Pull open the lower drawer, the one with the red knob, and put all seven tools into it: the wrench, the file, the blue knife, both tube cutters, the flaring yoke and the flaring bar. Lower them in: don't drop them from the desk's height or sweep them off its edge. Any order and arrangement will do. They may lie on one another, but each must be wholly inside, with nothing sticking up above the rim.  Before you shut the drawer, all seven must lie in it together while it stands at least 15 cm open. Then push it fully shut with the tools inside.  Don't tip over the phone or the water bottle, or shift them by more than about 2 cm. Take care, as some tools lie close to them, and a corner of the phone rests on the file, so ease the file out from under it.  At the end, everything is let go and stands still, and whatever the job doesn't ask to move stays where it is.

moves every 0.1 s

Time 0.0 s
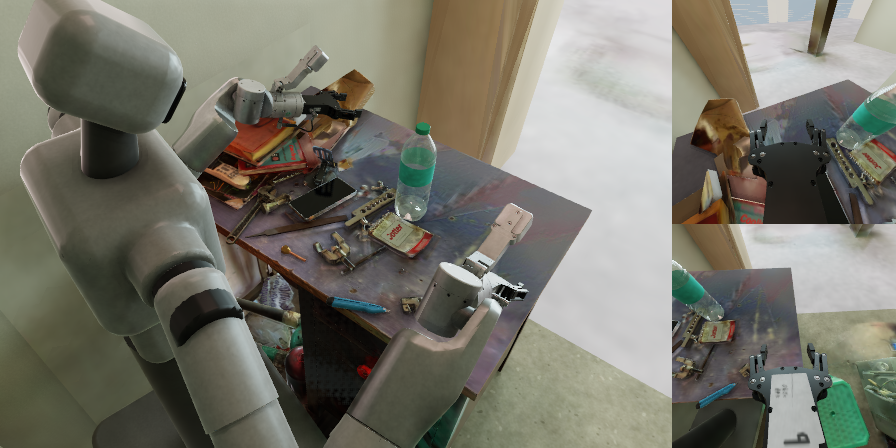C547 R570676385552559562577500436070e492663283 L513678514585530543545500411070e397699454

R493508496
R486516491
R480524488e473499485
R478526486500499501500e470495483
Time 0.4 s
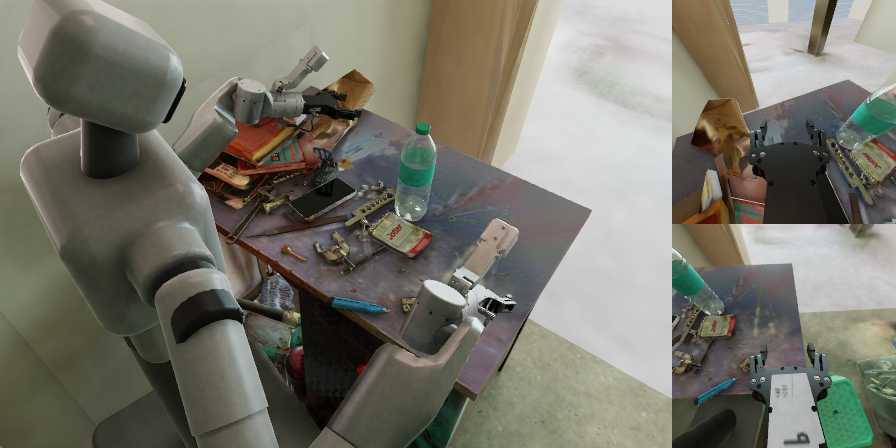C547 R565682382552558563577499436070e484664280 L513678514585530543545500411070e397699454

R476530484
R485519490
R485518491
R482520488499500501500e474496491
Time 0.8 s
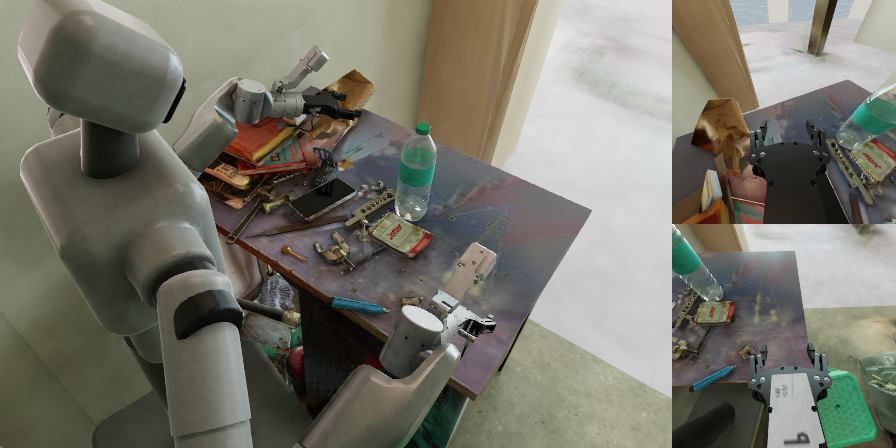C547 R558691377551559562578499437070e474664277 L513678514585530543545500411070e397699454

R476528485e468494491
R486518490
R485518491
R482521489
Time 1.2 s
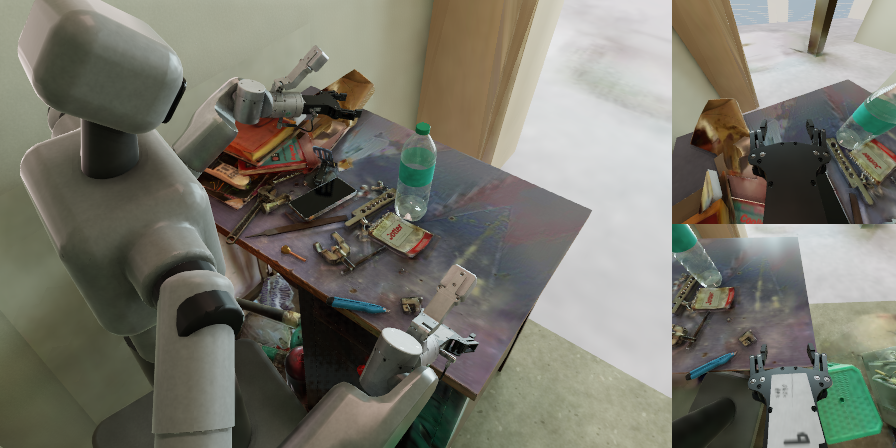C547 R551699373551560562578499437070e464663274 L513678514585530543545500411070e397699454

R476528486500499502500
R484518490
R485519492
R482523492
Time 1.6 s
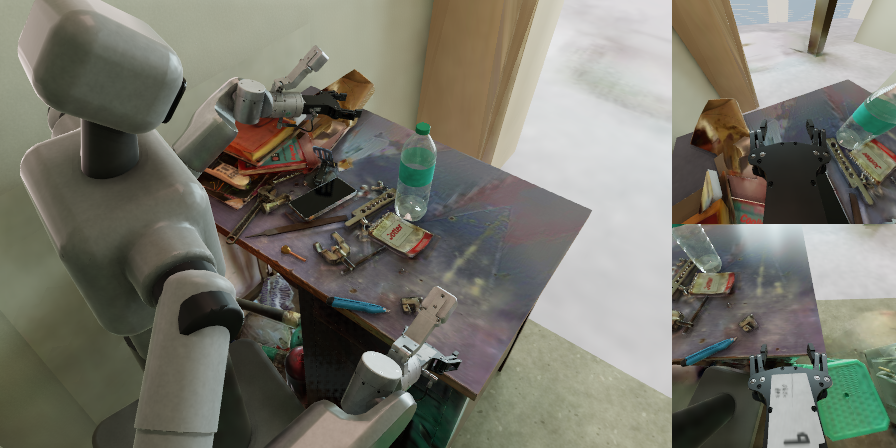C547 R545707369550560562578499438070e455660273 L513678514585530543545500411070e397699454

R476531491
R484520494
R484521496
R482526498
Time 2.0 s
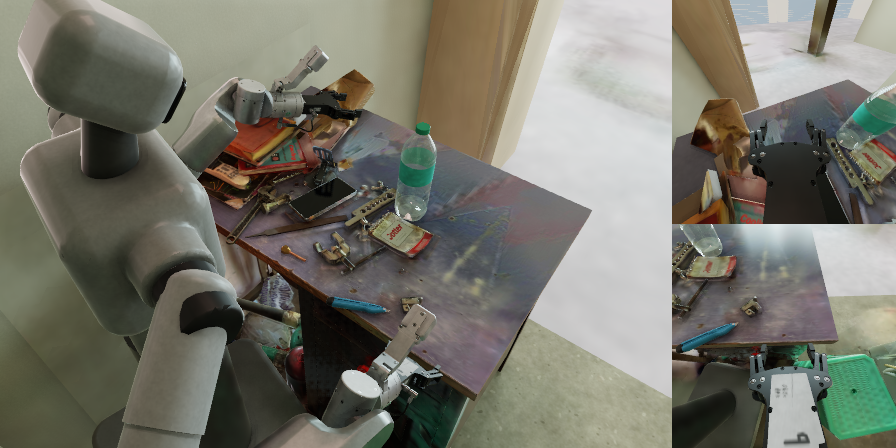C547 R538716367550560563578500438070e449658273 L513678514585530543545500411070e397699454

R478534496501500501500
R486521497
R486523499500500501500
R484527503501499499500
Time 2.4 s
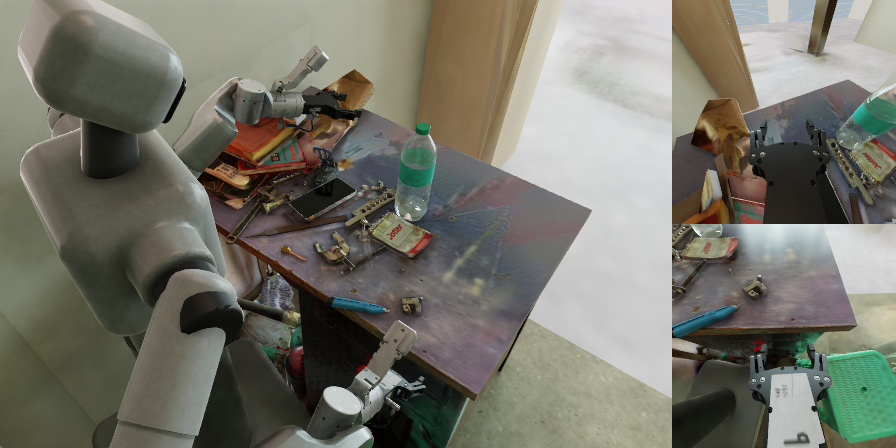C547 R532726367550559564579500438070e445658273 L513678514585530543545500411070e397699454

R480533504502500500500
R488521502
R488521504501500500500
R487526507502500498500
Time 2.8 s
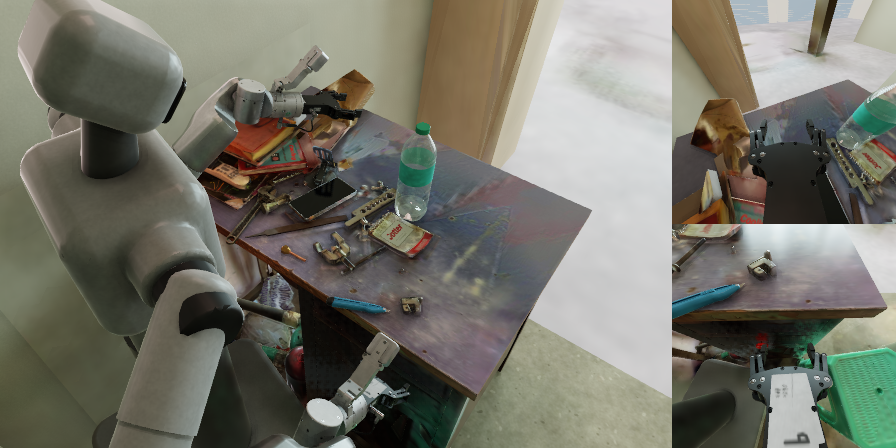C547 R526736369551556565579500439070e444661274 L513678514585530543545500411070e397699454

R482533508
R489521505501501500500
R491520507502500499500
R489526510
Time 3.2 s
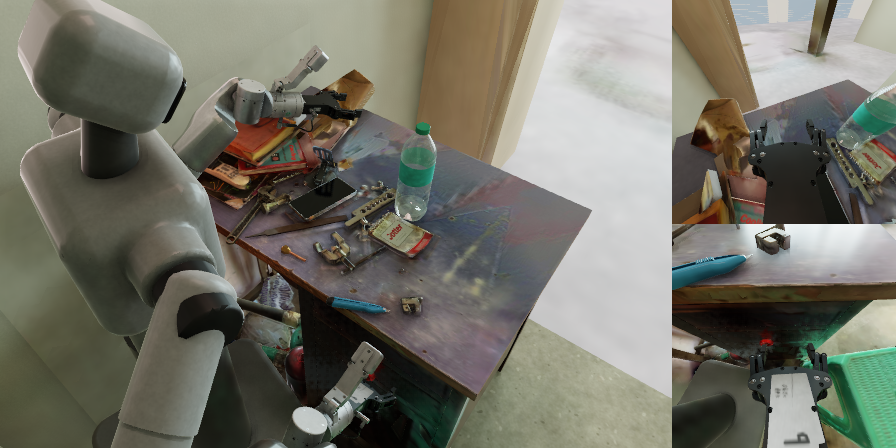C547 R521746371552554566579500439070e443666278 L513678514585530543545500411070e397699454

R486533511502501500500
R492519508
R492521509
R492526513
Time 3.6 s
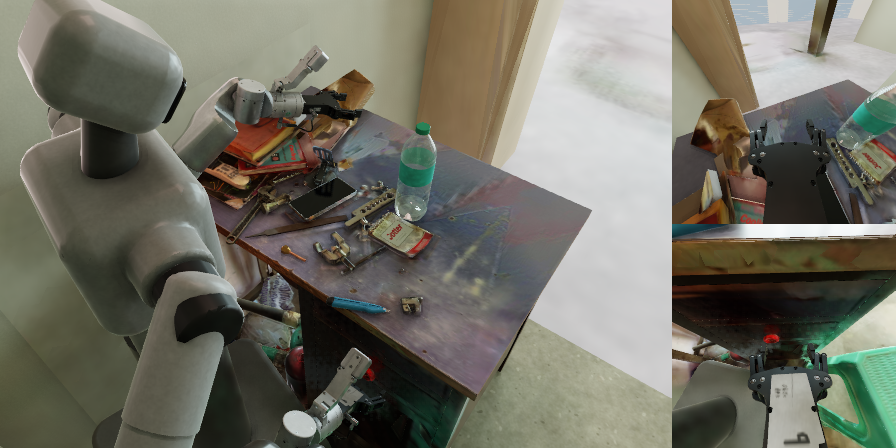C547 R517756375552553567578500438070e442673282 L513678514585530543545500411070e397699454

R490530515
R494519510
R496515509501500499492
R497515509500500499492
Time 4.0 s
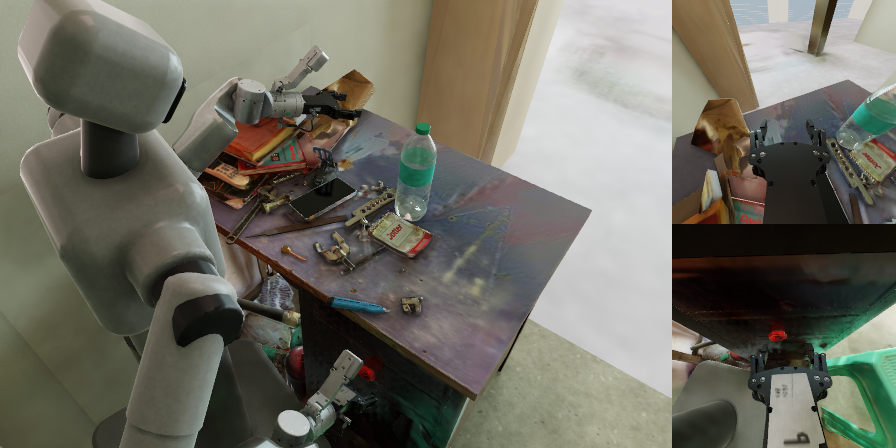C547 R514764379553553567578500438065e441679287 L513678514585530543545500411070e397699454

R496515509500500500495
R498512507
R498510506
R498507505
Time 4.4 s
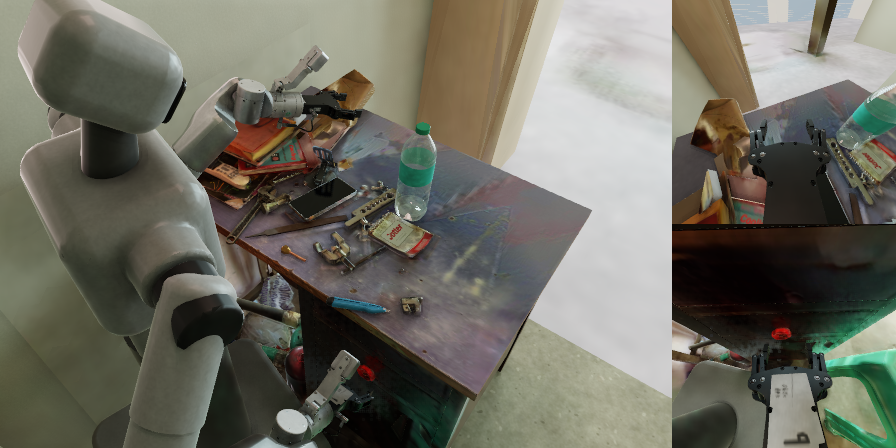C547 R513769382553553567578500438063e441682290 L513678514585530543545500411070e397699454

R498506504
R499506504
R499506504
R499506504
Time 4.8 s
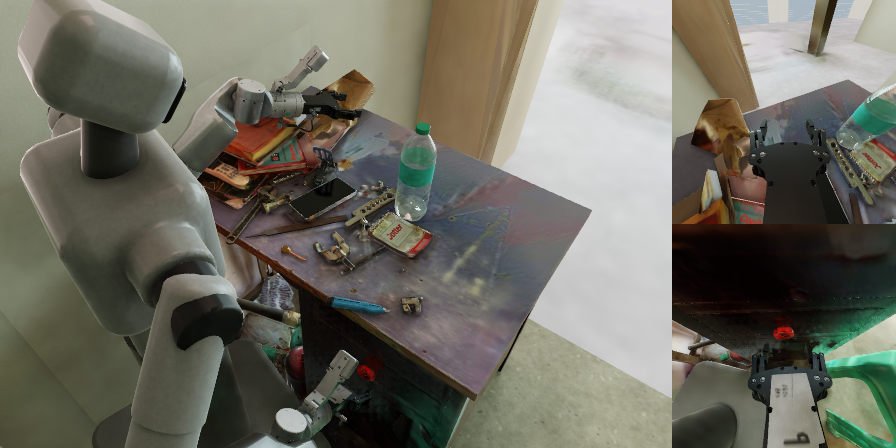C547 R513771383553553567578500438063e441684292 L513678514585530543545500411070e397699454

R499504503
R499501502
hold
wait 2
R503504506
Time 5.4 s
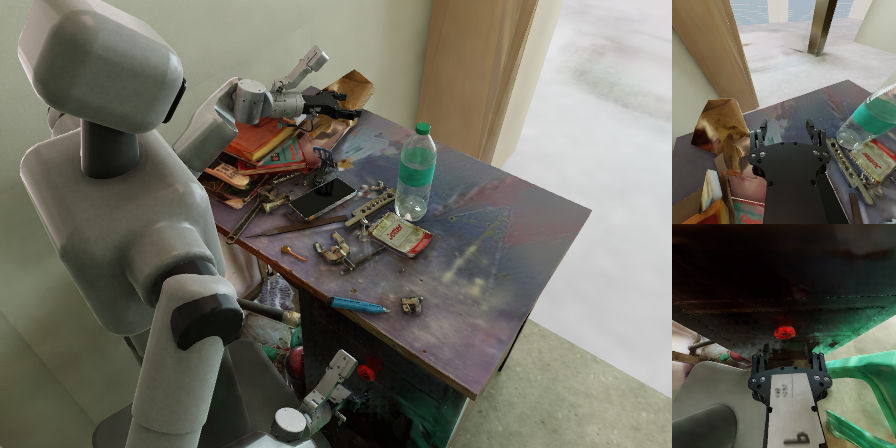C547 R513772384553553567578500438063e442685293 L513678514585530543545500411070e397699454

R507508512
R513512520
R517516525
R512510519
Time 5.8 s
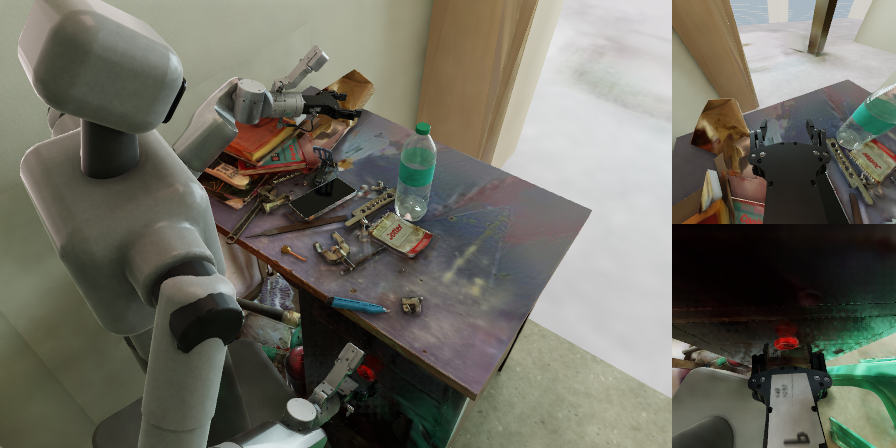C547 R518777391553552567578500438063e445691300 L513678514585530543545500411070e397699454

R508506512
R506508510
R504506507500499501460
R501502503500499501460
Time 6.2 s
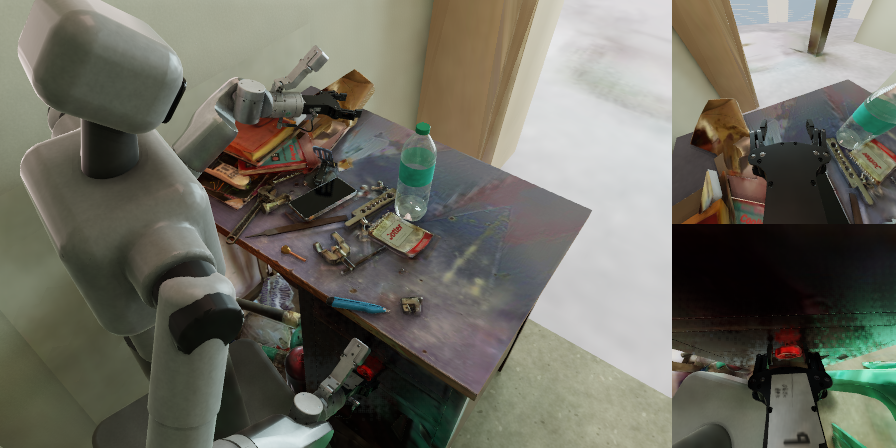C547 R520779395553552567579501438046e447693303 L513678514585530543545500411070e397699454

R500501500500500500460
R499501500500500500460
R499501500500500500460
R499501500499500500460
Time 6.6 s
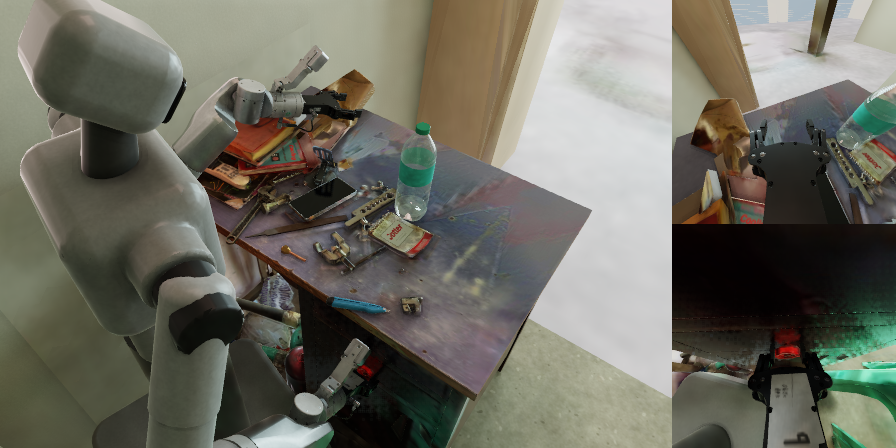C547 R520779395553552567578500438042e447693303 L513678514585530543545500411070e397699454

R492501492
R485501483
R479501474
R476501471
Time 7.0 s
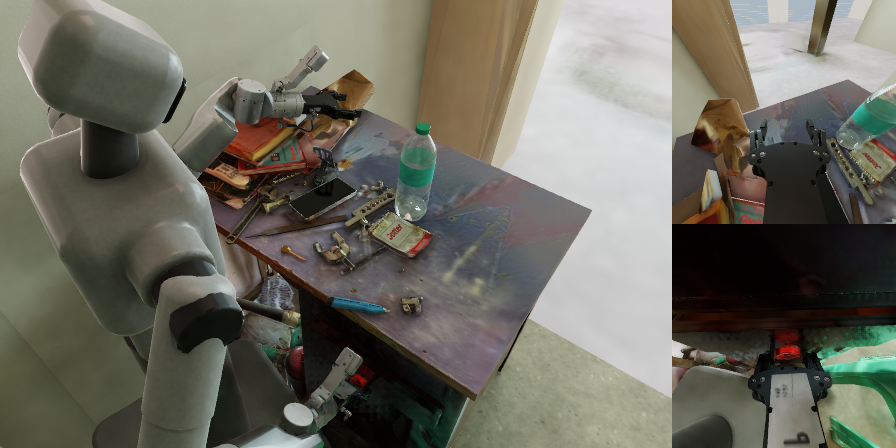C547 R515779388553552567578500438042e444690299 L513678514585530543545500411070e397699454

R476501471
R476501471
R475501470
R475501470
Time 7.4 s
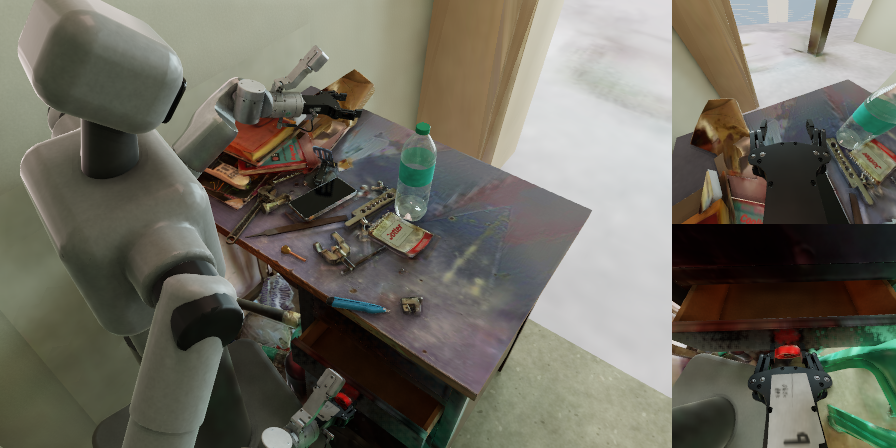C547 R506779376553552567578500438042e440683292 L513678514585530543545500411070e397699454

R475501471
R476501471
R477501473e497485487
R484501482e500490491
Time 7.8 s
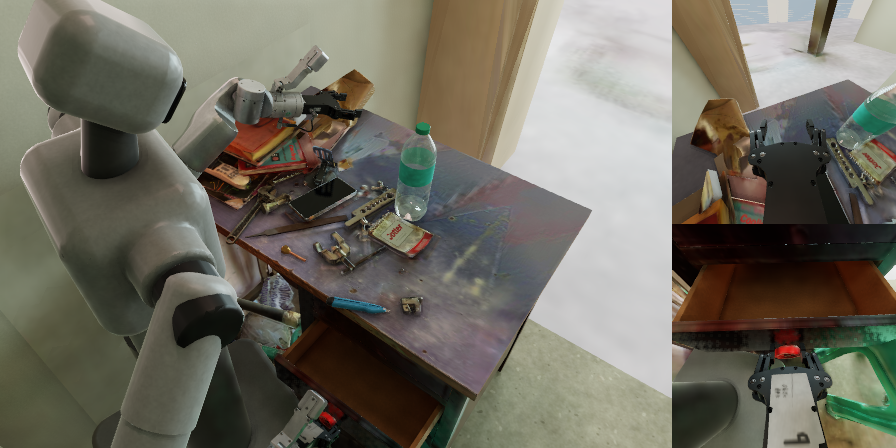C547 R498779366553552566578500438042e437678288 L513678514585530543545500411070e397699454

R487501486
R487501486
R487501486
R489501488
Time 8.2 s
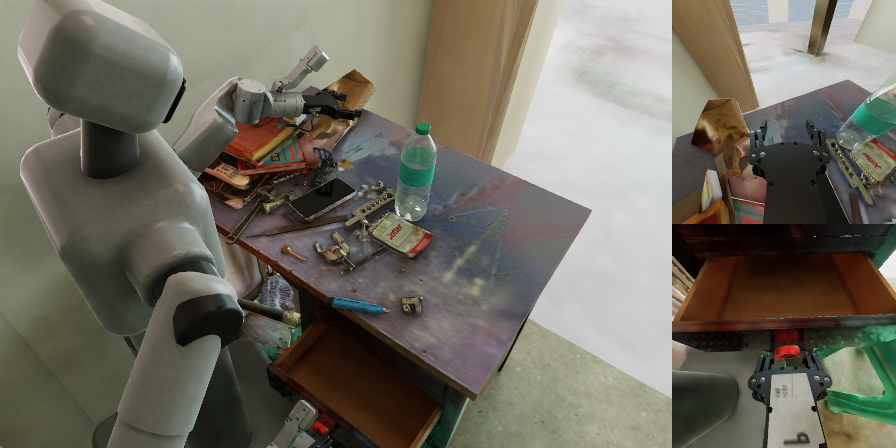C547 R494779361553552567578500438042e436675286 L513678514585530543545500411070e397699454

R491501490
R492501492
R493501493
R493501493
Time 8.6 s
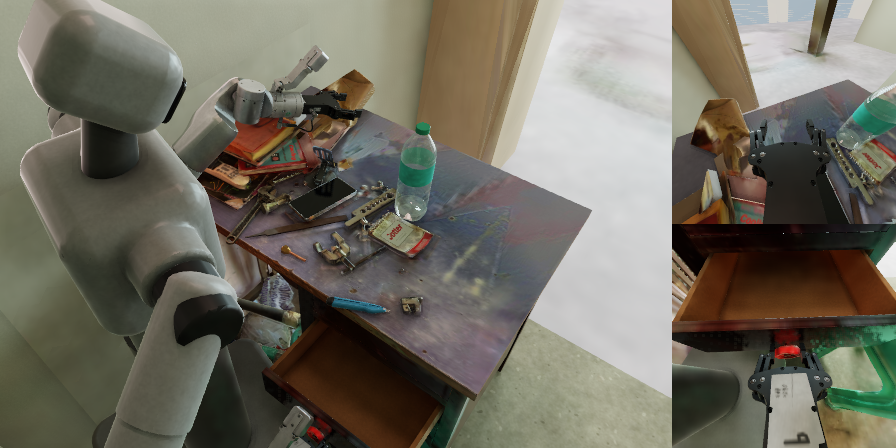C547 R492779358553552567578500438042e436674285 L513678514585530543545500411070e397699454

R492501493
R493501493
R495501495
R496501498
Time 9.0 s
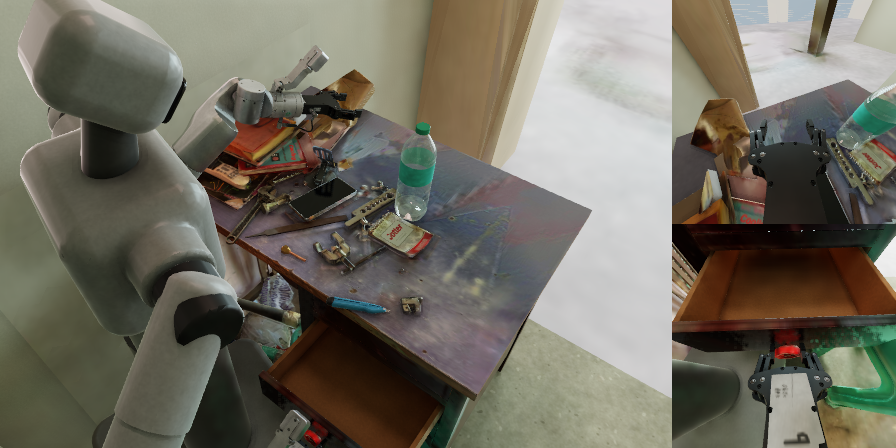C547 R490779356553552567578500438042e435673285 L513678514585530543545500411070e397699454

R497501498
R497501498
R497501499
R497501499
R497501499
R497501499
R497501499500499501519
R497501499500499501519
R498501499500499501516
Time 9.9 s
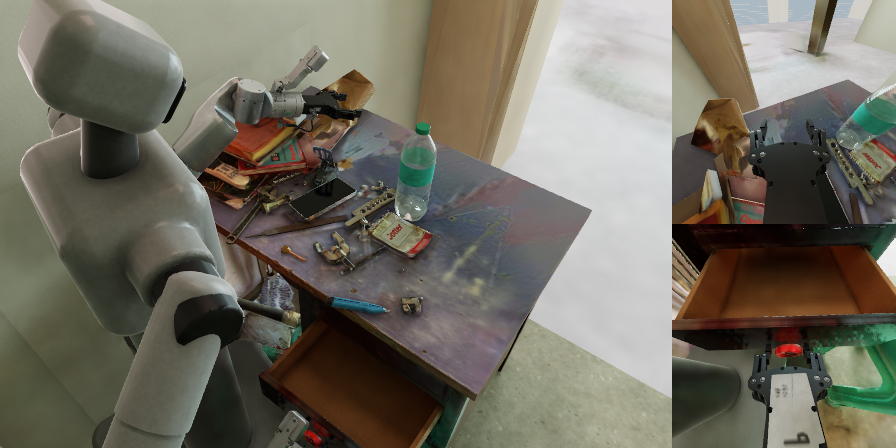C547 R489780356552553567579500438057e435673284 L513678514585530543545500411070e397699454

hold
hold
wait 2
R499488498498500502500
R497476496495500504500
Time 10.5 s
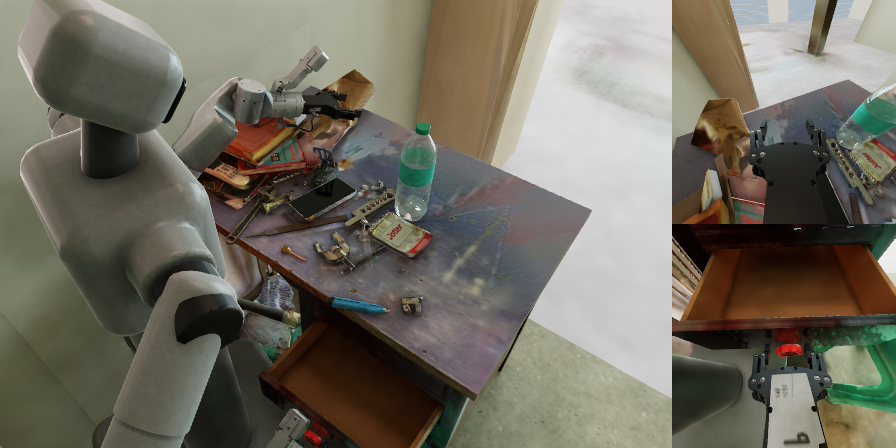C547 R489777356551556566579501438059e436669282 L513678514585530543545500411070e397699454

R500462500492498505500
R502455506490495507500
R507459513492489506500
R508469516493484505500
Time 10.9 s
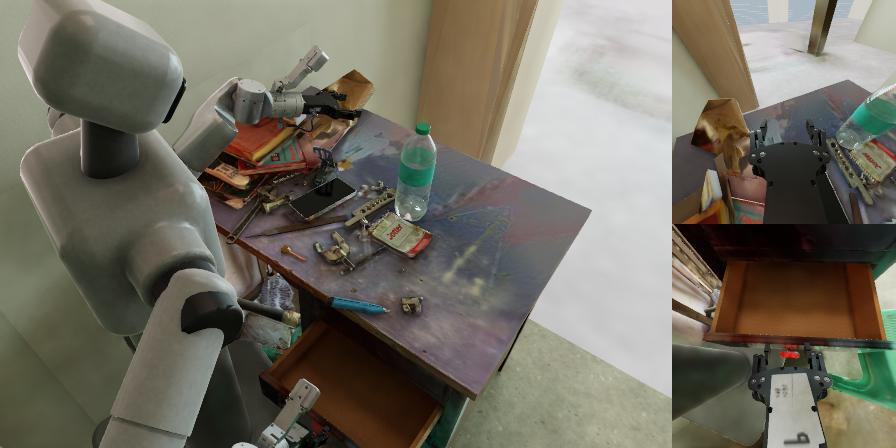C547 R489763358537569562585502447059e443656273 L513678514585530543545500411070e397699454

R512476519493482504500
R514477523494482504500
R516477524494483504500
R517476525494483504500
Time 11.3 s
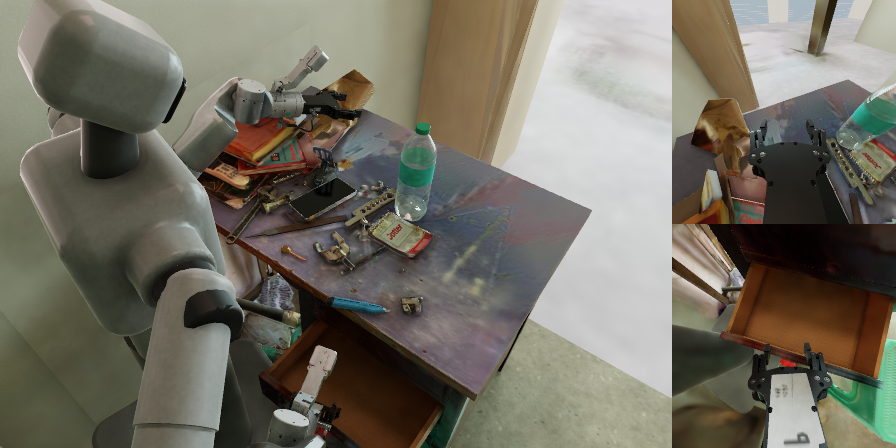C547 R493755366514578561595506470059e460652270 L513678514585530543545500411070e397699454

R517474524495482503500
R517472523495482502500
R517468522494481500500
R517464522495481497500
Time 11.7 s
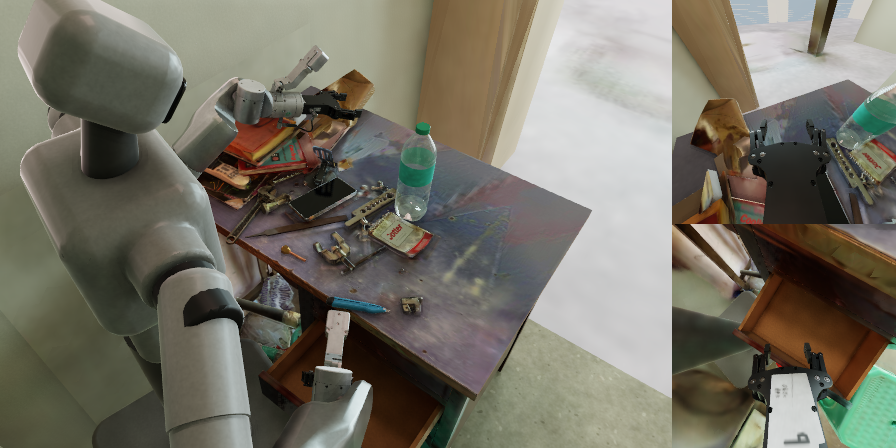C547 R497744374495584554599509495059e478650272 L513678514585530543545500411070e397699454

R516461520496481496500
R514460518495481497500e547477515
R512462518495481497500e541487518
R511464519495481497500
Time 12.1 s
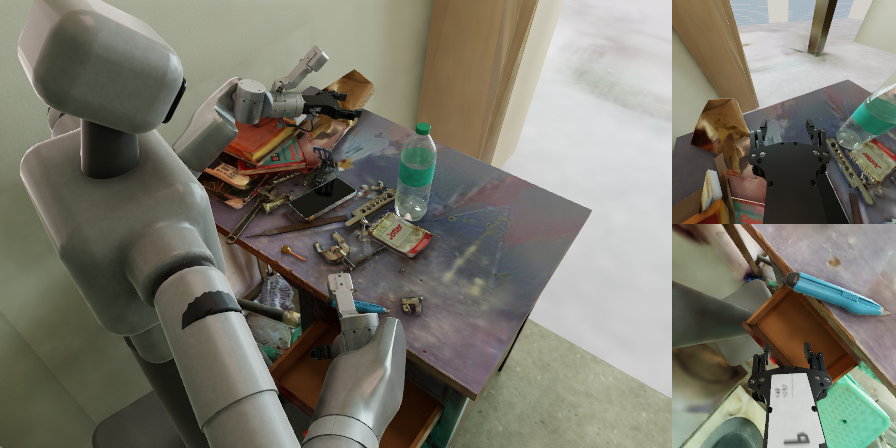C547 R500730380482588543597509523059e495646279 L513678514585530543545500411070e397699454

R508467525496481497500
R507468531499482497500
R502473534501482497500
R500478533502481496500
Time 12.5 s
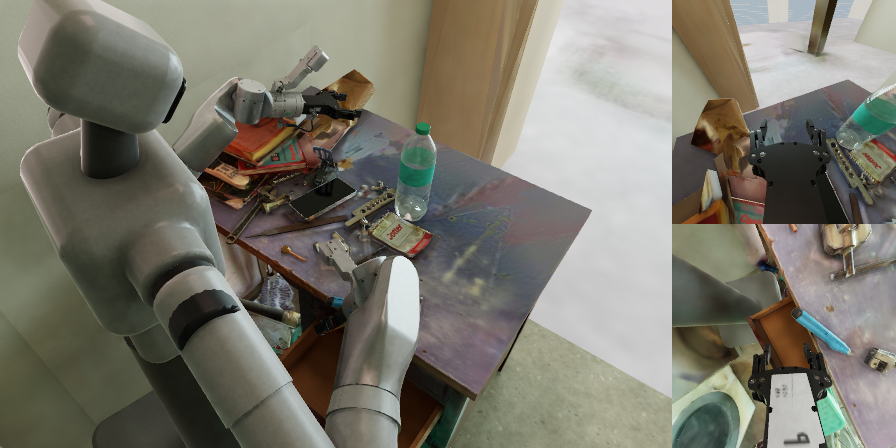C547 R500719390474591533587508548059e504658291 L513678514585530543545500411070e397699454

R495483535502481496500
R494486536501481496500e532505543
R490488537501480497500e532499546
R492489536501480496500
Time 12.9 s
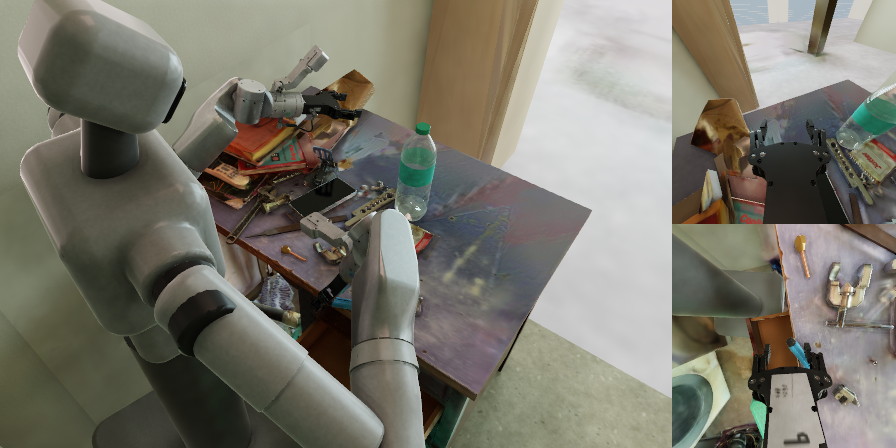C547 R497715403469592525571504570059e516661307 L513678514585530543545500411070e397699454

R495493523501488497500
R493494523501489498500
R491495529500484497500e522483541
R494495522501488498500
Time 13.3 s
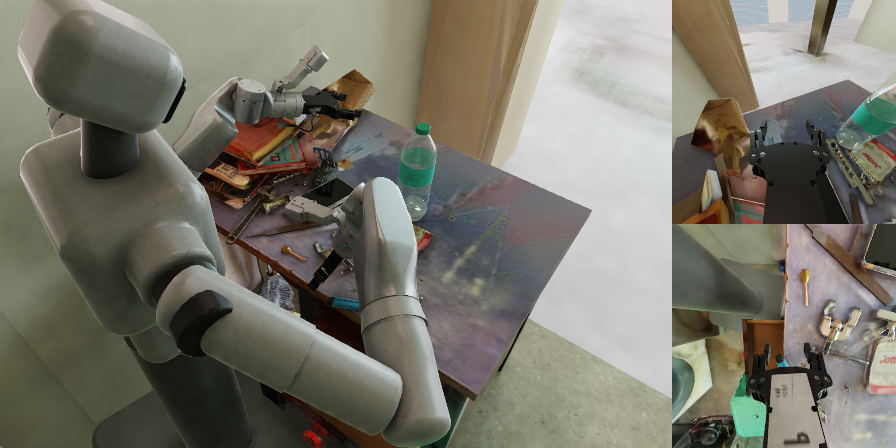C547 R493713413467592520556502583059e523658322 L513678514585530543545500411070e397699454

R495496523501488497500
R491497529500484497500e514483543
R492497521500489498500e511481532
R495497522500489497495
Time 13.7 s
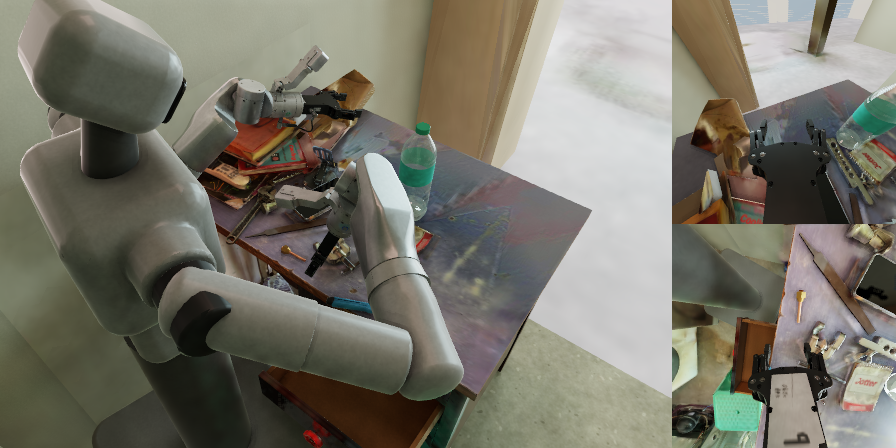C547 R490712422467593514541501591058e527653335 L513678514585530543545500411070e397699454

R491498529500483497495
R492498522501488498500
R492499521500489498493
R489500528500484497493e499478543
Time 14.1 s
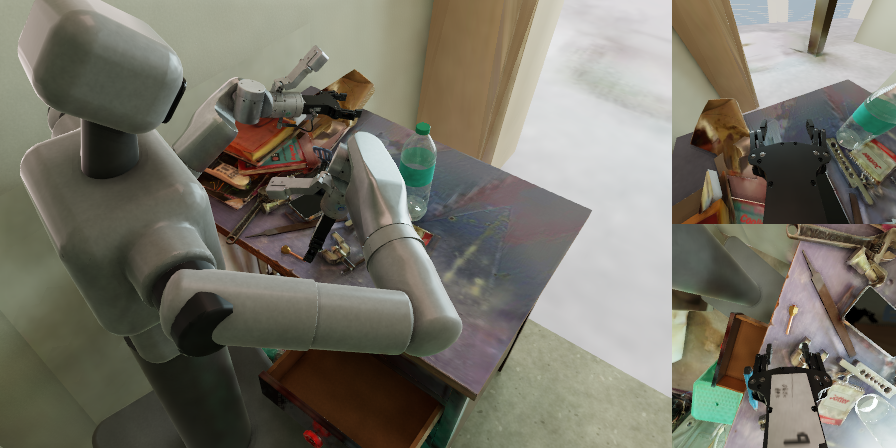C547 R486711431467594507522500598051e528649349 L513678514585530543545500411070e397699454

R491499521500489497495e500478532
R494500521500489497492
R490502528500483497493
R491501522500489498500e492483532
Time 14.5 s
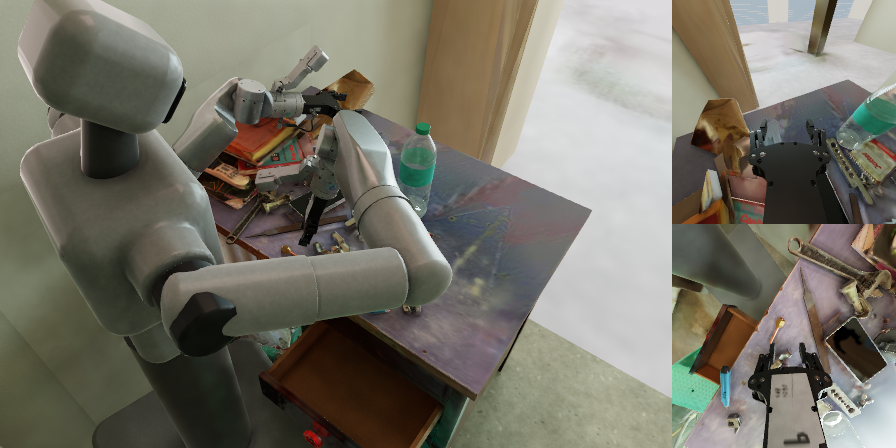C547 R482712441469595501502500600042e525643364 L513678514585530543545500411070e397699454

R493501519500491498493e492480528
R495502521500488497494
R491501522501488498500
R495501513500493499500
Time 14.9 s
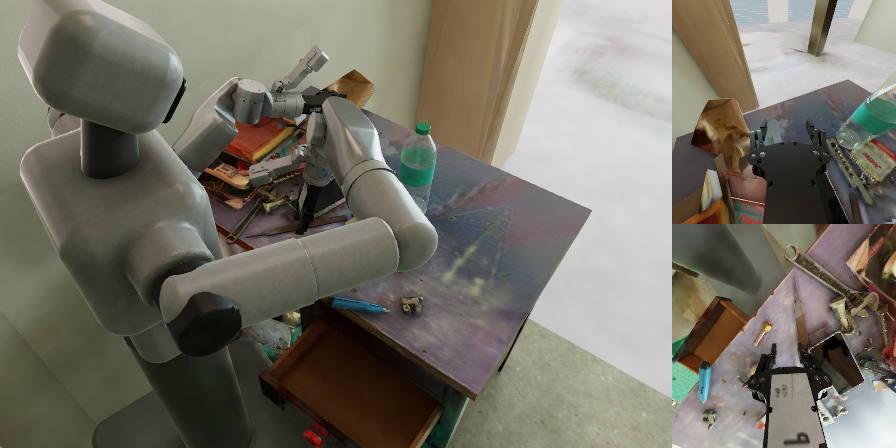C547 R479712448471596497488500599036e521638375 L513678514585530543545500411070e397699454

R496501510500495499493e492480516
R496501511500494498493e490476518
R500500511500494496495
R497500509500495499500
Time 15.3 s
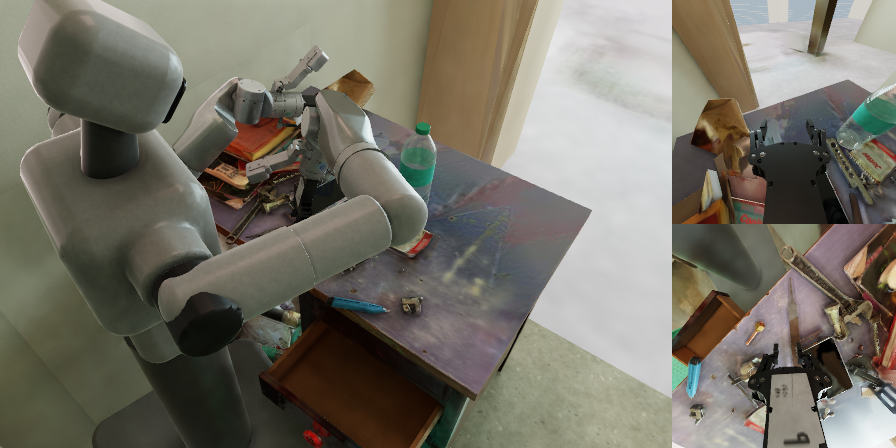C547 R478713452473596494480500598029e517632381 L513678514585530543545500411070e397699454

R497500507500496500500
R497501507500496499500e491483512
R496501507500496499500e489480513
R501500508501496497500
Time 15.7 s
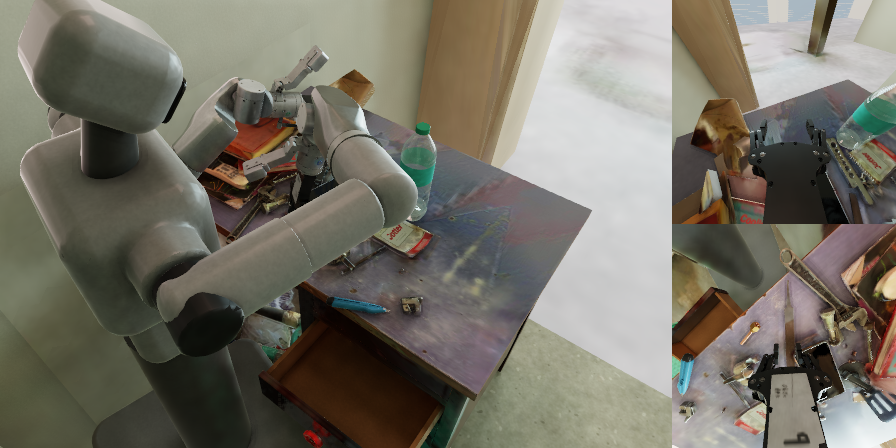C547 R476713455474596493474501597029e514628385 L513678514585530543545500411070e397699454

R500500506
R499501503
Re497494503
Re497494503
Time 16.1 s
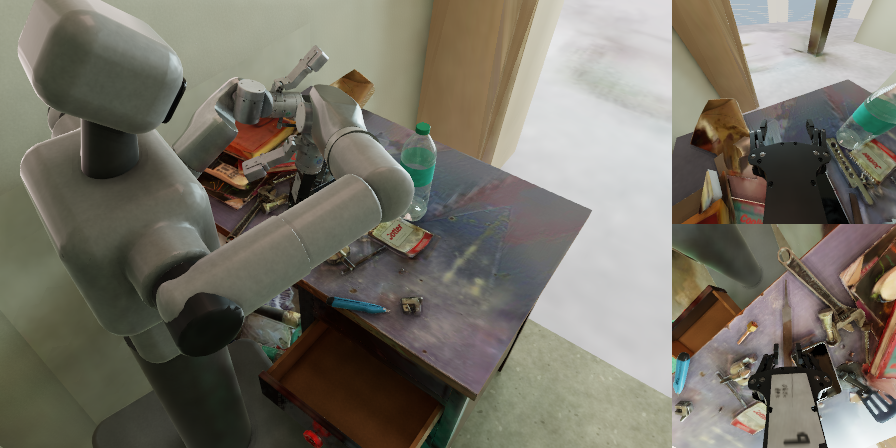C547 R476713455474596493474500596029e513627386 L513678514585530543545500411070e397699454

hold
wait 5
R500502500
R500505501500499500500
R500508501
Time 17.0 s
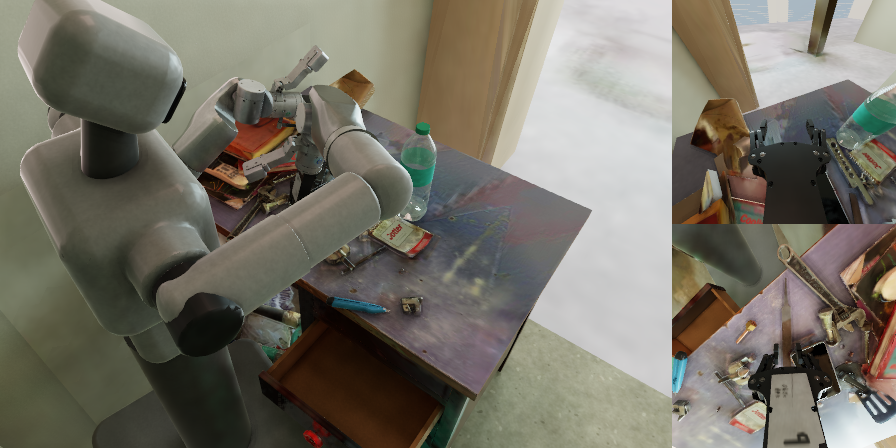C547 R476714456475597493473500596029e512626387 L513678514585530543545500411070e397699454

R500508501
R500508501e495497505
R500508501e495496505
R502506500
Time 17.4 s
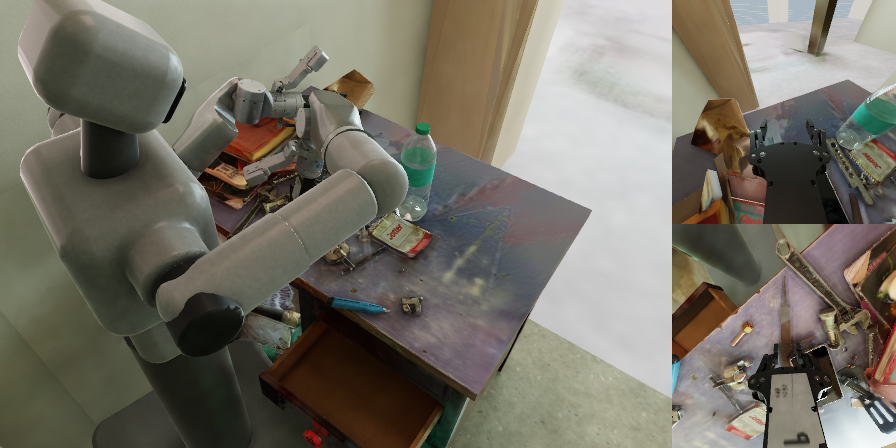C547 R476717456475597493472500596029e511626388 L513678514585530543545500411070e397699454

R501506500
R500507500
R500507499
R499507500
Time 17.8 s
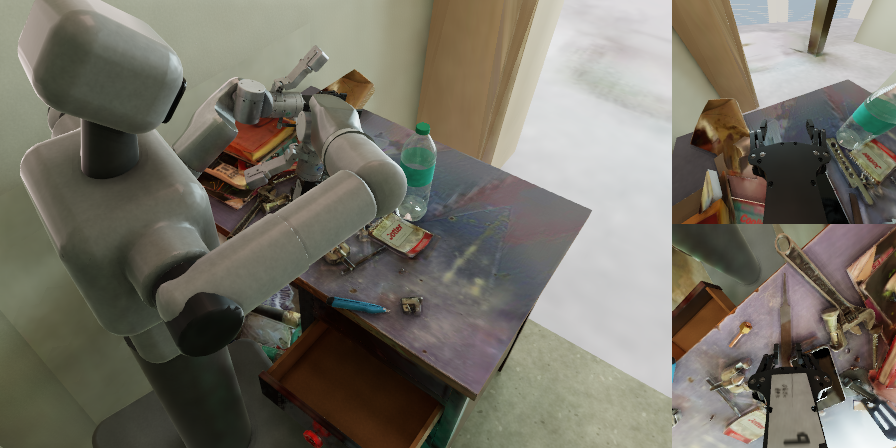C547 R476719457475597493473500596029e511627389 L513678514585530543545500411070e397699454

R500508500
R500506499
R500505499
R500505500
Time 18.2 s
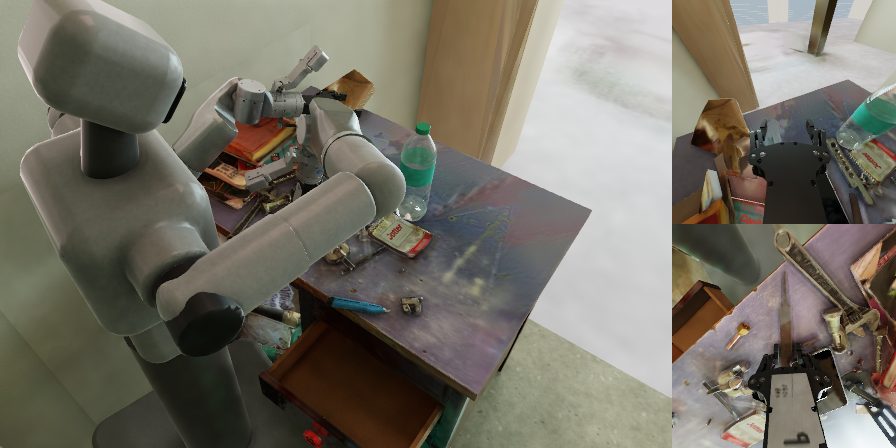C547 R476721457475597493473500596029e511628389 L513678514585530543545500411070e397699454

R500506500
R500505499
R499505499
R500505499
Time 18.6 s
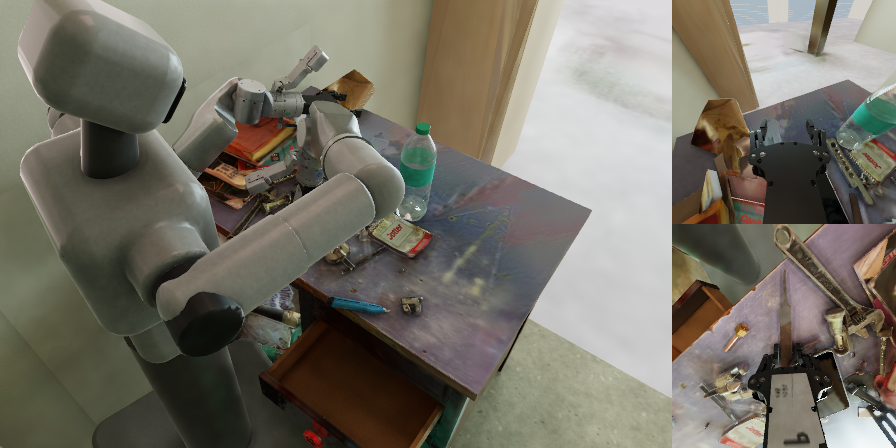C547 R476723457475597493473500596029e510629389 L513678514585530543545500411070e397699454

R500506499
R500500500
hold
hold
hold
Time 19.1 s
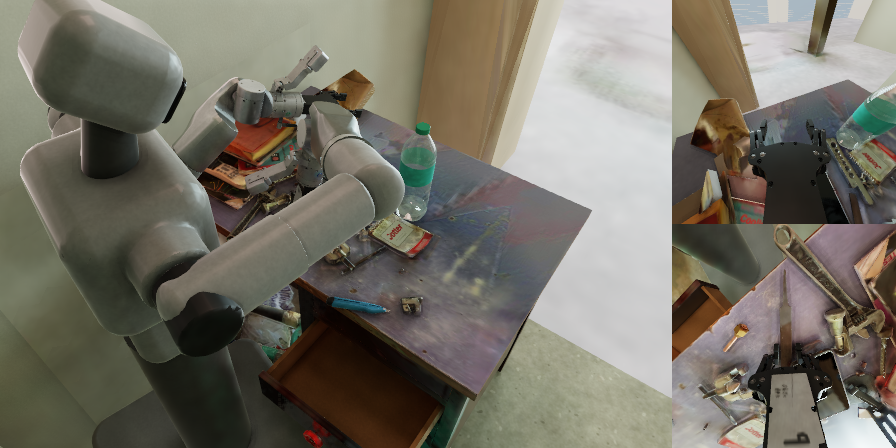C547 R476723457475596493472500596029e510630389 L513678514585530543545500411070e397699454

R500501500500500500471
R500500500500500500471
R500500500500500500482
R500500500500500500482
R500500500500500500482
R499500498
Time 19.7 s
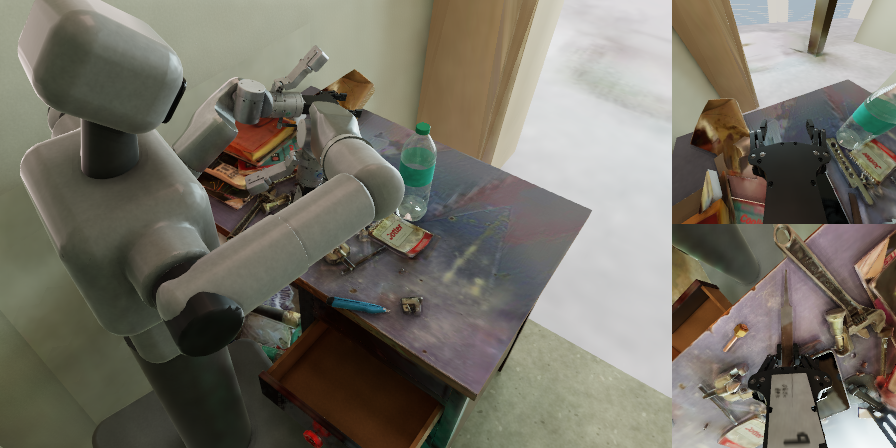C547 R476723457475597493472500596019e511629389 L513678514585530543545500411070e397699454

R499500496
R499494492
R499489490
R499470493
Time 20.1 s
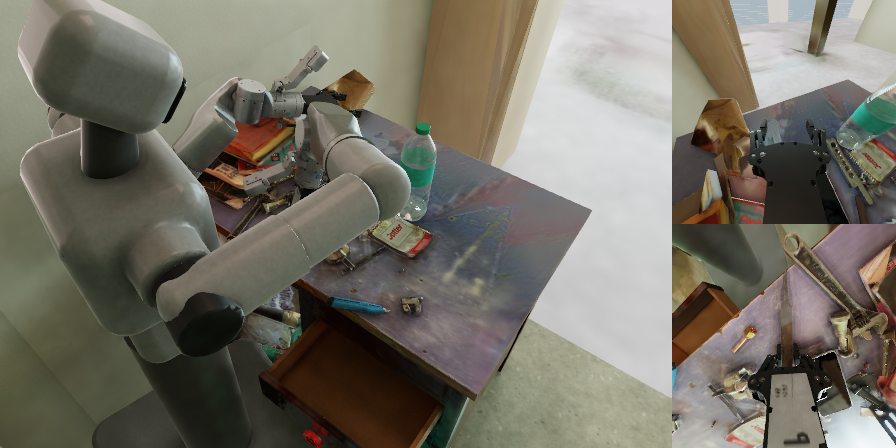C547 R475720453475596492472501596019e512627387 L513678514585530543545500411070e397699454

R499455495
R500468500
R501489501
hold
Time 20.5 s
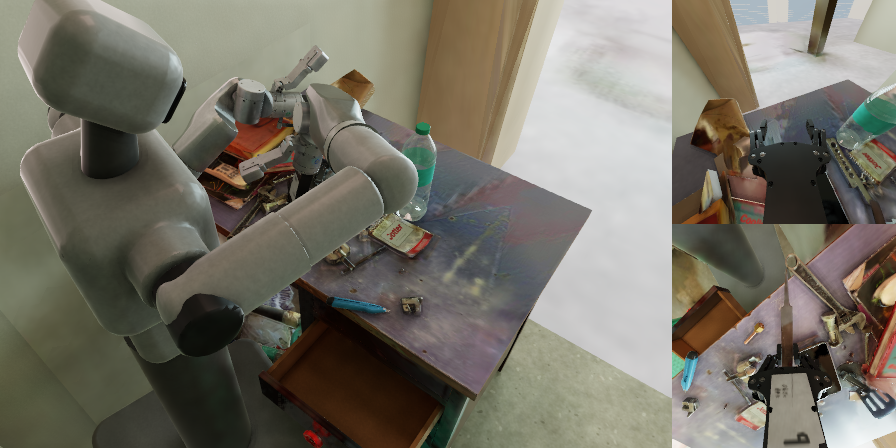C547 R475711452475597493472500596019e514621384 L513678514585530543545500411070e397699454

hold
hold
R507499491500504500490
R514499482500507500490
R520499476499510500490
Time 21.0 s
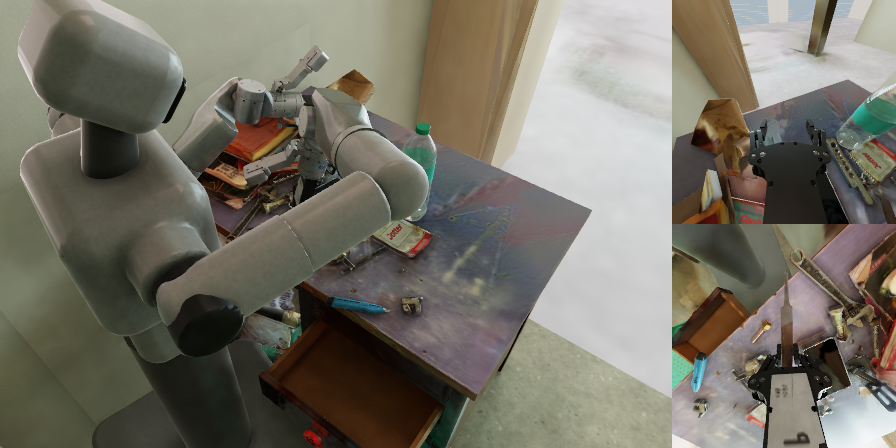C547 R479710448475597494479500598019e517620379 L513678514585530543545500411070e397699454

R522499472499511501490
R523499471500511501490
R515499482500507500490e506485481
R513499481499507500490e504484483
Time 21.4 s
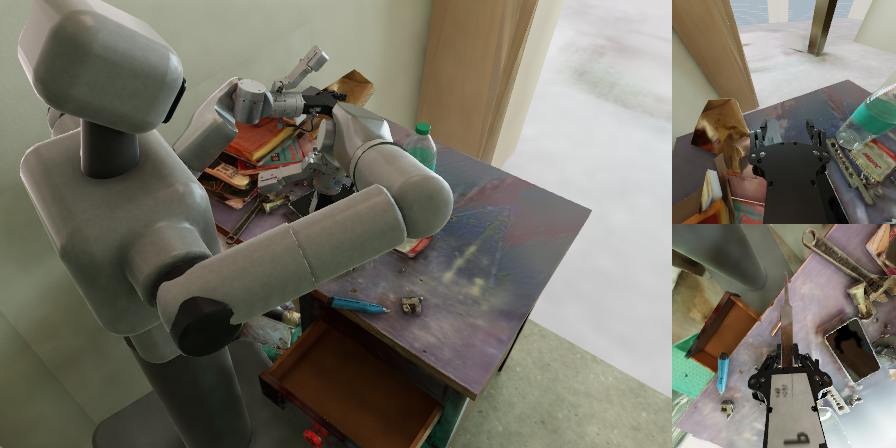C547 R486710438473596497493501600019e523616368 L513678514585530543545500411070e397699454

R519499475499509499490
R524500470499511500490
R514500482500507500490
R511500481500508500490
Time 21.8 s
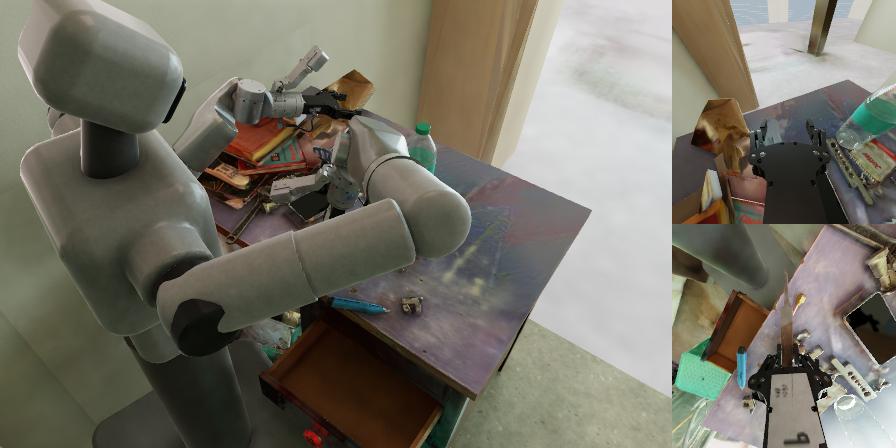C547 R493710429473596500505502600019e526613357 L513678514585530543545500411070e397699454

R513499473500510500490
R518500467499512500490e505492463
R511500480499507500490e501493479
R510500479500507500490
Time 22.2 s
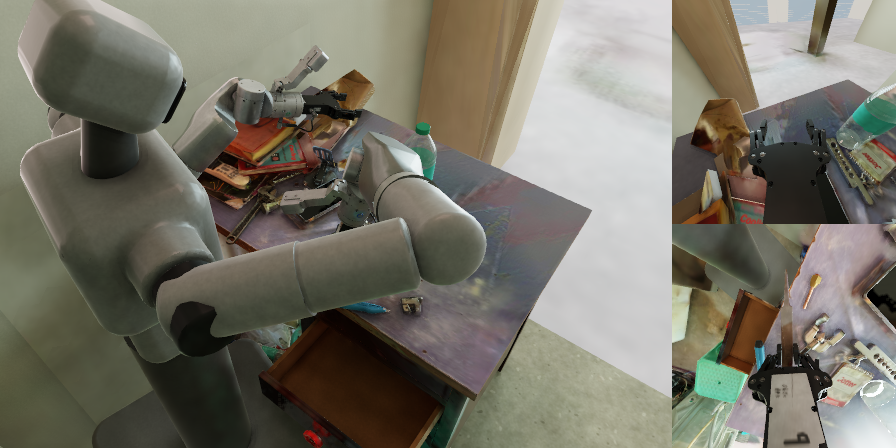C547 R498710419473596502518503598019e527611346 L513678514585530543545500411070e397699454

R510500472500510500490
R512500465499512501490
R507500479500507501490
R505500479500507500490
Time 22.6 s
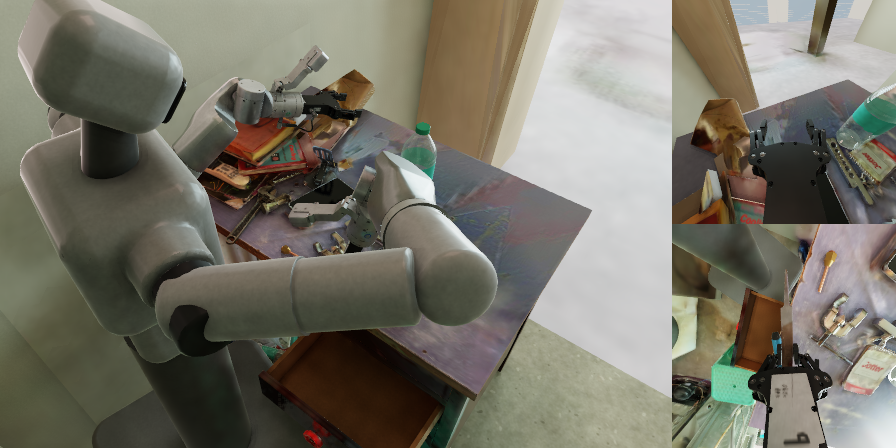C547 R502710408473596505531504595019e527611333 L513678514585530543545500411070e397699454

R506501471499510500490
R507501464499512500490
R504501478500507500490
R503502478500507500490e494512468
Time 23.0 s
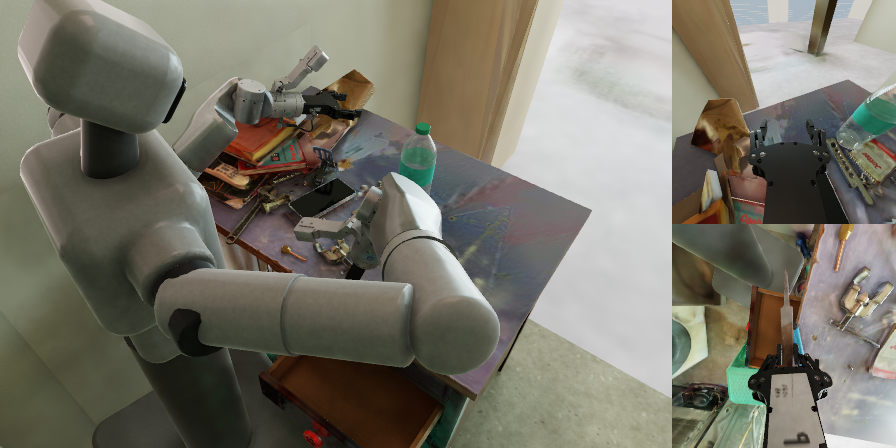C547 R504711396474596507543505590019e525612319 L513678514585530543545500411070e397699454

R504503470500510500490e490517458
R501504465500513501490
R502512468500512500490
R502519471501511500490
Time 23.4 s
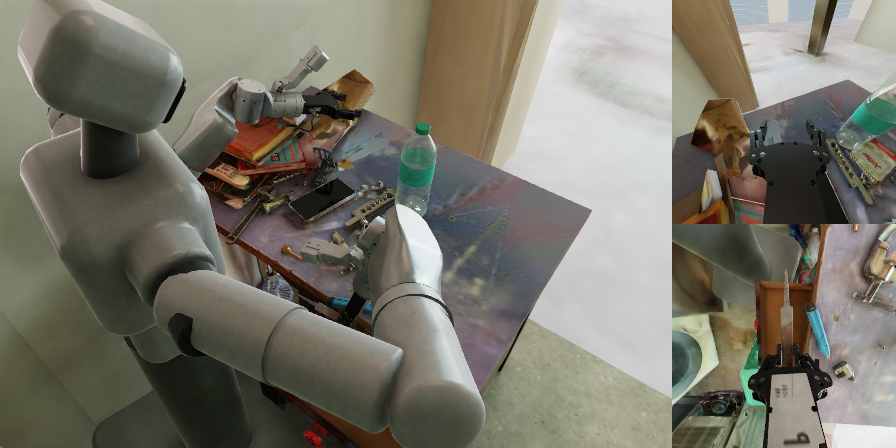C547 R506714384477597511557504582019e520619303 L513678514585530543545500411070e397699454

R501518476501509500490e483524467
R500524484502505499490e487525476
R498531491505502498490
R497535491505500498490
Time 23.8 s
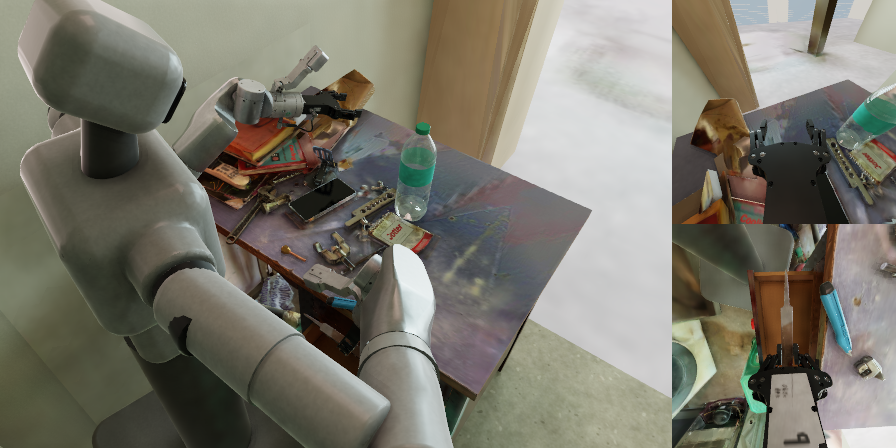C547 R507725378481597518562498578019e515627294 L513678514585530543545500411070e397699454

R496522492
R497523496502500499490
R500531501504500497490e502514502
R497538497503500498490e503518504
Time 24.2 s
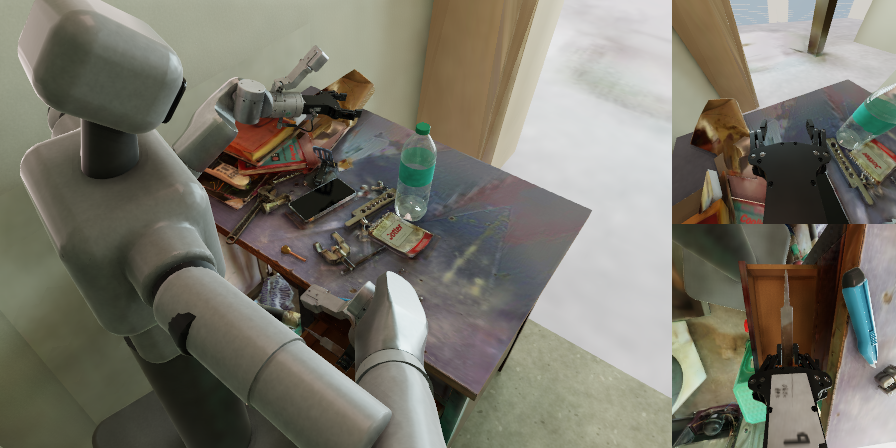C547 R507736377485596523562491578019e515631294 L513678514585530543545500411070e397699454

R496524498
R498524500501500500490
R503531505503500498490
R501537502502499498490
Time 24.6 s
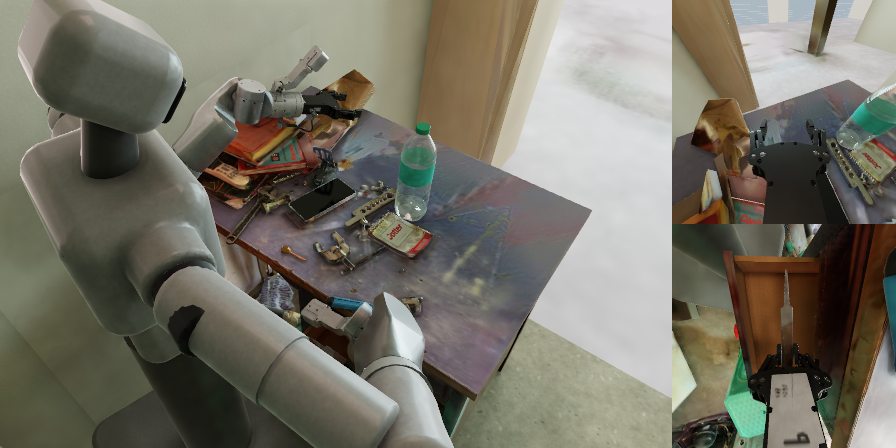C547 R508747378487596527562487577019e517635298 L513678514585530543545500411070e397699454

R498524499
R499524502e505515509
R504531506e507520515
R504536507
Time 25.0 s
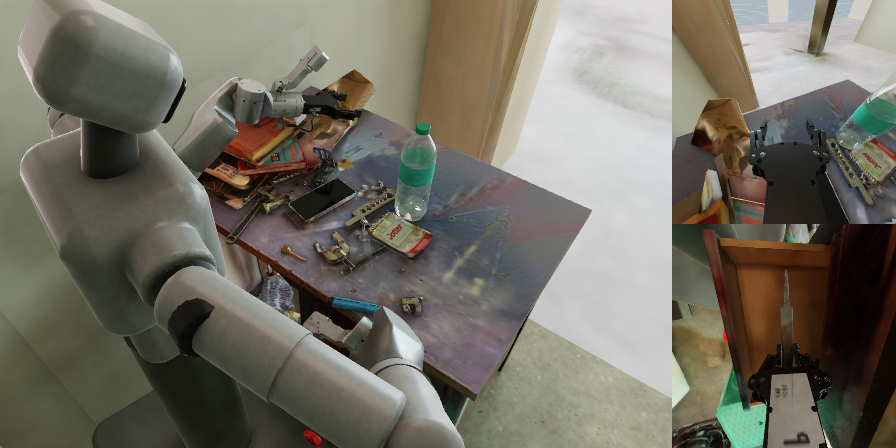C547 R509759380488596526561486578019e520641303 L513678514585530543545500411070e397699454

R501522505
R502522506
R506529509
R506535509
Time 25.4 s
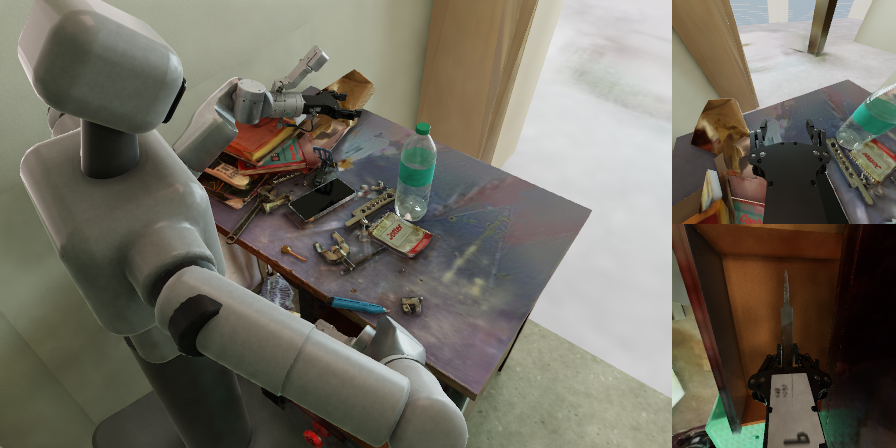C547 R511770382487596526561487578019e523647311 L513678514585530543545500411070e397699454

R503522506
R501522504
R501526504
R499522502
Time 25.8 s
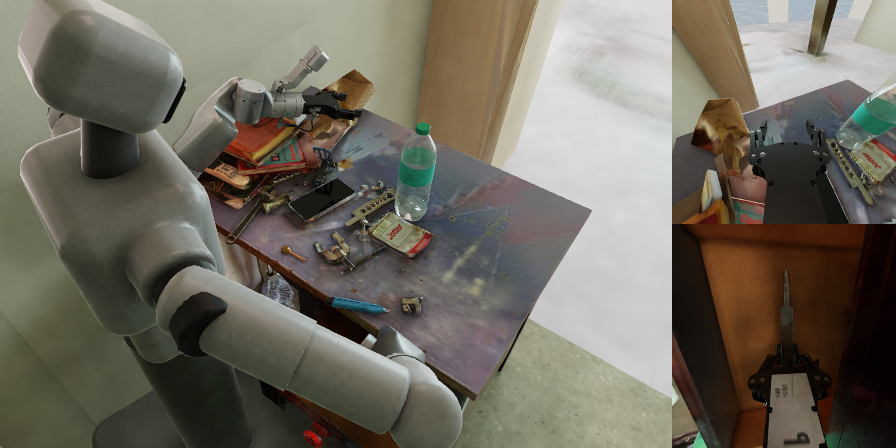C547 R512780384487596526561487578019e524653317 L513678514585530543545500411070e397699454

R499515501
R500513502
R499508501500501500514e497509500
R499503501500500500513e497505498
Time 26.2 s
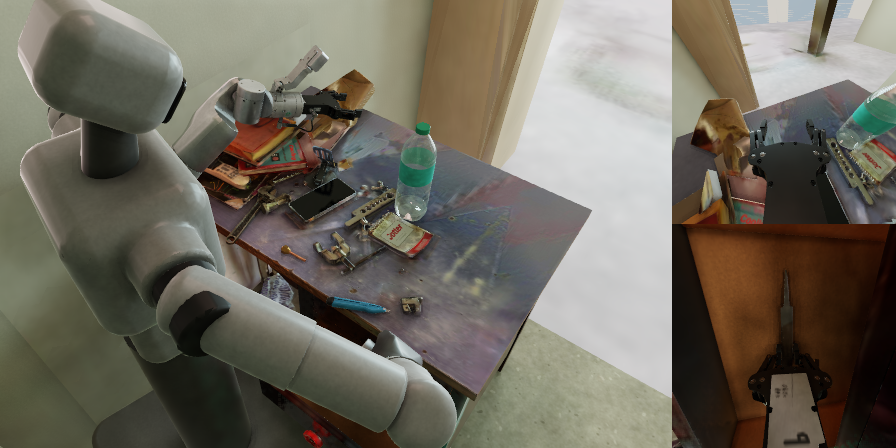C547 R512784384488596526561487578025e523656319 L513678514585530543545500411070e397699454

R499500501501500500510
hold
hold
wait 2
R500485500
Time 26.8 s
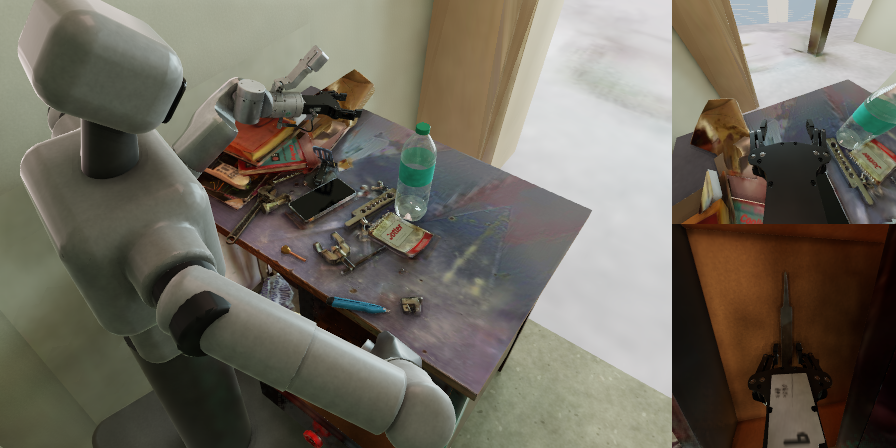C547 R512783384487596527561486578030e523656318 L513678514585530543545500411070e397699454

R500470500
R502478501
R502493501
hold
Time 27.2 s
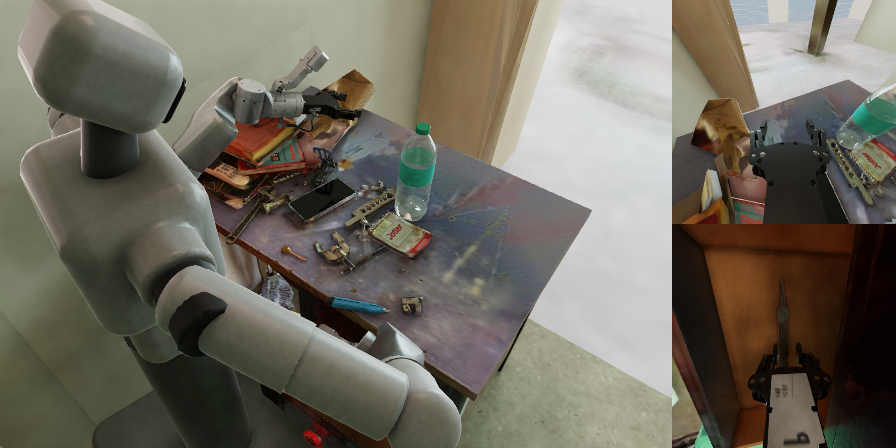C547 R512776384488595527561486578030e523652314 L513678514585530543545500411070e397699454

hold
R500489498
R500477498
R496461494
R492451488
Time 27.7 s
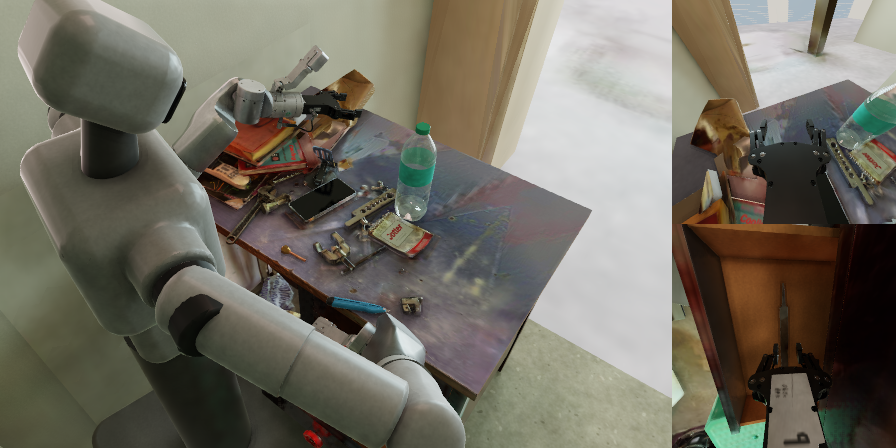C547 R510765382487596526561487578030e521646308 L513678514585530543545500411070e397699454

R490447486
R489446486
R492445490498500502500
R496444494495501504500
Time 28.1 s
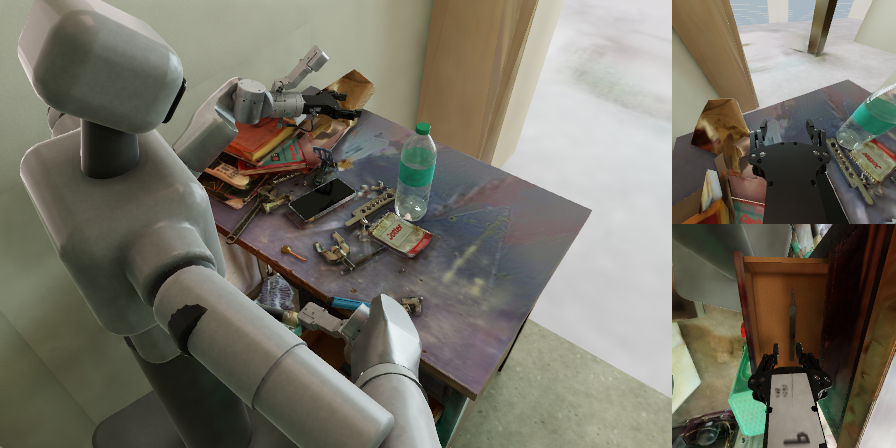C547 R505743376484596522562492578030e515636295 L513678514585530543545500411070e397699454

R502442502495501504500
R503441505495500504500
R501444513495500504500e503496504
R499447521495501504500e513496516
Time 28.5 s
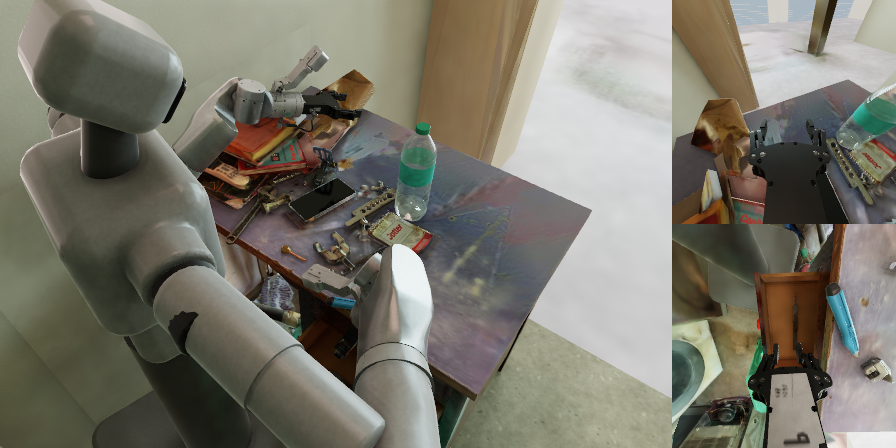C547 R505720378476596513563505578030e514632293 L513678514585530543545500411070e397699454

R493463529499507503500
R493477533504513500500
R493488521503509500500
R492495521502508501500
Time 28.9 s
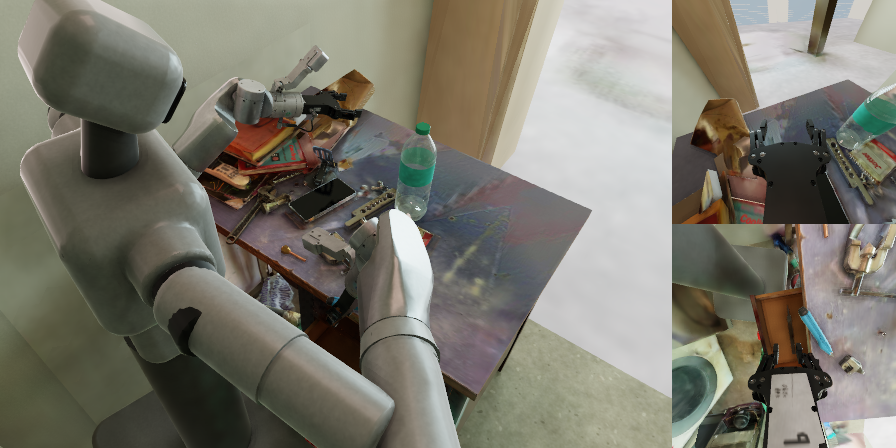C547 R502711389477595519574504567030e518632298 L513678514585530543545500411070e397699454

R490497530503512501500
R488498530503510501500
R486498530503510501500
R486499532503511501500
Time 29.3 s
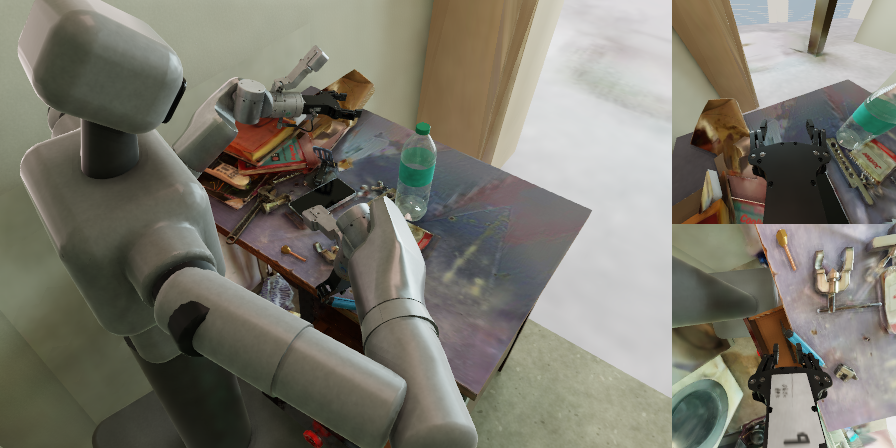C547 R498710401481594527585502553030e522635306 L513678514585530543545500411070e397699454

R485499531503510501500
R484500531503511502500
R482500532503512502500
R482500530503510502500e506519528
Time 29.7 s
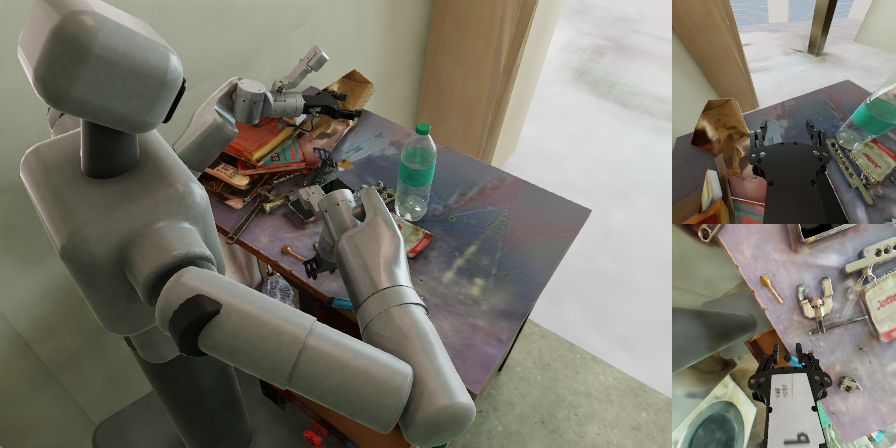C547 R492710414485592535593501537030e525645317 L513678514585530543545500411070e397699454

R480500530503510502500
R482500530503512501500
R480500528503511502500
R477501528503511502500e505500535
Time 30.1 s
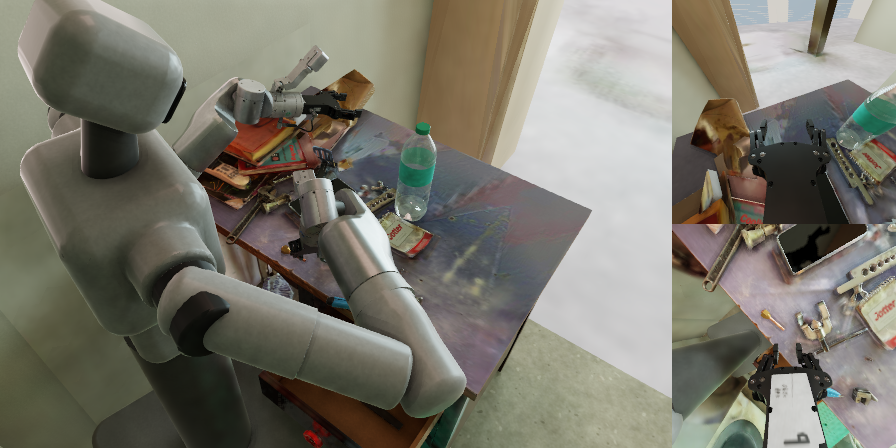C547 R485709426489590542598502520030e526652329 L513678514585530543545500411070e397699454

R476501529503511501500e507491540
R480501525502510500500
R477500525502510501500
R475501525503511501500
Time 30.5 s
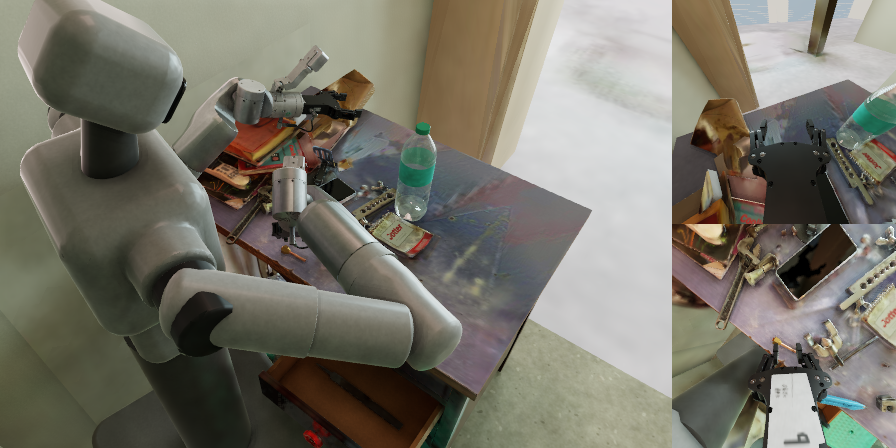C547 R477709438497588547600503502030e527652344 L513678514585530543545500411070e397699454

R474502524503510501500
R472503522502510501500
R471502523502511501500e489499545
R471502522502510502500e488493544
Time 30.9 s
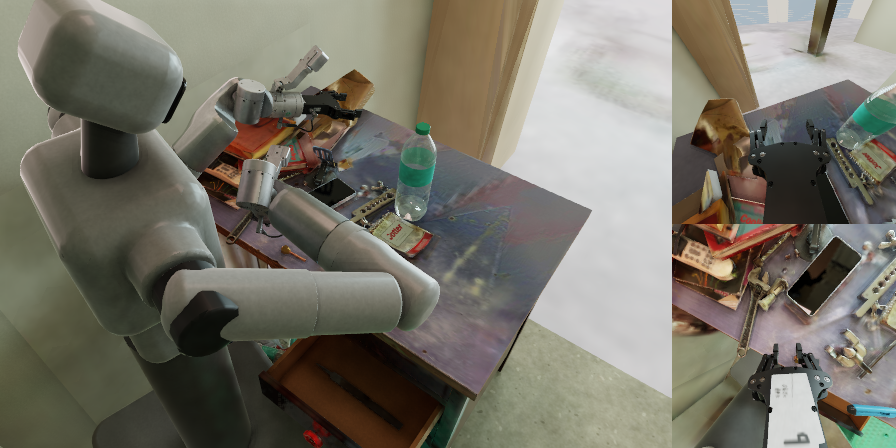C547 R467709448503586551599505485030e523655361 L513678514585530543545500411070e397699454

R476501524503510500500
R475501524503511501500
R473502521502510501500e481489541
R482502512501506501500e490478531
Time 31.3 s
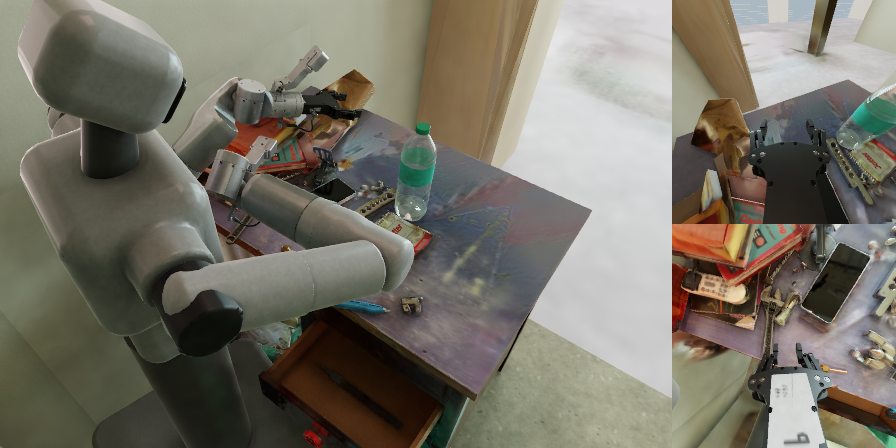C547 R457710457510584553595508470030e516654377 L513678514585530543545500411070e397699454

R489500512501504499500
R490501512501505499500
R487501510501504500500e488486521
R491501508501504500500e490486517
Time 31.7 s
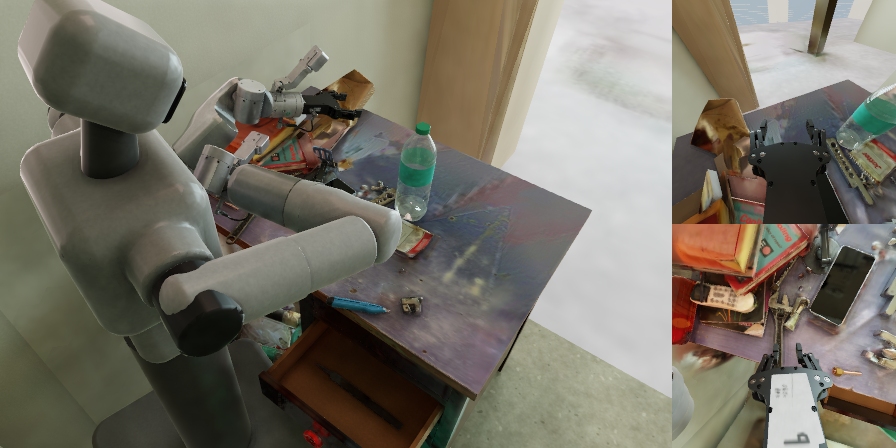C547 R453709461514583554593509463030e512648385 L513678514585530543545500411070e397699454

R494500508501503499500
R494501506500502500500
R495501504500502500500
R495501504500503500500e493491510
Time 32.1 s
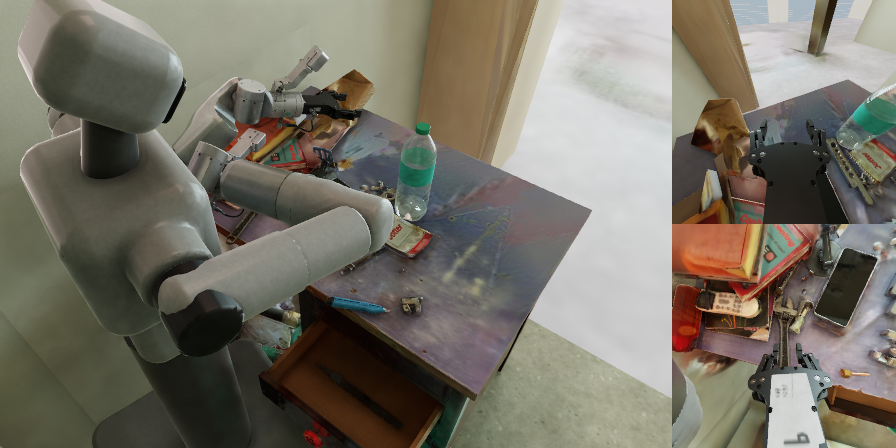C547 R451709464515583554591509460030e509647389 L513678514585530543545500411070e397699454

R495501504e492490510
R495500505501502499500
R497501503
hold
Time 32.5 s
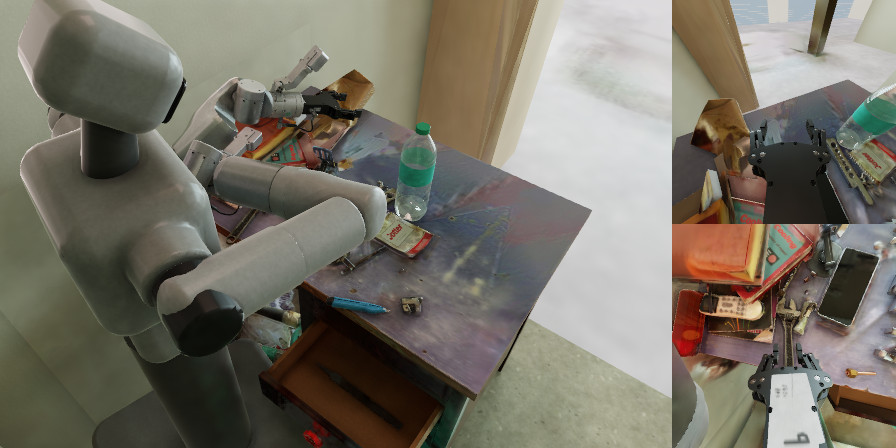C547 R449709465517582554590509457030e507645391 L513678514585530543545500411070e397699454

hold
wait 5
R501508501
R502515503
R502523504
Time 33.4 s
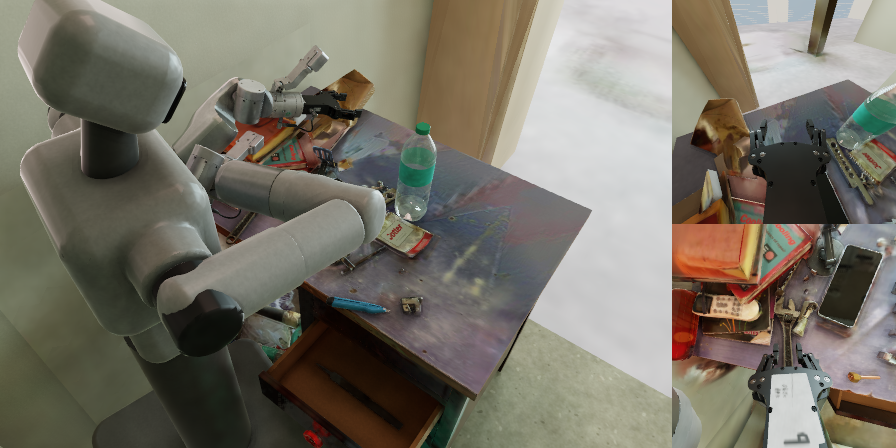C547 R450714466518582554590509457030e506647391 L513678514585530543545500411070e397699454

R502528505
R501524503
R499518501
R499509500499499501469
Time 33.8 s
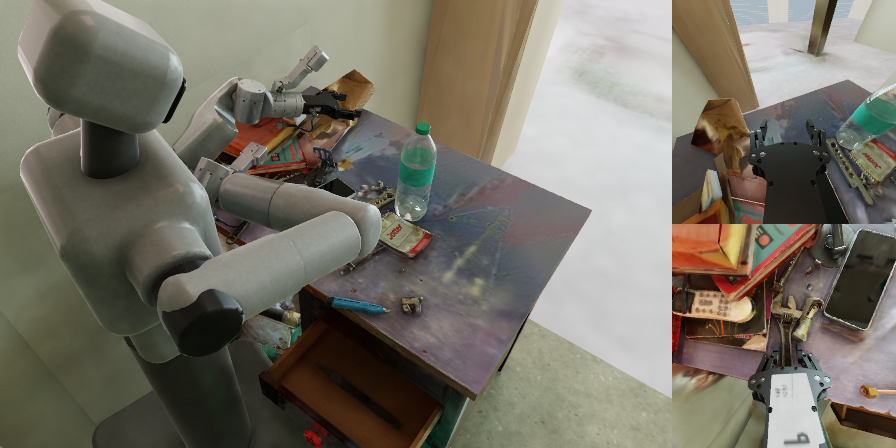C547 R451722467518582554590509457024e505653390 L513678514585530543545500411070e397699454

R498504499499499501469
R500500500500500501482
R500500500500500501482
R500500500500500500482e500496501
R500494500e501493502
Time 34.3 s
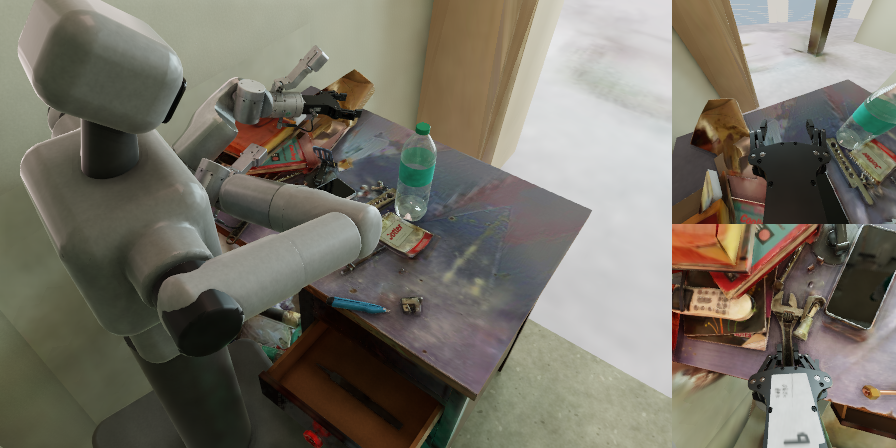C547 R451722467517583553590509458019e505652390 L513678514585530543545500411070e397699454

R500488500
R499467501
R499451502
R499465505
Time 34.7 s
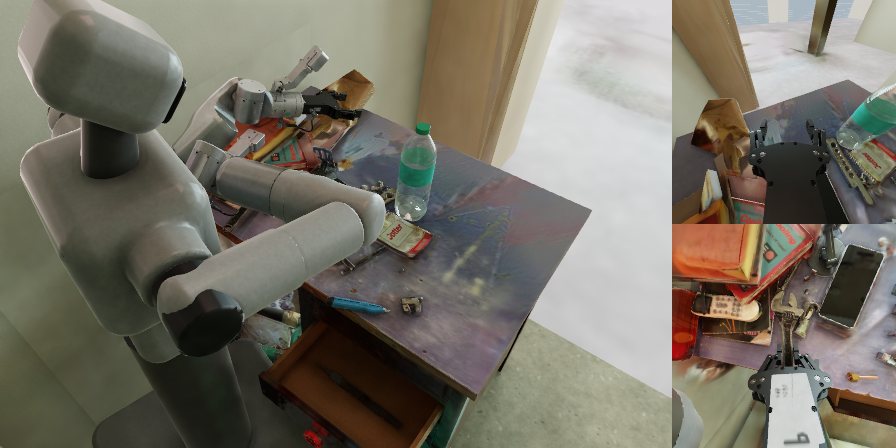C547 R450711467517583553590508457019e506647391 L513678514585530543545500411070e397699454

R501486504
R500497500
R500498501
R500498501
R500498501
R500498501
R500498501
R500498501
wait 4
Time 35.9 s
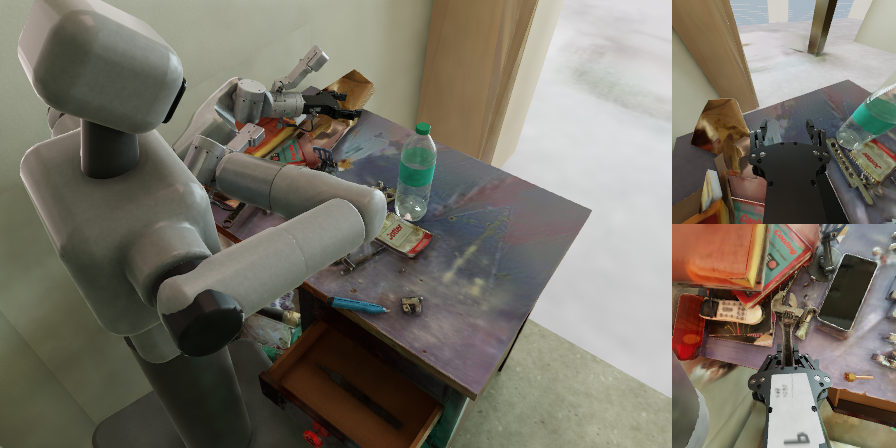C547 R451709467517583554590509458019e507645390 L513678514585530543545500411070e397699454

hold
R507500492500496500490
R515500484500492500490
R524501478500490500490
R527501475500489499490
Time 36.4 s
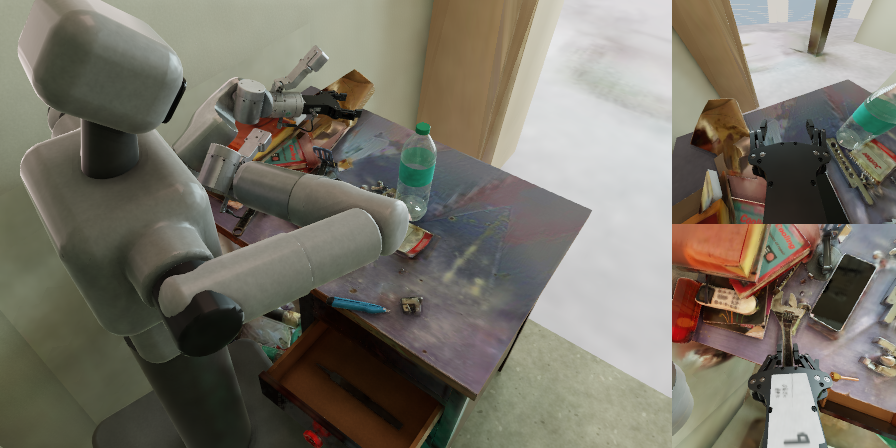C547 R456708461509583556595509470019e516643381 L513678514585530543545500411070e397699454

R528501473500489499490
R527502473500488499490
R529502473500488499490
R529501473500489499490
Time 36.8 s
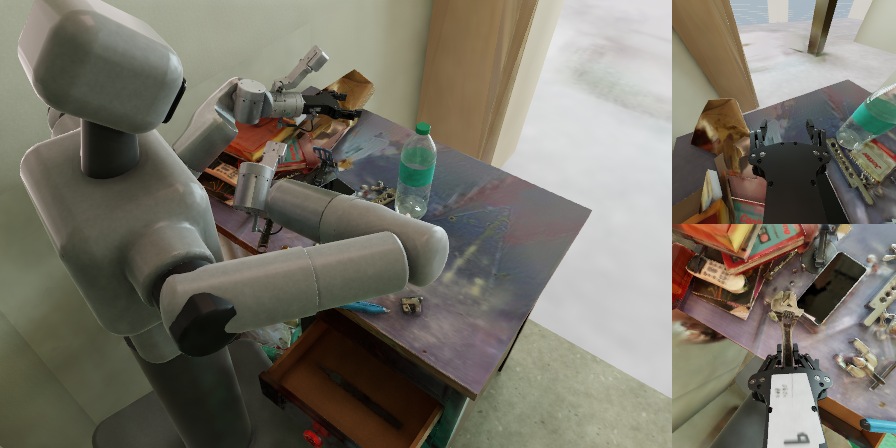C547 R466709450499582557599509489019e526637363 L513678514585530543545500411070e397699454

R529501473500489499490
R528502473500489499490
R528502473500490499490
R526502471499489499490
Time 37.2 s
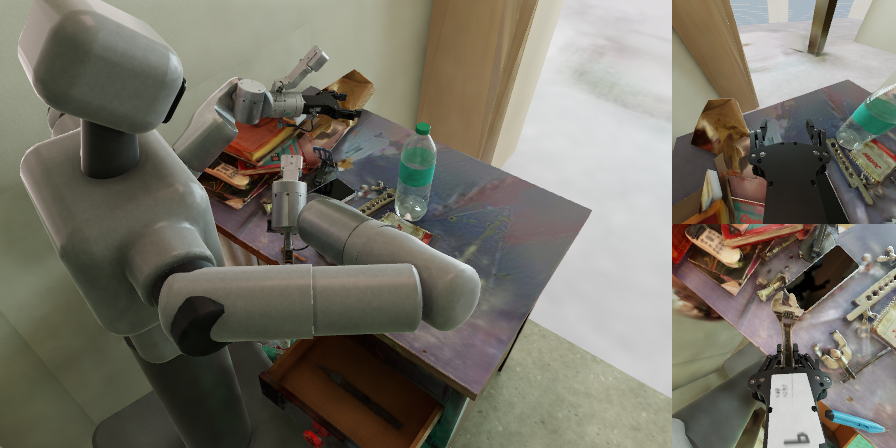C547 R476709439489582556599508508019e530632343 L513678514585530543545500411070e397699454

R526502470499489500490
R525501472500490500490e497499450
R524501471500490499490e493501452
R520501469500489500490
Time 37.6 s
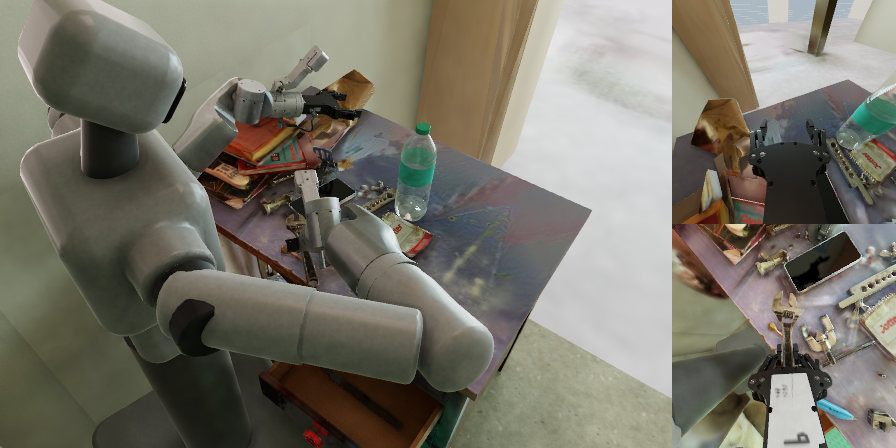C547 R484709427479582553596507526019e529630323 L513678514585530543545500411070e397699454

R520502469500489500490
R520502469499490500490
R519502469499490500490
R518501470500489500490
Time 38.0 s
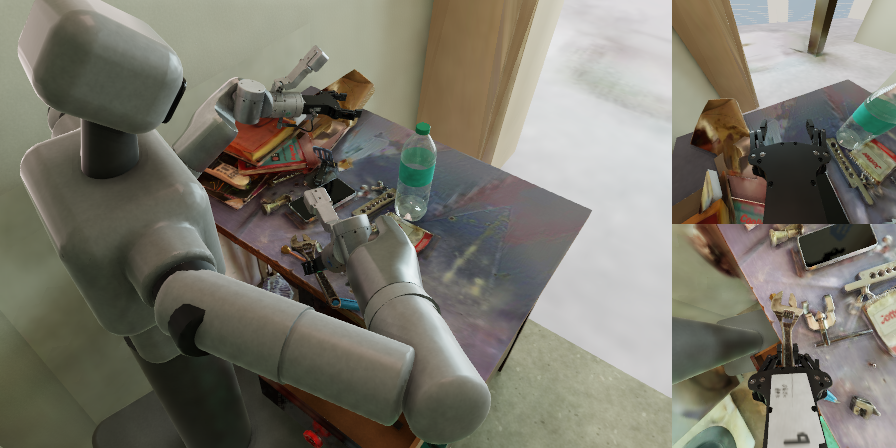C547 R491709414470582548590507543019e524627309 L513678514585530543545500411070e397699454

R517502468500489500490
R516502467500490499490e483503470
R514501467500490500490e483505472
R512501468501489501490
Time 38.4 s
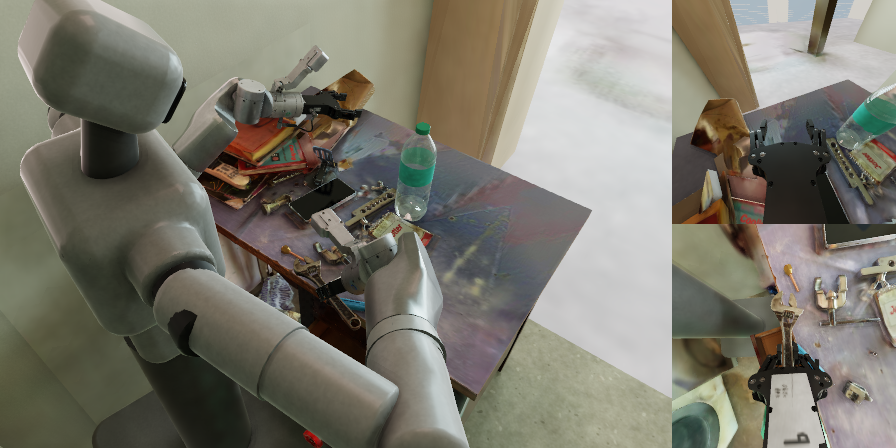C547 R496710400462583542580507559019e518627298 L513678514585530543545500411070e397699454

R513503467501489500490
R512504467500489500490
R511509469500488500490
R511514470500486500490
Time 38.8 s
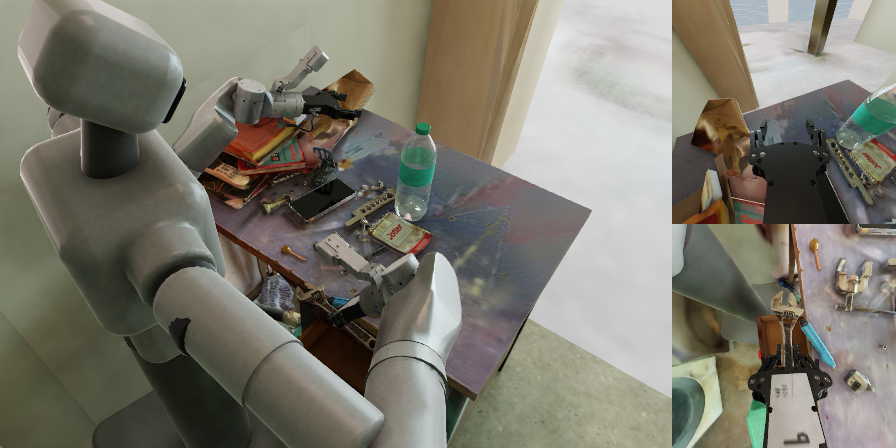C547 R501712387456583535567505574019e513628292 L513678514585530543545500411070e397699454

R507512478499490501490
R504520485501496499490
R503530486503499498490
R501535483502500499490
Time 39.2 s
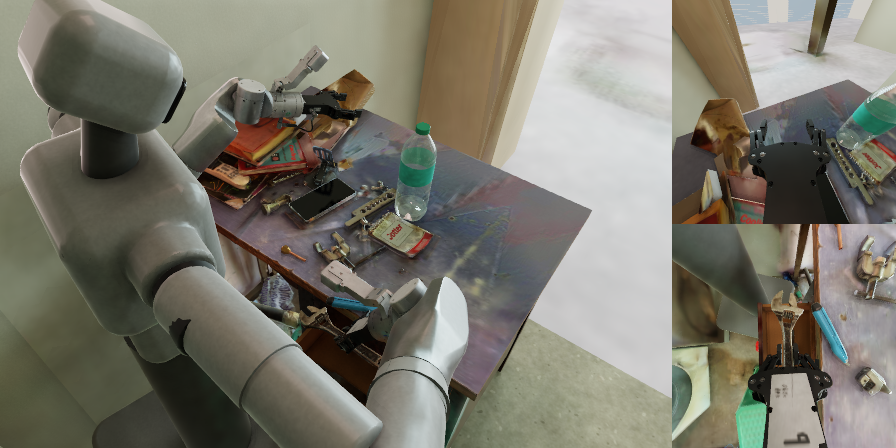C547 R504721381456583534562501579019e512630291 L513678514585530543545500411070e397699454

R500521489
R498522495501501500490
R499531499503500499490
R496539496502500499490
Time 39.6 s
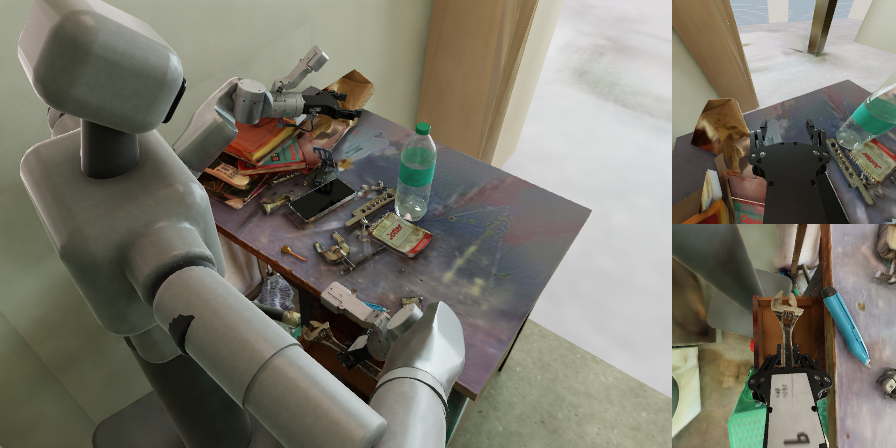C547 R505732379458583537562496578019e513632292 L513678514585530543545500411070e397699454

R496526497e504511505
R496525497501500500490e504513506
R500532501503500499490
R498538500502499499490
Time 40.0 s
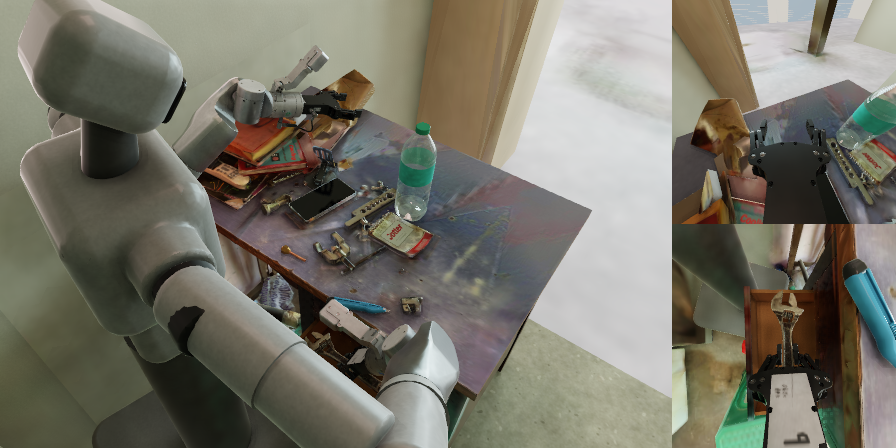C547 R505744380461583540562492578019e516636296 L513678514585530543545500411070e397699454

R496526498
R497525500
R501532504
R501537503e509522521
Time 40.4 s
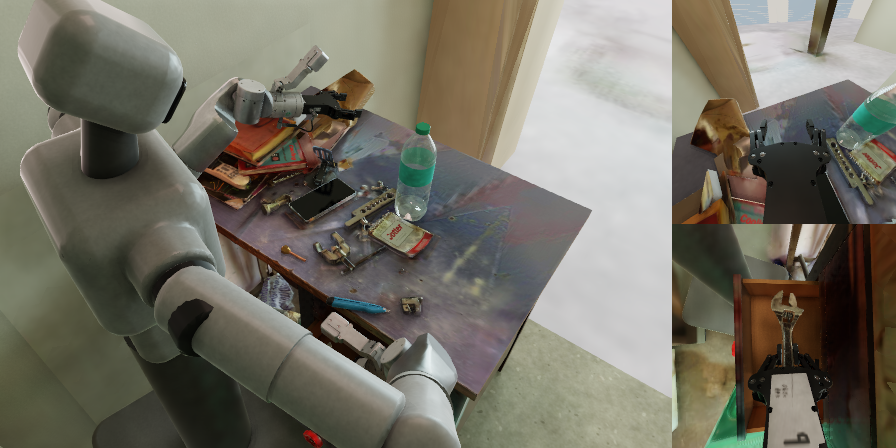C547 R506755381461583540561491578019e520640303 L513678514585530543545500411070e397699454

R499525500e504517511
R500524503
R503531507
R503536507
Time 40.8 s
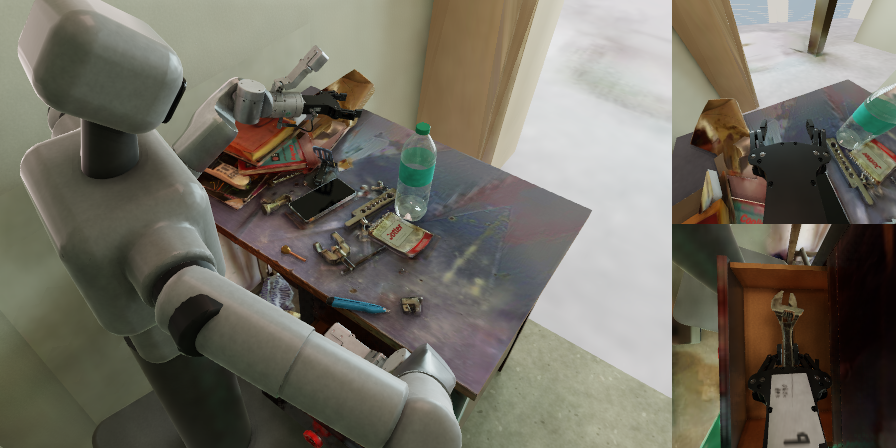C547 R508767383460583540561492578019e522648310 L513678514585530543545500411070e397699454

R501524504
R499524502
R500528503
R498523501
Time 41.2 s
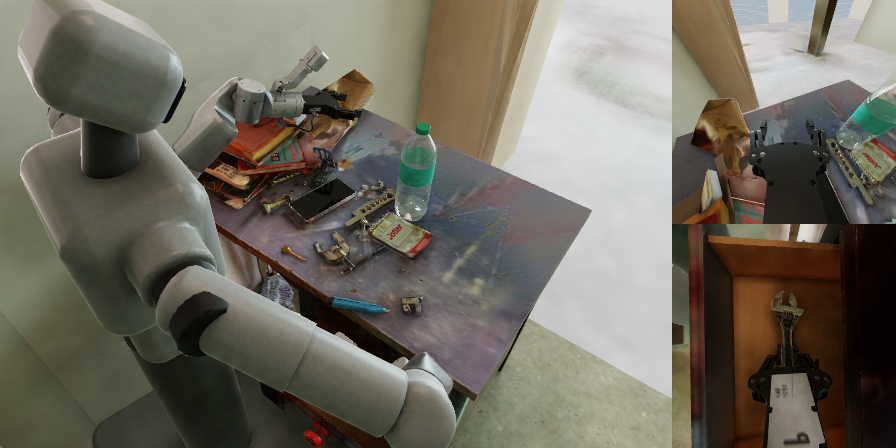C547 R508777384460583540561492579019e523655317 L513678514585530543545500411070e397699454

R498517500
R498515501
R498509500500501501514
R498503500500500501514e497505498
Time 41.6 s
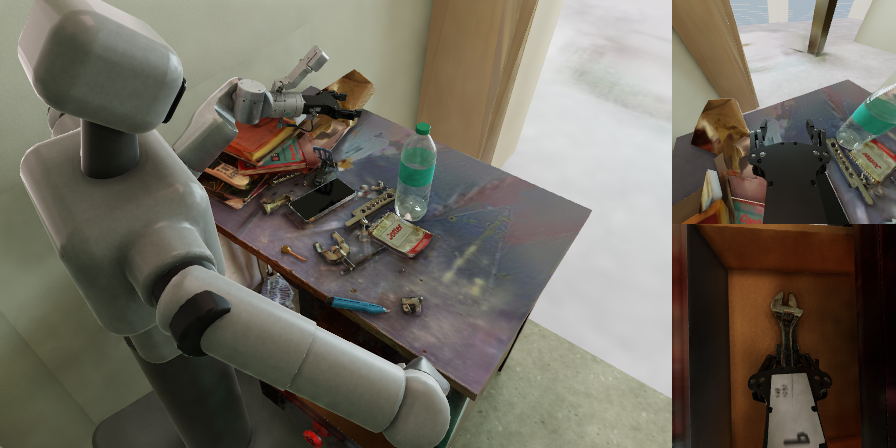C547 R508782384460583540562492578024e522658319 L513678514585530543545500411070e397699454

R499500500501500500512
hold
R498501499
R498501499
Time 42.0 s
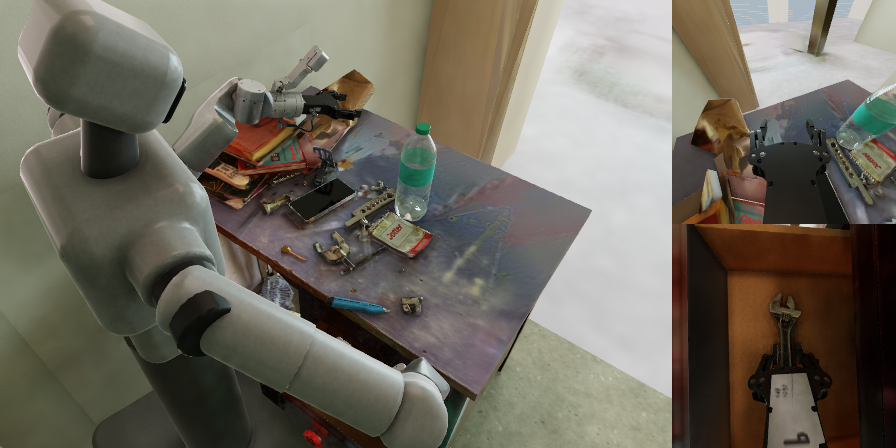C547 R508781384460582540562491578032e522658318 L513678514585530543545500411070e397699454

R499501499
R499487499
R499472499
R501479499
R500493499
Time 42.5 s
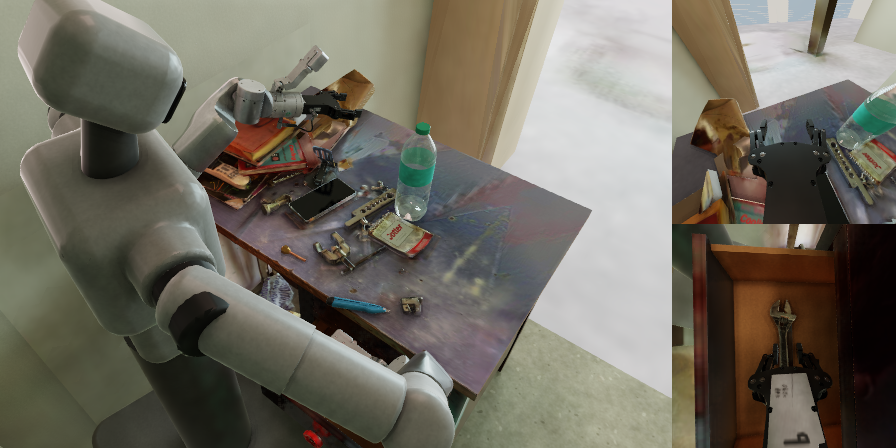C547 R508774384460582541562491578032e522654314 L513678514585530543545500411070e397699454

R498500498
R499501498
R499502498
R499502498
R499501498
R499501498
R499502498
R499502498
R499501498
R498501498
R498501498
R498501498
R499501498
R499502498
R499501498
R499501498
R499501498
R499501498
R499501498
hold
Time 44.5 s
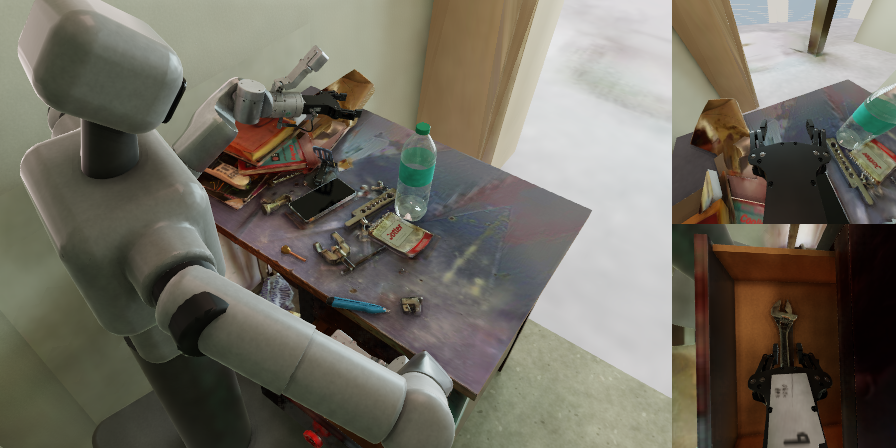C547 R508774384460582541562491578032e522653313 L513678514585530543545500411070e397699454

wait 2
R500489500
R500477500
R498460496
R494448492
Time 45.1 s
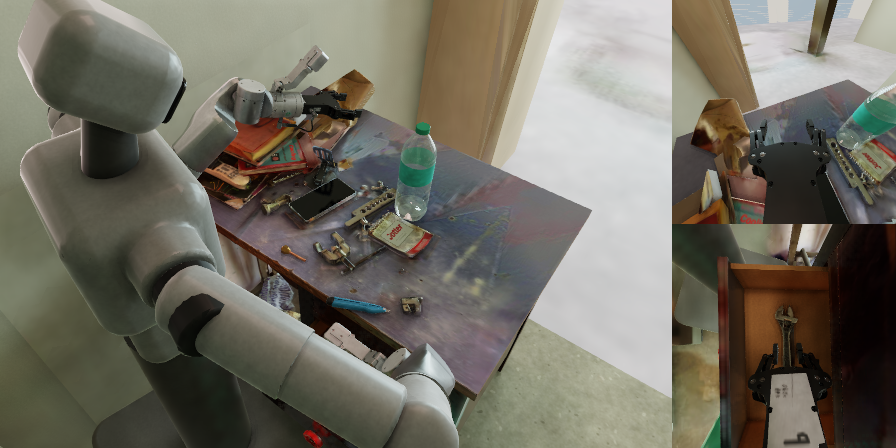C547 R506763382460582540562492578032e521647307 L513678514585530543545500411070e397699454

R493443491
R493442492500500500500
R497441496498500502500
R501440502497501502500
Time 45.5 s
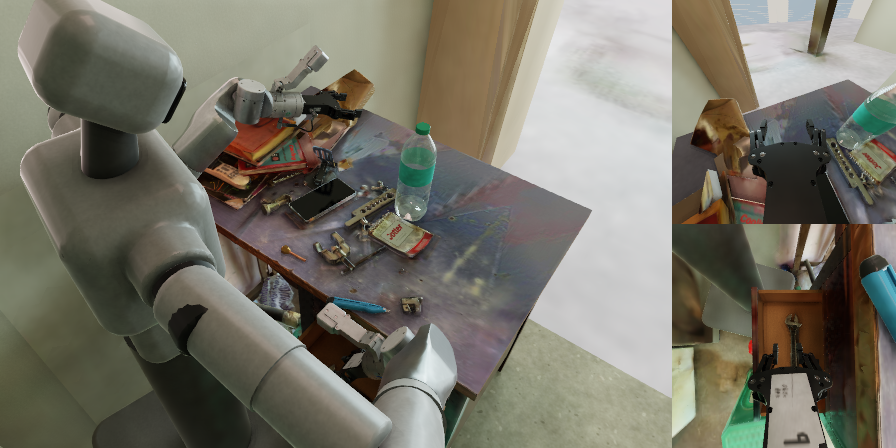C547 R503740377457583536562498579032e514637293 L513678514585530543545500411070e397699454

R504440506497501502500e484491481
R504440507498500503500e487494486
R507448516498503502500
R510456524498505502500
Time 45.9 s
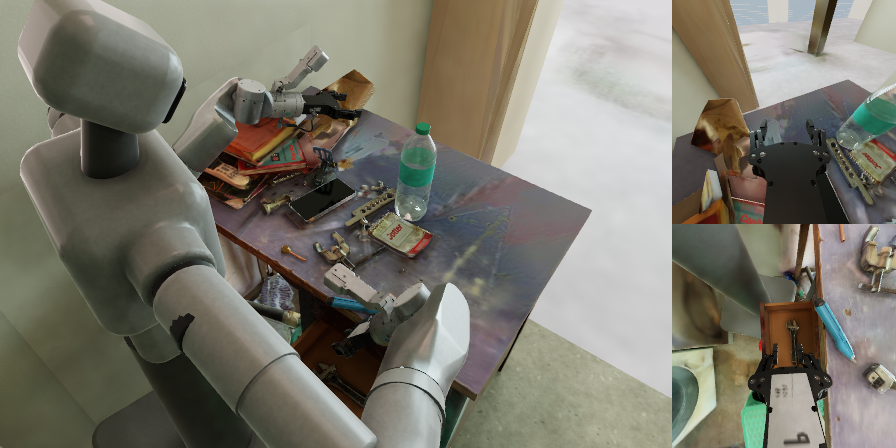C547 R504718381454582533564506576032e510634289 L513678514585530543545500411070e397699454

R510469527500510500500
R511481527502516498500
R509488529502518499500
R511492532502518499500
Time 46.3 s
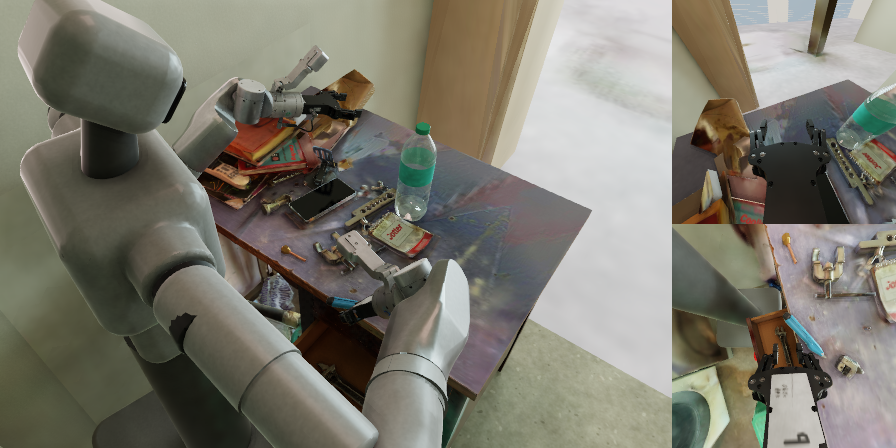C547 R509711393464582544581504559032e512633290 L513678514585530543545500411070e397699454

R511495534502518499500
R510497534502518499500
R504498521501509499500
R504499522501509500500
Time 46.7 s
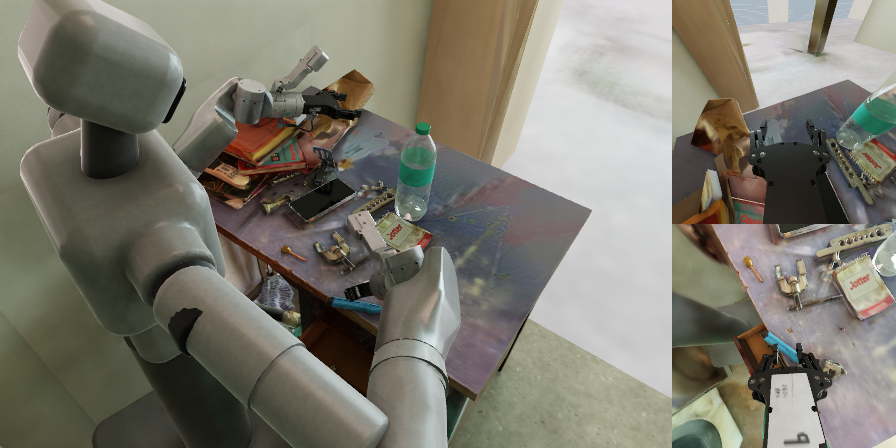C547 R512710404475582552592503540032e515634294 L513678514585530543545500411070e397699454

R509498531502516500500
R505499521501509499500
R503499521501509499500
R508498531501516499500e510515518
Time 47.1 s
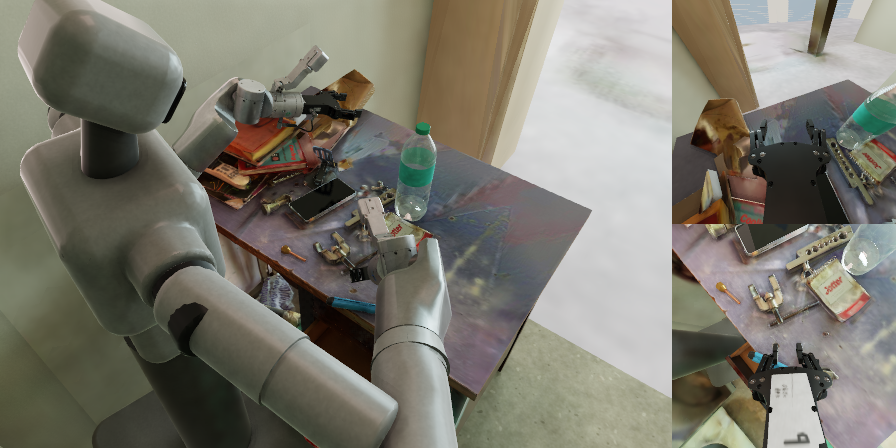C547 R517710414487581557598501520032e519636300 L513678514585530543545500411070e397699454

R502498522501509500500e507513513
R500499523502509501500
R506499531502517500500
R501498522501510500500
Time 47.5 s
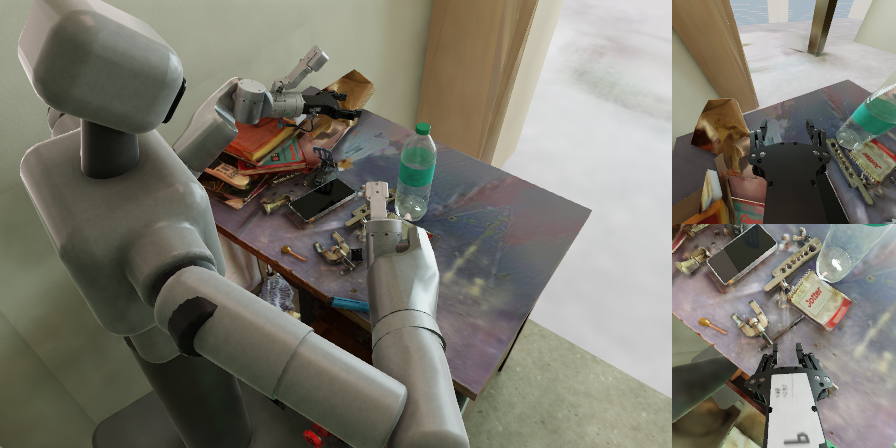C547 R518710424498580560600501502032e522642307 L513678514585530543545500411070e397699454

R500499522501509500500
R506499531501516499500
R499499523501509500500
R498498524502509500500
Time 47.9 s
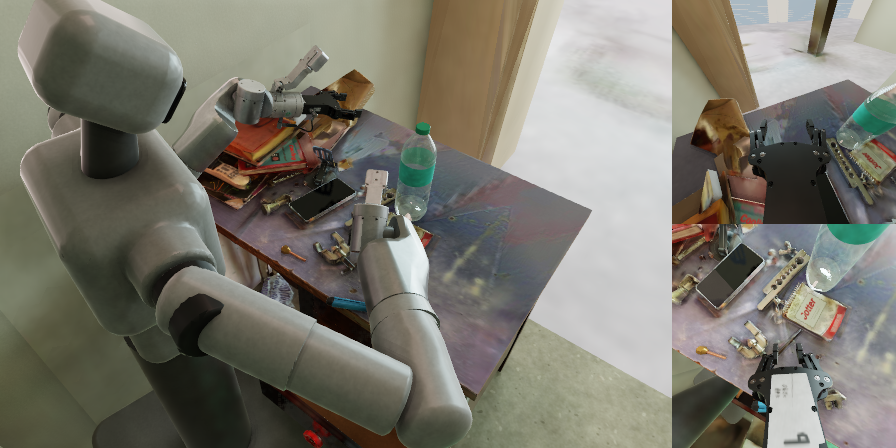C547 R520710433509579560599500485032e525647316 L513678514585530543545500411070e397699454

R505498531502516499500
R498498524501509500500
R498499524501510500506e500520528
R503499532502516500506e498525539
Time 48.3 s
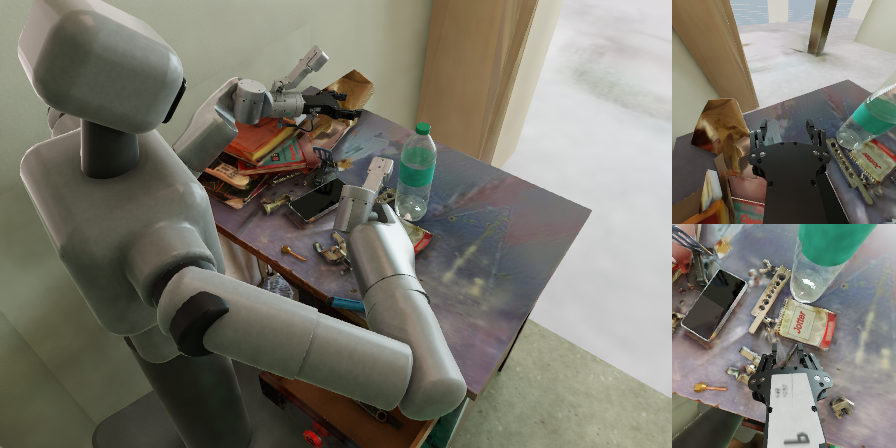C547 R522709444523578558594498465035e526653328 L513678514585530543545500411070e397699454

R495499525502509501500
R497499524501510500500
R501498531502517500500
R495498525502509501500
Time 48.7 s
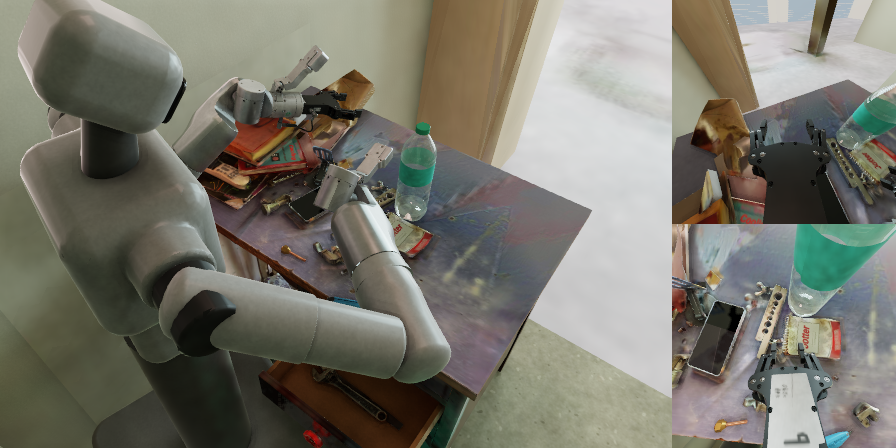C547 R522709454533577555586499449037e525659343 L513678514585530543545500411070e397699454

R496499521501508500505
R501499522501512500505
R494499525501510501500
R498499515501506500500e498493521
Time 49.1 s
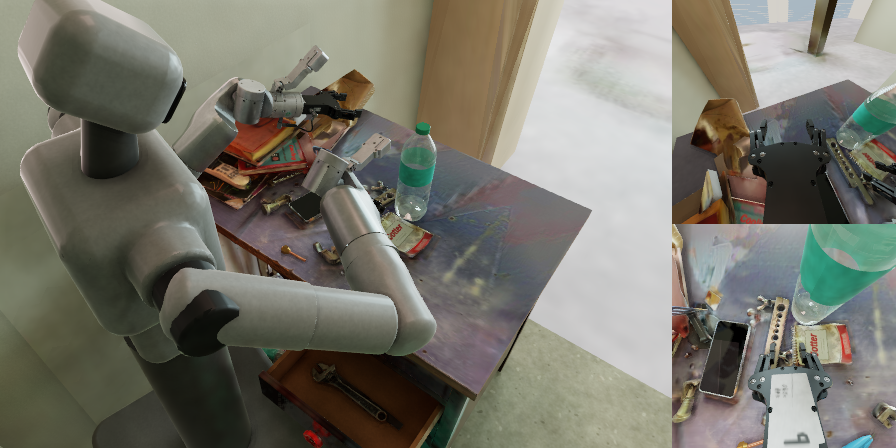C547 R521709462540576550578500438042e522662355 L513678514585530543545500411070e397699454

R498499512501505500500e500489518
R501499512500506499500
R498499513500505500500
R498499510501504500500
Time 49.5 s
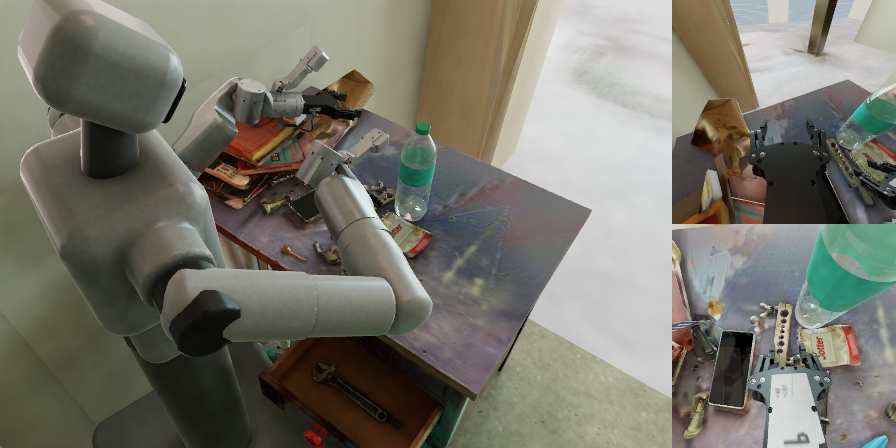C547 R521709466544576548573500432042e521659361 L513678514585530543545500411070e397699454

R500499508501504500500e500487513
R500499508500504500500e501484514
R501497508500503498500
R500498508500504499500
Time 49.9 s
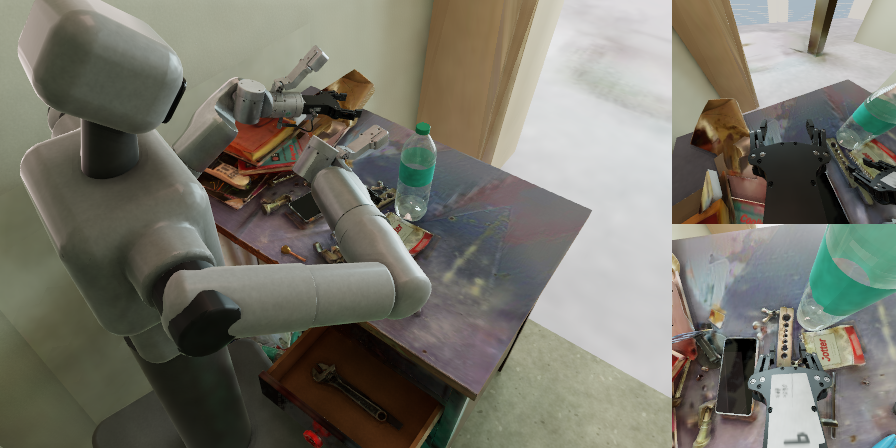C547 R521709469547575546569500428042e521656366 L513678514585530543545500411070e397699454

R500500505e500487510
R499499503e502487506
R502497502
hold
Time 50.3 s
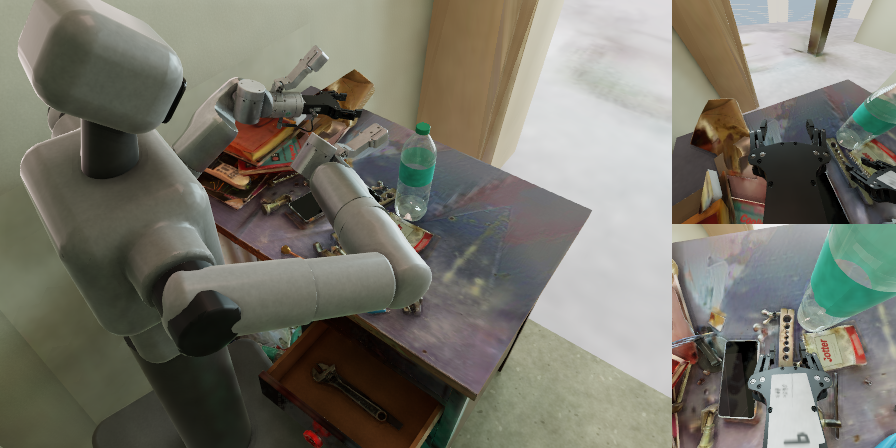C547 R521709470548576545568500427042e521653368 L513678514585530543545500411070e397699454

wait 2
R502507502500502500500
R504514504500503500500
R505523505500503500500
R507528506e496501508
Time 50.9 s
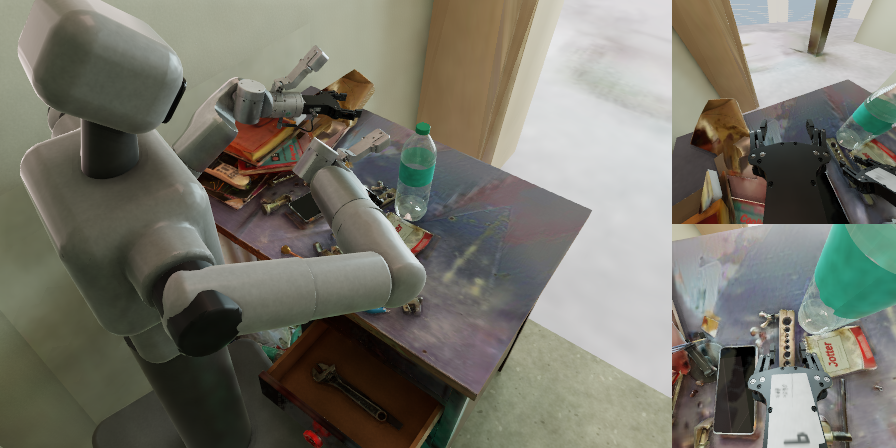C547 R523715472550575544565501424042e519655370 L513678514585530543545500411070e397699454

R505525503e498498506
R504516501
R501507501500501500460
R500503500500501501460
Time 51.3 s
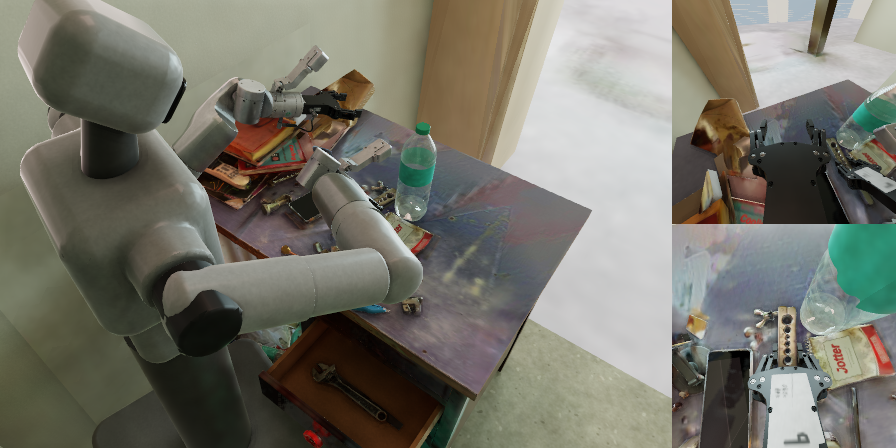C547 R524721473550575543565500424032e518655372 L513678514585530543545500411070e397699454

R500501500500500500469
R500501499500500500469
R500501499500500500469
R497500499
R495498498
R493488497
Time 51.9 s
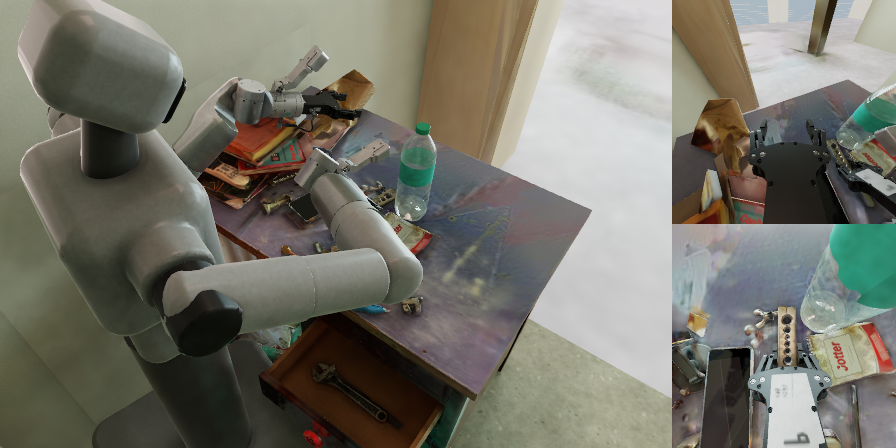C547 R523721472550576542565500424032e518654372 L513678514585530543545500411070e397699454

R492478498e506481502
R496464501e507473503
R500456502
R501471503
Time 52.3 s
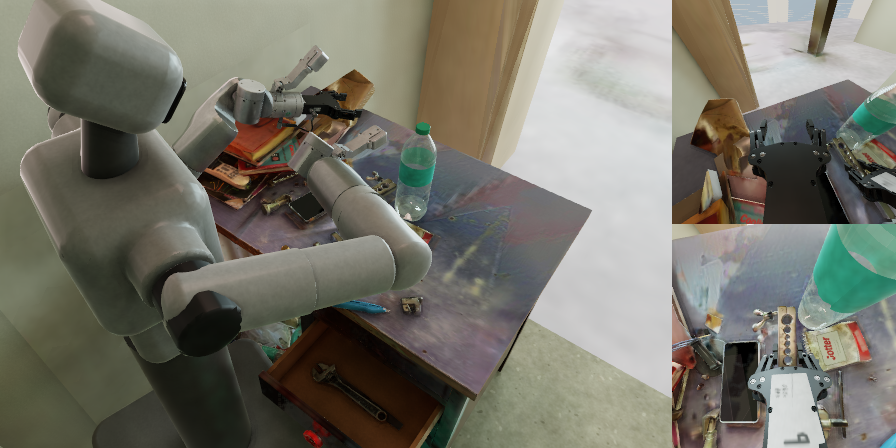C547 R521710471550576542565500424032e520647372 L513678514585530543545500411070e397699454

R501487503
R501496501
R501497501
R501497501
R501497501
R501497501
R501496501
R501497501
R501497501
R501497501
R501497501
R501497501
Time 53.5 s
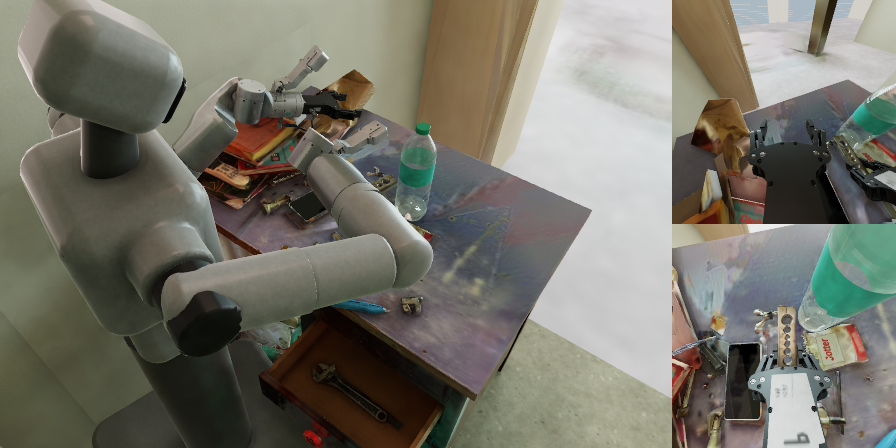C547 R521708471550576543565500424032e521647372 L513678514585530543545500411070e397699454

R500498501
hold
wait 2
R498500493500496500490
R495500486500492501490
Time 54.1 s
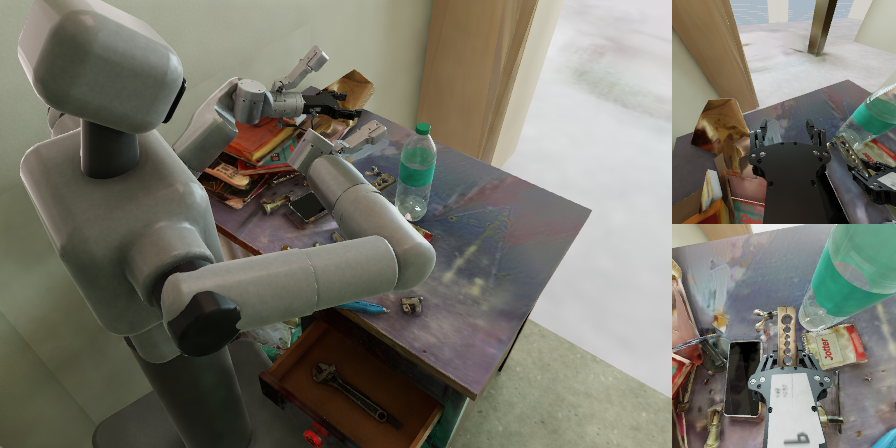C547 R520707470548576545568501426032e522646369 L513678514585530543545500411070e397699454

R493502475500486501490
R491503468500482500490e519481457
R496503476499490500490e512481473
R497501476499489500490
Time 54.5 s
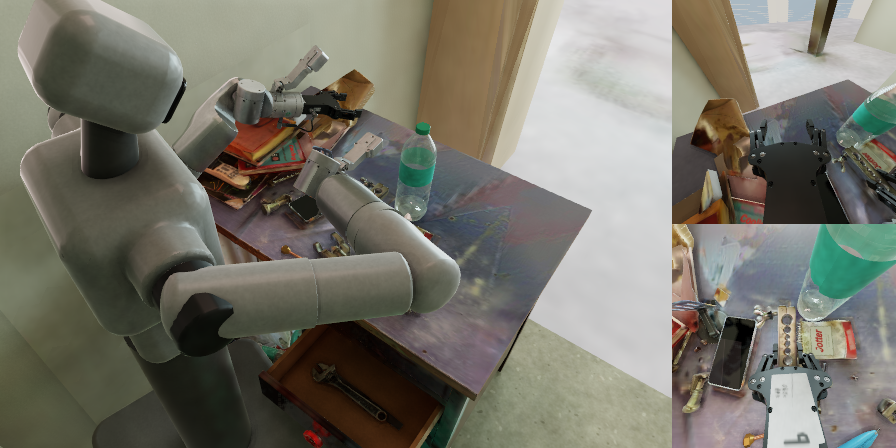C547 R517708461537576554581501442032e528641356 L513678514585530543545500411070e397699454

R491501471500483501490
R496503475499490501490
R496502476500490501490
R490502471500483501490
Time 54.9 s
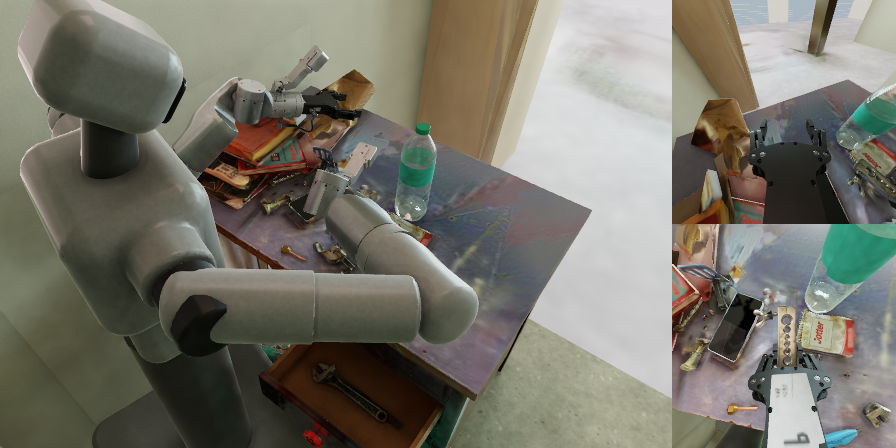C547 R513708451524576561592502460032e530637342 L513678514585530543545500411070e397699454

R496504476499490500490
R496502477500491500490
R490501470500484501490
R495504475499490501490
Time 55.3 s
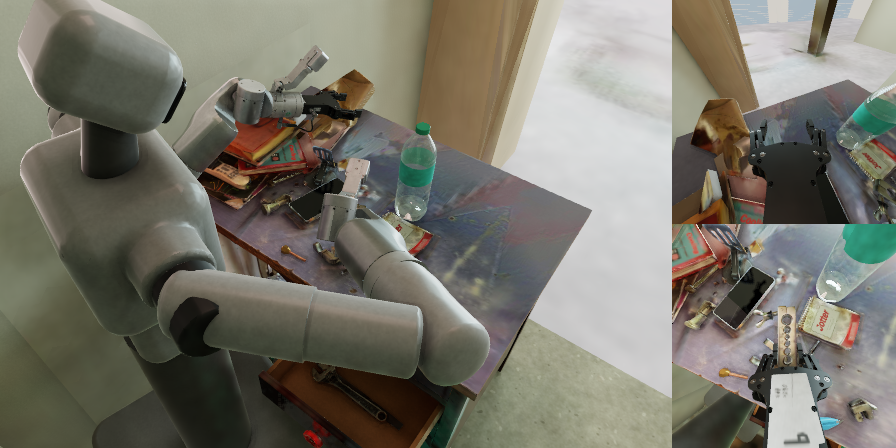C547 R510708441513576564598502478032e530635328 L513678514585530543545500411070e397699454

R497503477499491501490e494501469
R490502471500484502490e490500460
R495502477500491502490
R496502476499490501490
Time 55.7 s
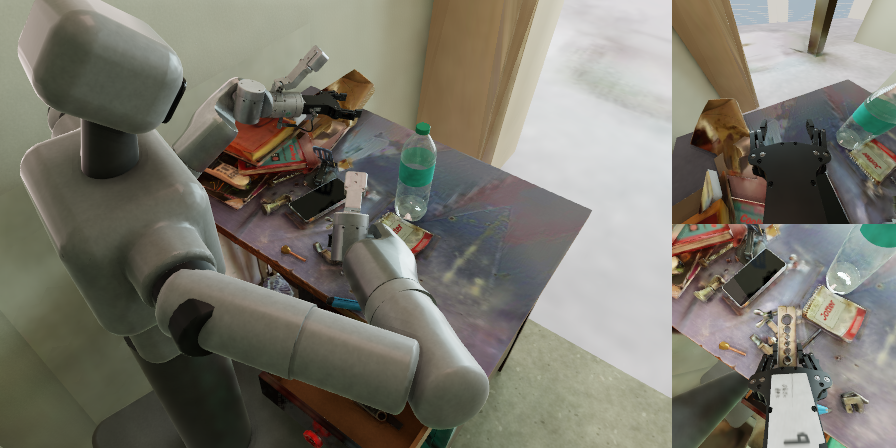C547 R507709432501576565600502496032e527634316 L513678514585530543545500411070e397699454

R489501470500483501490
R495503477499491501490
R495503477499491502490
R489501470500484502490
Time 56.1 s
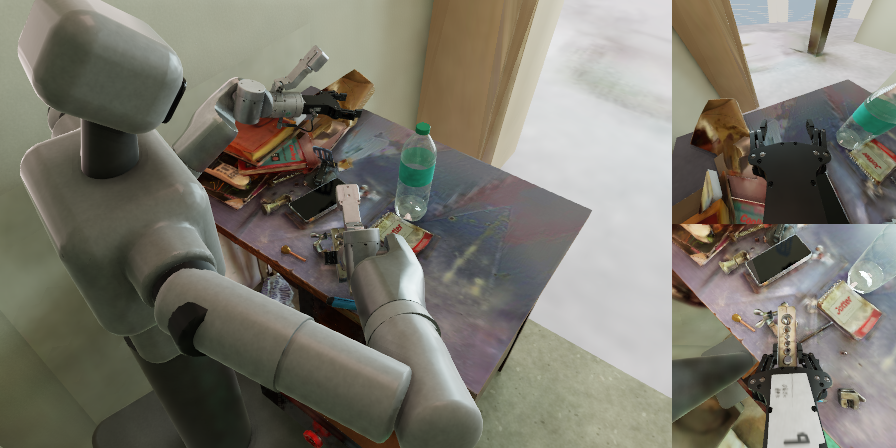C547 R504709421486576563598503517032e522632306 L513678514585530543545500411070e397699454

R495502477500491501490
R495501479500491501490
R488501471500483502490
R494502478500490502490
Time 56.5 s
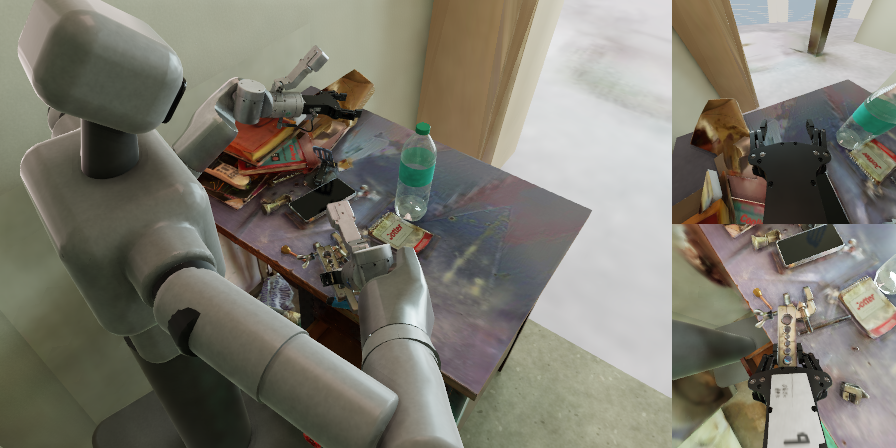C547 R501710411474576560593504536032e517630297 L513678514585530543545500411070e397699454

R496501479500491502490e489504485
R490500470500484502490
R494501479500491502490
R495502481500491501490
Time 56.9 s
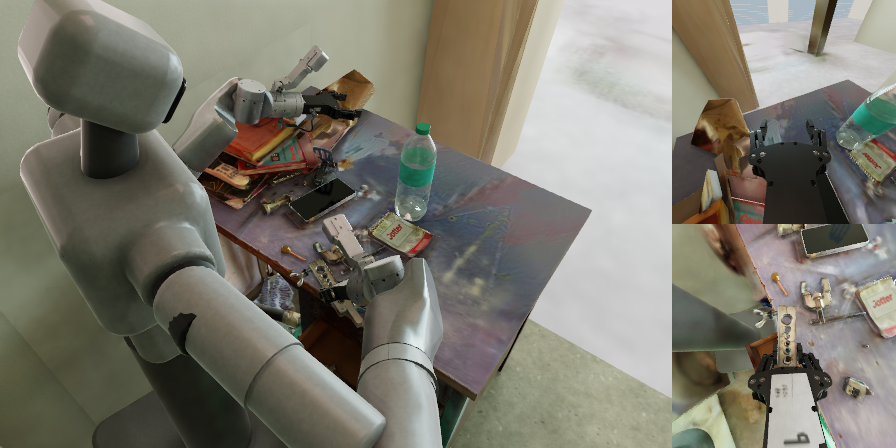C547 R498710402464576554586504551032e513631292 L513678514585530543545500411070e397699454

R489503472500483502490
R490508470499482503490
R492511473499483502490
R492520476500487501490
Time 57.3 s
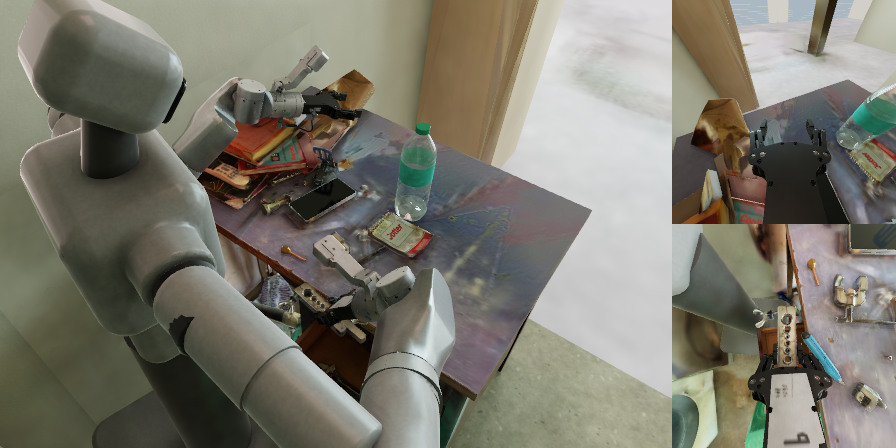C547 R495713391451576543569504572032e512631291 L513678514585530543545500411070e397699454

R491527478500491501490
R491523483500495502490
R493526490
R495533495
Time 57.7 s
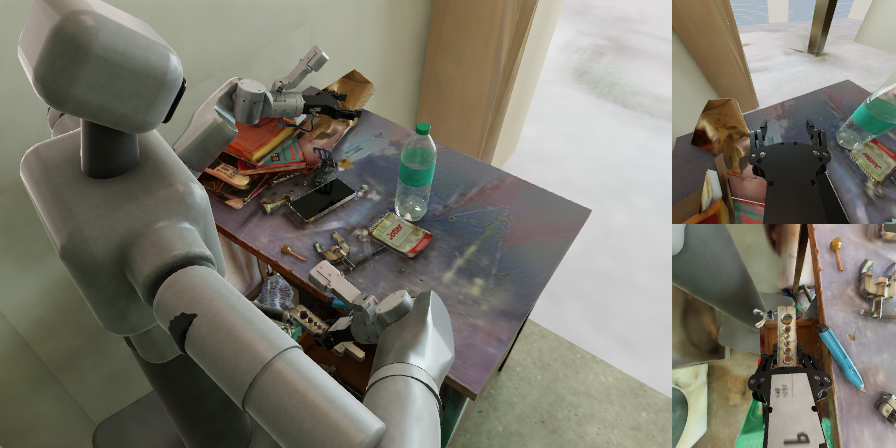C547 R494724386449576541565502576032e513633292 L513678514585530543545500411070e397699454

R494538494500500501490
R494526495e503511505
R494526495e504512506
R496531499501501501490
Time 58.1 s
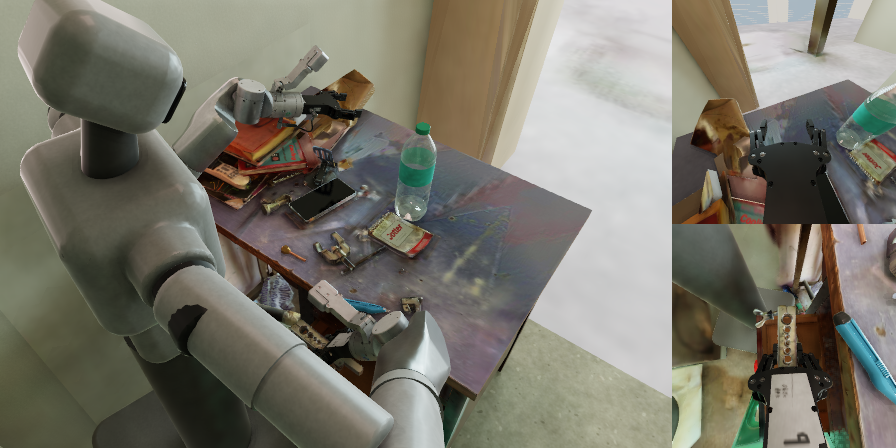C547 R494736385450576542565501576032e516637295 L513678514585530543545500411070e397699454

R495537498
R494526496
R494526496
R496533499
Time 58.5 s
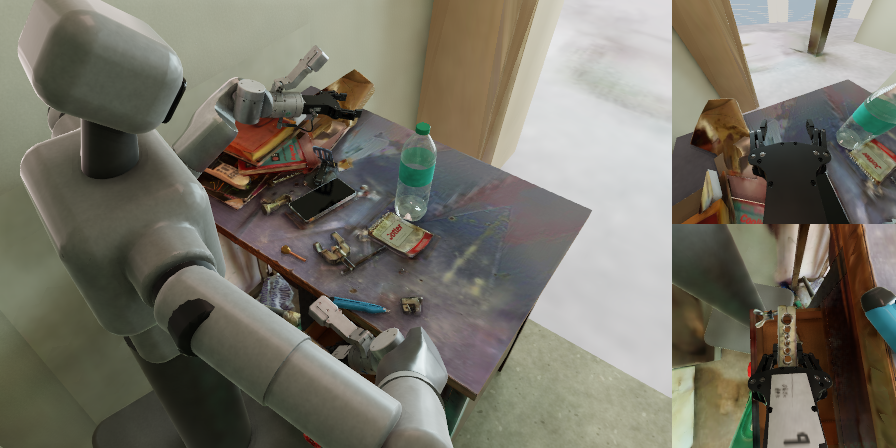C547 R494748385450576543565500576032e519642301 L513678514585530543545500411070e397699454

R494538497500499501490
R494527496
R494527496
R496533498
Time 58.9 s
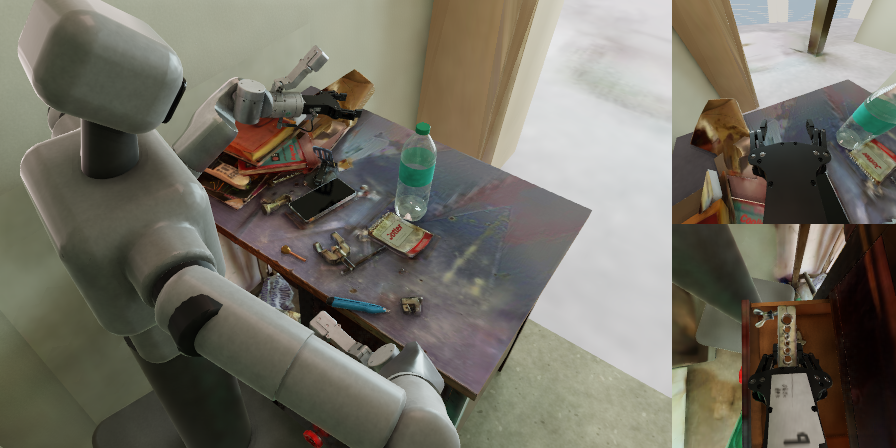C547 R494760385450575543564499576032e521648307 L513678514585530543545500411070e397699454

R494538497e499526514
R494526496e497520508
R494525498
R497529500
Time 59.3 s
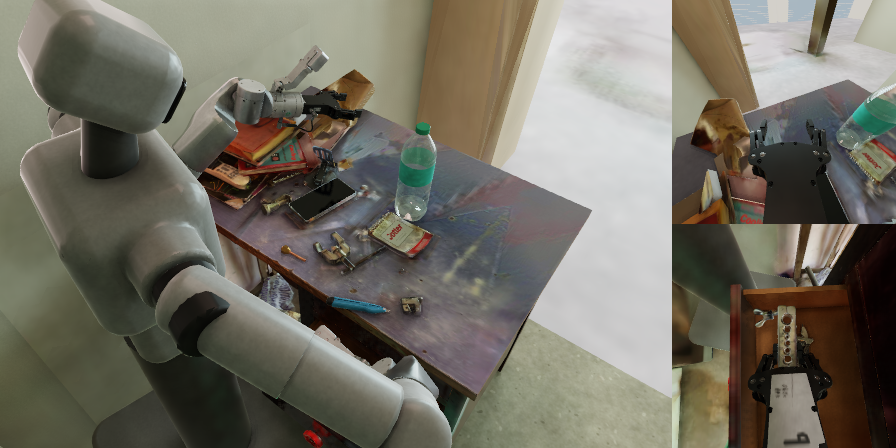C547 R494773385450576542564499577032e521656312 L513678514585530543545500411070e397699454

R496525498
R495518498
R496516499
R496510500499501501514
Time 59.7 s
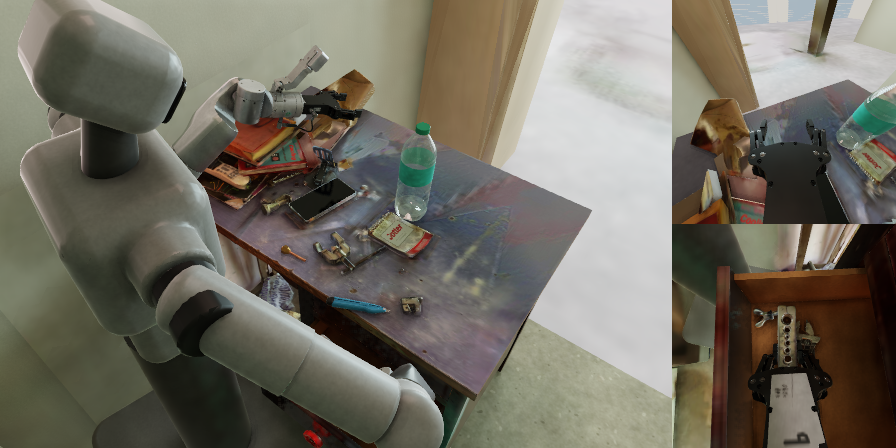C547 R493780385450576542564500577032e520661317 L513678514585530543545500411070e397699454

R496503500499501501513
R497501499500500501511
R498501498
R498502497
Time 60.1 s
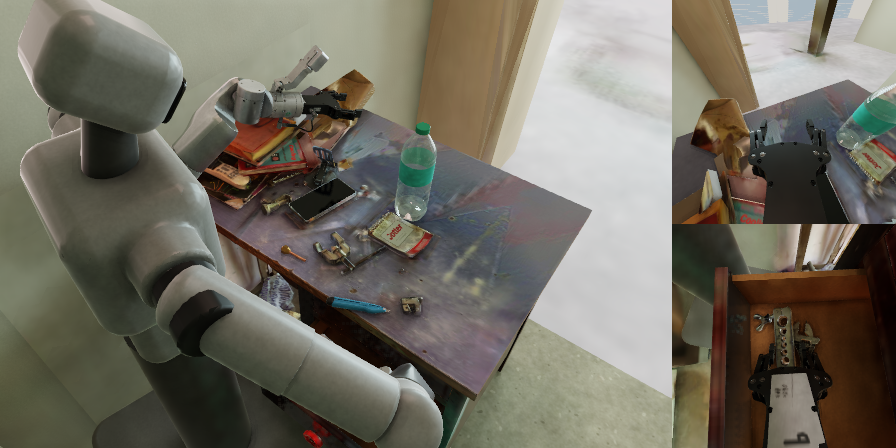C547 R493780385450575542564500577044e520661317 L513678514585530543545500411070e397699454

R497502497
R497502497
R497486497
R497471497
R500479498
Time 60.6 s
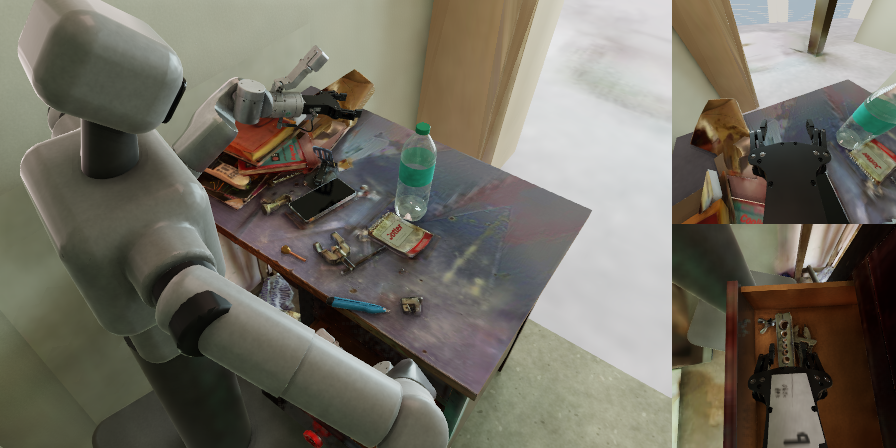C547 R493774385450575543564500577044e521658314 L513678514585530543545500411070e397699454

R500494498
R498501497e497502496
R498501497e497502496
R498501497
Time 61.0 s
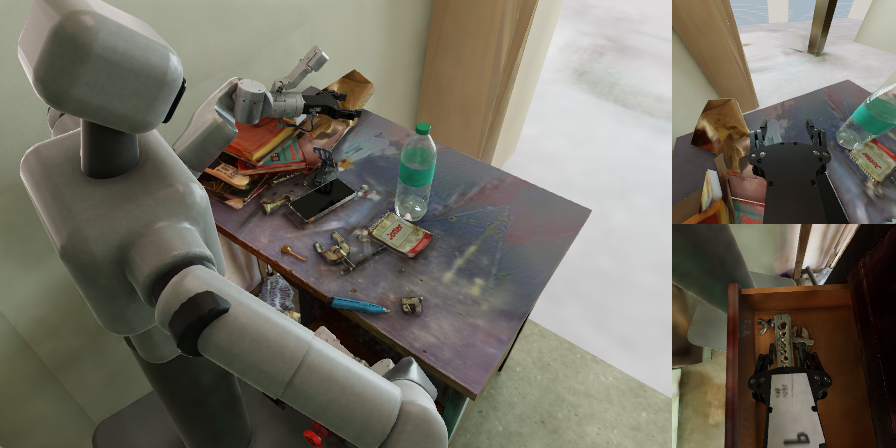C547 R493773385450575543564500577044e520657312 L513678514585530543545500411070e397699454

R498501497
R498501497
R498501497
R498501497
R498501497
R498501497
R499501498
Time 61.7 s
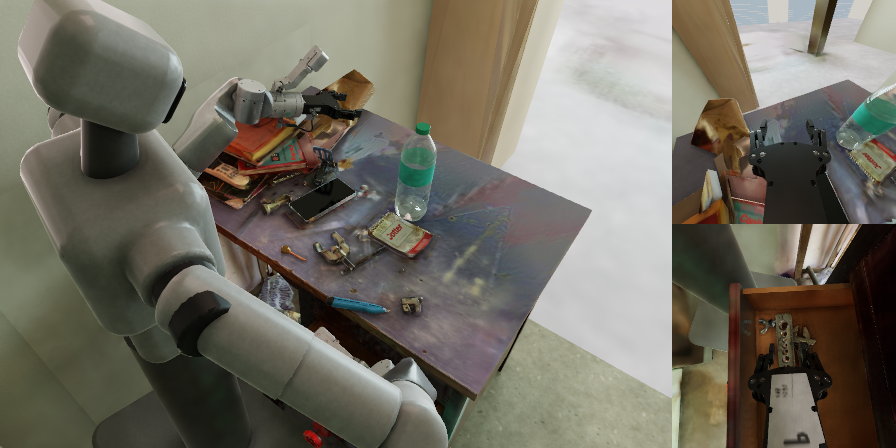C547 R493773385449575542564500577044e520657312 L513678514585530543545500411070e397699454

hold
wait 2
R499489499
R499476499
R501458501
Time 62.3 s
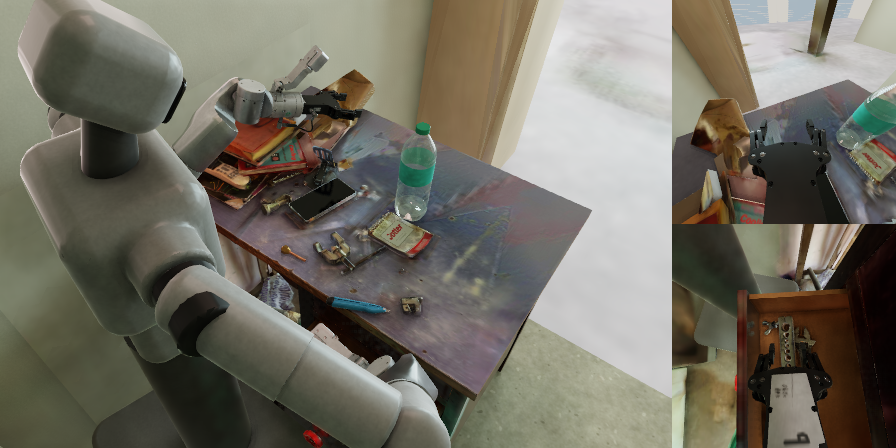C547 R492766384449575541564501577044e520653308 L513678514585530543545500411070e397699454

R502446502
R503440504
R503439504501501500500
R503440504
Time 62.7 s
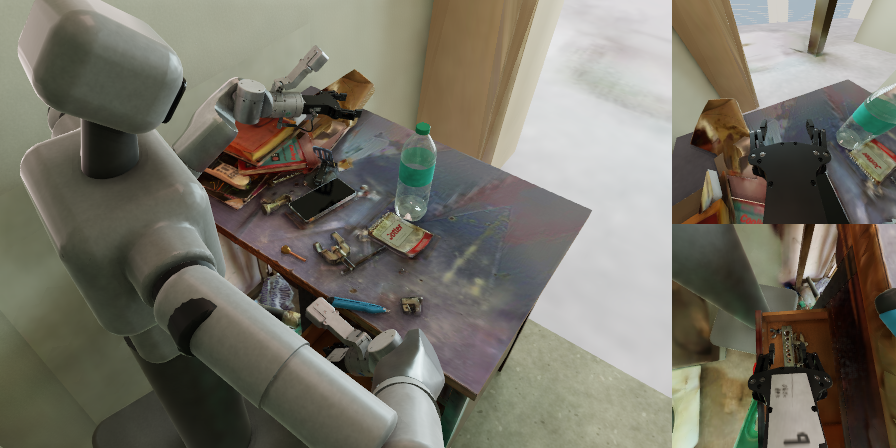C547 R492743384448575541564503576044e516642297 L513678514585530543545500411070e397699454

R503440504500500500500
R503440506499500501500
R503440509e486491483
R502452518500504500500e492496491
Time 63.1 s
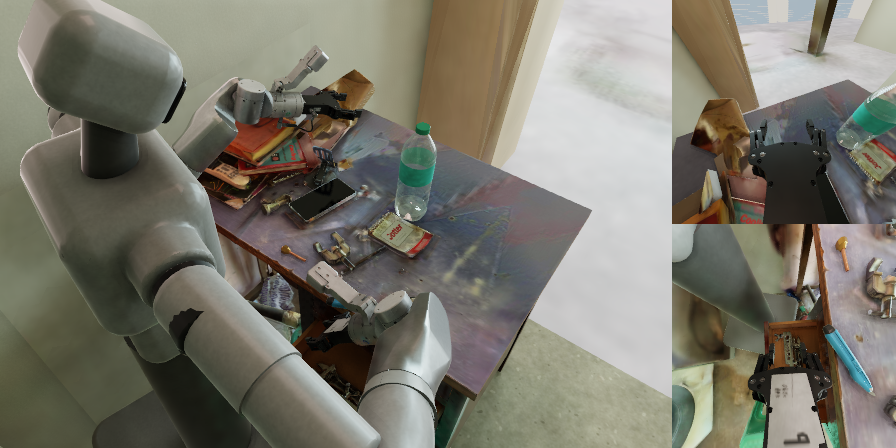C547 R492720386447575540566506575044e511636290 L513678514585530543545500411070e397699454

R499463525499509501500
R497476527498513502500
R499483529498516502500
R497491531497517502500
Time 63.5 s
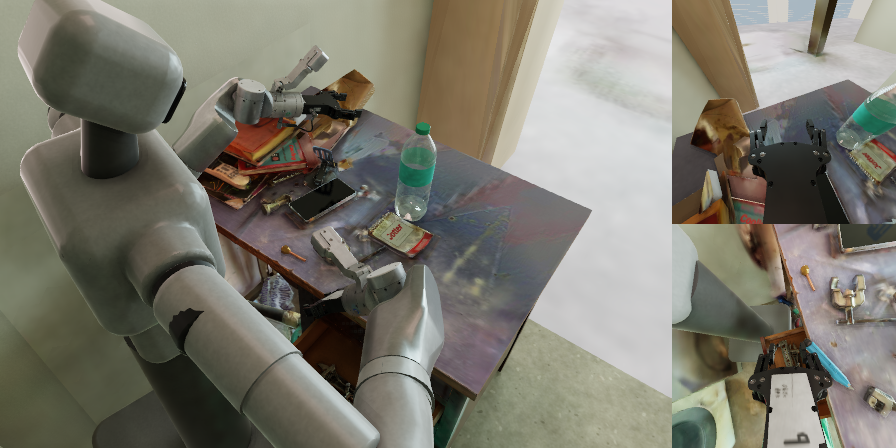C547 R492711397454575547580512559044e512636291 L513678514585530543545500411070e397699454

R496494534497517501500
R494496535497516502500
R494497536498516502500
R496499521499509501500
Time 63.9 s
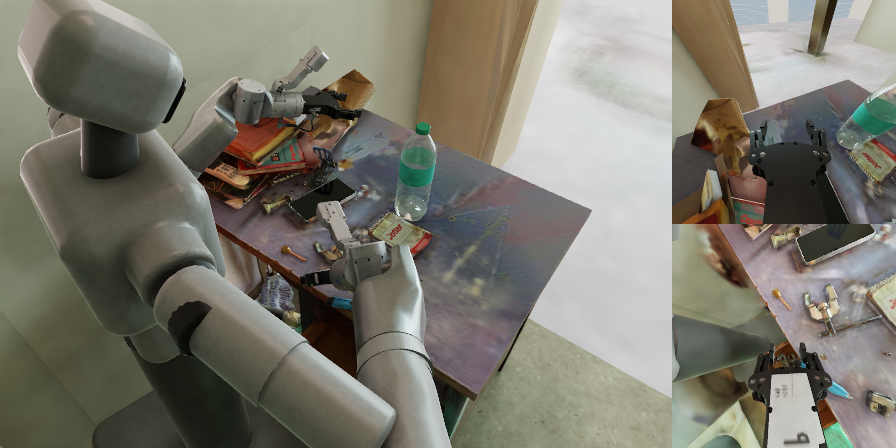C547 R491710411465576554591516537044e518638299 L513678514585530543545500411070e397699454

R494499521499509502500
R495499531497516502500
R493498521498509501500
R491498521499508501500e506518518
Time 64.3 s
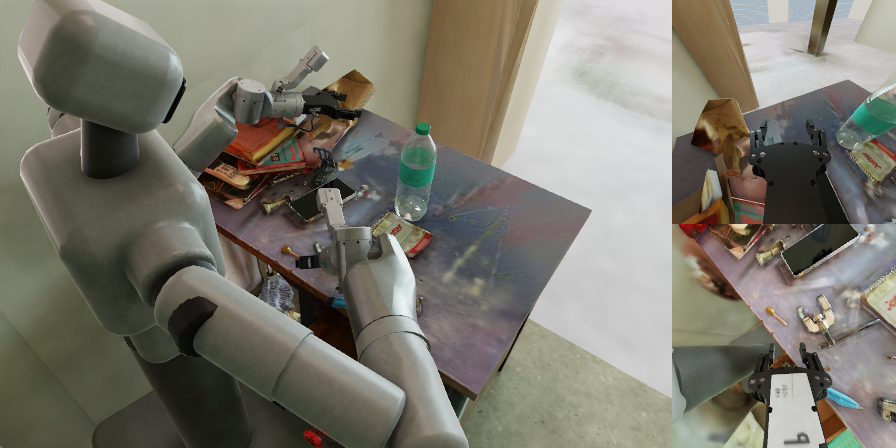C547 R489710420473577557596519520044e522643307 L513678514585530543545500411070e397699454

R493499530498516502500e508525527
R485498535498517503500
R484498534497516503500
R483497535498516503500
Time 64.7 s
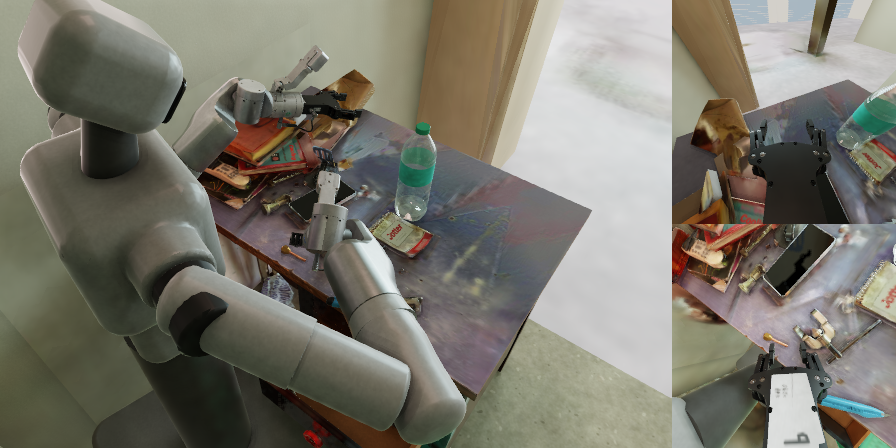C547 R486710433486579559597523493044e525652321 L513678514585530543545500411070e397699454

R484497535498517502500
R481498533497517503496
R480498533497517503500e493524554
R479498533498517503495e489521556
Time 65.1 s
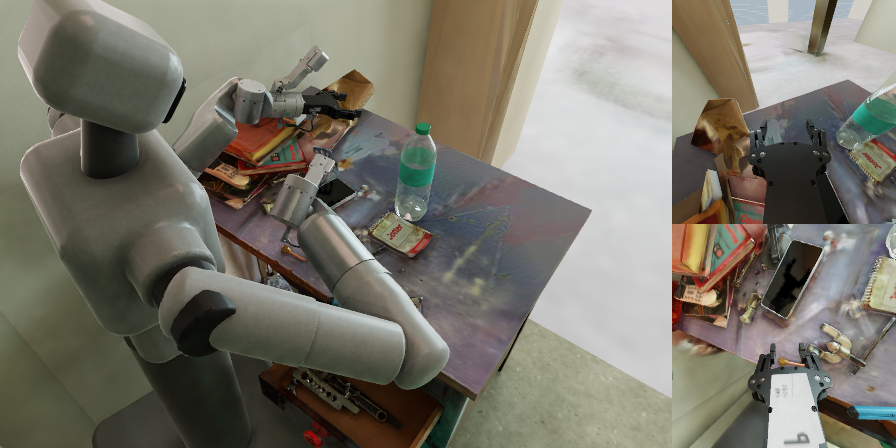C547 R480709447499582557590525465040e524661342 L513678514585530543545500411070e397699454

R476498532498517503500
R485499518498509502500
R483500518498509502500e493494536
R484501525497516502500e489487550
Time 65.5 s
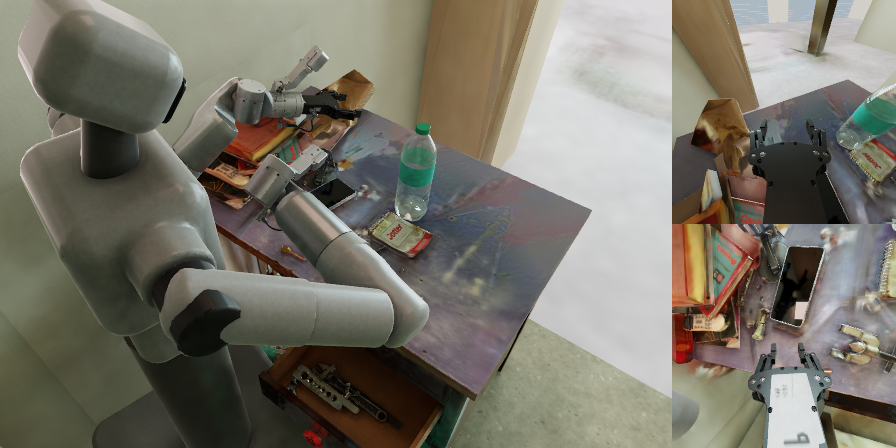C547 R473709456507584554580528447038e520662359 L513678514585530543545500411070e397699454

R485498519498508500500
R489499516498508500500
R489500518498512501500e492471538
R487498519499510500500
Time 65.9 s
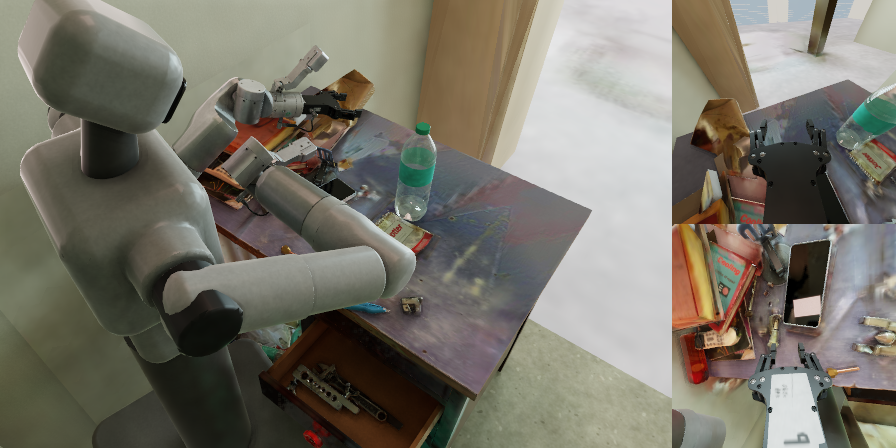C547 R467709463513586550570528434038e516655375 L513678514585530543545500411070e397699454

R495498512499505499500
R495500508499504500494
R495500509499506500494e492487517
R494500509498506500500e491486518
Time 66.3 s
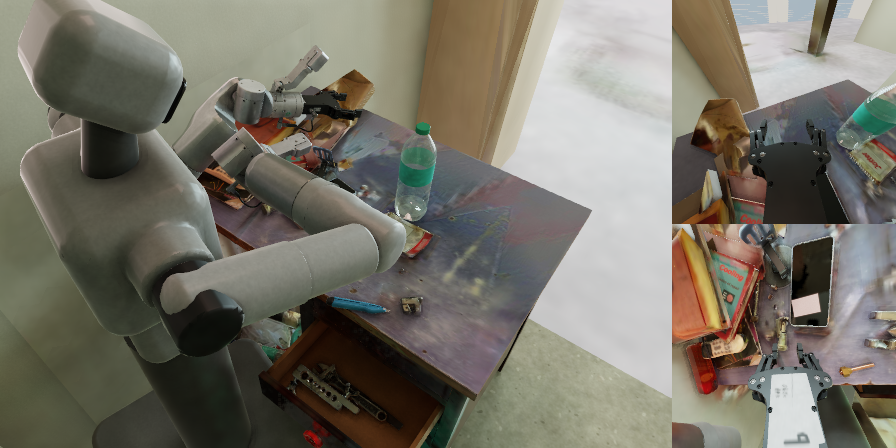C547 R465709467516587547564527428033e513650383 L513678514585530543545500411070e397699454

R496499508499504499500
R497499507500504500500
R497500505499504500500
R497500505499504500500
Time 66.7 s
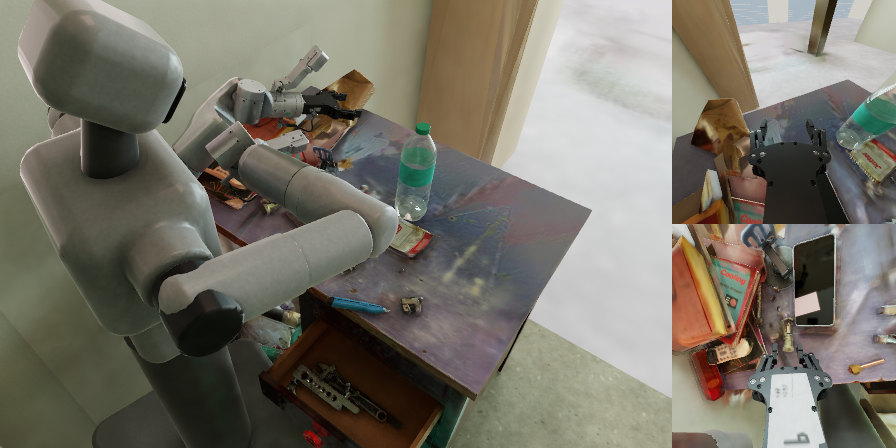C547 R463709470518587546560527424033e510647387 L513678514585530543545500411070e397699454

R497499506499503500500
R498500504
hold
hold
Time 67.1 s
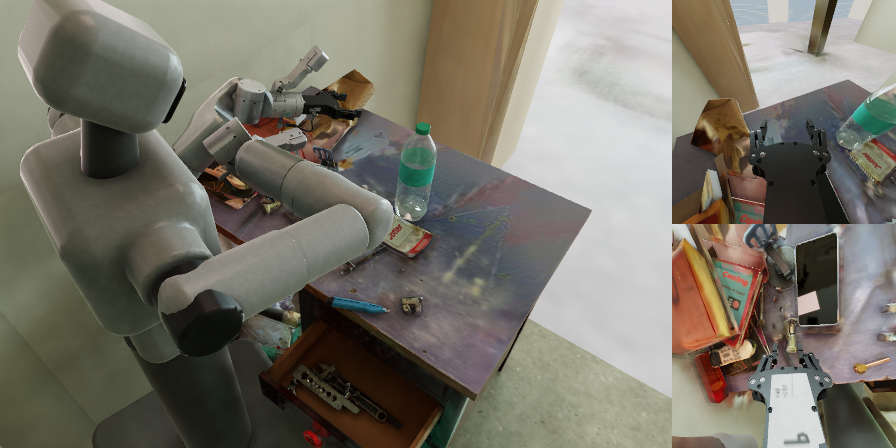C547 R462709471519587545558527423033e508647389 L513678514585530543545500411070e397699454

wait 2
R502508499500502499500
R502515499500503499500
R501524500500503500500
R501528502
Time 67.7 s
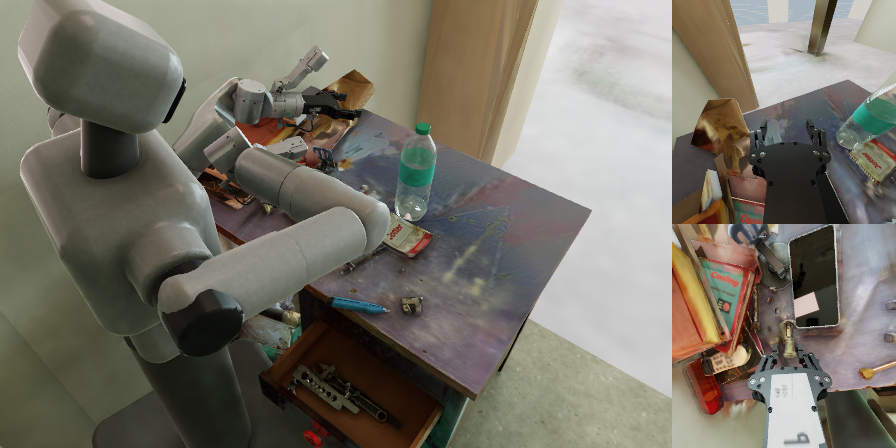C547 R463715472521587544555526421033e507649389 L513678514585530543545500411070e397699454

R501524501e495523496
R501517501e495522495
R499510499499501501467
R500503500500501501467
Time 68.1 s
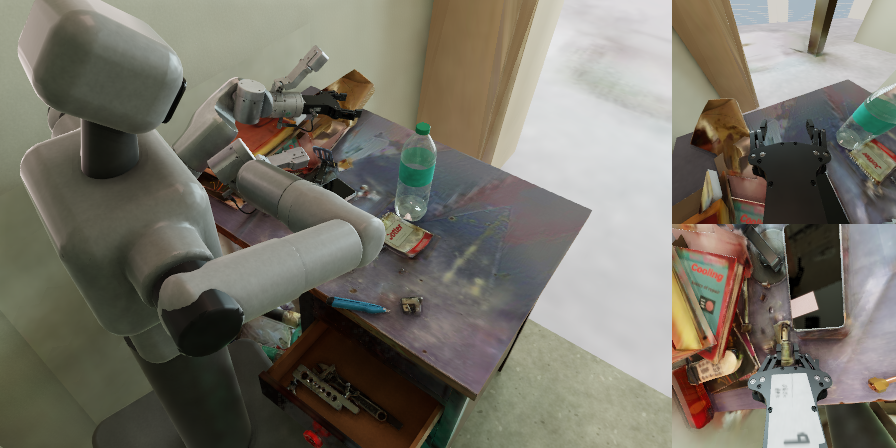C547 R464721472522587544555526421016e506655388 L513678514585530543545500411070e397699454

R500500501500500500480
R500499501500500500488
R499499501500500500488
R499499500500500500488
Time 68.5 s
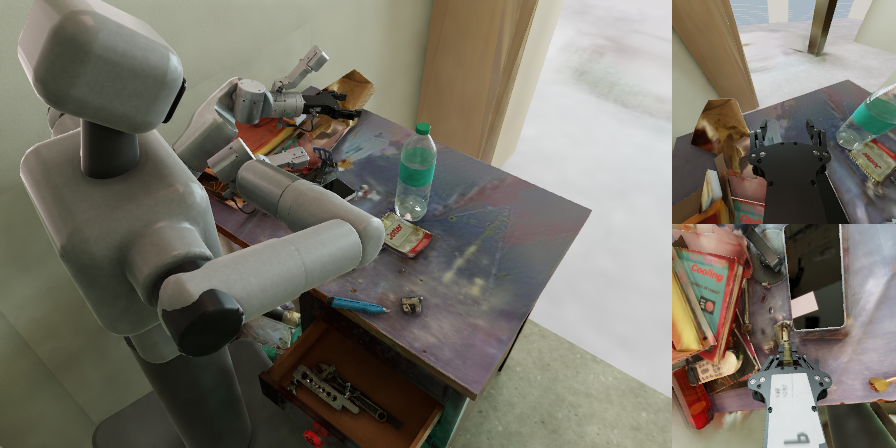C547 R464721472522587543555526420013e505655389 L513678514585530543545500411070e397699454

R497494500
R496489500
R495468501
R497451502
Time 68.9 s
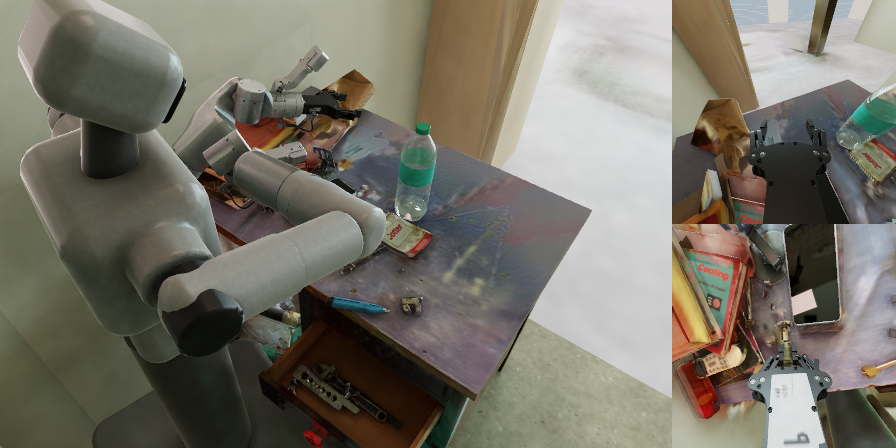C547 R462714471521588542554525420013e506650390 L513678514585530543545500411070e397699454

R500462506
R502485504
hold
hold
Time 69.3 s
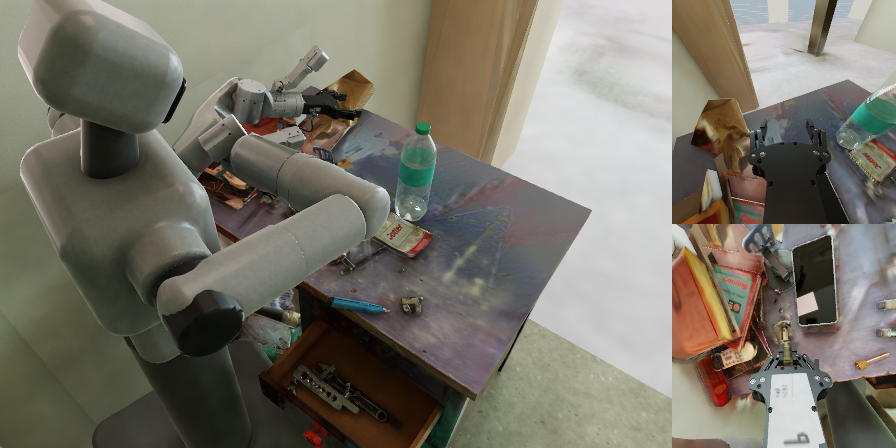C547 R462708472522587543555526420013e508643391 L513678514585530543545500411070e397699454

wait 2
R505500494500496500490
R510500489500492500490
R518501481500487499490e525509469
R522501475500483498490e530510459
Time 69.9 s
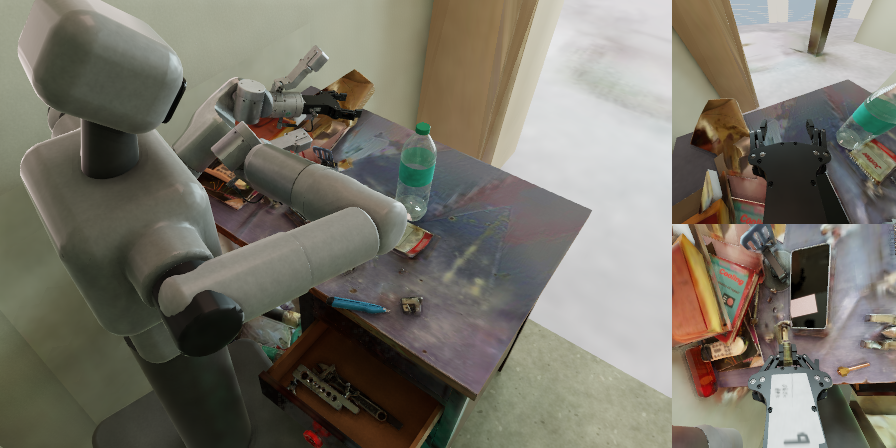C547 R467708466516587546567524430013e514644383 L513678514585530543545500411070e397699454

R514501482500490500490
R514500483501490500490
R517499478501484499490
R518501482500490499490
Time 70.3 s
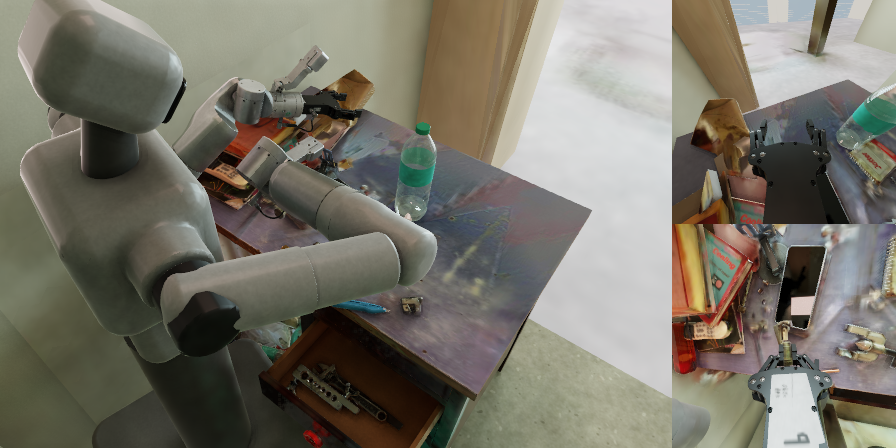C547 R474708458509587548579524443013e523644369 L513678514585530543545500411070e397699454

R517500483500490499490e513501468
R518501477500484499490e515501458
R516501483500490500490
R515500482500490499490
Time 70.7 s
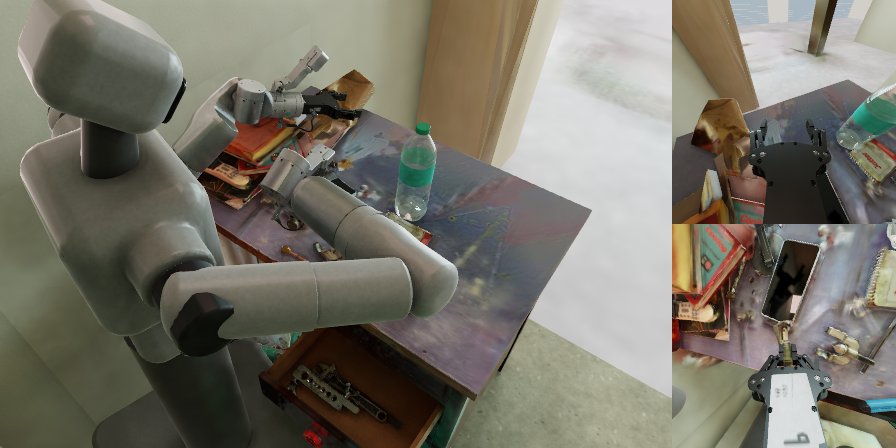C547 R480709450501587549588523458013e528643356 L513678514585530543545500411070e397699454

R516499476500484498490
R515501482500490499490
R513501481500490499490e503504468
R513501473500484498490e501504459
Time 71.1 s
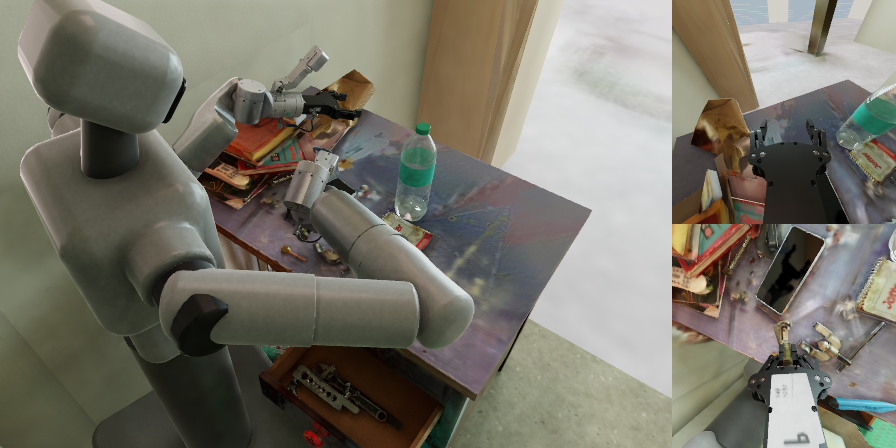C547 R485709441493587548595520477013e530641342 L513678514585530543545500411070e397699454

R516501467500483499490
R514500466500483499490
R513501466500483498490
R511501465499482498490
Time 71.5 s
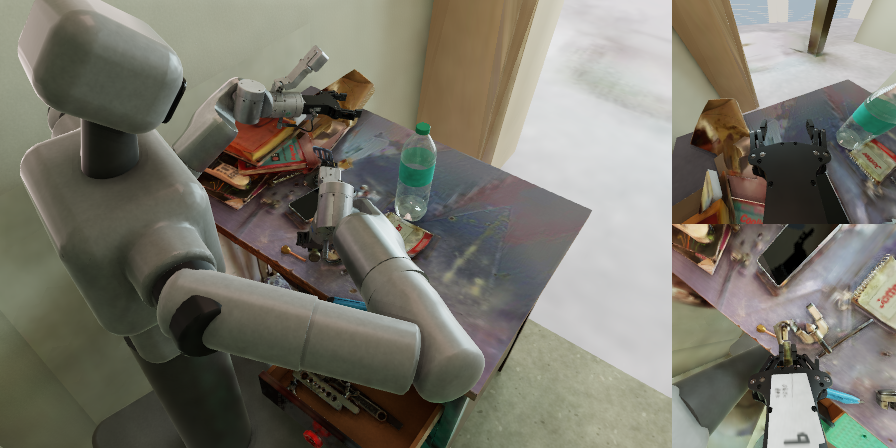C547 R490710427482588545598518505013e529639325 L513678514585530543545500411070e397699454

R508501464499483499490
R507500465500483499490
R504501478499490499490
R502501477499491499490
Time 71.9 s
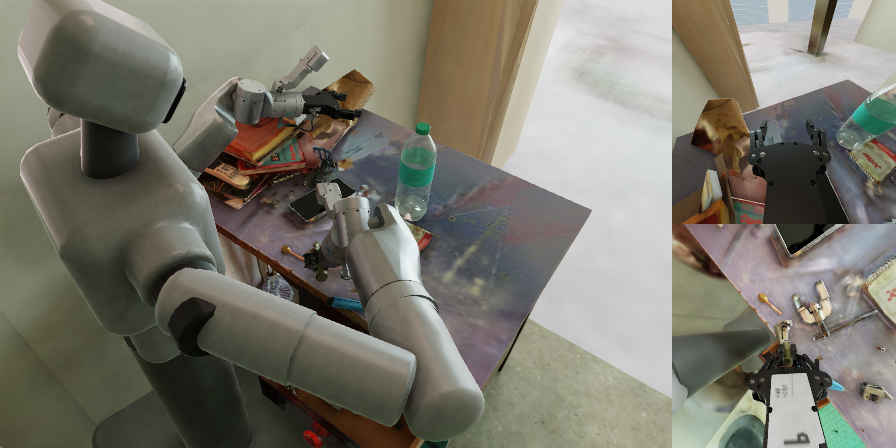C547 R492710415475588540595516525013e526637314 L513678514585530543545500411070e397699454

R499501468500485499490
R501501476499490500490e494486483
R501501477499490499490e494486486
R502502470500484498490
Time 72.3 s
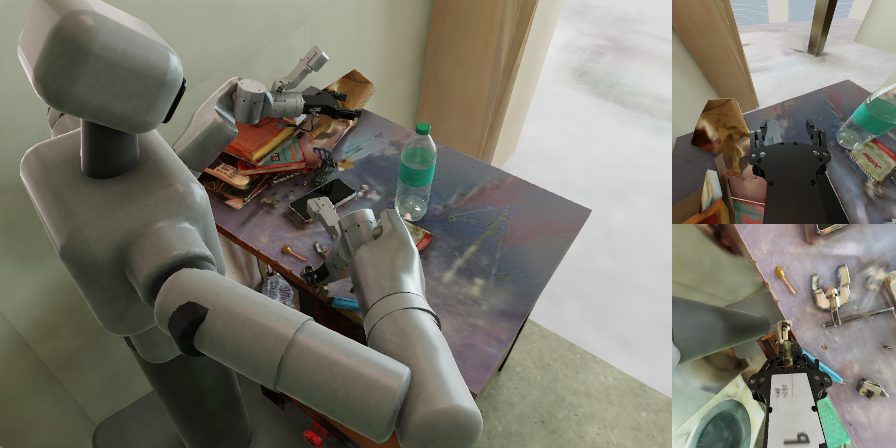C547 R491711404469589534589514544013e523632307 L513678514585530543545500411070e397699454

R501502478500490499490
R501505481499490499490
R499508476500484499490
R501518474500487498490
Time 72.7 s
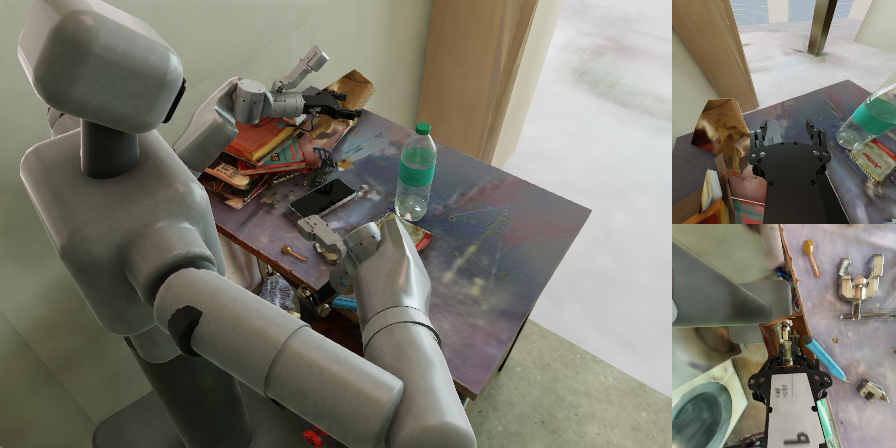C547 R492714395465590528579512561013e520630301 L513678514585530543545500411070e397699454

R502525475501491497490
R498519482500494499490
R497523489500498500490
R499531494502500498490
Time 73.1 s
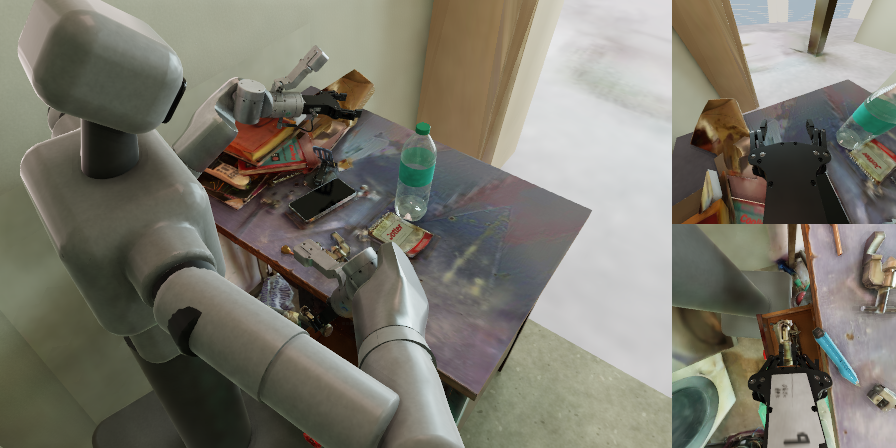C547 R492723390467590528574507566013e518632299 L513678514585530543545500411070e397699454

R498537492501500498490
R497524494
R497525497500500500490
R499532500502500498490
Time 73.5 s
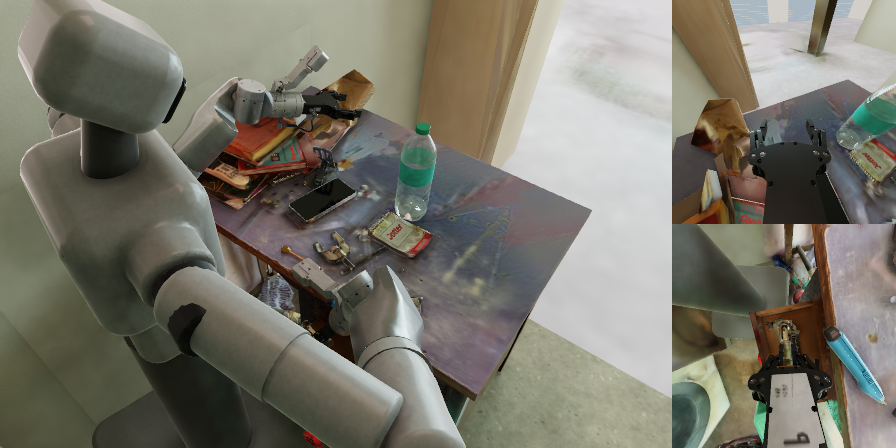C547 R493735389469590530575503566013e519635300 L513678514585530543545500411070e397699454

R497538497501500498490e503518507
R497525497e501514504
R498525499
R501531502501500499490
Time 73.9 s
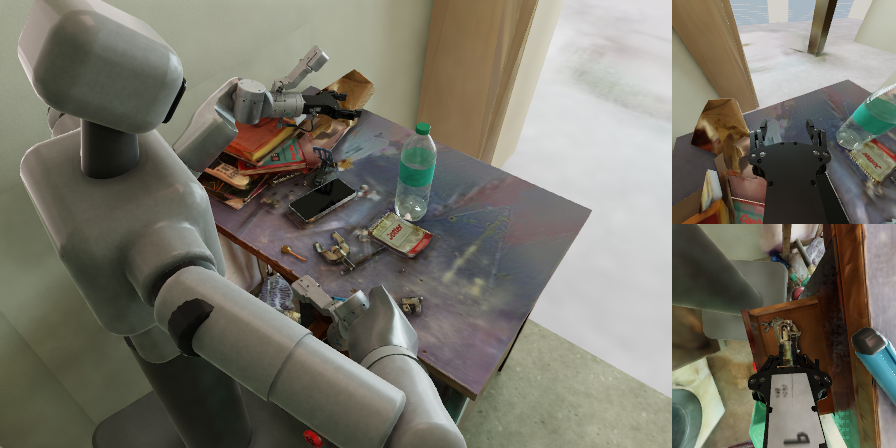C547 R493746389471590532575501566013e520640303 L513678514585530543545500411070e397699454

R500537500
R497525498
R499526500
R501532503
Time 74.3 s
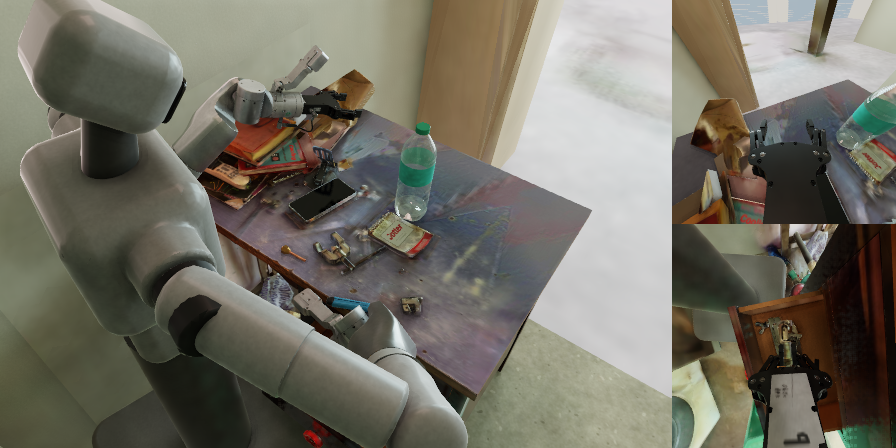C547 R493758390472590532575500566013e522646309 L513678514585530543545500411070e397699454

R501538501
R500525500e499517508
R499525499e497517507
R499528501
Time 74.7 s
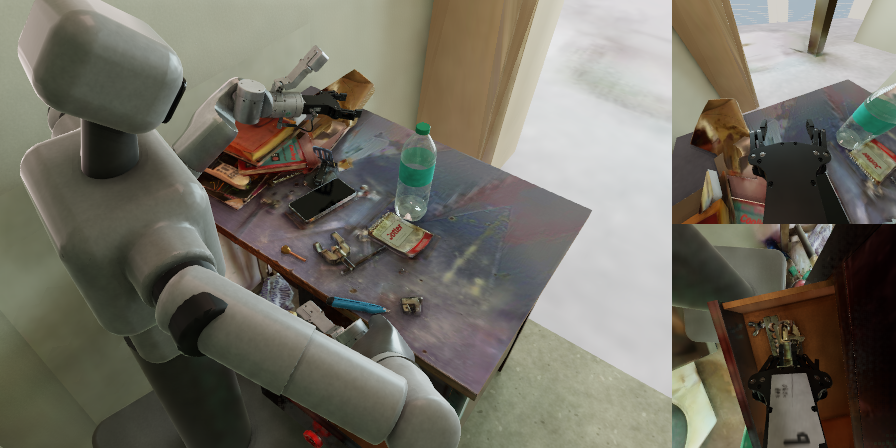C547 R494770390471591531575501566013e522653314 L513678514585530543545500411070e397699454

R499523500
R499516500
R500515500
R499510500500500500520
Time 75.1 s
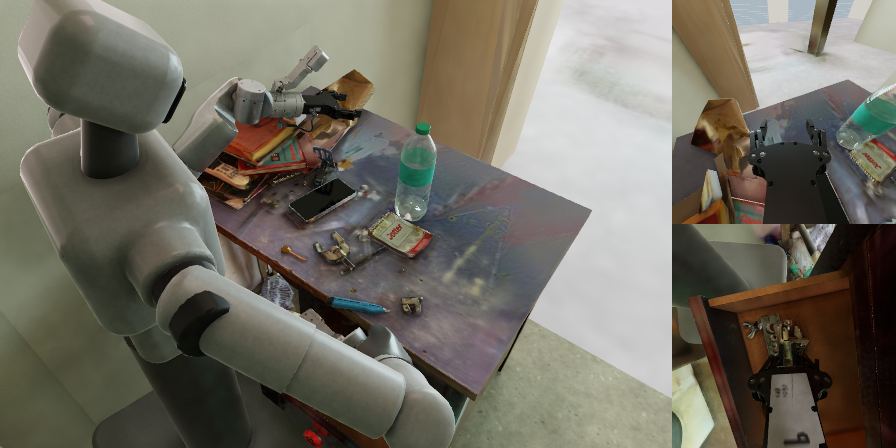C547 R493776390471590532575501566014e522657317 L513678514585530543545500411070e397699454

R500504499500500500520
R500502499500500500515
R500502498
R499502498
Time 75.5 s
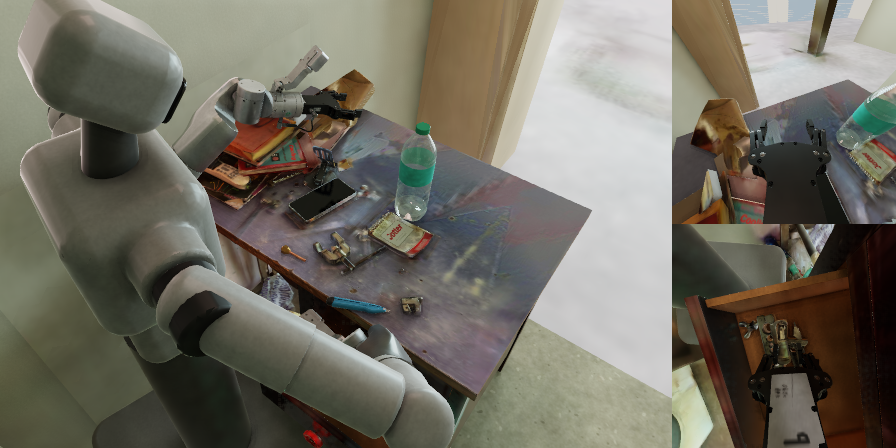C547 R494777391471590532575500566031e522657317 L513678514585530543545500411070e397699454

R499502498
R499502498
R499487498
R499472498
R501478500
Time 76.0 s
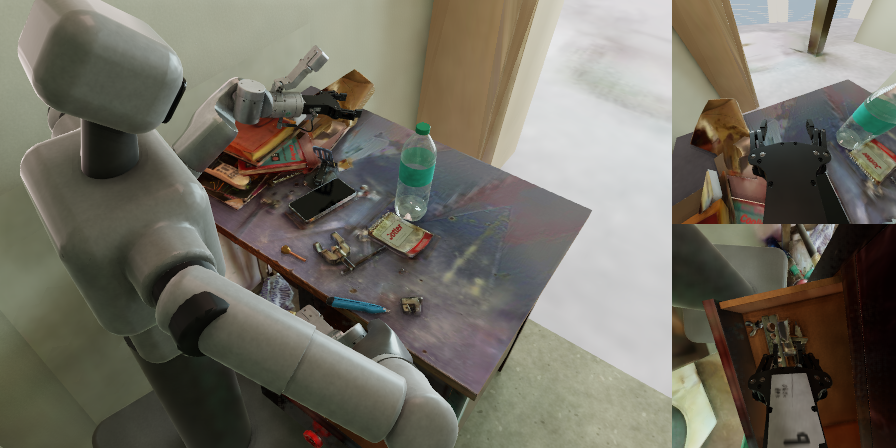C547 R493771390471590531575501566031e522654314 L513678514585530543545500411070e397699454

R502492501
hold
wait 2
R500487500
R500475500
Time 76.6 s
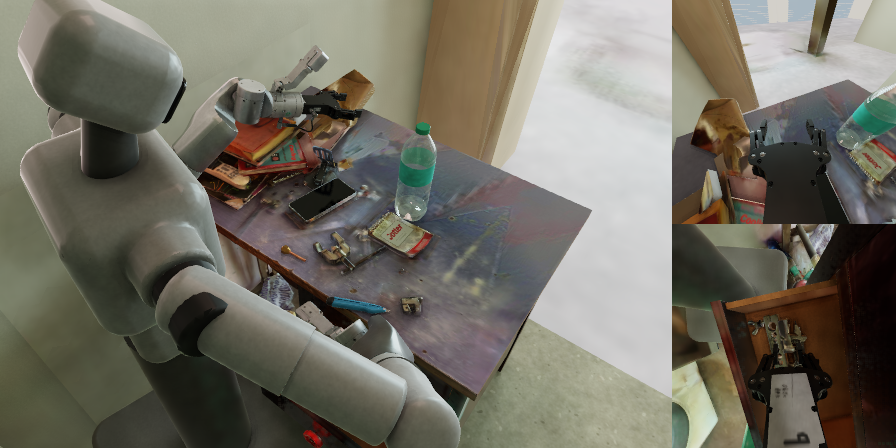C547 R493767389471590531575501566031e522651312 L513678514585530543545500411070e397699454

R499458500
R498446497
R498440498
R499440500500500500500
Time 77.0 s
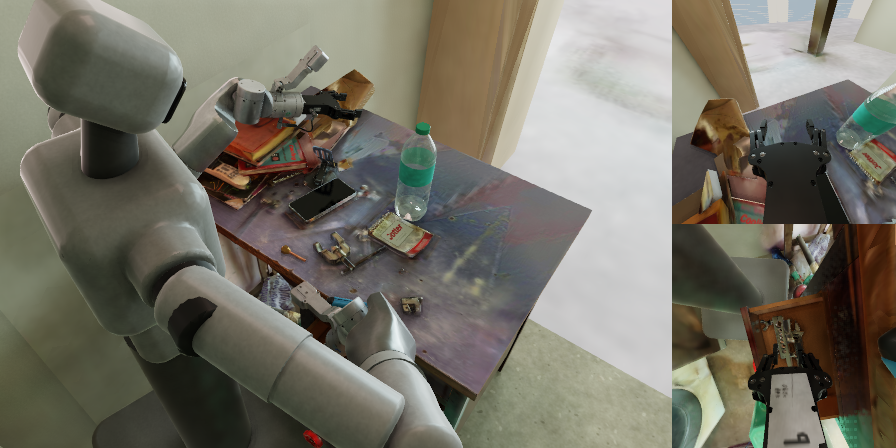C547 R491746387470591530575503567031e519642302 L513678514585530543545500411070e397699454

R500440502
R502440504500500501500e486486478
R509441505e488489483
R516443507500501501500
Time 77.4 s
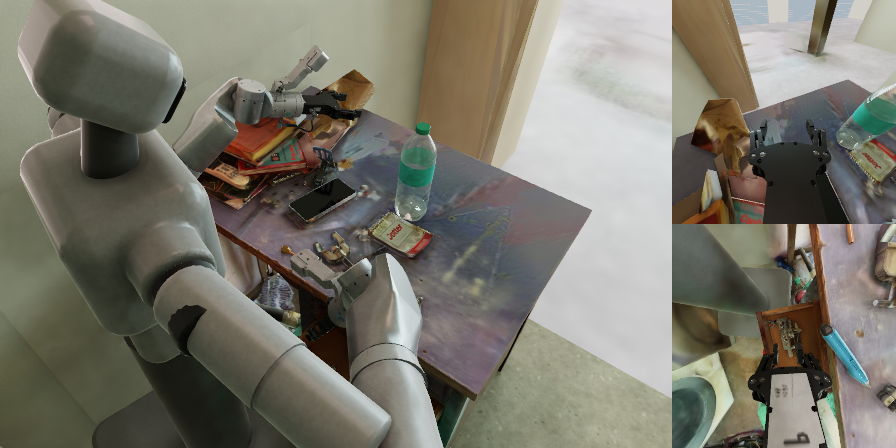C547 R493722387467590528574506567031e515635295 L513678514585530543545500411070e397699454

R524458509500493499500
R529472511502486497500
R533484511502483497508
R535490511501482497508
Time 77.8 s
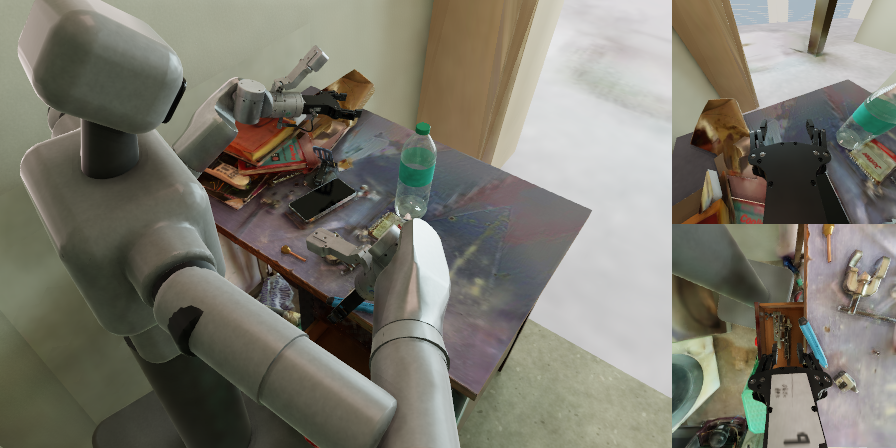C547 R503711390464591521559504581036e518632299 L513678514585530543545500411070e397699454

R537494511500483497509
R537497512500484497505
R527499509501489498500
R526499509501489498500
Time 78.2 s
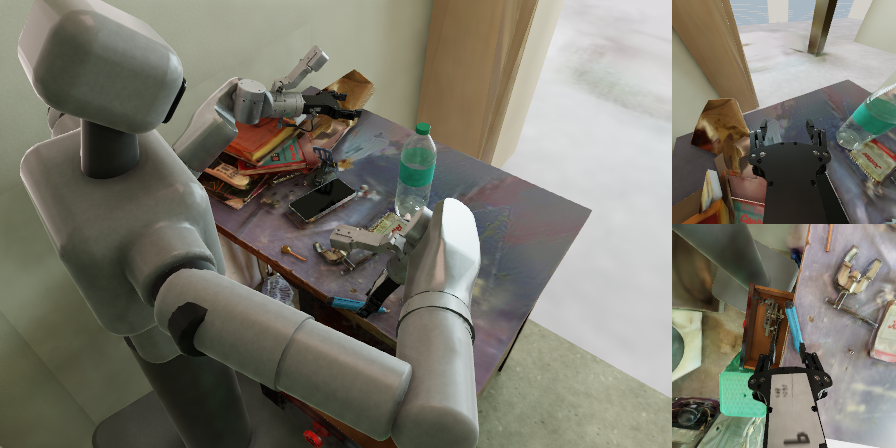C547 R516710394463592514540502592042e524631309 L513678514585530543545500411070e397699454

R531499509500485498500
R526498509500489498500e509487525
R525498508500490498508e508484524
R528499506500488498508
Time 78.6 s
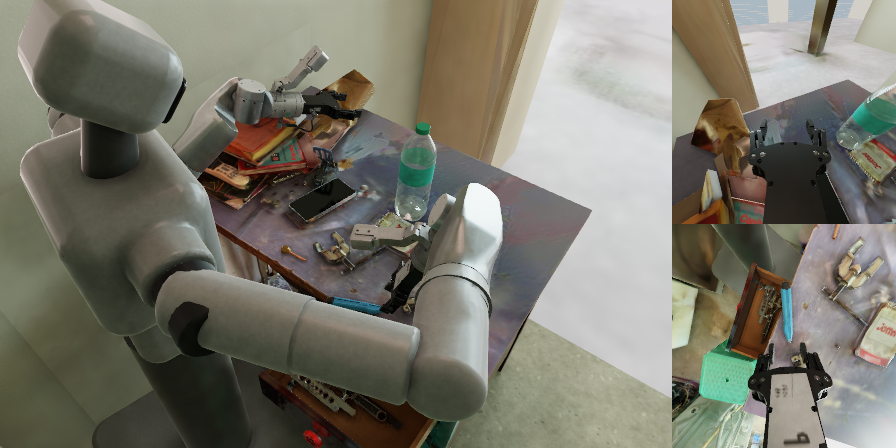C547 R527710397463593508522501597047e527627318 L513678514585530543545500411070e397699454

R526499507500489498505
R514501504500494499500
R511501504500495499500e502487516
R512500504500494500500e502484519
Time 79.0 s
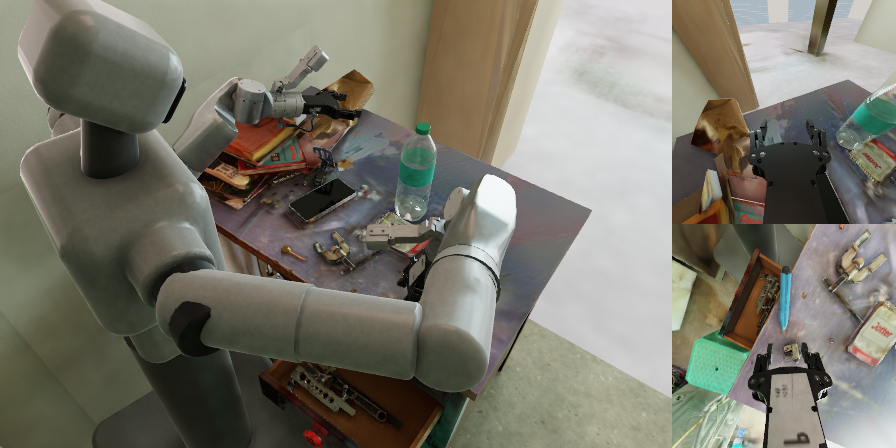C547 R533710399464593504512500599050e529625325 L513678514585530543545500411070e397699454

R514499503499494499500
R512500503500496499500
R508500502500497499500
R507501501500497499500e500486513
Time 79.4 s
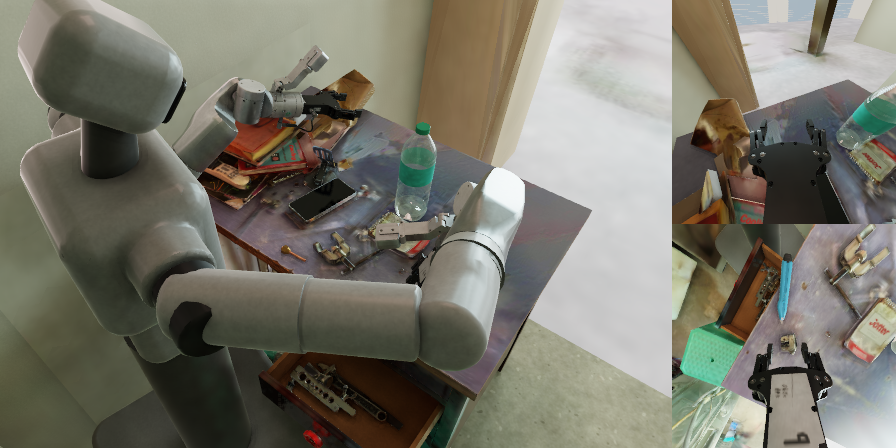C547 R537709400465594502506500600050e529622330 L513678514585530543545500411070e397699454

R506501502500496500500e499483516
R509499501499496499500
R508500502500497499500
R504500501
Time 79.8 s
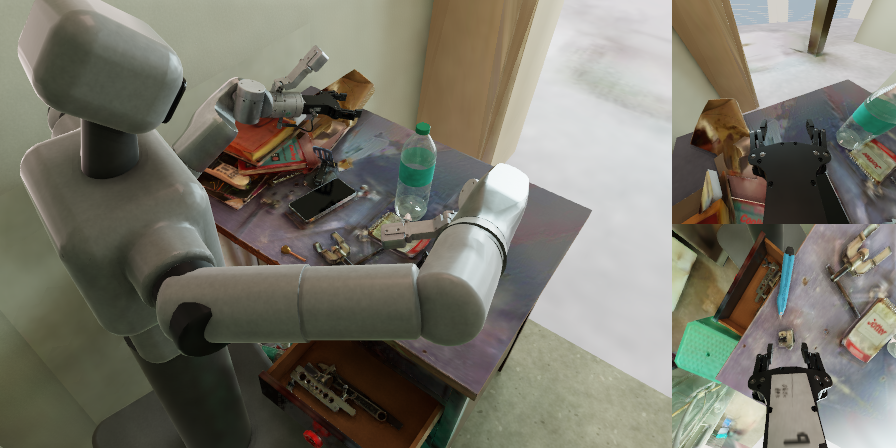C547 R540709400466594501501500600050e529618334 L513678514585530543545500411070e397699454

Re499494506
Re499494505
hold
hold
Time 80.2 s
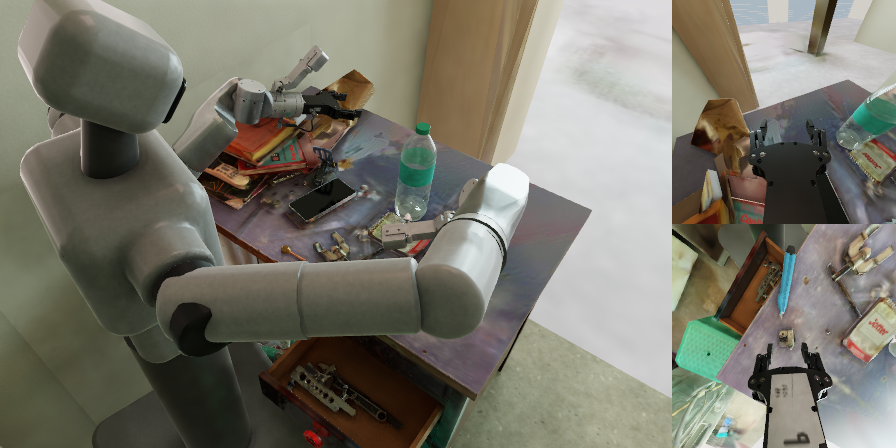C547 R540709400466594500501500600050e529617335 L513678514585530543545500411070e397699454

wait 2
R498508502500499500500
R497515503500497500500
R495524501499497500500
R495529500e502508512
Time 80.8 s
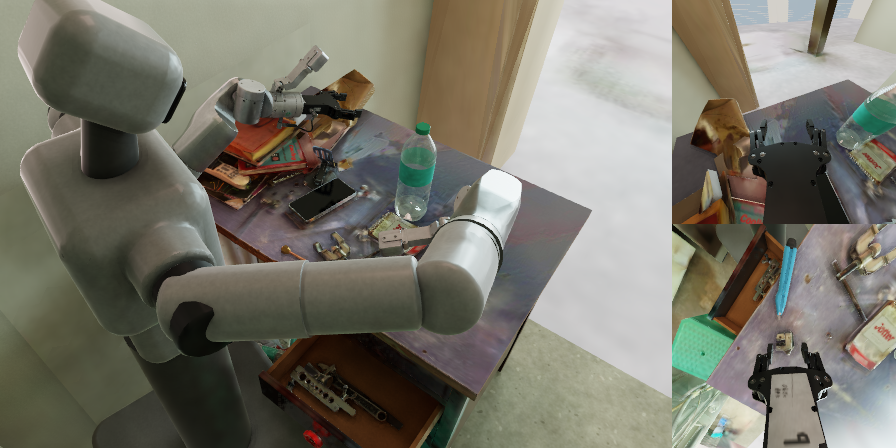C547 R539716402466594500498500600050e530619338 L513678514585530543545500411070e397699454

R496525499e501507510
R498518497
R499509499500499501460
R499503499500499501460
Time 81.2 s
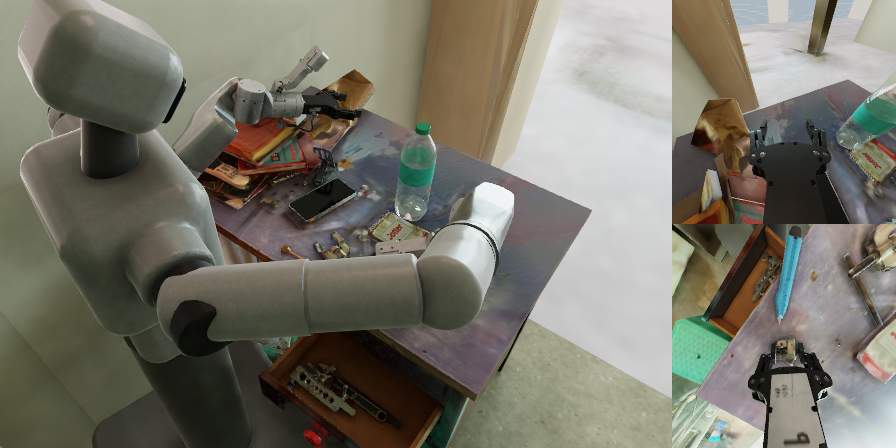C547 R539722401465594499497500600035e530621340 L513678514585530543545500411070e397699454

R500501500500500500463
R499501500500500500469
R499501500500500500469
R499501500500500500469
R499492499
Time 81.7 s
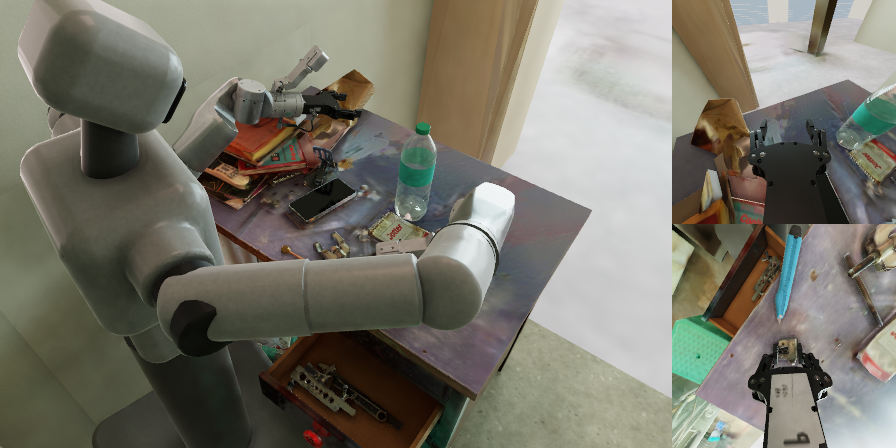C547 R539721401465594499497500600031e530621339 L513678514585530543545500411070e397699454

R499482498
R501467496
R500458496
R501472499
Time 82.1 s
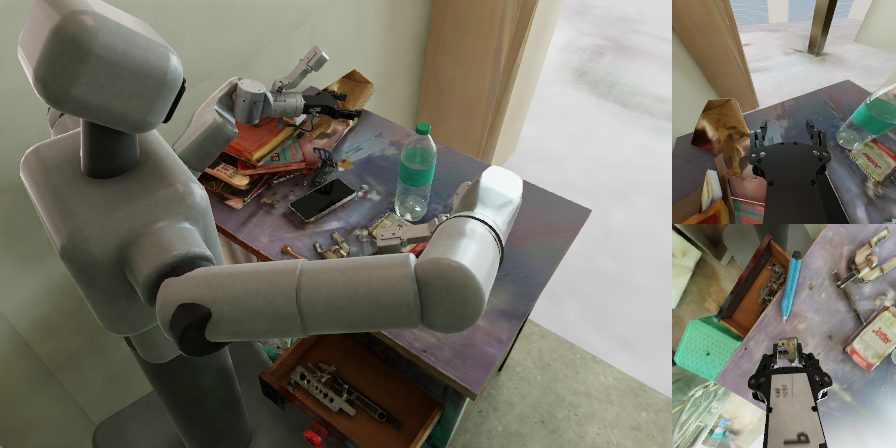C547 R538709399465594499497500600031e529616336 L513678514585530543545500411070e397699454

R501490501
hold
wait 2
R499500491499505500490
R498500482499509500490
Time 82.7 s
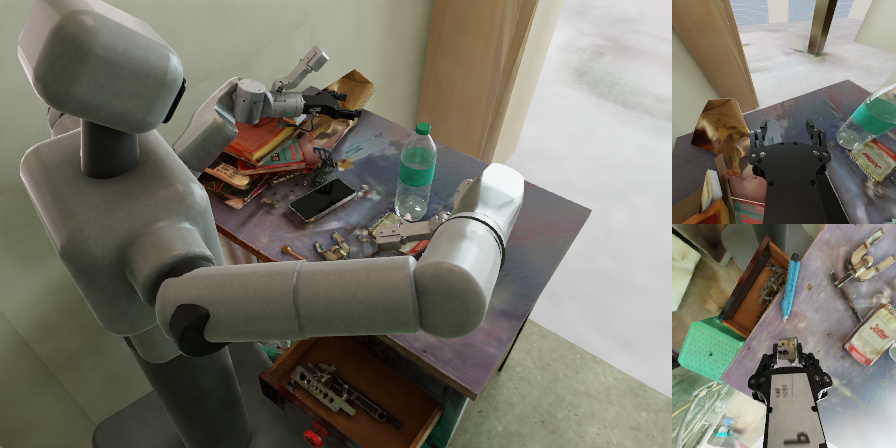C547 R538708397465594500501501600031e528615332 L513678514585530543545500411070e397699454

R497501471499512501490
R496502466499514500490
R497502471499512500490
R495502472500512501490
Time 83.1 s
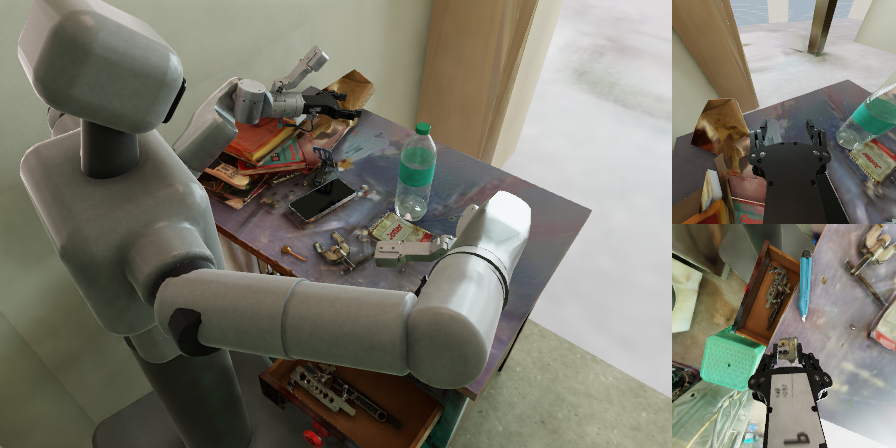C547 R536709385465594505520502598031e525615318 L513678514585530543545500411070e397699454

R495502468500515500490
R496502471499513500490
R496502472499513501490e485516463
R496503468499515501490e480521458
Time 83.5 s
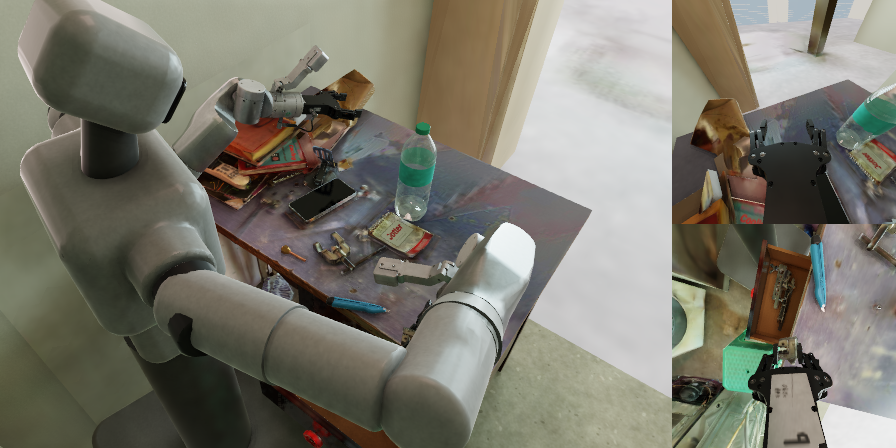C547 R535710373467594510539504592031e519618303 L513678514585530543545500411070e397699454

R495503474500512501490
R495507476500513500490
R496512472499517500490
R495522474501513500490
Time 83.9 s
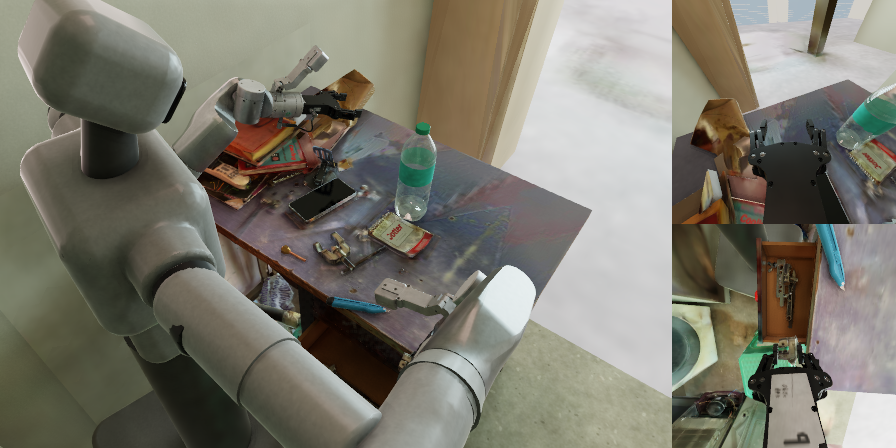C547 R534714362470594516558505582031e511625290 L513678514585530543545500411070e397699454

R496528481504507498490
R495529483503504499490e484516484
R496532489503502499490
R498535496503501498490
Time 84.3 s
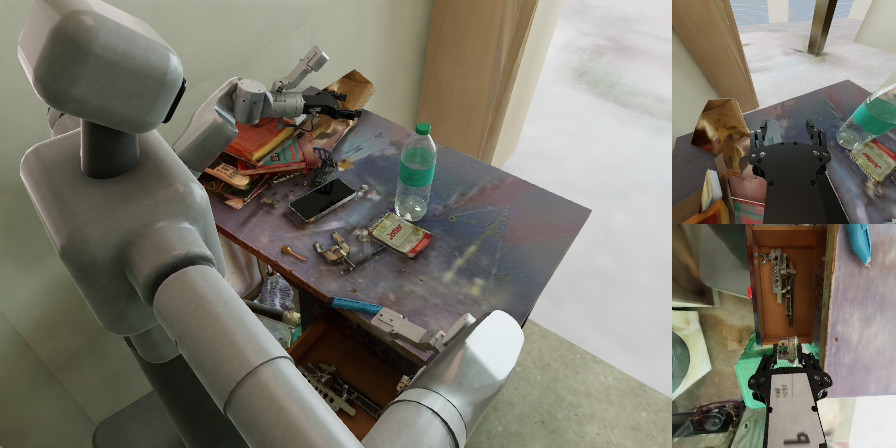C547 R533726357474594523562498578031e506630285 L513678514585530543545500411070e397699454

R497537495502500498490
R497527496
R497527497501500500490
R500533501503500498490e507508507
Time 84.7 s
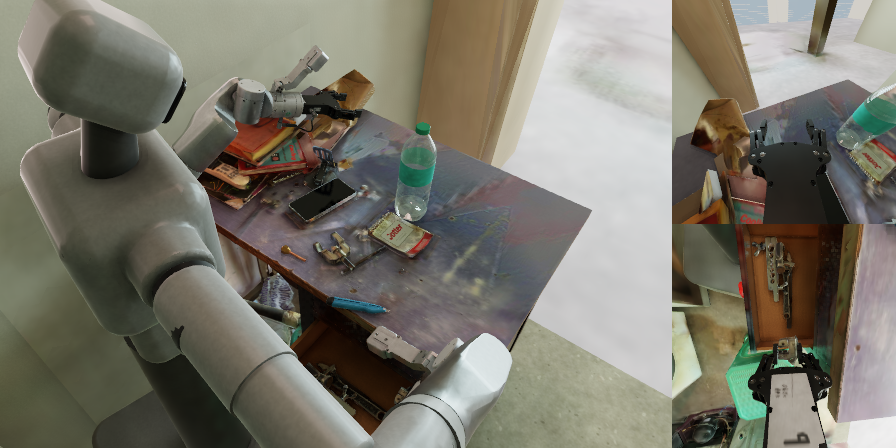C547 R534738357477594526562493578031e509631287 L513678514585530543545500411070e397699454

R499538498502500498490e508510509
R497527499
R499527500500499500490
R503532504
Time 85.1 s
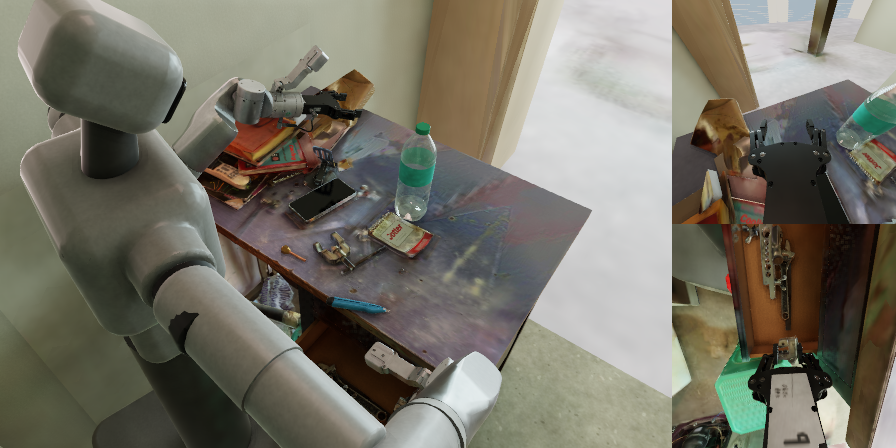C547 R534750358479593529562490578031e513634292 L513678514585530543545500411070e397699454

R501537503
R500527501
R501527502e508516514
R504532506e510521519
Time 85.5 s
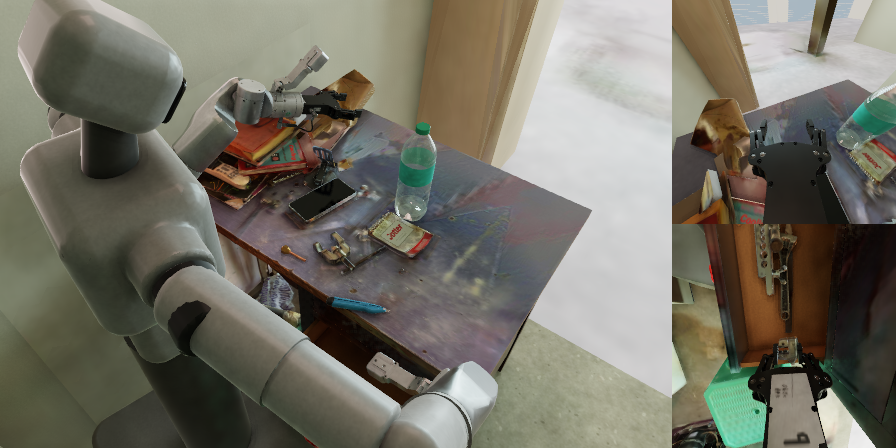C547 R536762359479594528562490578031e518639300 L513678514585530543545500411070e397699454

R503536508
R502526505
R501526503
R502530503
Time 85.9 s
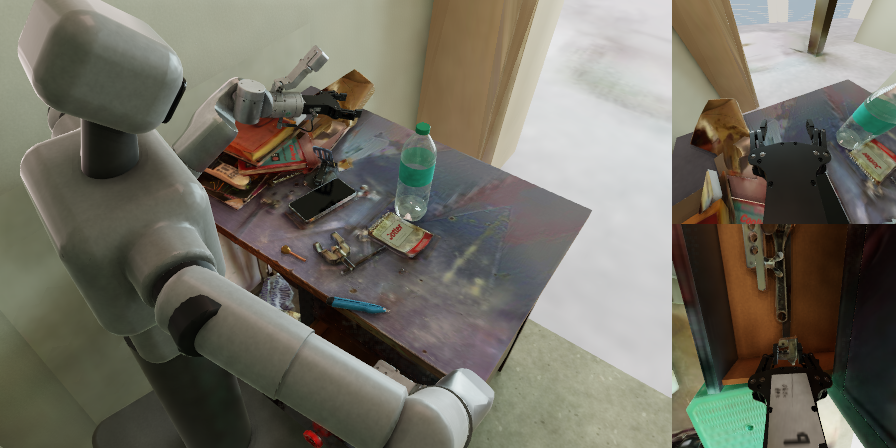C547 R537774362479594528562490578031e522646308 L513678514585530543545500411070e397699454

R499526502
R499519500
R499516500
R499510501501500500518
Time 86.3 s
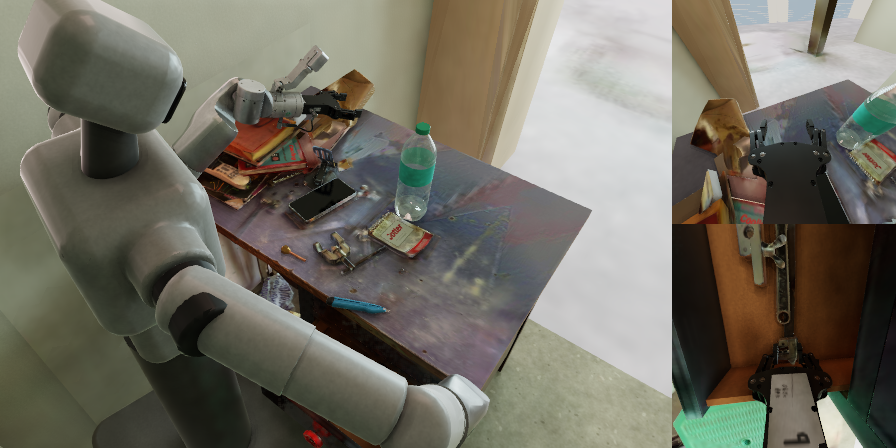C547 R537782362479594528562490578032e522652313 L513678514585530543545500411070e397699454

R499504501501500500518
R500500501501500500515
hold
hold
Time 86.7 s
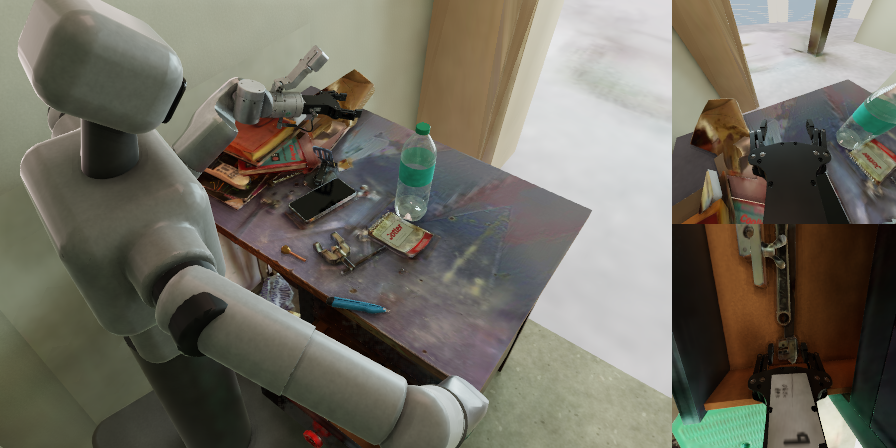C547 R537782362479593529562490578048e522652312 L513678514585530543545500411070e397699454

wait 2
R500485500
R500471500
R503478501
R502492501
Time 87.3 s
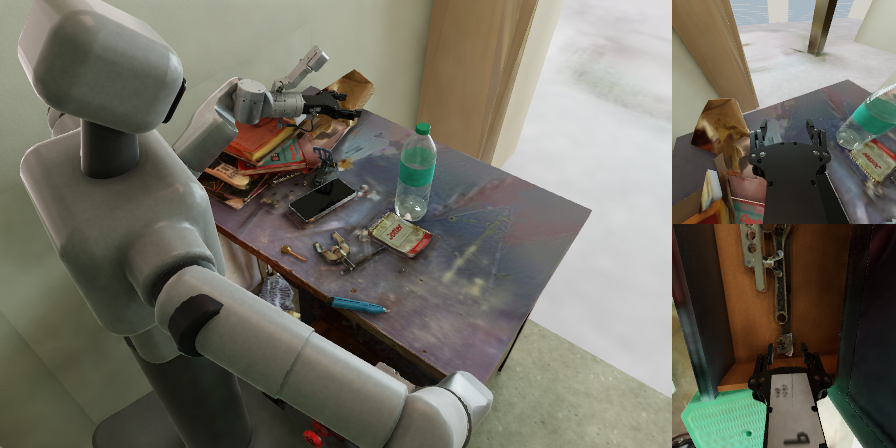C547 R537775362479593530562489578048e522647308 L513678514585530543545500411070e397699454

hold
hold
hold
R500489499
R500478499
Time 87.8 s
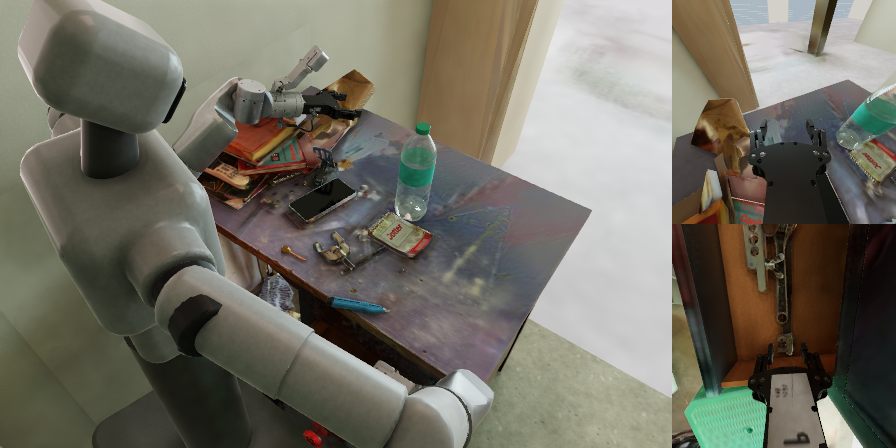C547 R537772362478593529562490578048e521645306 L513678514585530543545500411070e397699454

R497462495
R493451491
R492446490
R492445491
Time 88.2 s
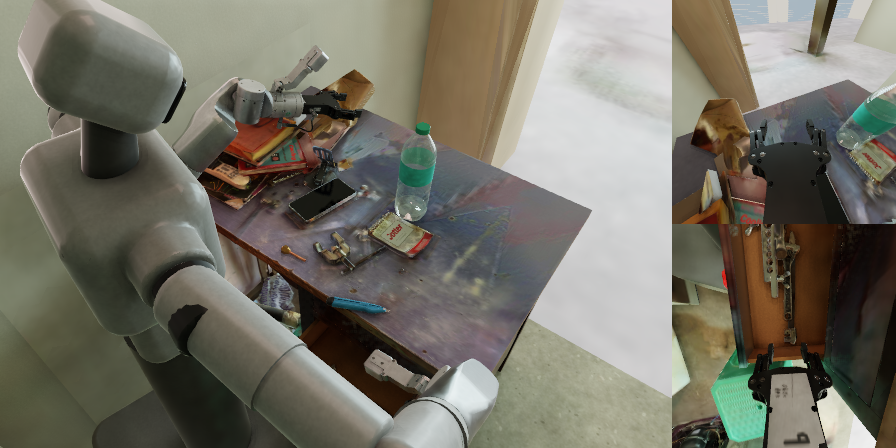C547 R533753357478593528561491579048e514636293 L513678514585530543545500411070e397699454

R496444495499501501500
R500443499497501503500
R503442504497500503500
R503443505496500502500
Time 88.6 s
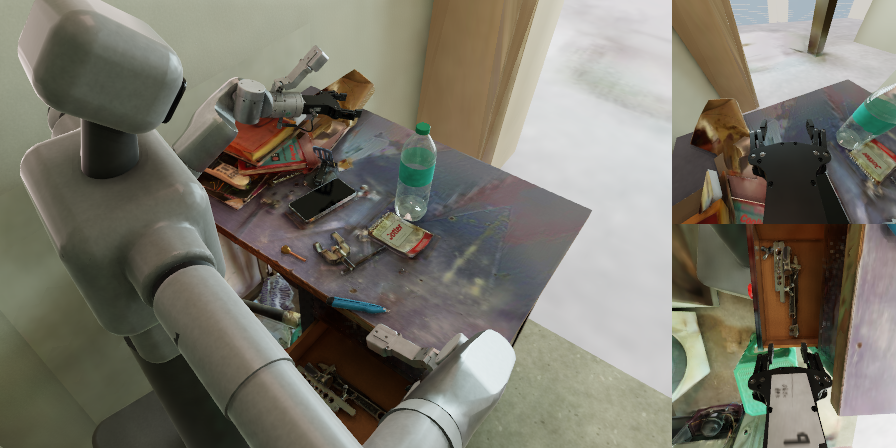C547 R532730355473594522562500578048e506632285 L513678514585530543545500411070e397699454

R500446513496500503500
R496449522496499503500
R493465529499493501500
R490479534502488499500
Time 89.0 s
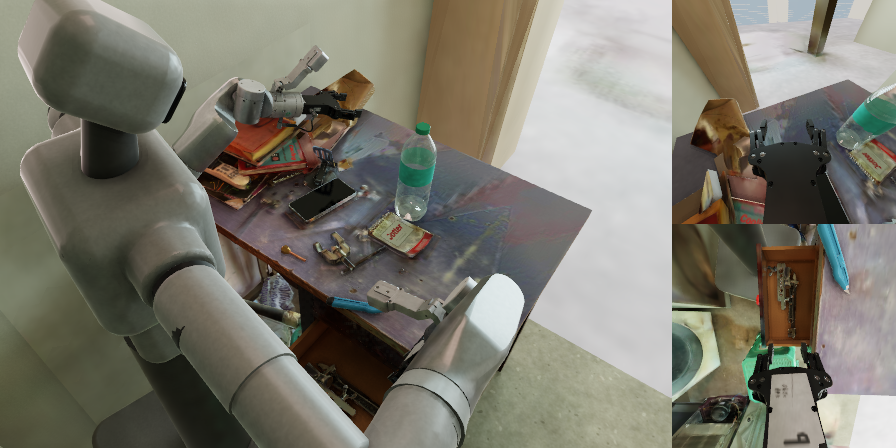C547 R529713363469594516558505582048e509630288 L513678514585530543545500411070e397699454

R488487530501487499500
R488492532501488499496e518502520
R487496534501490500500e519502523
R484499534501490500500
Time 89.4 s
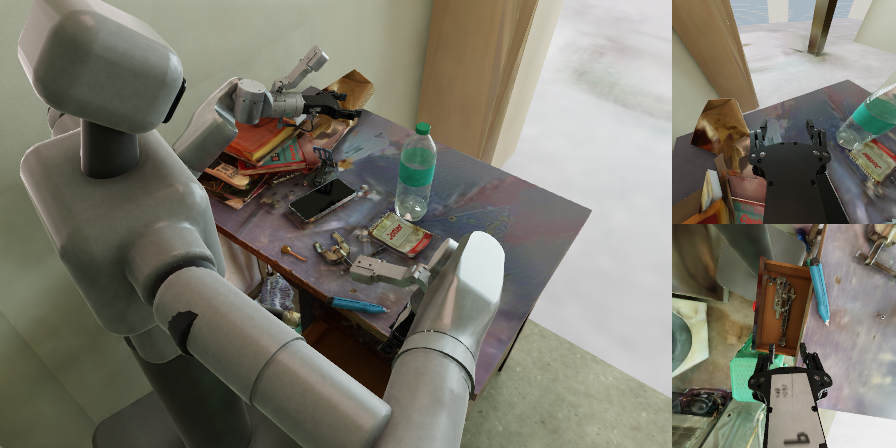C547 R524710376467594512544503590045e516630296 L513678514585530543545500411070e397699454

R491500521501494500500
R491500521501493500500
R489500529501492500500
R486499533501490500500
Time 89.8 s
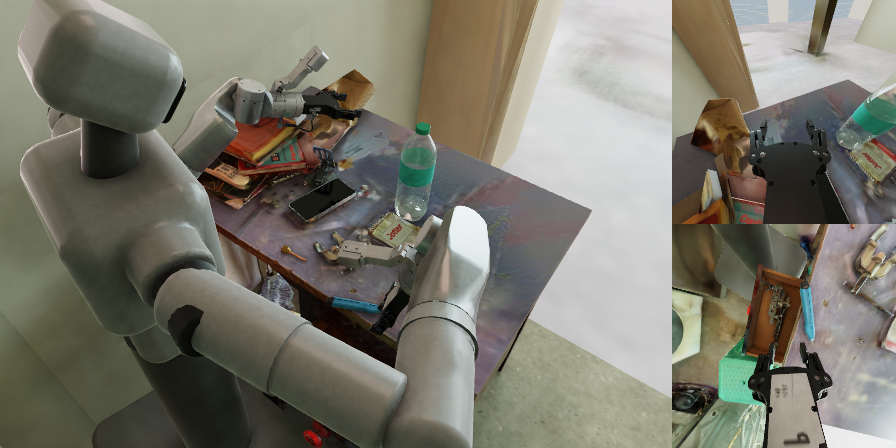C547 R520710387467594510534502594044e522629305 L513678514585530543545500411070e397699454

R491499521501494500500e511488523
R493499518501495500500e508485520
R496500516500495499500
R494500516500495499500
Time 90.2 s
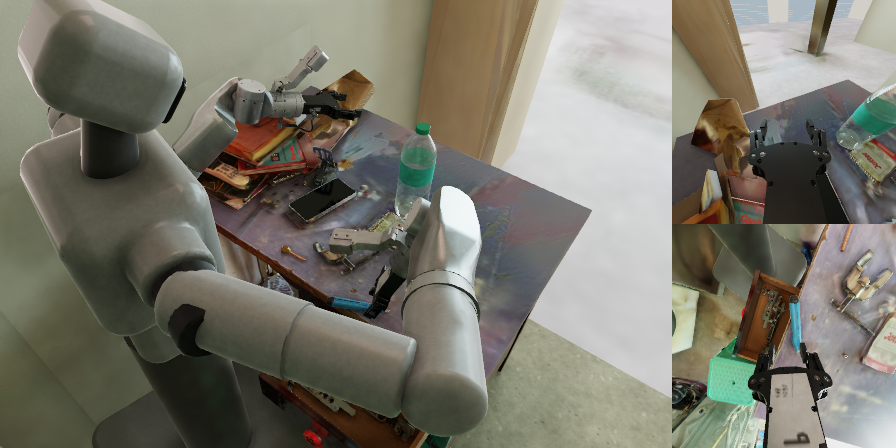C547 R517710394466594508526501596044e526625313 L513678514585530543545500411070e397699454

R495500512500496500500
R496500511
R497500510501498500500e503487513
R497500508501498500500e502484513
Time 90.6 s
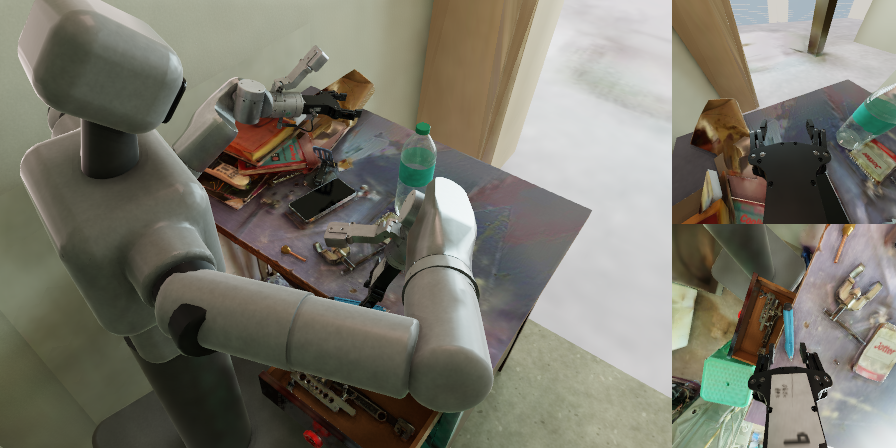C547 R515710398466594508523500597044e527623318 L513678514585530543545500411070e397699454

R499499505500497499500
R498500507
R497500508500498500500
R498500505e501489510
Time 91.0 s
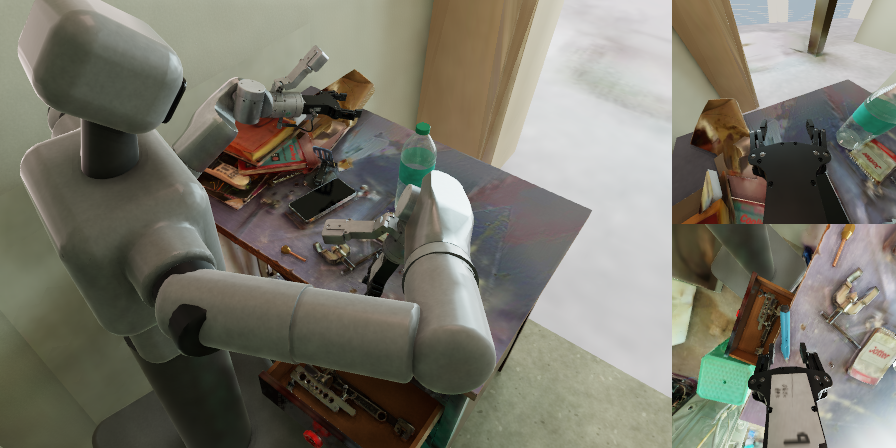C547 R514710401466594507520500598044e528621321 L513678514585530543545500411070e397699454

R499500502e500490506
hold
hold
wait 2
R496507501
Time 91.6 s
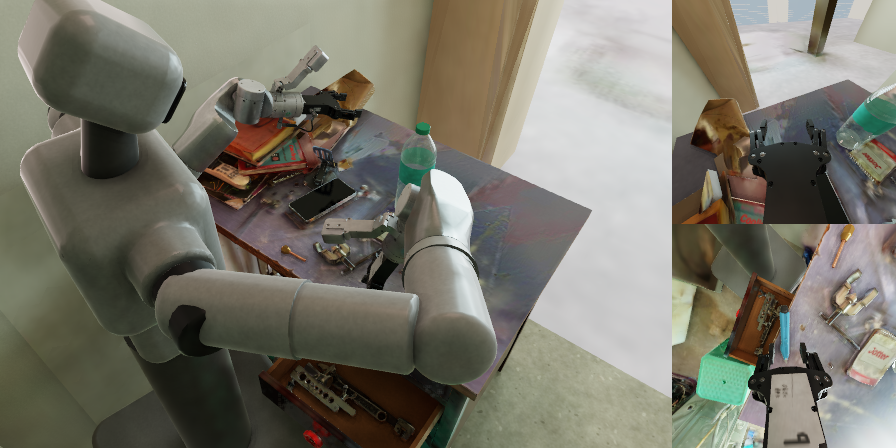C547 R514710401466594507520500598044e528619323 L513678514585530543545500411070e397699454

R493514501
R490523499
R490529499
R492525498
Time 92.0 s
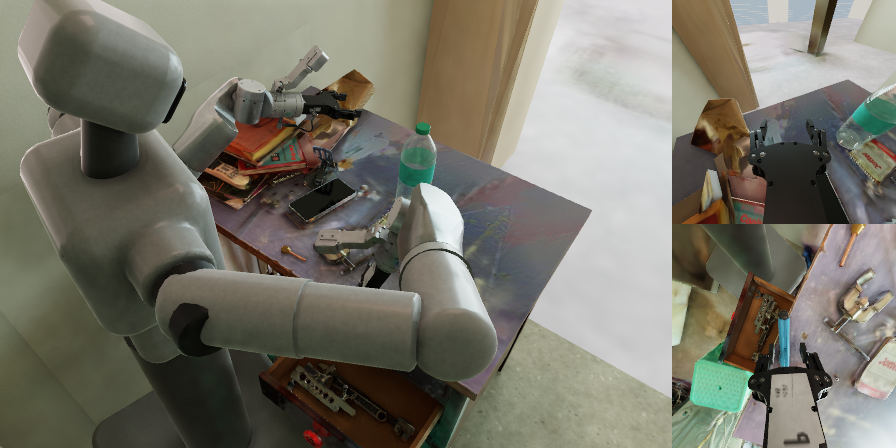C547 R511719402466594507520500598044e529621325 L513678514585530543545500411070e397699454

R496519498e502502509
R499509499499500500460e501499506
R499503499499500500460
R500500500500500500469
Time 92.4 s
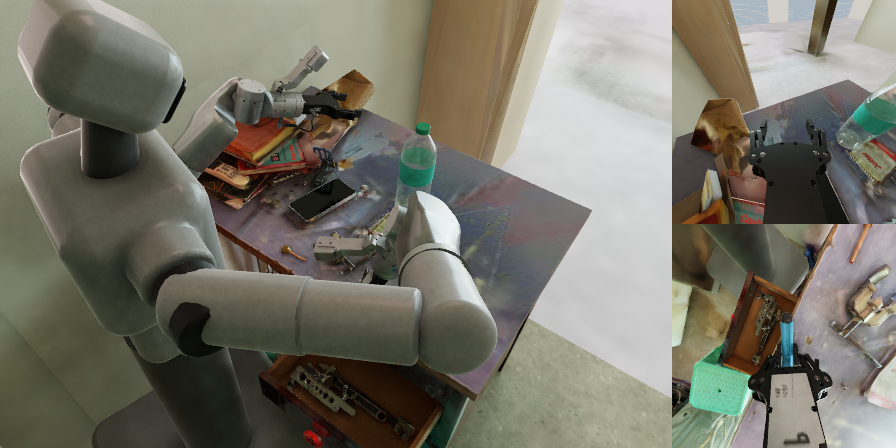C547 R510722401466594506520501598018e529622327 L513678514585530543545500411070e397699454

R500500500500500500483
R500500500500500500482
R500500500500500500482
R500491499
R500481498
R500467498
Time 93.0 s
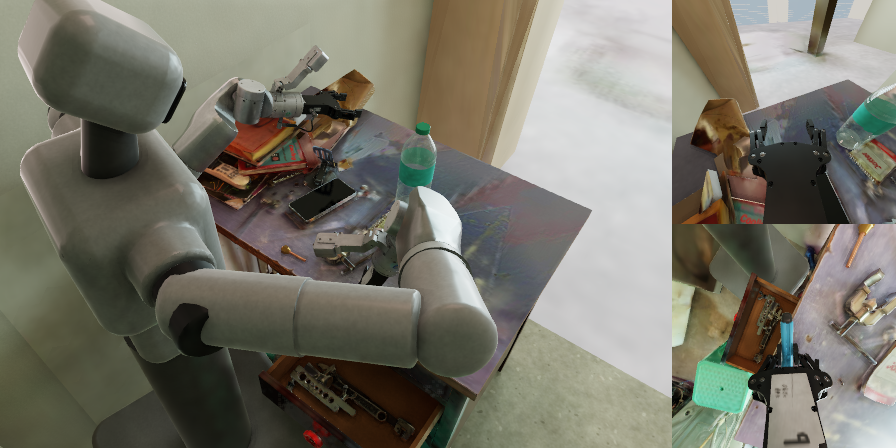C547 R510717400466594506520501598018e528620325 L513678514585530543545500411070e397699454

R500458497
R501472499
R501491501
hold
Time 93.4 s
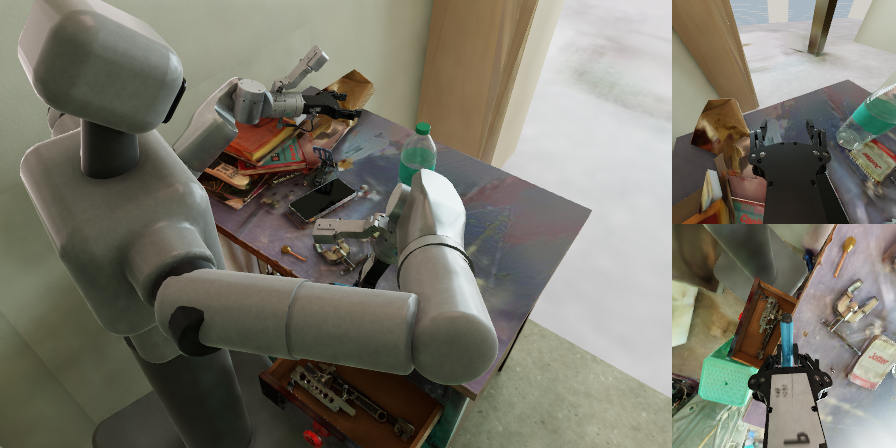C547 R510709400466594506520500598019e527617320 L513678514585530543545500411070e397699454

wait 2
R503500489500504500490
R506501478499508500490
R509502469499510501490
R509502466499511501490
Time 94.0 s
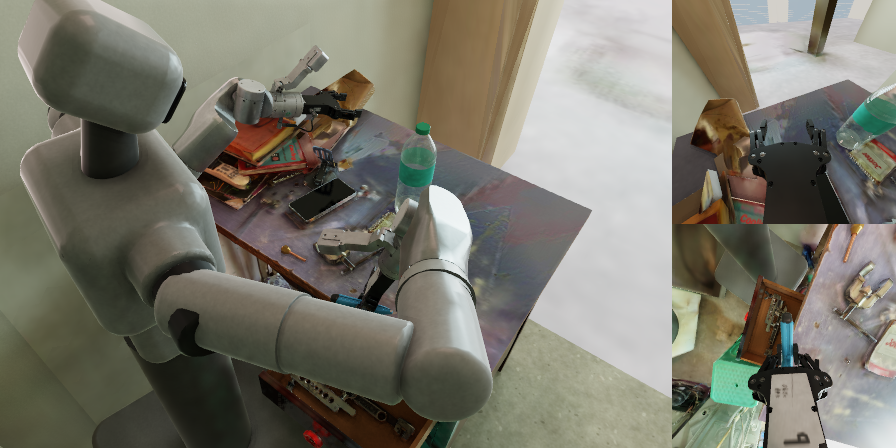C547 R513709390466594509530502595019e524618311 L513678514585530543545500411070e397699454

R510502465499512501490
R505501478499507501490
R506502478499508500490
R508503471499510500490
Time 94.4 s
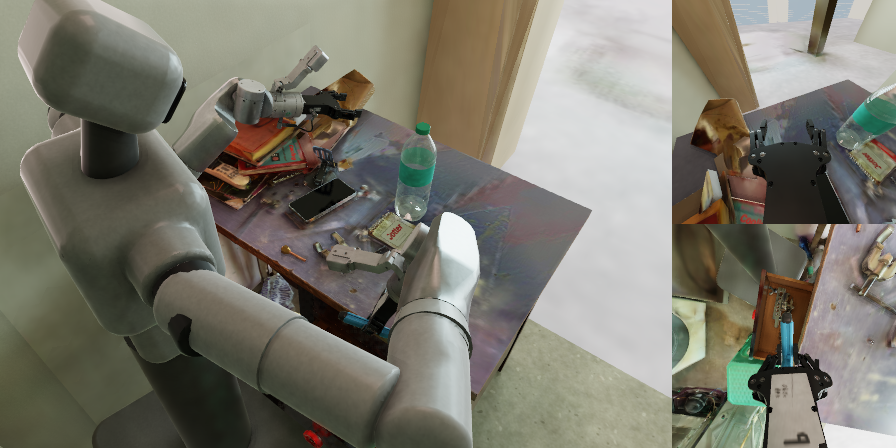C547 R516710379467594512543503590019e518621299 L513678514585530543545500411070e397699454

R509503465499512501490
R505501479499508501490
R505507482499509501490
R507514475499512500490
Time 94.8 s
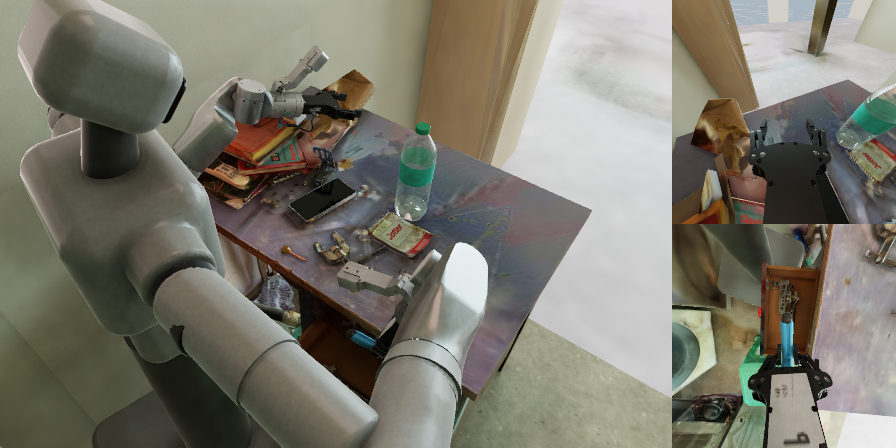C547 R519712369469594515555505583019e511625290 L513678514585530543545500411070e397699454

R506514475499512501490
R503520483500506501490
R504529485501502499490
R502534484
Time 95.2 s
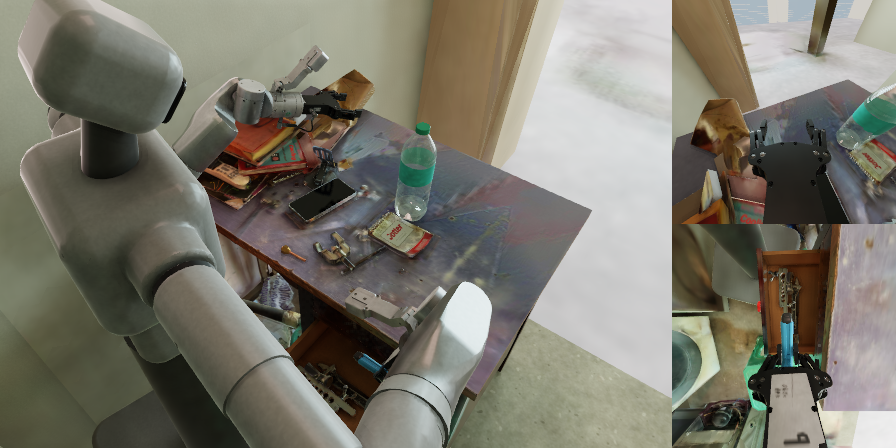C547 R522722362471594519562503579019e506629285 L513678514585530543545500411070e397699454

R500536490501501500490
R499537495e507506506
R497537496e510508509
R497524498
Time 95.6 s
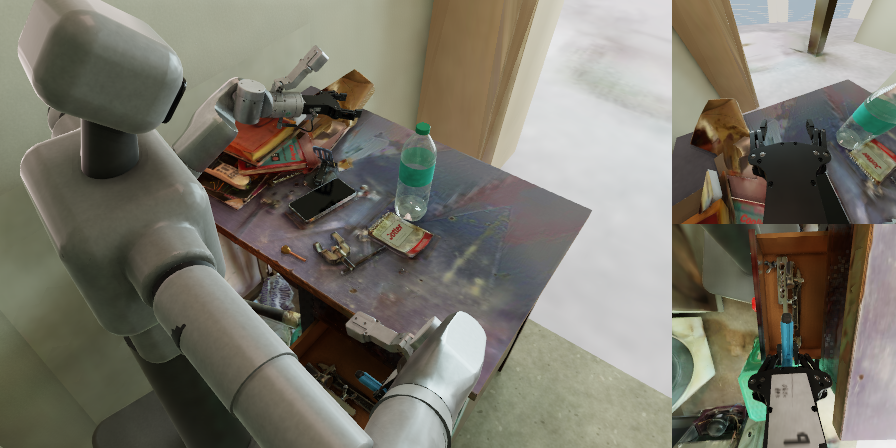C547 R522735360472594520562502578019e509631287 L513678514585530543545500411070e397699454

R497524498500500500490
R500531501
R497538497500499500490
R497525497
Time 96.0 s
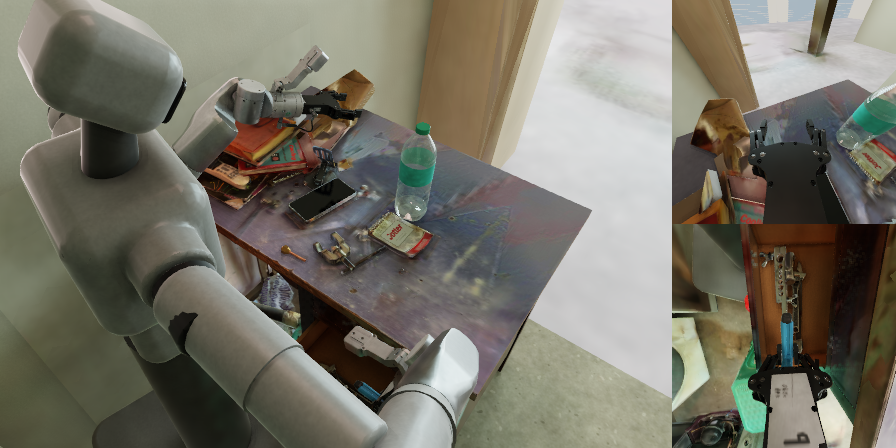C547 R522747361473594521562500578019e513633292 L513678514585530543545500411070e397699454

R497524497
R499531500
R497537497e510518515
R497524497e504514508
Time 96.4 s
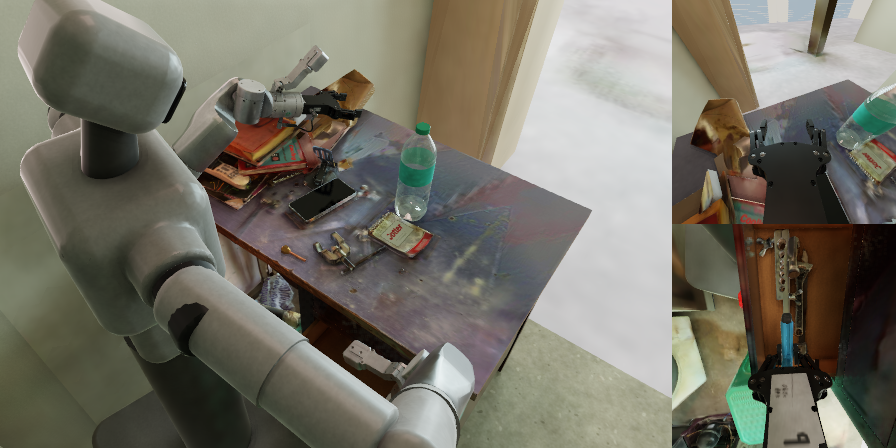C547 R522758360473594521562501578019e517638298 L513678514585530543545500411070e397699454

R497524499
R500531501
R498537499
R497525498
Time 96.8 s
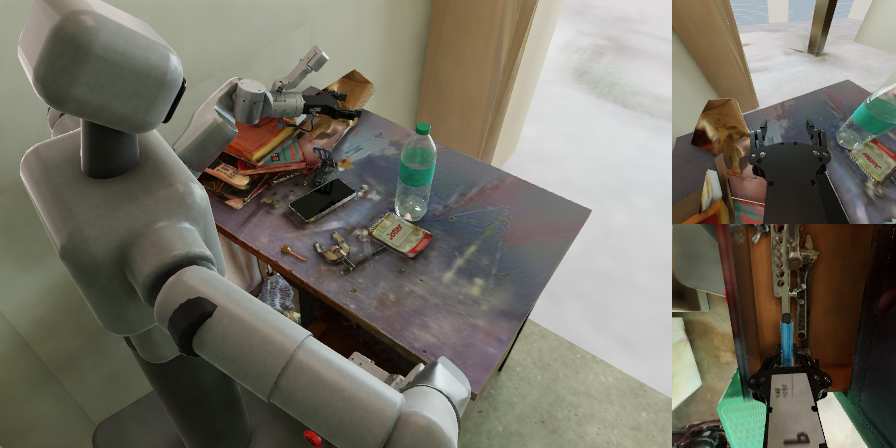C547 R522770360473594521562500578019e520643304 L513678514585530543545500411070e397699454

R496524498
R499527500
R497522498
R498516498
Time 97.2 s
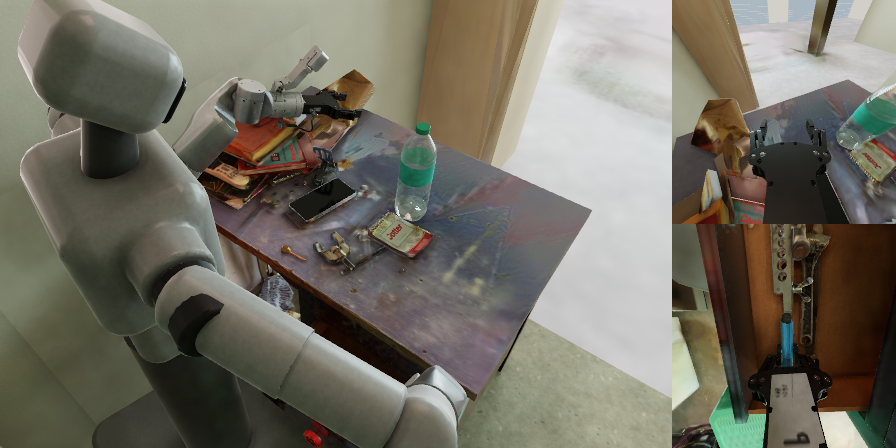C547 R522779360473594521562501578019e522648308 L513678514585530543545500411070e397699454

R499514499
R498509500500500500514e498508501
R498504500500500500514e498505498
R499501500500500500511
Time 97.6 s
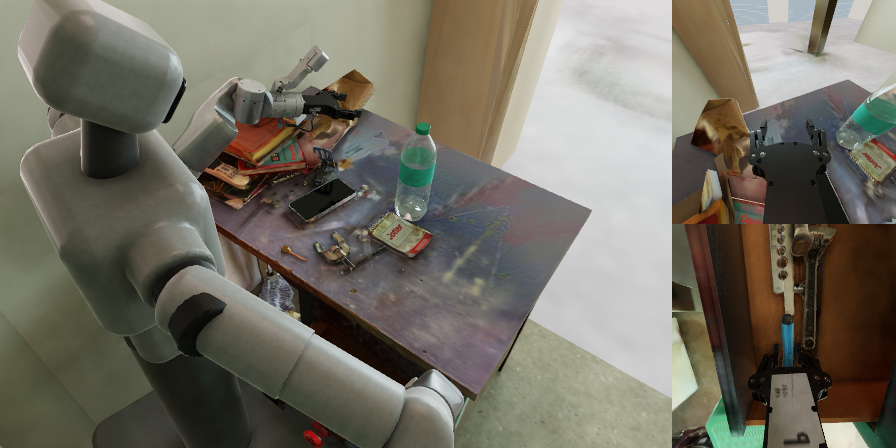C547 R521782360473594521562500578030e521651309 L513678514585530543545500411070e397699454

hold
hold
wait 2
R500485499
R500470499
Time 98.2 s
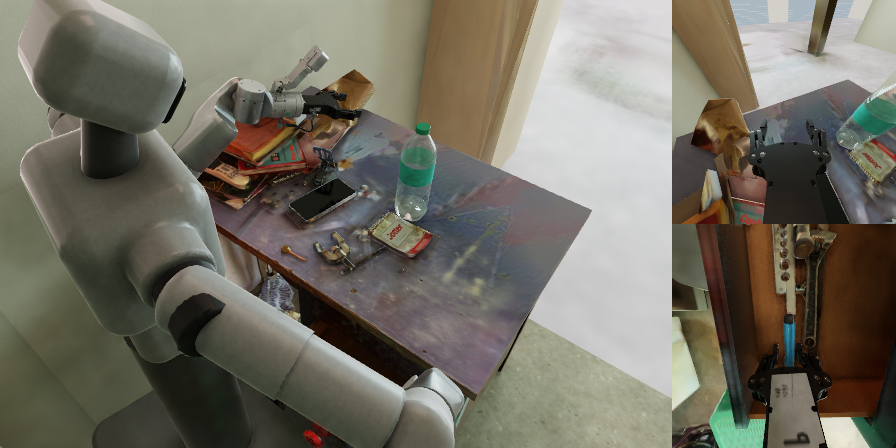C547 R521778360473594520562501579031e521649308 L513678514585530543545500411070e397699454

R502478502
R502492503
hold
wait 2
R500488500
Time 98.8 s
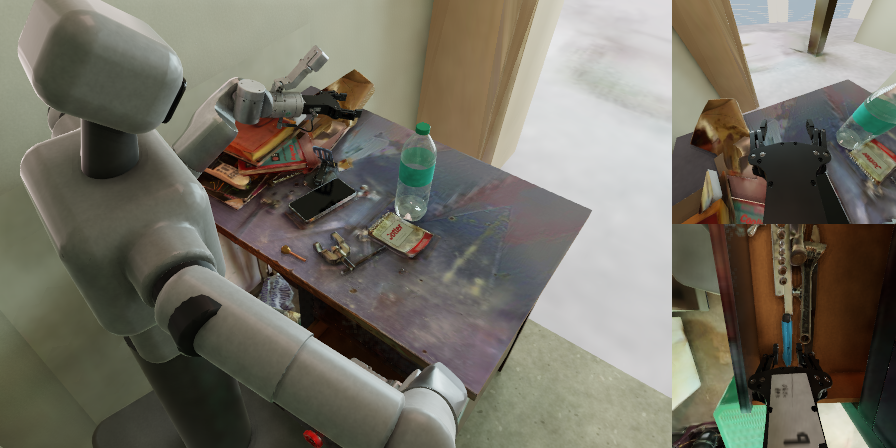C547 R521773360473594520562501579031e520645304 L513678514585530543545500411070e397699454

R500476500
R501459502
R502447502
R503441504
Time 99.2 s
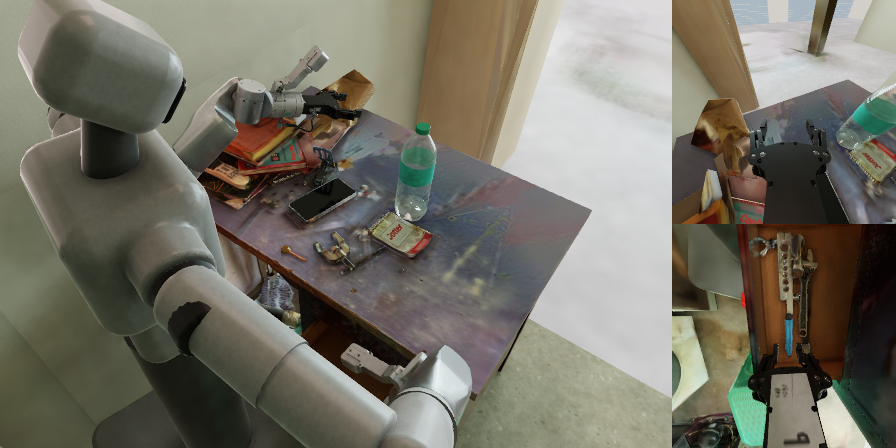C547 R521756359472594519562502579031e515638295 L513678514585530543545500411070e397699454

R503441504
R503441504501501500500
R504441504500501501500
R503441507
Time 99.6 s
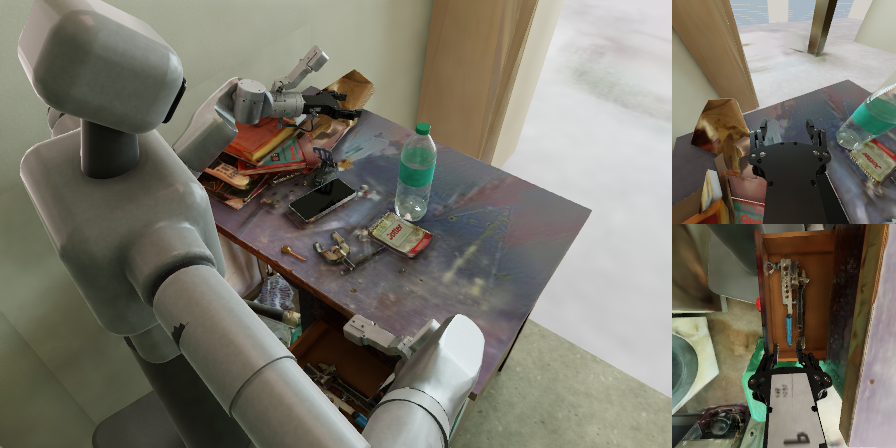C547 R521732359470594518562505578031e508632286 L513678514585530543545500411070e397699454

R504442509500500500500
R503448522500501500500
R504455536500502499500
R501472540501502499500
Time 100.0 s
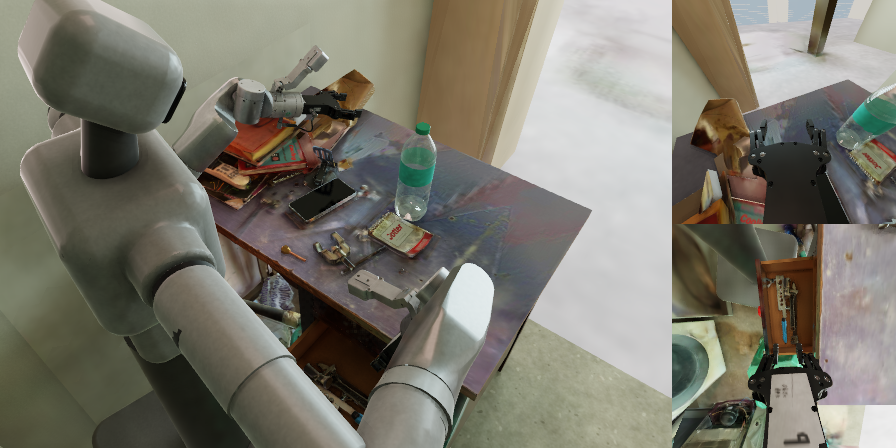C547 R521713369470594518565506576031e508631287 L513678514585530543545500411070e397699454

R501487539502502499500
R500494537501502499500e520503522
R501496525e513504516
R498499525501501500500
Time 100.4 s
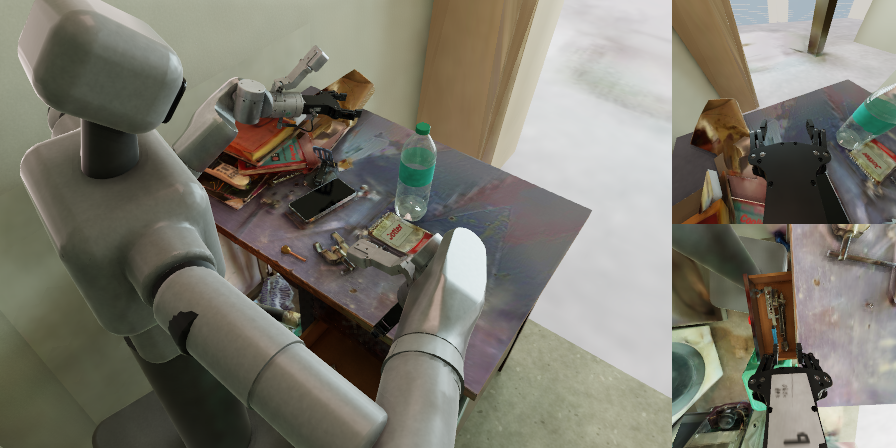C547 R522710382472594520567504574031e515631295 L513678514585530543545500411070e397699454

R498500531500503500500
R497499537501503500500
R498500525
R496500524500501500500
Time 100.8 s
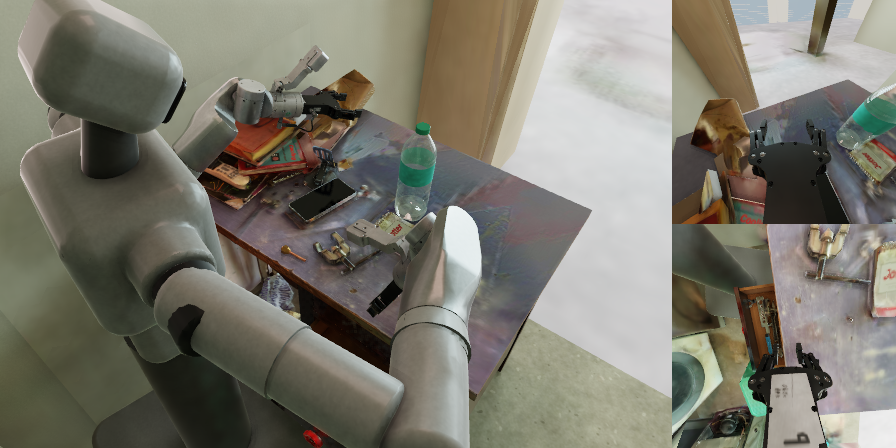C547 R521710393473594522570504571031e521631303 L513678514585530543545500411070e397699454

R494500532500503499500
R491499538501502499500
R493500524
R492500523501501500515e508496520
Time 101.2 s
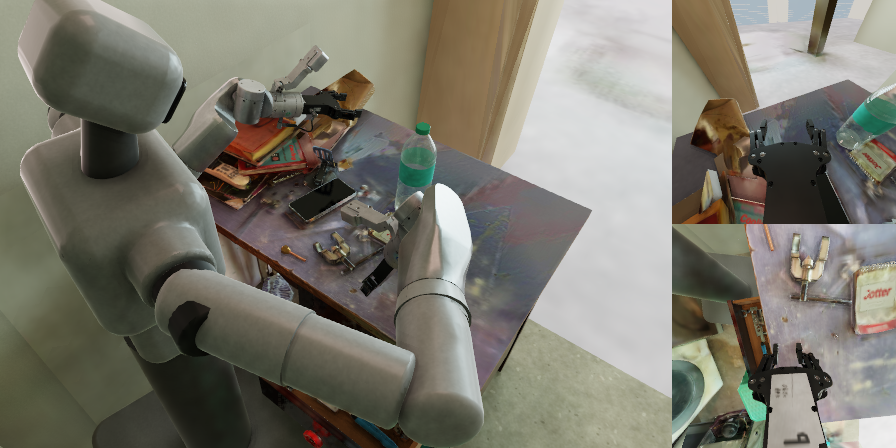C547 R518709405474594523572503569034e526631313 L513678514585530543545500411070e397699454

R489500530501503500515e509497525
R486500533500503499510
R491500523
R488500523500501500512
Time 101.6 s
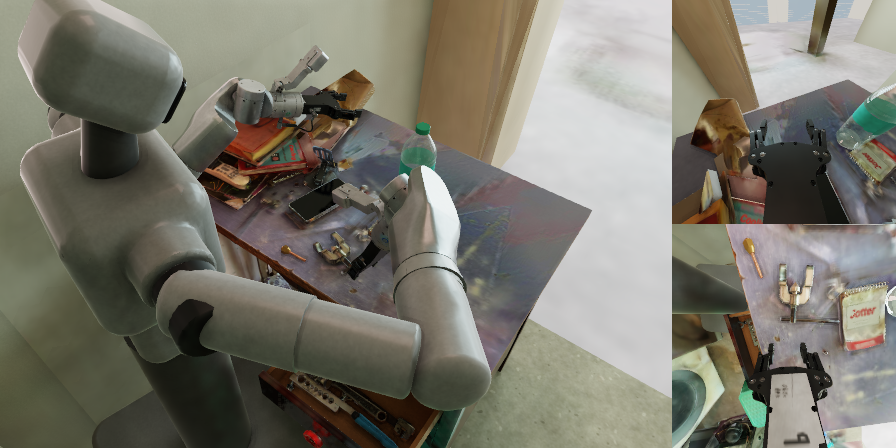C547 R514709416476594524575502566048e529631322 L513678514585530543545500411070e397699454

R485500528501503500512
R481500531501502500508
R487501521
R488500518501500500512
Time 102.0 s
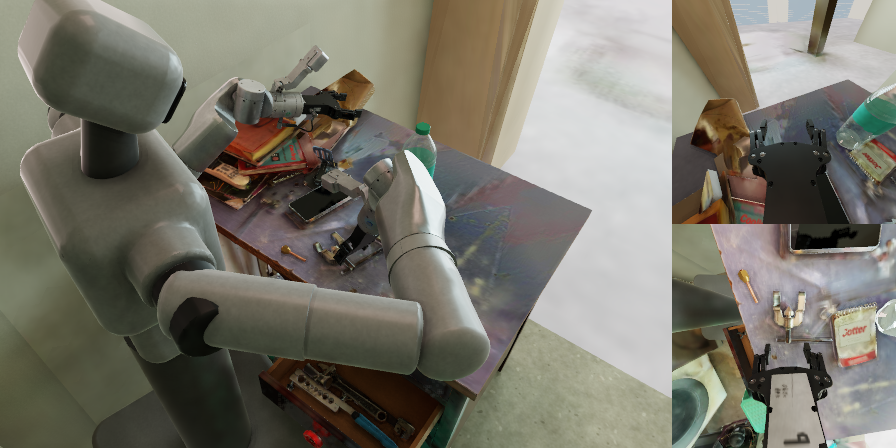C547 R508709426477594526577501564060e530633331 L513678514585530543545500411070e397699454

R490500518501502500512
R489500516500501500508
R492501513
R493500511501501500500
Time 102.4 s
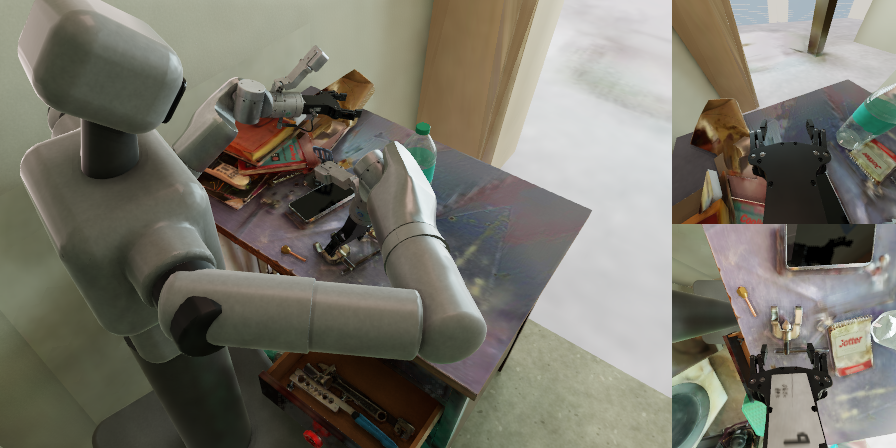C547 R505709431478594526578501562069e530635337 L513678514585530543545500411070e397699454

R495500509
R495500507
R495501507
R496501507
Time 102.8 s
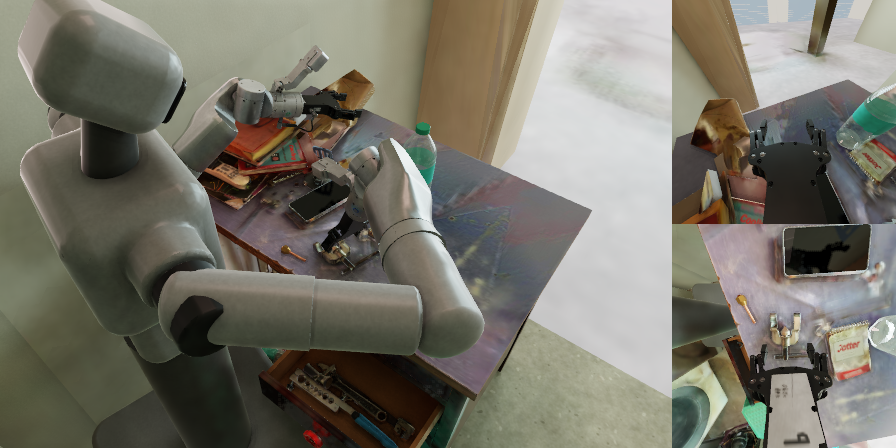C547 R503709434478594527579501562069e530636339 L513678514585530543545500411070e397699454

R495500507500501500500
R497500506e500494507
R498500503e500493504
hold
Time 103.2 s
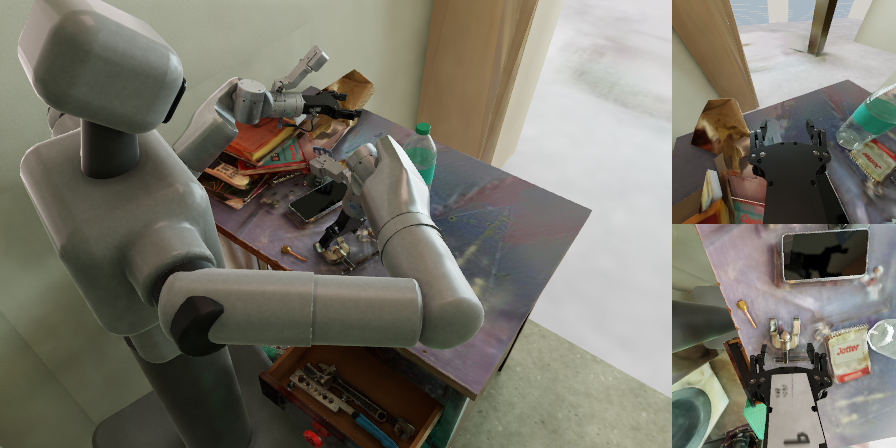C547 R502709436478594527579501561069e531635341 L513678514585530543545500411070e397699454

hold
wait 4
R499508501
R498515501
R496524500
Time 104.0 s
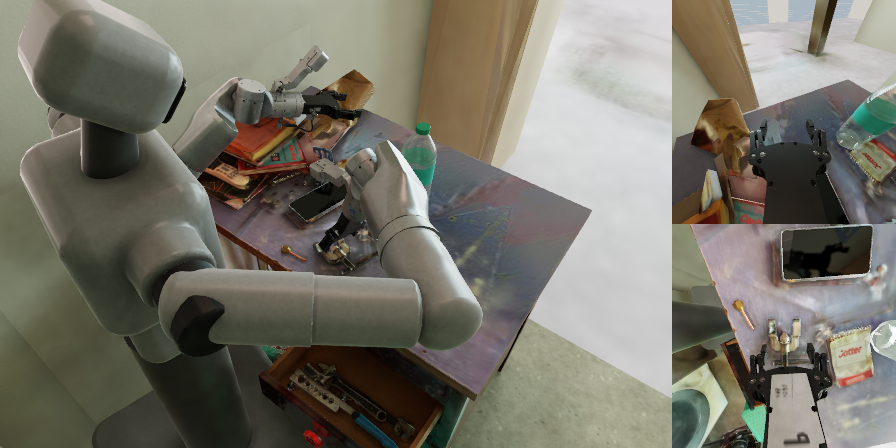C547 R502713436479594528579500561069e530636342 L513678514585530543545500411070e397699454

R496529501
R496525500
R497518500
R499509500500499500460e500500504
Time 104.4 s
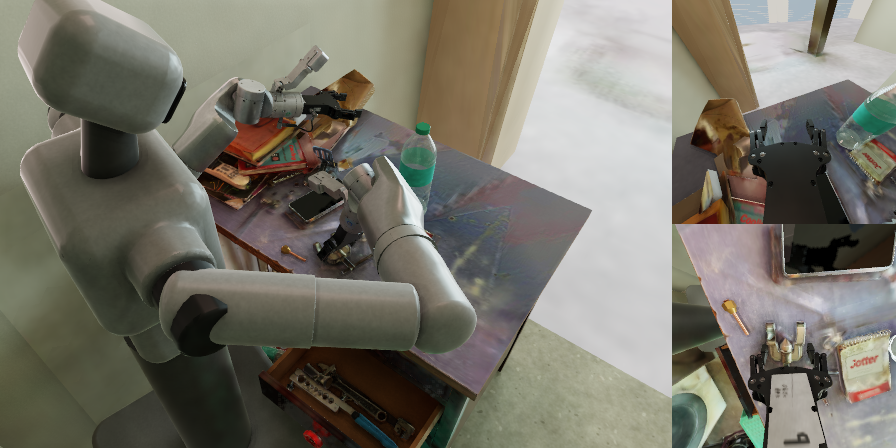C547 R501721437478594527579500561065e530640343 L513678514585530543545500411070e397699454

R499504499500499500460e500497502
R501501500499500499460
R501501500499500500460
R501500500500500500460
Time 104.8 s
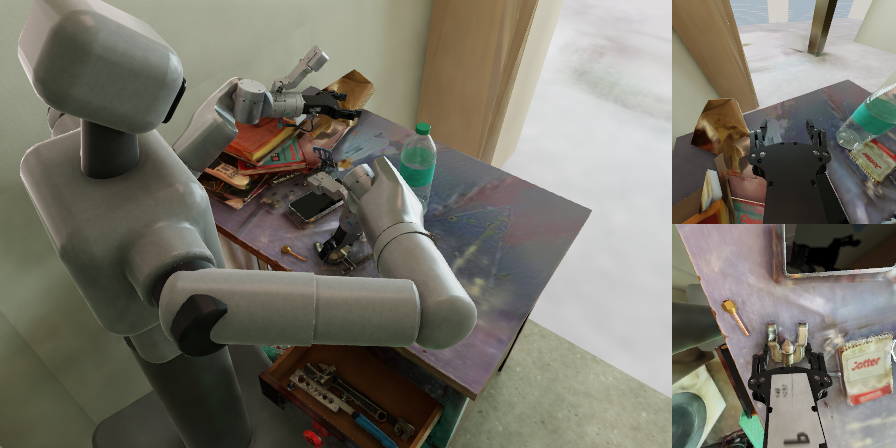C547 R501722437478594527579501562061e530639344 L513678514585530543545500411070e397699454

R500491498
R500482497
R500467497
R500456497
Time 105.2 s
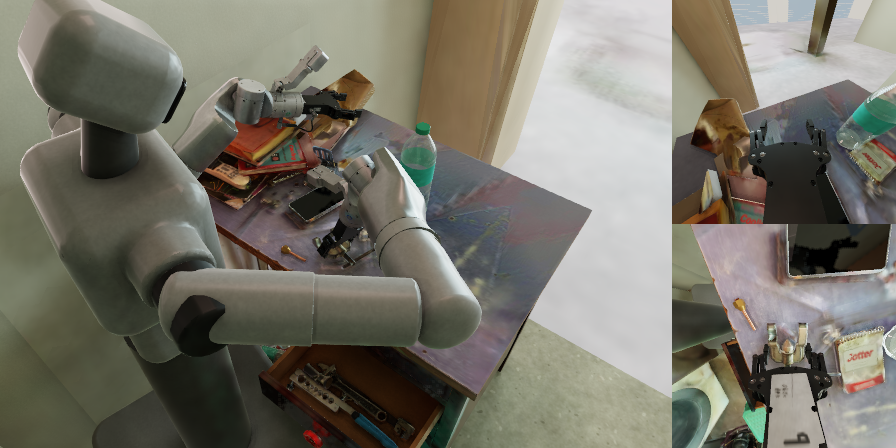C547 R500713435478594526579502562061e530636342 L513678514585530543545500411070e397699454

R500470500
R501488502
hold
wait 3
R505499489500502500490
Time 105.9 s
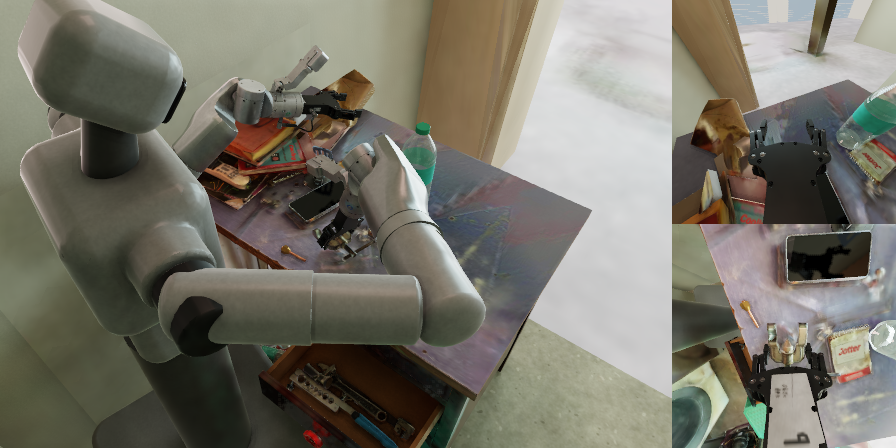C547 R501708434478594527579501561061e530633339 L513678514585530543545500411070e397699454

R511500479500503500490
R516501472500505501490
R516502468500505501490
R516502467499505501490
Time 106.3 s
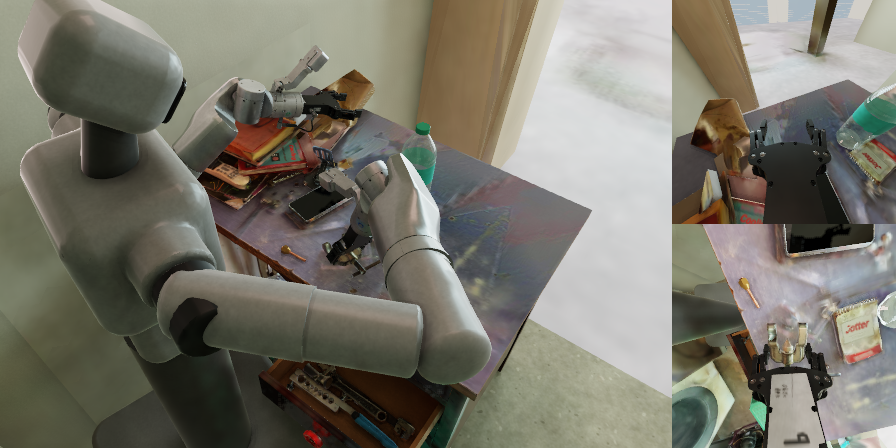C547 R507709423479594528583502556061e530632327 L513678514585530543545500411070e397699454

R511502477499503500490
R509501477500503500490
R508501470500504501490
R511502464500505501490
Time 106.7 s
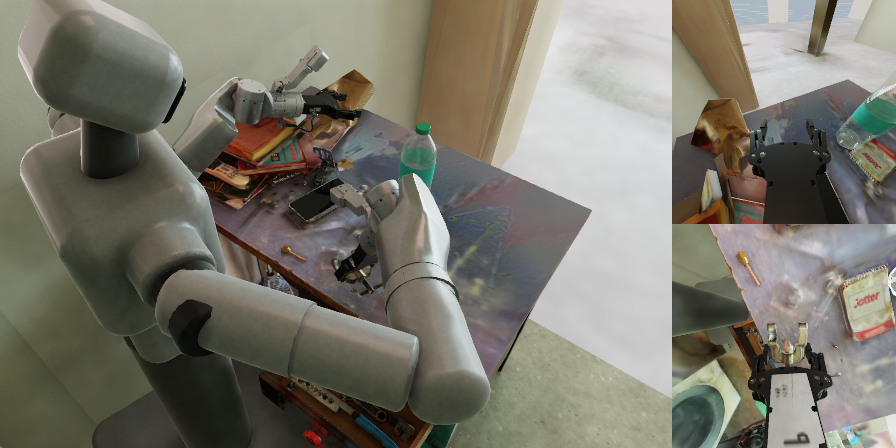C547 R511709412480594529586503552061e527632316 L513678514585530543545500411070e397699454

R507502476500503500490
R504502475499504500490
R502502469499504501490
R503502463499505501490
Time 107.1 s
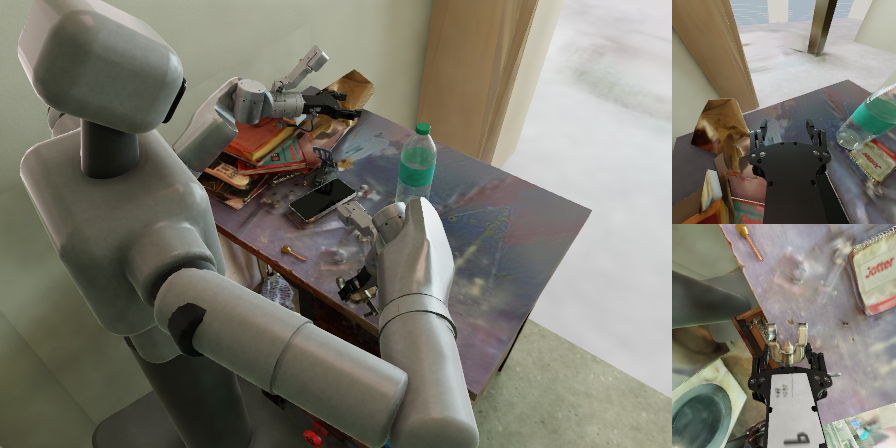C547 R513710400481594529588504546061e521631304 L513678514585530543545500411070e397699454

R502501475500504500490
R499502475500504501490
R497502469500504501490
R496503463500505501490
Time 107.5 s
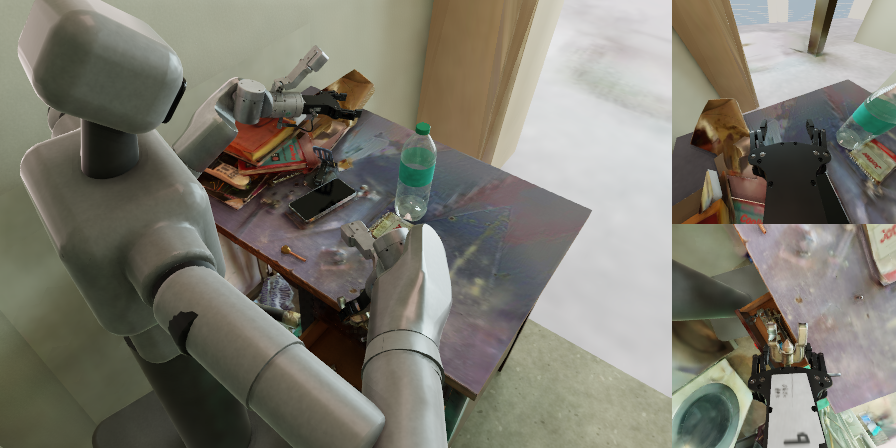C547 R513710388482594530591504541061e513631292 L513678514585530543545500411070e397699454

R497502475500504500490
R497509477500504501490
R497516473500504501490
R495521468499505501490
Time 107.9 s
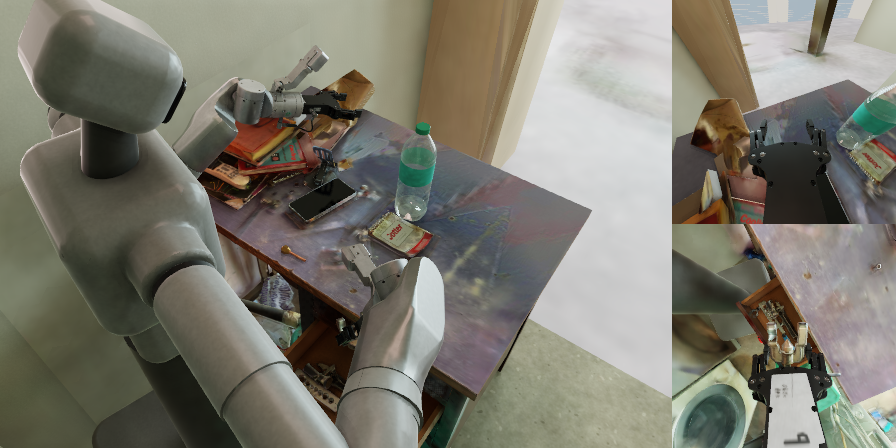C547 R512715377484594531593505536061e504632283 L513678514585530543545500411070e397699454

R496514479499504501490
R496521488500502500490
R498531493
R496537489499500500490
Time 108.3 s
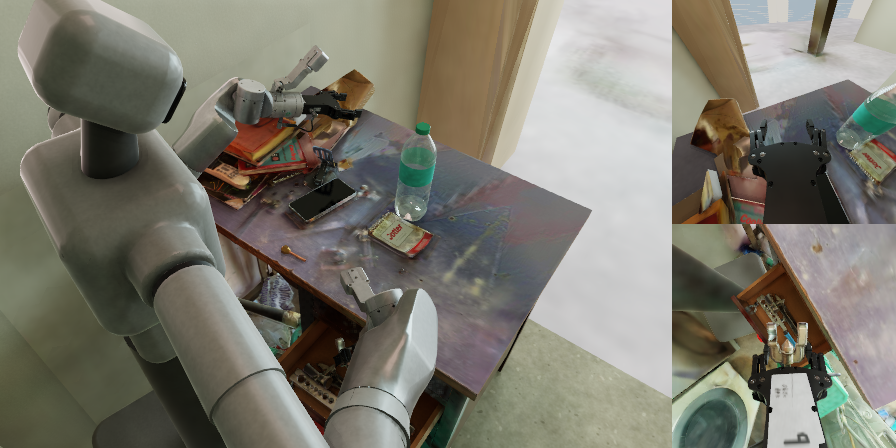C547 R512724372486594532594503533061e501632280 L513678514585530543545500411070e397699454

R497526492
R496526496500500500490
R499533499
R496538497499500500490
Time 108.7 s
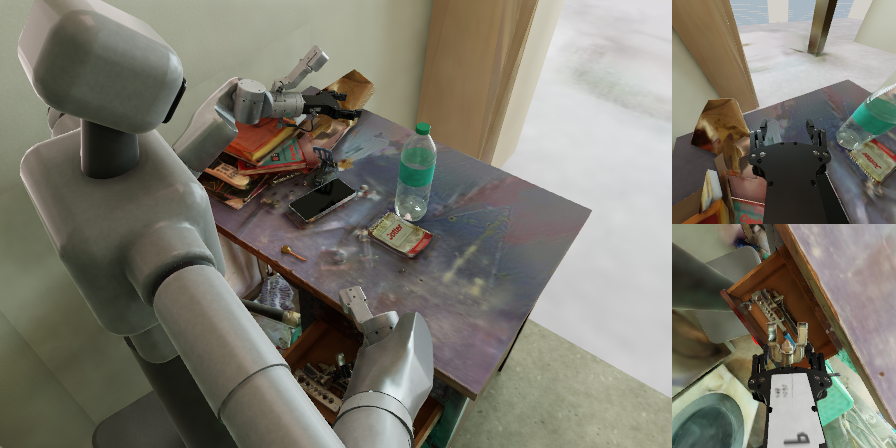C547 R512736371487594533594501533061e504633283 L513678514585530543545500411070e397699454

R496527498
R495526499
R498533500501499499490
R497538498
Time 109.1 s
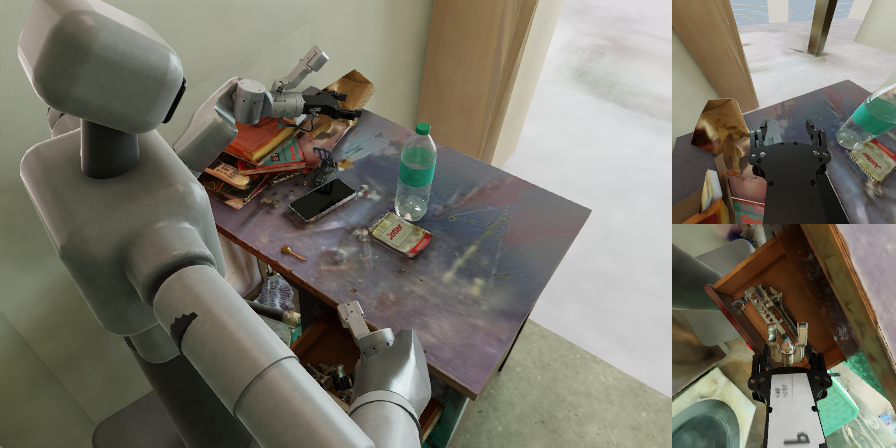C547 R512748371489594533594500533061e509636288 L513678514585530543545500411070e397699454

R496527497
R497527498
R498533499
R496539497e509522515
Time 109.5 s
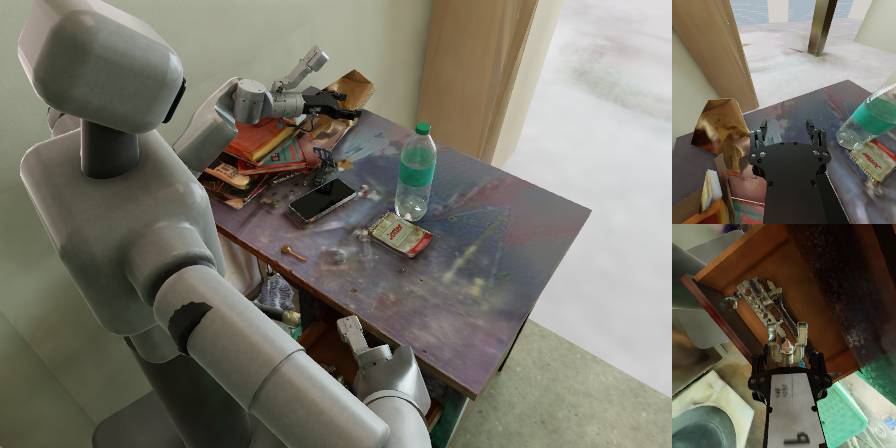C547 R512760371488594533594500534061e514641294 L513678514585530543545500411070e397699454

R496527498e504518509
R497526500
R499530501
R498526499
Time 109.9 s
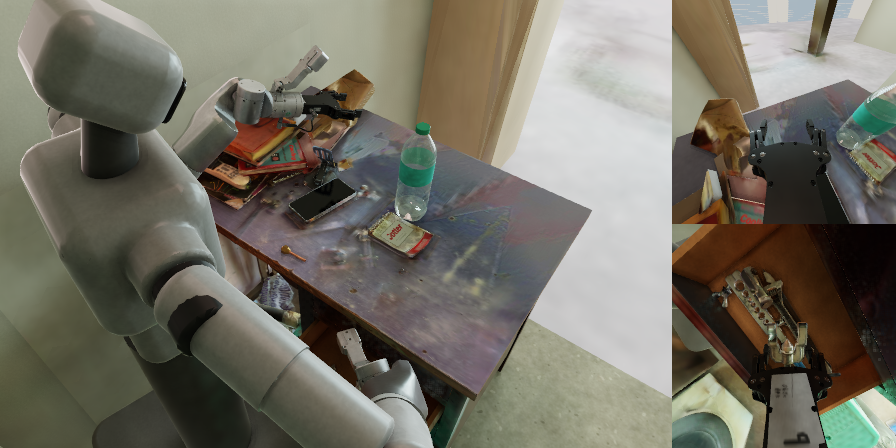C547 R512771371488594533594500534061e516647299 L513678514585530543545500411070e397699454

R497519498
R497516499
R498510500500500500514
R497505499500500500509
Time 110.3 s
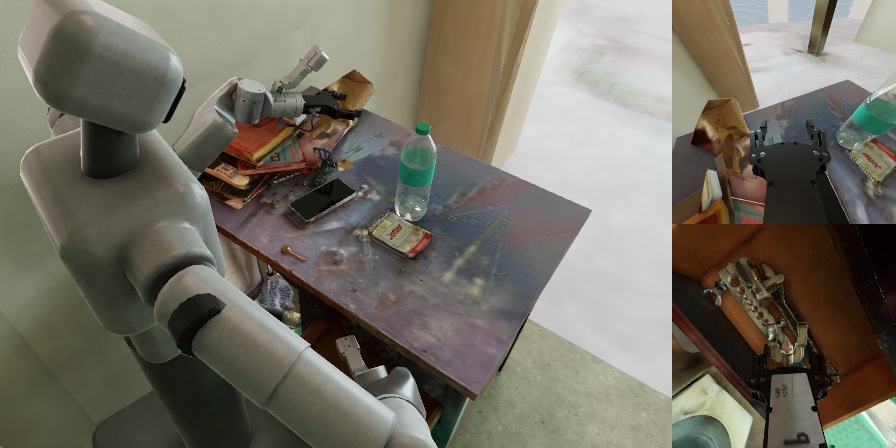C547 R511776371488594533594500534064e517650301 L513678514585530543545500411070e397699454

R498501500500500500508
R498501499
R498501499
R499501499
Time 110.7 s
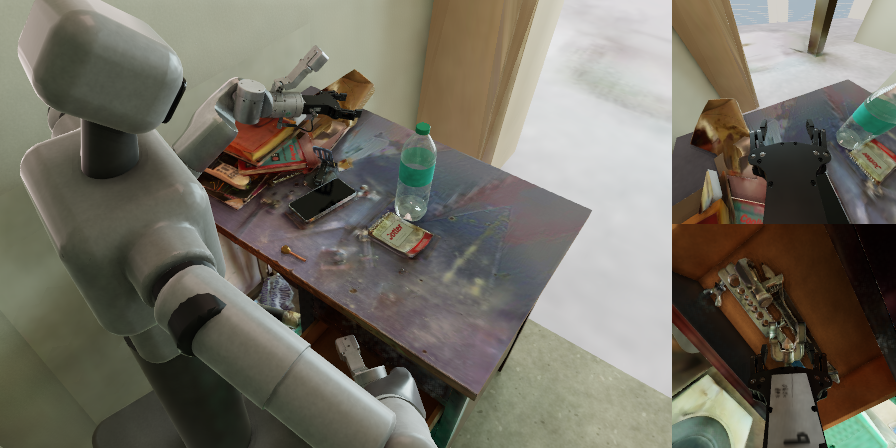C547 R511776371488594533594500534069e517650301 L513678514585530543545500411070e397699454

R499501499
R498486499
R499471499
R501479500
R502493502
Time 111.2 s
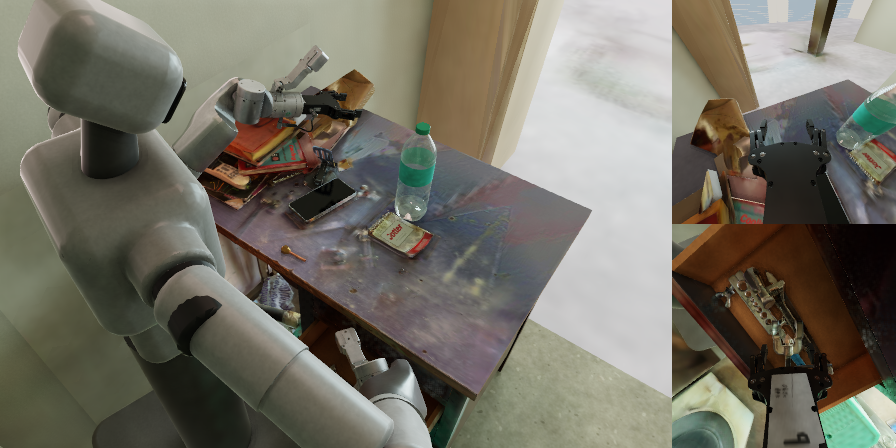C547 R511769371488594533594500533069e515646297 L513678514585530543545500411070e397699454

hold
hold
R499489499
R498479499
R495475497502504500494
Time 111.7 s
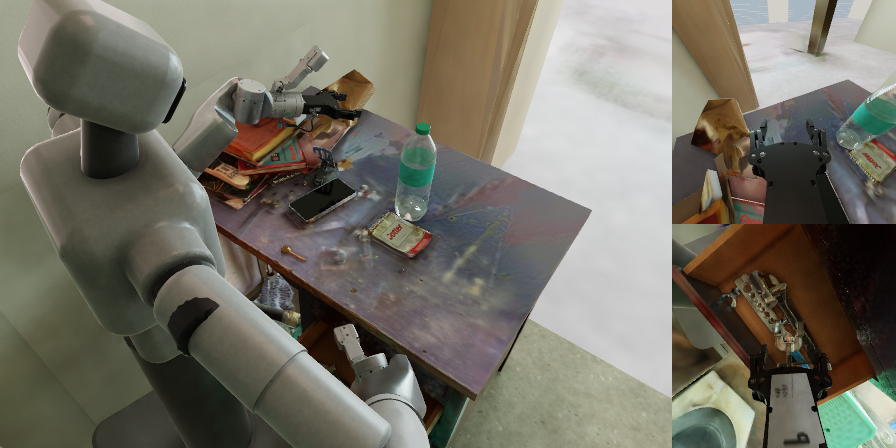C547 R510764370488594533594500533068e514643294 L513678514585530543545500411070e397699454

R491475494504508500494
R488483491505513500487
R488489492506516500490
R484494490506515501484
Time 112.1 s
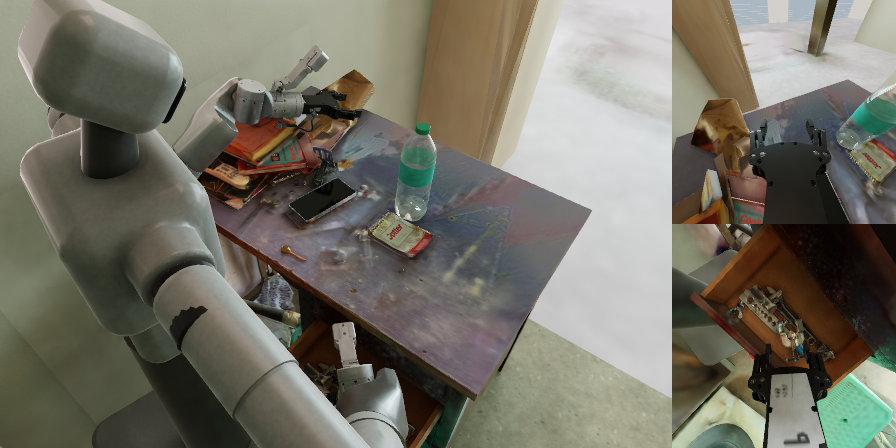C547 R506757368496590542599497514054e507639286 L513678514585530543545500411070e397699454

R482496488505515501488
R481497487505516502483
R480497488506516502489
R482499487505514501484
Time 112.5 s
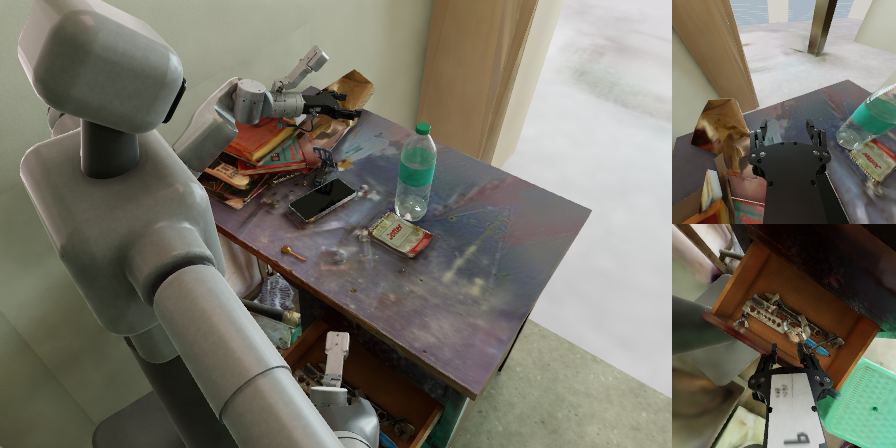C547 R501755365507586551600498491034e502636282 L513678514585530543545500411070e397699454

R483500488504511501489
R486500491503509501493
R491500494501506501500
R492500495501505501490
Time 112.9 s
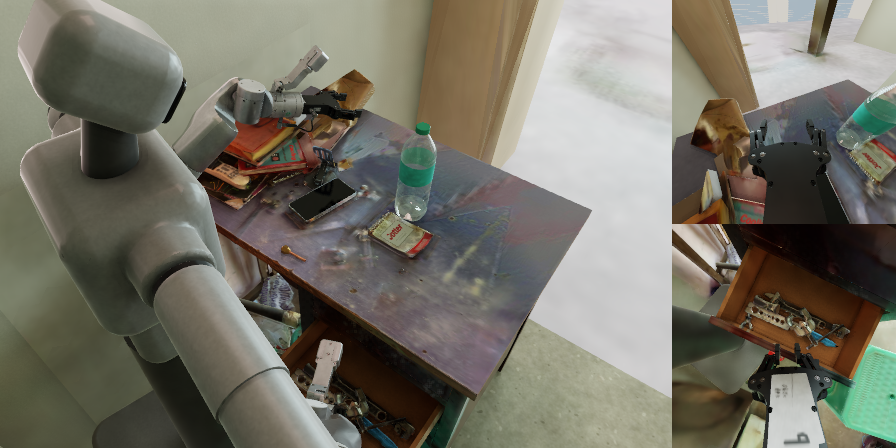C547 R497754362513584553598498479023e501635281 L513678514585530543545500411070e397699454

R493499495502506501490
R491500494502506501494
R492500494502506501500
R491500494502505501500
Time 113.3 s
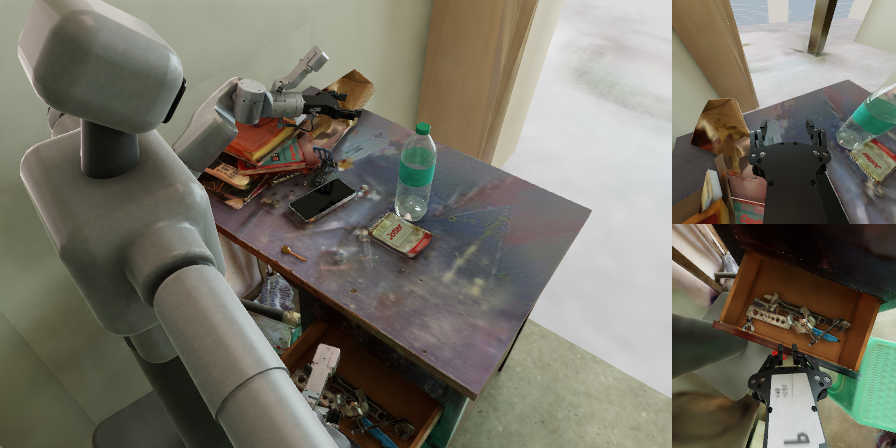C547 R495754361517582555596500471016e501635281 L513678514585530543545500411070e397699454

R493500496501504501500
R495500498
R497500499
R498501499
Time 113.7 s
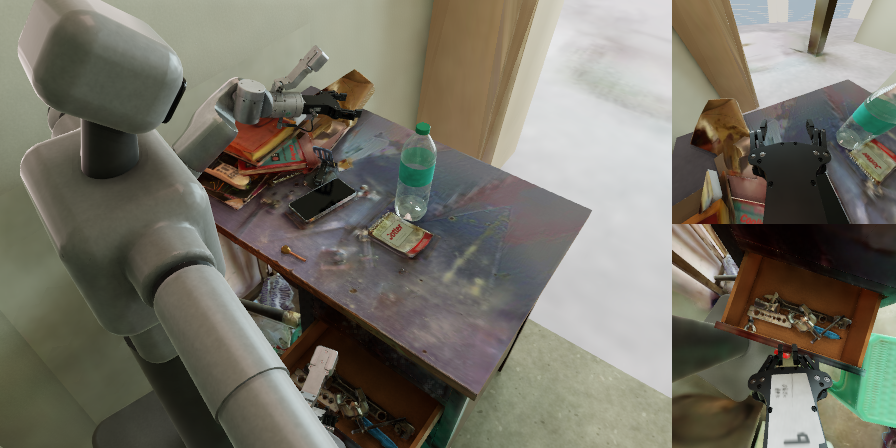C547 R494753360518582555595501469016e501636281 L513678514585530543545500411070e397699454

R499501499
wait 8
R496504495502503499500
R492508491505506497500
R482515484507509497500
R477519479509512497500
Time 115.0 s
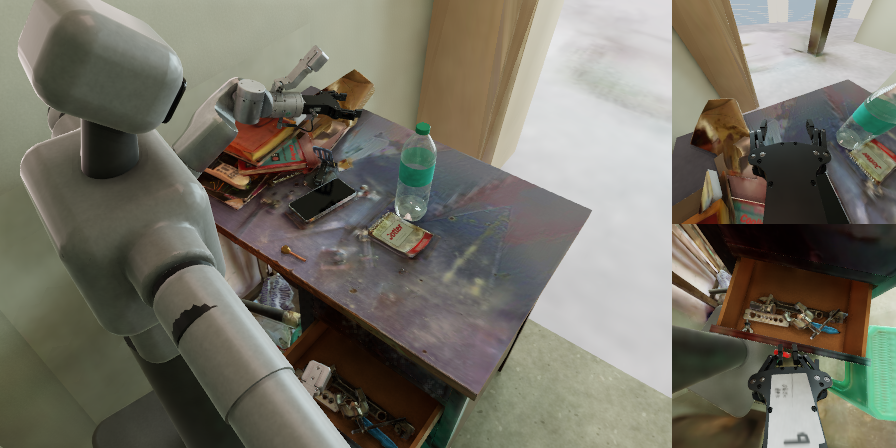C547 R492756356530574560590499456016e503643284 L513678514585530543545500411070e397699454

R475525479510512497500
R477528482510512496500e492556515
R482533489508509497500e483553512
R489537494506506497500
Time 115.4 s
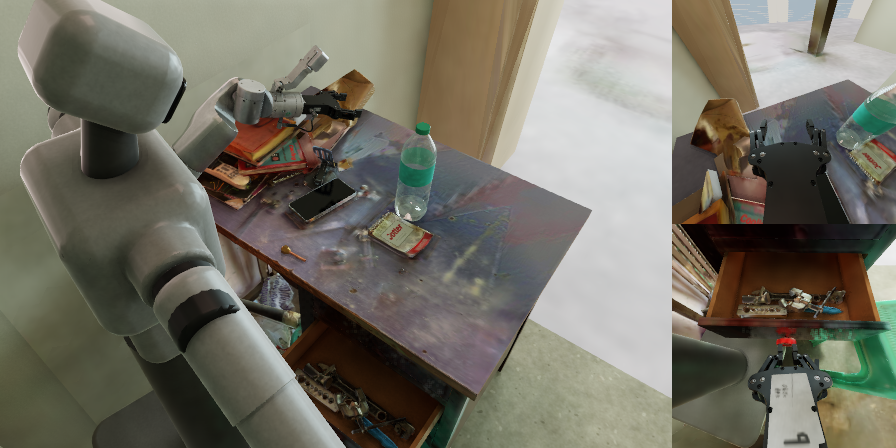C547 R486768350544563563582501442016e501663291 L513678514585530543545500411070e397699454

R495537499506505496500
R496524500504503497500
R503515509502501498500e487513502
R513513516502502498500e490510501
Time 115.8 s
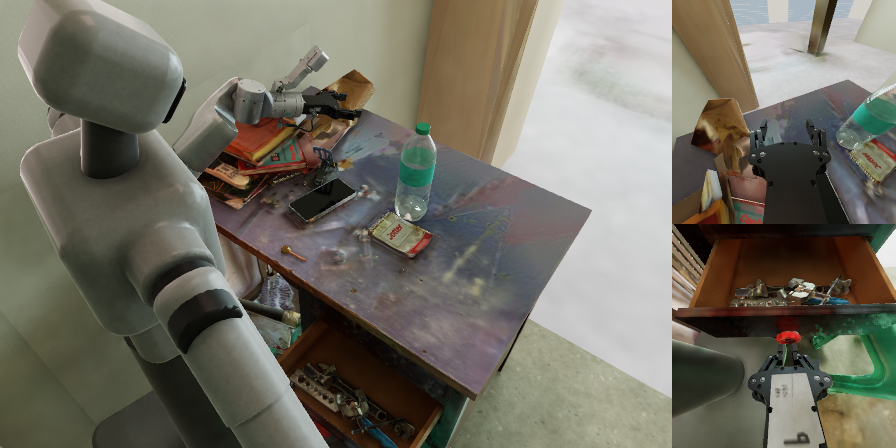C547 R486778352549558564579501439016e496674295 L513678514585530543545500411070e397699454

R520508524
R521502529
R518497523
R520495526503500499500
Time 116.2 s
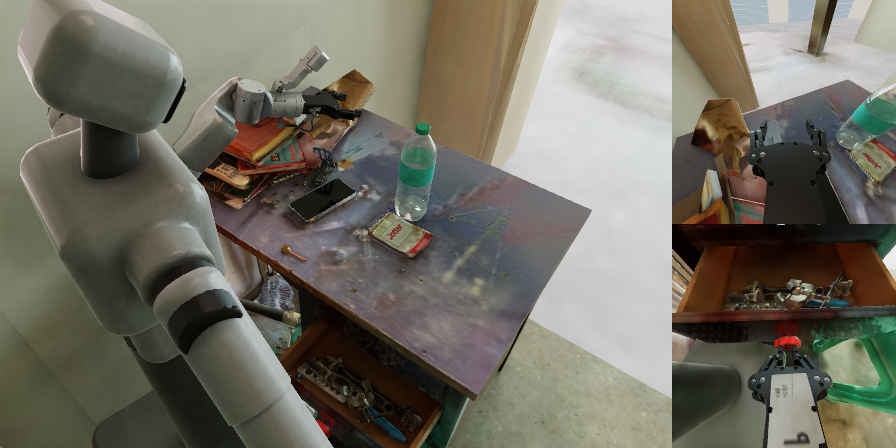C547 R492780359550558564578500438015e497676297 L513678514585530543545500411070e397699454

R521498528
R523497529
R525495532e504500503
R526496533e503500503
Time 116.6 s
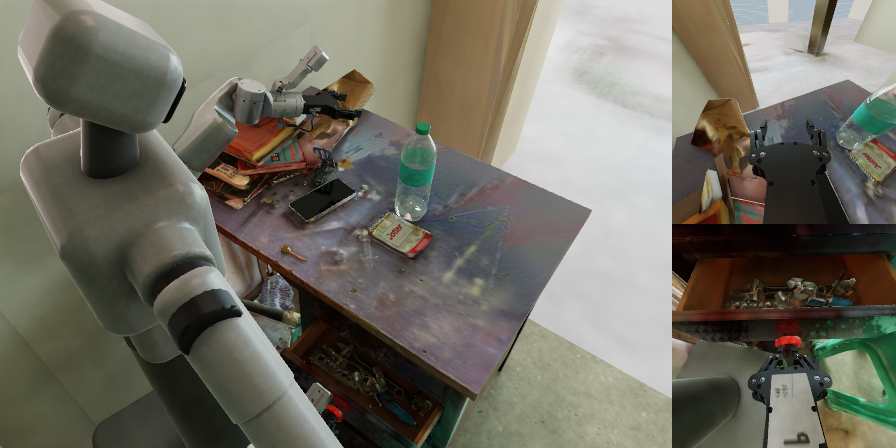C547 R499780369549559564579501438015e499675299 L513678514585530543545500411070e397699454

R524495529
R524495529
R524496530
R523495530
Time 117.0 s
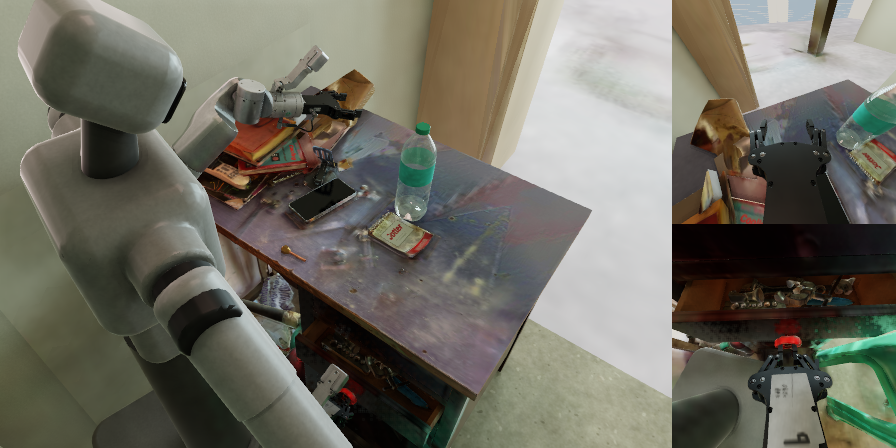C547 R507780379550559564578501438015e501676302 L513678514585530543545500411070e397699454

R516495520
R513496516
R512498515
R513497517
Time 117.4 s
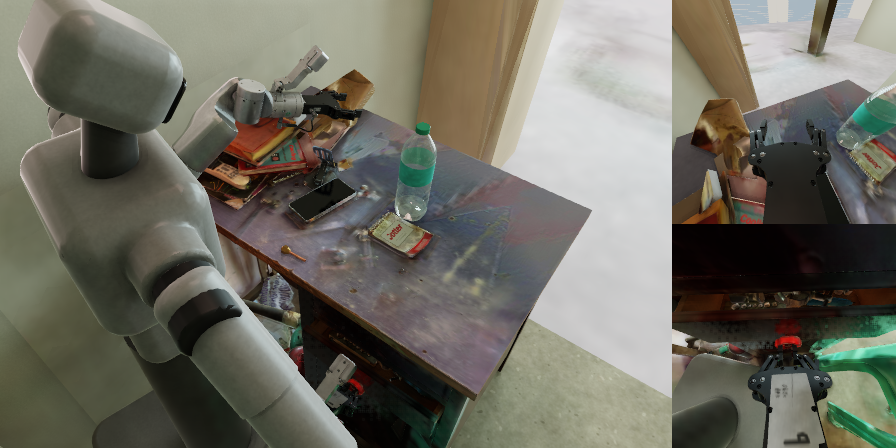C547 R511780384550559564579501438015e503676304 L513678514585530543545500411070e397699454

R513496516
R511496513
R509496511
R509496510
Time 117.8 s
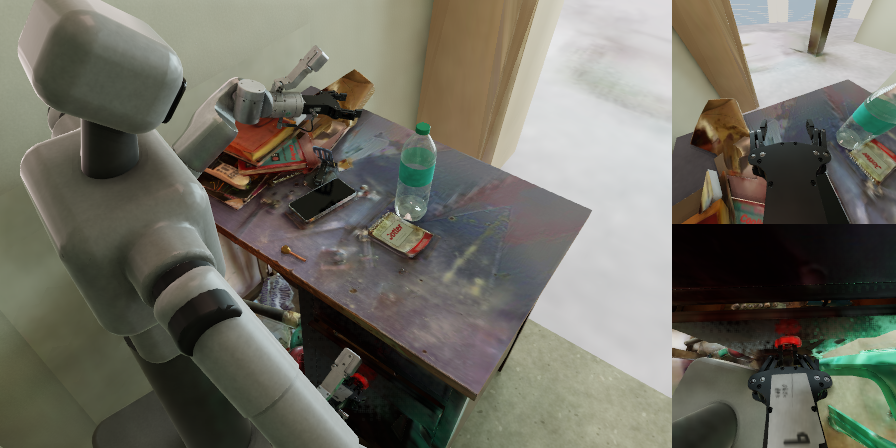C547 R513780387550558564579501438015e503677305 L513678514585530543545500411070e397699454

R509496511
R509496511
R508496510e498501499
R506496507e497501498
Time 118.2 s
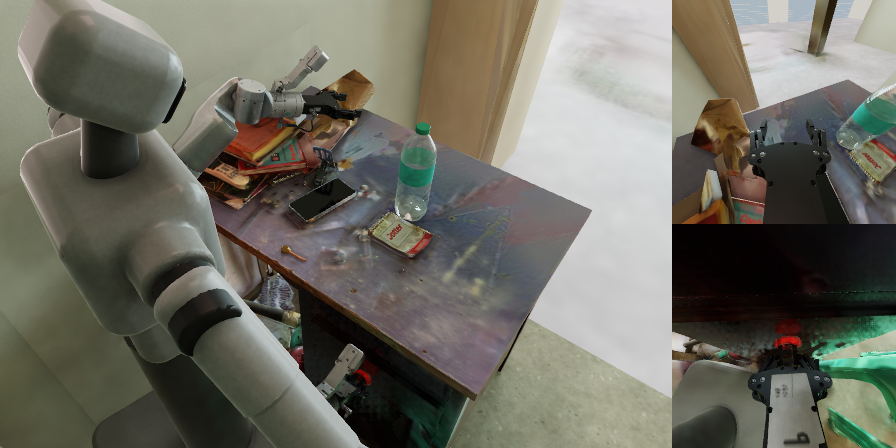C547 R515780389550558564579501438015e503677306 L513678514585530543545500411070e397699454

R504496504
R503497502
R503497502
R503498503
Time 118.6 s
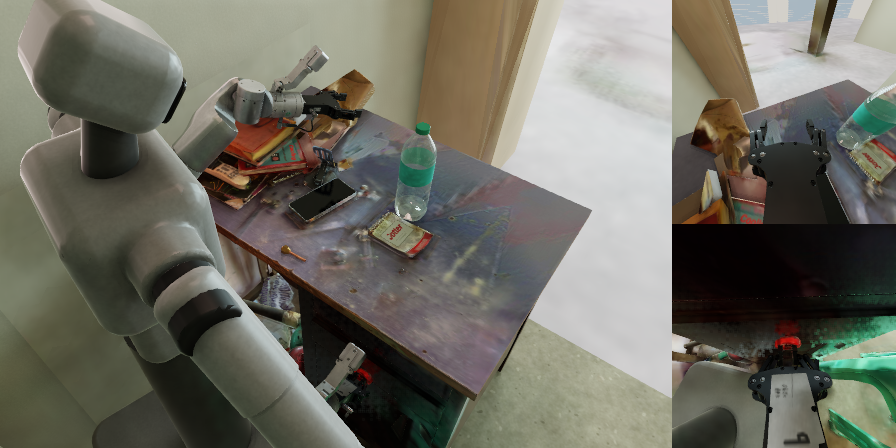C547 R516779390550558564579501438015e503677306 L513678514585530543545500411070e397699454

R502498503
R502498502
R502498502
R502498502
R502498502
R502498502
R501499502
R501499502
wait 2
R501500502
R502500503
R503499504
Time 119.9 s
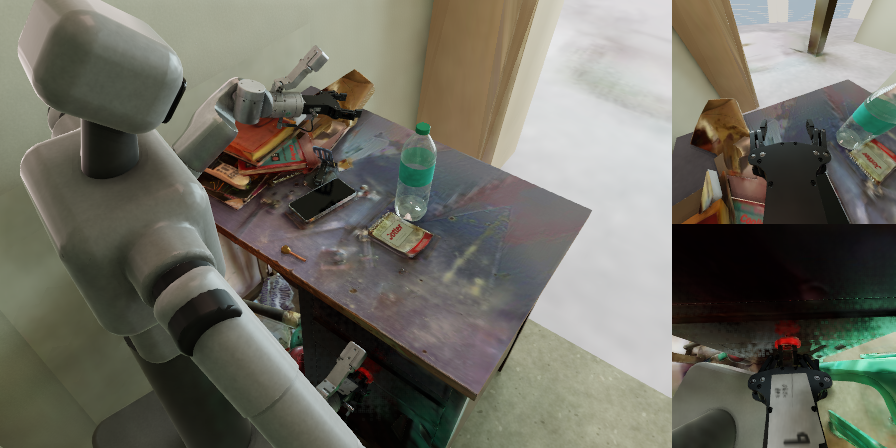C547 R516779390550557565579501438015e503677306 L513678514585530543545500411070e397699454

R503499504
R503500504
R502500504
R502500503
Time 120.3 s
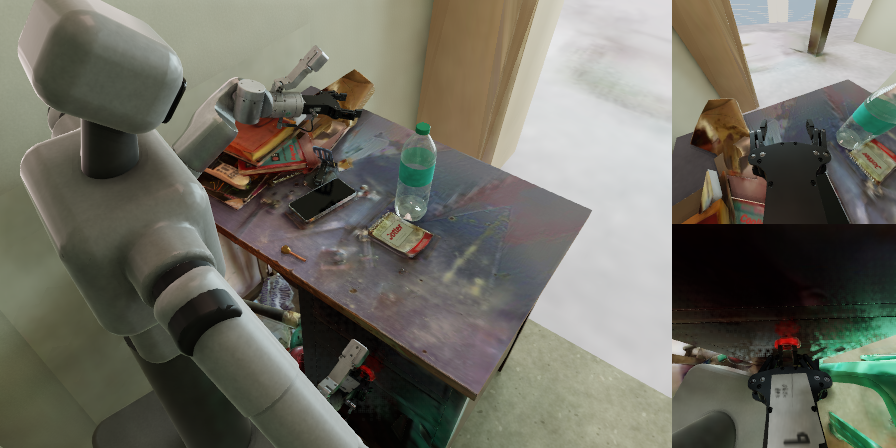C547 R517779392550557565579501438015e503677306 L513678514585530543545500411070e397699454

R502500503
R502500504
R503500504
R500500500
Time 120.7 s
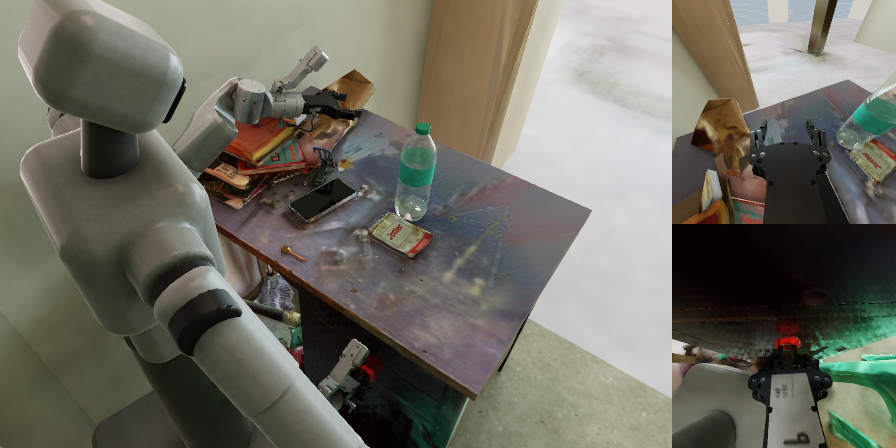C547 R517779392550558564579501438015e503677306 L513678514585530543545500411070e397699454

R500500500
hold
hold
R497496496500500500509
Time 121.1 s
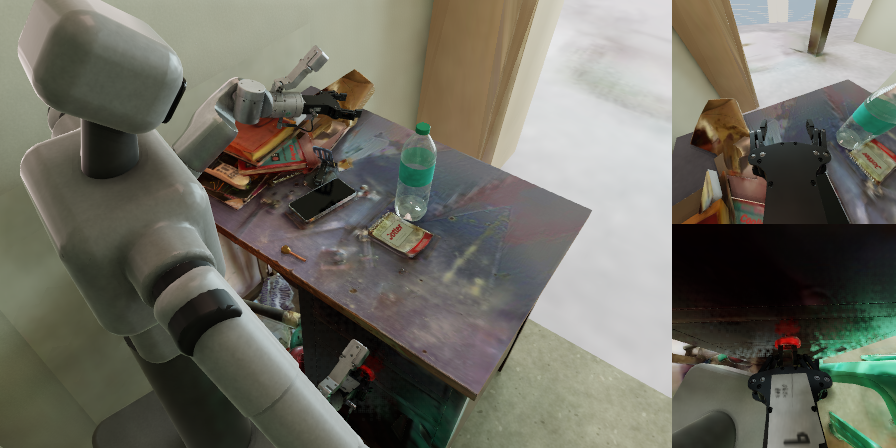C547 R517779392550557565579501438016e503677306 L513678514585530543545500411070e397699454

R493491491500500500509
R486485482499500501524
R480484474498500501520
R477483471498500501530
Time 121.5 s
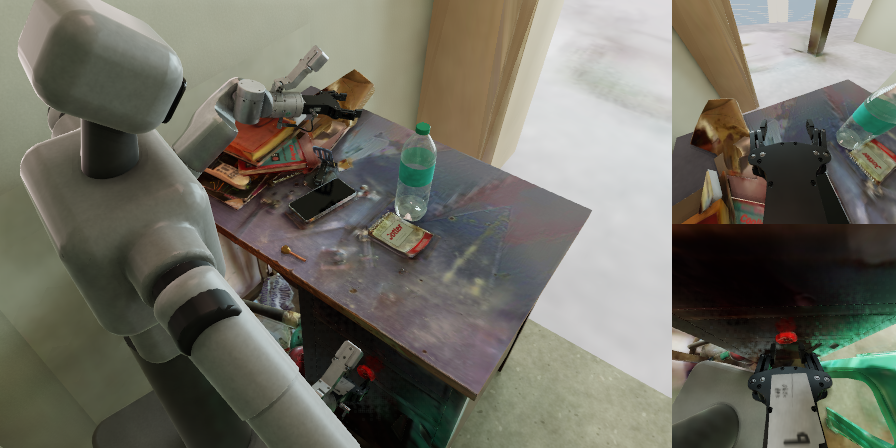C547 R513771386551556565579500438044e504672301 L513678514585530543545500411070e397699454

R476483472499500502520
R484492481499500502512
R492501490
R496502496
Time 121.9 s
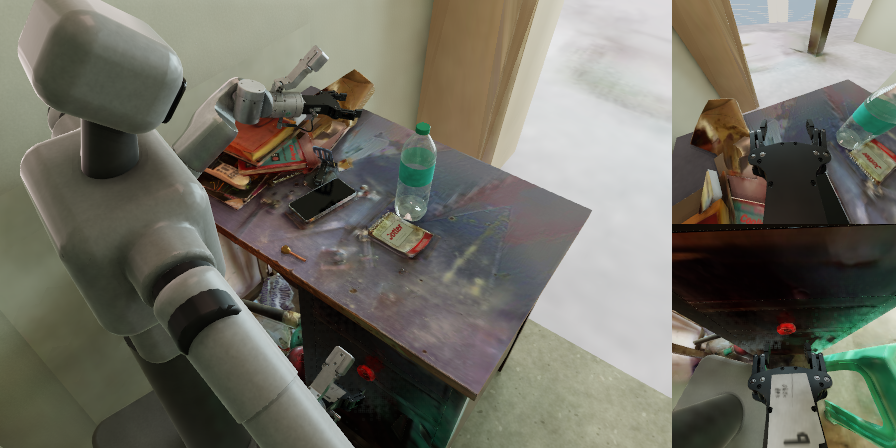C547 R509767381550557565579501438060e503668297 L513678514585530543545500411070e397699454

R496503496
R497503496
R497503496
R497503496
R497503496
R497503496
R497503496
R498502497
R499501498
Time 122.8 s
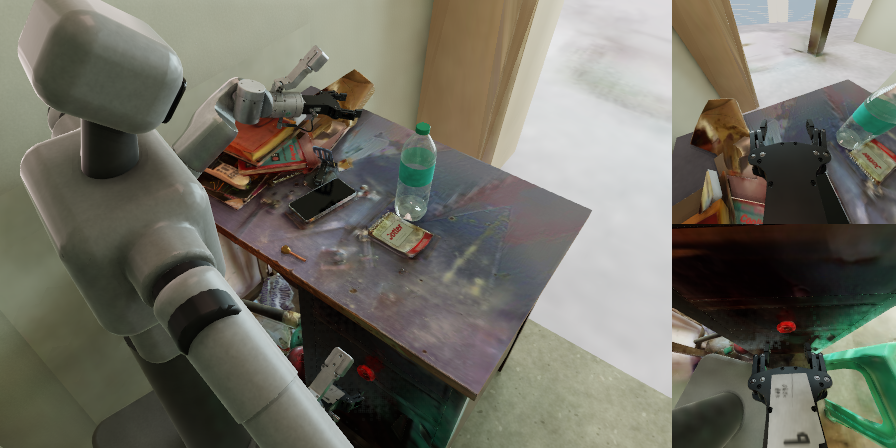C547 R509768380550557565579501438060e503668296 L513678514585530543545500411070e397699454

R499501499
hold
hold
hold
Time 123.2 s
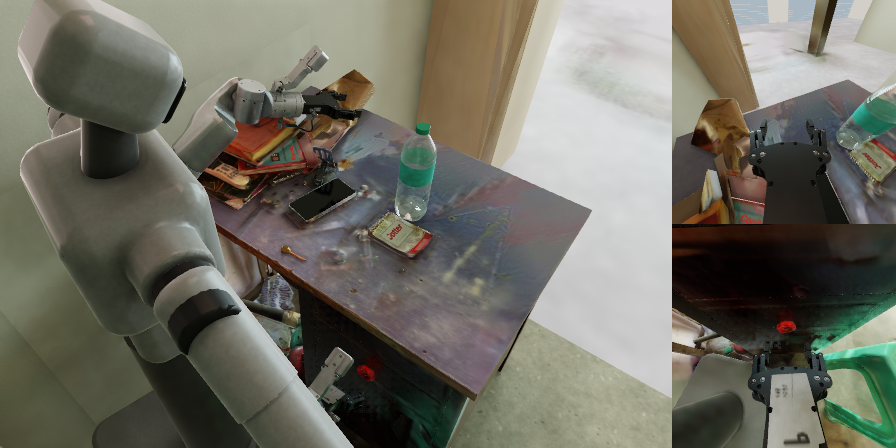C547 R509768380550558565579501438060e503668296 L513678514585530543545500411070e397699454

hold
hold
hold
hold
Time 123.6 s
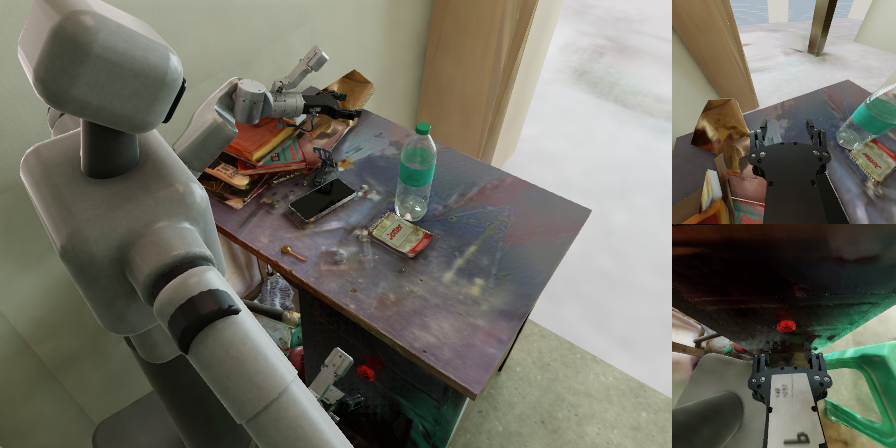C547 R508768380550558565579501438060e503668296 L513678514585530543545500411070e397699454

hold
hold
hold
hold
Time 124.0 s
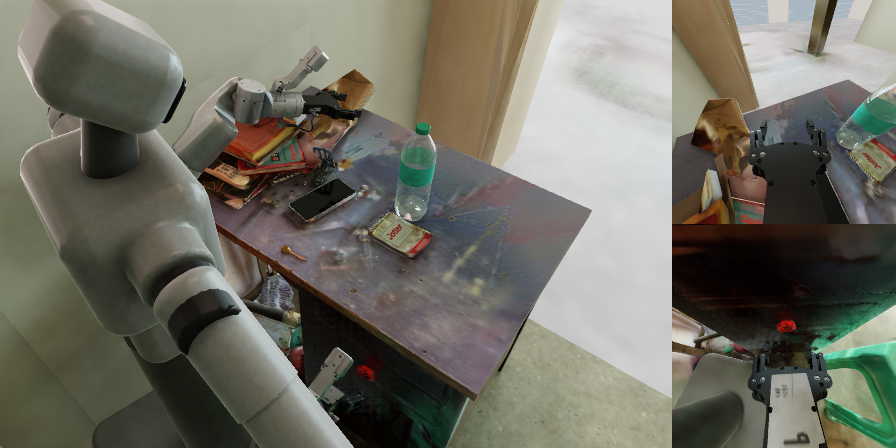C547 R508768380550558565579501438060e503668296 L513678514585530543545500411070e397699454

done
